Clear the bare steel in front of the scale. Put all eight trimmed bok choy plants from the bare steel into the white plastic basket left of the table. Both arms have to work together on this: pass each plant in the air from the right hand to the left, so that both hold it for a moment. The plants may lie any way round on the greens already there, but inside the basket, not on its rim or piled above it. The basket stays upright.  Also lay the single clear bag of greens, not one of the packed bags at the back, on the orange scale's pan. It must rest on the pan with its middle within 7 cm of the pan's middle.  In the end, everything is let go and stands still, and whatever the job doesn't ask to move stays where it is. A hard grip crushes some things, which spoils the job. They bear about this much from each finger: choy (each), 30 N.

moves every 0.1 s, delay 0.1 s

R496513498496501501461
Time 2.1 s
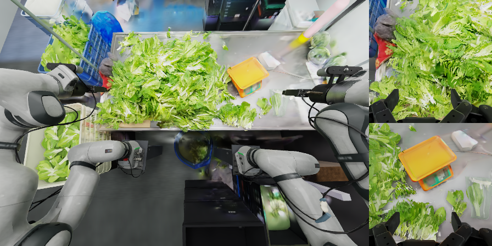C578 R634632323499588548600503496089e617583172 L370635331501589546600501494089e385584182

R492527496493502501461
R489539494489504502464
R486544493487505502475
R485545493487505502486
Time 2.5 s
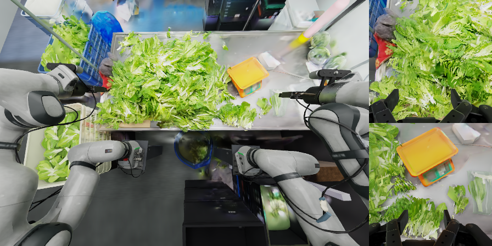C578 R632639322500590543600503494060e617581174 L370635331501589546600501494089e385584182

R484544494487505502500
R484544494487505502500
R484543495487505502500
R484543496488505503500
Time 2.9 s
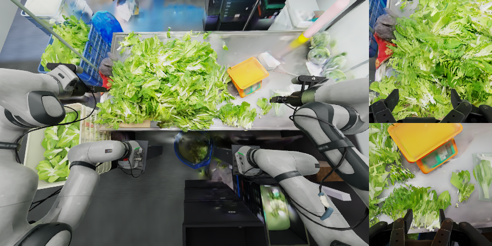C578 R629653319500595530599503490050e616576180 L370635331501589546600501494089e385584182

R483543497488505503500
R482544498488505503500
R482544499488505503500
R482545499488505502500
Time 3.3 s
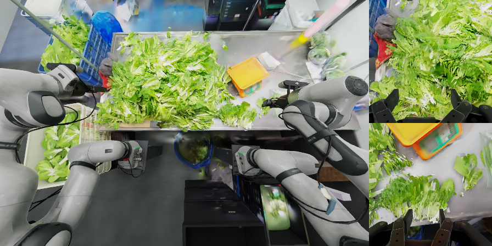C578 R625666316499598517599503485050e616569189 L370635331501589546600501494089e385584182

R482545499488505502500
R482545498488506502500
R481545498488506502500
R481545499488506503500
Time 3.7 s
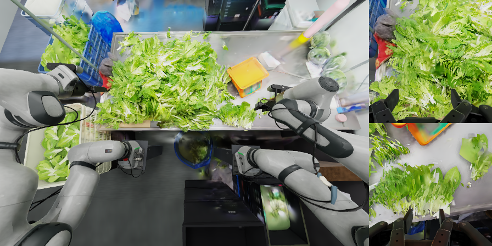C578 R621679314499600505598502481050e617562202 L370635331501589546600501494089e385584182

R481545499488505503500
R483542501488505502500
R485537503489505502500
R486531505491504501500
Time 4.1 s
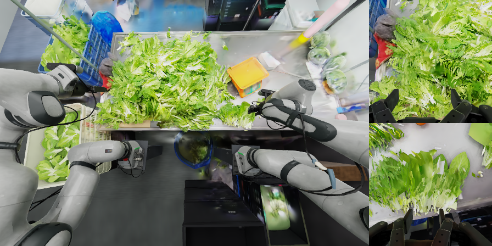C578 R617692310496600493597502476050e618557217 L370635331501589546600501494089e385584182

R489520507494503501500
R490516507495503501500
R490512507496503501500
R490511506497503501500
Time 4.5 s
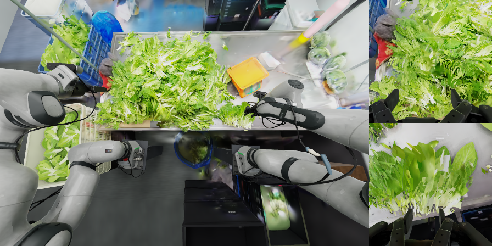C578 R616699310495599485597501474050e618556229 L370635331501589546600501494089e385584182

R490510506497503501500
R491510506498503500500
R491509506498503500500
R491509506498502500500
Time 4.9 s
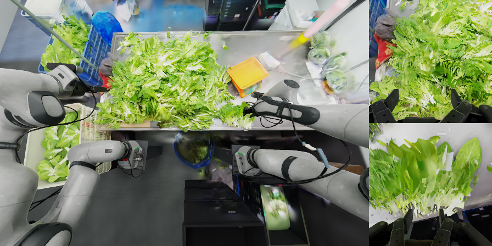C578 R615702309495598482596500473050e618555234 L370635331501589546600501494089e385584182

R491508506498502501500
R492506506
R493503507
R494501507
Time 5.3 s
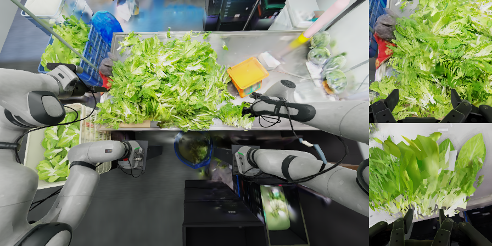C578 R614705309494598480596500472050e617556238 L370635331501589546600501494089e385584182

R494499507
R494499506
R494498506
R495499505
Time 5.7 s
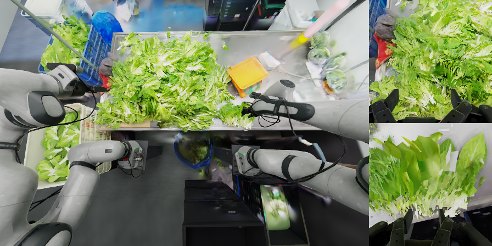C578 R613705310494598480596500472050e617556239 L370635331501589546600501494089e385584182

R497499504
R499500502
hold
hold
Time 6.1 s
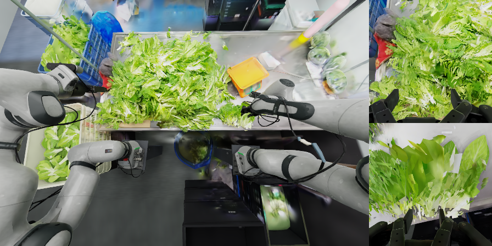C578 R612705311494598480596500471050e617556240 L370635331501589546600501494089e385584182

hold
R499511497
R497522495
R496531491
R496535488
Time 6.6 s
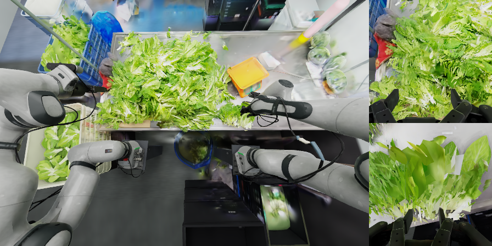C578 R612707311494598481596501471050e617556242 L370635331501589546600501494089e385584182

R497530489
R498525490
R499520492
R499517493
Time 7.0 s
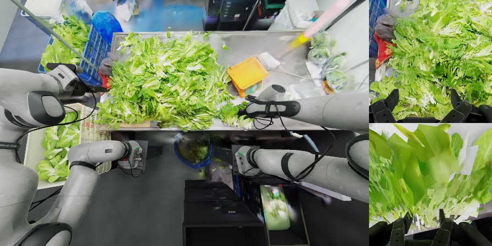C578 R611716309494598480595500470050e616557251 L370635331501589546600501494089e385584182

R499515493
R499511494
R500509493
R500509494
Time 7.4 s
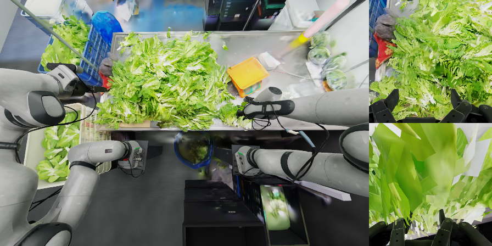C578 R610720309494598480595499469050e616559256 L370635331501589546600501494089e385584182

R500509494
R500509493
R500507493500497501500
R500504494500497501500
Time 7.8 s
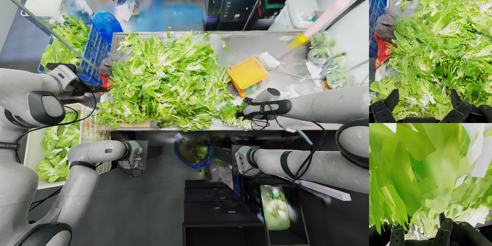C578 R610723308494598480595499468050e615559258 L370635331501589546600501494089e385584182

R500502495500497501500
R500500496501497501500
R500500496501497501500
R500500496501497501500
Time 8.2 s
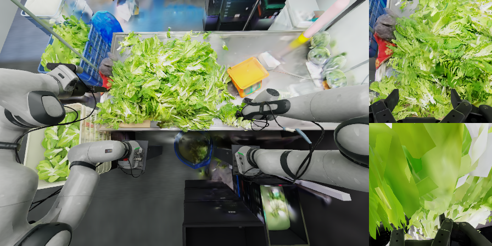C578 R610724308494598480595499469050e615560260 L370635331501589546600501494089e385584182

R501500496
R501499496
R501499496
R500499497
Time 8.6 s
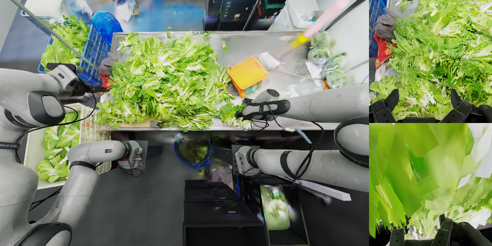C578 R610724307494598480596500471050e615560260 L370635331501589546600501494089e385584182

R500498498
R500498498
R500498499
R500498500
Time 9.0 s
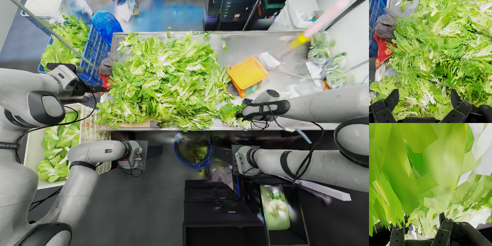C578 R610724307494598480596500471050e615560260 L370635331501589546600501494089e385584182

R500498500
R500498501
hold
hold
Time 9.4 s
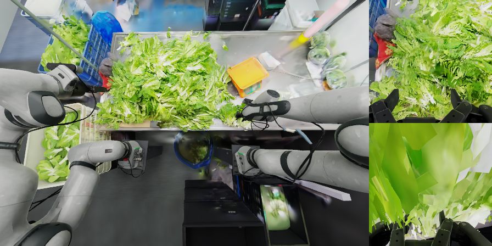C578 R610724306494598480596500471050e615559259 L370635331501589546600501494089e385584182

hold
R500500501500500500479
R500500500500500500479
R500500500499500500481
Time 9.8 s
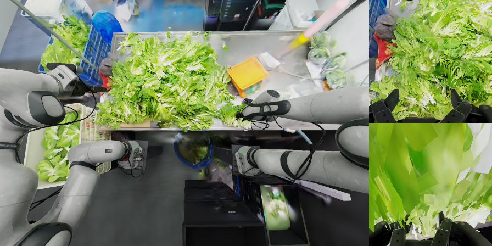C578 R610724307494598481596500471042e615559259 L370635331501589546600501494089e385584182

R500501500499500500492
hold
hold
hold
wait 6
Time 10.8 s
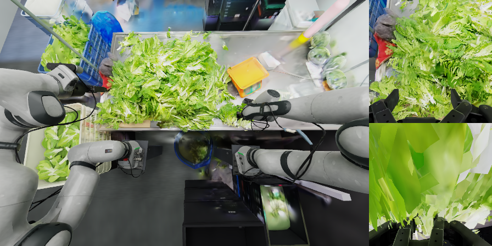C578 R610723307494598481596500471029e615559258 L370635331501589546600501494089e385584182

R500488500
R501476500
R501464501
R502454502
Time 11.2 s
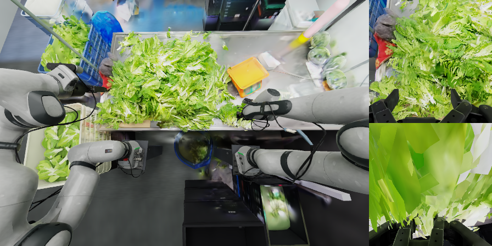C578 R610722306493597478596500472029e616559256 L370635331501589546600501494089e385584182

R504449503503501498500
R506447503504502498500
R507447502504502498500
R507448501503502498500
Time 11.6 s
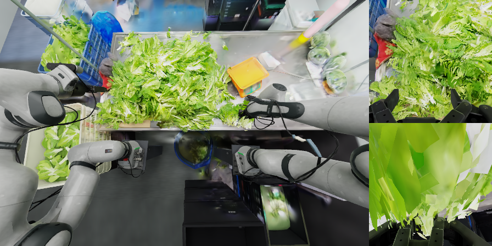C578 R609710307493597477596501472029e616556244 L370635331501589546600501494089e385584182

R507449500503502498500
R507450501503502498500
R508463501503502497500
R508476501503502497500
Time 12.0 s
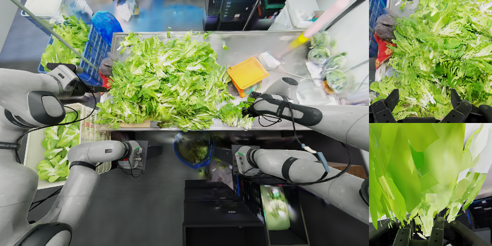C578 R608697306492597477596501472029e617556230 L370635331501589546600501494089e385584182

R508487501503502497500
R508494501502502497500
R508496500502502497500
R508497500502502497500
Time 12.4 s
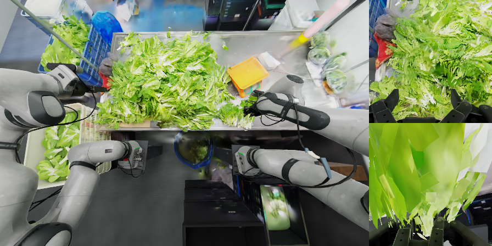C578 R609693307492597478596501472029e618556225 L370635331501589546600501494089e385584182

R506497500
R504497500
R502498499
hold
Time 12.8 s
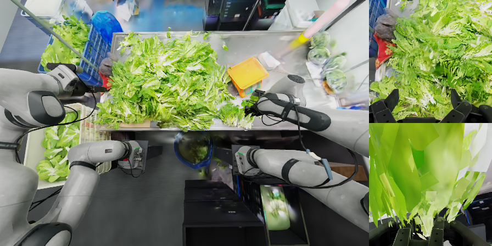C578 R610692307494598480596499471029e618556224 L370635331501589546600501494089e385584182

hold
hold
hold
hold
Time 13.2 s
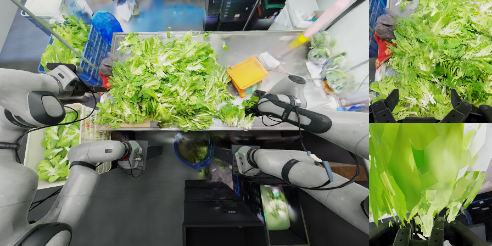C578 R611692306494598480596499471029e618556222 L370635331501589546600501494089e385584182

R499501502
R499501502
R499501502
R499501502
R491490504503499505500 L500500500500500500491
R482478506506498508500 L500500500500500500491
R473467508508497512500 L500500500500500500493
R466459507510495515500
R463455505510494517500
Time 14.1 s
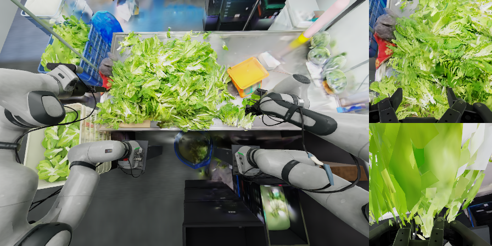C578 R608688309490598485595505471029e619557218 L370635331501589546600501494079e385584182

R463454503510494517500
R463455502510494517500
R463456502510494517500
R462456502510494517500
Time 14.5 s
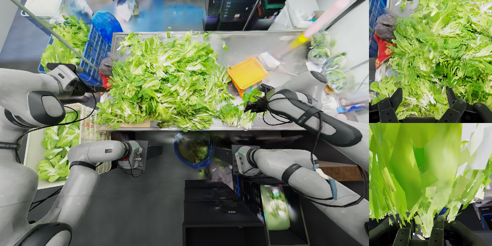C578 R599676311477597494595521475029e622560206 L370635331501589546600501494079e385584182

R462457502510493517500
R461458502510493517500
R460459502510494516500
R457461502509494515500
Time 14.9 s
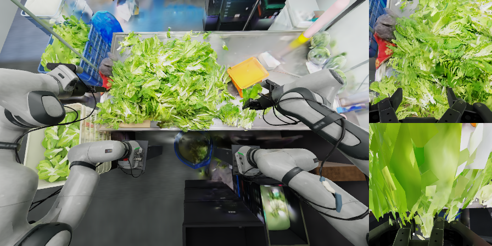C578 R590664313464593503591536481029e627564198 L370635331501589546600501494079e385584182

R455464503508494514500
R453467504508494513500
R452470506508495512500
R451473509507496511500
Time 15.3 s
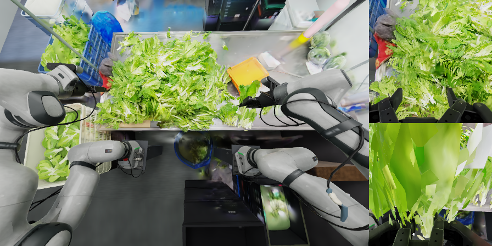C578 R579655313453588508587547487029e631567193 L370635331501589546600501494079e385584182

R449476510507497509500
R448481511506497507500e500492514
R447484511505498506500e497489518
R446489512503499505500
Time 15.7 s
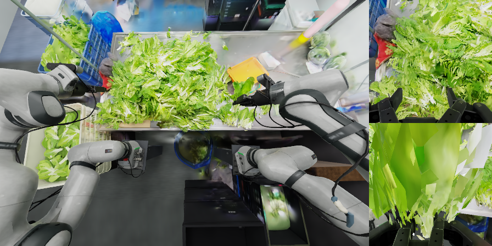C578 R566649314446583512583555492029e634568194 L370635331501589546600501494079e385584182

R445493513502499504500
R444495514501500503500
R443496514
R442497514500500502500
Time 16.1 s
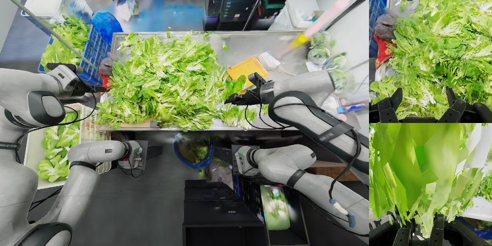C578 R553647316443581514581558495029e633565198 L370635331501589546600501494079e385584182

R442497514
R441497514500501503500
R441498514500501503500
R441498514500501503500
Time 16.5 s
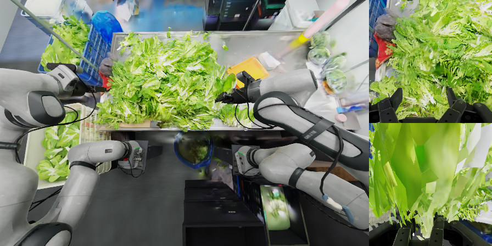C578 R539646317442580516581559496029e630561206 L370635331501589546600501494079e385584182

R441499513500501503500
R440498513500501503500
R440499513499501503500
R439499513499501503500 L506498501498501497500
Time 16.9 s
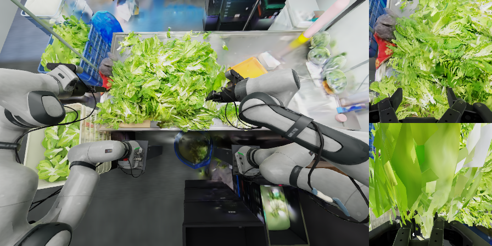C578 R525645319441579517580560497029e625558214 L370635331501589546600501494079e385583182

R439499513499501503500 L512497503496502494500
R439500513500501503500 L518495504495503491500
R438500512500501504500 L522493505493505489500
R438501512499501504500 L524491506492505488500
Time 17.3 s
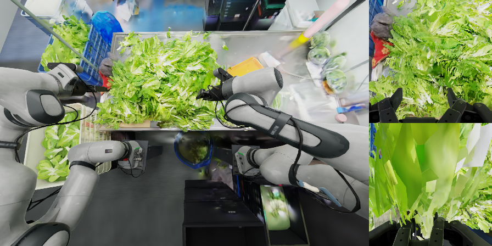C578 R511643321440578518579561497029e619556222 L372635332505589545600497494079e384582183

R438501511499501504500 L524490506492506488500
R439501512499501504500 L524490506491506488500
R439501512499501503500 L523490506491506488500
R439502512500501503500 L523490506491506488500
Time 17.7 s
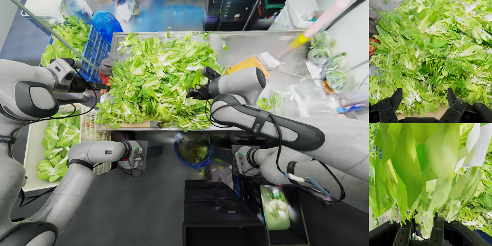C578 R497642323438576519578563498029e612556230 L378633333517590540599486491079e379578187

R439502512 L523490507492506488500
R439502512 L523490507492506488500
R439502512500501503500 L523490506492506488500
R439502512500501503500 L523490506492507488500
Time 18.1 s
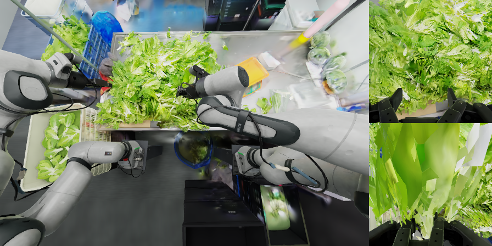C578 R482641325438576521577564498029e605557238 L384632334528590533596475489079e375573192

R439503511500501503500 L523489506492507488500
R439503511499500503500 L523489506492507488500
R438503511499500503500 L523489506492506488500
R438503511499501503500 L523489506492506488500
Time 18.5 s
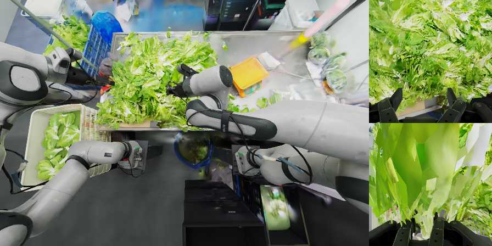C578 R468640327437574522576565499029e598559247 L390630336539588526592463486079e371570198

R438503511500501504500 L522489506492506488500
R439504512500501504500 L522488506493507488500
R439504512500501503500 L522488507493507488500
R439504513500501503500 L523489507493506488500
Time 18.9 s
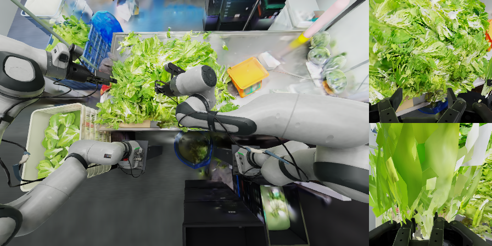C578 R454639328435573523575566500029e590563254 L395628337550585519587452486079e368566204

R439504512500501503500 L523489506493506489500
R439504512 L524491506493506489500
R439505512 L525491506493507488500
R439505512499500502500 L530493507492507487500
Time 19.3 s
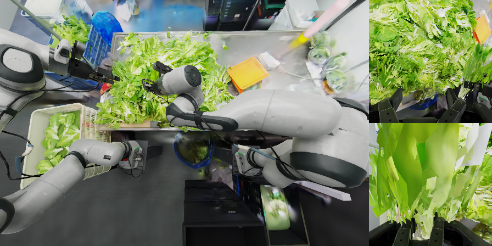C578 R440638330434571525573568500029e581568259 L402627338559580512581443485079e366564210

R439506511499500502500 L535495508491507486500
R454508509 L539504507492507488500
R468509507 L541513506494506491500
R481510505 L538519504496505494500
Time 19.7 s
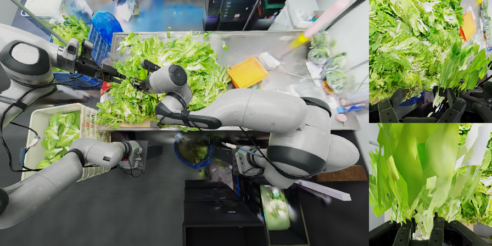C578 R427637332432569525571570500029e573575262 L412628339569573503572432486079e365561218

R488509504 L533520504499503496500
R492508502 L527520504
R493508501 L519514502
R493508500 L516511501
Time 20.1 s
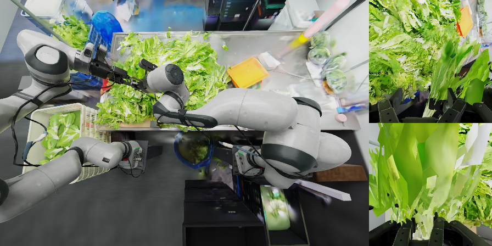C578 R424638333432569525571570500029e570577264 L421634340571570499569429486079e365559224

R495506500 L514509501
R497504500 L514508501
L513508501
L512508502
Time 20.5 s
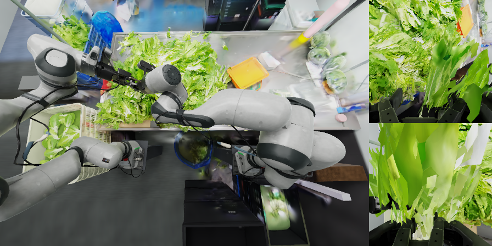C578 R422640333432570524572570499029e569579264 L424637340571570499569429486079e366559225

R502498500 L512507502
R502499500 L512507502
R502499499 L512507502
R502500499 L510505502
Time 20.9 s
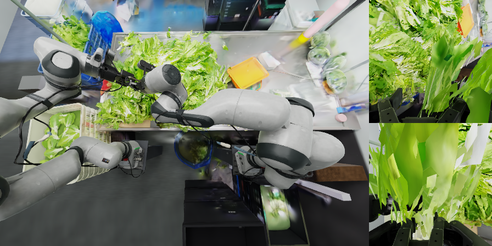C578 R422640333432569524572570499029e568579264 L426639340572570499569429486079e366559226

R502500499 L507503502
R502500499 L506501502
R502500499 L505500502
R502500499 L504500501
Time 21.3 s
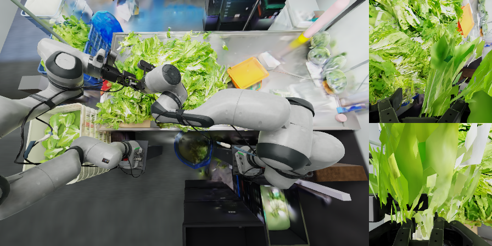C578 R422640333432569524572570499029e568579264 L427640340572570499569429486079e366558226

R502500499 L503500501
R502500499
R502500499
R502500499
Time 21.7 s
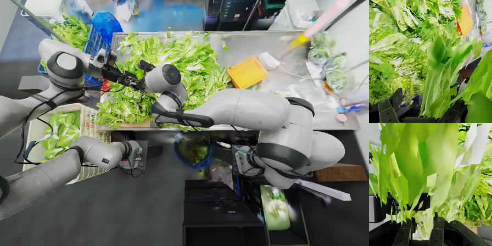C578 R422640333432570524572570499029e568579264 L428640341572569500569429485079e366558227

R502500499
R502500499
R502500499
R502500499
R502500499
R502500499 L500500500500500500460
L500500500500500500460
L500500500500500500460
L500500500500500500460
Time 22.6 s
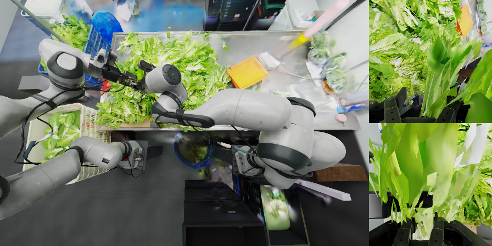C578 R423640333433570524572570499029e569579264 L428640341572569500569429485062e366558227

L499500500500500501466
R499497501 L499501500500500501475
R499496502 L498501500499500501484
R499496502 L498501499499500501493
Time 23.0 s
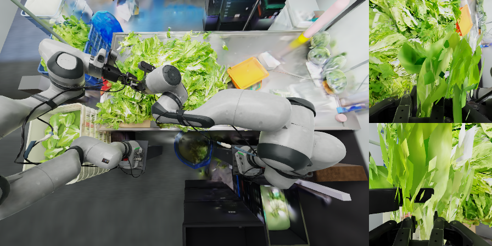C578 R423641333433570524572569499029e569579264 L428640341572569500568429485027e366558227

R499496501 L498501499
R499496501 L498501499
R499496501 L498501499
R499496501 L498501499
R499496501 L498502499
R499497501 L498502498
R498497501 L498502498
R498497501 L498502498
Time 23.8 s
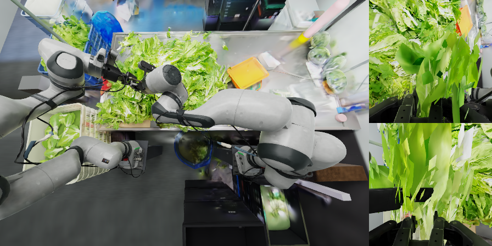C578 R423640333433570524572569499029e569579264 L428639341572569500569429486024e366558227

R498498501 L499502498
R499498501 L499502498
R499498501 L499502499
R499498501 L499502499
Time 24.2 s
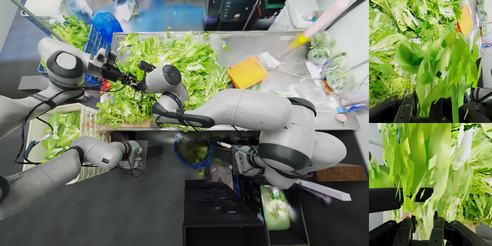C578 R423640333433570524572569499029e569579264 L428639341572570500569429486024e366558227

R499498501 L499502499
R499498501 L500502499
R499498502 L500502499
R499498502 L500502499
R499498502
R499498502
R499498502
R499498502
R499498502
R499498502
R499499501501500500521
R499499501501500500521
R499500501500500500519 L500501499
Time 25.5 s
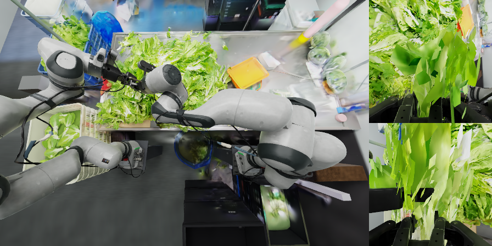C578 R423639333432570524572570499037e569579264 L428640341571570500569429486024e366558227

R500504499500500499509 L501500499
R501508498 L501498500
R501508497 L501497500
R501508497 L501497500
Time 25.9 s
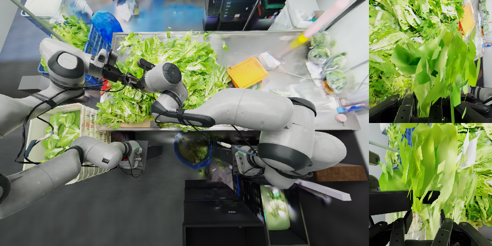C578 R423638334432569525571570500051e569579264 L428641341571570499570429486024e366558227

R501508497 L501497500
R501508497 L501497500
R501508497 L501497500
R501507498 L501497500
R511497494 L501496500
R520486491 L501495501
R530476487 L491485501
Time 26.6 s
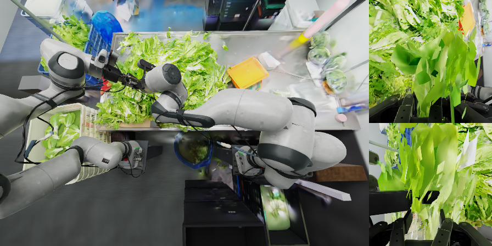C578 R423638333432569525571570500051e569578263 L428641340571570499569429486024e366558227

R539468484 L480476501
R548473483499500498500 L469471501501498500500
R556485482498500497500 L460468502501497501500
R560501481497499496500 L455475500501494503500
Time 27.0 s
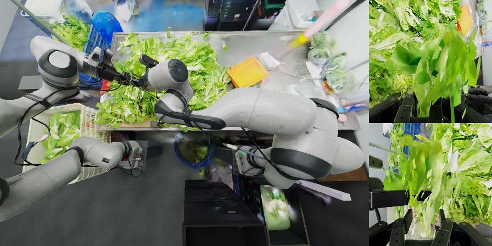C578 R430630332432568527571570500051e576572260 L423637340571570499569429485024e366559224

R561512481496498495500 L453483497500491505500
R560517482497497495500 L453492494500489507500
R559519483497496495500 L453497491500487508500
R558519483498496495500 L454502489500486508500
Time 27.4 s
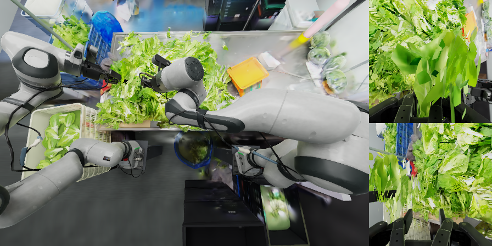C578 R444631331435572525573568497051e585565255 L409633339568574506574433488024e366561217

R557518483498496496500 L454505488500486508500
R556518483499497496500 L455506489501485509500
R556517483499497496500 L455507490502485509500
R556517483499497496500 L455507492502484509500
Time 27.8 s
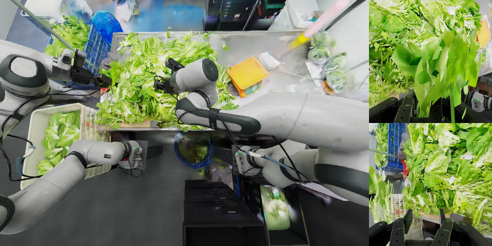C578 R459637330437574523576565496051e592561251 L394635335560579513580440497024e368564209

R555516484499496496500 L455507493503484510500
R555516484499496496500 L454507494503484510500
R555516484499496496500 L454506494503484510500
R555516484498497496500 L454506494503484510500
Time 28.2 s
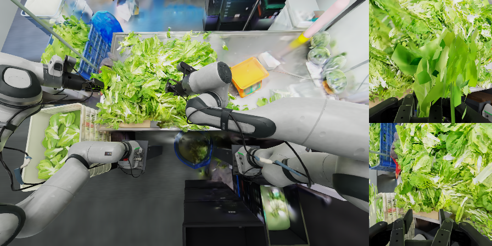C578 R472641328439577521578563496051e599558246 L380637332551584521585447506024e372568201

R555516485498497496500 L453506494503484510500
R555516485498496496500 L453506494503484510500
R554516486499496496500 L453506495503484510500
R554515486499496496500 L453506495503484510500
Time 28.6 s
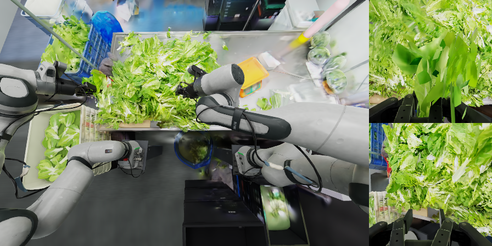C578 R486647327442579519580559495051e605557241 L366640329540587528588455516024e378571196

R553515486499497497500 L453506495503484510500
R552515485499497497500 L453507494503484510500
R552514485499496497500 L453507493503484509500
R552514486499496497500 L453507491502484509500
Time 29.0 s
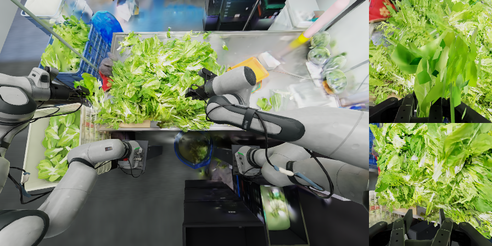C578 R500652326445582518583556495051e611556236 L352643325527590534589463527024e384572193

R552514486499496497500 L453506489501484509500
R552514487499497498500 L454506486500485508500
R551514486499497498500 L455506485499485508500
R550514486499496498500 L456507482498485507500
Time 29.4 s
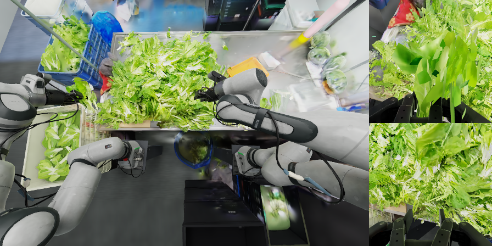C578 R515657325448584516585553495051e616556232 L339646320515592536587470539024e390573193

R550513486499496498500 L457507480497485507500
R549514487499496497500 L458507478496485506500
R549515488499496497500 L459508477495485505500
R548517488498495495500 L460508475493485504500
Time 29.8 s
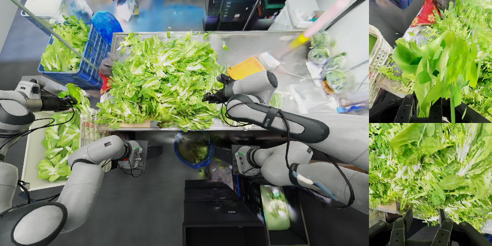C578 R528662323451586513586550494051e621556227 L328649312505594533583477550024e396573195

R548518488498494494500 L461509473492485504500
R547520489498494493500 L462510471491486503500
R547521489498493493500 L462509469490486502500
R546523489497493492500 L463509468490486502500
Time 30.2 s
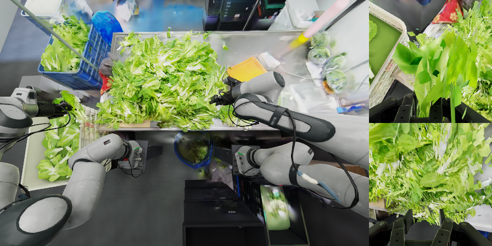C578 R541668322456589509589545495051e623556225 L318652303498596526577485562024e400572198

R545525490497492491500 L462508467489486501500
R543526490496492490500 L462506467489486501500
R541528491496491490500 L462506467488486501500
R539531492495490489500 L461506467488486501500
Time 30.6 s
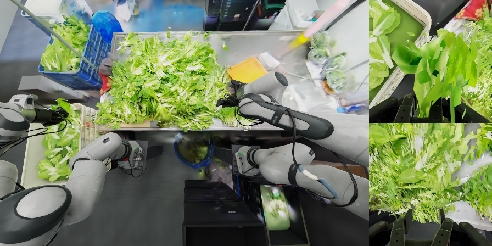C578 R554675319464593503593536497051e623556225 L309656292494598516569493572024e402569204

R538534493494490488500 L461506467488486501500
R537536494493490487500 L460506467488486501500
R537537495493489487500 L460506467489486501500
R536537495492489487500 L460506467489486501500
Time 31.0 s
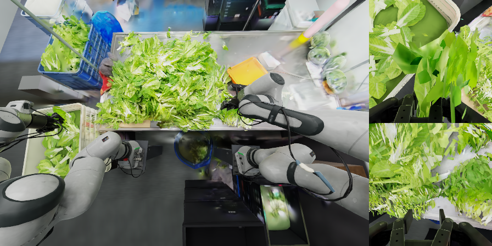C578 R565684317475597496597525502051e621556228 L300659281491600504560502580024e401565211

R535537496492489487500 L460507467489486501500
R534536497492489487500 L459507467488487502500
R533535499492489487500 L459507467488487502500
R533535499492490487500 L458508467488487502500
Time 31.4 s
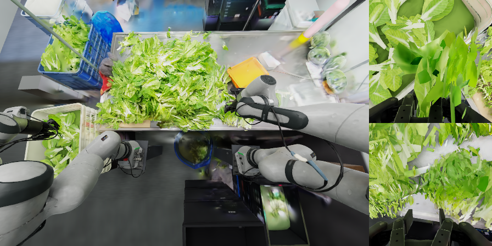C578 R576695315490599488599511509051e617556236 L291662270491599493550511586024e397562218

R532534499491490487500 L457508468489486502500
R522525500493493491500 L456508468489486502500
R511515502495496495500 L455509468489487503500
R502506503497498497500 L455509468489487503500
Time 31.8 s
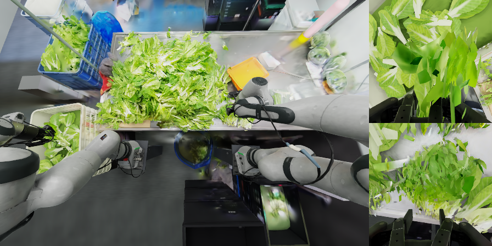C578 R586704314502598481599501516051e614556245 L282665259492598481540521589024e391558225

R499500504 L454509469489487504500
R498498503 L454510469489487504500
R498498502 L453510469489487504500
R499499501 L453510469489488504500
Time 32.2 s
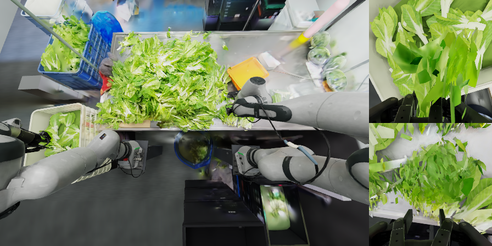C578 R586705314504598480598500518051e612557247 L274668248494595469529531591024e382556232

L453511469489488504500
L452511468489488504500
L452511468489488504500
L452511468488488504500
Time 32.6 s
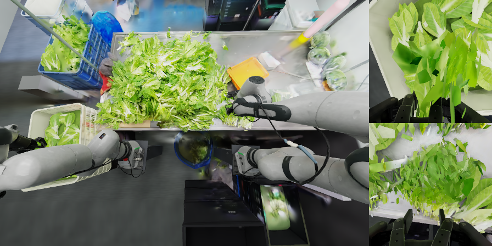C578 R586705315504598480598499518051e612557247 L265671237497591459518540590024e371556239

L452511468488488504500
L452511468488488504500
L452511467488488504500
L455510469488489504500
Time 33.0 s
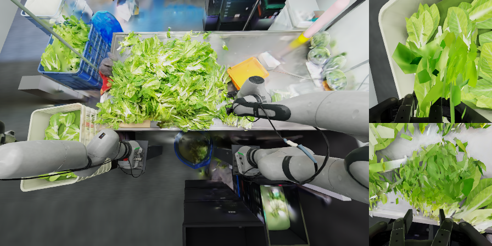C578 R586705315504598479598499518051e612557248 L255674226501587450507550587024e359558245

L459509472489490503500
L463507477490491503500
L471503485492494502500
L475502489493494502500
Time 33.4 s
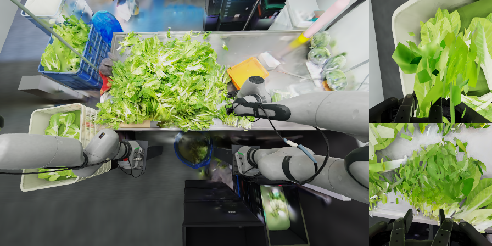C578 R586705315504598479598499518051e612557248 L247678217505582443499557582024e348562250

L478500491494495502500
L480500492495495502500
L481500492495496502500
L483501493496496502500
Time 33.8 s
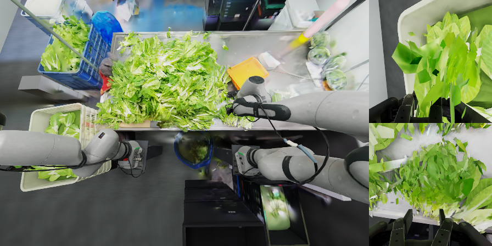C578 R586705315504598479598499518051e612557248 L243679214507580440496561579024e343565253

L483501494496496502500
L484501495496496502500
L484501495496496502500
L486500498497497502500
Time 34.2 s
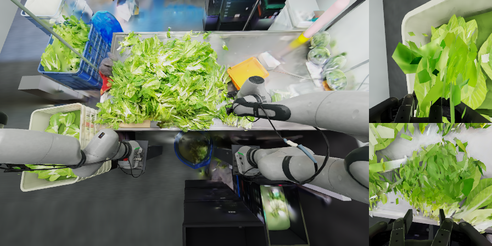C578 R586705315504598479598499518051e612557248 L241679211508578438493563578024e340567254

L488500500498498502500
L490499502499498502500
L491499503
L491499503
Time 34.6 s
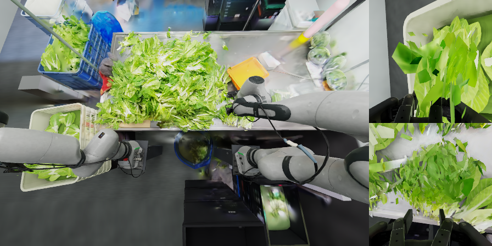C578 R586705315504598479598499518051e612557248 L240679210509577437493564577024e338568255

L491499503
L493499503
L495500503
L498501503
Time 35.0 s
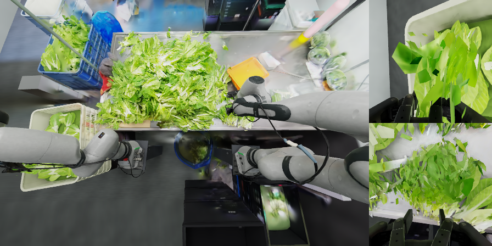C578 R586705315504598479598499518051e612557248 L238679210508577436491564576024e338568255

L500501502
L501501502
L501500502
L501499502
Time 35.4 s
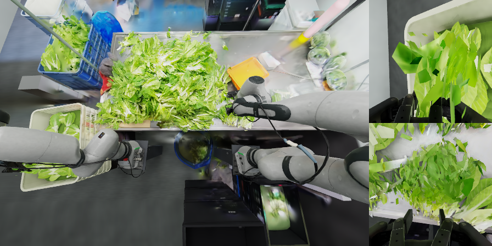C578 R586705315504598479598499518051e612557248 L238679211509577436490564576024e336569256

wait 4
R499511497 L503513494
R499522494500499501500 L506526489
R499533492 L507539483500499500500
R499540492 L507545480
R499536494 L504538481
R498532495 L502533483500500501500
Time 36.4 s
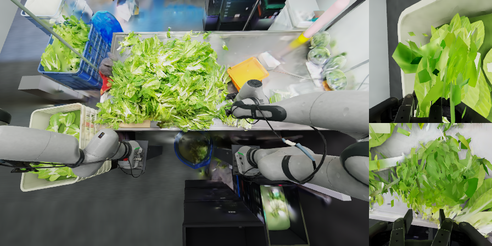C578 R587711313505598480598499518051e611558251 L240688208511576436490565576024e334571256

R497527497 L501527486
R497524498 L500524488501500502500
R497521498 L500522488
R497518498 L500518490
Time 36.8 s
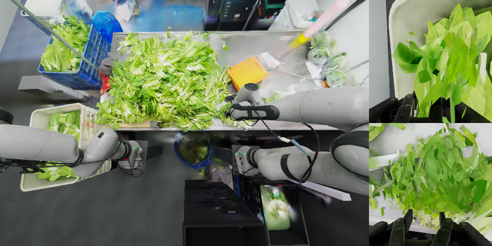C578 R587717312505598480598499519051e609559256 L242695205512576436489565575024e330574257

R497516498 L500516491
R497516498 L500515492
R496515497 L500515492
R496516497 L501515492
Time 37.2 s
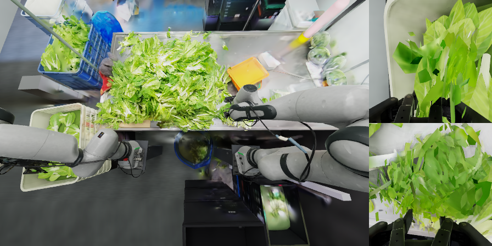C578 R587719311505598480598498519051e608560259 L242698203512576436489565575024e329575257

R497516497 L501515491
R497514497 L500513492
R497512498 L500510493
R497510498 L499507495
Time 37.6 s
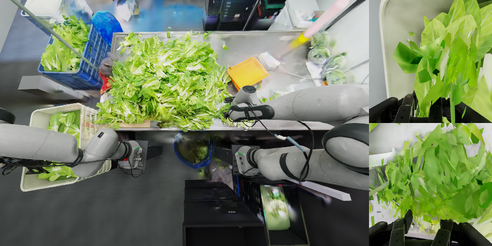C578 R587721311505598480598498519051e607561260 L242701202512576436489565575024e328576257

R497509499 L499506495
R497508499 L499505496
R497508499 L499505496
R497507498 L500504496
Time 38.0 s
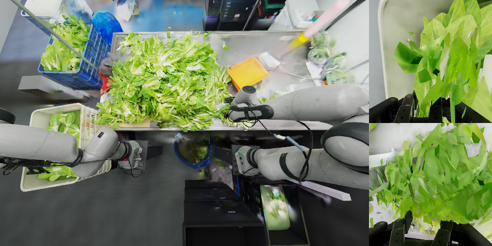C578 R587722311505598480598499518051e607561261 L242701202511576436488565575024e327576257

R499506499 L501503496
R499503500 L500501498
hold
hold
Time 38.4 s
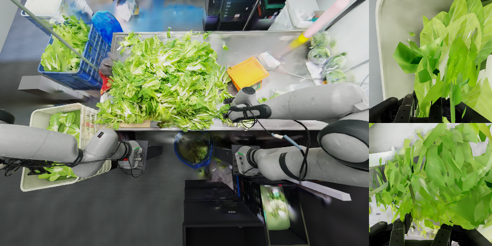C578 R586724310504598480598500519051e606562263 L242703201511577437488564576024e327576257

hold
hold
hold
hold
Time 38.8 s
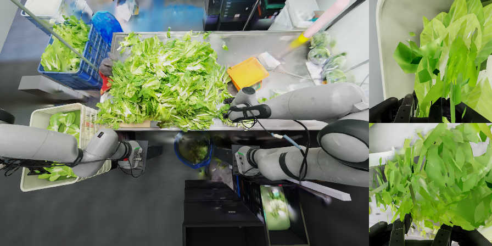C578 R586724310504598480598500519051e606562263 L242703201510577437489564576024e327576257

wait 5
R500499500500500500479 L500499501500499500524
R501499499500500500479 L500499501500499500524
R501499499500500500482 L500499500500499500521
R501500498500500500492 L500499500500499500512
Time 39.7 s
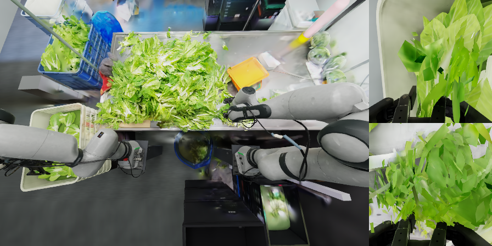C578 R586724311504598480598500519033e606562263 L242703201510577437488564576039e327576257

R501500498
R501500498
R501500498
R501500498
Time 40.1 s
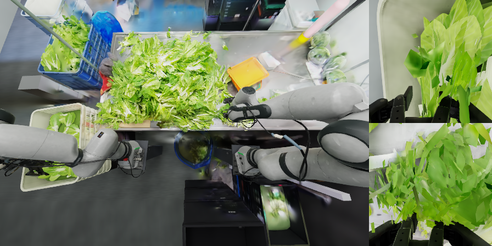C578 R586724311504598480598500519029e606562263 L242702201510577437488564576048e327576257

R501500498
R501500498
R501500498
R501500498
R501500498
R501500498
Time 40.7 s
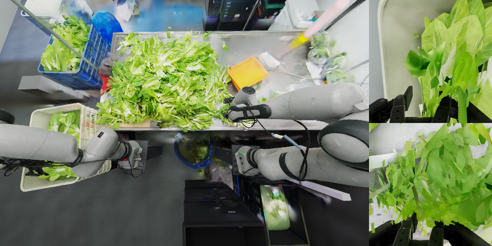C578 R586724311504598480598500519029e606561262 L242702201510577437488564576048e327576257

R501487498 L499490509
R501475499 L498480518
R500463499 L497470526
R500454501 L496464530
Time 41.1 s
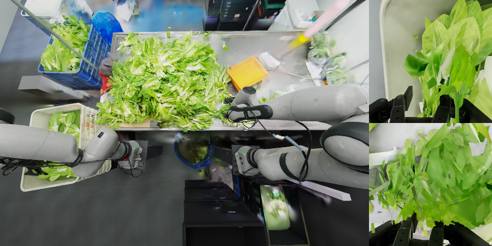C578 R586721310503598480598500519029e607561260 L242700203511576436487564575048e328575257

R501450502 L497461528
R502450502 L498460524
R503451501 L499459518
R504452501 L500458513
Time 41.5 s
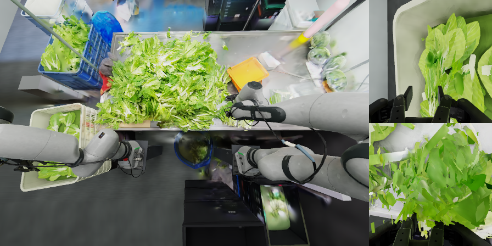C578 R585709310502598479598502519029e612557248 L240688211511576436486565575048e333572258

R505452502 L501457510
R506452503 L501457509
R506464505501501497500 L501470506501503498500
R506476506501501497500 L501483503501503498500
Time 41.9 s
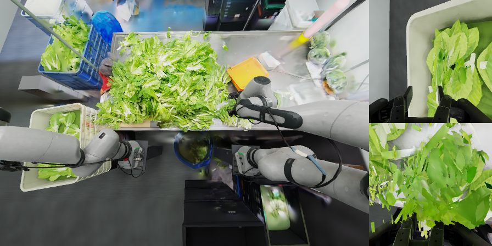C578 R585697309501598479598503520029e616556237 L240675215511576436485565575048e338568257

R507487507500501497500 L501495501501502498500
R507494507500502496500
R507496508500502496500 L500502500
R507496508500502496500 L499502499
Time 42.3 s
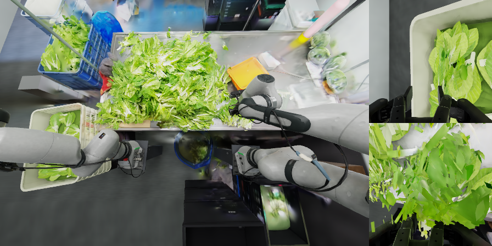C578 R585693308501598480598503520029e618555232 L240672215511577437486564575048e340567256

R505496508500502497500 L499502499
R503497507 L499502499
R501499505 L499502499
R501501503
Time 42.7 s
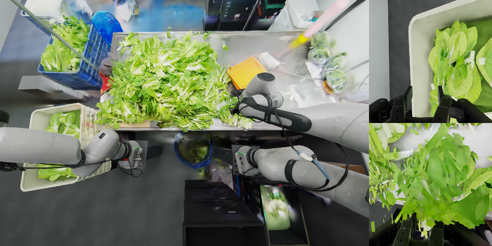C578 R586692310503598480598500519029e618555233 L240672215511577437488564576048e340567256

R500502501
R500503500
R499502500
L498499500
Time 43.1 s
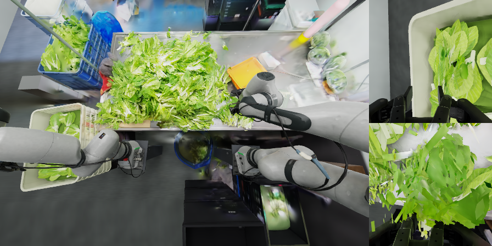C578 R586692310504598480598500518029e617555233 L240673215511577437488564576048e340567256

L498499500
hold
hold
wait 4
R495487501502502504500 L509498511503504500532
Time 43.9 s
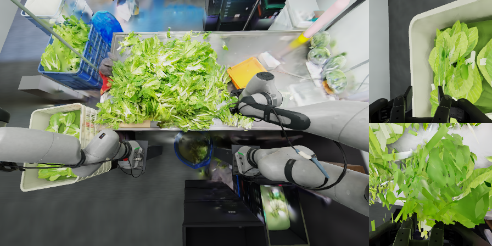C578 R586692311504598479598500518029e617555234 L240672215511577437488564576048e340567256

R490475502504505509500 L519496521506507499532
R486463502506507513500 L529493531508510498529
R485455501507509516500 L538490537511512497520
R485452498508509517500 L542489539512513497512
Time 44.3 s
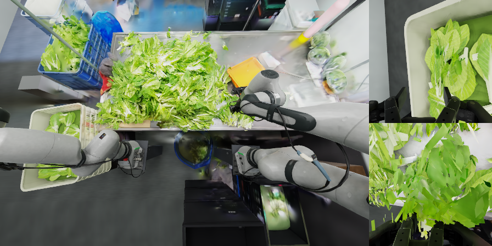C578 R584687313498598483599505514029e619556230 L242672220509578439493562578072e343565255

R485452496508508518500 L544488539513513498500
R485454493508507518500 L545489538513513498500
R484456492508507518500 L546490537513513498500
R483457491508507518500 L546491537513513497500
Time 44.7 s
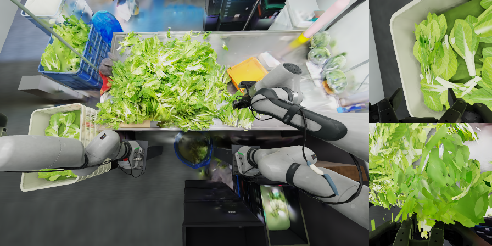C578 R579673315482598491598518504029e624558217 L251669231504584446505554584079e354560250

R482457491508507519500 L545491538512513497500
R477459492508506518500 L544491538512513498500
R472461493507506518500 L544490537512513498500
R465465494507506517500 L544490537512513498500
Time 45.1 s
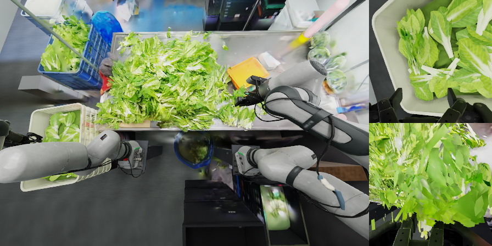C578 R575661316468595501595532498029e630561206 L260666243501590455517544588079e365557243

R461468496506506516500 L544490536512513498500
R457474498506506514500 L544490535511513498500
R455478501506506512500 L544490535511513498500
R452485502505505510500 L544490535511513498500
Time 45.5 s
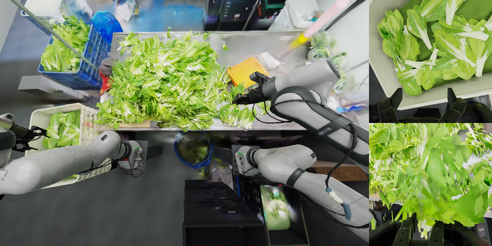C578 R565651316456589507589545496029e633564201 L270664254499594466528533590079e374556236

R451489503504504509500 L544489535511513497500
R450493505503503507500 L544489534511512497500
R450497507502503506500 L544489533510512497500
R449499510502502505500 L545489532510512497500
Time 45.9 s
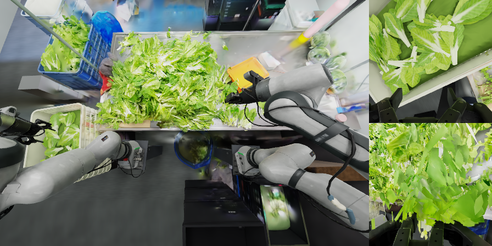C578 R551646316450586512586551496029e635564203 L279661266498597477540522589079e382557230

R447499512501502504500 L545490531509513497500
R447499513501502504500 L545490531509513497500
R446498513501502504500 L545490530509512497500
R446499514501502504500 L545490530509512497500
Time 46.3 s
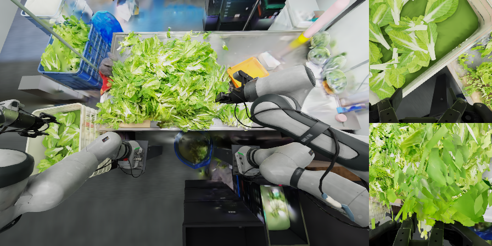C578 R537646317447584514584553496029e632561209 L288658277498599488551512585079e387558223

R446499514501502504500 L545490530509512497500
R447499514501502504500 L544490530509512497500
R447499514501502504500 L544490529509512497500
R447499514501502504500 L543490529509512497500
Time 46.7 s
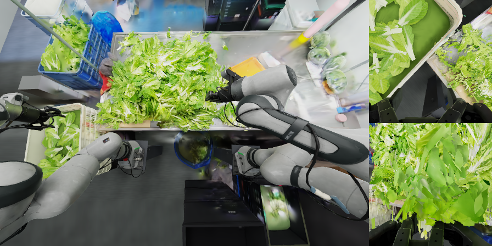C578 R523645319446583515583555497029e626558217 L298655288500600499561501579079e391560217

R447499514501503504500 L543490528508513497500
R446499514501503505500 L543491529508513497500
R446499514501503505500 L543491529508512497500
R447499514501502505500 L542492529509512497500
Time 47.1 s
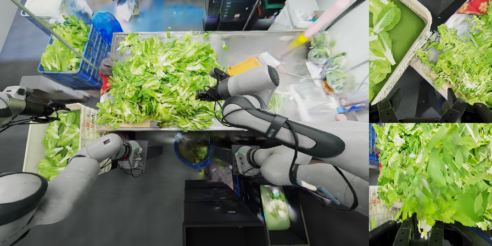C578 R509644320444581517582557498029e619556225 L308652299503600508570492571079e391563212

R447499514501502504500 L541492529509512497500
R447499514501502504500 L540492529509512498500
R447499514501503504500 L539492530509512498500
R447499515501503504500 L540492529509512497500
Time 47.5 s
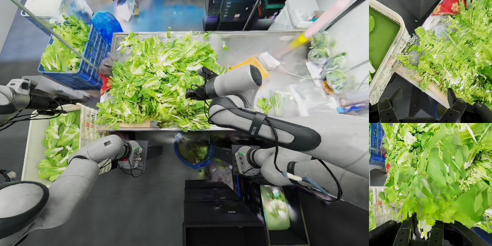C578 R494643322441579517580560498029e612556232 L318649309509598517578483560079e390564208

R448500516502502503500 L542493527508512497500
R448500516502502503500 L543492524507512496500
R448500516502502503500 L544492522507512496500
R447500516502502503500 L546491519506512495500
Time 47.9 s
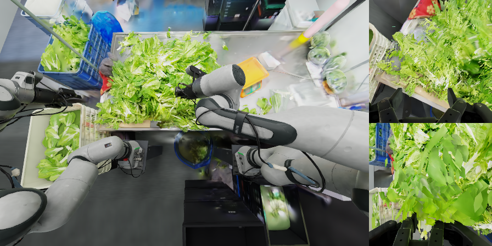C578 R480642323440578518579562498029e604557240 L329646319515596524584474549079e387565205

R447500515502502504500 L547490516505512494500
R446499515502502504500 L549490512503512493500
R446500515502502504500 L551489508501512492500
R446499515502502504500 L551488505500512492500
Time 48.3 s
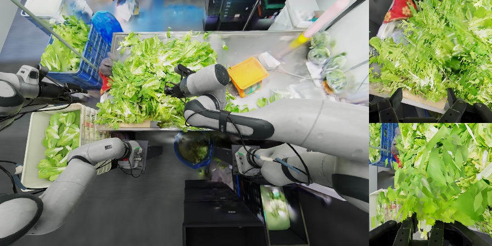C578 R466641325438576520577563498029e597559248 L342642326525593528587466536079e384566203

R446499515502502504500 L551487504499512492500
R446499515502502504500 L550485504499512492500
R446500516502502504500 L550485504498513491500
R446500516502502504500 L549485503498513491500
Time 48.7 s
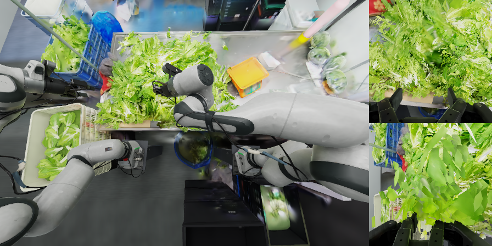C578 R452640327437574521576565499029e589563254 L356639329536590526587458525079e380566202

R445500516503502504500 L548486504498513492500
R445500516503502504500 L547487505498513492500
R444499516503502504500 L547488505498513492500
R444499516503501503500 L547488505497513492500
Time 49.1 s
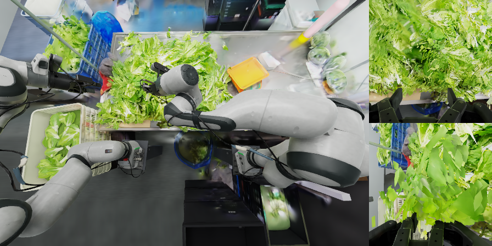C578 R438640329435573522574567499029e580569259 L370634332547585522585449514079e376566203

R444499516503501503500 L547488505497513492500
R459501513 L546488506497513492500
R473502510 L546488506497513492500
R486503508 L546489506497513492500
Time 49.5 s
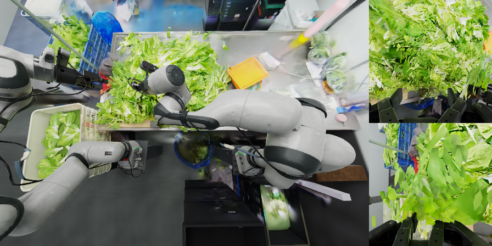C578 R425639331433570524572570500029e571576262 L384630335557580517581441503079e372564207

R493502506 L546489506497513492500
R497501505 L546491505497512493500
R498502503 L546493505497512493500
R498502502 L547498504497511494500
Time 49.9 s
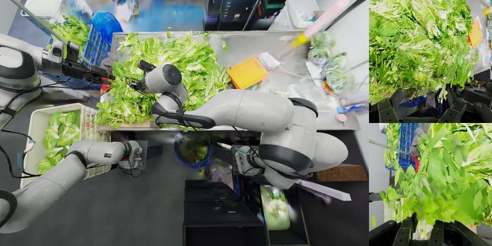C578 R423639332432569524572570500029e569578263 L398626338566574510575434493079e369562213

R498503501 L547501503497511494500
R499502500 L545511501497509496500
L543519500498507498500
L537525500498504500500
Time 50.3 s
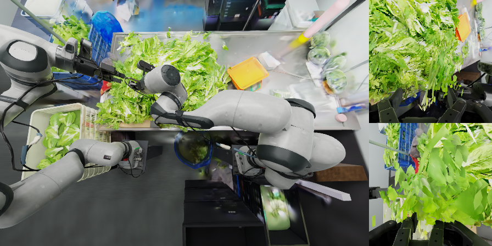C578 R422639333433570525572569500029e568579263 L412626340572569503569429487079e368560220

L532528499
L526528496
L517521495
L513518494
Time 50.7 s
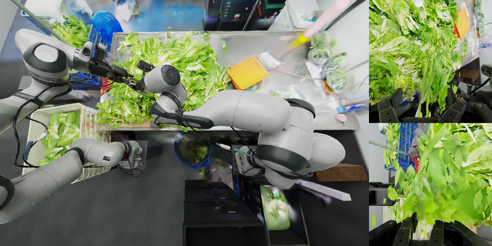C578 R422639333433570525572569500029e568579263 L421632341572569500568428485079e369559224

L511516495
L511515495
L511515495
L511515495
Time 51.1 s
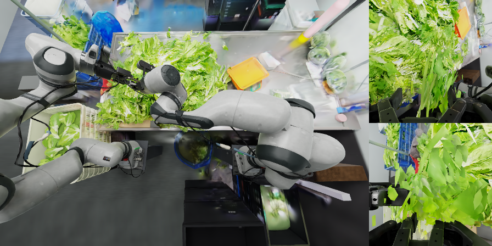C578 R422639333433570525572569500029e568579263 L424635341572569500568428485079e369558225

L510514495
L510514495
L510514495
L508512495
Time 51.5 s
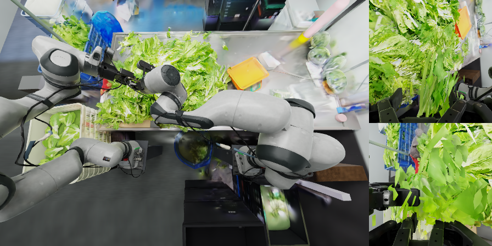C578 R422639333433570525572569500029e568579263 L426637341573569500568428485079e369558226

L505510494
L503508495
L503507495
L503507495
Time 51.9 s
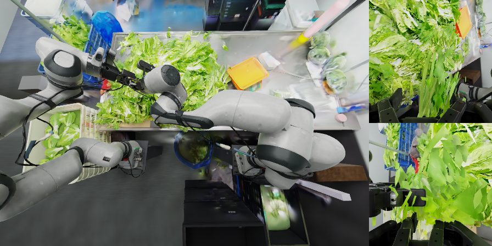C578 R422639333433570525572569500029e568579263 L427639341572569500568428485079e369558226

L503507495
L502506495
L501504496
L500501498
hold
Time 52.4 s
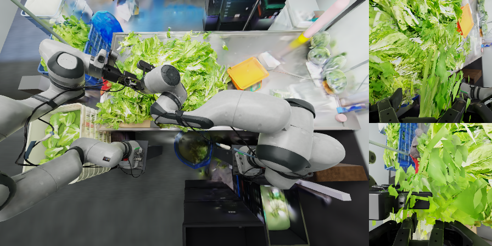C578 R422639333433570525572569500029e568579263 L428641340572570500569429485079e370558226

L499498499
L499498499
L499498499
L499498499
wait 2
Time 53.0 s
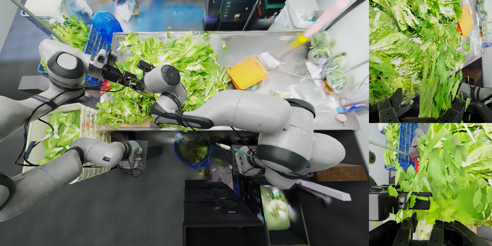C578 R422639333433570525572569500029e568579263 L428640340572570500569429486079e369558226

hold
hold
hold
hold
L499501500500500500460
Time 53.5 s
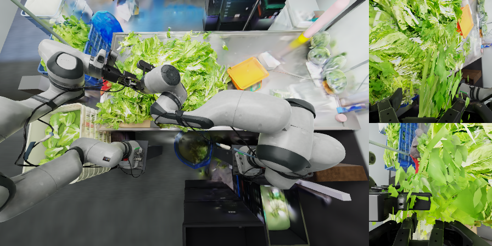C578 R422639333433570525572569500029e568579263 L428640340572570500569429486079e369558225

L499501500500500500460
L499501500500500500460
L499501500500500500460
R500498501 L499501500500500500465
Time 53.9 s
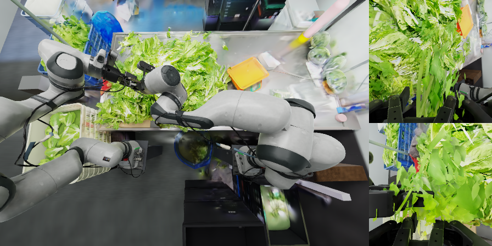C578 R423640332433570525572569500029e568579263 L428640340572570500569429486054e369558225

R500497502 L499502500500500500474
R500496502 L499502500500500500484
R500496503 L499503500500500500493
R500496502 L500503500
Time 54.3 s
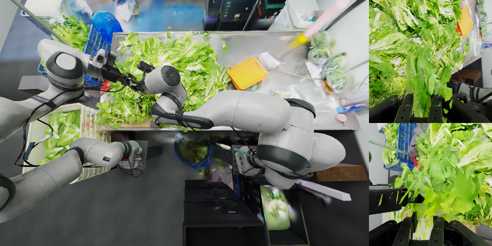C578 R423640332433570525572569500029e568579263 L428639340572569500569429486023e369558225

R500497502 L500503500
R500498502 L500502500
R500498502 L500502500
R500498502 L500502500
R499498502 L500502500
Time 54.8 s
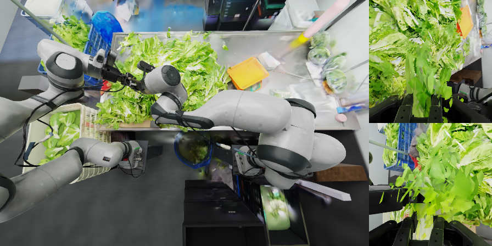C578 R423640332433570525572569500029e568579263 L428640340572569501569429486024e369558225

R499498501 L501502499
L501502499
L501502499
L501502499
L501502499
L501502499
L501502499
L501502499
L501502499
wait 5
R499499501500500500521
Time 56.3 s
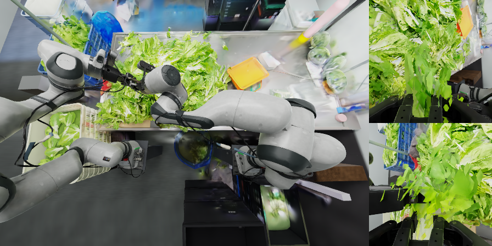C578 R423640333433570525572569500029e568579263 L428640340572569501569429486024e369558225

R499499501500500500521
R499499501500500500519
R500502500500500500509 L501498501
R500505499 L501496503
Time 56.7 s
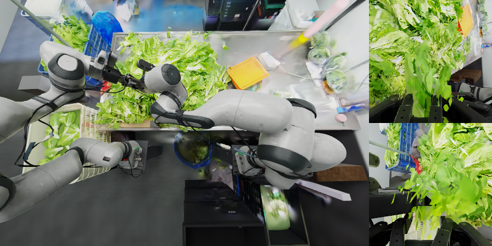C578 R422638333433569525572570500051e569578263 L428641339572570500569429486024e369558225

R500506499 L500496503
R500506499 L500496503
R500506498 L500496503
R500506498 L500496503
R500506498 L500496502
R500506498 L500496502
R510496494 L500496502
R520486491 L500496502
R530477487 L490487502
R539470483 L480478501
R548475481 L468473499499499501500
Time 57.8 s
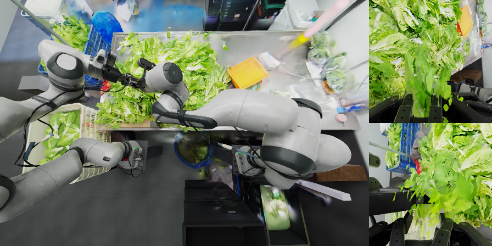C578 R425635333432569526571570500051e571576262 L427640341572570501569429485024e369558225

R555487480498499499500 L459470496
R559502481497498499500 L453476491497496503500
R561511483497498499500 L451484488496493504500
R561516485 L451492484496491506500
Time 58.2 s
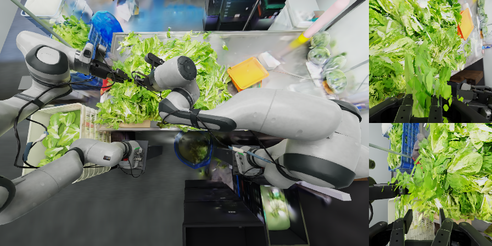C578 R437628331432569525571571499051e581568257 L417633342570571502571431485024e369559223

R560518485 L451498482495490506500
R559518485 L452502480495489507500
R558517484500499500500 L452505479495489507500
R558516485 L453507478496489507500
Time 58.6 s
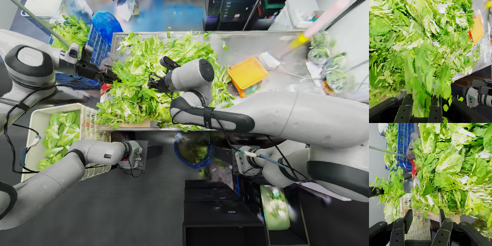C578 R451633330431569523571571498051e590563253 L402633340564576507577436493024e370560217

R558515486500498500500 L453508478496489507500
R558515487 L453508477496488507500
R557515487 L454508477496488507500
R556515486500498499500 L454508478496488507500
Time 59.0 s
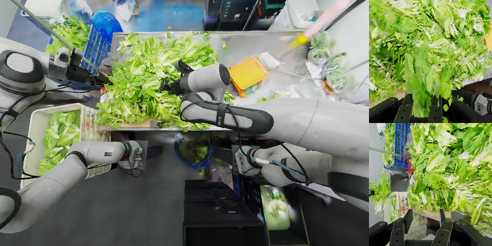C578 R465637329430568522570572498051e597559247 L388636337556582512582443503024e372562213

R555515486 L455508478496488507500
R555515485499498500500 L455509479496488507500
R556514486 L455509479496488507500
R556514486498497500500 L455509480496488507500
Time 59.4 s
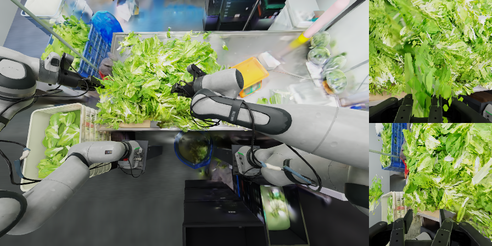C578 R479641328430568522570572498051e603557241 L374638333548586515586450513024e375563209

R555513485498497500500 L455509481497488507500
R554513485498497500500 L455509481497488507500
R554513485498497501500 L454510482498488507500
R553513485498497501500 L454510483498487508500
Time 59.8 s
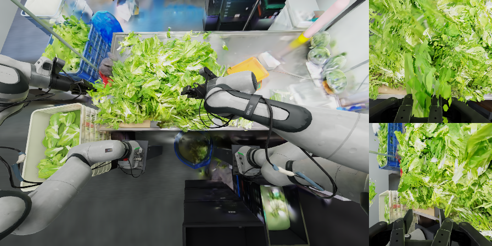C578 R494645327430569520570571498051e609556236 L360640329539590516588458523024e378564208

R553512485499498501500 L455511483498487508500
R552512485499498501500 L456511481497487508500
R551511484499498502500 L457511479496487507500
R551511484499497502500 L457512477495486507500
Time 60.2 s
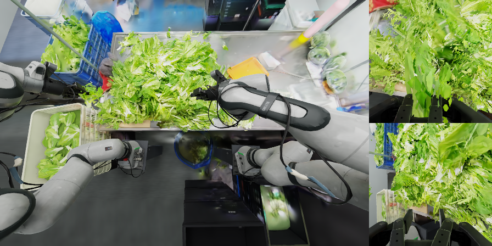C578 R508650326430569519570571497050e616556231 L347643325530594518588466533024e381564207

R551511485499497502500 L458513475495486507500
R551511486499497502500 L459514473494485507500
R550511486499498502500 L460515471493485507500
R550511486499498502500 L462515468492485506500
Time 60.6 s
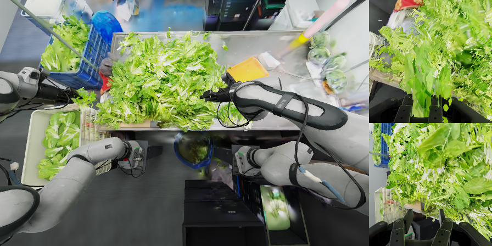C578 R522654325430569517570572497050e622556226 L334646319520597516586475545024e384564208

R549511485499498502500 L463516467491485506500
R550512485499497502500 L466516465491485505500
R550512486499497501500 L467516463490485505500
R550512486499497501500 L469516461489484505500
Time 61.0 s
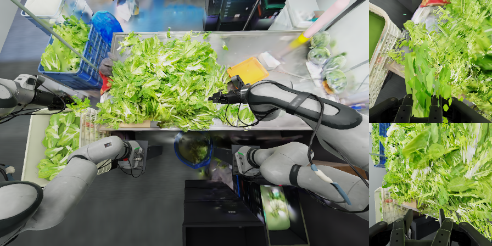C578 R536658324428568516568573496050e626557221 L323649310513599510580484558024e387563209

R549512486499497501500 L471516459489484505500
R548512487 L472516458488484504500
R548512488e504506477 L474515457488484504500
R548513489499498499500e500505480 L474515457488485504500
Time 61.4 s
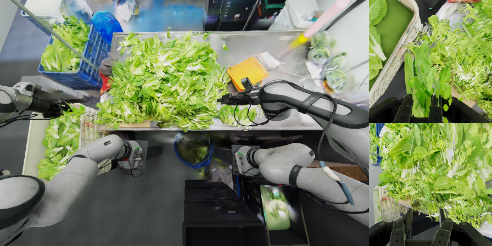C578 R550662323428568514568573496050e629558217 L314653300507600502572494569024e389562212

R548514490498498498500 L475514456487485504500
R547514491498498497500 L475514456487485504500
R546515492497498497500 L475514456487484504500
R546515494497499496500 L475514456487484504500
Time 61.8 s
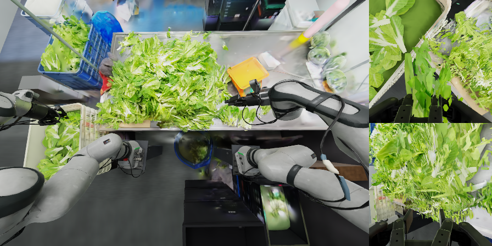C578 R564666322430570513570571495050e629559214 L305657288503600492562505578024e390561216

R546516495497499495500 L474514457487484504500
R545518497496499494500 L473513457488484504500
R545520498495499493500 L472512458488484504500
R545522500494499492500 L470511459488485504500
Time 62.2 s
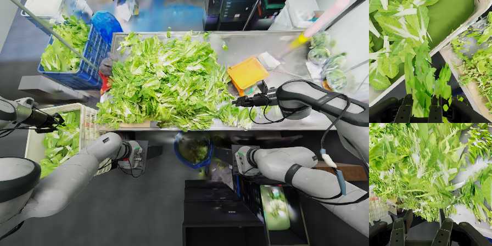C578 R578670322433574511573568493050e628559214 L298661276501598480550517585024e389559221

R545522503493499492500 L468512460488485505500
R545521506493500491500 L468512460488485505500
R546521507493500491500 L468513460488484505500
R546521508492500491500 L468513459488484505500
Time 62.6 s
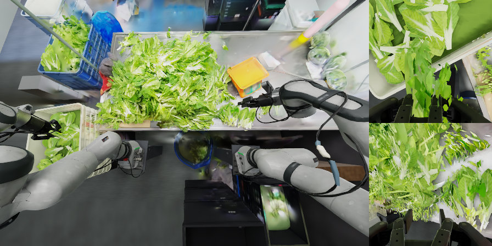C578 R591676323440579509579561490050e626558217 L290665265500595469537529588024e385557227

R546521507492501491500 L467512459488484505500
R546521508491501490500 L467512459488485505500
R546521507491501490500 L467512459488485505500
R546521508491501490500 L467512459488485505500
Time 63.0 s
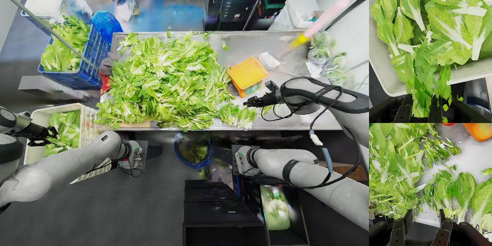C578 R604682325448585506584552486050e624556225 L282668254501591459523540589024e379556234

R546521508491502490500 L467512459488484505500
R547521508491502490500 L467512458488484505500
R547521508491503490500 L467512458488485505500
R548521509491503490500 L467512458488485505500
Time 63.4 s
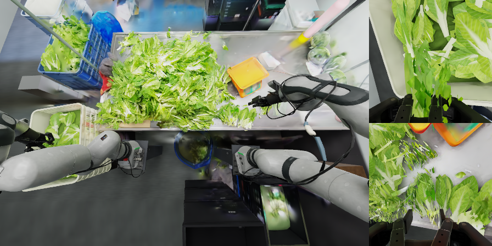C578 R617688327456590501589543483050e624556233 L274672243504586449509550586024e370556240

R548522509491503489500 L467512458488485505500
R548522510492503489500 L467512457488485506500
R548523510492503489500 L467512457488485506500
R549523510492503489500 L475508468491489504500
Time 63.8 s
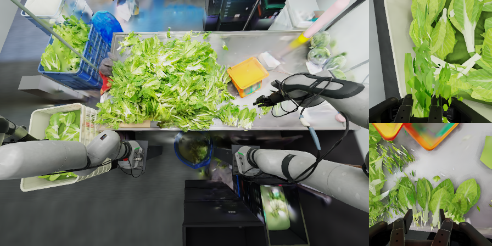C578 R630693329465593496592534479050e624556242 L266676232508581441496559581024e360558247

R550523510492503489500 L484504479493493503500
R550523511492503488500 L490500488496496502500
R550523511493503488500 L495498492498497502500
R549524511493502488500 L498496493498498502500
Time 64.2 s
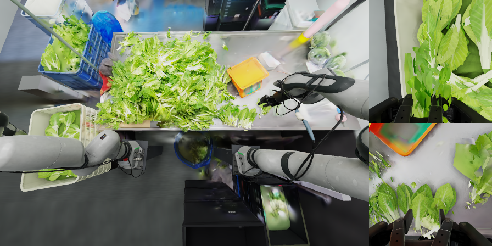C578 R643698331474596491594523476050e625558252 L261678227510577437490564577024e353560251

R549524511493502489500 L499496493499498502500
R547523510493503489500 L500497493
R543520510494503490500 L501497495
R537518509494502491500 L502498497
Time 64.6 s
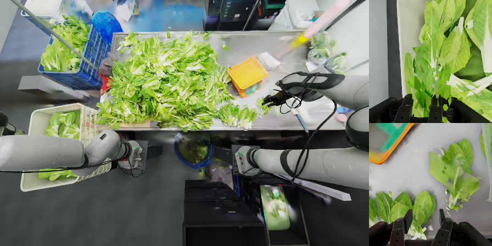C578 R656704333483598486596513474050e626561261 L261678226510577437488564576024e353560251

R525513508496502493500 L502498499
R521511507497502494500 L502499500
R519509506497502495500 L502499501
R519508505497502495500 L502499501
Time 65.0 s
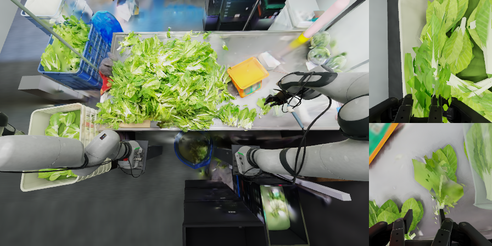C578 R663707334488598483596507473050e626563267 L260678225510577436487564576024e353560251

R518507504497502495500 L502499501
R516507503497502495500 L502499501
R515507503498501496500 L502500500
R514507503498501496500 L503500500
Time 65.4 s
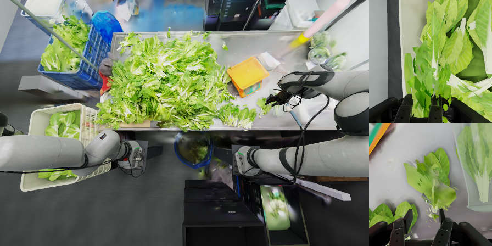C578 R667709335491598482596504472050e627565270 L260677225510577437487564576024e353560251

R514507503498501496500 L503501500
R512506503498501496500 L502501500
R509505503499502497500
R507504503499502497500
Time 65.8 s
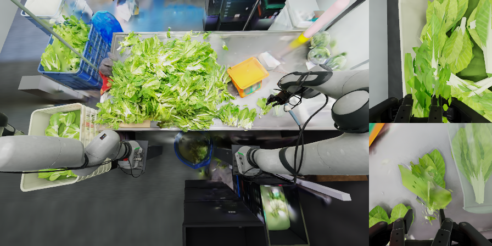C578 R669710335492598481596502472050e627565272 L261677225510577437487564576024e353560251

R505503502
R505502502
R505502502
R504502502
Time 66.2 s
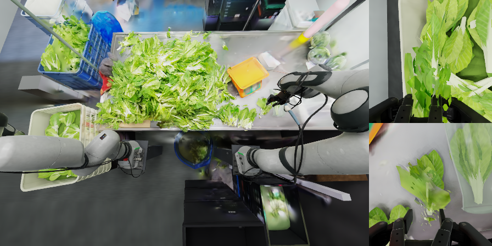C578 R670710335493598480596501471050e627566272 L261678225510577437487564576024e353560251

R503502501
R501502501
hold
hold
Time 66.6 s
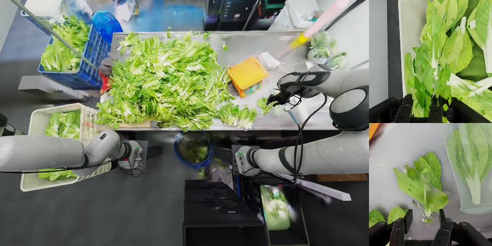C578 R671711336495598480596499470050e627566273 L261678225510577437487564576024e353560251

hold
hold
hold
R498510498500499501500 L501513496
R498521496500498501500 L502526491
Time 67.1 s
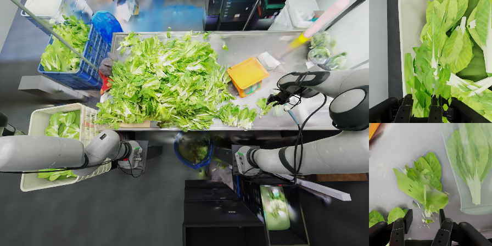C578 R671711336495598480596499470050e627567274 L261678225510577437488564576024e353560251

R498531493 L502539487
R497536492 L499545485
R495531492 L496539486
R495525493501498502500 L495535487
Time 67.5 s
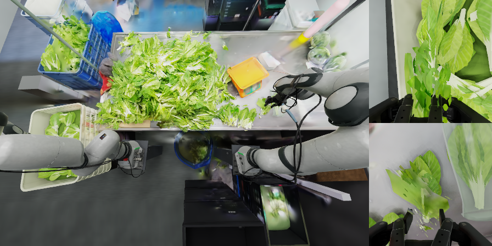C578 R671718335496598479596498471050e627569277 L263685223511577437489564576024e351561252

R495519495502498503500 L493530490
R495516496502498503500 L493527491
R495513495502498503500 L493525491
R496510495502498503500 L494521492
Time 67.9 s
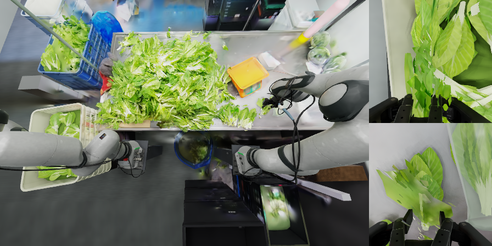C578 R671724334496598479596497471050e628572281 L264692220511576436489565576024e347563254

R496509496502499503500 L494518492
R496508496502499502500 L494517493
R495508496502499502500 L494517493
R495508495502498502500 L494517493
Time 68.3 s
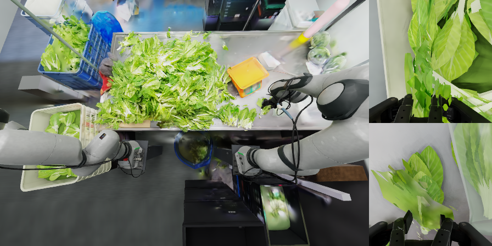C578 R671726334496598479596498471050e628573283 L264696219511576436489565576024e345564255

R495509495502498503500 L494517493
R495507495501499503500 L494515494
R496505496501499503500 L494512494
R497502497502499502500 L494510495
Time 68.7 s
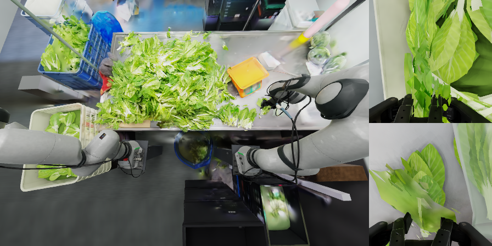C578 R670728333496598479596498472050e628574284 L264698219511576436489565575024e343565256

R497501498502499502500 L494509495
R496500498502499502500 L494509495
R496501497502499503500 L494509495
R497500497 L495508496
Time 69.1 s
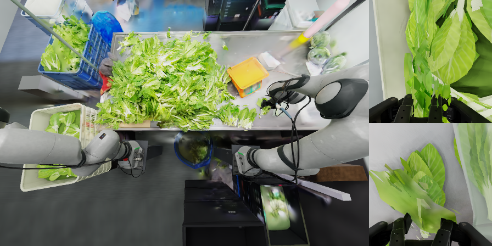C578 R670729333496598479596498472050e628574284 L264698218511576436489565575024e343565256

R498500497 L495507496
R499499498 L495506497
R499498499 L495506498
R499498500 L495505498
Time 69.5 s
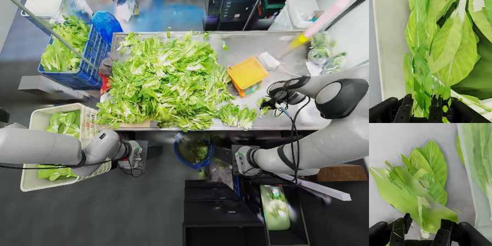C578 R670729332494598480596500472050e629574284 L263699218511577437488564575024e343565256

R499497500 L495505498
R499497500 L495505498
R499497500 L495505498
R499498500 L496505498
L496504498
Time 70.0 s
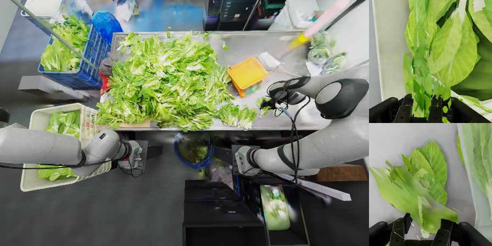C578 R669729332494598480596500473050e629574284 L263700218511577437487564576024e342566256

L497502499
L497500500
L497499501
L497499501
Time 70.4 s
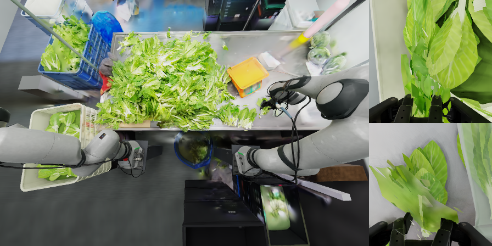C578 R669729332494598481596501472050e628574284 L263701217510577437488564576024e342566256

L498498501
L499498501
L500498500
hold
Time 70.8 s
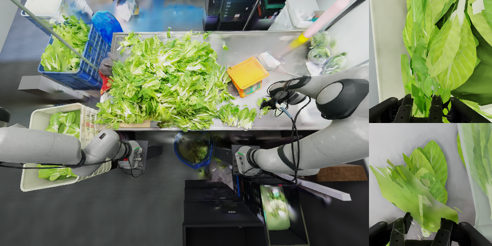C578 R669729332494598480596501472050e628574284 L262701217510577437487564576024e341566256

L501498500
L501498500
L502498500
L502498500
R500500500499500500471 L502499500499499499524
R500500500499500500471 L502499500499499499524
R500500500499500500474 L502499500499499499521
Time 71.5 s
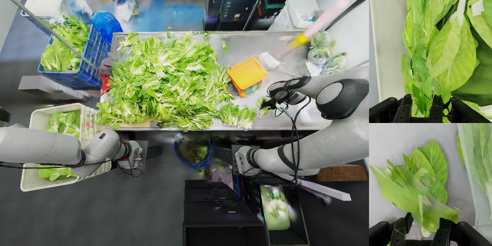C578 R669729332494598480596501472042e628574284 L262701217510577437487564576030e341566256

R500500500499500500485 L503499500500499499512
L503499501
L502499501
L502499501
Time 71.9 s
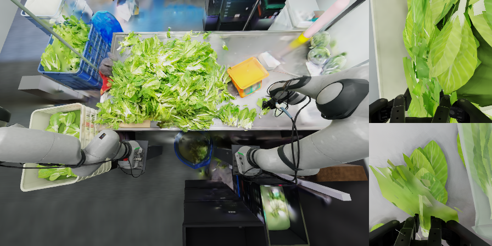C578 R669729332494598480596501472022e628574284 L262701217510576436487564575047e341566257

L502499502
L502500502
L501500502
L501500502
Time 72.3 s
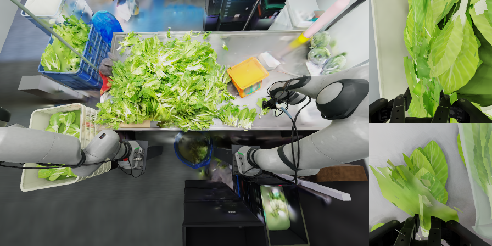C578 R669729332494598480596501472022e628574284 L262701217511576436487565575047e341566257

L501500502
hold
hold
R502488501 L499489509
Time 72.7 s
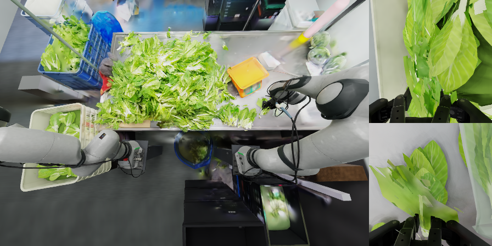C578 R669729332493598480596501473022e628573283 L262701217511577437487564575047e341566257

R502476501 L498478517
R502464501 L497469525
R500455501 L496463530
R498451500 L497459528
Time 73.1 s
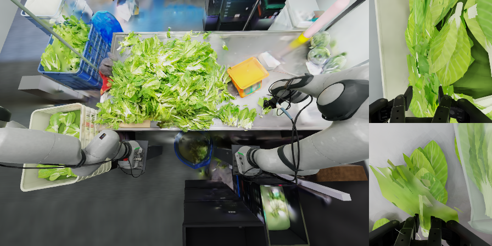C578 R670724333494597478596500473022e628572281 L261696222512576436487565575047e343565256

R497450499 L498458525
R497451497 L499457518
R497452496 L499456513
R496453496 L500456510
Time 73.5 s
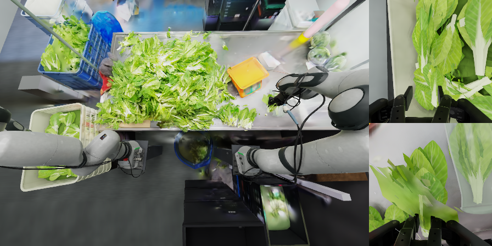C578 R670711333494597478596500473022e627566273 L260683229511576436487565575047e349562255

R496454497 L500455509
R496466497 L500469506
R497479498 L501482504
R498490498 L501494502
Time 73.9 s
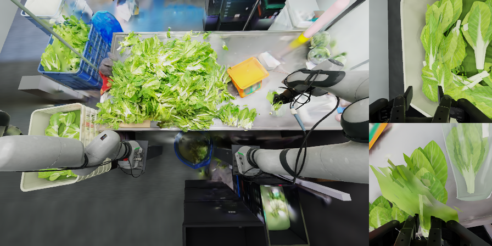C578 R670699333494598479596500473022e626562264 L260671231511577437487564576047e354560252

R498497498
R498499498
R498499498
R498499498
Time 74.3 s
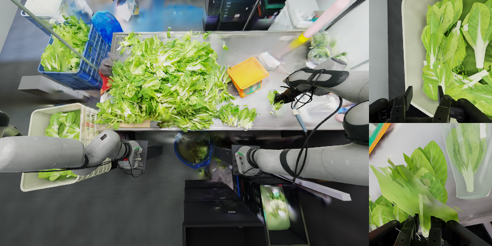C578 R670698333494598479596500473022e626561263 L260670232511577437487564576047e355560251

R499499498
R499498499
L501501498
L500501498
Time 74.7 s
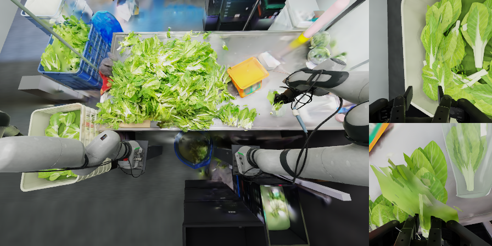C578 R669698332494598479596500472022e626561262 L260670232511577437487564576047e355560252

hold
hold
R501502501
R502502501
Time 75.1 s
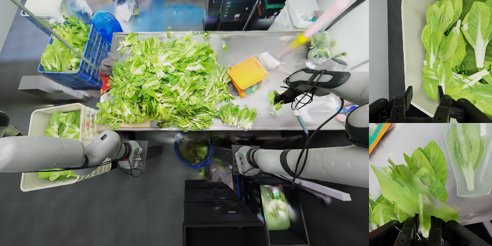C578 R669697332493598479596501472022e626561261 L260671232511577437487564576047e355560251

R502502501
R502501501
R501501501
hold
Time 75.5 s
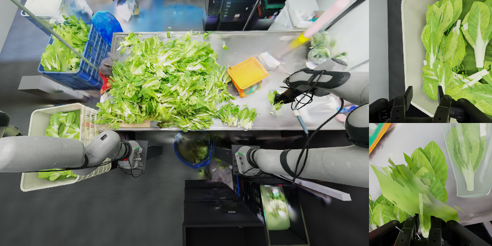C578 R669697332494598480596500472022e626561261 L260671232511577437487564576047e355560252

hold
R488494498502499502500 L506498508502504499532
R475488496503499504500 L513496516504507498532
R463481494505498506500 L519494524507509497529
R454475493506498507500 L524491528509511496520
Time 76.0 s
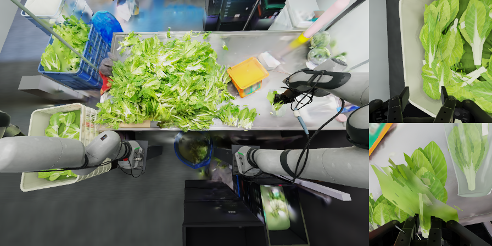C578 R667697332493598480596501473022e626560259 L261671234510577437491564577063e356559251

R449472491506499508500 L527489530510511496512
R447471490506500509500 L529488530511511496500
R446471488506500510500 L531488530511510496500
R446471488506500511500 L531489529511510496500
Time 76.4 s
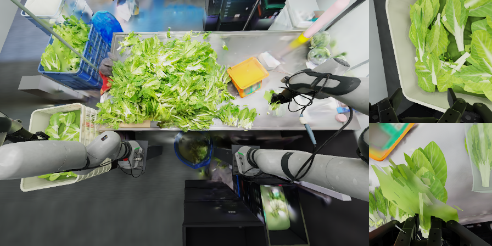C578 R656691330489598486597507476022e625557248 L266669242507581442502558582079e362558247

R446471488506499511500 L531489529511510496500
R447470488505499511500 L531489528510511496500
R447470488505499511500 L531489528510511496500
R447470488505500510500 L531488528510511496500
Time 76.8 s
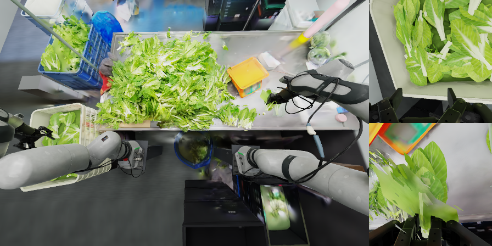C578 R643684328482598491596516478022e625556236 L273667251505586450513549586079e369556242

R447470488505500510500 L531488528510510495500
R447470488505499510500 L531488528510510495500
R447470488505499511500 L531488527509510495500
R448470488505499511500 L531488527509511495500
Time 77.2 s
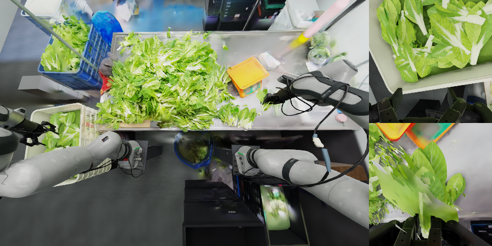C578 R630677325475597496595524480022e626557224 L280664260504590458524540588079e375556237

R449470488505499510500 L531488527509511495500
R449470487505499510500 L531487527509511496500
R448469487505499510500 L531487526509510496500
R448469487505499510500 L531487526509510496500
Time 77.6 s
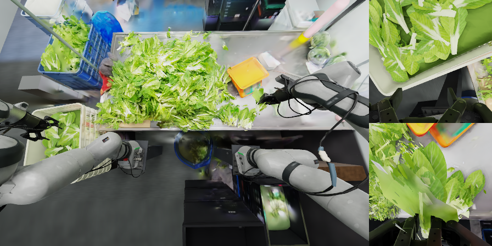C578 R617671323467595500593532483022e627559214 L287662268503594465536532588079e379556232

R449469487505499510500 L531488526509510495500
R449469488505499510500 L530488526508510495500
R449470488504499510500 L530488526508511495500
R449470487504498510500 L529488526508511495500
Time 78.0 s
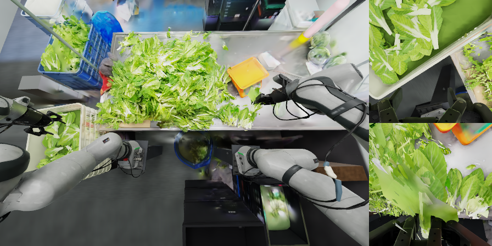C578 R605664320461592505591540486022e628562204 L294660277504596473546522586079e383557227

R449471488504498510500 L530488525509511495500
R449472489504498509500 L529488525509510495500
R448474490504499509500 L530488525509510496500
R448475492504499508500 L530487525508510496500
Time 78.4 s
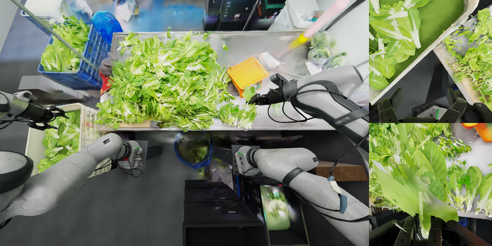C578 R591657318454588508588547489022e631565197 L301658285506598481556512582079e385558223

R447478494504500508500 L530487525508510496500
R447480497504500507500 L529488525508511495500
R447482500504500506500 L529488525508511495500
R447484501503500506500 L529488525508510495500
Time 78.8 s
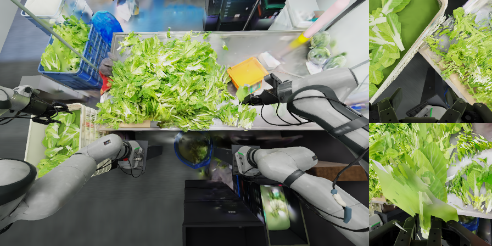C578 R577652316449585511585552492022e633568194 L308655294508599489565503576079e386559220

R447486503503500505500 L529488525508510495500
R447488504502501505500 L528488525508510495500
R447491506502501504500 L528488525508510496500
R446494508501501503500 L528489525509510496500
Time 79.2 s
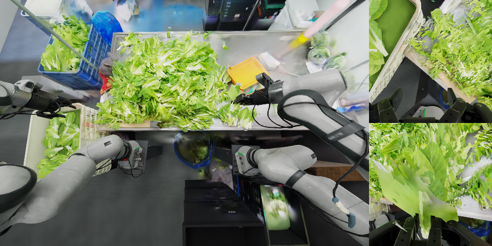C578 R563648316445583514583556494022e635567195 L315653302512599496573494568079e385560218

R445495510 L528488525509510496500
R444495511500500503500 L527489526509510496500
R443494513499500503500 L527489525509510496500
R442494514499500503500 L527489525509510495500
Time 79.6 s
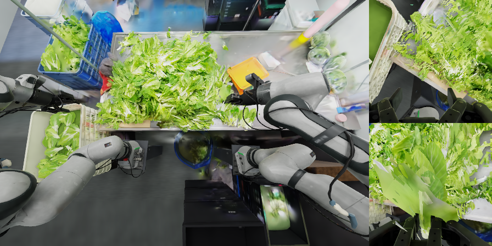C578 R550647316444581516582557495022e635565200 L322650310516599502579486559079e384560215

R441494514499500503500 L528488525508510495500
R440495514499500503500 L529488524508509495500
R439495514499500503500 L529487522508509495500
R439496514499500503500 L529486521507509495500
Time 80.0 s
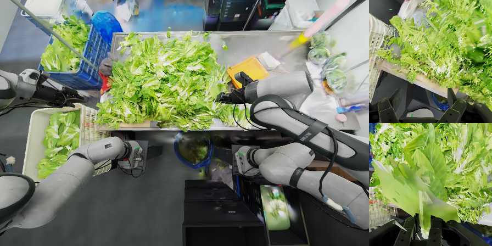C578 R537646318443580518581559495022e631561208 L331648317522597507584477549079e383561214

R438496514499500503500 L530485519507509494500
R438496513499500503500 L531485517506508494500
R437496513499500504500 L532485515505508494500
R437497513499500504500 L533484512504508493500
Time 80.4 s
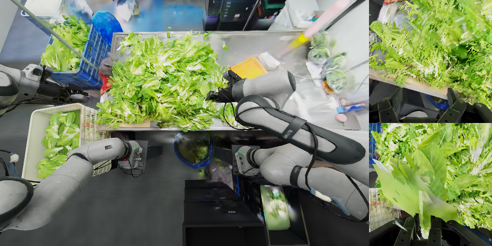C578 R523645320442579519580560496022e625558216 L340645322528595511587470540079e381561213

R437497513499500504500 L535483510504508493500
R437498513499500504500 L535483508503508493500
R437498512499500504500 L535482507503507493500
R437499512498500504500 L536482506502507493500
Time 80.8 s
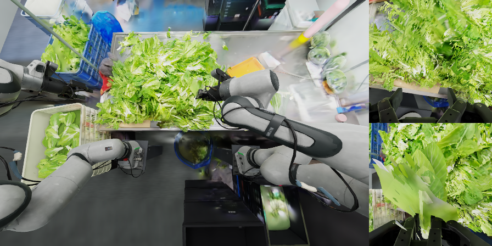C578 R509644322441578521579561497022e618556224 L350643326535593512587463531079e379562212

R437499512498500503500 L536482506502508493500
R437499512498500503500 L536483506502508493500
R437499513499500503500 L536483507502508493500
R437500513 L536483507502508493500
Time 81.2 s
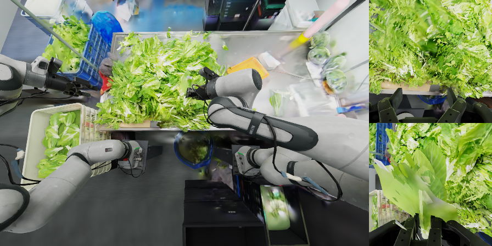C578 R494643324439576521578563497022e611556232 L360639329543590512587456523079e378562211

R437501512499500503500 L536483507502508493500
R437501512 L536483507501508494500
R438501512499500503500 L536483507501508494500
R438501513499500503500 L536483507501508494500
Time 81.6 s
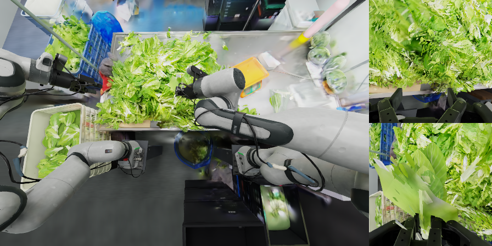C578 R480642325438575522577564498022e604557240 L371636331550586511585449515079e376562211

R438501513499501503500 L535483507501508493500
R438501513499501503500 L534484508501508493500
R438502512499500503500 L534485508501508493500
R438502513499500503500 L534486509501508494500
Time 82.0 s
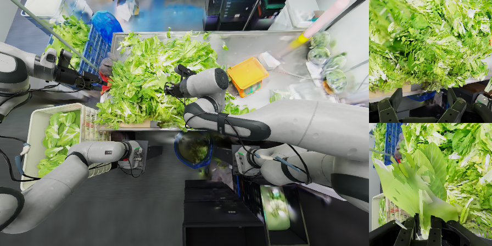C578 R465641327437574524576565499022e596560248 L381632333556582509582443506079e374562212

R439503515499500503500 L535486509501508494500
R440503516499501503500 L535486509501508494500
R440503516499501503500 L535486510501508494500
R440503516 L535487510500508494500
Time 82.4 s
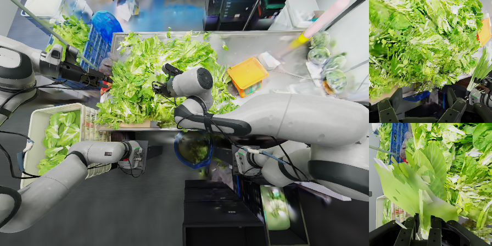C578 R451640328435572525574567500022e588564255 L391629335562578507578438498079e372561214

R439503516 L535489510500508494500
R440504516499501502500 L535491510500507494500
R440506515 L539494510501508494500
R441507515499500500500 L543496510501508494500
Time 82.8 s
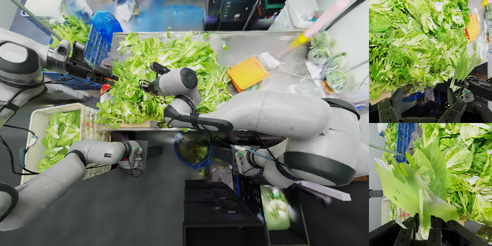C578 R436638330433570526572569500022e579570259 L402627337568574504574433491079e371560217

R456507513 L544505510501506495500
R470508511 L543513510501504497500
R483508510 L538521509
R491508509 L532525506
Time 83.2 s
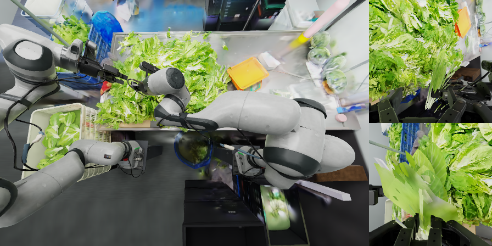C578 R425638331432568526571570501022e571576262 L415628339572570499569429485079e370559221

R494508507498501498500 L526524504
R495508505498501498500 L516517503
R495507504 L513513502
R496505503 L511511503
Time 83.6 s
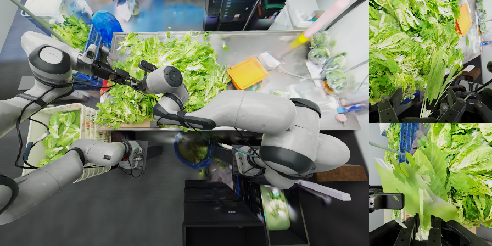C578 R424639333433569526572570500022e569577263 L422634339572570498569429485079e371558224

R497503502 L512511503
L512510503
L511510503
R501499499 L510509503
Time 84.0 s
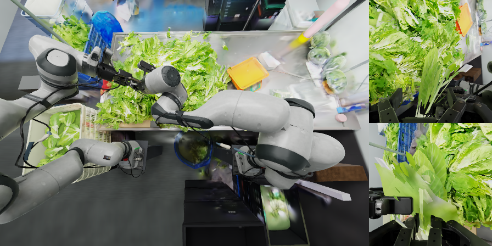C578 R423640334433570526572569499022e568579263 L425637339572570499569429485079e371558224

R502499499 L509509503
R502499499 L509509503
R502499499 L507507503
R502500499 L506505503
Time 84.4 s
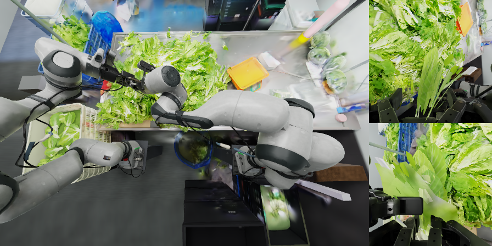C578 R422640334433570526572569499022e568579263 L427639339572570499569429485079e371558225

R502500499 L504503504
R502500499 L503502504
R502499499 L503502504
R502500499 L503502504
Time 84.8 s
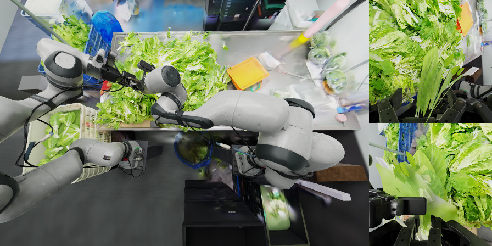C578 R422640334433570526572569499022e568579263 L427640339572570499569429485079e371558225

R502500499 L502502503
R502500499 L501502502
R502500499
R502500499
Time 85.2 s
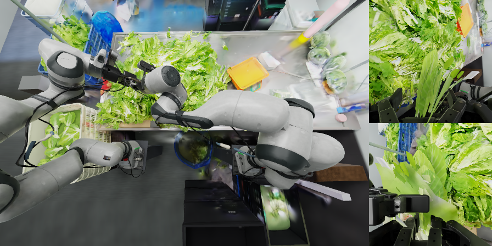C578 R423640334433570526572569499022e568579263 L428640340572570499569429485079e372558226

R502500499
R502500499
R502500499
R502500499
R502500499
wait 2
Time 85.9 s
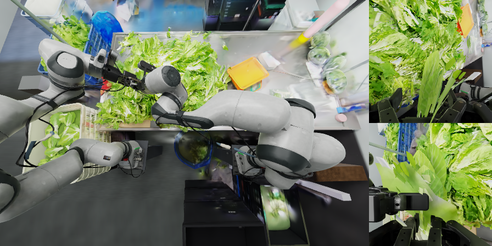C578 R423640333433570526572569499022e568579263 L428640340572570500569429485079e372558226

hold
hold
L500499499499500500460
L500499499499500500460
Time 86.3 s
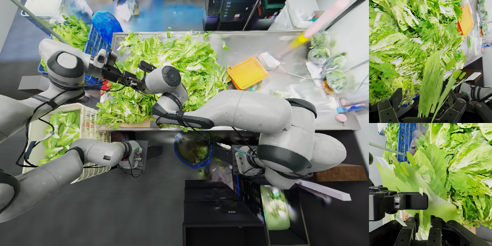C578 R423640333433570526572569499022e568578263 L428640340571570500569429485078e372558226

L500499499499500500460
L500499499499500500460
L500499499499500500466
R499498501 L500500499500500500475
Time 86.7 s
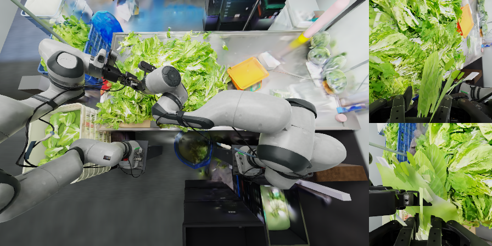C578 R423641333434570526572569499022e568578263 L428640340572570500569429485044e372558226

R498497501 L499500499500500500484
R498496502 L498501499499500500493
R498496502 L498502499
R498496502 L498502499
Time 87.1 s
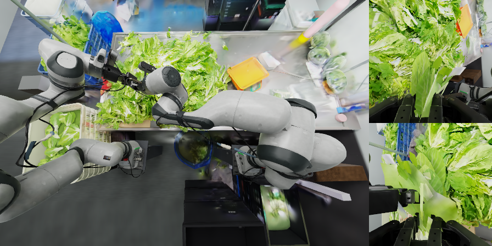C578 R423641333434570526573569499022e568578263 L429640340572569500569429485024e372558226

R498496502 L498502499
R498496501 L498502499
R498497501 L499502499
R498497501 L499502499
R499497501 L499502499
R499497501 L499502499
R499498501 L500502499
R499498501 L500502499
R499498501 L500502499
R499498501 L500502499
R499498501 L500502499
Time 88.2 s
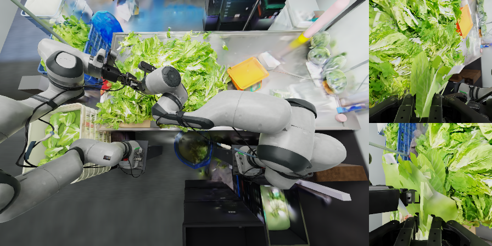C578 R423640333433570526572569499022e568578263 L428640340572569500569429486024e372558226

R499498501 L500502499
R499498502 L500502499
R499499501
R499499501
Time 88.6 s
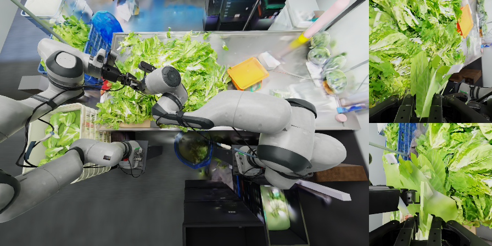C578 R423640333433570526572569499022e568578263 L428640340572570500569429486024e372558226

hold
hold
hold
hold
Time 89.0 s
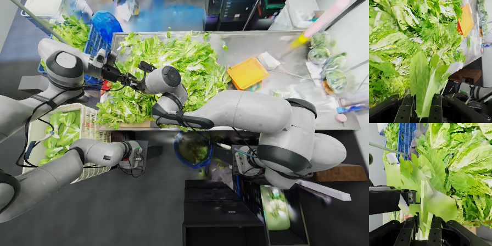C578 R423640333433570526572569499022e568578263 L428640340572570499569429486024e372558226

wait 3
R500501501500499500523
R500501501500499500523
R500501500500499500520
R501506499499499499510 L502497501
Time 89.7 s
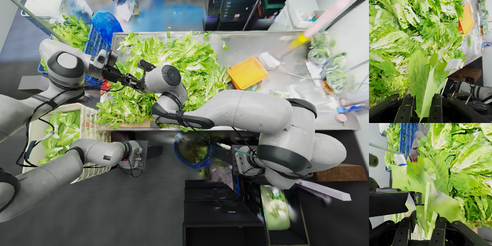C578 R423638334433569526571570499039e568578263 L428641340571570498569429486024e372558226

R502509498 L502495502
R502509498 L501494502
R502509498 L501494502
R502509497 L501494502
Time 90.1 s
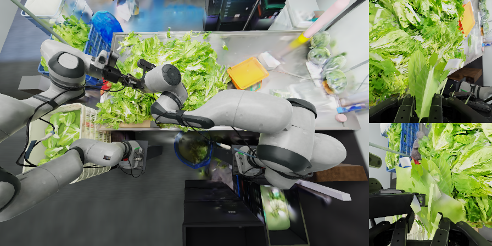C578 R423638334432569526571570499045e568579263 L428642340571570498569429486024e372558227

R501508496 L501494502
R501506496 L501494502
R501504496 L500495503
R510492493 L500496503
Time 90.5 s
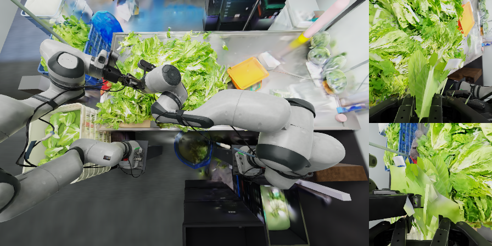C578 R423640334433570526572570499045e568579263 L428641339572570498569429486024e372558226

R520481490 L500498503
R530471487 L490489503
R539465483 L479480503
R549472482499499499500 L468474501500499501500
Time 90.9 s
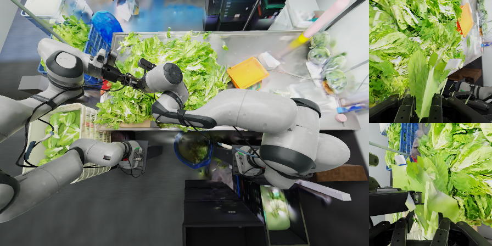C578 R425636333432569525571570499045e571576262 L427639340572570499569429485024e371558225

R556482482 L459472497499498502500
R561495484 L453480493498496504500
R563505486499500498500 L451489490498494506500
R562509488 L450498487497492507500
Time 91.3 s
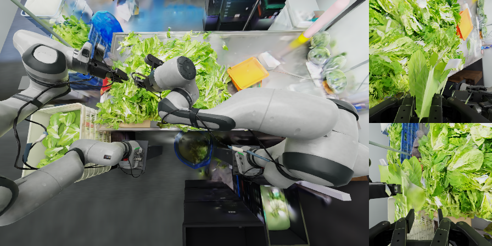C578 R436630330432569523571570499045e580568258 L417632341570571503571431486024e371559222

R561511490500500500500 L451504485497490508500
R561511491 L451508483497489508500
R561511492 L452511482497489508500
R560511493 L452512481497489508500
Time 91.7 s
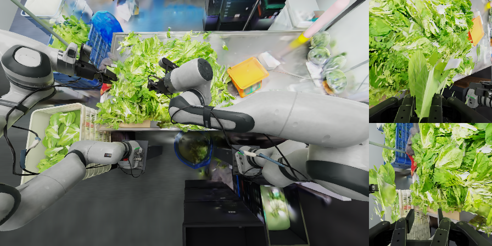C578 R450634328431570519571570498045e589563253 L402632339564576509577436493024e372561216

R560510494502501501500 L452513481497489508500
R560509494 L452513482497488508500
R560509495 L452513482498488509500
R560509495 L452513483498488509500
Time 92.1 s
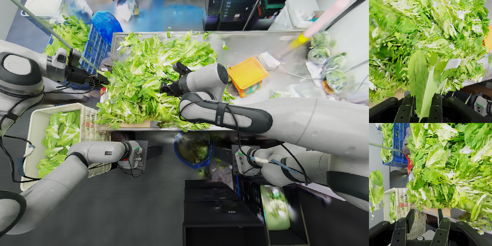C578 R464638326430569518570571499045e596559248 L388634336556581514582443503024e374563210

R559509494502501500500 L453513484498488509500
R559510494 L452513485499488509500
R560510495500501500500 L452514486499488509500
R560509495 L452514486499487509500
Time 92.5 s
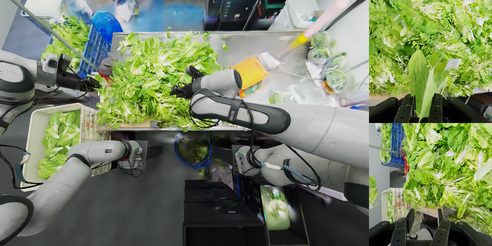C578 R478642325430569519570572499045e602557242 L374637332547586518586450513024e378565206

R560509494 L452514486499487509500
R559508494499500500500 L452514486499488509500
R559509493 L452514486499488509500
R559509493 L452514486498488509500
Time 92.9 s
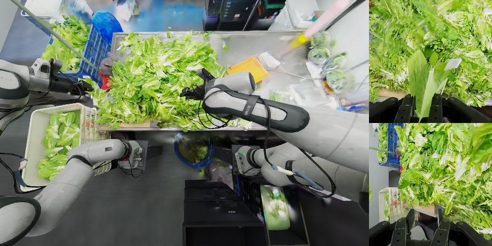C578 R492646325430569518570572499045e609556236 L360639329537590523588458523024e382566203

R559509493499500501500 L453515485498487509500
R558509492 L453515483497487508500
R557509492 L453515482497487508500
R557509492 L454515479496488508500
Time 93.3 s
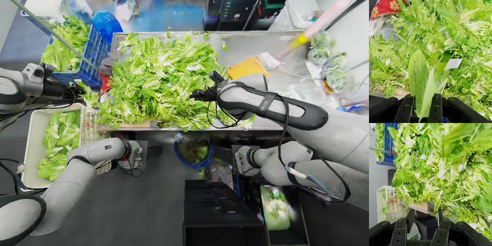C578 R506650324429569516570572499045e615556231 L346642325526593525587466534024e386566203

R556509491499500501500 L454515478495488508500
R556509491 L456516476493487507500
R556509491 L456516475493487506500
R556509492499501502500e521505470 L456517474491487506500
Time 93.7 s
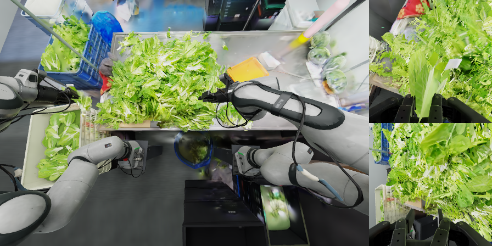C578 R520654323429569515569572499045e620556226 L333645319517596524585474546024e389566204

R555510491e520506470 L456518473491487506500
R555510491499500502500 L457518471489487505500
R555510491 L458517470489486504500
R555511491 L459516469488486504500
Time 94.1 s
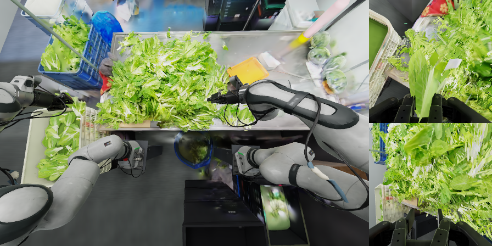C578 R534658323428568514568573498045e624557221 L322648311509598518579482558024e392565207

R555512490 L458515468488486504500
R554512489498500499500 L458514467487487503500
R553513489 L458514467487487503500
R552514489497501498500 L458514467487487503500
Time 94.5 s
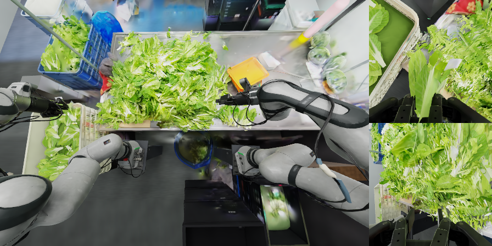C578 R548662322427567513568574498045e627558217 L311652302503600509571491570024e392563212

R552516490497501497500 L459514466486487502500
R551517489496502496500 L459514466486486502500
R550518489496503495500 L459514465486486502500
R549519489495503494500 L459514465486487502500
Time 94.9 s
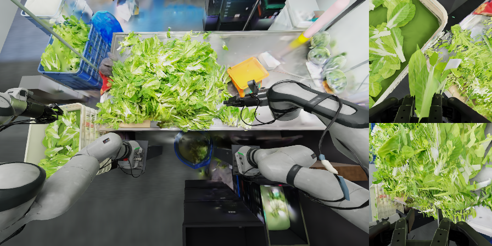C578 R561666321429569511569572495045e628559214 L300655293499600499562502579024e391560218

R549520489494504493500 L459514465486487502500
R548522489493505492500 L459514465487487502500
R548523489492506491500 L459514465487486502500
R547524489490508490500 L459514465487486502500
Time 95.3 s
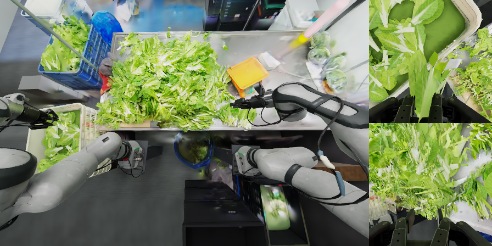C578 R575672319434574510574567491045e627559213 L290659283497599487551512585024e386558226

R546526489489508489500 L458514465486487502500
R546527490488509488500e487497507 L458515465486487502500
R546529491488509487500e486496512 L458515465486487502500
R546530491487510486500 L458515465486487502500
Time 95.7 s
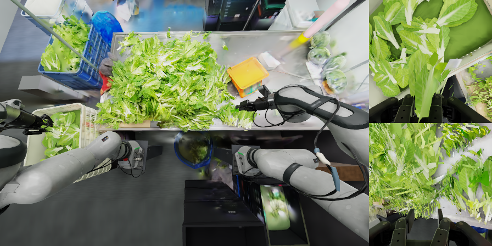C578 R587679317442581508579559483045e624558213 L280662274497597476538523589024e380556233

R545530491487509486500 L458515464487487502500
R546530492487510485500 L458514464487487502500
R546530494488510485500 L458514464487487502500
R548529497489510484500 L458514464486487502500
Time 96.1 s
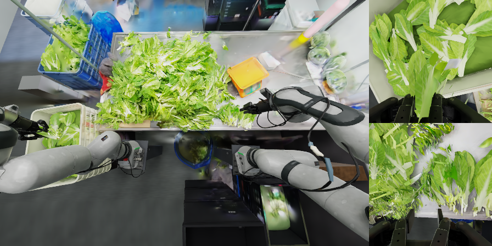C578 R599687314452587503584547472045e620557217 L269665264498594466526534591024e371556241

R548529498489510484500 L458515464486487502500
R549529500489510484500 L459515464486487502500
R549529500490510484500 L459515463486486501500
R549529501490510484500 L460514462486486501500
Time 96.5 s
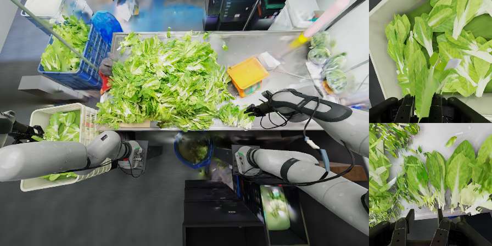C578 R611695311463593497586533462045e619556224 L258669255499590456512544589024e361558248

R548529501490510484500 L460513462485486501500
R546527501490509485500 L463512463486487501500
R541525502491508486500 L467511467487489500500
R536521503493507488500 L472510471488490499500
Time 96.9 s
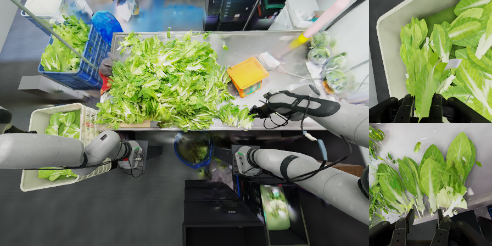C578 R623702309474596490587518454045e619556233 L248672246503585447500553585024e351562255

R526515505495506490500 L481507478491493499500
R523512505497506491500 L484505481492494499500
R521510505497505492500 L487504483493495499500
R520509505498505492500 L489503482493495498500
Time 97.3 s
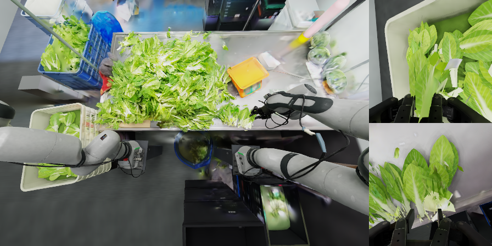C578 R629707309480597485586510450045e620556240 L242674241505581442493558581024e344566260

R519508505498505492500 L490503483494495498500
R518508505498505493500 L491504483494495498500
R517507505498504493500 L492505484495495498500
R517507505499504493500 L493505485495496498500
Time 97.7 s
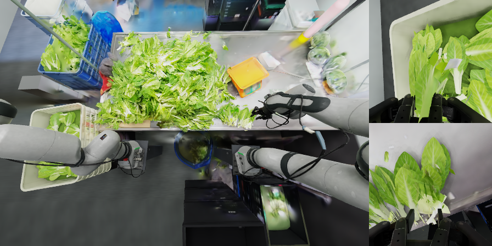C578 R632709308483597483586506449045e620556243 L238674238507579440490561579024e341568262

R517507506499504493500 L494505486495496498500
R515506506500504494500 L496504488496497498500
R512504506500503495500 L499503490497497497500
R510503506500503495500 L500503491497498497500
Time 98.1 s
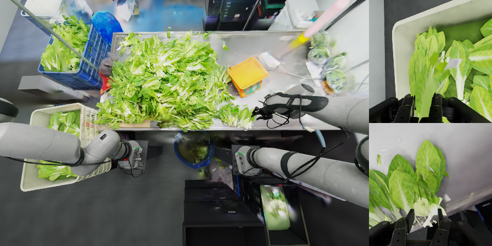C578 R634710308485597481585503448045e621556245 L236675237508578438488562577024e338570263

R509502506500503495500 L501502492497498497500
R509501506501503495500 L502503492498498497500
R508501506501503495500 L502503492498498497500
R507501505501502496500 L502503493498498498500
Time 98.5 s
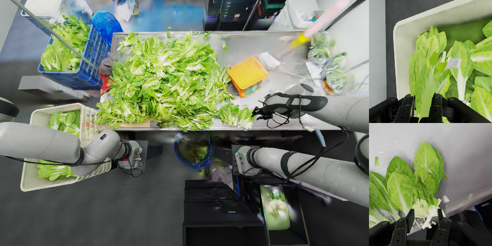C578 R635711309487597481585502447045e621557246 L236675236509577437488563576024e338570263

R504501503 L501502496
R502500501
hold
L500500502
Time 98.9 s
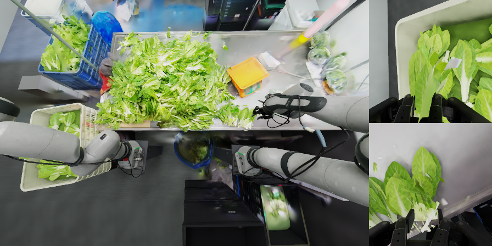C578 R637711310489598482584499446045e621557247 L237676234511576436487565575024e336571264

hold
hold
hold
hold
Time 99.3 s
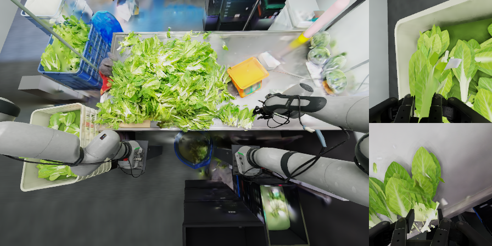C578 R637711310489598482584499445045e621557247 L236676234511576436488565575024e336571264

R498511498 L501513496
R495522496 L502526491
R493532493 L502539488
R492536490 L502546487
R492530491 L501539490
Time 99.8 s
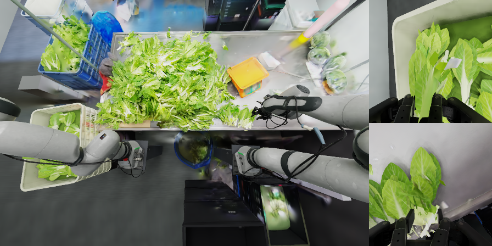C578 R637715309490598483584499446045e622558251 L237681232512576436488565575024e334573264

R492526493 L501533492
R492520495 L500527494
R493517496 L500523495502500502500
R493515496 L500521495502500502500
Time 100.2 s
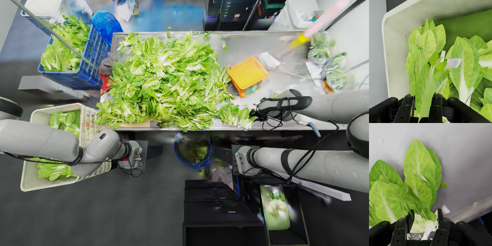C578 R636723308491598482583498445045e624560259 L237690229513575435489566574024e331576265

R494511497501498503500 L500517496502500502500
R494510497501498503500 L501515498502500502500
R495508497 L501514499502500502500
R495508498 L501514499503500502500
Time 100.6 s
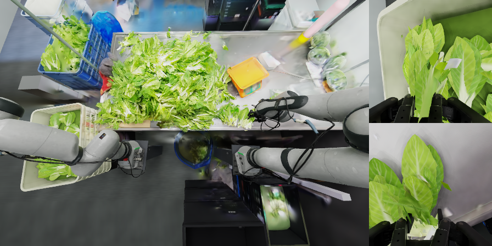C578 R635726307490598482584499445045e624561262 L237694227513575435488566574024e329577266

R496508498 L501514498503500502500
R496509497 L501515498503500502500
R496507498 L502512499
R497505498 L502510500
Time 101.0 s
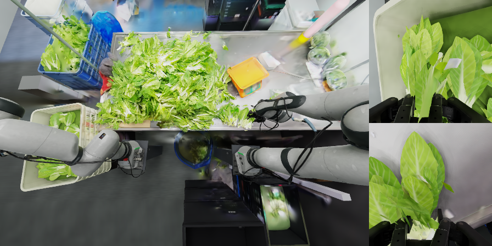C578 R635728307489598482584499445045e625562264 L237697227513575436488566575024e328578266

R497503499 L502508501
R497501499 L502506502
R497501500 L501506502
R497501500 L501506502
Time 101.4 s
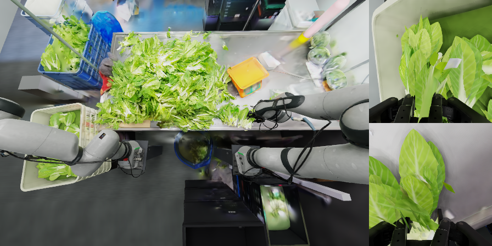C578 R635729306489598482584499445045e625562265 L237698226512576436488565575024e328578266

R498501499 L502505501
R498501499 L502503500
L503501500
L503500500
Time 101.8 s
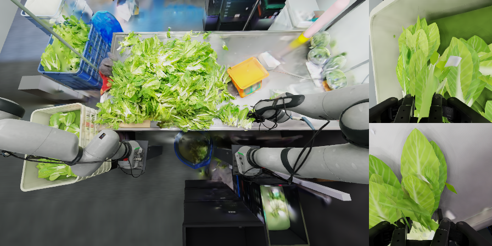C578 R634729306488598482584501446045e625562266 L237699227511577437487564576024e328578266

L503499500
L503499500
R501499498 L503499500
R501499498 L503499500
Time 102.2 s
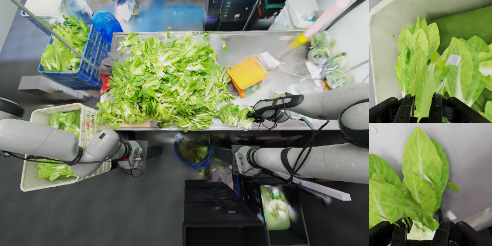C578 R634729306488598482584501446045e625562266 L237699227511577437487564576024e328578265

R501499499 L502499500
hold
hold
R500499500500500499477 L500499501499500500524
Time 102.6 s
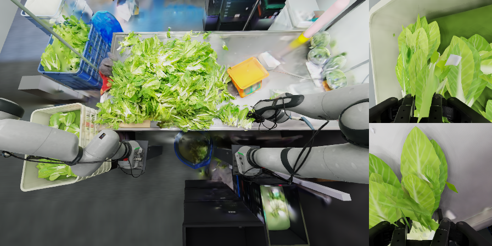C578 R634729306488598482584500446045e625562266 L238699227511577437487564576024e328578265

R500499500500500499477 L500499501499500500524
R500499500500500500480 L500499500499500500521
R500499500500500500491 L498498500499500500512
L497497499
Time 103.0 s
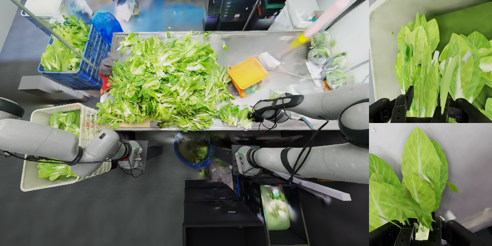C578 R634729306488598482584500446022e625562266 L238700227511577437487564576046e328578266

L497497499
L497498499
L497498500
L497498500
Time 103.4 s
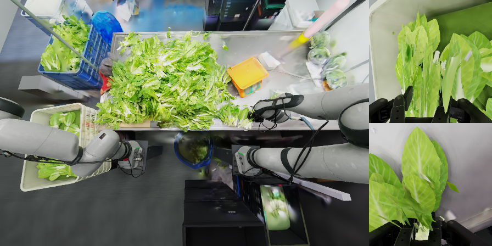C578 R634729306488598482584500446022e625562266 L238699227511577437487564576048e328578266

L497498500
L498499500
hold
hold
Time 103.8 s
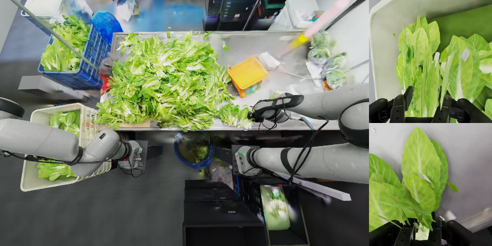C578 R634729306488598482584500446022e625562266 L238699227511577437487564576048e328578266

hold
R501487499 L498490508
R501474499 L497480517
R500462499 L495471525
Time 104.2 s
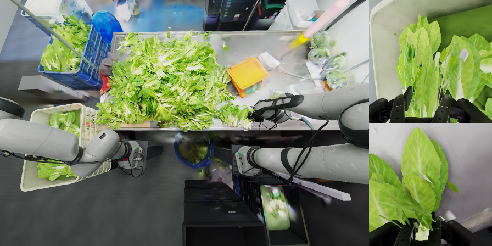C578 R634729306489598483585500447022e624562264 L238698227511576437487564575048e329578266

R500454499 L496466530
R499451498 L497462529
R499451497 L499461526
R499451496 L500460520503500499500
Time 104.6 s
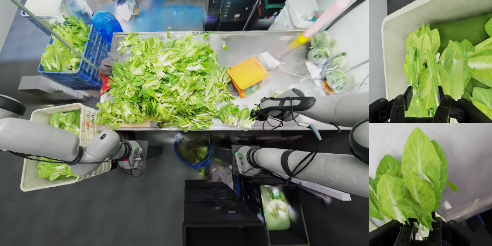C578 R634718307488598482585501447022e622558252 L235688235511575435487566574048e331576267

R499452496 L501459515503500499500
R500453496 L502458512503501498500
R500454496 L502458511503501498500
R501466497 L502471508503502498500
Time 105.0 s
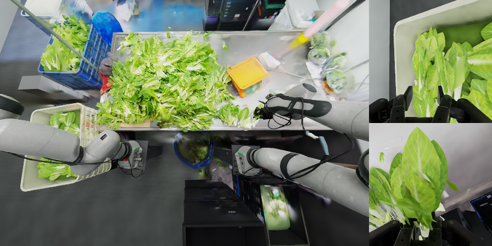C578 R634705307488598483585501447022e619556238 L235675239511575435485566574048e335573267

R501478498 L502484506503502498500
R501489498 L502496503503502498500
R501496498 L502501502502501498500
R501499498 L502503502502501498500
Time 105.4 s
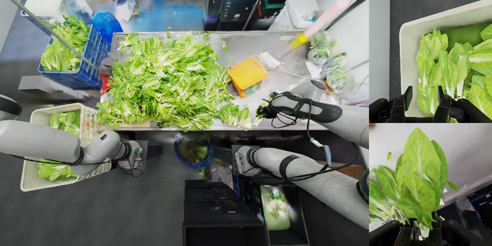C578 R634698307488598484585501447022e617556229 L235668241511576435486565574048e337571266

R501499498 L502503502502501498500
L502503501
L501502501
R501499502
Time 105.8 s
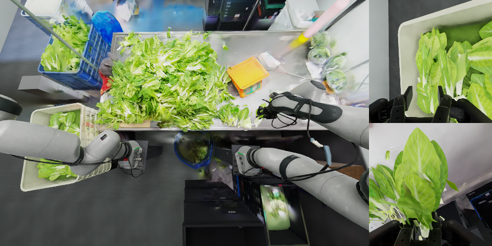C578 R634698306488598483584501446022e617556229 L235669241511576436487565575048e337571266

R501499502
R501499502
R501499502
R501499502
hold
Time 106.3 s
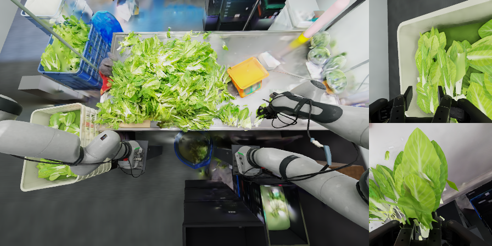C578 R634698306488598483584500446022e617556229 L235669241511576436487565575048e337571266

hold
hold
hold
hold
R489492502502498503500 L510498508503504500532
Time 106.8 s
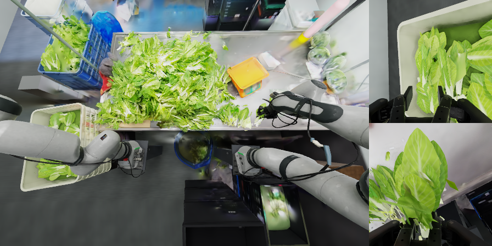C578 R634697306488598483584500446022e617556229 L235669241512576437487564575048e337571265

R478482504505496506500 L520496516506507499532
R467473506508494510500 L529493523509510498529
R458466507510493512500 L534490527511512498520
R455463507512492513500 L537489528512513499511
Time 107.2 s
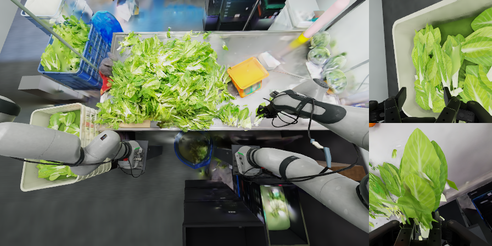C578 R631694307485598484585504448022e617556225 L239669245510579439493561579072e341569263

R454463505513491514500 L539490528512514499500
R454464504513491514500 L540492528512514499500
R453466502513491515500 L541493527512514498500
R453467502513491515500 L540493527512513498500
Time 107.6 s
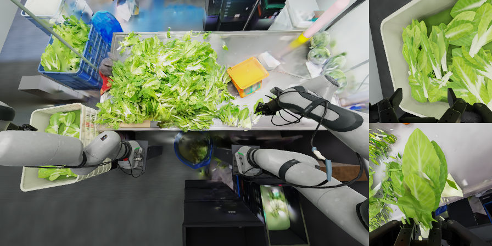C578 R620683310475597491587518455022e616558214 L249665254505584447505553585079e351562257

R453468501513491515500 L539494528512513498500
R454468502513491514500 L539494528512513498500
R454468502513492514500 L538494528512513498500
R454468502513492515500 L538494528513513498500
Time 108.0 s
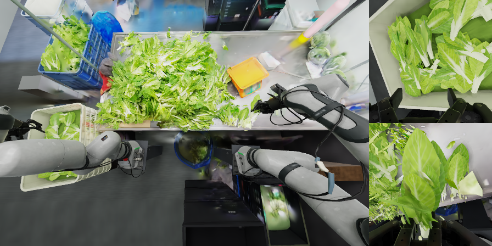C578 R609674311465594498587532463022e618561204 L259663262502589455517544588079e361558250

R454468502513492515500 L538494528513513499500
R454469502512492515500 L538495528513513499500
R455469502512492514500 L538495528512513498500
R454470502512492514500 L538495528512513498500
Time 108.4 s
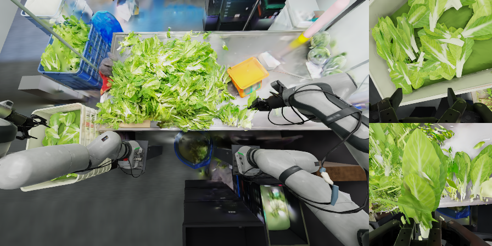C578 R597664312454589504585545472022e621564197 L269660270500594465528533590079e370556243

R453471502512492513500 L537495529512513498500
R452473503511493513500 L537495529512513498500
R451475503510493512500 L537495529512513498500
R451478505510494511500 L537494529513513498500
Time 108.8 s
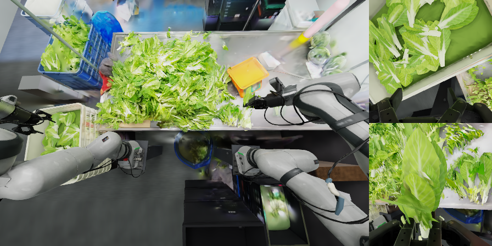C578 R585656313444583507581556482022e625567193 L279658278499597475540523589079e377556236

R451480508510495509500e511502498 L537494529513513498500
R450483510509497507500e508500503 L537494529513513498500
R450485511509498506500 L537495529512513498500
R450488512508499505500 L537495529512513498500
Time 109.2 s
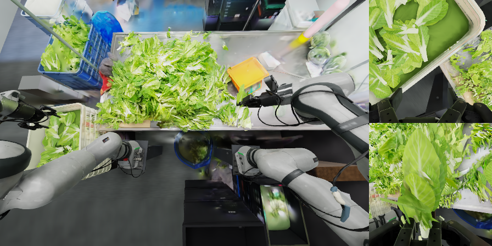C578 R572650313437577509577563489022e629568192 L289655286500599485552513585079e384557228

R450491513507499504500 L536495529512513498500
R449494513505500503500 L536495530513513498500
R449497514503501502500 L536495530513512498500
R448499515502502501500 L536495530513512498500
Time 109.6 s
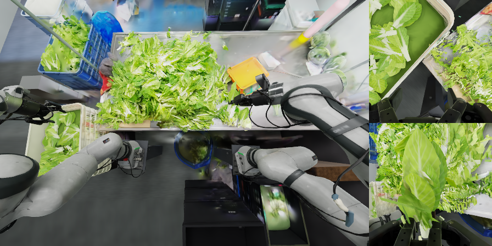C578 R558646314434575512575566495022e630567194 L299653295501600496562503578079e388559221

R448501516502502501500 L537495529512512497500
R448501516502503501500 L537494530512512497500
R448501516501503501500 L536494530512513497500
R448501516501503501500 L536494530512513497500
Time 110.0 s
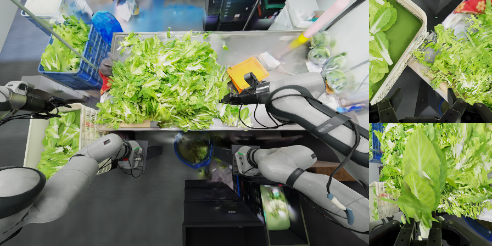C578 R544645316434574513574567497022e629563201 L309651303504600506571493570079e390561215

R447501516501503501500 L536494530512512497500
R447501516501503502500 L537494529512512497500
R447502516501504502500 L537494528512512496500
R447502516501504501500 L538494527511512496500
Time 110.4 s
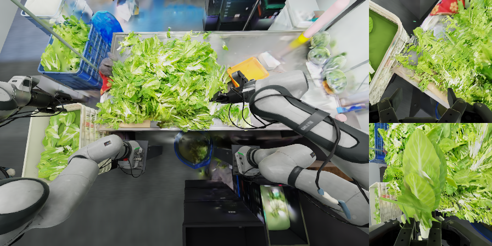C578 R530644318434574514574567497022e625560209 L320648311508598515579484560079e390563210

R447502516501504501500 L539493526510512495500
R447502515501503501500 L540493524509511494500
R447502515501503502500 L540492523508511494500
R447502516501504502500 L541492521507511493500
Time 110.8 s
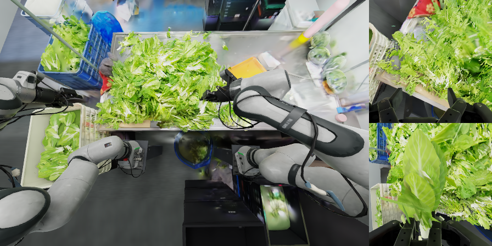C578 R516643319434574515574567498022e620557217 L331646318515596522584476548079e389565205

R447503516502504502500 L542491518506511493500
R447503515502504502500 L543491515504511492500
R446503514501504502500 L544490512502511491500
R447503514501504501500 L545489510501512490500
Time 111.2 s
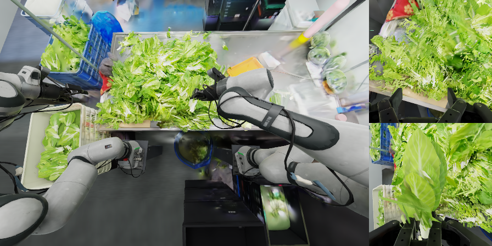C578 R501642321434573516574567498022e614556225 L342643324523594526587469537079e386566203

R447503515501503501500 L544488510501512490500
R447503516502503501500 L543486510500511490500
R447503516502503501500 L543485511500511490500
R447503515502503501500 L543484511500511490500
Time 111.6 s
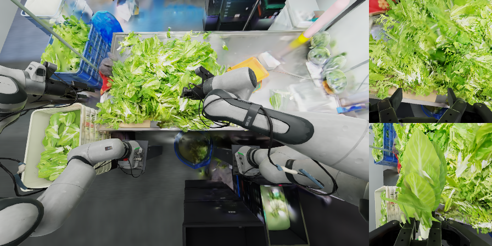C578 R487641323433573517574568498022e607556234 L355640327533591525588461527079e383567202

R447503514502503501500 L542485511500511490500
R446503514502503502500 L542485511499511490500
R445503514501503502500 L541486511499511490500
R445503513501503502500 L541487512498512490500
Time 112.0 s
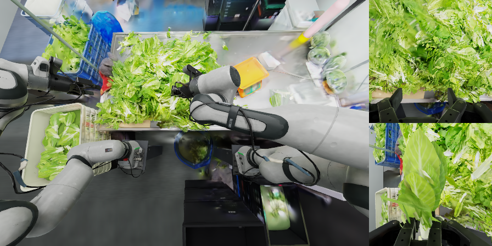C578 R474641325434573519574567499022e601558243 L368636330543587522587453516079e379567202

R444502513501503502500 L540487512498512491500
R443502513501503503500 L540487513498512491500
R443501512501503503500 L539487513498511491500
R443502513502503503500 L540487513498511491500
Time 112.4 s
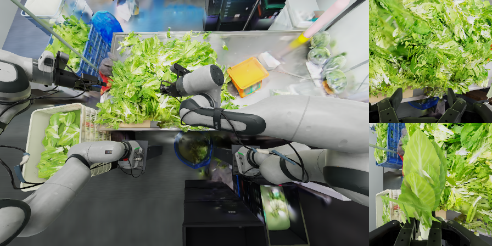C578 R460640327435573520574567499022e594561252 L380632332553583517584445506079e375565205

R443502512502502503500 L540488513498511491500
R442501512502502503500 L540488513498511491500
R441501511501502503500 L540489514498511491500
R441501511501502503500 L540491513498511491500
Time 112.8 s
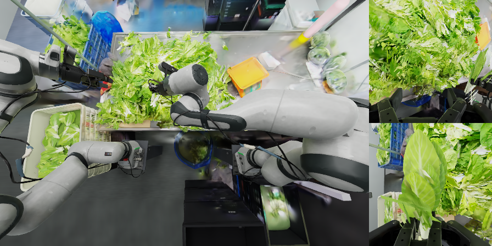C578 R446640329435572522574567499022e586566258 L393628335561578512579439497079e372563209

R441502510 L540493513497511492500
R441503509501501502500 L542497513497511492500
R441502509 L544500513497510493500
R455503506 L543509511498508494500
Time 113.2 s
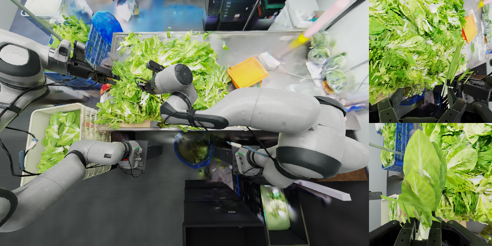C578 R432639332434571524573568499022e576572262 L406626337569573505573432489079e369561215

R468504504 L541517510498506496500
R481505503 L535524509498503498500
R489504502 L530527508
R492504500 L524527506
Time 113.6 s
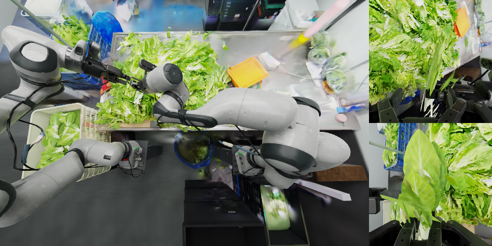C578 R425639333433570525572569499022e570578264 L418629339572570500569429484079e369559221

R493504498 L516520505
R494504497 L512517504
R495504497 L511515504
R497502499 L511514504
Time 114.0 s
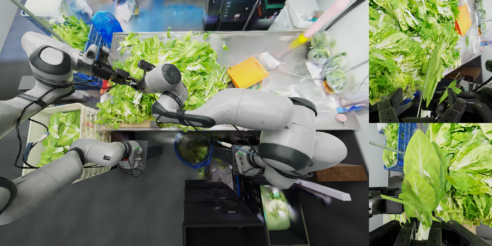C578 R423639333433570525572569499022e569578264 L423634339572570499569429484079e370559223

L511514504
L510514504
R501499501 L509513505
L508513505
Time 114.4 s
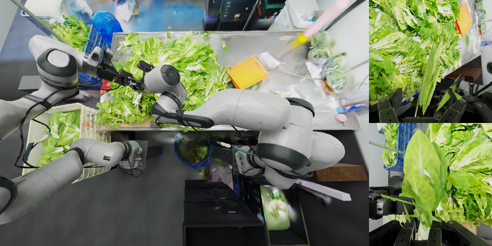C578 R422640333433570525572569499022e568579264 L426637339572570499569429484079e370558224

L508513504
L507511504
L505509504
L503507504
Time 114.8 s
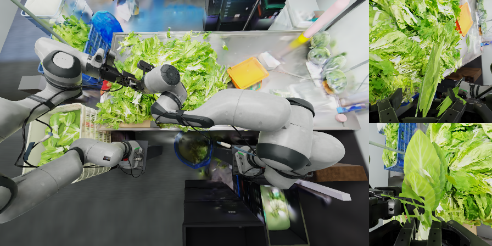C578 R422640333433570525572569499022e568579264 L427639339572570499569429484079e370558225

L502506505
L502505505
L502505504
L501503502
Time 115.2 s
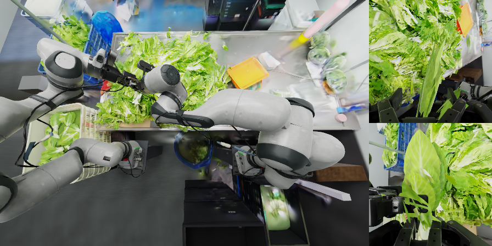C578 R422640333433570525572569499022e568579264 L428640340572570499569429485079e370558225

hold
hold
hold
hold
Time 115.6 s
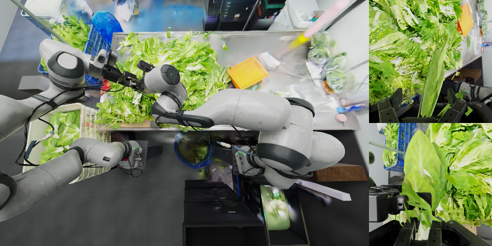C578 R422640333433570525572569499022e568579264 L428640340572570499569429485079e370558226

hold
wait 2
L500499500500500500460
L500499500500500500460
L500499500500500500460
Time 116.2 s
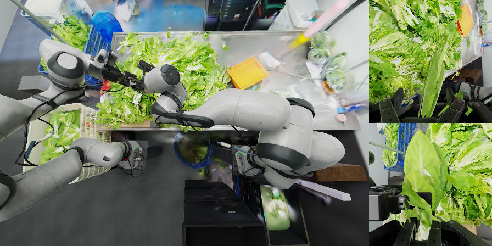C578 R422640333433570525572569499022e568579264 L428640340572570499569429485072e370558226

L500499500500500500460
L500499500500500500466
R501498500 L499500500500500500475
R501497501 L498501500500499501484
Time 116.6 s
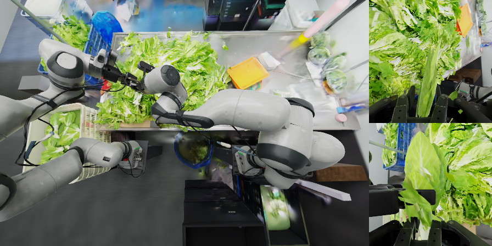C578 R422641332433571524573569499022e568579264 L429640340572569499568429485035e370558226

R501496502 L498502500500499501493
R501497501 L498503500
R501497501 L498503500
R501497501 L498503500
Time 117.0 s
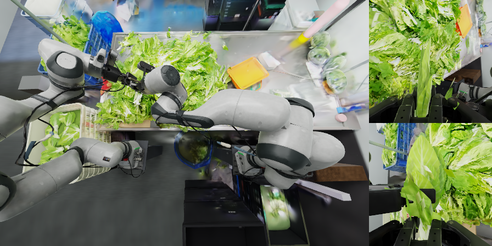C578 R422640333433570524572569499022e568579264 L428639340572569500568429485024e370558226

R501497501 L498503499
R501497500 L498503499
R501497500 L498503499
R501498500 L498503499
R500498500 L498503498
L498503498
L498502498
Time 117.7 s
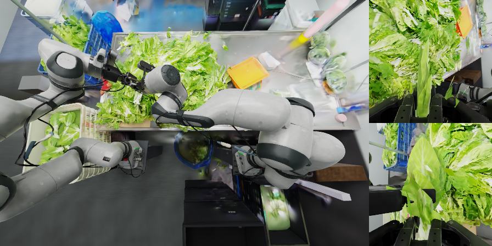C578 R423640333433570525572569499022e568579264 L428640341572569500569429486024e369558226

L499502498
L499502499
L499502499
hold
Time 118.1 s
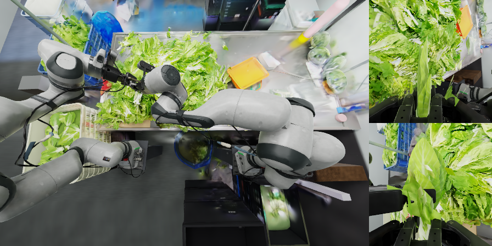C578 R422640333433570525572569499022e568579264 L428640340572569501569429486024e369558225

hold
hold
hold
hold
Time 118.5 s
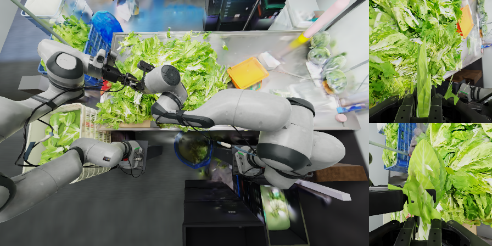C578 R422640333433570525572569499022e569579264 L428640340572570501569429485024e370558225

R501499500500500500521
R501499500500500500521
R501500500500500500518
R500504500500499499508 L503497502
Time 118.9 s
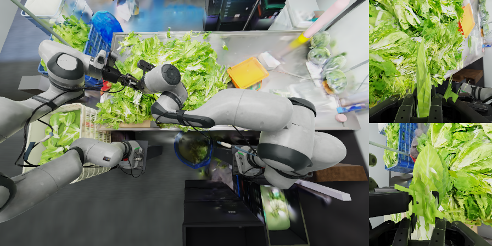C578 R423638333433570525572570499039e569579264 L427641340571570500570430486023e370558225

R500509499 L503495503
R499510498 L503494503
R499510498 L502494504
R499509498 L502494504
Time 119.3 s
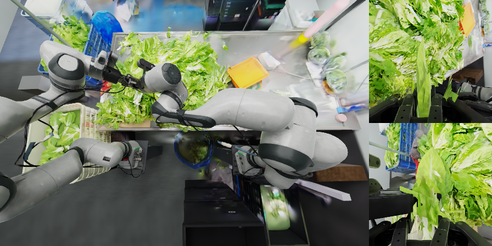C578 R423638333433569525572570499043e569578264 L428642339571570500570430486023e370558225

R498507498 L502494504
R498505499 L502494503
R497503499 L502495503
R507492496 L502497501
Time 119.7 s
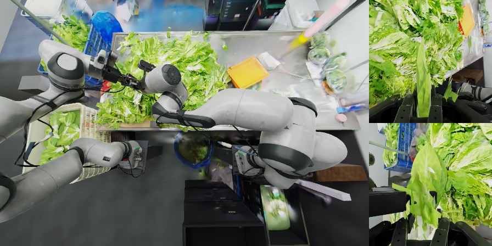C578 R423640333433570525572569499043e569578264 L427641340571570500570430485023e370558225

R517480493 L502498500
R527471490 L491490500
R537465487 L480480500
R548472485 L469474498
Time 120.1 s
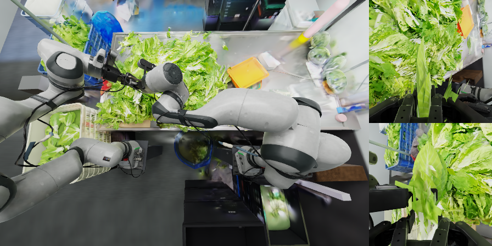C578 R425636332432570525572570500043e571576263 L427639341572570501569429485023e370558225

R555481484 L459471495498499501500
R559494486 L452479491498497504500
R561503487499500498500 L450488487497494506500
R561508489 L450497484496492507500
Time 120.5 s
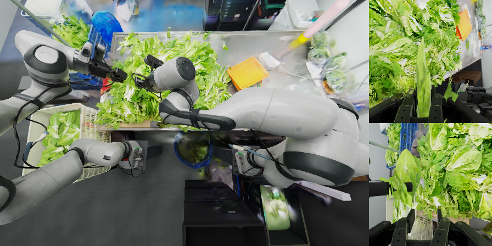C578 R436630330433570523572569500043e581568258 L417632342571570503570430486023e369559223

R560509491499500500500 L450502482496491508500
R559510492 L450507480496491509500
R558509493 L451510479496490509500
R557509494501501500500 L451511477496490509500
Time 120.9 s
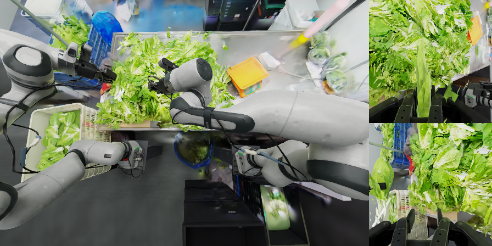C578 R451634328433572520573569499043e589563254 L402632340565576507576435494023e370560217

R557508494 L452511477496489508500
R557507494 L452511477496489508500
R557507495502502499500 L452512477496489508500
R557507494 L453512477496489509500
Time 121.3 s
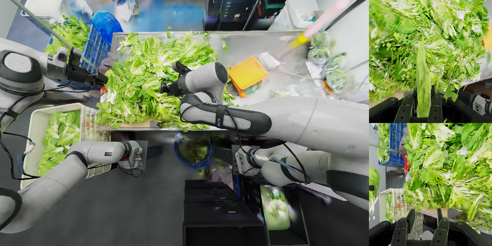C578 R465639327433572518573568498043e596560248 L388635337557581512581442503023e373562212

R557508494501501499500 L453512478496490509500
R557508494 L453512479496490509500
R557508495 L453512479496489508500
R557507495500500499500 L453512480496489508500
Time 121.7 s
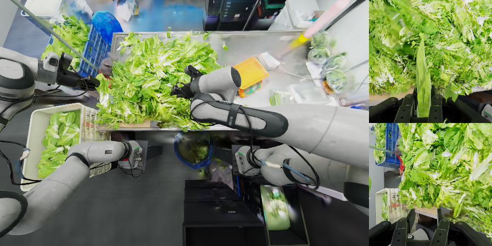C578 R478643326434572519573568499043e603557242 L374637333549586516585449513023e376563209

R556507494 L453512480496489509500
R556506494499500499500 L453513481497489509500
R556506493 L453513482497489509500
R556506493 L453513482497488509500
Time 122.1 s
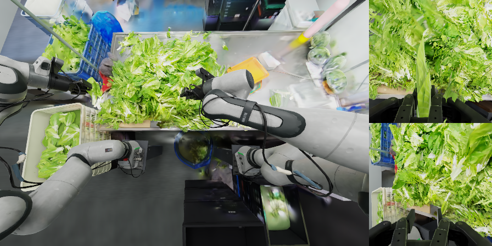C578 R492647325434573518574567499043e609556236 L360640329540590517587457523023e379564208

R555507493499500500500 L453513482497488509500
R555507492 L453514481496488509500
R554507493 L454514481496488509500
R554506493499501500500 L454515479495487509500
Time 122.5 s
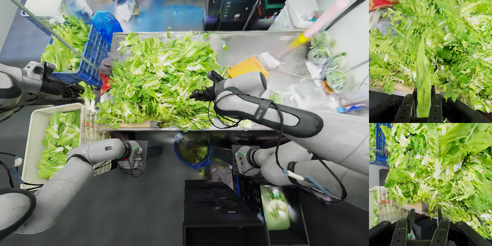C578 R506651324435574516575566499043e615556231 L346642325531593518587465534023e382564207

R553506493 L454516478494486509500
R553506493499500500500 L455517476492486509500
R553506493 L456517475491486508500
R553507493 L457518473490486508500
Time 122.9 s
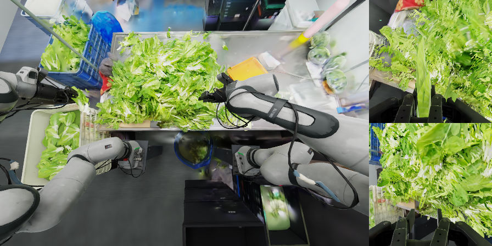C578 R520655323436575515576565498043e620556225 L333645319521596517584474547023e384563208

R553507493500500500500 L458518472489485507500
R552508492 L459517471489485507500
R552508492499500500500 L461516471488485507500
R553508493 L462514471488485507500
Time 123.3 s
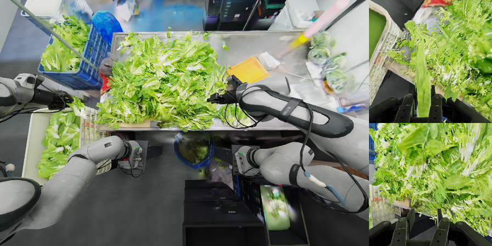C578 R534659322436575514576565497043e625557220 L322650311513599510578483561023e386562212

R553508493 L463513471487485507500
R553509493499500499500 L463513470487485506500
R552510493499500498500 L463513470486486506500
R550512493498500497500 L463513469486486506500
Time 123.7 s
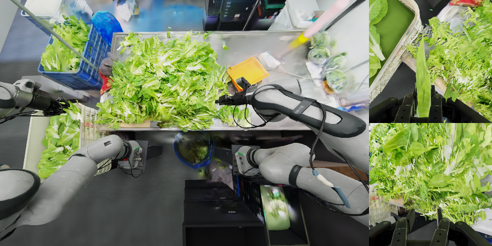C578 R548663321436576512576565497043e628558216 L313654303508600501569494573023e387560216

R549513493498501496500 L464512469486486506500
R548515493497502495500 L464512469486485506500
R548517493497502494500 L464511469485485506500
R548519493496503493500 L464511468485485505500
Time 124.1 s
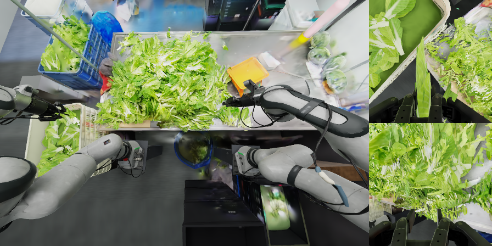C578 R561668320439579510579562494043e629559213 L303657295504599490557506582023e385558222

R547520493495504493500 L464511468485486505500
R546522493494504492500 L464511467485486505500
R545524493493505491500e487498501 L465511467485486505500
R544526494491506489500e484497507 L465510467485485505500
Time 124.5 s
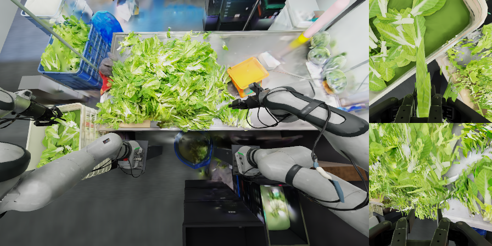C578 R574674318445583508582556491043e627559212 L294661286502598479545518588023e381557230

R543529495490507487500 L465510467485485505500
R542531495489508486500 L465510466485485505500
R540532496489508485500 L465510466485485504500
R541533496489508485500 L465509465485485504500
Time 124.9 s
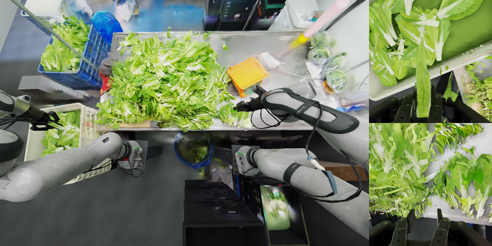C578 R585682316454589503587546483043e623558214 L284665278501595468530531590023e376556237

R541533497489509485500 L464509465485485504500
R542533500490509484500 L464509465485486504500
R543533502491509484500 L464509465485486504500
R542532504491509484500 L464508465484485504500
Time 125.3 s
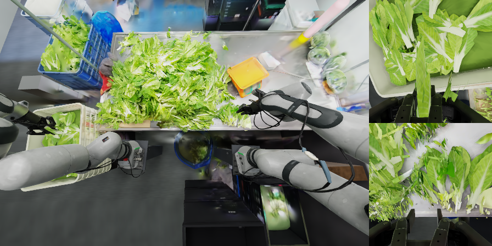C578 R596692312465594495591532475043e619557221 L275668270503590458516542590023e368556245

R542532505491509484500 L464508465484485504500
R540530506492509485500 L466507466485486504500
R536527507493508486500 L469506469486488504500
R531523508494507488500 L474504473488489503500
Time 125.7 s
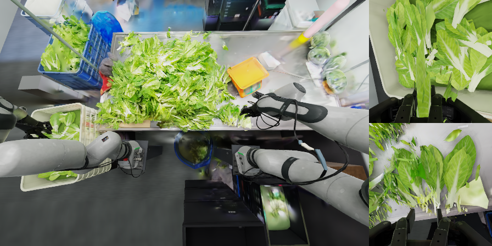C578 R607701310477597488593518467043e617556231 L266672261506585448502552585023e360559253

R522516510496506491500 L482500480490493502500
R518512511497505492500 L485498482492494502500
R517510511498505493500 L487497483492495502500
R516509510499505493500 L488497483493495502500
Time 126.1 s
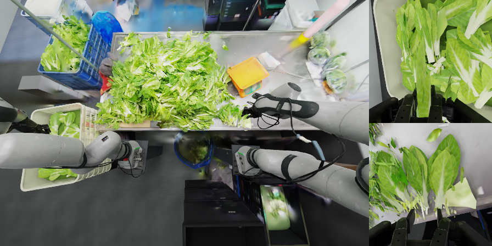C578 R612706309484597483593509464043e617556238 L261674257509582443495557582023e354561258

R516509510499505493500 L489497483493495502500
R515508509500504493500 L490497484493496501500
R514508510500504493500 L490497484493496501500
R514507510500504494500 L491497485494496501500
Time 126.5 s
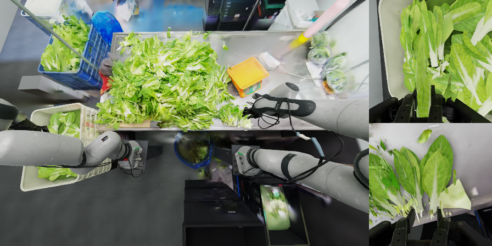C578 R615709309487597481592505462043e617556242 L259675255510580441490560579023e351563260

R513507510500504494500 L491497485494496501500
R511505510500504495500 L493496487495497501500
R509503511501503495500 L495495488495498500500
R507502511501503496500 L497494490496499500500
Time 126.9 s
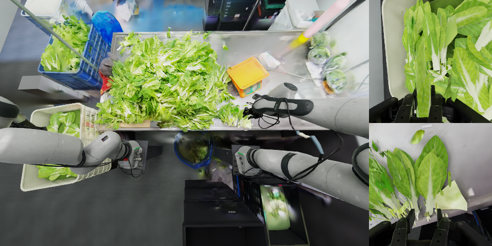C578 R617710308489597479592502461043e618556244 L257676254511579439488562578023e349564261

R506501511502503496500 L498494491496499500500
R506500511502503496500 L499494491496499500500
R506500510502503496500 L499494491496499500500
R505500509501502497500 L499495492
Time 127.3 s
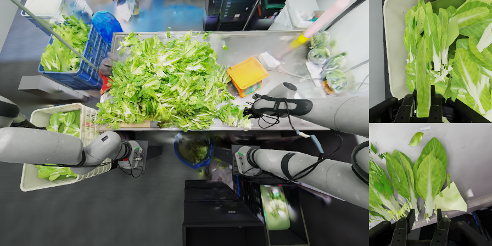C578 R618710309490597480592501460043e618556245 L256675253511578438487563577023e348564262

R503501506 L499497495
R502501503 L500498497
hold
hold
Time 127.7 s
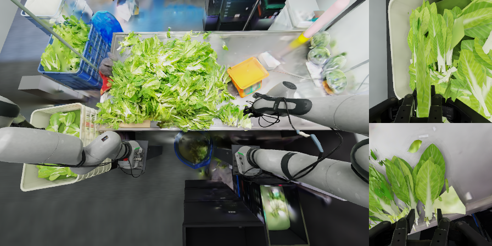C578 R619711311492598481591499459043e618556246 L256674251512576436487565575023e348564262

hold
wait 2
R498510497 L501514496
R497521495 L501527491
R495531492 L502540487
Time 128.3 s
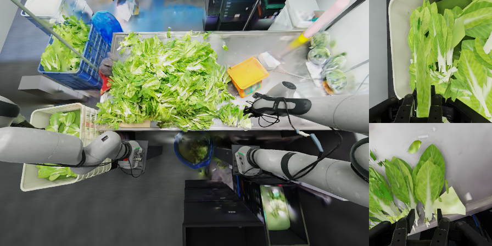C578 R619711312492598481591499459043e618557248 L256675251512576436487565575023e348565262

R494536489 L502546486
R494530490 L502538489
R494525491 L502532491
R494520493 L501526494502502502500
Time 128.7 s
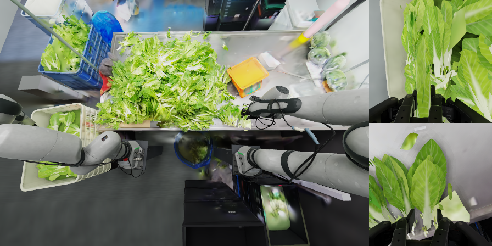C578 R619720310493598481591498459043e618559256 L257686247513575435487566574023e344567264

R494516495 L501523495503502502500
R494514495 L501521495503501502500
R495510495 L502517496503501501500
R495509496 L501515496
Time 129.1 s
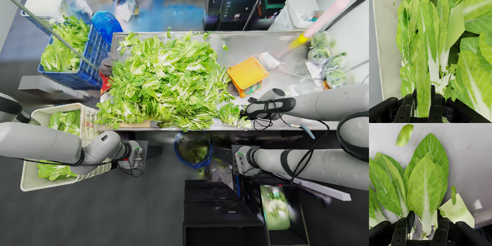C578 R618725309493598480591498459043e618560261 L257691245512575435487566574023e342568266

R496508496 L501514497
R496508496 L501514498
R496508496 L502515497
R496508496 L502516497
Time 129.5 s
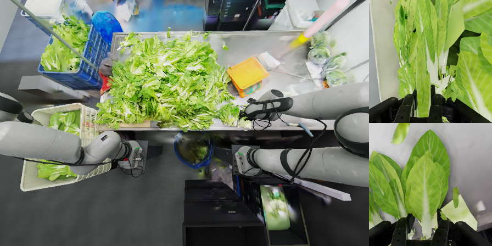C578 R618727308493598480591498458043e619561264 L257694244513575435488566574023e341569266

R496506496501498502500 L501515497502501502500
R496504497501498502500 L500514498502501502500
R497502497501498502500 L499512498502501502500
R497500497 L498510499503501502500
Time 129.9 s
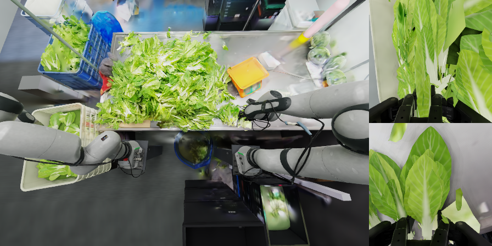C578 R618729308493598480591498458043e619562266 L258695244513575435487566574023e341569266

R498500497 L498510499503502502500
R498500497 L498510499503502502500
R498500497 L498508499502501501500
R498500497 L497506500
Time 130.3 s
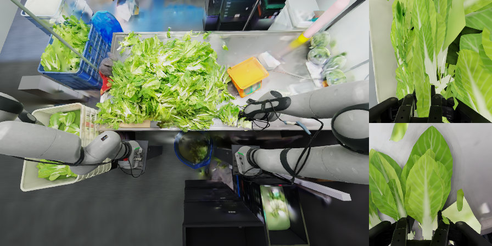C578 R617729308492598481591499459043e619562266 L258696243512576436487566574023e341569266

R499500497 L497505501
L497505501
L497504501
R502499500 L497504501
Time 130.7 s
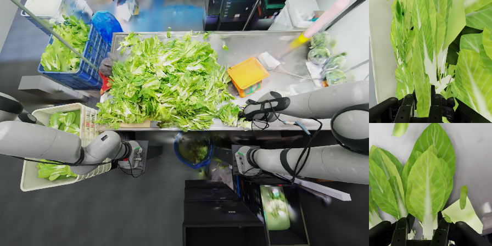C578 R616729307492598481592500460043e618562266 L258696243512576436487565575023e341569266

R501498501 L497504501
R501498501 L497504501
L497504501
L497504501
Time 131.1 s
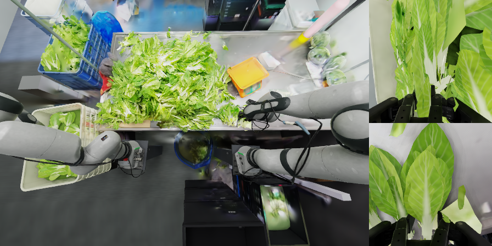C578 R617729307492598481591500460043e618562266 L258697243512576436487565575023e341569266

L497504501
L497504501
L498504501
L498504501
L498503501
R500500499500500500479 L498503501502501501524
R500500499500500500479 L498503501501501501524
R500500498499500500482 L498502501501501500521
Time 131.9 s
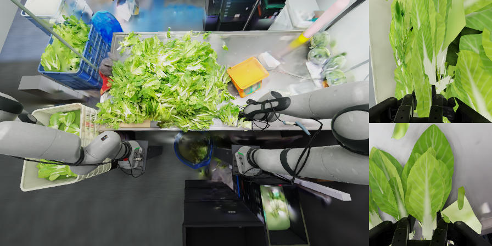C578 R617729308492598482591500460034e618562266 L257697243511577437487564575030e341569266

R500500498499500500493 L502499500500500499513
L503496501
L502495501
L502495501
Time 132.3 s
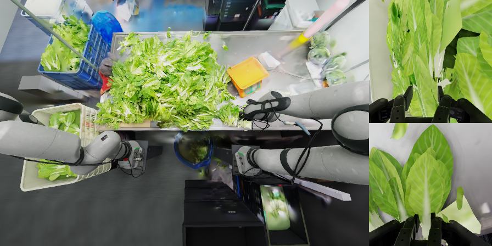C578 R617729308492598482591500459022e618562266 L257699243510577437487564576047e340570266

L502495501
L502495501
L502495501
L503496501
L502497501
L502498502
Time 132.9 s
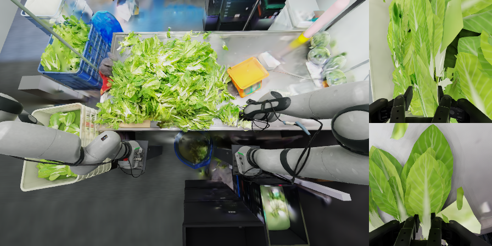C578 R617729307492598481591500460022e618562265 L257698243511577437487564576047e340569266

L502500502
R500488501 L500490511
R500475501 L498480519
R500463502 L496471527
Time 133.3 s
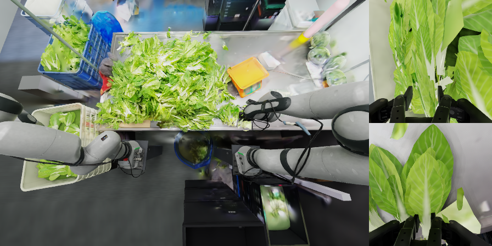C578 R617728307492598480592500460022e618561264 L257696244511577437487564576047e341569266

R500455504 L495467530
R500452504503502499500 L495465528
R500451503503502499500 L496464524
R500452501503502499500 L497462518
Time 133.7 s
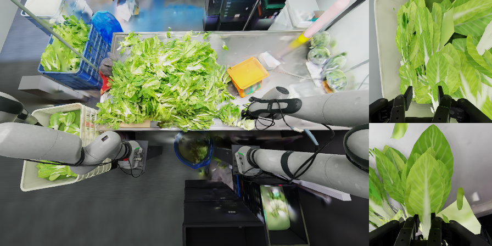C578 R617717307491597479592500461022e618558252 L256686252511576436488565575047e344567266

R500453500503502499500 L497461514
R501454500503502499500 L498460511
R501455500503502499500 L498459510
R502468501502502499500 L499473508
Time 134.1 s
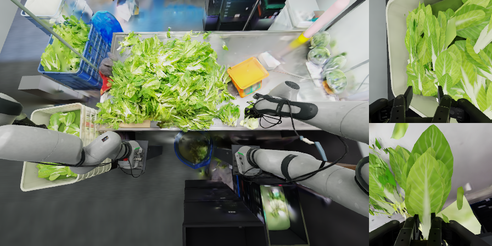C578 R616704307491597479592500461022e617556237 L255673256511576436488565575047e347565264

R502480502502502498500 L499486506
R503491503502502498500 L499498504
R503498503 L499504502
R502501503 L499505502
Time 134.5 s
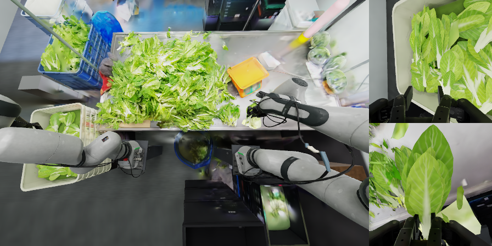C578 R616697307491598480592501461022e616556228 L255667257511577437487564576047e350564262

R502501503 L499505502
R502500504 L498505502
R502500504 L498504501
R502500504 L497503501
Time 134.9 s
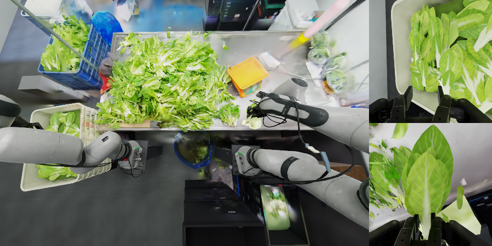C578 R617697306491598480592500460022e616556228 L255667258511577437487564576047e349564263

R501500504 L497502501
R501500503 L497501501
R501500502 L497500501
L498500500
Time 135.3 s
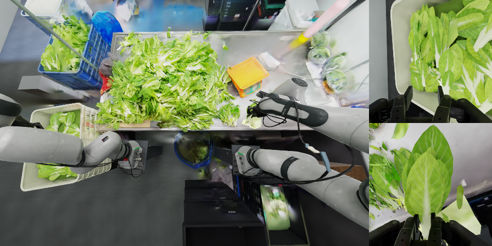C578 R617697307492598481591500460022e616556228 L255668258512577437487564576047e349564263

hold
hold
hold
hold
R491489501503498505500 L508498506503504499532
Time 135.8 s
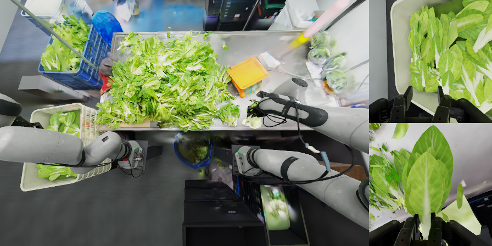C578 R617697308492598481591500459022e616556228 L255668258511577437487564576047e349564263

R482478503506497509500 L517496513506508498532
R472467504508495513500 L526493519509511497529
R465461502509494516500 L534491522511513497520
R461457500510493518500 L539489522512514496511
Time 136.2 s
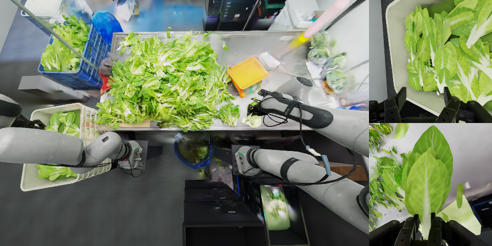C578 R614693310488598486592506461022e616556223 L257667262509579439494561579072e351563262

R460457498510493519500 L541489522513514496500
R460457498510493519500 L541490521513514496500
R460458498510492519500 L541491520513514496500
R459458498510492519500 L540492520513514496500
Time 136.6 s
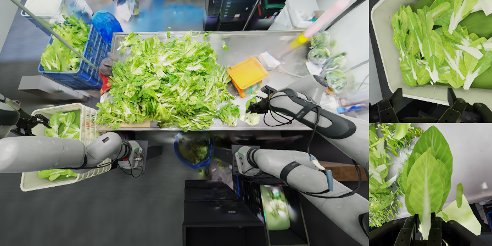C578 R605681312474597495591523466022e618559210 L265664269505585447506552585079e359559255

R458458498510492519500 L540492520513514496500
R458458498510492519500 L540492520512514497500
R458458499510492519500 L540492521512514497500
R458459499510492519500 L540492521512514497500
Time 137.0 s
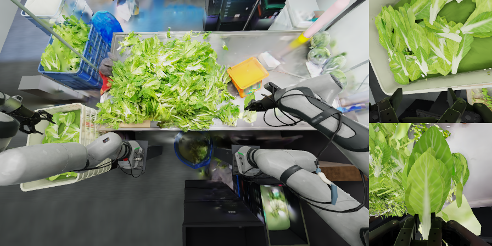C578 R596670313461592503588538474022e622563200 L274662276503590457519542589079e367557247

R457460499509492518500 L540492521512514496500
R455462499509492517500 L539492520512514496500
R453464500508492516500 L539492520512514497500
R451467501507492515500 L538493520512515497500
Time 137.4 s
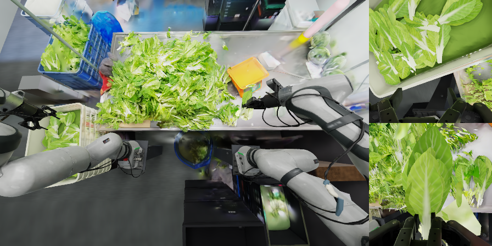C578 R586659314449585509584552482022e626567193 L283659284502594467532531589079e373556240

R450470502507493514500 L539493520512515497500
R449473505506494513500e513499505 L539493520512514497500
R448476508506495511500e511496509 L538492520512514497500
R447480509505496508500 L538492520512514497500
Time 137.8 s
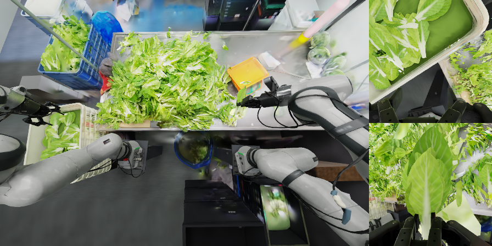C578 R573652314439579511578562489022e630569191 L292657291502597477545519587079e378556233

R446483510505497506500 L538493520512514497500
R445487511504497505500 L538493519512514497500
R444491512502498504500 L538493519512514497500
R444493513500499503500 L537493519512514497500
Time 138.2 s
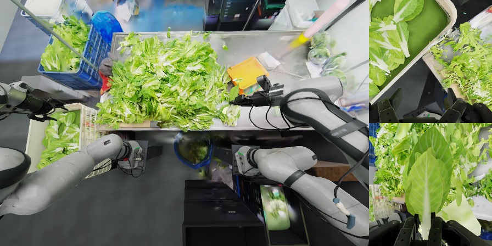C578 R560648315436575515575566494022e632568193 L301654298504599488557508582079e382557226

R443495513 L537493520511514497500
R442495514499500503500 L537494520511514497500
R441496514499500503500 L537494520511513497500
R440497514499500503500 L536494520512513497500
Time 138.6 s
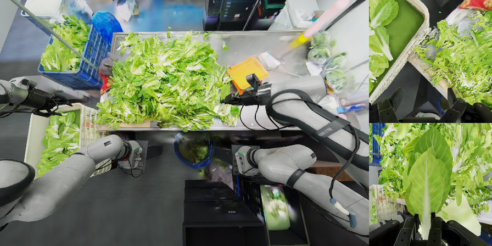C578 R546646316435574516575566496022e631565199 L309651305507600498568497574079e384559220

R440497514 L536494519512513497500
R440497514498500502500 L537494518512514496500
R439497514498500502500 L538494518511514496500
R439498514498501502500 L539494518511514495500
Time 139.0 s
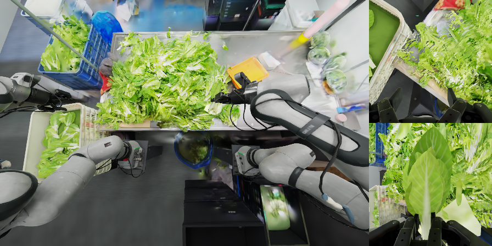C578 R532645318435574518574567497022e628561207 L319649312511599508576486563079e385561215

R438499514498501503500 L540493518510513495500
R438500513498501503500 L541493517510513495500
R438500513498501503500 L543492515509513494500
R438500513498501503500 L544492513508513494500
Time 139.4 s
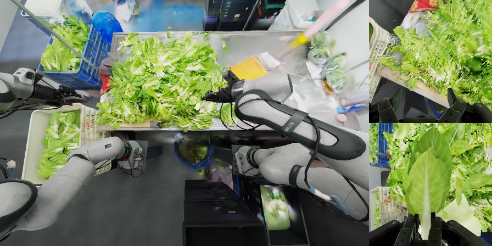C578 R518644320434573519574567498022e622558216 L329646319518597515583477551079e384562210

R438500513498501503500 L545492511507512493500
R438500513498501502500 L546491509505512492500
R438501513498501502500 L547491506504512492500
R438502513 L547491503502511491500
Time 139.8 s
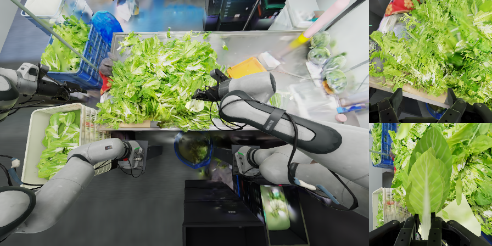C578 R504642322434572520574568498022e616556224 L341642325526594520586468539079e381564208

R439503514 L547490502501511491500
R439503514499500502500 L547489501501511491500
R439504514 L547488501501511492500
R439504514 L546487502501511492500
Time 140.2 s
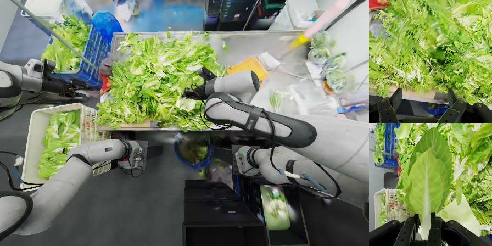C578 R489641323434572521573568499022e609556232 L353640328536591520587459528079e379564206

R439505514499501501500 L546486502500511492500
R439505514 L545486502500511492500
R439505513 L545486502500511492500
R439505513 L544487502500512492500
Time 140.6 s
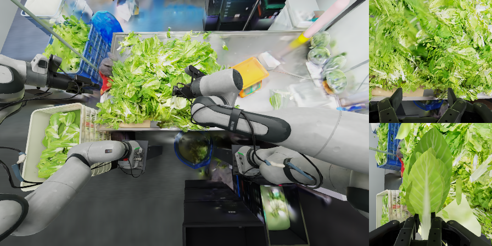C578 R475640325434572522573568500022e602557241 L366636331546587518585451518079e375564206

R439506513498501502500 L544488503499512492500
R439506514 L544488503499512492500
R439507514499501502500 L543489504499511493500
R439508515 L543489505499511493500
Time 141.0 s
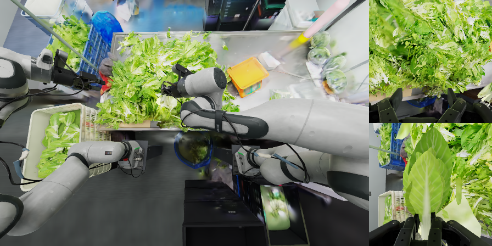C578 R461639326433571523573568500022e595560250 L379632334555582515582444508079e372564208

R440508515 L543489505499512493500
R440509516499501501500 L543490504499512493500
R440509516 L543490504499512493500
R440510515499501500500 L543493504499511493500
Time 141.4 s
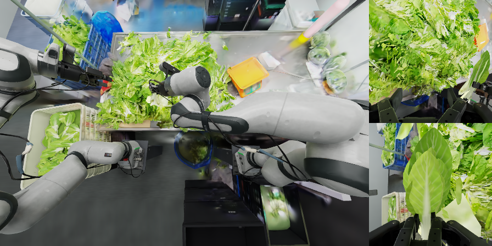C578 R447637328432570524572570500022e586565256 L392628337563577511578437498079e369563211

R440512514 L544494504498511494500
R440513514499501499500 L545498504498511494500
R440513514 L547501504499511494500
R455514512 L546510502499509496500
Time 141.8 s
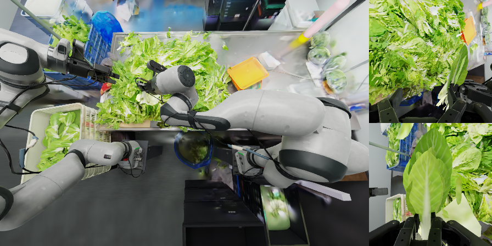C578 R432636330431568525570571500022e577571260 L405625339570572506572431490079e367561216

R469515509 L544518502499506498500
R482516508 L539526501499503500500
R489515506499500497500 L533529499
R492515504499500497500 L526529496
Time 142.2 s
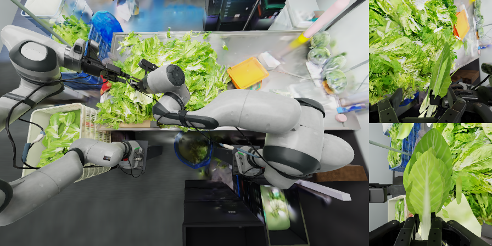C578 R424636332430567525570572500022e571576262 L417629341572569501568429486079e368559222

R494515503499500497500 L517522495
R494514502 L514518494
R495510501 L512516495
R497505501 L512516495
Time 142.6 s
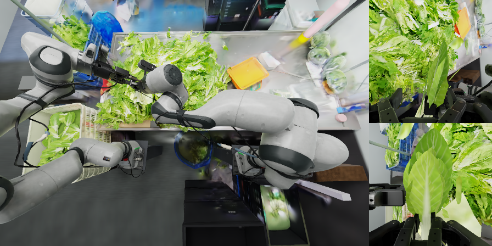C578 R423639333432569525571570499022e569578263 L423634341572569501568428486079e368559224

L512516495
R501498500 L511515495
R502498500 L511514495
R502499499 L510514495
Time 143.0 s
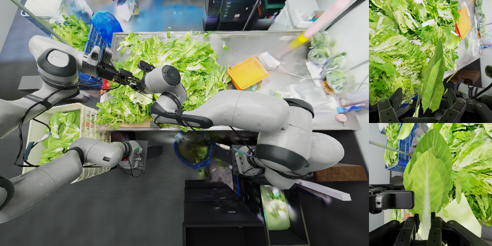C578 R422640333432569525571570499022e568579263 L425636341572569501568428486079e368558225

R503500499 L510514495
R503500499 L508512495
R503500499 L506510495
R503500499 L504508495
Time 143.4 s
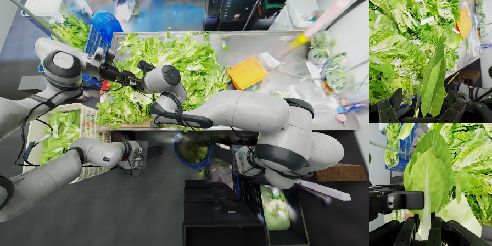C578 R422640333432569525571570499022e568579263 L427638341572569501568428486079e369558225

R503500499 L503507495
R503500499 L502506496
R503500499 L501503497
R503500499 L500501498
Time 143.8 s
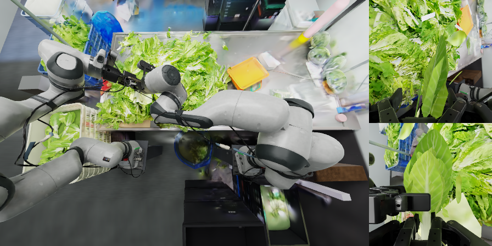C578 R422640333432569525571570499022e568579263 L428640340572570500569429486079e369558225

R503500499
R503500499
R503500499
R502499499
hold
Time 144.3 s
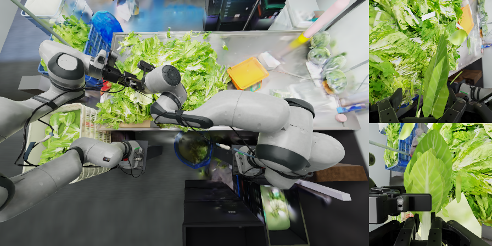C578 R422640333432569525571570499022e568579263 L428640340572570500569429486079e369558225

hold
hold
hold
hold
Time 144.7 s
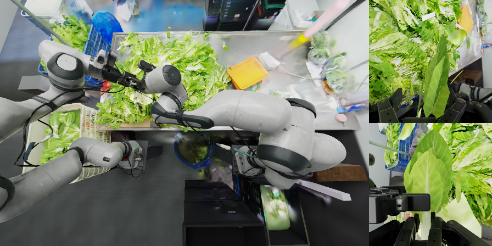C578 R423639333432569525572570499022e568579263 L428640340572570501569429486079e369558225

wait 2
L500500500499500500460
L500500500499500500460
L500500500499500500460
L500500500499500500460
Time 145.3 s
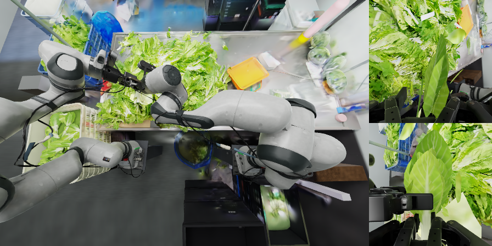C578 R423640333432569525572570499022e568579263 L428640340572570501569429486062e369558225

L500500500499500500466
L500500500500500500475
L500500500500501500484
L500500500500501500493
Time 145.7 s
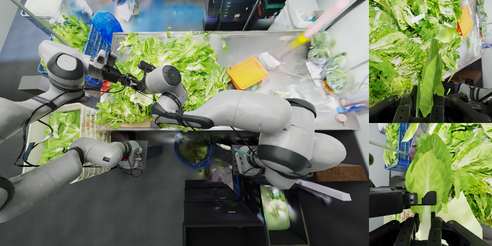C578 R423640333433570525572570499022e568579263 L428640340572569501569429486027e369558225

R499498501
R499499501
R499499501
R499499501
R499499501
R499499501
R499499501
R499499501
R499499501
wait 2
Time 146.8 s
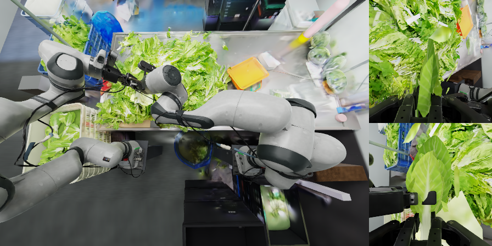C578 R423640333433570525572570499022e568579263 L428640340572569500569429486023e369558225

hold
hold
hold
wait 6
R499499501500500500521
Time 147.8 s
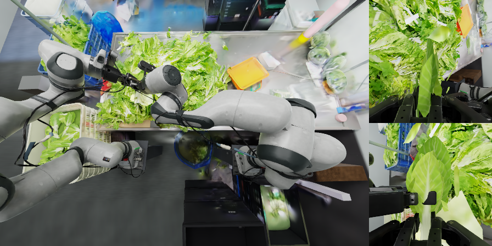C578 R423640333432570525572570499022e568579263 L428640340572569500569429485023e369558225

R499499501500500500521
R499500501500500500518
R500503500500500499508
R500505499
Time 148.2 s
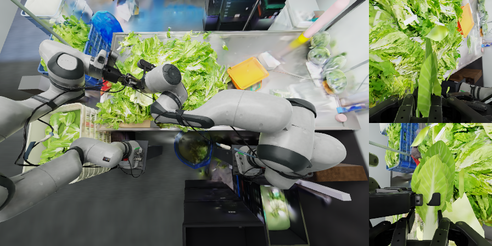C578 R422638333432569525571570499043e568579263 L428641340572570500569429486023e369558226

R500506498 L500498500
R500506498 L500498500
R500505498 L500498500
R500504498 L500498500
R500502498 L500498500
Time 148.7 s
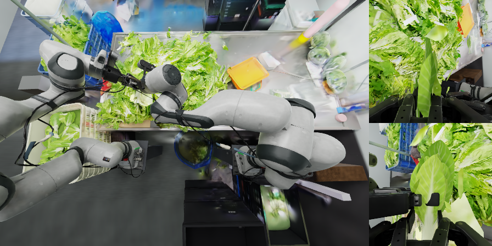C578 R422639333432569525571570499043e568579263 L428641340572570500569429485023e369558226

L501498500
R511490496 L501498500
R521480493 L501498500
R532471490 L491488500
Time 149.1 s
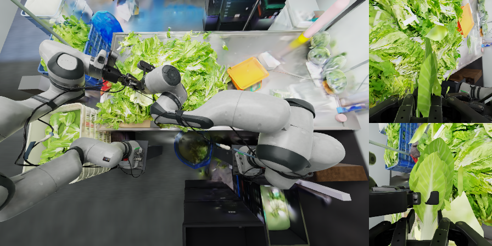C578 R422639333432569525571570499043e569578263 L428641340572570500569429485023e369558225

R542467486 L480479500
R552474484 L469473500500499500500
R560485484498499498500 L461471499499498502500
R564499484498498497500 L455479497498495504500
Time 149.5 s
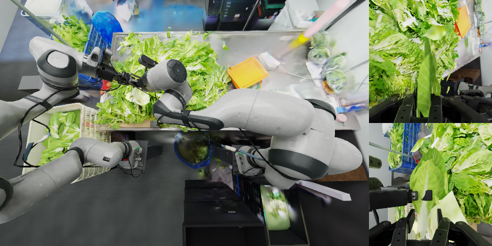C578 R429630332432568526571571499043e574573260 L423636340573569500568428484023e368559223

R566507484498498497500 L453488495498492506500
R566513484499498498500 L453497492497490508500
R564514484500498498500 L453503490497489509500
R563514485 L453507488497488509500
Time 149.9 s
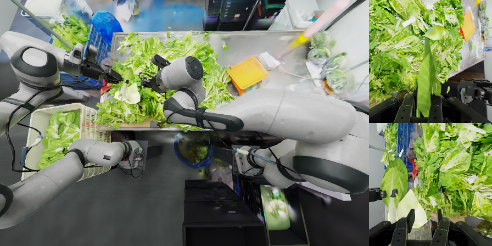C578 R443631330433571523572569497043e584566256 L410631339569572505572432488023e368560218

R562513487501498499500 L453510486497487509500
R562513488 L453511486497487509500
R562512489 L453511486497487509500
R562512490502499499500 L453511486498487510500
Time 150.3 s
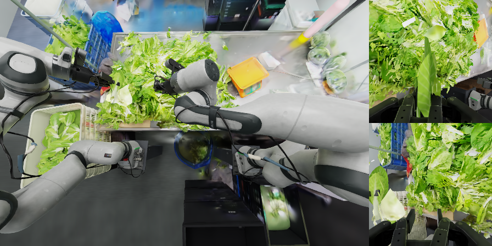C578 R457636328433572520573568497043e592561251 L396634336562578511578438497023e370563211

R562513489 L453511487498487510500
R562513489 L453510488498487510500
R562513489502498499500 L453510489498486509500
R562513490 L453511489498486509500
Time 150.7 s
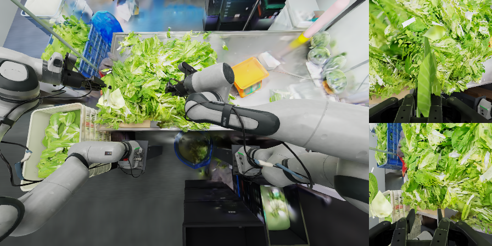C578 R471640327433572519573568496043e599558245 L382636332554583516583445506023e373565206

R563513490 L453512490499486510500
R563513490501498498500 L452512491499486510500
R562513489 L452511491499486510500
R562513489 L452511491499486510500
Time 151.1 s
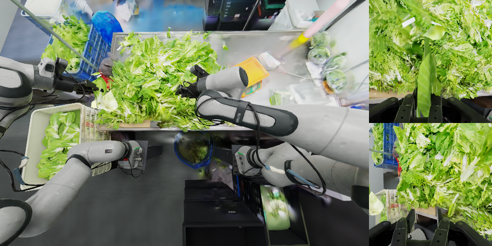C578 R485644327434573519574568497043e606557240 L368639329545587520586452517023e377566203

R561513488501498499500 L451511492499486510500
R561514488 L451511492499486510500
R561513488500498499500 L451511491499486510500
R561513488 L452512490498486510500
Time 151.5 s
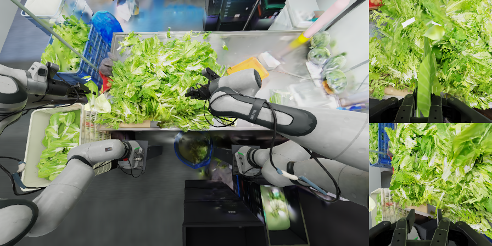C578 R499648326435574517574567497043e613556235 L354641326535591523588460527023e381567201

R560513489 L452512489498486510500
R559513488 L452512488497485509500
R559513488501499500500 L452512488496485509500
R558513488 L452512487495485508500
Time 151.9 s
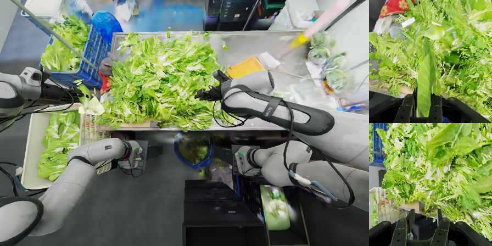C578 R514652325435575516575566496043e619556230 L341644322524594525587468538023e385567202

R558513488501498500500 L452513486493485508500
R558513488 L452514485492485508500
R557513488501498500500 L451514485491485508500
R557513488 L451513484490485507500
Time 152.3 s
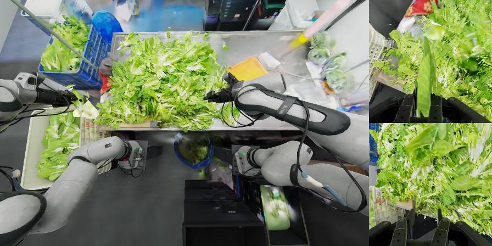C578 R528656324435575514575566496043e625556225 L329647316515596522583476550023e387566204

R557513488501498499500 L450512484489484506500
R557514488501498498500e514508467 L450511483488484506500
R557515488501498498500 L449511482487484506500
R556517489501498497500 L449511481487484506500
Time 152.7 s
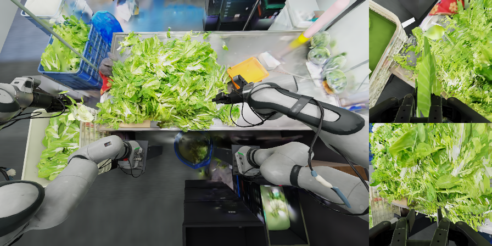C578 R542660323435575512575565495043e629558220 L317651310508599515576485563023e388563210

R555519489501498496500 L450511481486484505500
R553521489500498495500 L451511481486484505500
R551523488499498494500 L451512480486484505500
R549525489498499493500 L451512480486484505500
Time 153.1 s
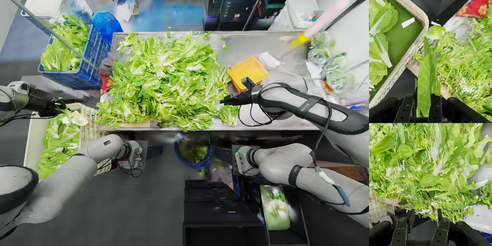C578 R557665322438578510578563494043e630558216 L304654303503600504567495574023e386560218

R548527489498499491500 L451512479486484504500
R546530490497499490500 L451511479486485504500
R545532490496499489500 L451511479485485504500
R543536492494500487500 L452511478485485504500
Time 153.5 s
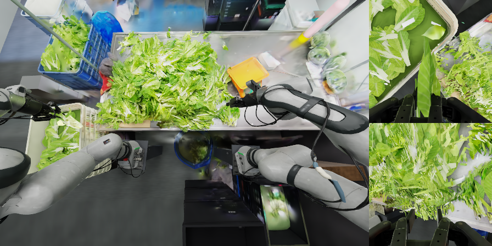C578 R569672320444583507583556492043e628558215 L292658296499600493555507583023e382557227

R542539493493500485500 L452511478485484504500
R540541493491501484500 L452511478485484504500
R538542494491501483500 L452511478485484504500
R537541496491501482500 L453511478485485504500
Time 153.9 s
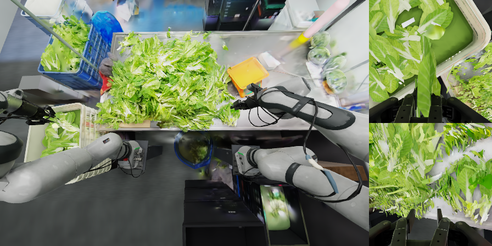C578 R580683318456590500589544490043e625557220 L280661289498598481542519589023e375556237

R536541499491501482500 L453511478485485503500
R536540501492502482500 L453511478485485503500
R537541503492502482500 L452512478485485503500
R537542503492502482500 L451512478485485504500
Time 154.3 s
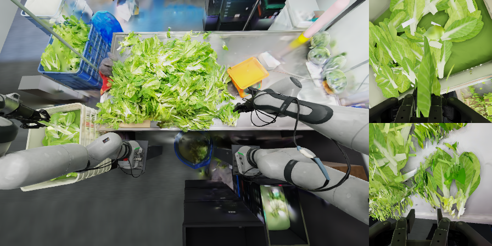C578 R590693315471595491595528486043e620556229 L269664281498595469529530591023e367557246

R536542503492501482500 L452512478485485504500
R535542503492501482500 L452512478485485504500
R534542503492501483500 L452512478485485504500
R524531504495501488500 L451512478485485503500
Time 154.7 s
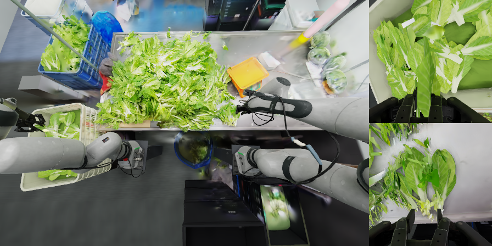C578 R601704314488598482598509484043e617556241 L257667274501591458515542590023e357560256

R513520505498501493500 L451513478485485503500
R505510506500501496500 L453513480486486503500
R502503506 L458513483487487503500
R501501505 L464511487488489503500
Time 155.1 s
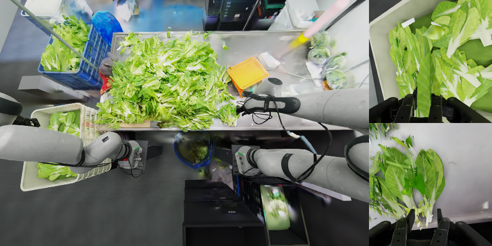C578 R605711315495597477598501483043e615557251 L245670266504585448501552585023e347566265

R502500503 L474508493492492502500
R502501502 L478507495493493501500
L482506496494494501500
L483506495495494501500
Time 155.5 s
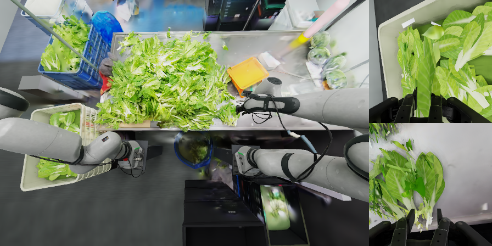C578 R606710316497598479598500482043e615557251 L238672263507581441494559581023e340571271

R500501498 L484507496496494501500
R500501498 L486508496496495500500
R500501497 L487508497497495500500
R500501498 L488509498497495500500
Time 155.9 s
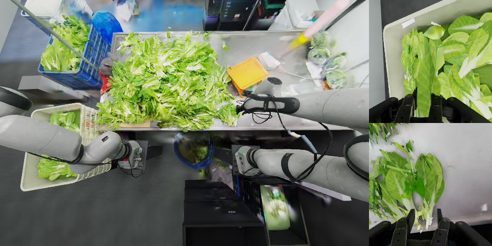C578 R606710316497598479598499482043e615557251 L235672261508578438491562578023e337574273

L489509498497495500500
L491508500498496500500
L494508502499497500500
L496507503500497500500
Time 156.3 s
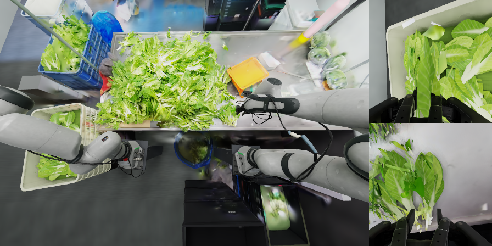C578 R606711316497598479598499482043e615557251 L233672259509577436489564576023e335577274

L498507503
L498506503
L498507503
L498506502
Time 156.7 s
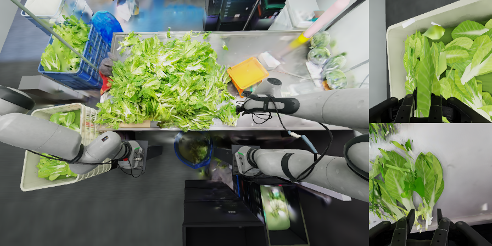C578 R606711316497598479598499482043e615557251 L232673260509577437487564576023e334577275

L499505502
L499503502
L500501502
hold
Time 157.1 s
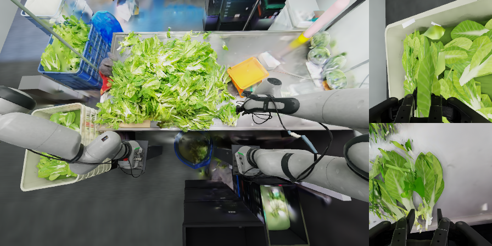C578 R606711316497598479598499482043e615557251 L232674260511577437487564575023e333579275

hold
hold
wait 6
R499510497 L502513495
R498521494501499501500 L503526491
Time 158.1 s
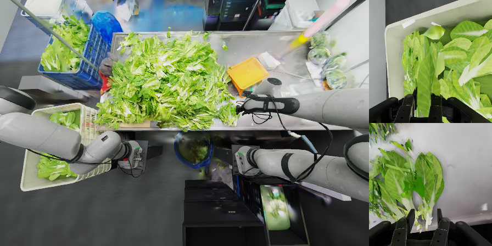C578 R606711316497598479598499482043e615557251 L231674260511577437487564575023e332579275

R497532491 L503539487
R496537490 L501545485
R495531491 L499538488
R495527494 L499534490
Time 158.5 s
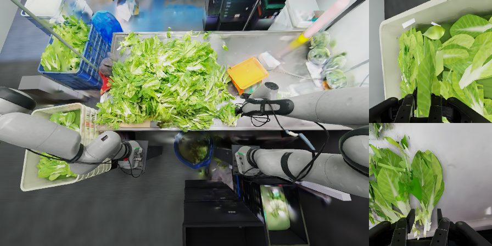C578 R606717314498598481598499482043e615558255 L233682257512576437487565575023e331580275

R495523496 L498528493
R495520497 L498525495
R495518497 L497522495
R496514497 L497519496
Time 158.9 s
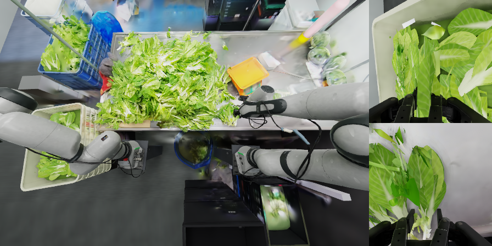C578 R606723313498598481598499482043e614560261 L234690254512576436487565575023e329582276

R496512498 L497517496
R496511498 L497516497
R496511498 L497516497
R496512498 L497516497
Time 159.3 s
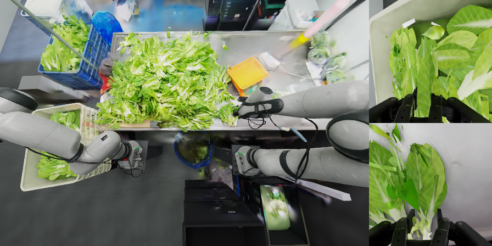C578 R606726312498598481598499482043e613561264 L234693253512576436487565575023e329583276

R496512498 L498518496
R496510498 L499517496
R497508498 L500516497
R497506499 L501514498
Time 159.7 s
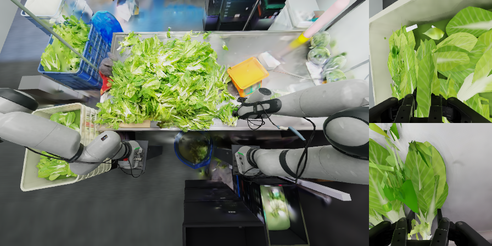C578 R605727312498598480598499482043e613562266 L233694253511576437487564575023e328583276

R497505500 L501513499
R497504500 L501513499
R497504500 L502511499
R497504500 L503509499
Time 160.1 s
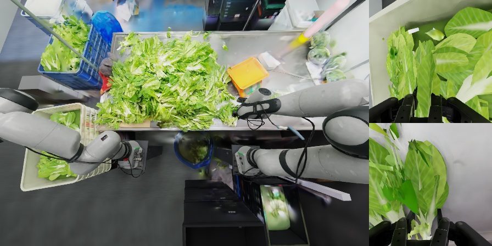C578 R605728311497598480598499482043e613562266 L232695253510577437487564576023e328584276

R498503500 L504506498
R498502501 L504504498
R499501502 L502502499
R500500502
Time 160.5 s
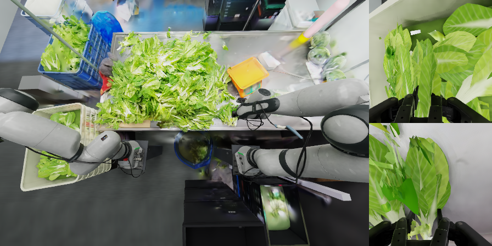C578 R605729311496598480599500483043e612563267 L233697252511577437487564576023e328584277

hold
hold
hold
R500500500500500500479 L500499501500500499524
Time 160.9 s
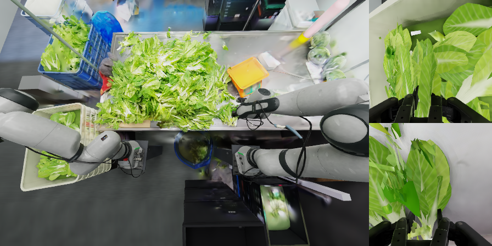C578 R605729312496598480599500483043e612563268 L233697252511577437487564576023e328584277

R500500500500500500479 L500499501500500499524
R500500500500500500482 L500498501500500499522
R500500500500500500493 L498496500499501500513
L497495500
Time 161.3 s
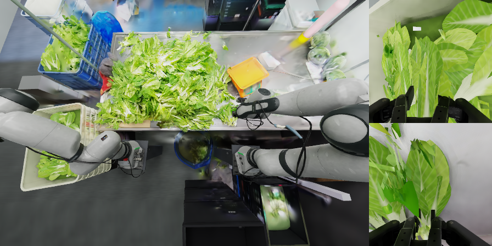C578 R605729312496598480599500483022e612563268 L234699252512577437487564576046e327584277

L496494500
L496494500
L496494499
L497494499
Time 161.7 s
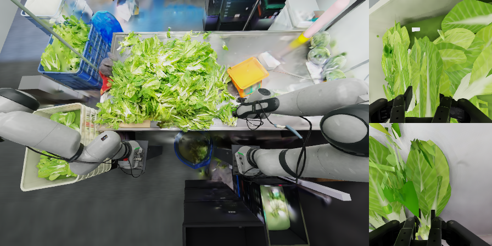C578 R605729312496598480599500483022e612563268 L234698253511577437487564576048e328584277

L498495498
L499497498
L500498499
hold
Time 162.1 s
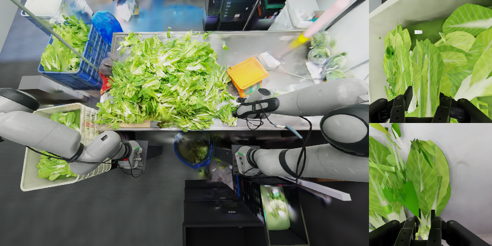C578 R605729312496598480599500483022e612563268 L233698253510577437487564576048e328584277

hold
R500487499 L500489508
R500475499 L498478517
R500462499 L497469525
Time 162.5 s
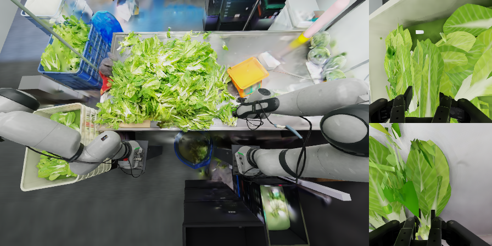C578 R604729312496598480599501483022e612563267 L233696253511576436487565575048e328584277

R501452499 L496465530
R502446498 L497464529
R503444496 L497464526
R504445494 L498464521
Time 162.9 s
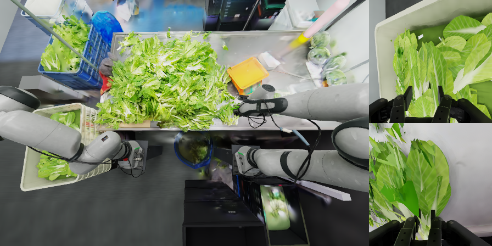C578 R603719313495598480599502484022e614559258 L231685260510575435487566574048e330583278

R505446493 L499463516503499499500
R506447492500502497500 L500462514503499499500
R507448492500502497500 L500461512503499499500
R507461492500502497500 L501473510
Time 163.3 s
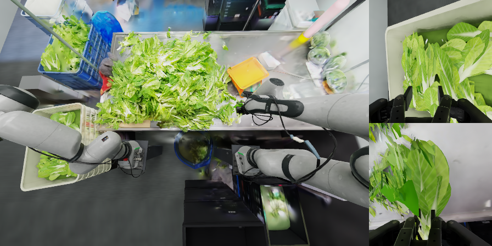C578 R603706313494598480599503485022e616556244 L231672264510575435487566574048e332581278

R508474493500502497500 L501487508
R508485493499502497500 L501499505
R509492493499502496500 L501505504
R509495493499502496500 L501507503
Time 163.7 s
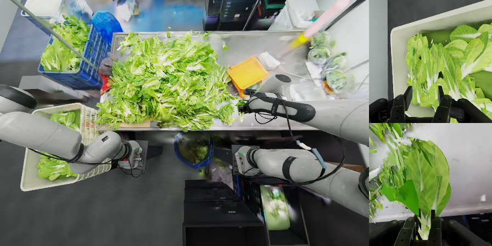C578 R602699313494598481599504485022e617556236 L230666266510576436487565575048e333579277

R509495494499502496500 L501507504
R507495495499502497500 L500506503
R504495496 L500505502
R502496497 L499504501
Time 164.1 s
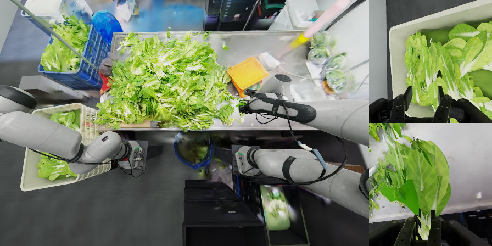C578 R604698312496598479599500484022e617555235 L231667266511577437487564575048e333579277

R501498498 L498502501
L498501500
L497500500
L497499500
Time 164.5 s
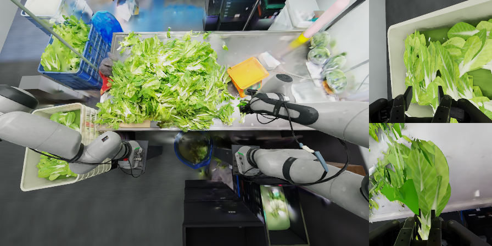C578 R605697311497598480599500483022e618555233 L231668267511577437487564576048e333580277

L497499500
L498500500
hold
hold
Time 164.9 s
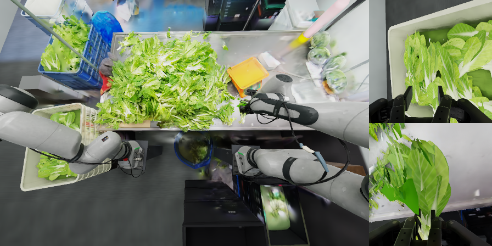C578 R605697311497598479599500483022e618555233 L231667267511577437487564576048e333580277

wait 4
R492488502503500504500 L511497506503504499532
R485476503505500509500 L523495513506508497532
R478464503508500513500 L535493518509511496529
R473455501509499515500 L547490522512513496519
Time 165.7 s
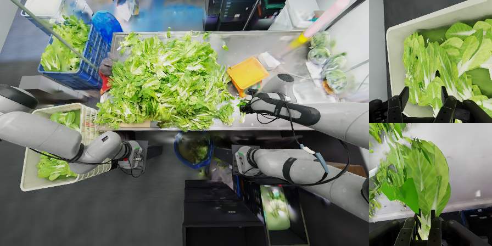C578 R604695312494598482598503482022e618556231 L231667268510578438491563577064e334578276

R471452498510498516500 L553489522513514496511
R470451496510498517500 L557489521513515496500
R470452495510498517500 L558490520513515496500
R471453495510498517500 L558492519513515496500
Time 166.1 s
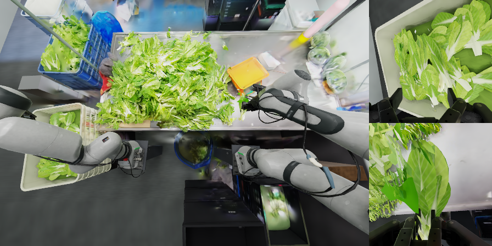C578 R597682314481598490597517483022e622557218 L241664275506584446503554584079e343570271

R471454495510498517500 L557493518513515496500
R470454496510498517500 L557493518513515496500
R468455496509497517500 L557494518513515495500
R467456497509497516500 L557494519513515495500
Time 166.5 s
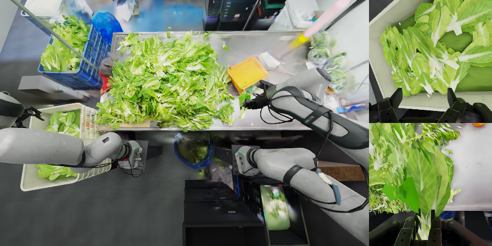C578 R590669314468595499594532485022e626561205 L253661282503589455517544588079e353562262

R464459498509497515500 L557494519513516496500
R462462499509498515500 L556494519513516496500
R458466500508498514500 L556495519513515496500
R457469501507498513500 L556495519513515496500
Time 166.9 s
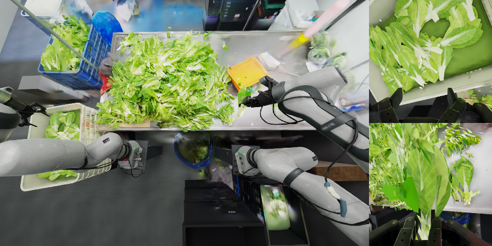C578 R581658315456589506589545488022e631565197 L265659288502594465531533589079e362558253

R455474503507499511500 L556495519513515496500
R453477506507499509500 L556495519513515496500
R451482508506500507500 L555495519513515496500
R449486509505501506500 L555495519513515496500
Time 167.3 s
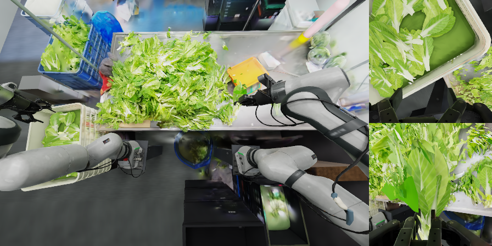C578 R569650314447584509584554493022e634567195 L278656295502597476545521587079e370556244

R448489510504502505500 L555495519512515496500
R448493512502502503500 L555496519512515496500
R447496513501502502500e486483529 L554496518512515497500
R446497515501502502500 L554496518513515497500
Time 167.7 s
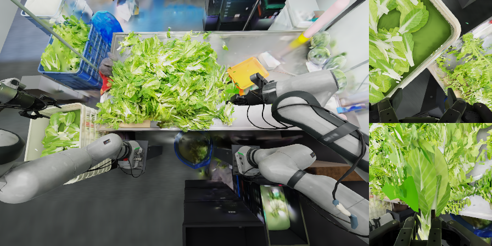C578 R555647315443581513581558495022e636566198 L290653301504599487557509582079e376556236

R445497517 L554496518513515496500
R444497517500502502500 L554496518513515496500
R444497517500502503500 L553497518512515496500
R443498517500502503500 L553497518512515496500
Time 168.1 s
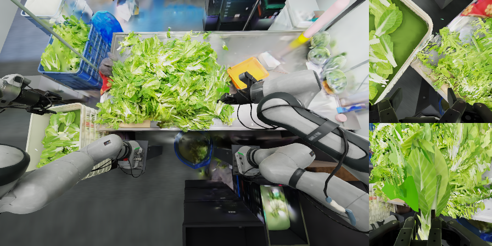C578 R542646316442580515581559496022e632562204 L302650308507600498568497573079e381557227

R443498516500501503500 L553497517512514496500
R443499516500501502500 L554497517512514496500
R442499516501502502500 L554497516511514496500
R442499516501502503500 L554497516511514496500
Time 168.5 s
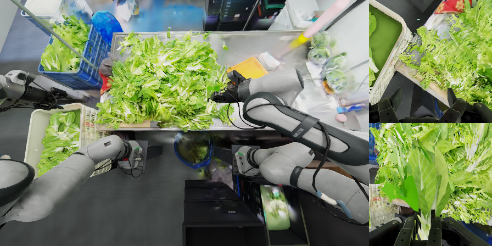C578 R528645318441579515580560497022e628559213 L314647314512599508577486562079e384559220

R441499515500502503500 L554497515510514495500
R441499515500502503500 L554497514509514494500
R441499515500502503500 L554496512508513494500
R441500515500502503500 L554496510507513493500
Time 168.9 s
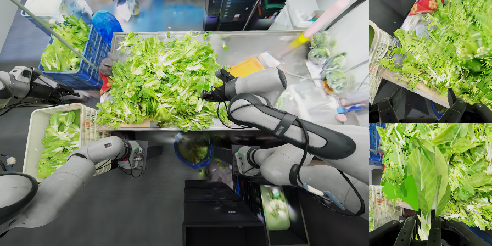C578 R514644320440578517579561498022e621557221 L327644321518597516583476550079e384561214

R441500515500502503500 L555495508506512493500
R441501515500502503500 L556494506504512492500
R441501515500502503500 L557494504503512491500
R441501515500502503500 L556493502502513491500
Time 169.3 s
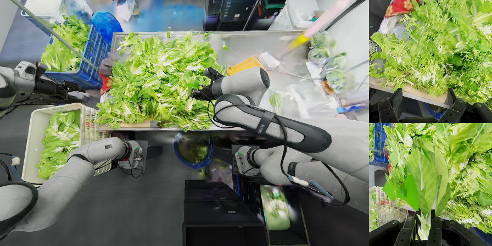C578 R500643322439577518578563498022e614556229 L340641326527594520587467538079e383562210

R441501515500502503500 L556493501501512491500
R441501515500502503500 L555493501500512491500
R441502515501502503500 L555492501500512491500
R441502515501502503500 L554491501500512491500
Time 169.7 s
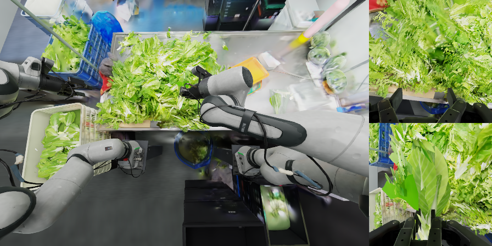C578 R485642324437576519577564498022e607556236 L353638329537591520587459527079e381563209

R441502514 L553490501500512491500
R440502514 L552489501499512491500
R440502514500501503500 L551489501499512491500
R440502514500501504500 L551490502499513491500
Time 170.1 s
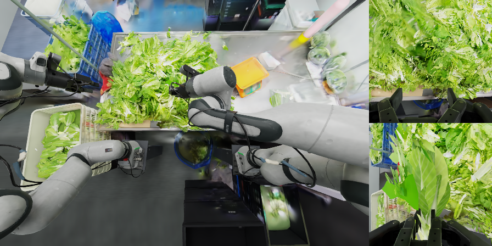C578 R471641325437575521576565499022e600558244 L367634332547587518585451517079e378563209

R440502514500501504500 L550491503499513491500
R440502514500502504500 L550492503499513491500
R440502514500502503500 L549492503498512491500
R440502515500502503500 L549492503498512492500
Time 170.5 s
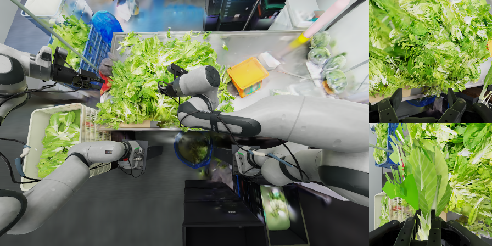C578 R457640327436573522575566500022e592562252 L381630335556582514582443505079e375563210

R440502515500502503500 L549492503498512492500
R440503515500501504500 L549493503498513492500
R440503515500501503500 L550495503498512492500
R440504515500501503500 L549498502498512493500
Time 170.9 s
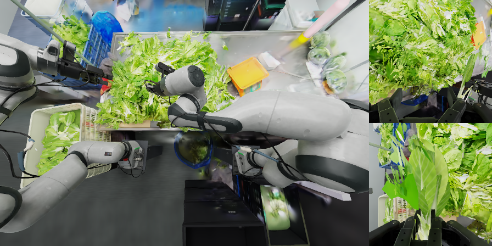C578 R443639329434572523574567500022e583567257 L394626338564576510577436496079e372561214

R440504515 L550502501498511493500
R440505514500501502500 L550505501498511494500
R455506512 L548514499498508495500
R469507510 L546522499498506497500
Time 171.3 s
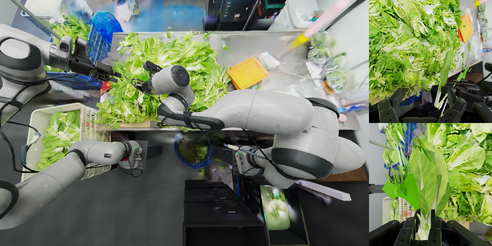C578 R429638331433570525572569501022e574573261 L408625340570571504571430487079e371559219

R482508508 L541529497498504499500
R490507507 L535532495498502500500
R493506506 L529532493
R494506504 L520524492
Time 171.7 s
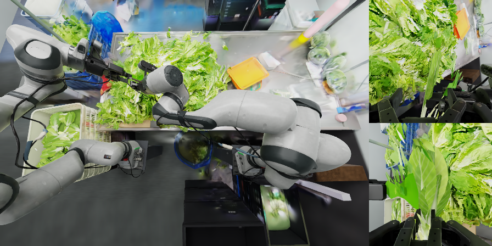C578 R424638332432569525572570501022e570577263 L419630342572569500569429484079e371558224

R496505502 L516521491
R497504500 L515519491
L515519491
L515519491
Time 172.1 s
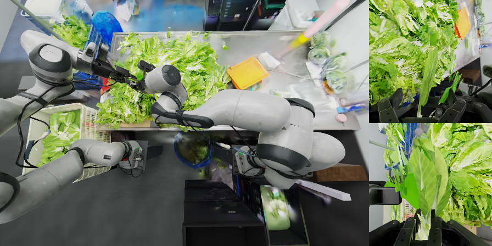C578 R422640333433570525572570500022e568579264 L422634342572569501568429485079e371558225

R502499499 L514518491
R502498500 L513517491
R503499500 L512517491
R503499499 L512517491
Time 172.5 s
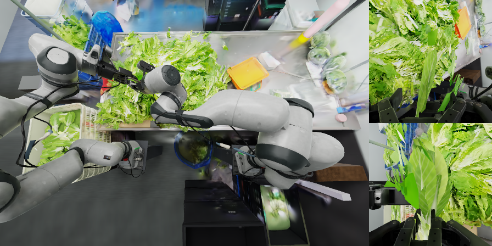C578 R422640333433570525572570500022e568579264 L425636342572569501568429485079e372558226

R502499499 L510515491
R502499499 L508513491
R502499499 L506511491
R502499499 L506510491
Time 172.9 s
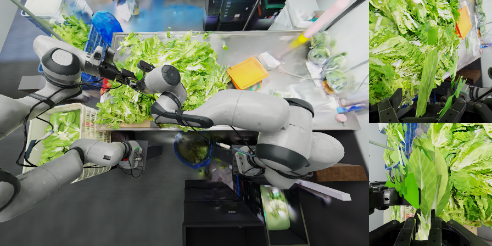C578 R422640333433570525572570500022e568579264 L426638342572569500568429485079e372558226

R502499499 L505508492
R502499499 L503505494
R502499499 L501501496
R502500499 L500498498
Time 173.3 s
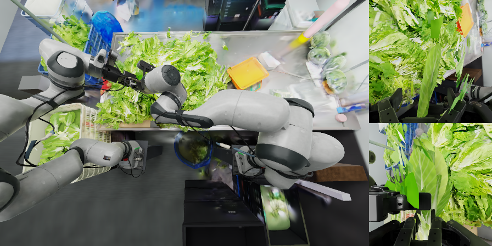C578 R422640333432569525572570500022e568579264 L428641340572570499569429485079e371558227

R502501499 L500497499
R502501499 L500497499
R502501499 L500498499
R502501499
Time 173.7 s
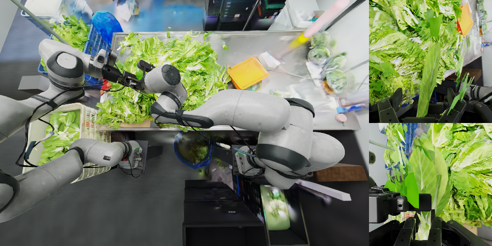C578 R422639333432570525572570500022e568579264 L428640340572570499569429485079e371558226

R502501499
R502501499
hold
hold
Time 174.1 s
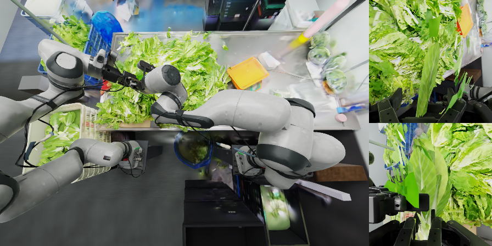C578 R423640333433570525572569500022e568579263 L428640340572569500569429486079e371558225

hold
hold
L500501500500500500460
L500501500500500500460
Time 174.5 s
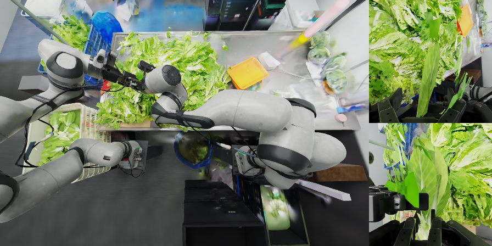C578 R423640333433570525572569500022e568579263 L428640340572569500569429486078e371558225

L500501500500500500460
L500500501500500500460
L500500501500500500466
L500500501500500500475
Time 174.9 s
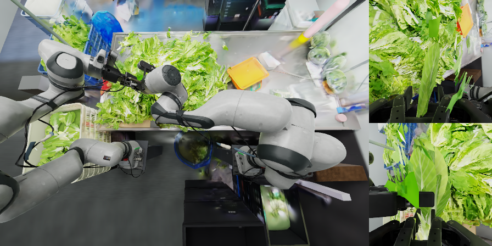C578 R423640333433570524572569500022e568579263 L428640340572569499569429486044e371558225

R499498501 L499500501500500501484
R498496502 L498501501500500501493
R498496502 L497501501
R498496501 L497501501
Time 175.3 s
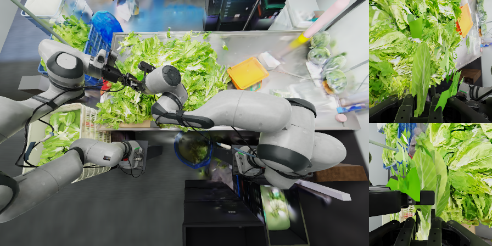C578 R423641332433570524572569500022e569579263 L429640340572569500569429486023e371558225

R498496501 L497501501
R498497501 L498501501
R498497501 L498501501
R498497501 L498502500
R498498500 L498502500
R498498500 L498502500
R498498500 L498502500
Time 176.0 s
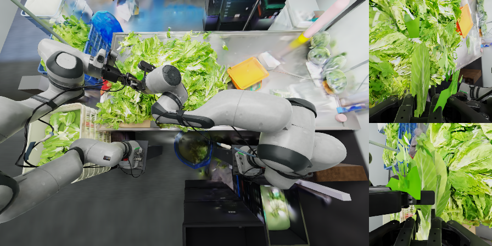C578 R423640333433570525572569500022e569578263 L428640340572570500569429485023e371558225

R498499500 L499502500
R498499500 L499502500
R498499500 L499502500
R498499500
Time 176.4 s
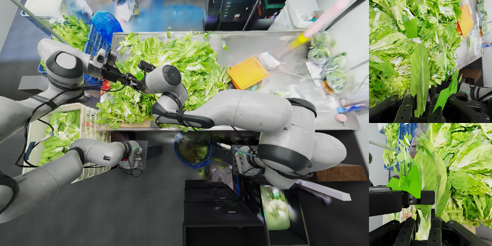C578 R423640333433570525572569500022e569578263 L428640340572570500569429485023e371558225

hold
hold
hold
hold
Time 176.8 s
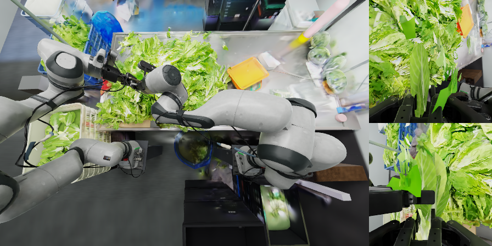C578 R423640333433570525572569500022e569578263 L428640340572570500569429485023e371558225

hold
hold
hold
hold
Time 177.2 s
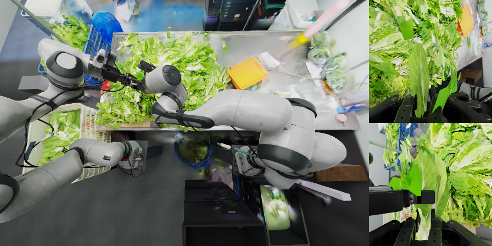C578 R423640333433570525572569500022e569579263 L428640340571570500569429486023e371558226

R498499500500500500521
R498499500500500500521
R499500500500500500518
R501504500499500500508 L502497499
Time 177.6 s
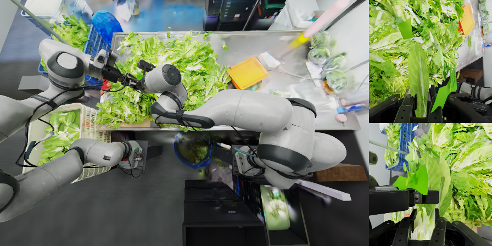C578 R422638333432569525571570500039e569579263 L427641340571570499570430486023e371558226

R502507500 L502495499
R502508500 L502495499
R502507499 L502495499
R502507499 L502494499
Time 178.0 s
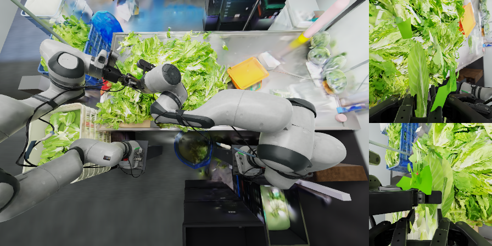C578 R422638333432569525571570500043e568579263 L427641340571570499570430486023e371558226

R502507499 L502494499
R502506499 L501494500
R502504499 L501495500
R512492496 L500496500
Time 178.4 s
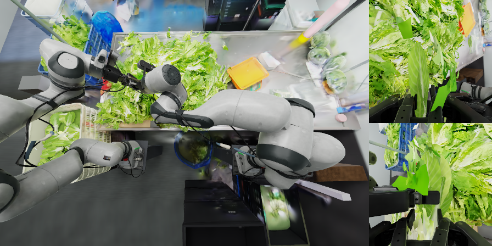C578 R422639333432569524571570499043e568579263 L428641340571571499570430485023e372558226

R522480492 L500498500
R532472489 L490489500
R542466485 L479480500
R552474483500500498500 L468474500
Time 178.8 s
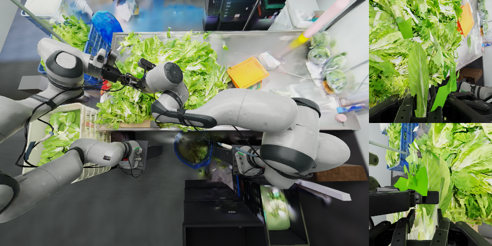C578 R424635333431569524570571499043e571576263 L427639340571570499569429485023e371558225

R559485482500500497500 L460473500499498501500
R563499483499499496500 L456481497498496504500
R565508485499499495500 L454490495497493506500
R565513487499499496500 L453499492496492507500
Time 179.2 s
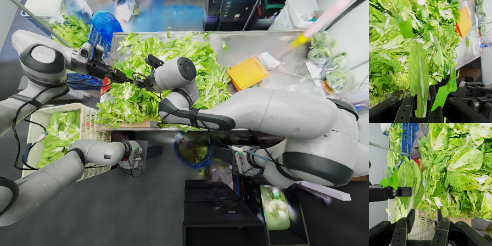C578 R436630330432569523571571499043e580569258 L416632339571570501570430486023e371559222

R564515488500500496500 L453505491496491508500
R563515488500500497500 L453508490495490508500
R562515488500500497500 L454511489495489508500
R562514488500499497500 L455512487495489508500
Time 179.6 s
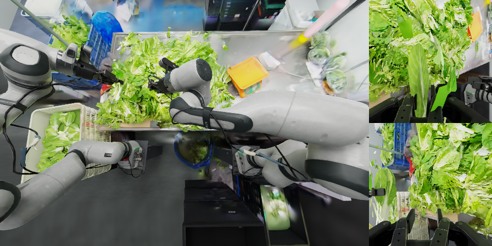C578 R451635329433571521573569498043e589563254 L402632338565576504576435494023e372560217

R561513489501499497500 L455513486496489508500
R561512489501500497500 L455513486496489508500
R561512489501500497500 L455512486496489508500
R560512488500500497500 L455512487496489508500
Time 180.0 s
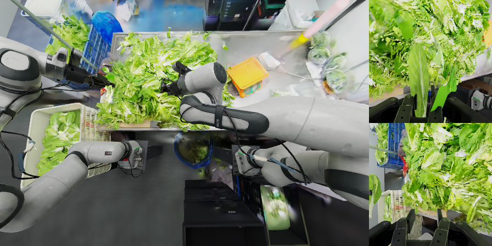C578 R465640328434573520574568497043e596560248 L388634335558581508581441504023e374561214

R560512488500499497500 L455512487496489509500
R560512489500499497500 L455513487496489509500
R560512489499499497500 L455513487496490508500
R560512488498498497500 L455513488496490508500
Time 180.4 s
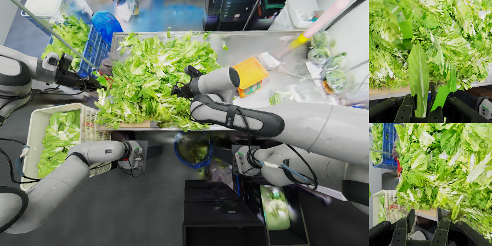C578 R479644327435574520575566497043e602557243 L374637331550586510585449514023e376562211

R560512487498498497500 L455513488496489508500
R559511487498498498500 L455512489496489508500
R558511487498498498500 L455512490496489508500
R558511486498498498500 L455512491497489509500
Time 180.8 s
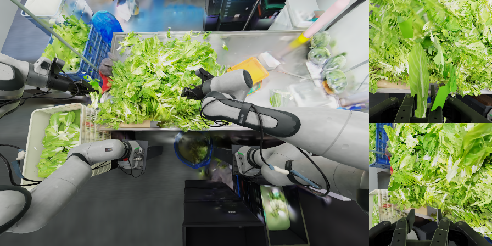C578 R493649326437576519577564497043e608556238 L360640327542590511587456524023e379562211

R557511486498498498500 L454512492497489509500
R557510486498498499500 L453512493496489509500
R556510486 L453513494496488509500
R555510486498498499500 L452514494495488509500
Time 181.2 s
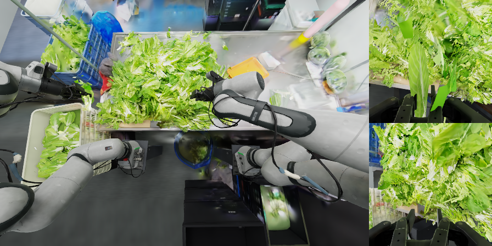C578 R508654325439577517578563497043e614556233 L347642322534593511587464535023e381562211

R555510485498498499500 L451515494494487509500
R554510485497498499500 L451515493493487509500
R554510485497498499500 L450515493492486509500
R554511486498498499500 L451515492491486509500
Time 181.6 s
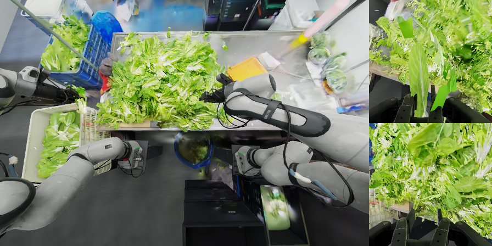C578 R522659324440579515579561497043e619556228 L335646318525596509584473547023e383561213

R554511486498498499500 L452515492490486509500
R553513486498497498500 L455515491490486508500
R552515485497497496500 L456515491489486508500
R551517486497497495500 L458515491489486508500
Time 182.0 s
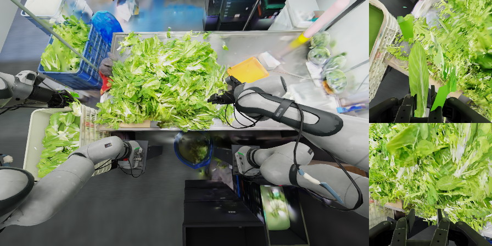C578 R536663323441580514580560496043e624556224 L322649313518598502578484560023e383560218

R549519486496496494500 L459515491489486508500
R548522487495496493500 L459515492489486508500
R547524487495496492500 L459515492489486508500
R545526488495496490500 L459515492488486507500
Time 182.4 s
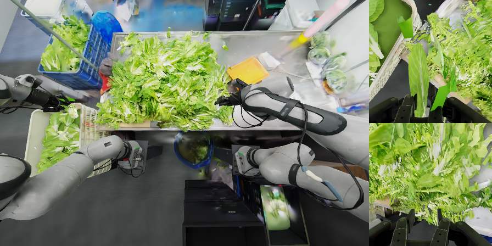C578 R549670322446584510584555496043e625557222 L312653307512599494569496572023e381558224

R544528489494495489500 L459515491488486507500
R542531490493495488500 L459515491488486507500
R541534492492495487500 L460515491488486508500
R540538493491495485500 L460515490488486508500
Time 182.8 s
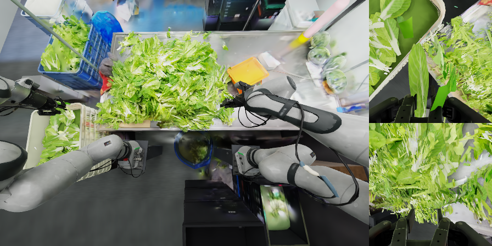C578 R561678320455589504589545498043e623557223 L302656302509598484558508581023e378556232

R538539493490496484500 L460514490488487507500
R537539495490496484500 L460514490488487507500
R535538497490497483500 L459514490488487507500
R534537498490497483500 L460514489487487507500
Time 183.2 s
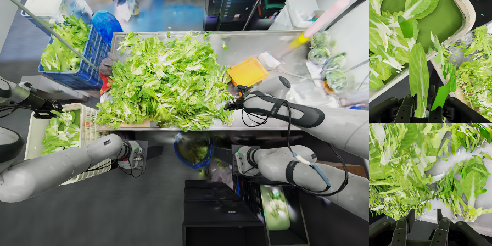C578 R572689318468595496595532501043e620556230 L292660297506596474545520587023e374556239

R534537499490497483500 L460514488487487507500
R534537500490497483500 L460514488487486506500
R535537500490498482500 L460514487487486506500
R535538501491498482500 L460514487487486506500
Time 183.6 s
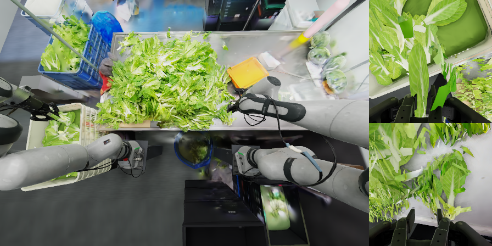C578 R582700317483598488598517504043e615556240 L282663292505593465531532589023e368557248

R535538501491498482500 L460514487487487506500
R525527502494499487500 L460513487486487506500
R515516504496500491500 L459513487486487506500
R508506505498501495500 L459513487486487507500
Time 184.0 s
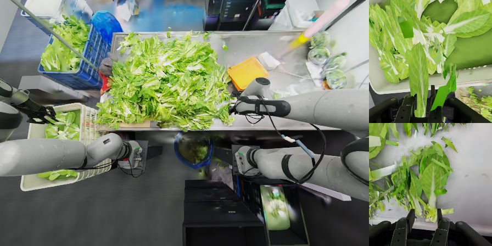C578 R590710316498598480600504507043e612558251 L273667286506589455516543589023e361559257

R505500505500502496500 L459514487486487507500
R505498504500502497500 L461513488487488506500
R505498503500502497500 L464511490488489506500
R504498502500502497500 L468509493490491505500
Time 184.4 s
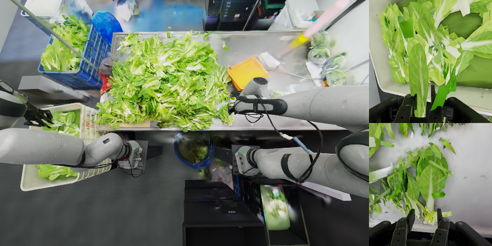C578 R591711317499598479600502507043e611558254 L263670281509584446502554584023e353563265

R503499500 L476506497492494504500
R502499499 L480505498493496503500
R501499498 L483504499494496503500
L484504498495496503500
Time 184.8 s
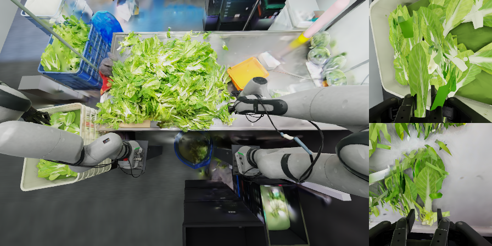C578 R592711318501598480600500506043e611558254 L258672279511581442494559581023e348567271

L484504498495497503500
L485505498495497503500
L486505499495497502500
L486505499495497502500
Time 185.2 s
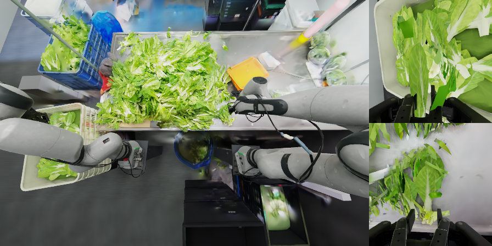C578 R592711317501598479600500505043e611558254 L255673277512579440490561578023e346569273

L488504500496498502500
L490504502497499502500
L493503503
L495502503
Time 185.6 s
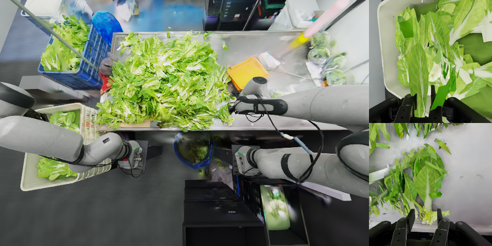C578 R592711317501598479600500505043e611558254 L253673276512577438487563576023e344571275

L496502503
L496502503
L496502503
L497501502
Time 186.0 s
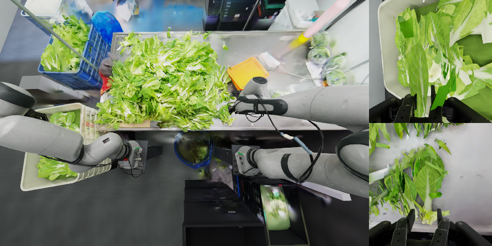C578 R592711317501598479600500505043e611558254 L252674277512577438487563576023e344571275

L498501502
L500500501
hold
L501498500
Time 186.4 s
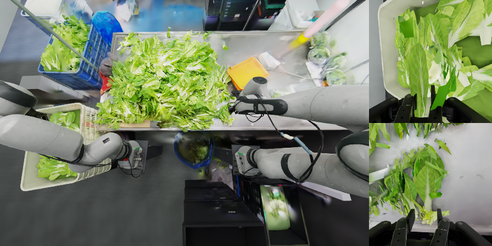C578 R592711317501598479600500505043e611558254 L251674277512577437487564576023e343572276

L501498499
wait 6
R499511497500499500500 L502513495
R499522495500498500500 L503526491
R499532493 L503539486
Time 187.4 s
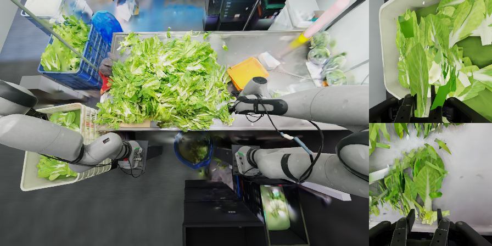C578 R592711317502598479600500506043e611558254 L252674277512576436487565575023e343572276

R500539493 L501546485
R500536495 L500540488
R500533496 L499536490
R499528498 L498530492
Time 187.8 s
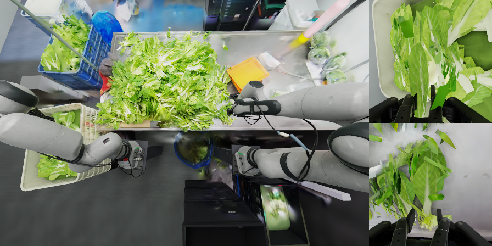C578 R592718315502598478600499506043e610560259 L253684273512576436487566574023e342574277

R499525498 L497527493
R499522498 L497524493
R499518499 L497521494
R499517499 L497519495
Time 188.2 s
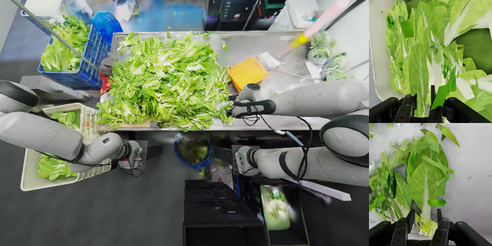C578 R592723314503597478600499506043e608562264 L254690271512575435487566574023e340575278

R499516499 L497518496
R498516499 L497517496
R498516498 L497518495
R498516498 L497519495
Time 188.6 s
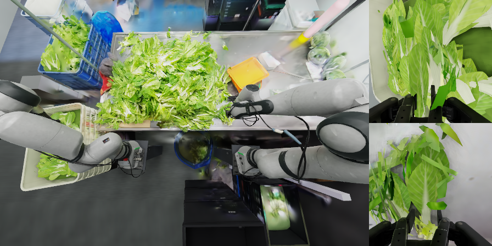C578 R592725314503597478600499507043e608563266 L254692270512575435487566574023e340576279

R499514498 L496517495
R499512499 L496516496
R499510499 L495514496
R499509500 L495513497
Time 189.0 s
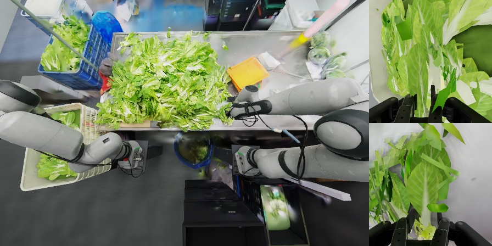C578 R592727313503597478600498507043e607563267 L254694270512575435487566574023e340576279

R499509500 L494513497
R499509500 L494513497
R499508499 L495512497
R499506499 L496509499
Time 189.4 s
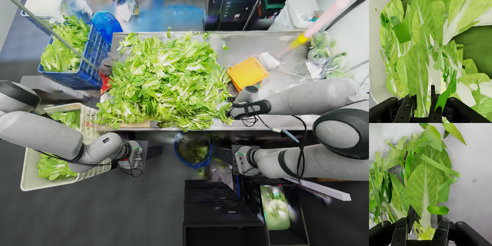C578 R592728314502598479600499507043e607564268 L254695269512576436487565575023e339576279

R499503499 L497506501
L499503502
L499502502
L499502502
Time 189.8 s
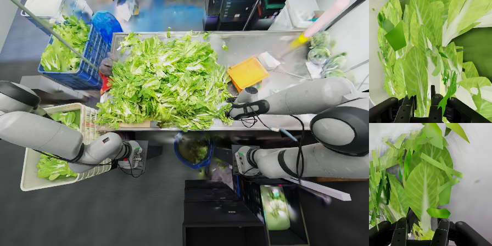C578 R592729313502598479600500507043e607565270 L253696268512576436487565575023e339576279

L499502502
L499502502
R501498501 L499502502
R501498501 L499502502
L499502502
L499502502
L499502502
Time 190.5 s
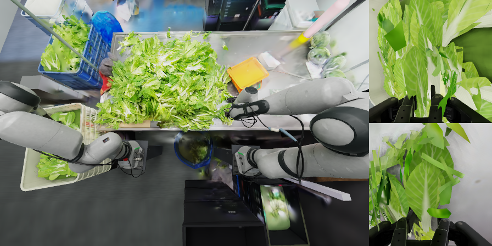C578 R592729313502598479600500507043e606565270 L253696268511576436487565575023e339576279

L499502502
R500498500500499500478 L499502502501501500524
R500498500500499500478 L499502502501501500524
R500499500500499500482 L499502503501501500522
R501499499500499500492 L499505506501501500513
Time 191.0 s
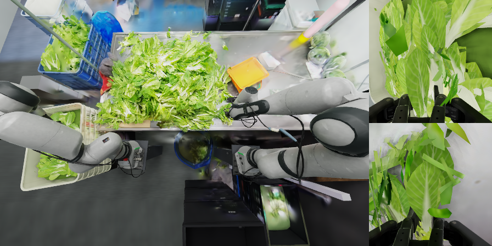C578 R592729314502598479600500507025e606564269 L253696267512576436486565575038e339576278

L498507509
L498508511
L498508510
L498508510
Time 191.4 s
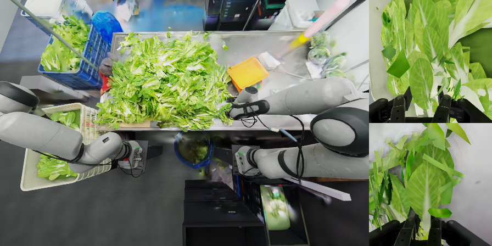C578 R592729314502598479600500508021e607564269 L254695266513576436486566574047e339576278

L498508510
L498508510
L498508510
L498508510
L498508510
L498508510
R500488500 L496497518
R500475500 L495487527
R500464500 L494477535
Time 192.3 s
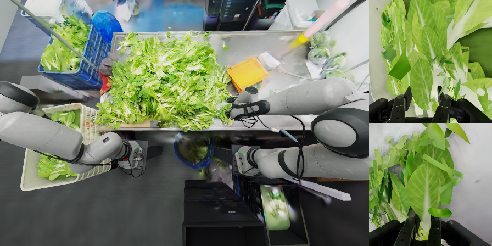C578 R592728313502598479600500508021e607564268 L253695267512576436486565575047e339576278

R500456500 L495468539
R500453500 L499459535
R500452499 L503454531
R500453498 L505449524499499497500
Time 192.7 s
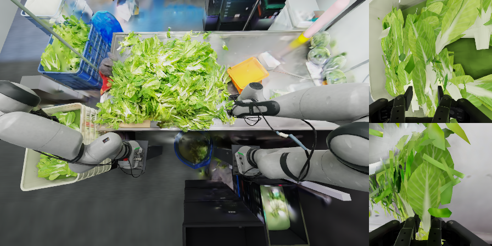C578 R592717314501598479600501509021e610560258 L249689276508577437486563576047e339576279

R500454498 L508446520499499496500
R501455498 L510444516500499496500
R501455498 L511442514500499496500
R501468499501503499500 L512455511500500496500
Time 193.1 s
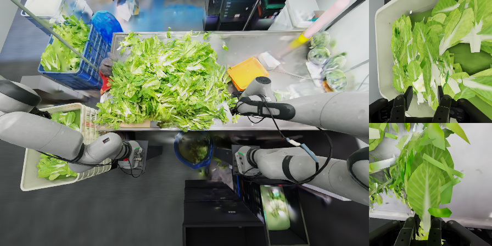C578 R592704314501598479599501510021e614556245 L247677281508577437485564575047e341575279

R500480500501503499500 L513468508500500495500
R500491501500503498500 L514480505500500495500
R500498500500503498500 L514486503499500495500
R500501501499503498500 L514487503500500495500
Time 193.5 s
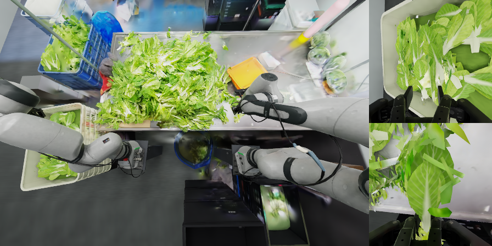C578 R592697313500598480599502510021e616556238 L247671282508577437484563576047e342574278

R500501501500503498500 L514487504500500495500
L512488504500500496500
R499501502 L508490503
R499500502 L505494501
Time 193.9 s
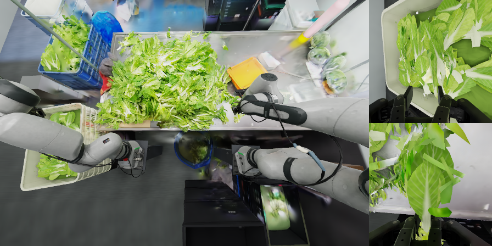C578 R592698313501598480600500508021e616556238 L250668283511577437487564576047e342574278

R498500502 L502498499
R498500502
R498500502 L500502498
R499500502 L500502499
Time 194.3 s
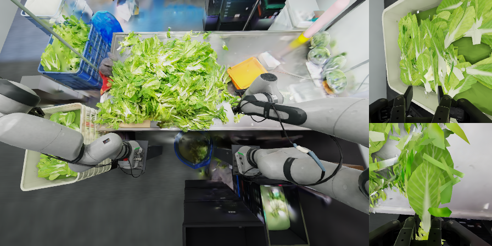C578 R592698313502598480600500508021e616556238 L250667283512577437487564576047e343573278

R499500502 L500502500
R499501502 L500502500
L500502500
L500502500
L500502500
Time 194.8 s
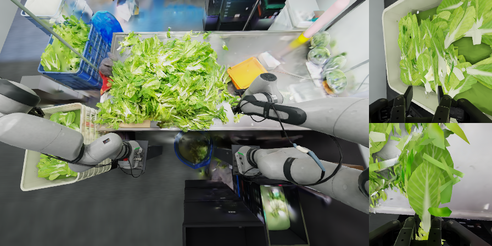C578 R592697313502598480600500508021e616556238 L250667283512577437487564576047e343573278

hold
hold
hold
hold
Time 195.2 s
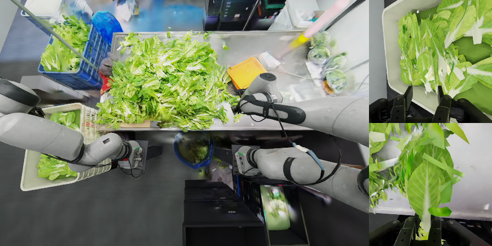C578 R592698313502598480600500508021e616556239 L251667283512577437488564576047e343573278

hold
R496486500502502504500 L509499505503504499532
R491472500504504509500 L519496509506508498532
R487459500506505513500 L528493513509512496529
R485449497508506515500 L534489514512514496520
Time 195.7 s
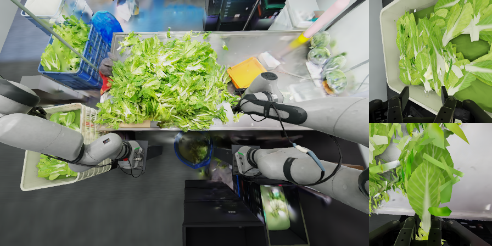C578 R590696315499598481600502505021e616556236 L252668285511578438491563577063e345572277

R485445495509505517500 L537487514513515495511
R484445492509504518500 L538487512513515495500
R483448489509504518500 L539489511513515495500
R483450488509504518500 L539490511513515495500
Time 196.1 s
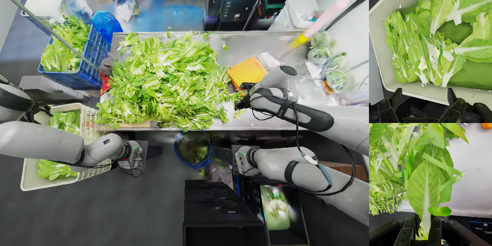C578 R586681317485598489599514498021e621556223 L261665290507583445505555583080e352565270

R483452488509503518500 L539491512514515495500
R483452488510503518500 L539491512514515495500
R479455489510503518500 L539491513514515495500
R474457490509503517500 L539491513513515495500
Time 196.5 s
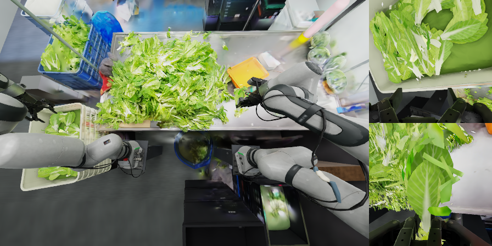C578 R582667317471596497596528494021e627560210 L271662294505589454520544587079e359560261

R469461491509502516500 L538491513513515495500
R465463492508502515500 L538491513513514495500
R461469494507503514500 L537491513513514495500
R459473497506504513500 L537491513513515495500
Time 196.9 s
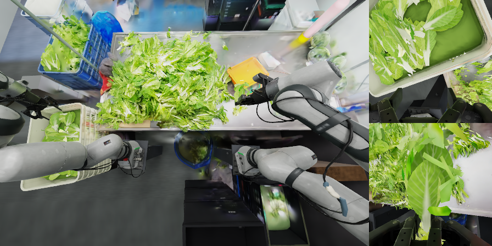C578 R573655316459591505591541494021e631564201 L282659299505593463534533588079e366557252

R456479500506504510500 L537491513514515495500
R454484503506504509500 L537491514514515495500
R453489505505503507500 L537491514514515495500
R452493506504502506500 L537491514513515495500
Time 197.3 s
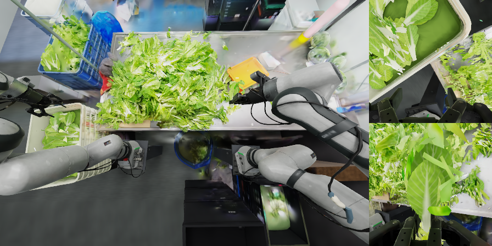C578 R561648316451587510587550494021e634565199 L291657303506596474548520586079e372556243

R452496509503502505500 L537491514513515495500
R451498511502502504500 L537491514513514495500
R451498513502502504500 L536491514513514496500
R450498515502502504500 L536491514513514496500
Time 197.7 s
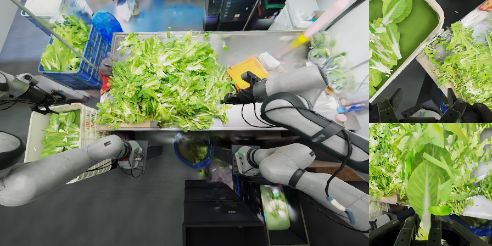C578 R547646315448585512585553495021e634563203 L302654308509598484560508580079e376556235

R450498515502502504500 L536491515513515495500
R450498515502502504500 L536491515513515495500
R450498515502502504500 L536491515513514495500
R450498515502502504500 L535491515513514495500
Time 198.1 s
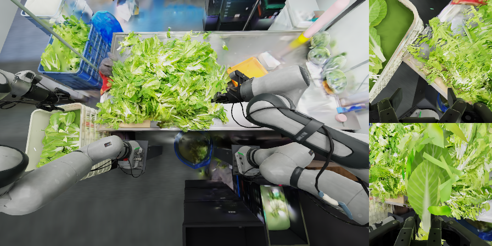C578 R533645317446583514583555496021e630560211 L312652312512599493571496571079e379557228

R450498516502503504500 L536491515513514495500
R450498516501503504500 L537490515513514495500
R450498516501503504500 L539490514513514494500
R450498516502502504500 L540489514513514493500
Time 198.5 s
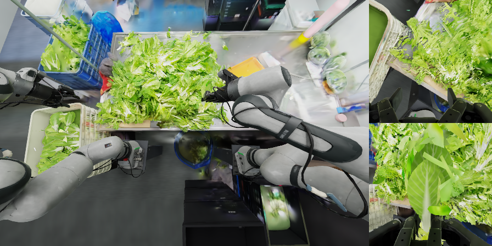C578 R519645319444582515582557497021e624557219 L322649317517598502579485559079e381558222

R450498517502502504500 L542489514512514493500
R450498517502503504500 L543488514511514492500
R450498517502503504500 L545487513510513492500
R450498517502503504500 L545487511508512491500
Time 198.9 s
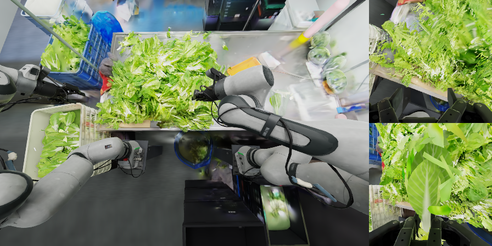C578 R504644320443580516581558497021e617556227 L334646322525596510585474546079e381560216

R451498517502502504500 L546486509506512491500
R451498517502502504500 L546486507505511491500
R452498518502502503500 L546485507504511490500
R452498519503503503500 L547485506504511490500
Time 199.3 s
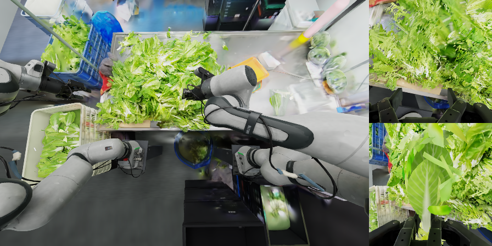C578 R490643322440578517579561497021e609556234 L347642326533593513587464534079e380561213

R451498519503503503500 L547485506504511490500
R451498518503502503500 L546485506503511491500
R451498518503502503500 L546484507503511491500
R451498519503502504500 L546484507503511491500
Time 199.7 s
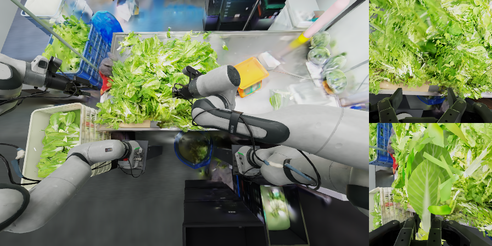C578 R476642323439577518578562498022e602557242 L361639329543589512586455524079e378562211

R450498519502502504500 L545483507503511491500
R450498518502502504500 L545483507503511491500
R450498518502502504500 L544482508503511491500
R449497519503502504500 L544482508503511491500
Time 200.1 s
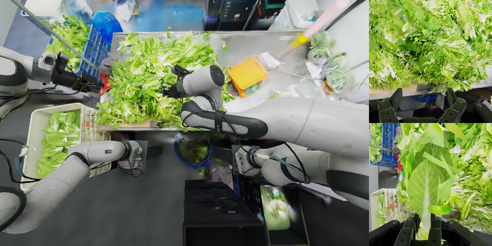C578 R462642325437576519577564498022e594560250 L375635332552585511584447513079e375562211

R449497519503502504500 L543481509502511491500
R449497520503502504500 L543482510502511491500
R449497520503502504500 L543483511502511491500
R449497520503502504500 L543484512502511492500
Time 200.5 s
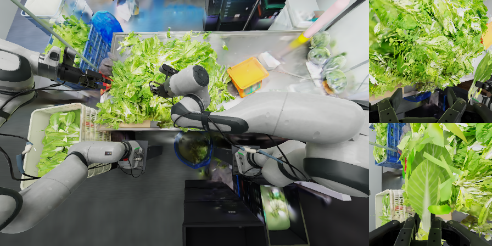C578 R448641327436574520575566498022e586565256 L388631335561579509579439502079e373562212

R449496520503502504500 L543487512501511492500
R449496520503502504500 L544489512501511492500
R448496520503502504500 L544493512501510493500
R448497520503502503500 L545497512501510493500
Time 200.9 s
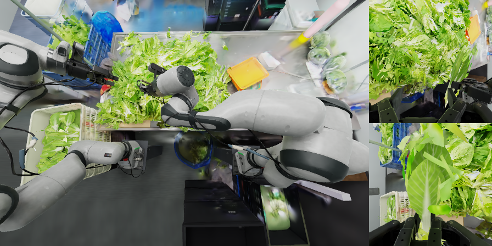C578 R434640328434572522573568499022e577571260 L402627337568573505574433493079e370561216

R462498517503501502500 L543506510501508495500
R477499515 L541515510501505497500
R490499513 L536522509501503499500
R498498512 L531525507
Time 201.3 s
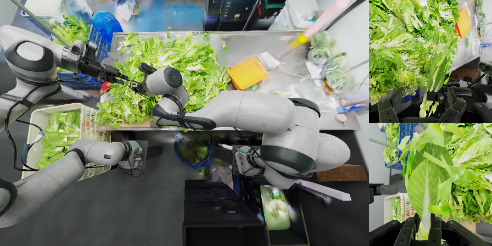C578 R423640330432569523571570500022e570577263 L415629339572570500569429487079e370559221

R501498511 L524524504
R502498509 L515517504
R501499507 L512514503
R501500504 L510512503
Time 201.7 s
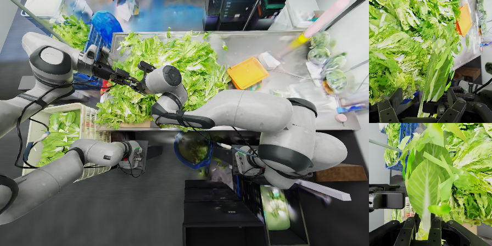C578 R423639332432569524571570500022e569578263 L422635339572570498569429486079e371558224

L511511503
L511511503
L510510504
L509510504
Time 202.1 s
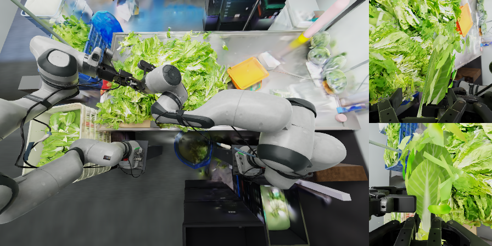C578 R423640333432569525572570500022e569579263 L425637339572570499569429486079e371558224

L509510504
L509510504
L507507503
L504505503
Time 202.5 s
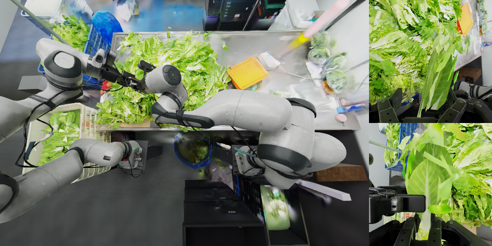C578 R423640333432570525572570500022e569579263 L427640339572570499569429486079e371558225

L502503504
L502502504
L502502504
L502502504
L501502503
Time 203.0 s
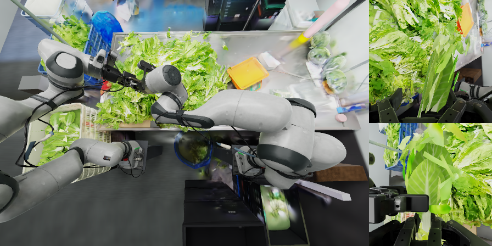C578 R423640333432570525572570500022e569579263 L428640340572570499569429486079e371558226

L501502502
hold
hold
hold
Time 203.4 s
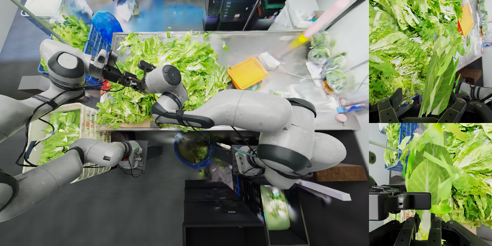C578 R423640333432570525572570500022e569579263 L428641340572570499569429486079e371558226

hold
hold
L500499500500500499460
L500499500500500499460
L499500500500500499460
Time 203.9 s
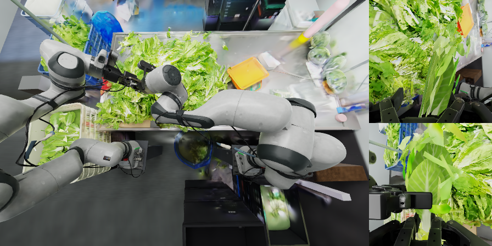C578 R423640333432570525572570500022e569579263 L428641340572570499569429485072e371558226

L499500499500500500460
L499501499500500500465
L498501499500500501474
L498502499500500501484
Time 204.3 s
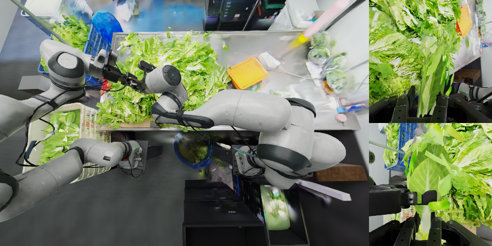C578 R423640333433570525572570500022e568579263 L429640340573569500568428485035e371558226

R500498500 L497502499500500501493
R500498500 L497502499
R500498500 L497502499
R500498500 L497502499
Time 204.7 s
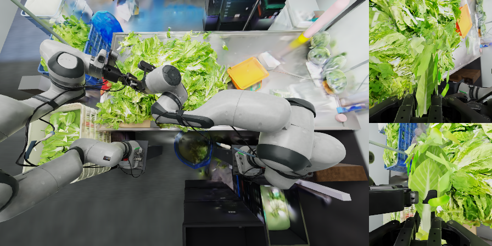C578 R423640333433570525572570500022e568579263 L429640340573569500568428485023e371558226

R500498500 L498502499
R500498500 L498502499
L498502499
L499501499
hold
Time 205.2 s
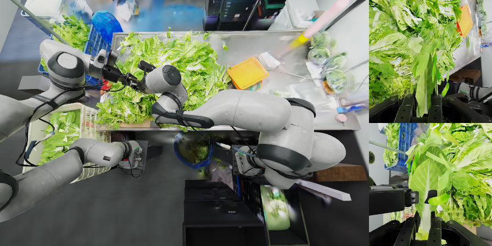C578 R423640333433570525572570500022e568579263 L428640340572569500568428485023e371558226

hold
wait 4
R501499500500500500525
R501499500500500500525
R501499500500500500522
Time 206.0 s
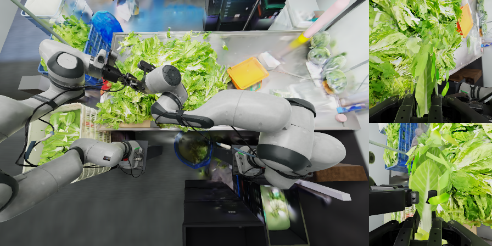C578 R423639333432569525572570500029e568579263 L428641340572570500569429485023e371558226

R501502500499500500512 L501498501
R501505500 L501496502
R500508500 L501495502
R500508499 L501495502
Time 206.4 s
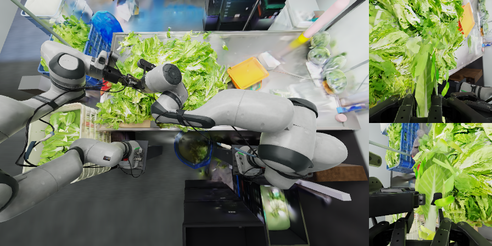C578 R423638333432569525571570500046e569578263 L428642340571570499569429485023e371558226

R500508498 L501495502
R499508497 L501495502
R499506498 L501496502
R499504498 L502496502
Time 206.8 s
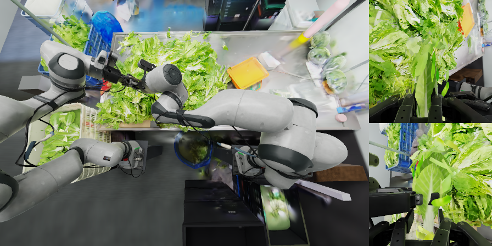C578 R423639333432569525571570500046e569578263 L428641340572570500569429485023e371558226

R499502499 L502497501
R508490496 L502498501
R518479493 L502499500
R528471489 L491489500
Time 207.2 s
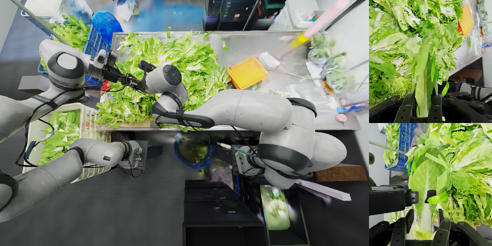C578 R423639333432569524571570499046e569578263 L428641340572570500569429485023e371558226

R538465486 L480480500
R547473484500499498500 L469473499499499500500
R554484483500499496500 L460472496499499501500
R559498484500498495500 L454481493499496504500
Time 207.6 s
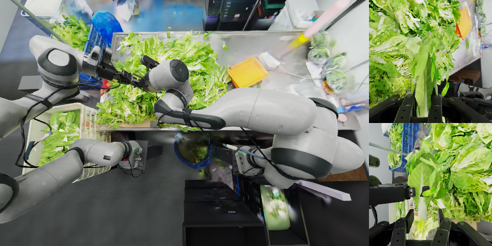C578 R430631331431568525570571498046e576572260 L423636341572569501569429486023e371558224

R560507486499498495500 L451490489499494506500
R560512487499498495500 L451499487499493507500
R559514489500498495500 L451505484498492508500
R558514489500498496500 L452510482498491508500
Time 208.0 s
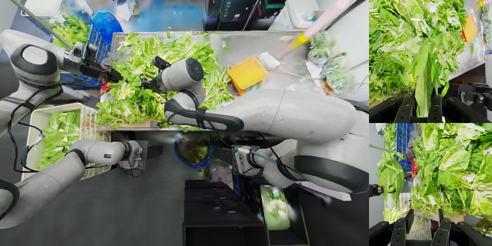C578 R444633329433571522573569497046e585566256 L409631341568573506573432491023e371560219

R557513489500498496500 L452512481498490509500
R556512490500498497500 L453513481498490509500
R556512491501499497500 L453513481499490509500
R555512491501499497500 L453513482499490509500
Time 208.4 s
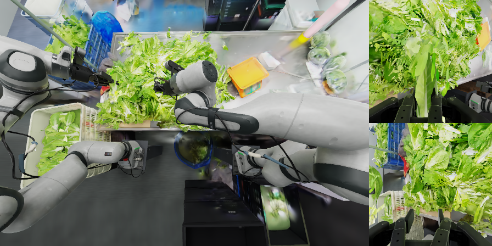C578 R458638328436574520575566496046e592562252 L394633337560579512579439501023e373562213

R555511491501498497500 L453513483499490509500
R554511491501498497500 L452514484499489509500
R554510491500498497500 L453514485500489509500
R554510490500498497500 L452514486500489509500
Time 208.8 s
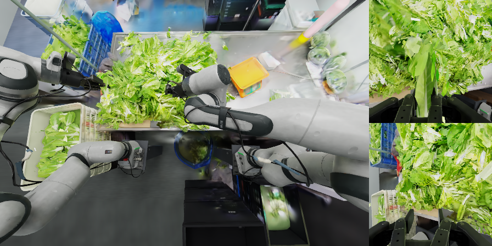C578 R471644327437576519576564496046e598559247 L380636333552584516584446511023e377564207

R554510490500498497500 L453514486500489509500
R554510491500498497500 L453514486500490509500
R554510491499498497500 L453515487500490509500
R554509491499498497500 L452515487500490509500
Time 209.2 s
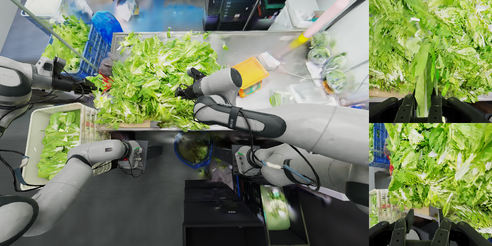C578 R484649326439578518578562496046e604557242 L366638330542588521586454521023e381565204

R553509491499498497500 L452515488500489510500
R553508491499498498500 L453514488500489510500
R552509491499498498500 L453514488499490509500
R552509491499497498500 L454514487499490509500
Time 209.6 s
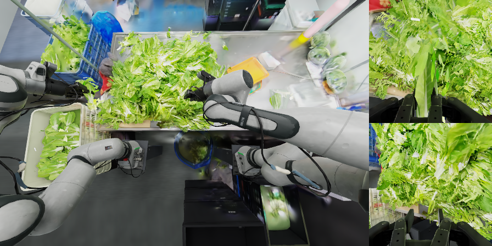C578 R498654325442580516580559495046e609556237 L352641326531592525587462532023e385566203

R551509491499497498500 L453515487498489509500
R550508491499497498500 L453516487496489508500
R550508491 L453517487495489508500
R549508491499498499500 L452518488493489507500
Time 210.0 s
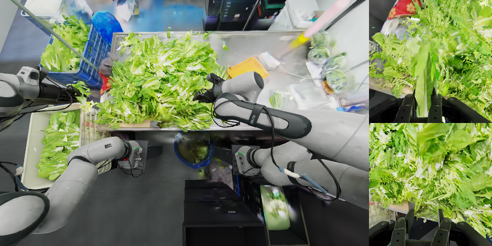C578 R512659324445582514583556496046e614556233 L338643322520594526585470543023e388566204

R549509490499497498500 L451518488492489507500
R547511490499496497500 L450518489491488506500
R547512491499496497500 L449516489490488506500
R546515491498495495500 L448516489489488506500
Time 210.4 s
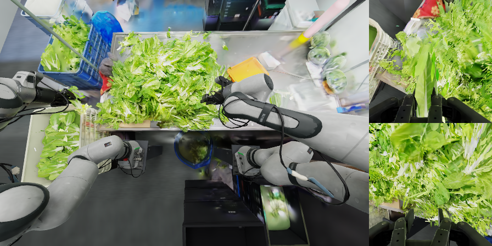C578 R525664322447584512584554495046e618556229 L325647318512597521580478556023e389564209

R546517492498494494500 L448516489487487505500
R545519492498493492500 L449516489487487505500
R544521493498492491500 L449516490486487505500
R542523493497491490500 L449516490486488504500
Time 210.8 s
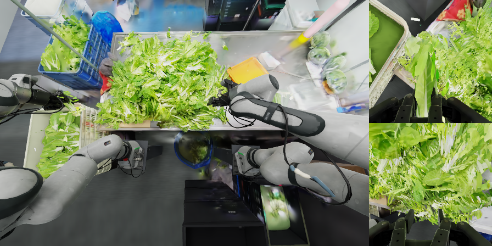C578 R538672321452588507588548497046e620556228 L312651313505599512571488569023e387560218

R541524494497490490500 L450516490486488504500
R539527495496490489500 L450516489485488504500
R537530497496489488500 L450516488485488504500
R536533498496488487500 L450515488485488504500
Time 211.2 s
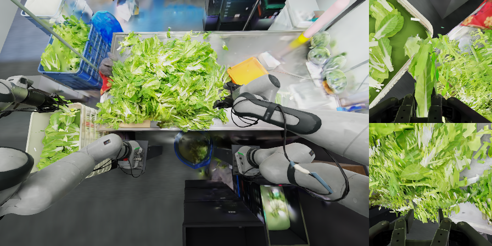C578 R549679318461592500592539503046e619556229 L298655309500600501560499580023e382557228

R535535499495488486500 L451515487485488503500
R534535499495488485500 L452514486484488503500
R533535500495488485500 L452514486484487503500
R532534502494488486500 L452514486484487503500
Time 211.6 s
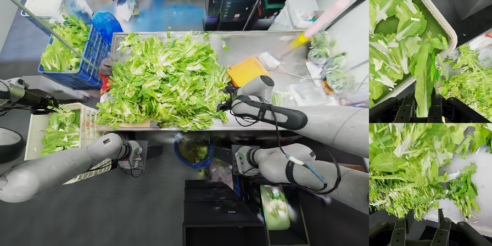C578 R560690316475597493596526512046e616556235 L285658305498599489548511587023e375556239

R531533503494488486500 L451514486484487503500
R531533504494488486500 L451514485484488502500
R530534505494488485500 L450514484484488502500
R530534504494489485500 L450514484484488502500
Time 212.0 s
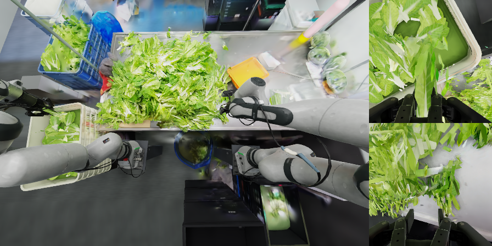C578 R570701314490598486597513522046e612556243 L273662301497597477534523591023e367557250

R530534504494490485500 L449513484484487503500
R520524506496493489500 L449513485484487503500
R511513508498497493500 L449513485484487503500
R504504510500499496500 L449512485484487503500
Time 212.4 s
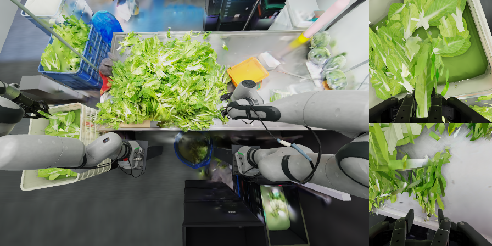C578 R578710313503598480595503532046e609558252 L260665297499594465520535592023e357561261

R502498511501500497500 L449512485484488503500
R501496510 L449512485483488503500
R501496509 L449512485483488502500
R501497507 L451511487484488502500
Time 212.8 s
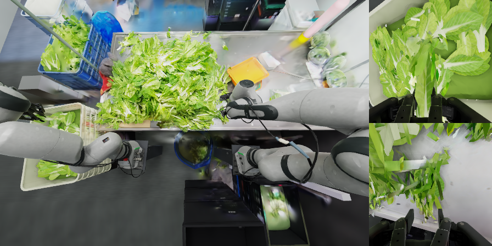C578 R578711314505598480595502532046e608559254 L248669292503589454506546589023e346568271

R501498504 L454510489486490502500
L460508491488491502500
L472505495491495501500
L477504497492496500500
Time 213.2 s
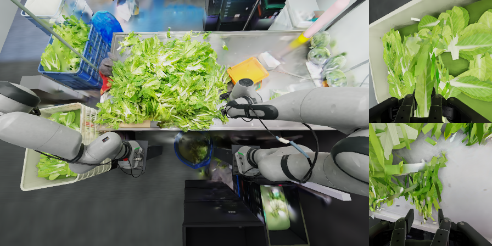C578 R578710315507598481595500532046e608559254 L237672288506583444495556583023e336578279

L481502498493496500500
L483502497494496500500
L484503497495497500500
L485503497496497500500
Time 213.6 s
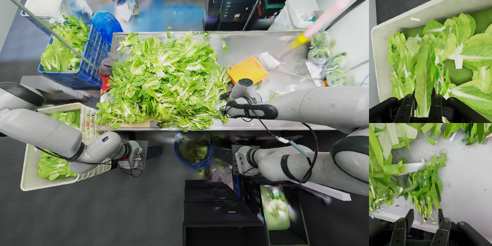C578 R578711315507598480595500532046e607559255 L232673287508580440490560579023e332584282

L487503498496497500500
L487503498496497499500
L488503498496498499500
L491503499497499499500
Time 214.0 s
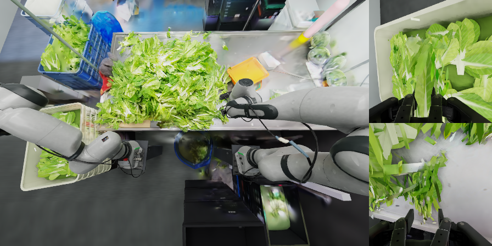C578 R578711315507598480595500532046e607559255 L229673286510578439487562577023e329588284

L493502500
L496501501
L498500501
hold
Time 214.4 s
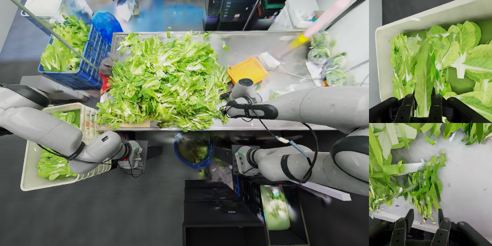C578 R578711315507598480595500532046e607559255 L228674286510578438486563576023e327591285

hold
hold
hold
hold
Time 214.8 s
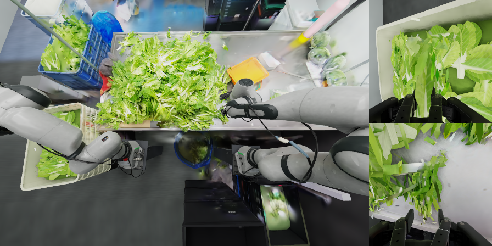C578 R578711315507598480595500532046e607559255 L227674286511577437486564576023e327591285

hold
hold
hold
hold
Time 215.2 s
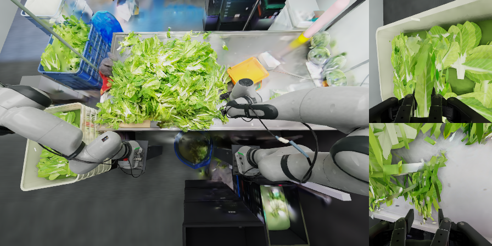C578 R578711315507598480595500532046e607559255 L227674286511577437486564576023e326592285

hold
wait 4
R500511497 L501513495
R500522494 L502526490
R500532492 L502539486
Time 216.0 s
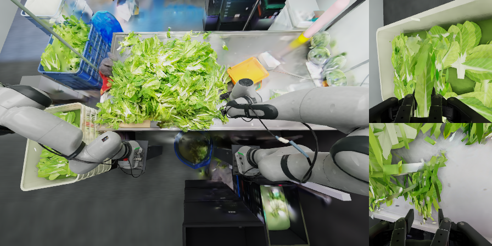C578 R578711315507598480595500532046e607559255 L227675286511577437487564576023e326592286

R500539491500499500500 L500545485
R500535492 L500538488
R500531494 L499532490500499502500
R500525496 L499527492
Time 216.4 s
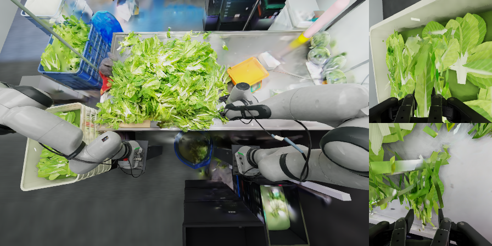C578 R579719313507597479595500532046e605561260 L228685282512576436489566575023e326594286

R500522497 L498524493501499503500
R500519497 L498522494501499503500
R499516497 L498518495502499503500
R499514497 L498516495502499503500
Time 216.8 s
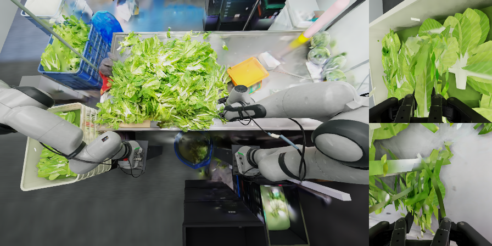C578 R579723312508597479595500532046e603563264 L229691280512575435490566574023e325595287

R499513497 L498514496502499503500
R499513497 L498514496501498503500
R500514497 L498515496501498503500
R500514497 L498516496501499503500
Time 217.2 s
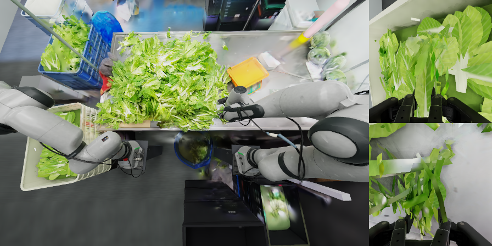C578 R579726312508597479595500532046e602564266 L229694279512575435490566574023e325595286

R500512497 L497514497502499503500
R500510497 L498511498502499503500
R499508498 L498508499502499503500
R499506498 L498506500502498503500
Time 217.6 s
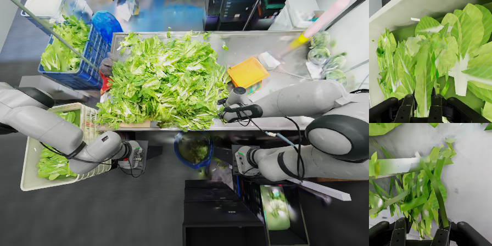C578 R579727312508597479595500532046e602565268 L229696278512575435490566574023e324596287

R499506498 L498506500502498502500
R499506498 L498505500502498502500
R499505498 L498505500
R500504498 L499504501
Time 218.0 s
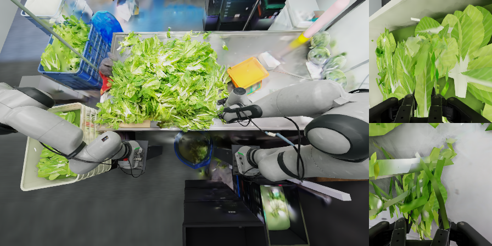C578 R579728312507598480595500533046e601565268 L228696277512576436488566575023e324596286

R500502498 L501503502
L501502502
hold
hold
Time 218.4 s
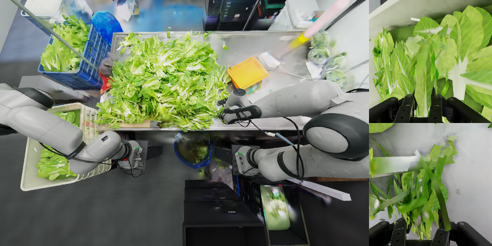C578 R579729311507598480595500533046e601565269 L228698278512576436487565575023e324596286

hold
hold
hold
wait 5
R499499500500500500475 L500498500500501500524
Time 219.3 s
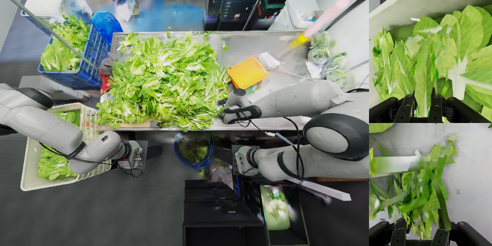C578 R579729311507598480594500533046e601565269 L228698278512576436487565575023e324596286

R499499500500500500475 L500498500500501500524
R499499500500500500478 L500498500500501500521
R500499501500500500489 L500499500499501500513
hold
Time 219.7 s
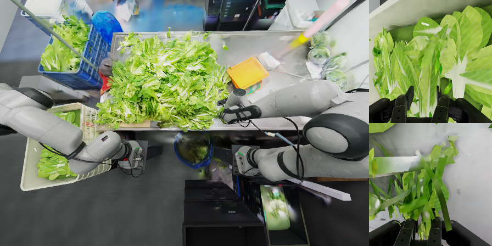C578 R579729311507598480594500533022e601565269 L228697278512577437487564575045e324596286

hold
hold
hold
hold
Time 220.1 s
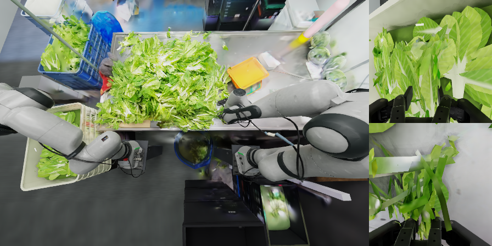C578 R579729311507598480594500533022e601565269 L228697278511576436487565575047e324596286

hold
hold
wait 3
R500485500 L499489508
R500471500 L497479516
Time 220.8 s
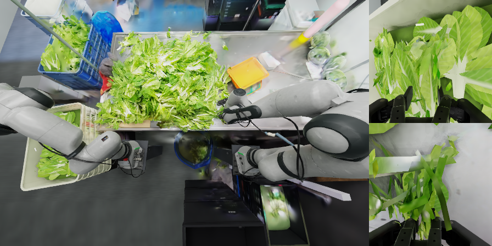C578 R579729311507598480594500533022e601565268 L228697278511576436488565575047e324596286

R502458497500503500500 L496469524
R503450495500505500500 L495462529
R506447491500509500500 L496458529
R509448486500512500500 L496457526
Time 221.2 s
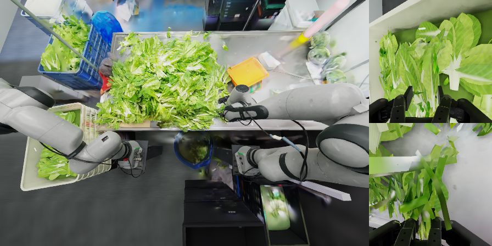C578 R578719312506598480595501531022e605561260 L227690284510576435487565575047e325596287

R512449483500515499500 L496457521
R513450482500516499500 L497457516
R513451483501517499500 L497457514
R513452483501517499500 L498456512
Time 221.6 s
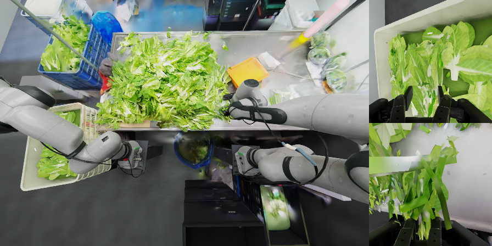C578 R579704310503598479598501521022e612557245 L226677289509576435487566574047e325596288

R511466486501513498500 L498468509
R509480489501509498500 L499481506
R507493492500506498500 L499493503
R506500494499505498500 L500499502
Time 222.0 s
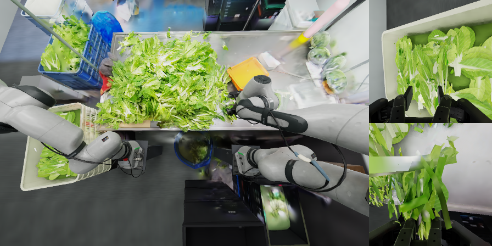C578 R581693307501598480599502511022e617555233 L226668292509576435487565574047e325596287

R506503496499504498500
R505503497499504498500
R505502498499503498500 L499501502
R503501499 L498502502
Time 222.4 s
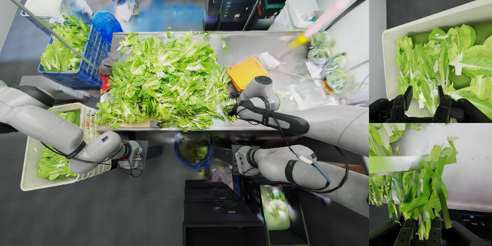C578 R582694306501598479600501509022e618555232 L226667292510576435488566574047e325596287

R502500500 L498502501
L499501501
hold
hold
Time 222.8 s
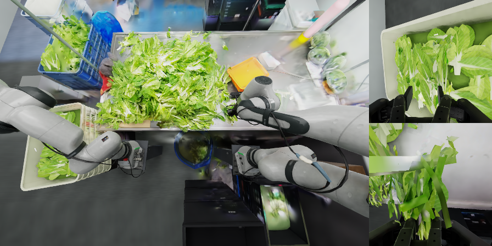C578 R582694306501598479600500507022e618555232 L226668292511576436488565575047e324598288

hold
hold
hold
hold
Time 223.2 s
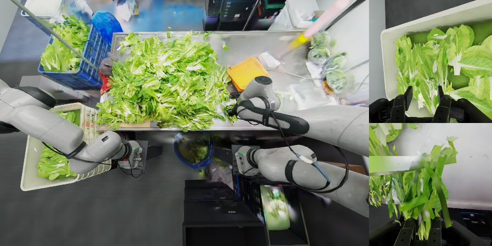C578 R582694306502598479600500507022e618555232 L225668292511576436488565575047e324598288

hold
R495487504503502504500 L514497503504504499532
R490473506505504508500 L526495506507508498532
R486460508508506512500 L539493509511512497529
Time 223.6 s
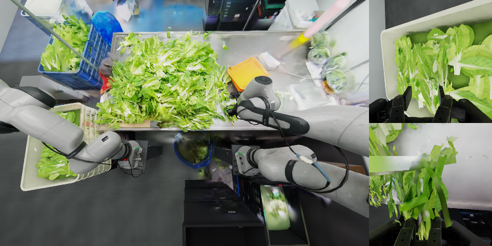C578 R582693306501598480600500507022e618556231 L226668292511576436489565575055e325596287

R482451508509507515500 L549490511513514497520
R482447506509507516500 L556490510514515497511
R482447504509506517500 L559491509514515496500
R481449503509505517500 L560493507514516496500
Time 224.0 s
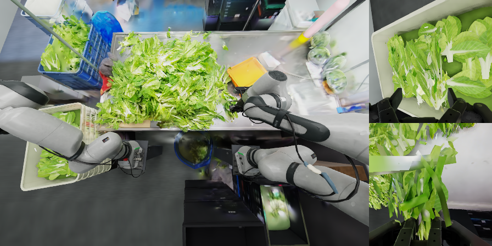C578 R578681310490599488599510500022e623557220 L235664297506582444500556583080e334583284

R481451502509505517500 L559495506514517497500
R479453501509504517500 L558496506514517497500
R477454501509504517500 L558495506513517498500
R471458501508503517500 L558495506513517498500
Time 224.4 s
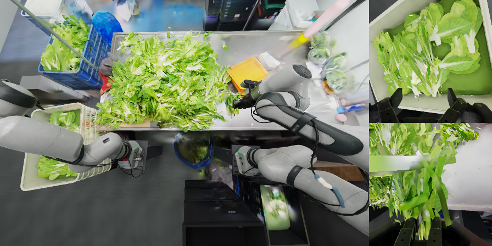C578 R574666313477597498597523495022e628560209 L248662300503589454513545588080e346570274

R465462501508503516500 L557495507513517498500
R460466502507503515500 L556495507513517498500
R456469505507503514500 L556495507514517498500
R452473508506503513500 L556496508514517498500
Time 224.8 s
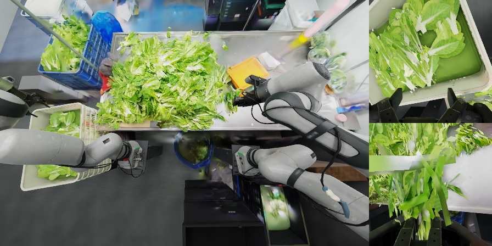C578 R566655314465594505593535494022e632563202 L261659303501593464528534590080e356562263

R449476510506503512500 L557496509515516498500
R447481511505503510500 L557496510515516498500
R445486512504503508500 L557496510515516498500
R444491513503502507500 L556496510515516498500
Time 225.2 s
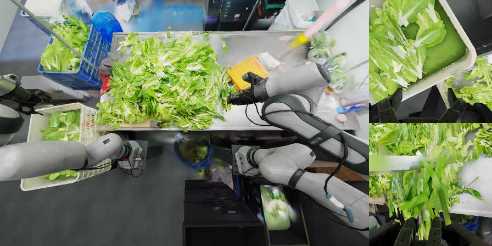C578 R554648315457590511590544494022e634564203 L274656306499597476542522588080e366557252

R443495514502501506500 L556496511515516498500
R442497515501501506500 L556496511515516498500
R442498516501501506500 L556496511515516498500
R442498517501502506500 L556496511515516498500
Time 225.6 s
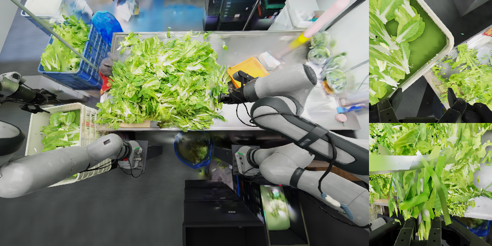C578 R540646316454588514588547495022e632561208 L287653310500599488555510583080e374556241

R442498516501502506500 L555497511515515498500
R442498516501502506500 L555497511515515498500
R442498516501501506500 L555497510514515498500
R442498516501501506500 L554497510514515498500
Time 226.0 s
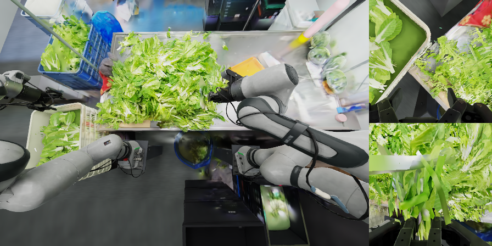C578 R526645318451586515586550496022e626558216 L300650314503600501566497575080e380557229

R442498516501502506500 L554496511515515498500
R442499516501502506500 L554496511515515497500
R442499516501502506500 L555496511515515497500
R442499516501502506500 L555496511514515497500
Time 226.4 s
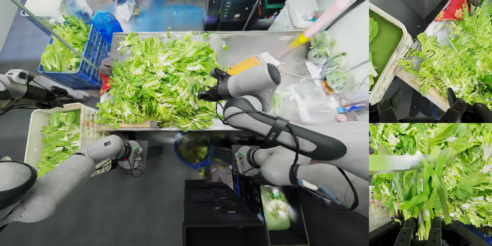C578 R511644320448584516585553497022e620556224 L314647317508599512576486564080e385559219

R442499516501502506500 L555496511513515496500
R442499516501502506500 L555496511512514495500
R442499516501502506500 L555496511510514494500
R442500516501502505500 L555495510508514493500
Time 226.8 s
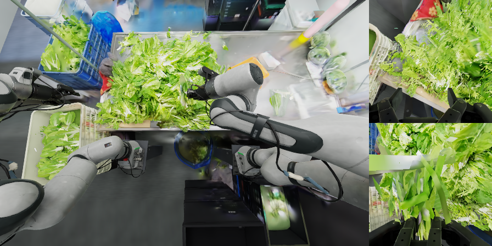C578 R497643321445582517583556497022e613556232 L327644321514597521583476550080e387563210

R442500517502502505500 L555495508507514492500
R443500517502502505500 L555494507505513492500
R443500517502502505500 L554494506503513491500
R443501517502502505500 L554493506502512491500
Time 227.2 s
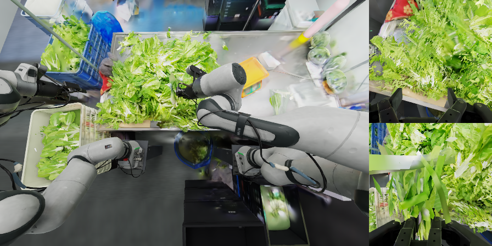C578 R482642323442580518581559497022e605557239 L341641325524594525587468537080e385565205

R443501518502502505500 L554493506501512490500
R442501517502502505500 L553491507501512490500
R442501517502502505500 L551490507501513490500
R442501517502502505500 L550489507500513491500
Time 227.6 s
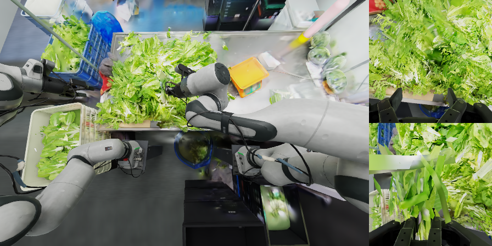C578 R468641325440578520579561498022e598559247 L356638328536590524587459526080e382566203

R442501516502502505500 L550489508500513491500
R442501517502501505500 L549490508499512491500
R441501517502501505500 L549491509499512490500
R441501518502501505500 L548492509499512491500
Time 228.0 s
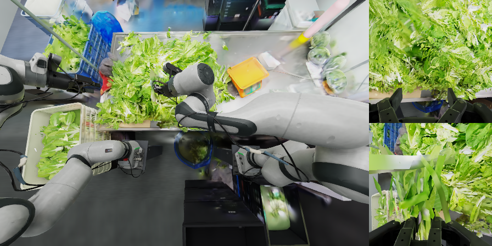C578 R454640327438576521577563498022e590563254 L370633331547586521586450514080e378566204

R441501518503502505500 L548492510499513491500
R441502517503502505500 L547492509498513491500
R440502517503502505500 L547492509498513491500
R440502516503501505500 L547492510498512491500
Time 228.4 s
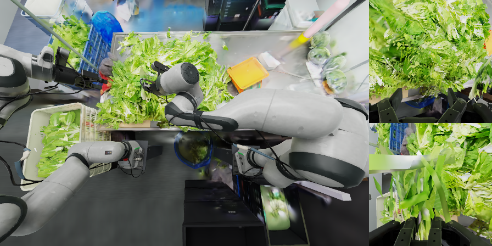C578 R440639329436574522575566498022e581569259 L384629334557581515582442503080e374564208

R440502516503501505500 L547493510498512491500
R454504514502501504500 L547495509498512492500
R469505512502501503500 L547497509498512492500
R482506509 L547501508498511493500
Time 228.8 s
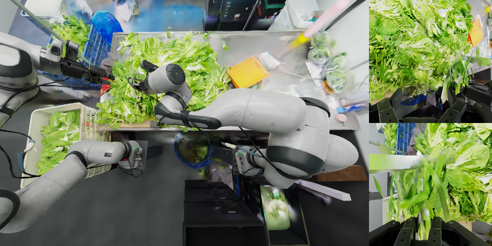C578 R426638331433571524573569499022e572575262 L398625337565575509576435493080e371562214

R490505508 L548505507498510493500
R493504506 L546515505498508495500
R493504504 L544523503498506497500
R494504502 L538530502499503499500
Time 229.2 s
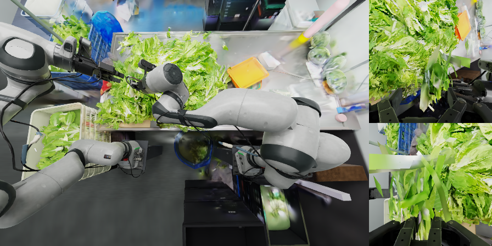C578 R424638333433570525572569499022e570577263 L412625339572570501569429486080e369560220

R495504501 L533533501
R497502501 L527533499
R499500502 L518526498
R500499502 L514523497
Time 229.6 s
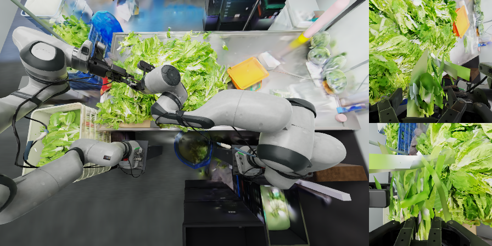C578 R423640333433570525572569499022e568579263 L421631341572569499568428484080e370558224

R501499501 L512520497
L513520497
L512520497
L512519497
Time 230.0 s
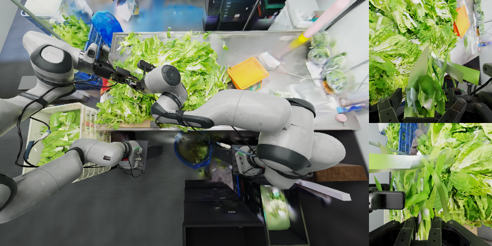C578 R422639333433569525572570499022e568579263 L424634341573569499568428484080e370558225

L511519497
L510519497
L510519497
L508517497
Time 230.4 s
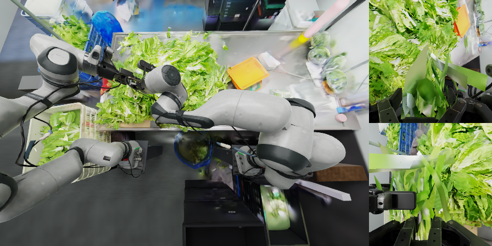C578 R422639333433569525572570499022e568579263 L426636341573569499568428484080e370558226

L506514497
L504513497
L503512497
L503512497
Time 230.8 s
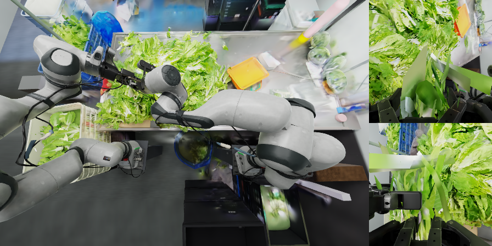C578 R422639333433569525572570499022e568579263 L427637341573569499568428484080e370558226

L503512497
L503510497
L502506497
L501502498
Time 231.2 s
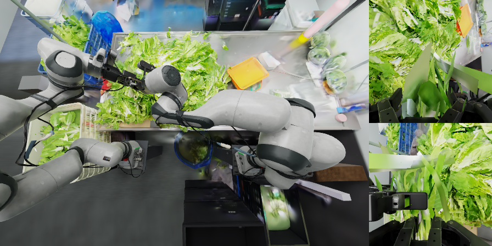C578 R423640333433569525572570499022e568579263 L428640340572569499569429485080e370558226

hold
L500498499
L500497499
L500497499
L500498499
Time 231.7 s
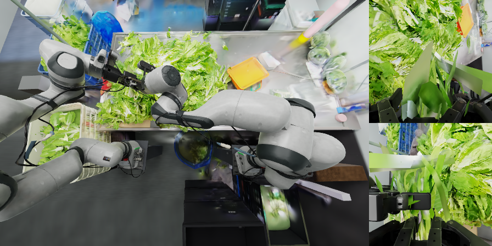C578 R422640333433569525572570499022e568579263 L428640340572570500569429485080e370558226

hold
hold
hold
hold
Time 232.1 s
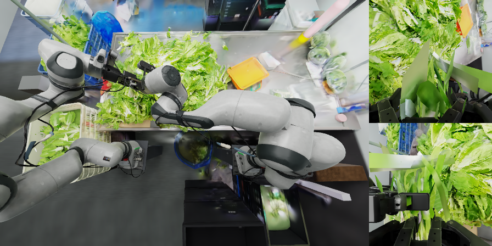C578 R422640333433569525572570499022e568579263 L428640340572569500569429485080e370558226

hold
hold
hold
L500500500500500500460
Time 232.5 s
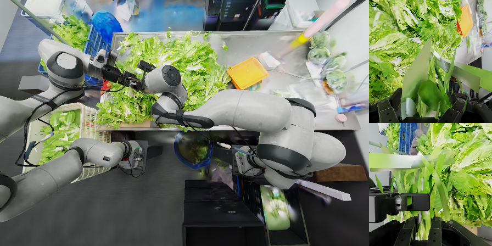C578 R423639333433569525572570499022e568579263 L428640340572569500569429486080e370558226

L500500500500500500460
L500500500500500500460
L500500500500500500460
L500500500500500500466
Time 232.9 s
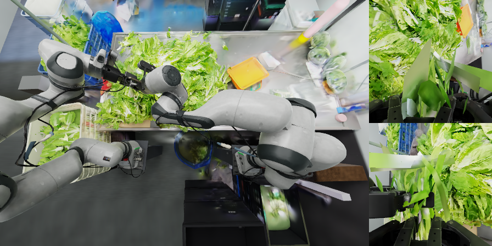C578 R423640333433570525572570499022e569579263 L428640340572569500569429486053e370558226

L500500500500500500475
R500497502 L499501500499500501484
R499496502 L497503501499500501493
R499496502 L497503501
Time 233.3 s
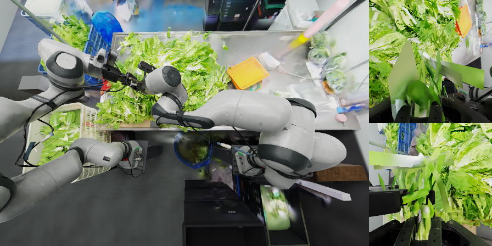C578 R423640333433570525572569499022e569579263 L429639340572569500568429485024e370558225

R499497502 L497503501
R499497502 L497503501
R499497502 L497503501
R499497501 L497503501
R499497501 L497503501
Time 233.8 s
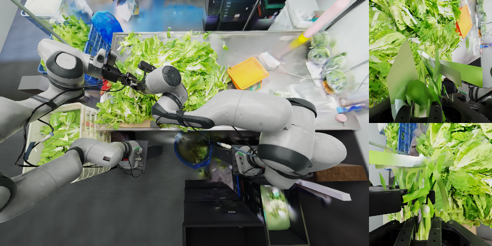C578 R423640333433570525572569499022e569578263 L429639340572569500568428486024e370558225

R499497501 L498503501
R499498501 L498502500
R499498501 L498502500
R499498501 L498502500
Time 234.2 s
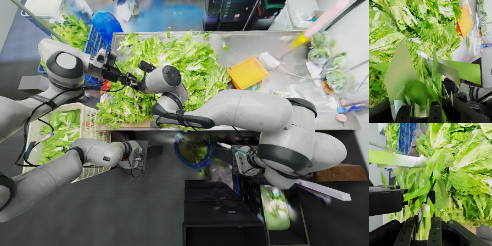C578 R423640333433570525572569499022e569578263 L428639340572570500569429486024e370558226

R499498500 L499502500
R499498500
R499498500
R498498500
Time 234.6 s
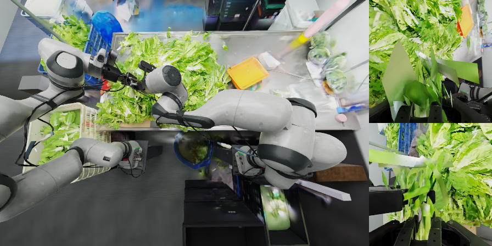C578 R423640333433570525572570499022e569578263 L428640340572570500569429486024e370558226

R498498500
R499498500
R499498500
hold
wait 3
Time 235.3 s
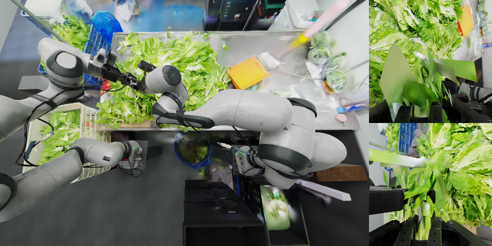C578 R423640333433570525572570499022e569578263 L428640340572570500569429486024e370558226

hold
R499500500500500500540
R499500500500500500540
R499500500500500500540
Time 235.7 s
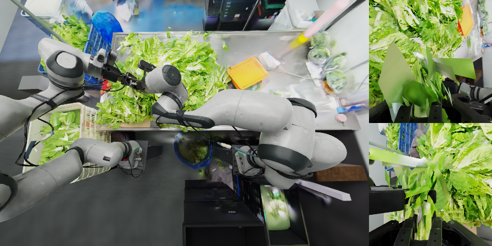C578 R423639333433569525572570499029e569578263 L428640340571570499569429486024e370558226

R501505499499500499540 L502497499
R502509498499500498540 L502495499
R503511497499500498532 L502493499
R503513497499499498522 L502492500
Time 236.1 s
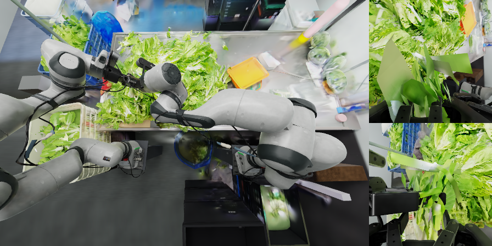C578 R422636334432568526571571500069e569578263 L428642340571571498570430487024e371558227

R503512497499500498511 L502491500
R502511498 L502492500
R502508499 L502493500
R501505500 L502495500
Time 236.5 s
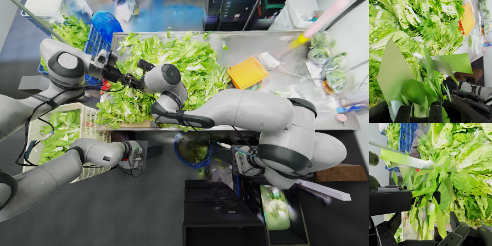C578 R423638333433570525572570499085e569578263 L428641340571570499570430486024e370558226

L502497500
L502499500
L502500501
hold
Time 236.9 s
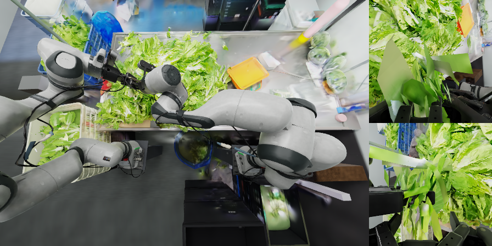C578 R423640333433570525572569499085e569578263 L428640340571570499569429485024e370558226

hold
R508489496
R518478492
R529470489 L490492500
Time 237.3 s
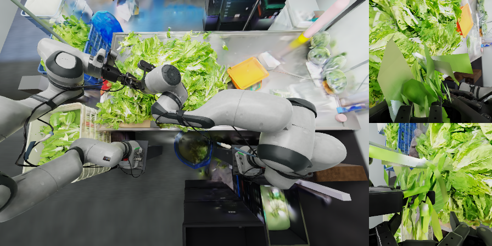C578 R423639333433570525572569499085e569578263 L428639340572570500569429485024e370558226

R539464486 L480482501
R550472486499499500500 L468475501
R557481487 L458470501500498502500
R561494489 L451477498499496505500
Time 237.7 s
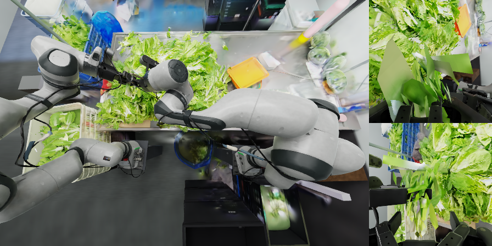C578 R430630331432569526571570499085e576572260 L424636340573569499568428486024e370558225

R562502490499498499500 L449486494498494507500
R561506490 L448495491498492508500
R560508491500498500500 L448501490497491509500
R560508491 L448505489497490510500
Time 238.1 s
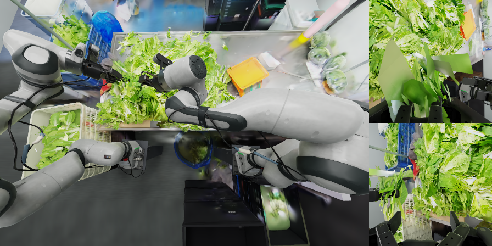C578 R445630331432570523571570498085e586565255 L411632339569572502572431491024e370559220

R559507492500498501500 L449508487497490510500
R559507492 L450510486497490510500
R558506493 L450510485497490509500
R558507493 L449510485496490509500
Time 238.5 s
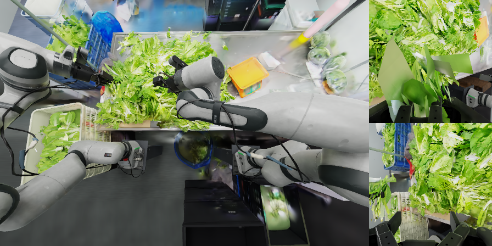C578 R460634331431569521571571497085e594561250 L397634337563578506578437500024e371561215

R557507492501498500500 L449509485496490509500
R556507492 L449509485496490510500
R556506492 L450509485497490510500
R556506492500498500500 L450509485497490510500
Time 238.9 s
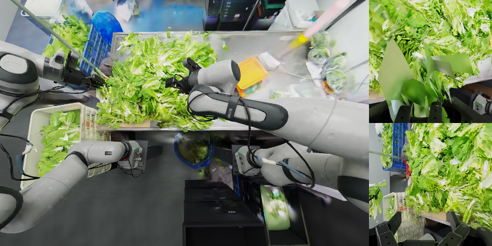C578 R475637332431569521570571497085e601558244 L383636333555583509582444510024e373562212

R556506492 L450509485497490510500
R556506491500497500500 L450509485497490510500
R556506491500497500500 L450509486497490510500
R555505491499497501500 L450509486497490510500
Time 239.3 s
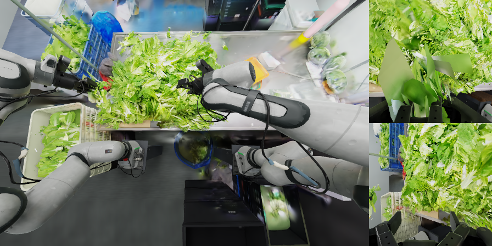C578 R489640332430569520570571497085e607556239 L369639330547587511585451520024e376562210

R554505492499497501500 L449509487497490510500
R554505492500497501500 L449509488497490510500
R553505492 L448509489497490510500
R553505492500498501500 L447510491496489510500
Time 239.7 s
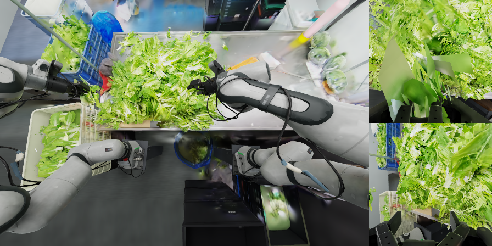C578 R504643333430569518570572497085e614556234 L356642325539591511586459529024e378563210

R552505491 L446510492496489511500
R552505492500497502500 L446511493495488511500
R551505492500497502500 L445511494494488511500
R551505493500497502500 L444511495492487511500
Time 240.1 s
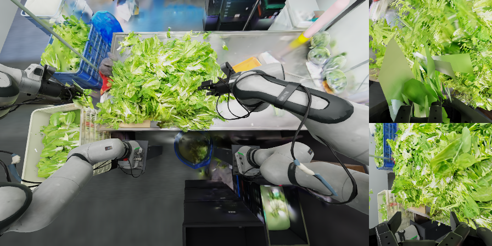C578 R519646333430569517570572496085e619556229 L343645322531595511585467540024e380562211

R551505493 L443511495491486511500
R551505493 L444511496490486510500
R551505493501498501500 L445512496490486510500
R552506493 L447512496489486510500
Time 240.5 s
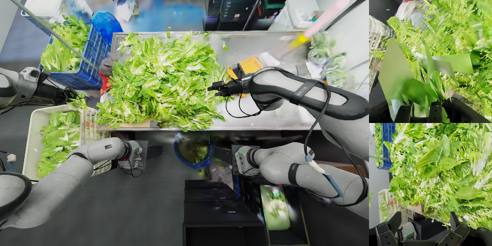C578 R533649333428568515568573496085e624556225 L330648318522597507581478554024e381560216

R552506493500497500500 L448512496489486509500
R552507493500497499500 L450511497488486509500
R552507494500497499500 L450511497488486509500
R551507495501497498500 L451510498488487509500
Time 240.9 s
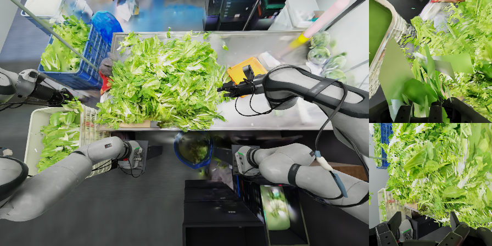C578 R548652333427567514567574495085e627557221 L318652316516599499573489567024e379558224

R551508495501498498500 L451510498488487509500
R551509496500498497500 L451510497488487509500
R550509495500498496500e497501490 L452510497488487509500
R550510496500498495500 L452510496487487509500
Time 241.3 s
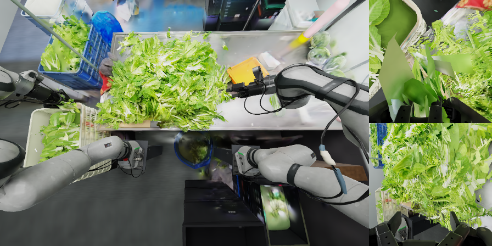C578 R562655333428568512568573495085e628558219 L307656314511599490563501577024e376556234

R550510497500498495500 L453510496487487508500
R550511498499498494500 L453510496487487508500
R550513498499498493500 L453509495487487508500
R550514500499498492500 L453509494486487508500
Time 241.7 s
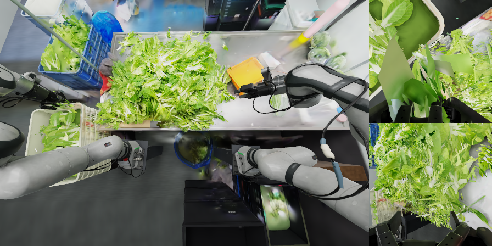C578 R576658333431571512571570494085e628558218 L296660312507598481552513585024e371556243

R550515502498498491500 L453508493486487507500
R550516503498498491500 L453508493486486507500
R551515505498498491500 L453508492486486507500
R552515506498498490500 L452508492486487507500
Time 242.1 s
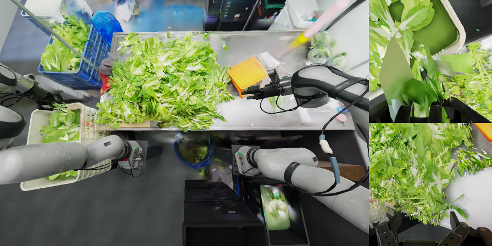C578 R590663333436576511576565493085e627557219 L286663310505595471538525589024e366558254

R552515506497498490500 L453508492486487507500
R552515507497498490500 L452508493485487507500
R552515507497498490500 L452508493485487507500
R553515507497498490500 L452508493485487507500
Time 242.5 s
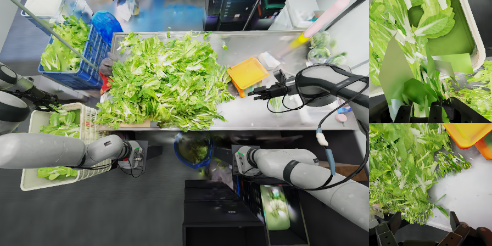C578 R604668334443581510581558492085e627557223 L276666308506592461524537590024e359561264

R553515506497498490500 L452508493486487507500
R553515506496498490500 L452507493486487508500
R554515506496498490500 L452507493486487508500
R554515506496498490500 L452507493485487507500
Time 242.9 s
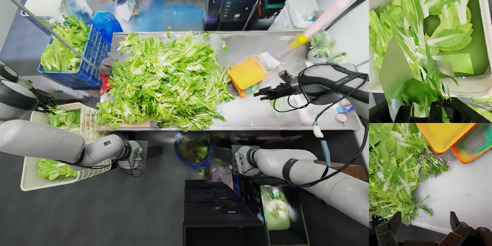C578 R618672335450586508585551490085e626556228 L266670305507587451509548587024e352567275

R554515506497498490500 L452507493485487507500
R554515507497498490500 L451508494485487507500
R555515507497498490500 L451509495486487507500
R555515508497498490500 L463506498490491505500
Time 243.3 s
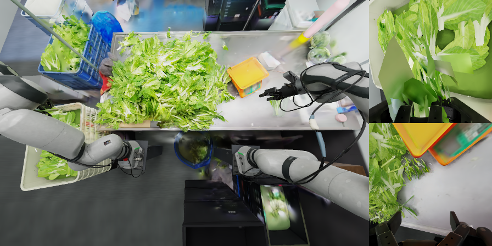C578 R631677335457590506589544488085e626556234 L255673302510581442494559581024e344576284

R556516508497498489500 L474503501493495503500
R557516509497498489500 L484500503496498502500
R557517509497499489500 L490496503
R557517510498499489500 L492495502
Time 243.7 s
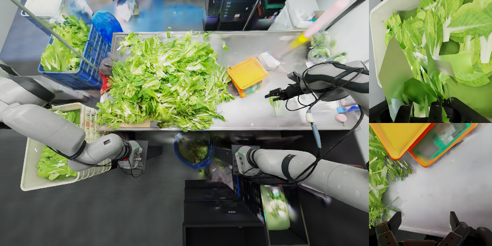C578 R645681336464593503592536487085e626556241 L249675302511577437488564576024e339584290

R558517510498498489500 L493495500
R558517509498498488500 L494497500
R558517509497498488500 L495500499
R557517509497498489500 L497501499
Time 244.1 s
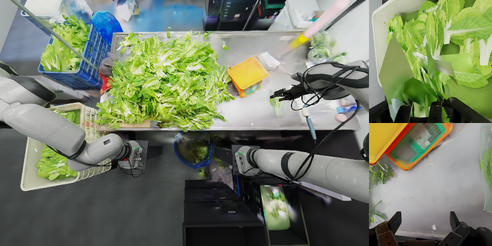C578 R659686337472596502595528486085e627558249 L248674302511577437487564576024e339585290

R557516509497498489500 L499502499
R558517509497498489500
R558517509497498489500
R558517509497498489500
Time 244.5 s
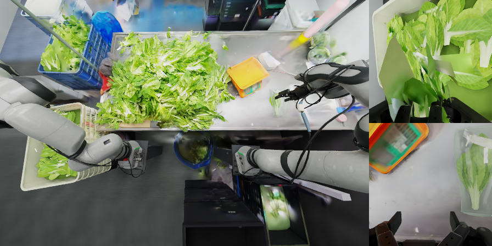C578 R673690338480598500597520485085e628560257 L247674302511576436487565575024e338585290

R558517509497498489500
R555516509497498489500
R550514508498498490500
R544512508498498491500
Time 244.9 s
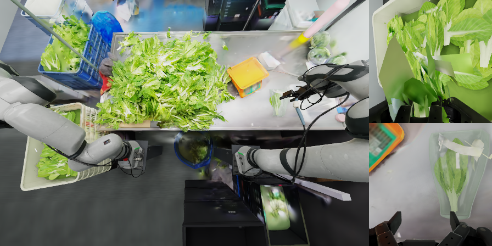C578 R687695339489599497598511484085e630563265 L247674302511576436487565575024e338585290

R532508507498497494500
R528507507498497495500
R525505507499497495500
R524505506499498495500
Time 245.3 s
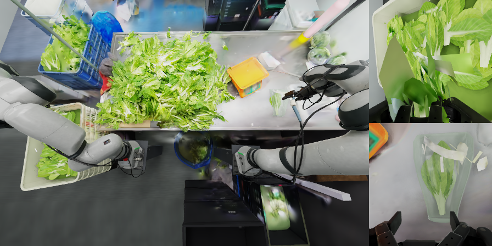C578 R694697340493600496598506484085e631565270 L247674302511576436487565575024e338585290

R523505505499498495500
R522504504499498496500
R521504504499498496500
R520504505499498496500
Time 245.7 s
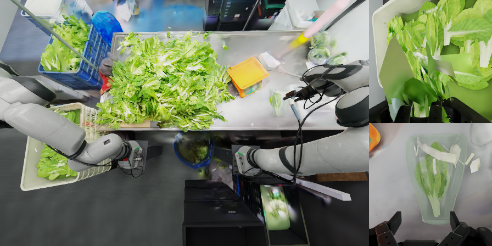C578 R698699341495600495599504483085e632567272 L247674302511576436487565575024e338585290

R520504505500498496500
R517503505500497496500
R514502504500497497500
R511501504500497497500
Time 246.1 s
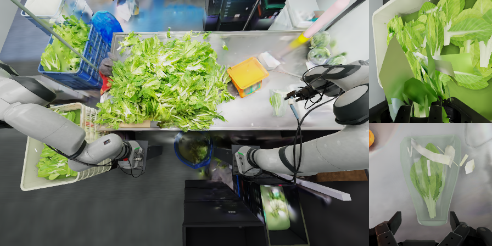C578 R701700341497600495599502483085e632568274 L247674302511576436487565575024e338585290

R510500504500498498500
R510500504500498498500
R509500504500498498500
R508501503
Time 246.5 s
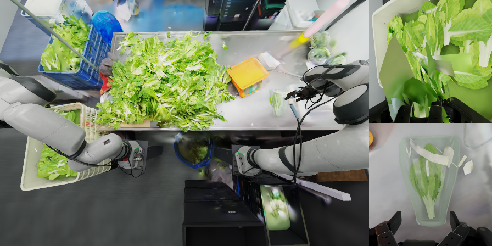C578 R702699341498600495599501484085e632568274 L247674302511576436487565575024e338585290

R505501503
R502502502
hold
hold
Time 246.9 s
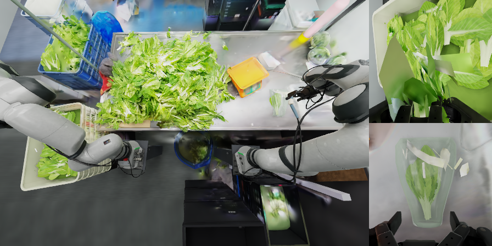C578 R704700342499600495599500485085e633568275 L247674302511576436487565575024e338585290

hold
hold
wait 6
R498511499 L500513496
R497524498500499500500 L500527492
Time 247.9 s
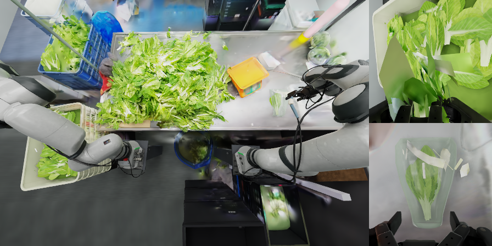C578 R704700342499600495599500485085e633569276 L247674302511576436488565575024e338585290

R496536497 L501539488
R494545496500498500500 L501546486
R494548496 L500547485
R495545496 L499544487
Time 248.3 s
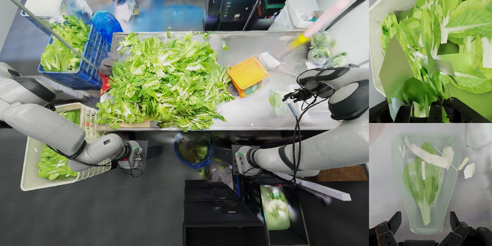C578 R703708342500600494599499488085e634571279 L248683299511576436489565576024e338585290

R496534497 L498534490501497502500
R498528498 L497526493501497502500
R498523499 L496520495501497502500
R498520499 L496517497501497502500
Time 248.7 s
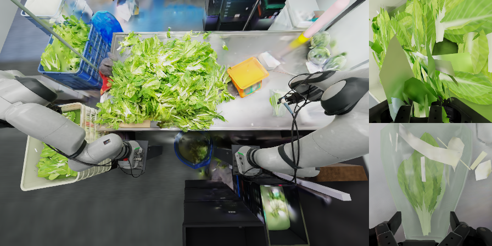C578 R703719341501600493599499489085e635576284 L249693295511576436490565575024e337586291

R498518500 L496516498501497502500
R498514500 L496514499501497502500
R498513500 L496511500501497501500
R499512501 L495509500501497501500
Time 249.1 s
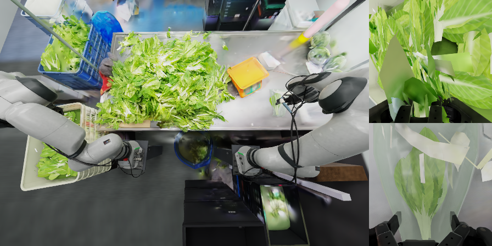C578 R702723340501600494599499489085e636578286 L249695294511576436489565575024e337587291

R499512501 L495508501501497501500
R499513501 L495507501501497502500
R499511501 L495507501501497502500
R500509501 L496506502
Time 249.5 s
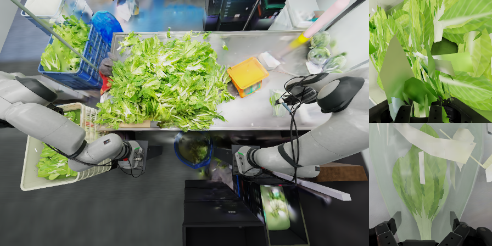C578 R702726340500600494599499489085e637579287 L249696294511576436489565575024e337587291

R500506501 L497505502
R500504502 L497503503
R500503502 L498501503
R500503503 L498500502
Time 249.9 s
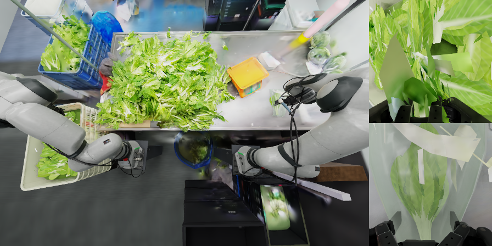C578 R702727340500600494599499489085e637580288 L249697294511577437487564576024e336588291

R500503502
R500502501
hold
hold
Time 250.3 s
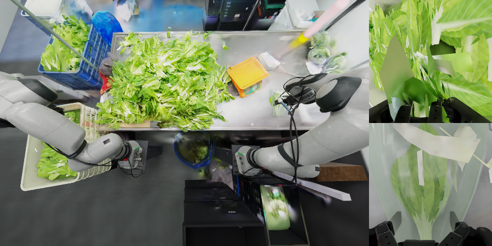C578 R702727340500600495599500488085e637580288 L248697294511577437486564576024e336588291

hold
hold
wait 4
R500500500500499500460 L501499499500500499524
R500500500500499500460 L501499499500500499524
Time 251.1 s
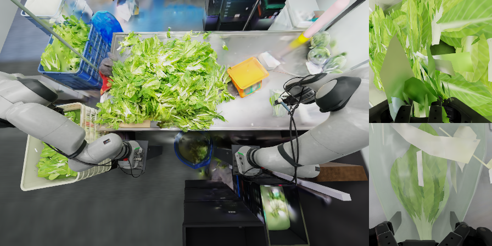C578 R702727340500600495599500488084e637580289 L248697294511577437486564576025e336588291

R500500500500500500462 L501499499500500499521
R500500500500500500473 L501499500500501499512
R500500500500500500484
R499500500500500500493
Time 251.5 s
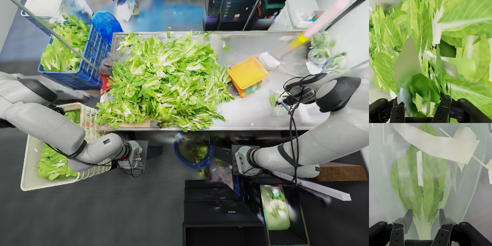C578 R702727340500600495599500488048e637580289 L248697294511577437486564576047e336588291

hold
hold
hold
hold
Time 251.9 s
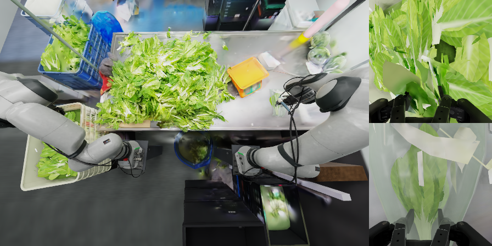C578 R702727341500600495599500488046e637580289 L248697294511577437487564576047e336588291

hold
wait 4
R498486496 L499489508
R498472493 L498478517
R497458490 L496469525
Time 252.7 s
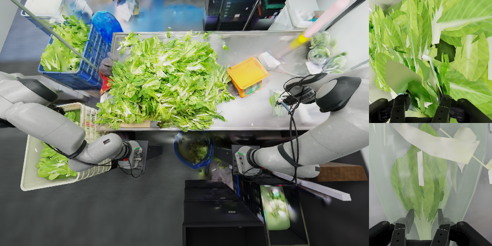C578 R702727340500600495599500488046e637580288 L248696295511577437487564576047e336588291

R497445488 L495465529
R495436487 L495463528
R493432486 L496463525
R492433484 L496462520
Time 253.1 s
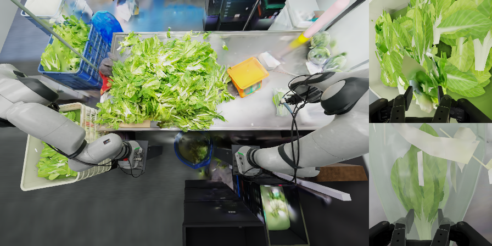C578 R703717339501600495599499490046e635575283 L247685302511577437487564576047e336588292

R491435483 L496461515
R491437483 L496460513
R491438483 L497458511
R492447485 L497470507
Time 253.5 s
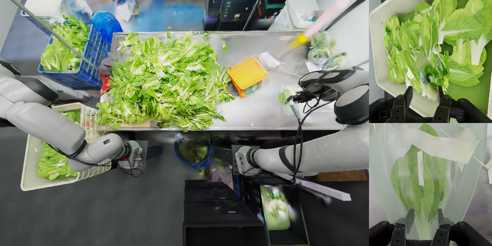C578 R703702336501600495600499490046e633567273 L247673307511577437488564576047e336588292

R493456487 L497483504
R493466489 L497495501
R494473490 L497501499
R495477491 L498502499
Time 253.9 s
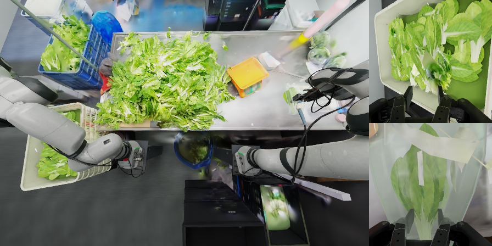C578 R702692334500600496600500490046e632563264 L246667309511577437487564576047e337588292

R496478491 L498502499
R497478492 L498502500
R498477492 L499502501
R498479492 L499501502
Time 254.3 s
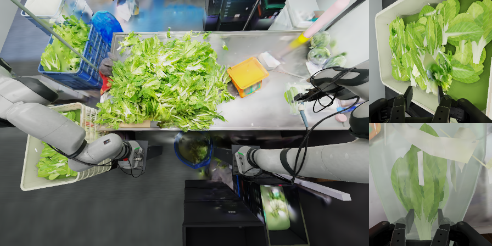C578 R702690334500600495600500490045e631562262 L246667308512577437487564576047e337588292

R498481493 L499500502
R498484493 L499500502
R498486494
R498487494
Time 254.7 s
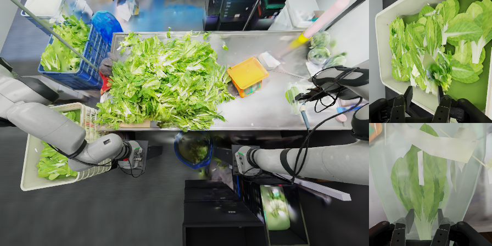C578 R702688333500600496600500490045e631561260 L246667308511577437487564576047e337588292

R498487494
R498487495
R498490497
R498495498
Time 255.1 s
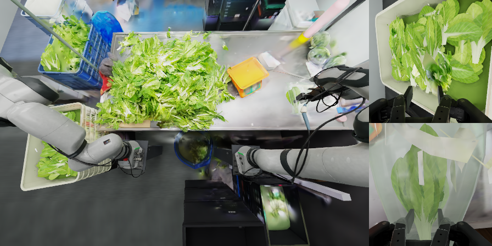C578 R701686332500600495599499489045e631561259 L246667308511577437487564576047e337588292

R499499499
hold
R501503501
R502502502
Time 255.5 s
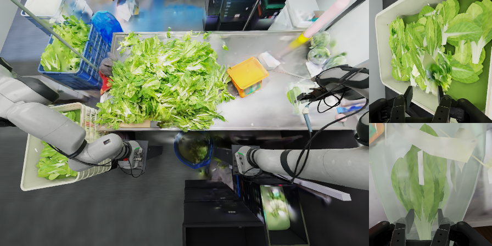C578 R701684331499600495599500488045e631560257 L246667308511577437487564576047e337588292

R502501502
R503501502
R503501502
R503501502
R503501502
R503501502
R497501509500494500500
R492500516500489500500
R487500523500484500500
R484499526500481500500
R483499527500479500500
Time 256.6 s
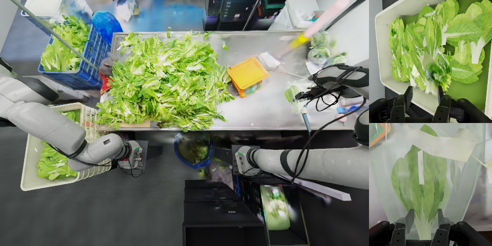C578 R698684335500600495600500496045e630560258 L246667309511577437487564576047e337588292

R483499526500478500500
R484499525500478500500
R485499525499478500500
R485498525499479500500
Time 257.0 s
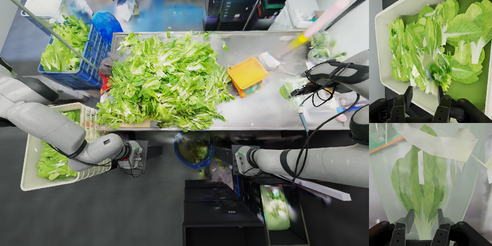C578 R691684342501600495599499515045e629561260 L246667309511577437487564576047e337588292

R485498525499479500500
R485499524499479501500
R484499523499478501500
R484499523499478501500
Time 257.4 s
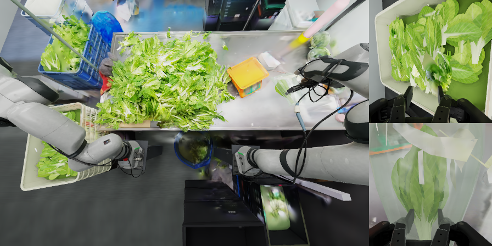C578 R686684350503600496594498533045e627562263 L246667309511577437487564576047e337588292

R483498524499478501500
R483498524499479501500
R482498524499479501500
R482499524499479501500
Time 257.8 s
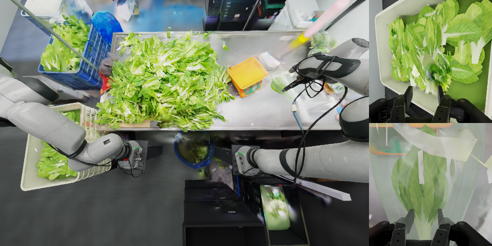C578 R681683357504600497586498551045e626562266 L246667309511577437487564576047e337588292

R482499524498478502500
R483499524498478502500
R483499524498479502500
R483499525499479502500
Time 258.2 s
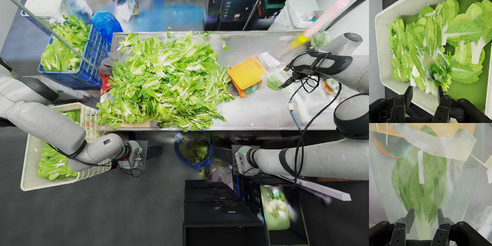C578 R675683364505600497575498567045e624564268 L246667308511577437487564576047e337588292

R482500525499479502500
R481500525499479502500
R480500525499479502500
R480500525499479502500
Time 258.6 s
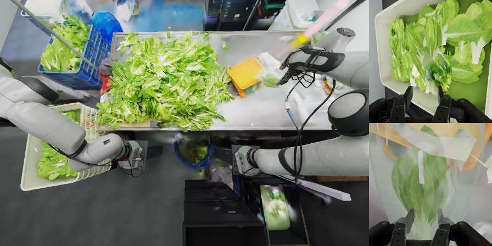C578 R670682371506600498561498580045e623565272 L246667308511577437487564576047e337588292

R480499525498479502500
R481499525498479502500
R481500526498479502500
R482500526499479502500
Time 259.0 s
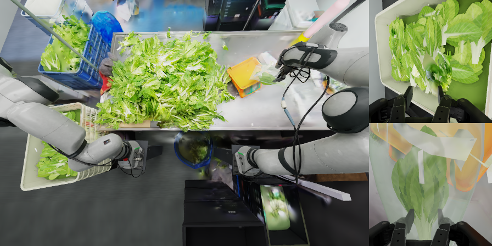C578 R664682378507600499544498590045e622567275 L246667308511577437487564576047e337588292

R482501526499479502500
R481500525498479502500
R481500525498479502500
R481500526498478502500
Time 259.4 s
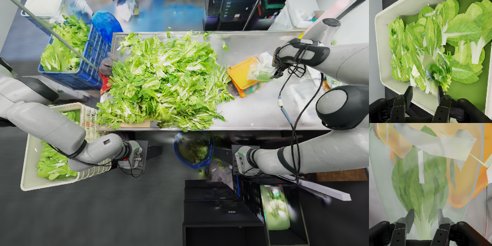C578 R658681385508600500527498596045e621569278 L246668309511577437487564576047e337588292

R481501526498478502500
R481501526498479502500
R481501526498479502500
R482501526498479502500
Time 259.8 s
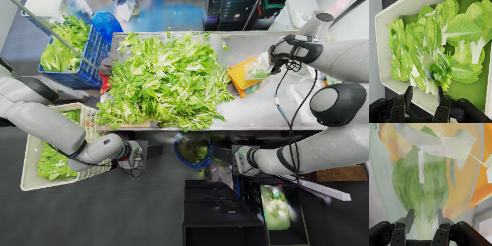C578 R652681392508600501508498600045e620571282 L246668309511577437487564576047e337588292

R482501526498479502500
R482501526498479502500
R482501526498478502500
R483503526498478502500
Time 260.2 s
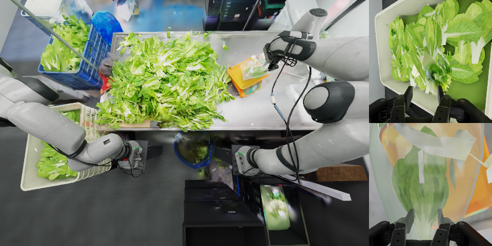C578 R646680399508600502489499599045e619575286 L246668309511577437487564576047e337588292

R483505526498478502500
R484512525498479502500
R485518525498480502500
R490530518498484502500
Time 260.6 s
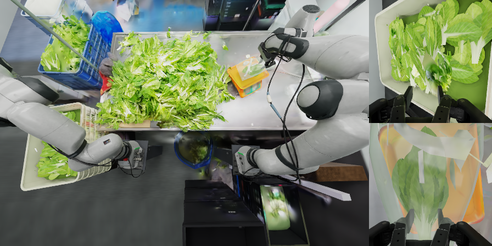C578 R640681406507600503470499595045e618578290 L246668309511577437487564576047e337588292

R496536513498489502500
R501534508499493502500
R503531507500495502500
R503526507501496503500
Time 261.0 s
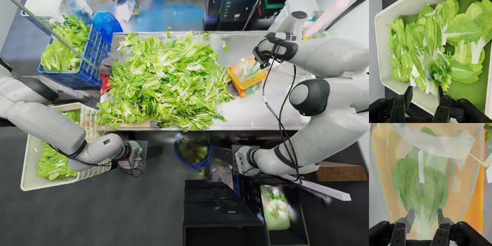C578 R637690408507600501461502592045e617583295 L246668309511577437487564576047e337588292

R502522506501497503500e511510508
R501519506501497503500
R501514505501497503500
R502512504501498502500
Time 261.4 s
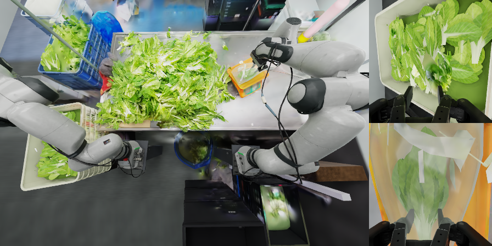C578 R638696409507600501460502592045e618586297 L246668309511577437487564576047e337588292

R501511504501498502500
R501512504501498502500
R501513504501498502500
R501514504501498502500
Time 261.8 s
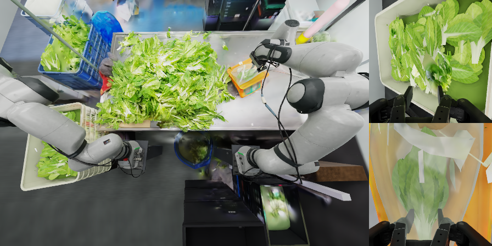C578 R638698409507600501460502592045e618586298 L246668309511577437487564576047e337588292

R501513504501498502500
R501513504501498502500
R501512503501498502500
R501511503501498502500
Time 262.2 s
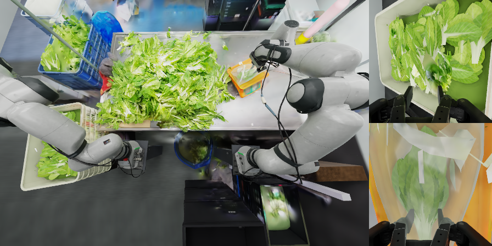C578 R638699409507600501460501592045e619587298 L246668309511577437487564576047e337588292

R501510502
R501507501
R501503500
hold
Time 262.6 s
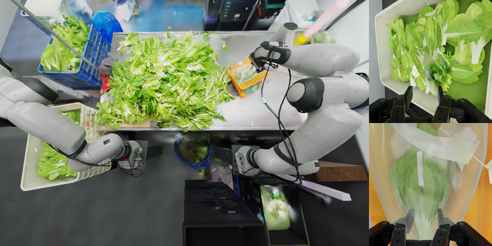C578 R638701410505600502459500591045e620588299 L246668309511577437487564576047e337588292

R500500500500499501530
R500500500500500501530
R499500500500500501527
R499499500500501501517
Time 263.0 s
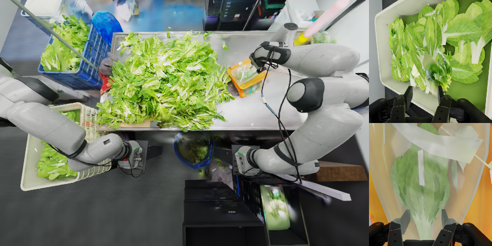C578 R638702410505600502458500591063e620588299 L246668309511577437487564576047e337588292

R497498500500500501507
R497498500
R498498500
hold
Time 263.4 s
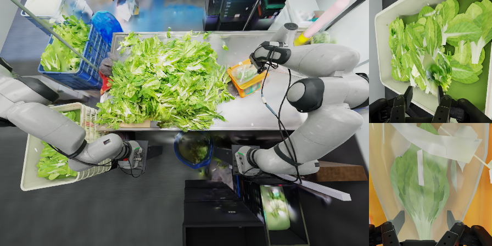C578 R638702410505600503458500591076e620588299 L246668309511577437487564576047e337588292

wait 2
R500500498
R500500498
R500486498
R499472497
R499459496
R498450494
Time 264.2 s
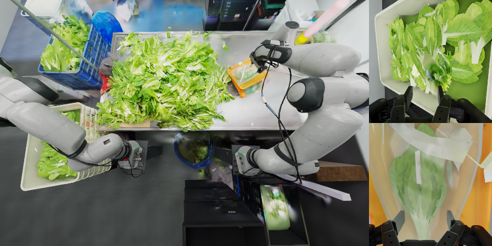C578 R638699411504600503458499591076e620587298 L246667309511577437487564576047e337588292

R498446492
R499446491
R499449491
R499450491
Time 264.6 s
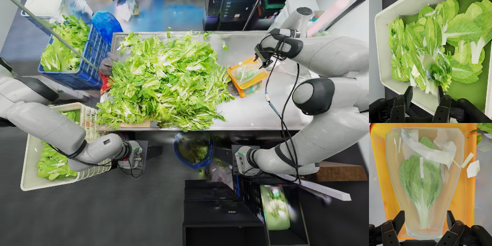C578 R637684411504600504458498591076e620583295 L246667309511577437487564576047e337588292

R500466492
R501480493
R501492493
R501499493
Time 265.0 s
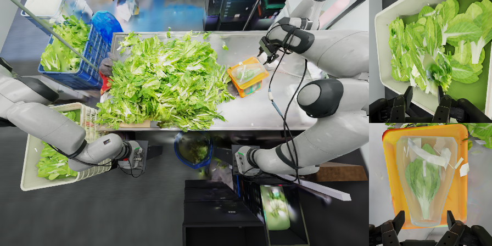C578 R637674411503600504458498591076e620580292 L246668309511577437487564576047e337588292

R501499494
R501499494
R502499495
R502499496
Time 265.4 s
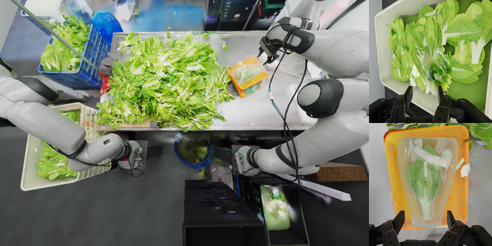C578 R637674410503600503458499591076e620580292 L246668309511577437487564576047e337588292

R502498497
R501498497
R501498498
R500499498
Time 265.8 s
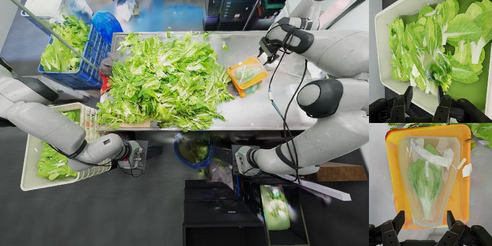C578 R637674410504600502458500591076e620580292 L246668309511577437487564576047e337588292

R500499498
hold
hold
hold
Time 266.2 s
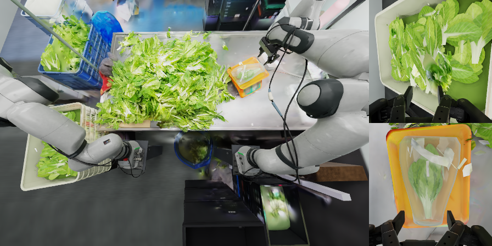C578 R637673410505600502457500590076e620579291 L246667309511577437487564576047e337588292

hold
hold
hold
hold
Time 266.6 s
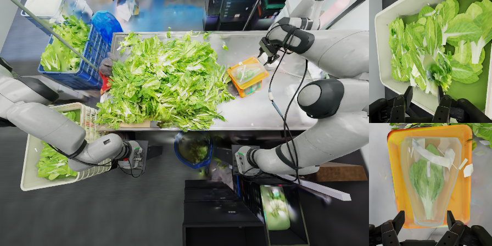C578 R637673409504600502458500591076e620579291 L246667309511577437487564576047e337588292

hold
hold
hold
hold
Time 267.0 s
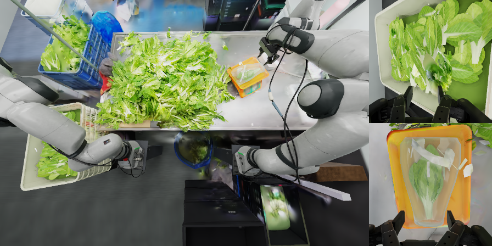C578 R637673409505600502458500591076e619579291 L246667309511577437487564576047e337588292

hold
hold
hold
hold
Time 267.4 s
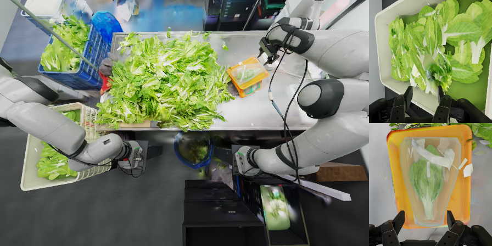C578 R637673409505600502458500591076e619579291 L246668309511577437487564576047e337588292

hold
hold
hold
hold
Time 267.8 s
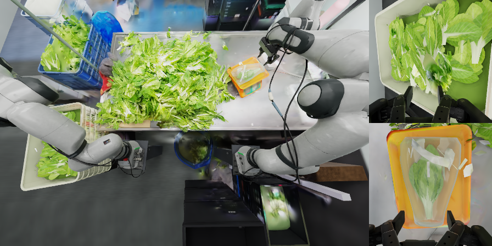C578 R637673409505600502458500591076e619579291 L246668309511577437487564576047e337588292

done
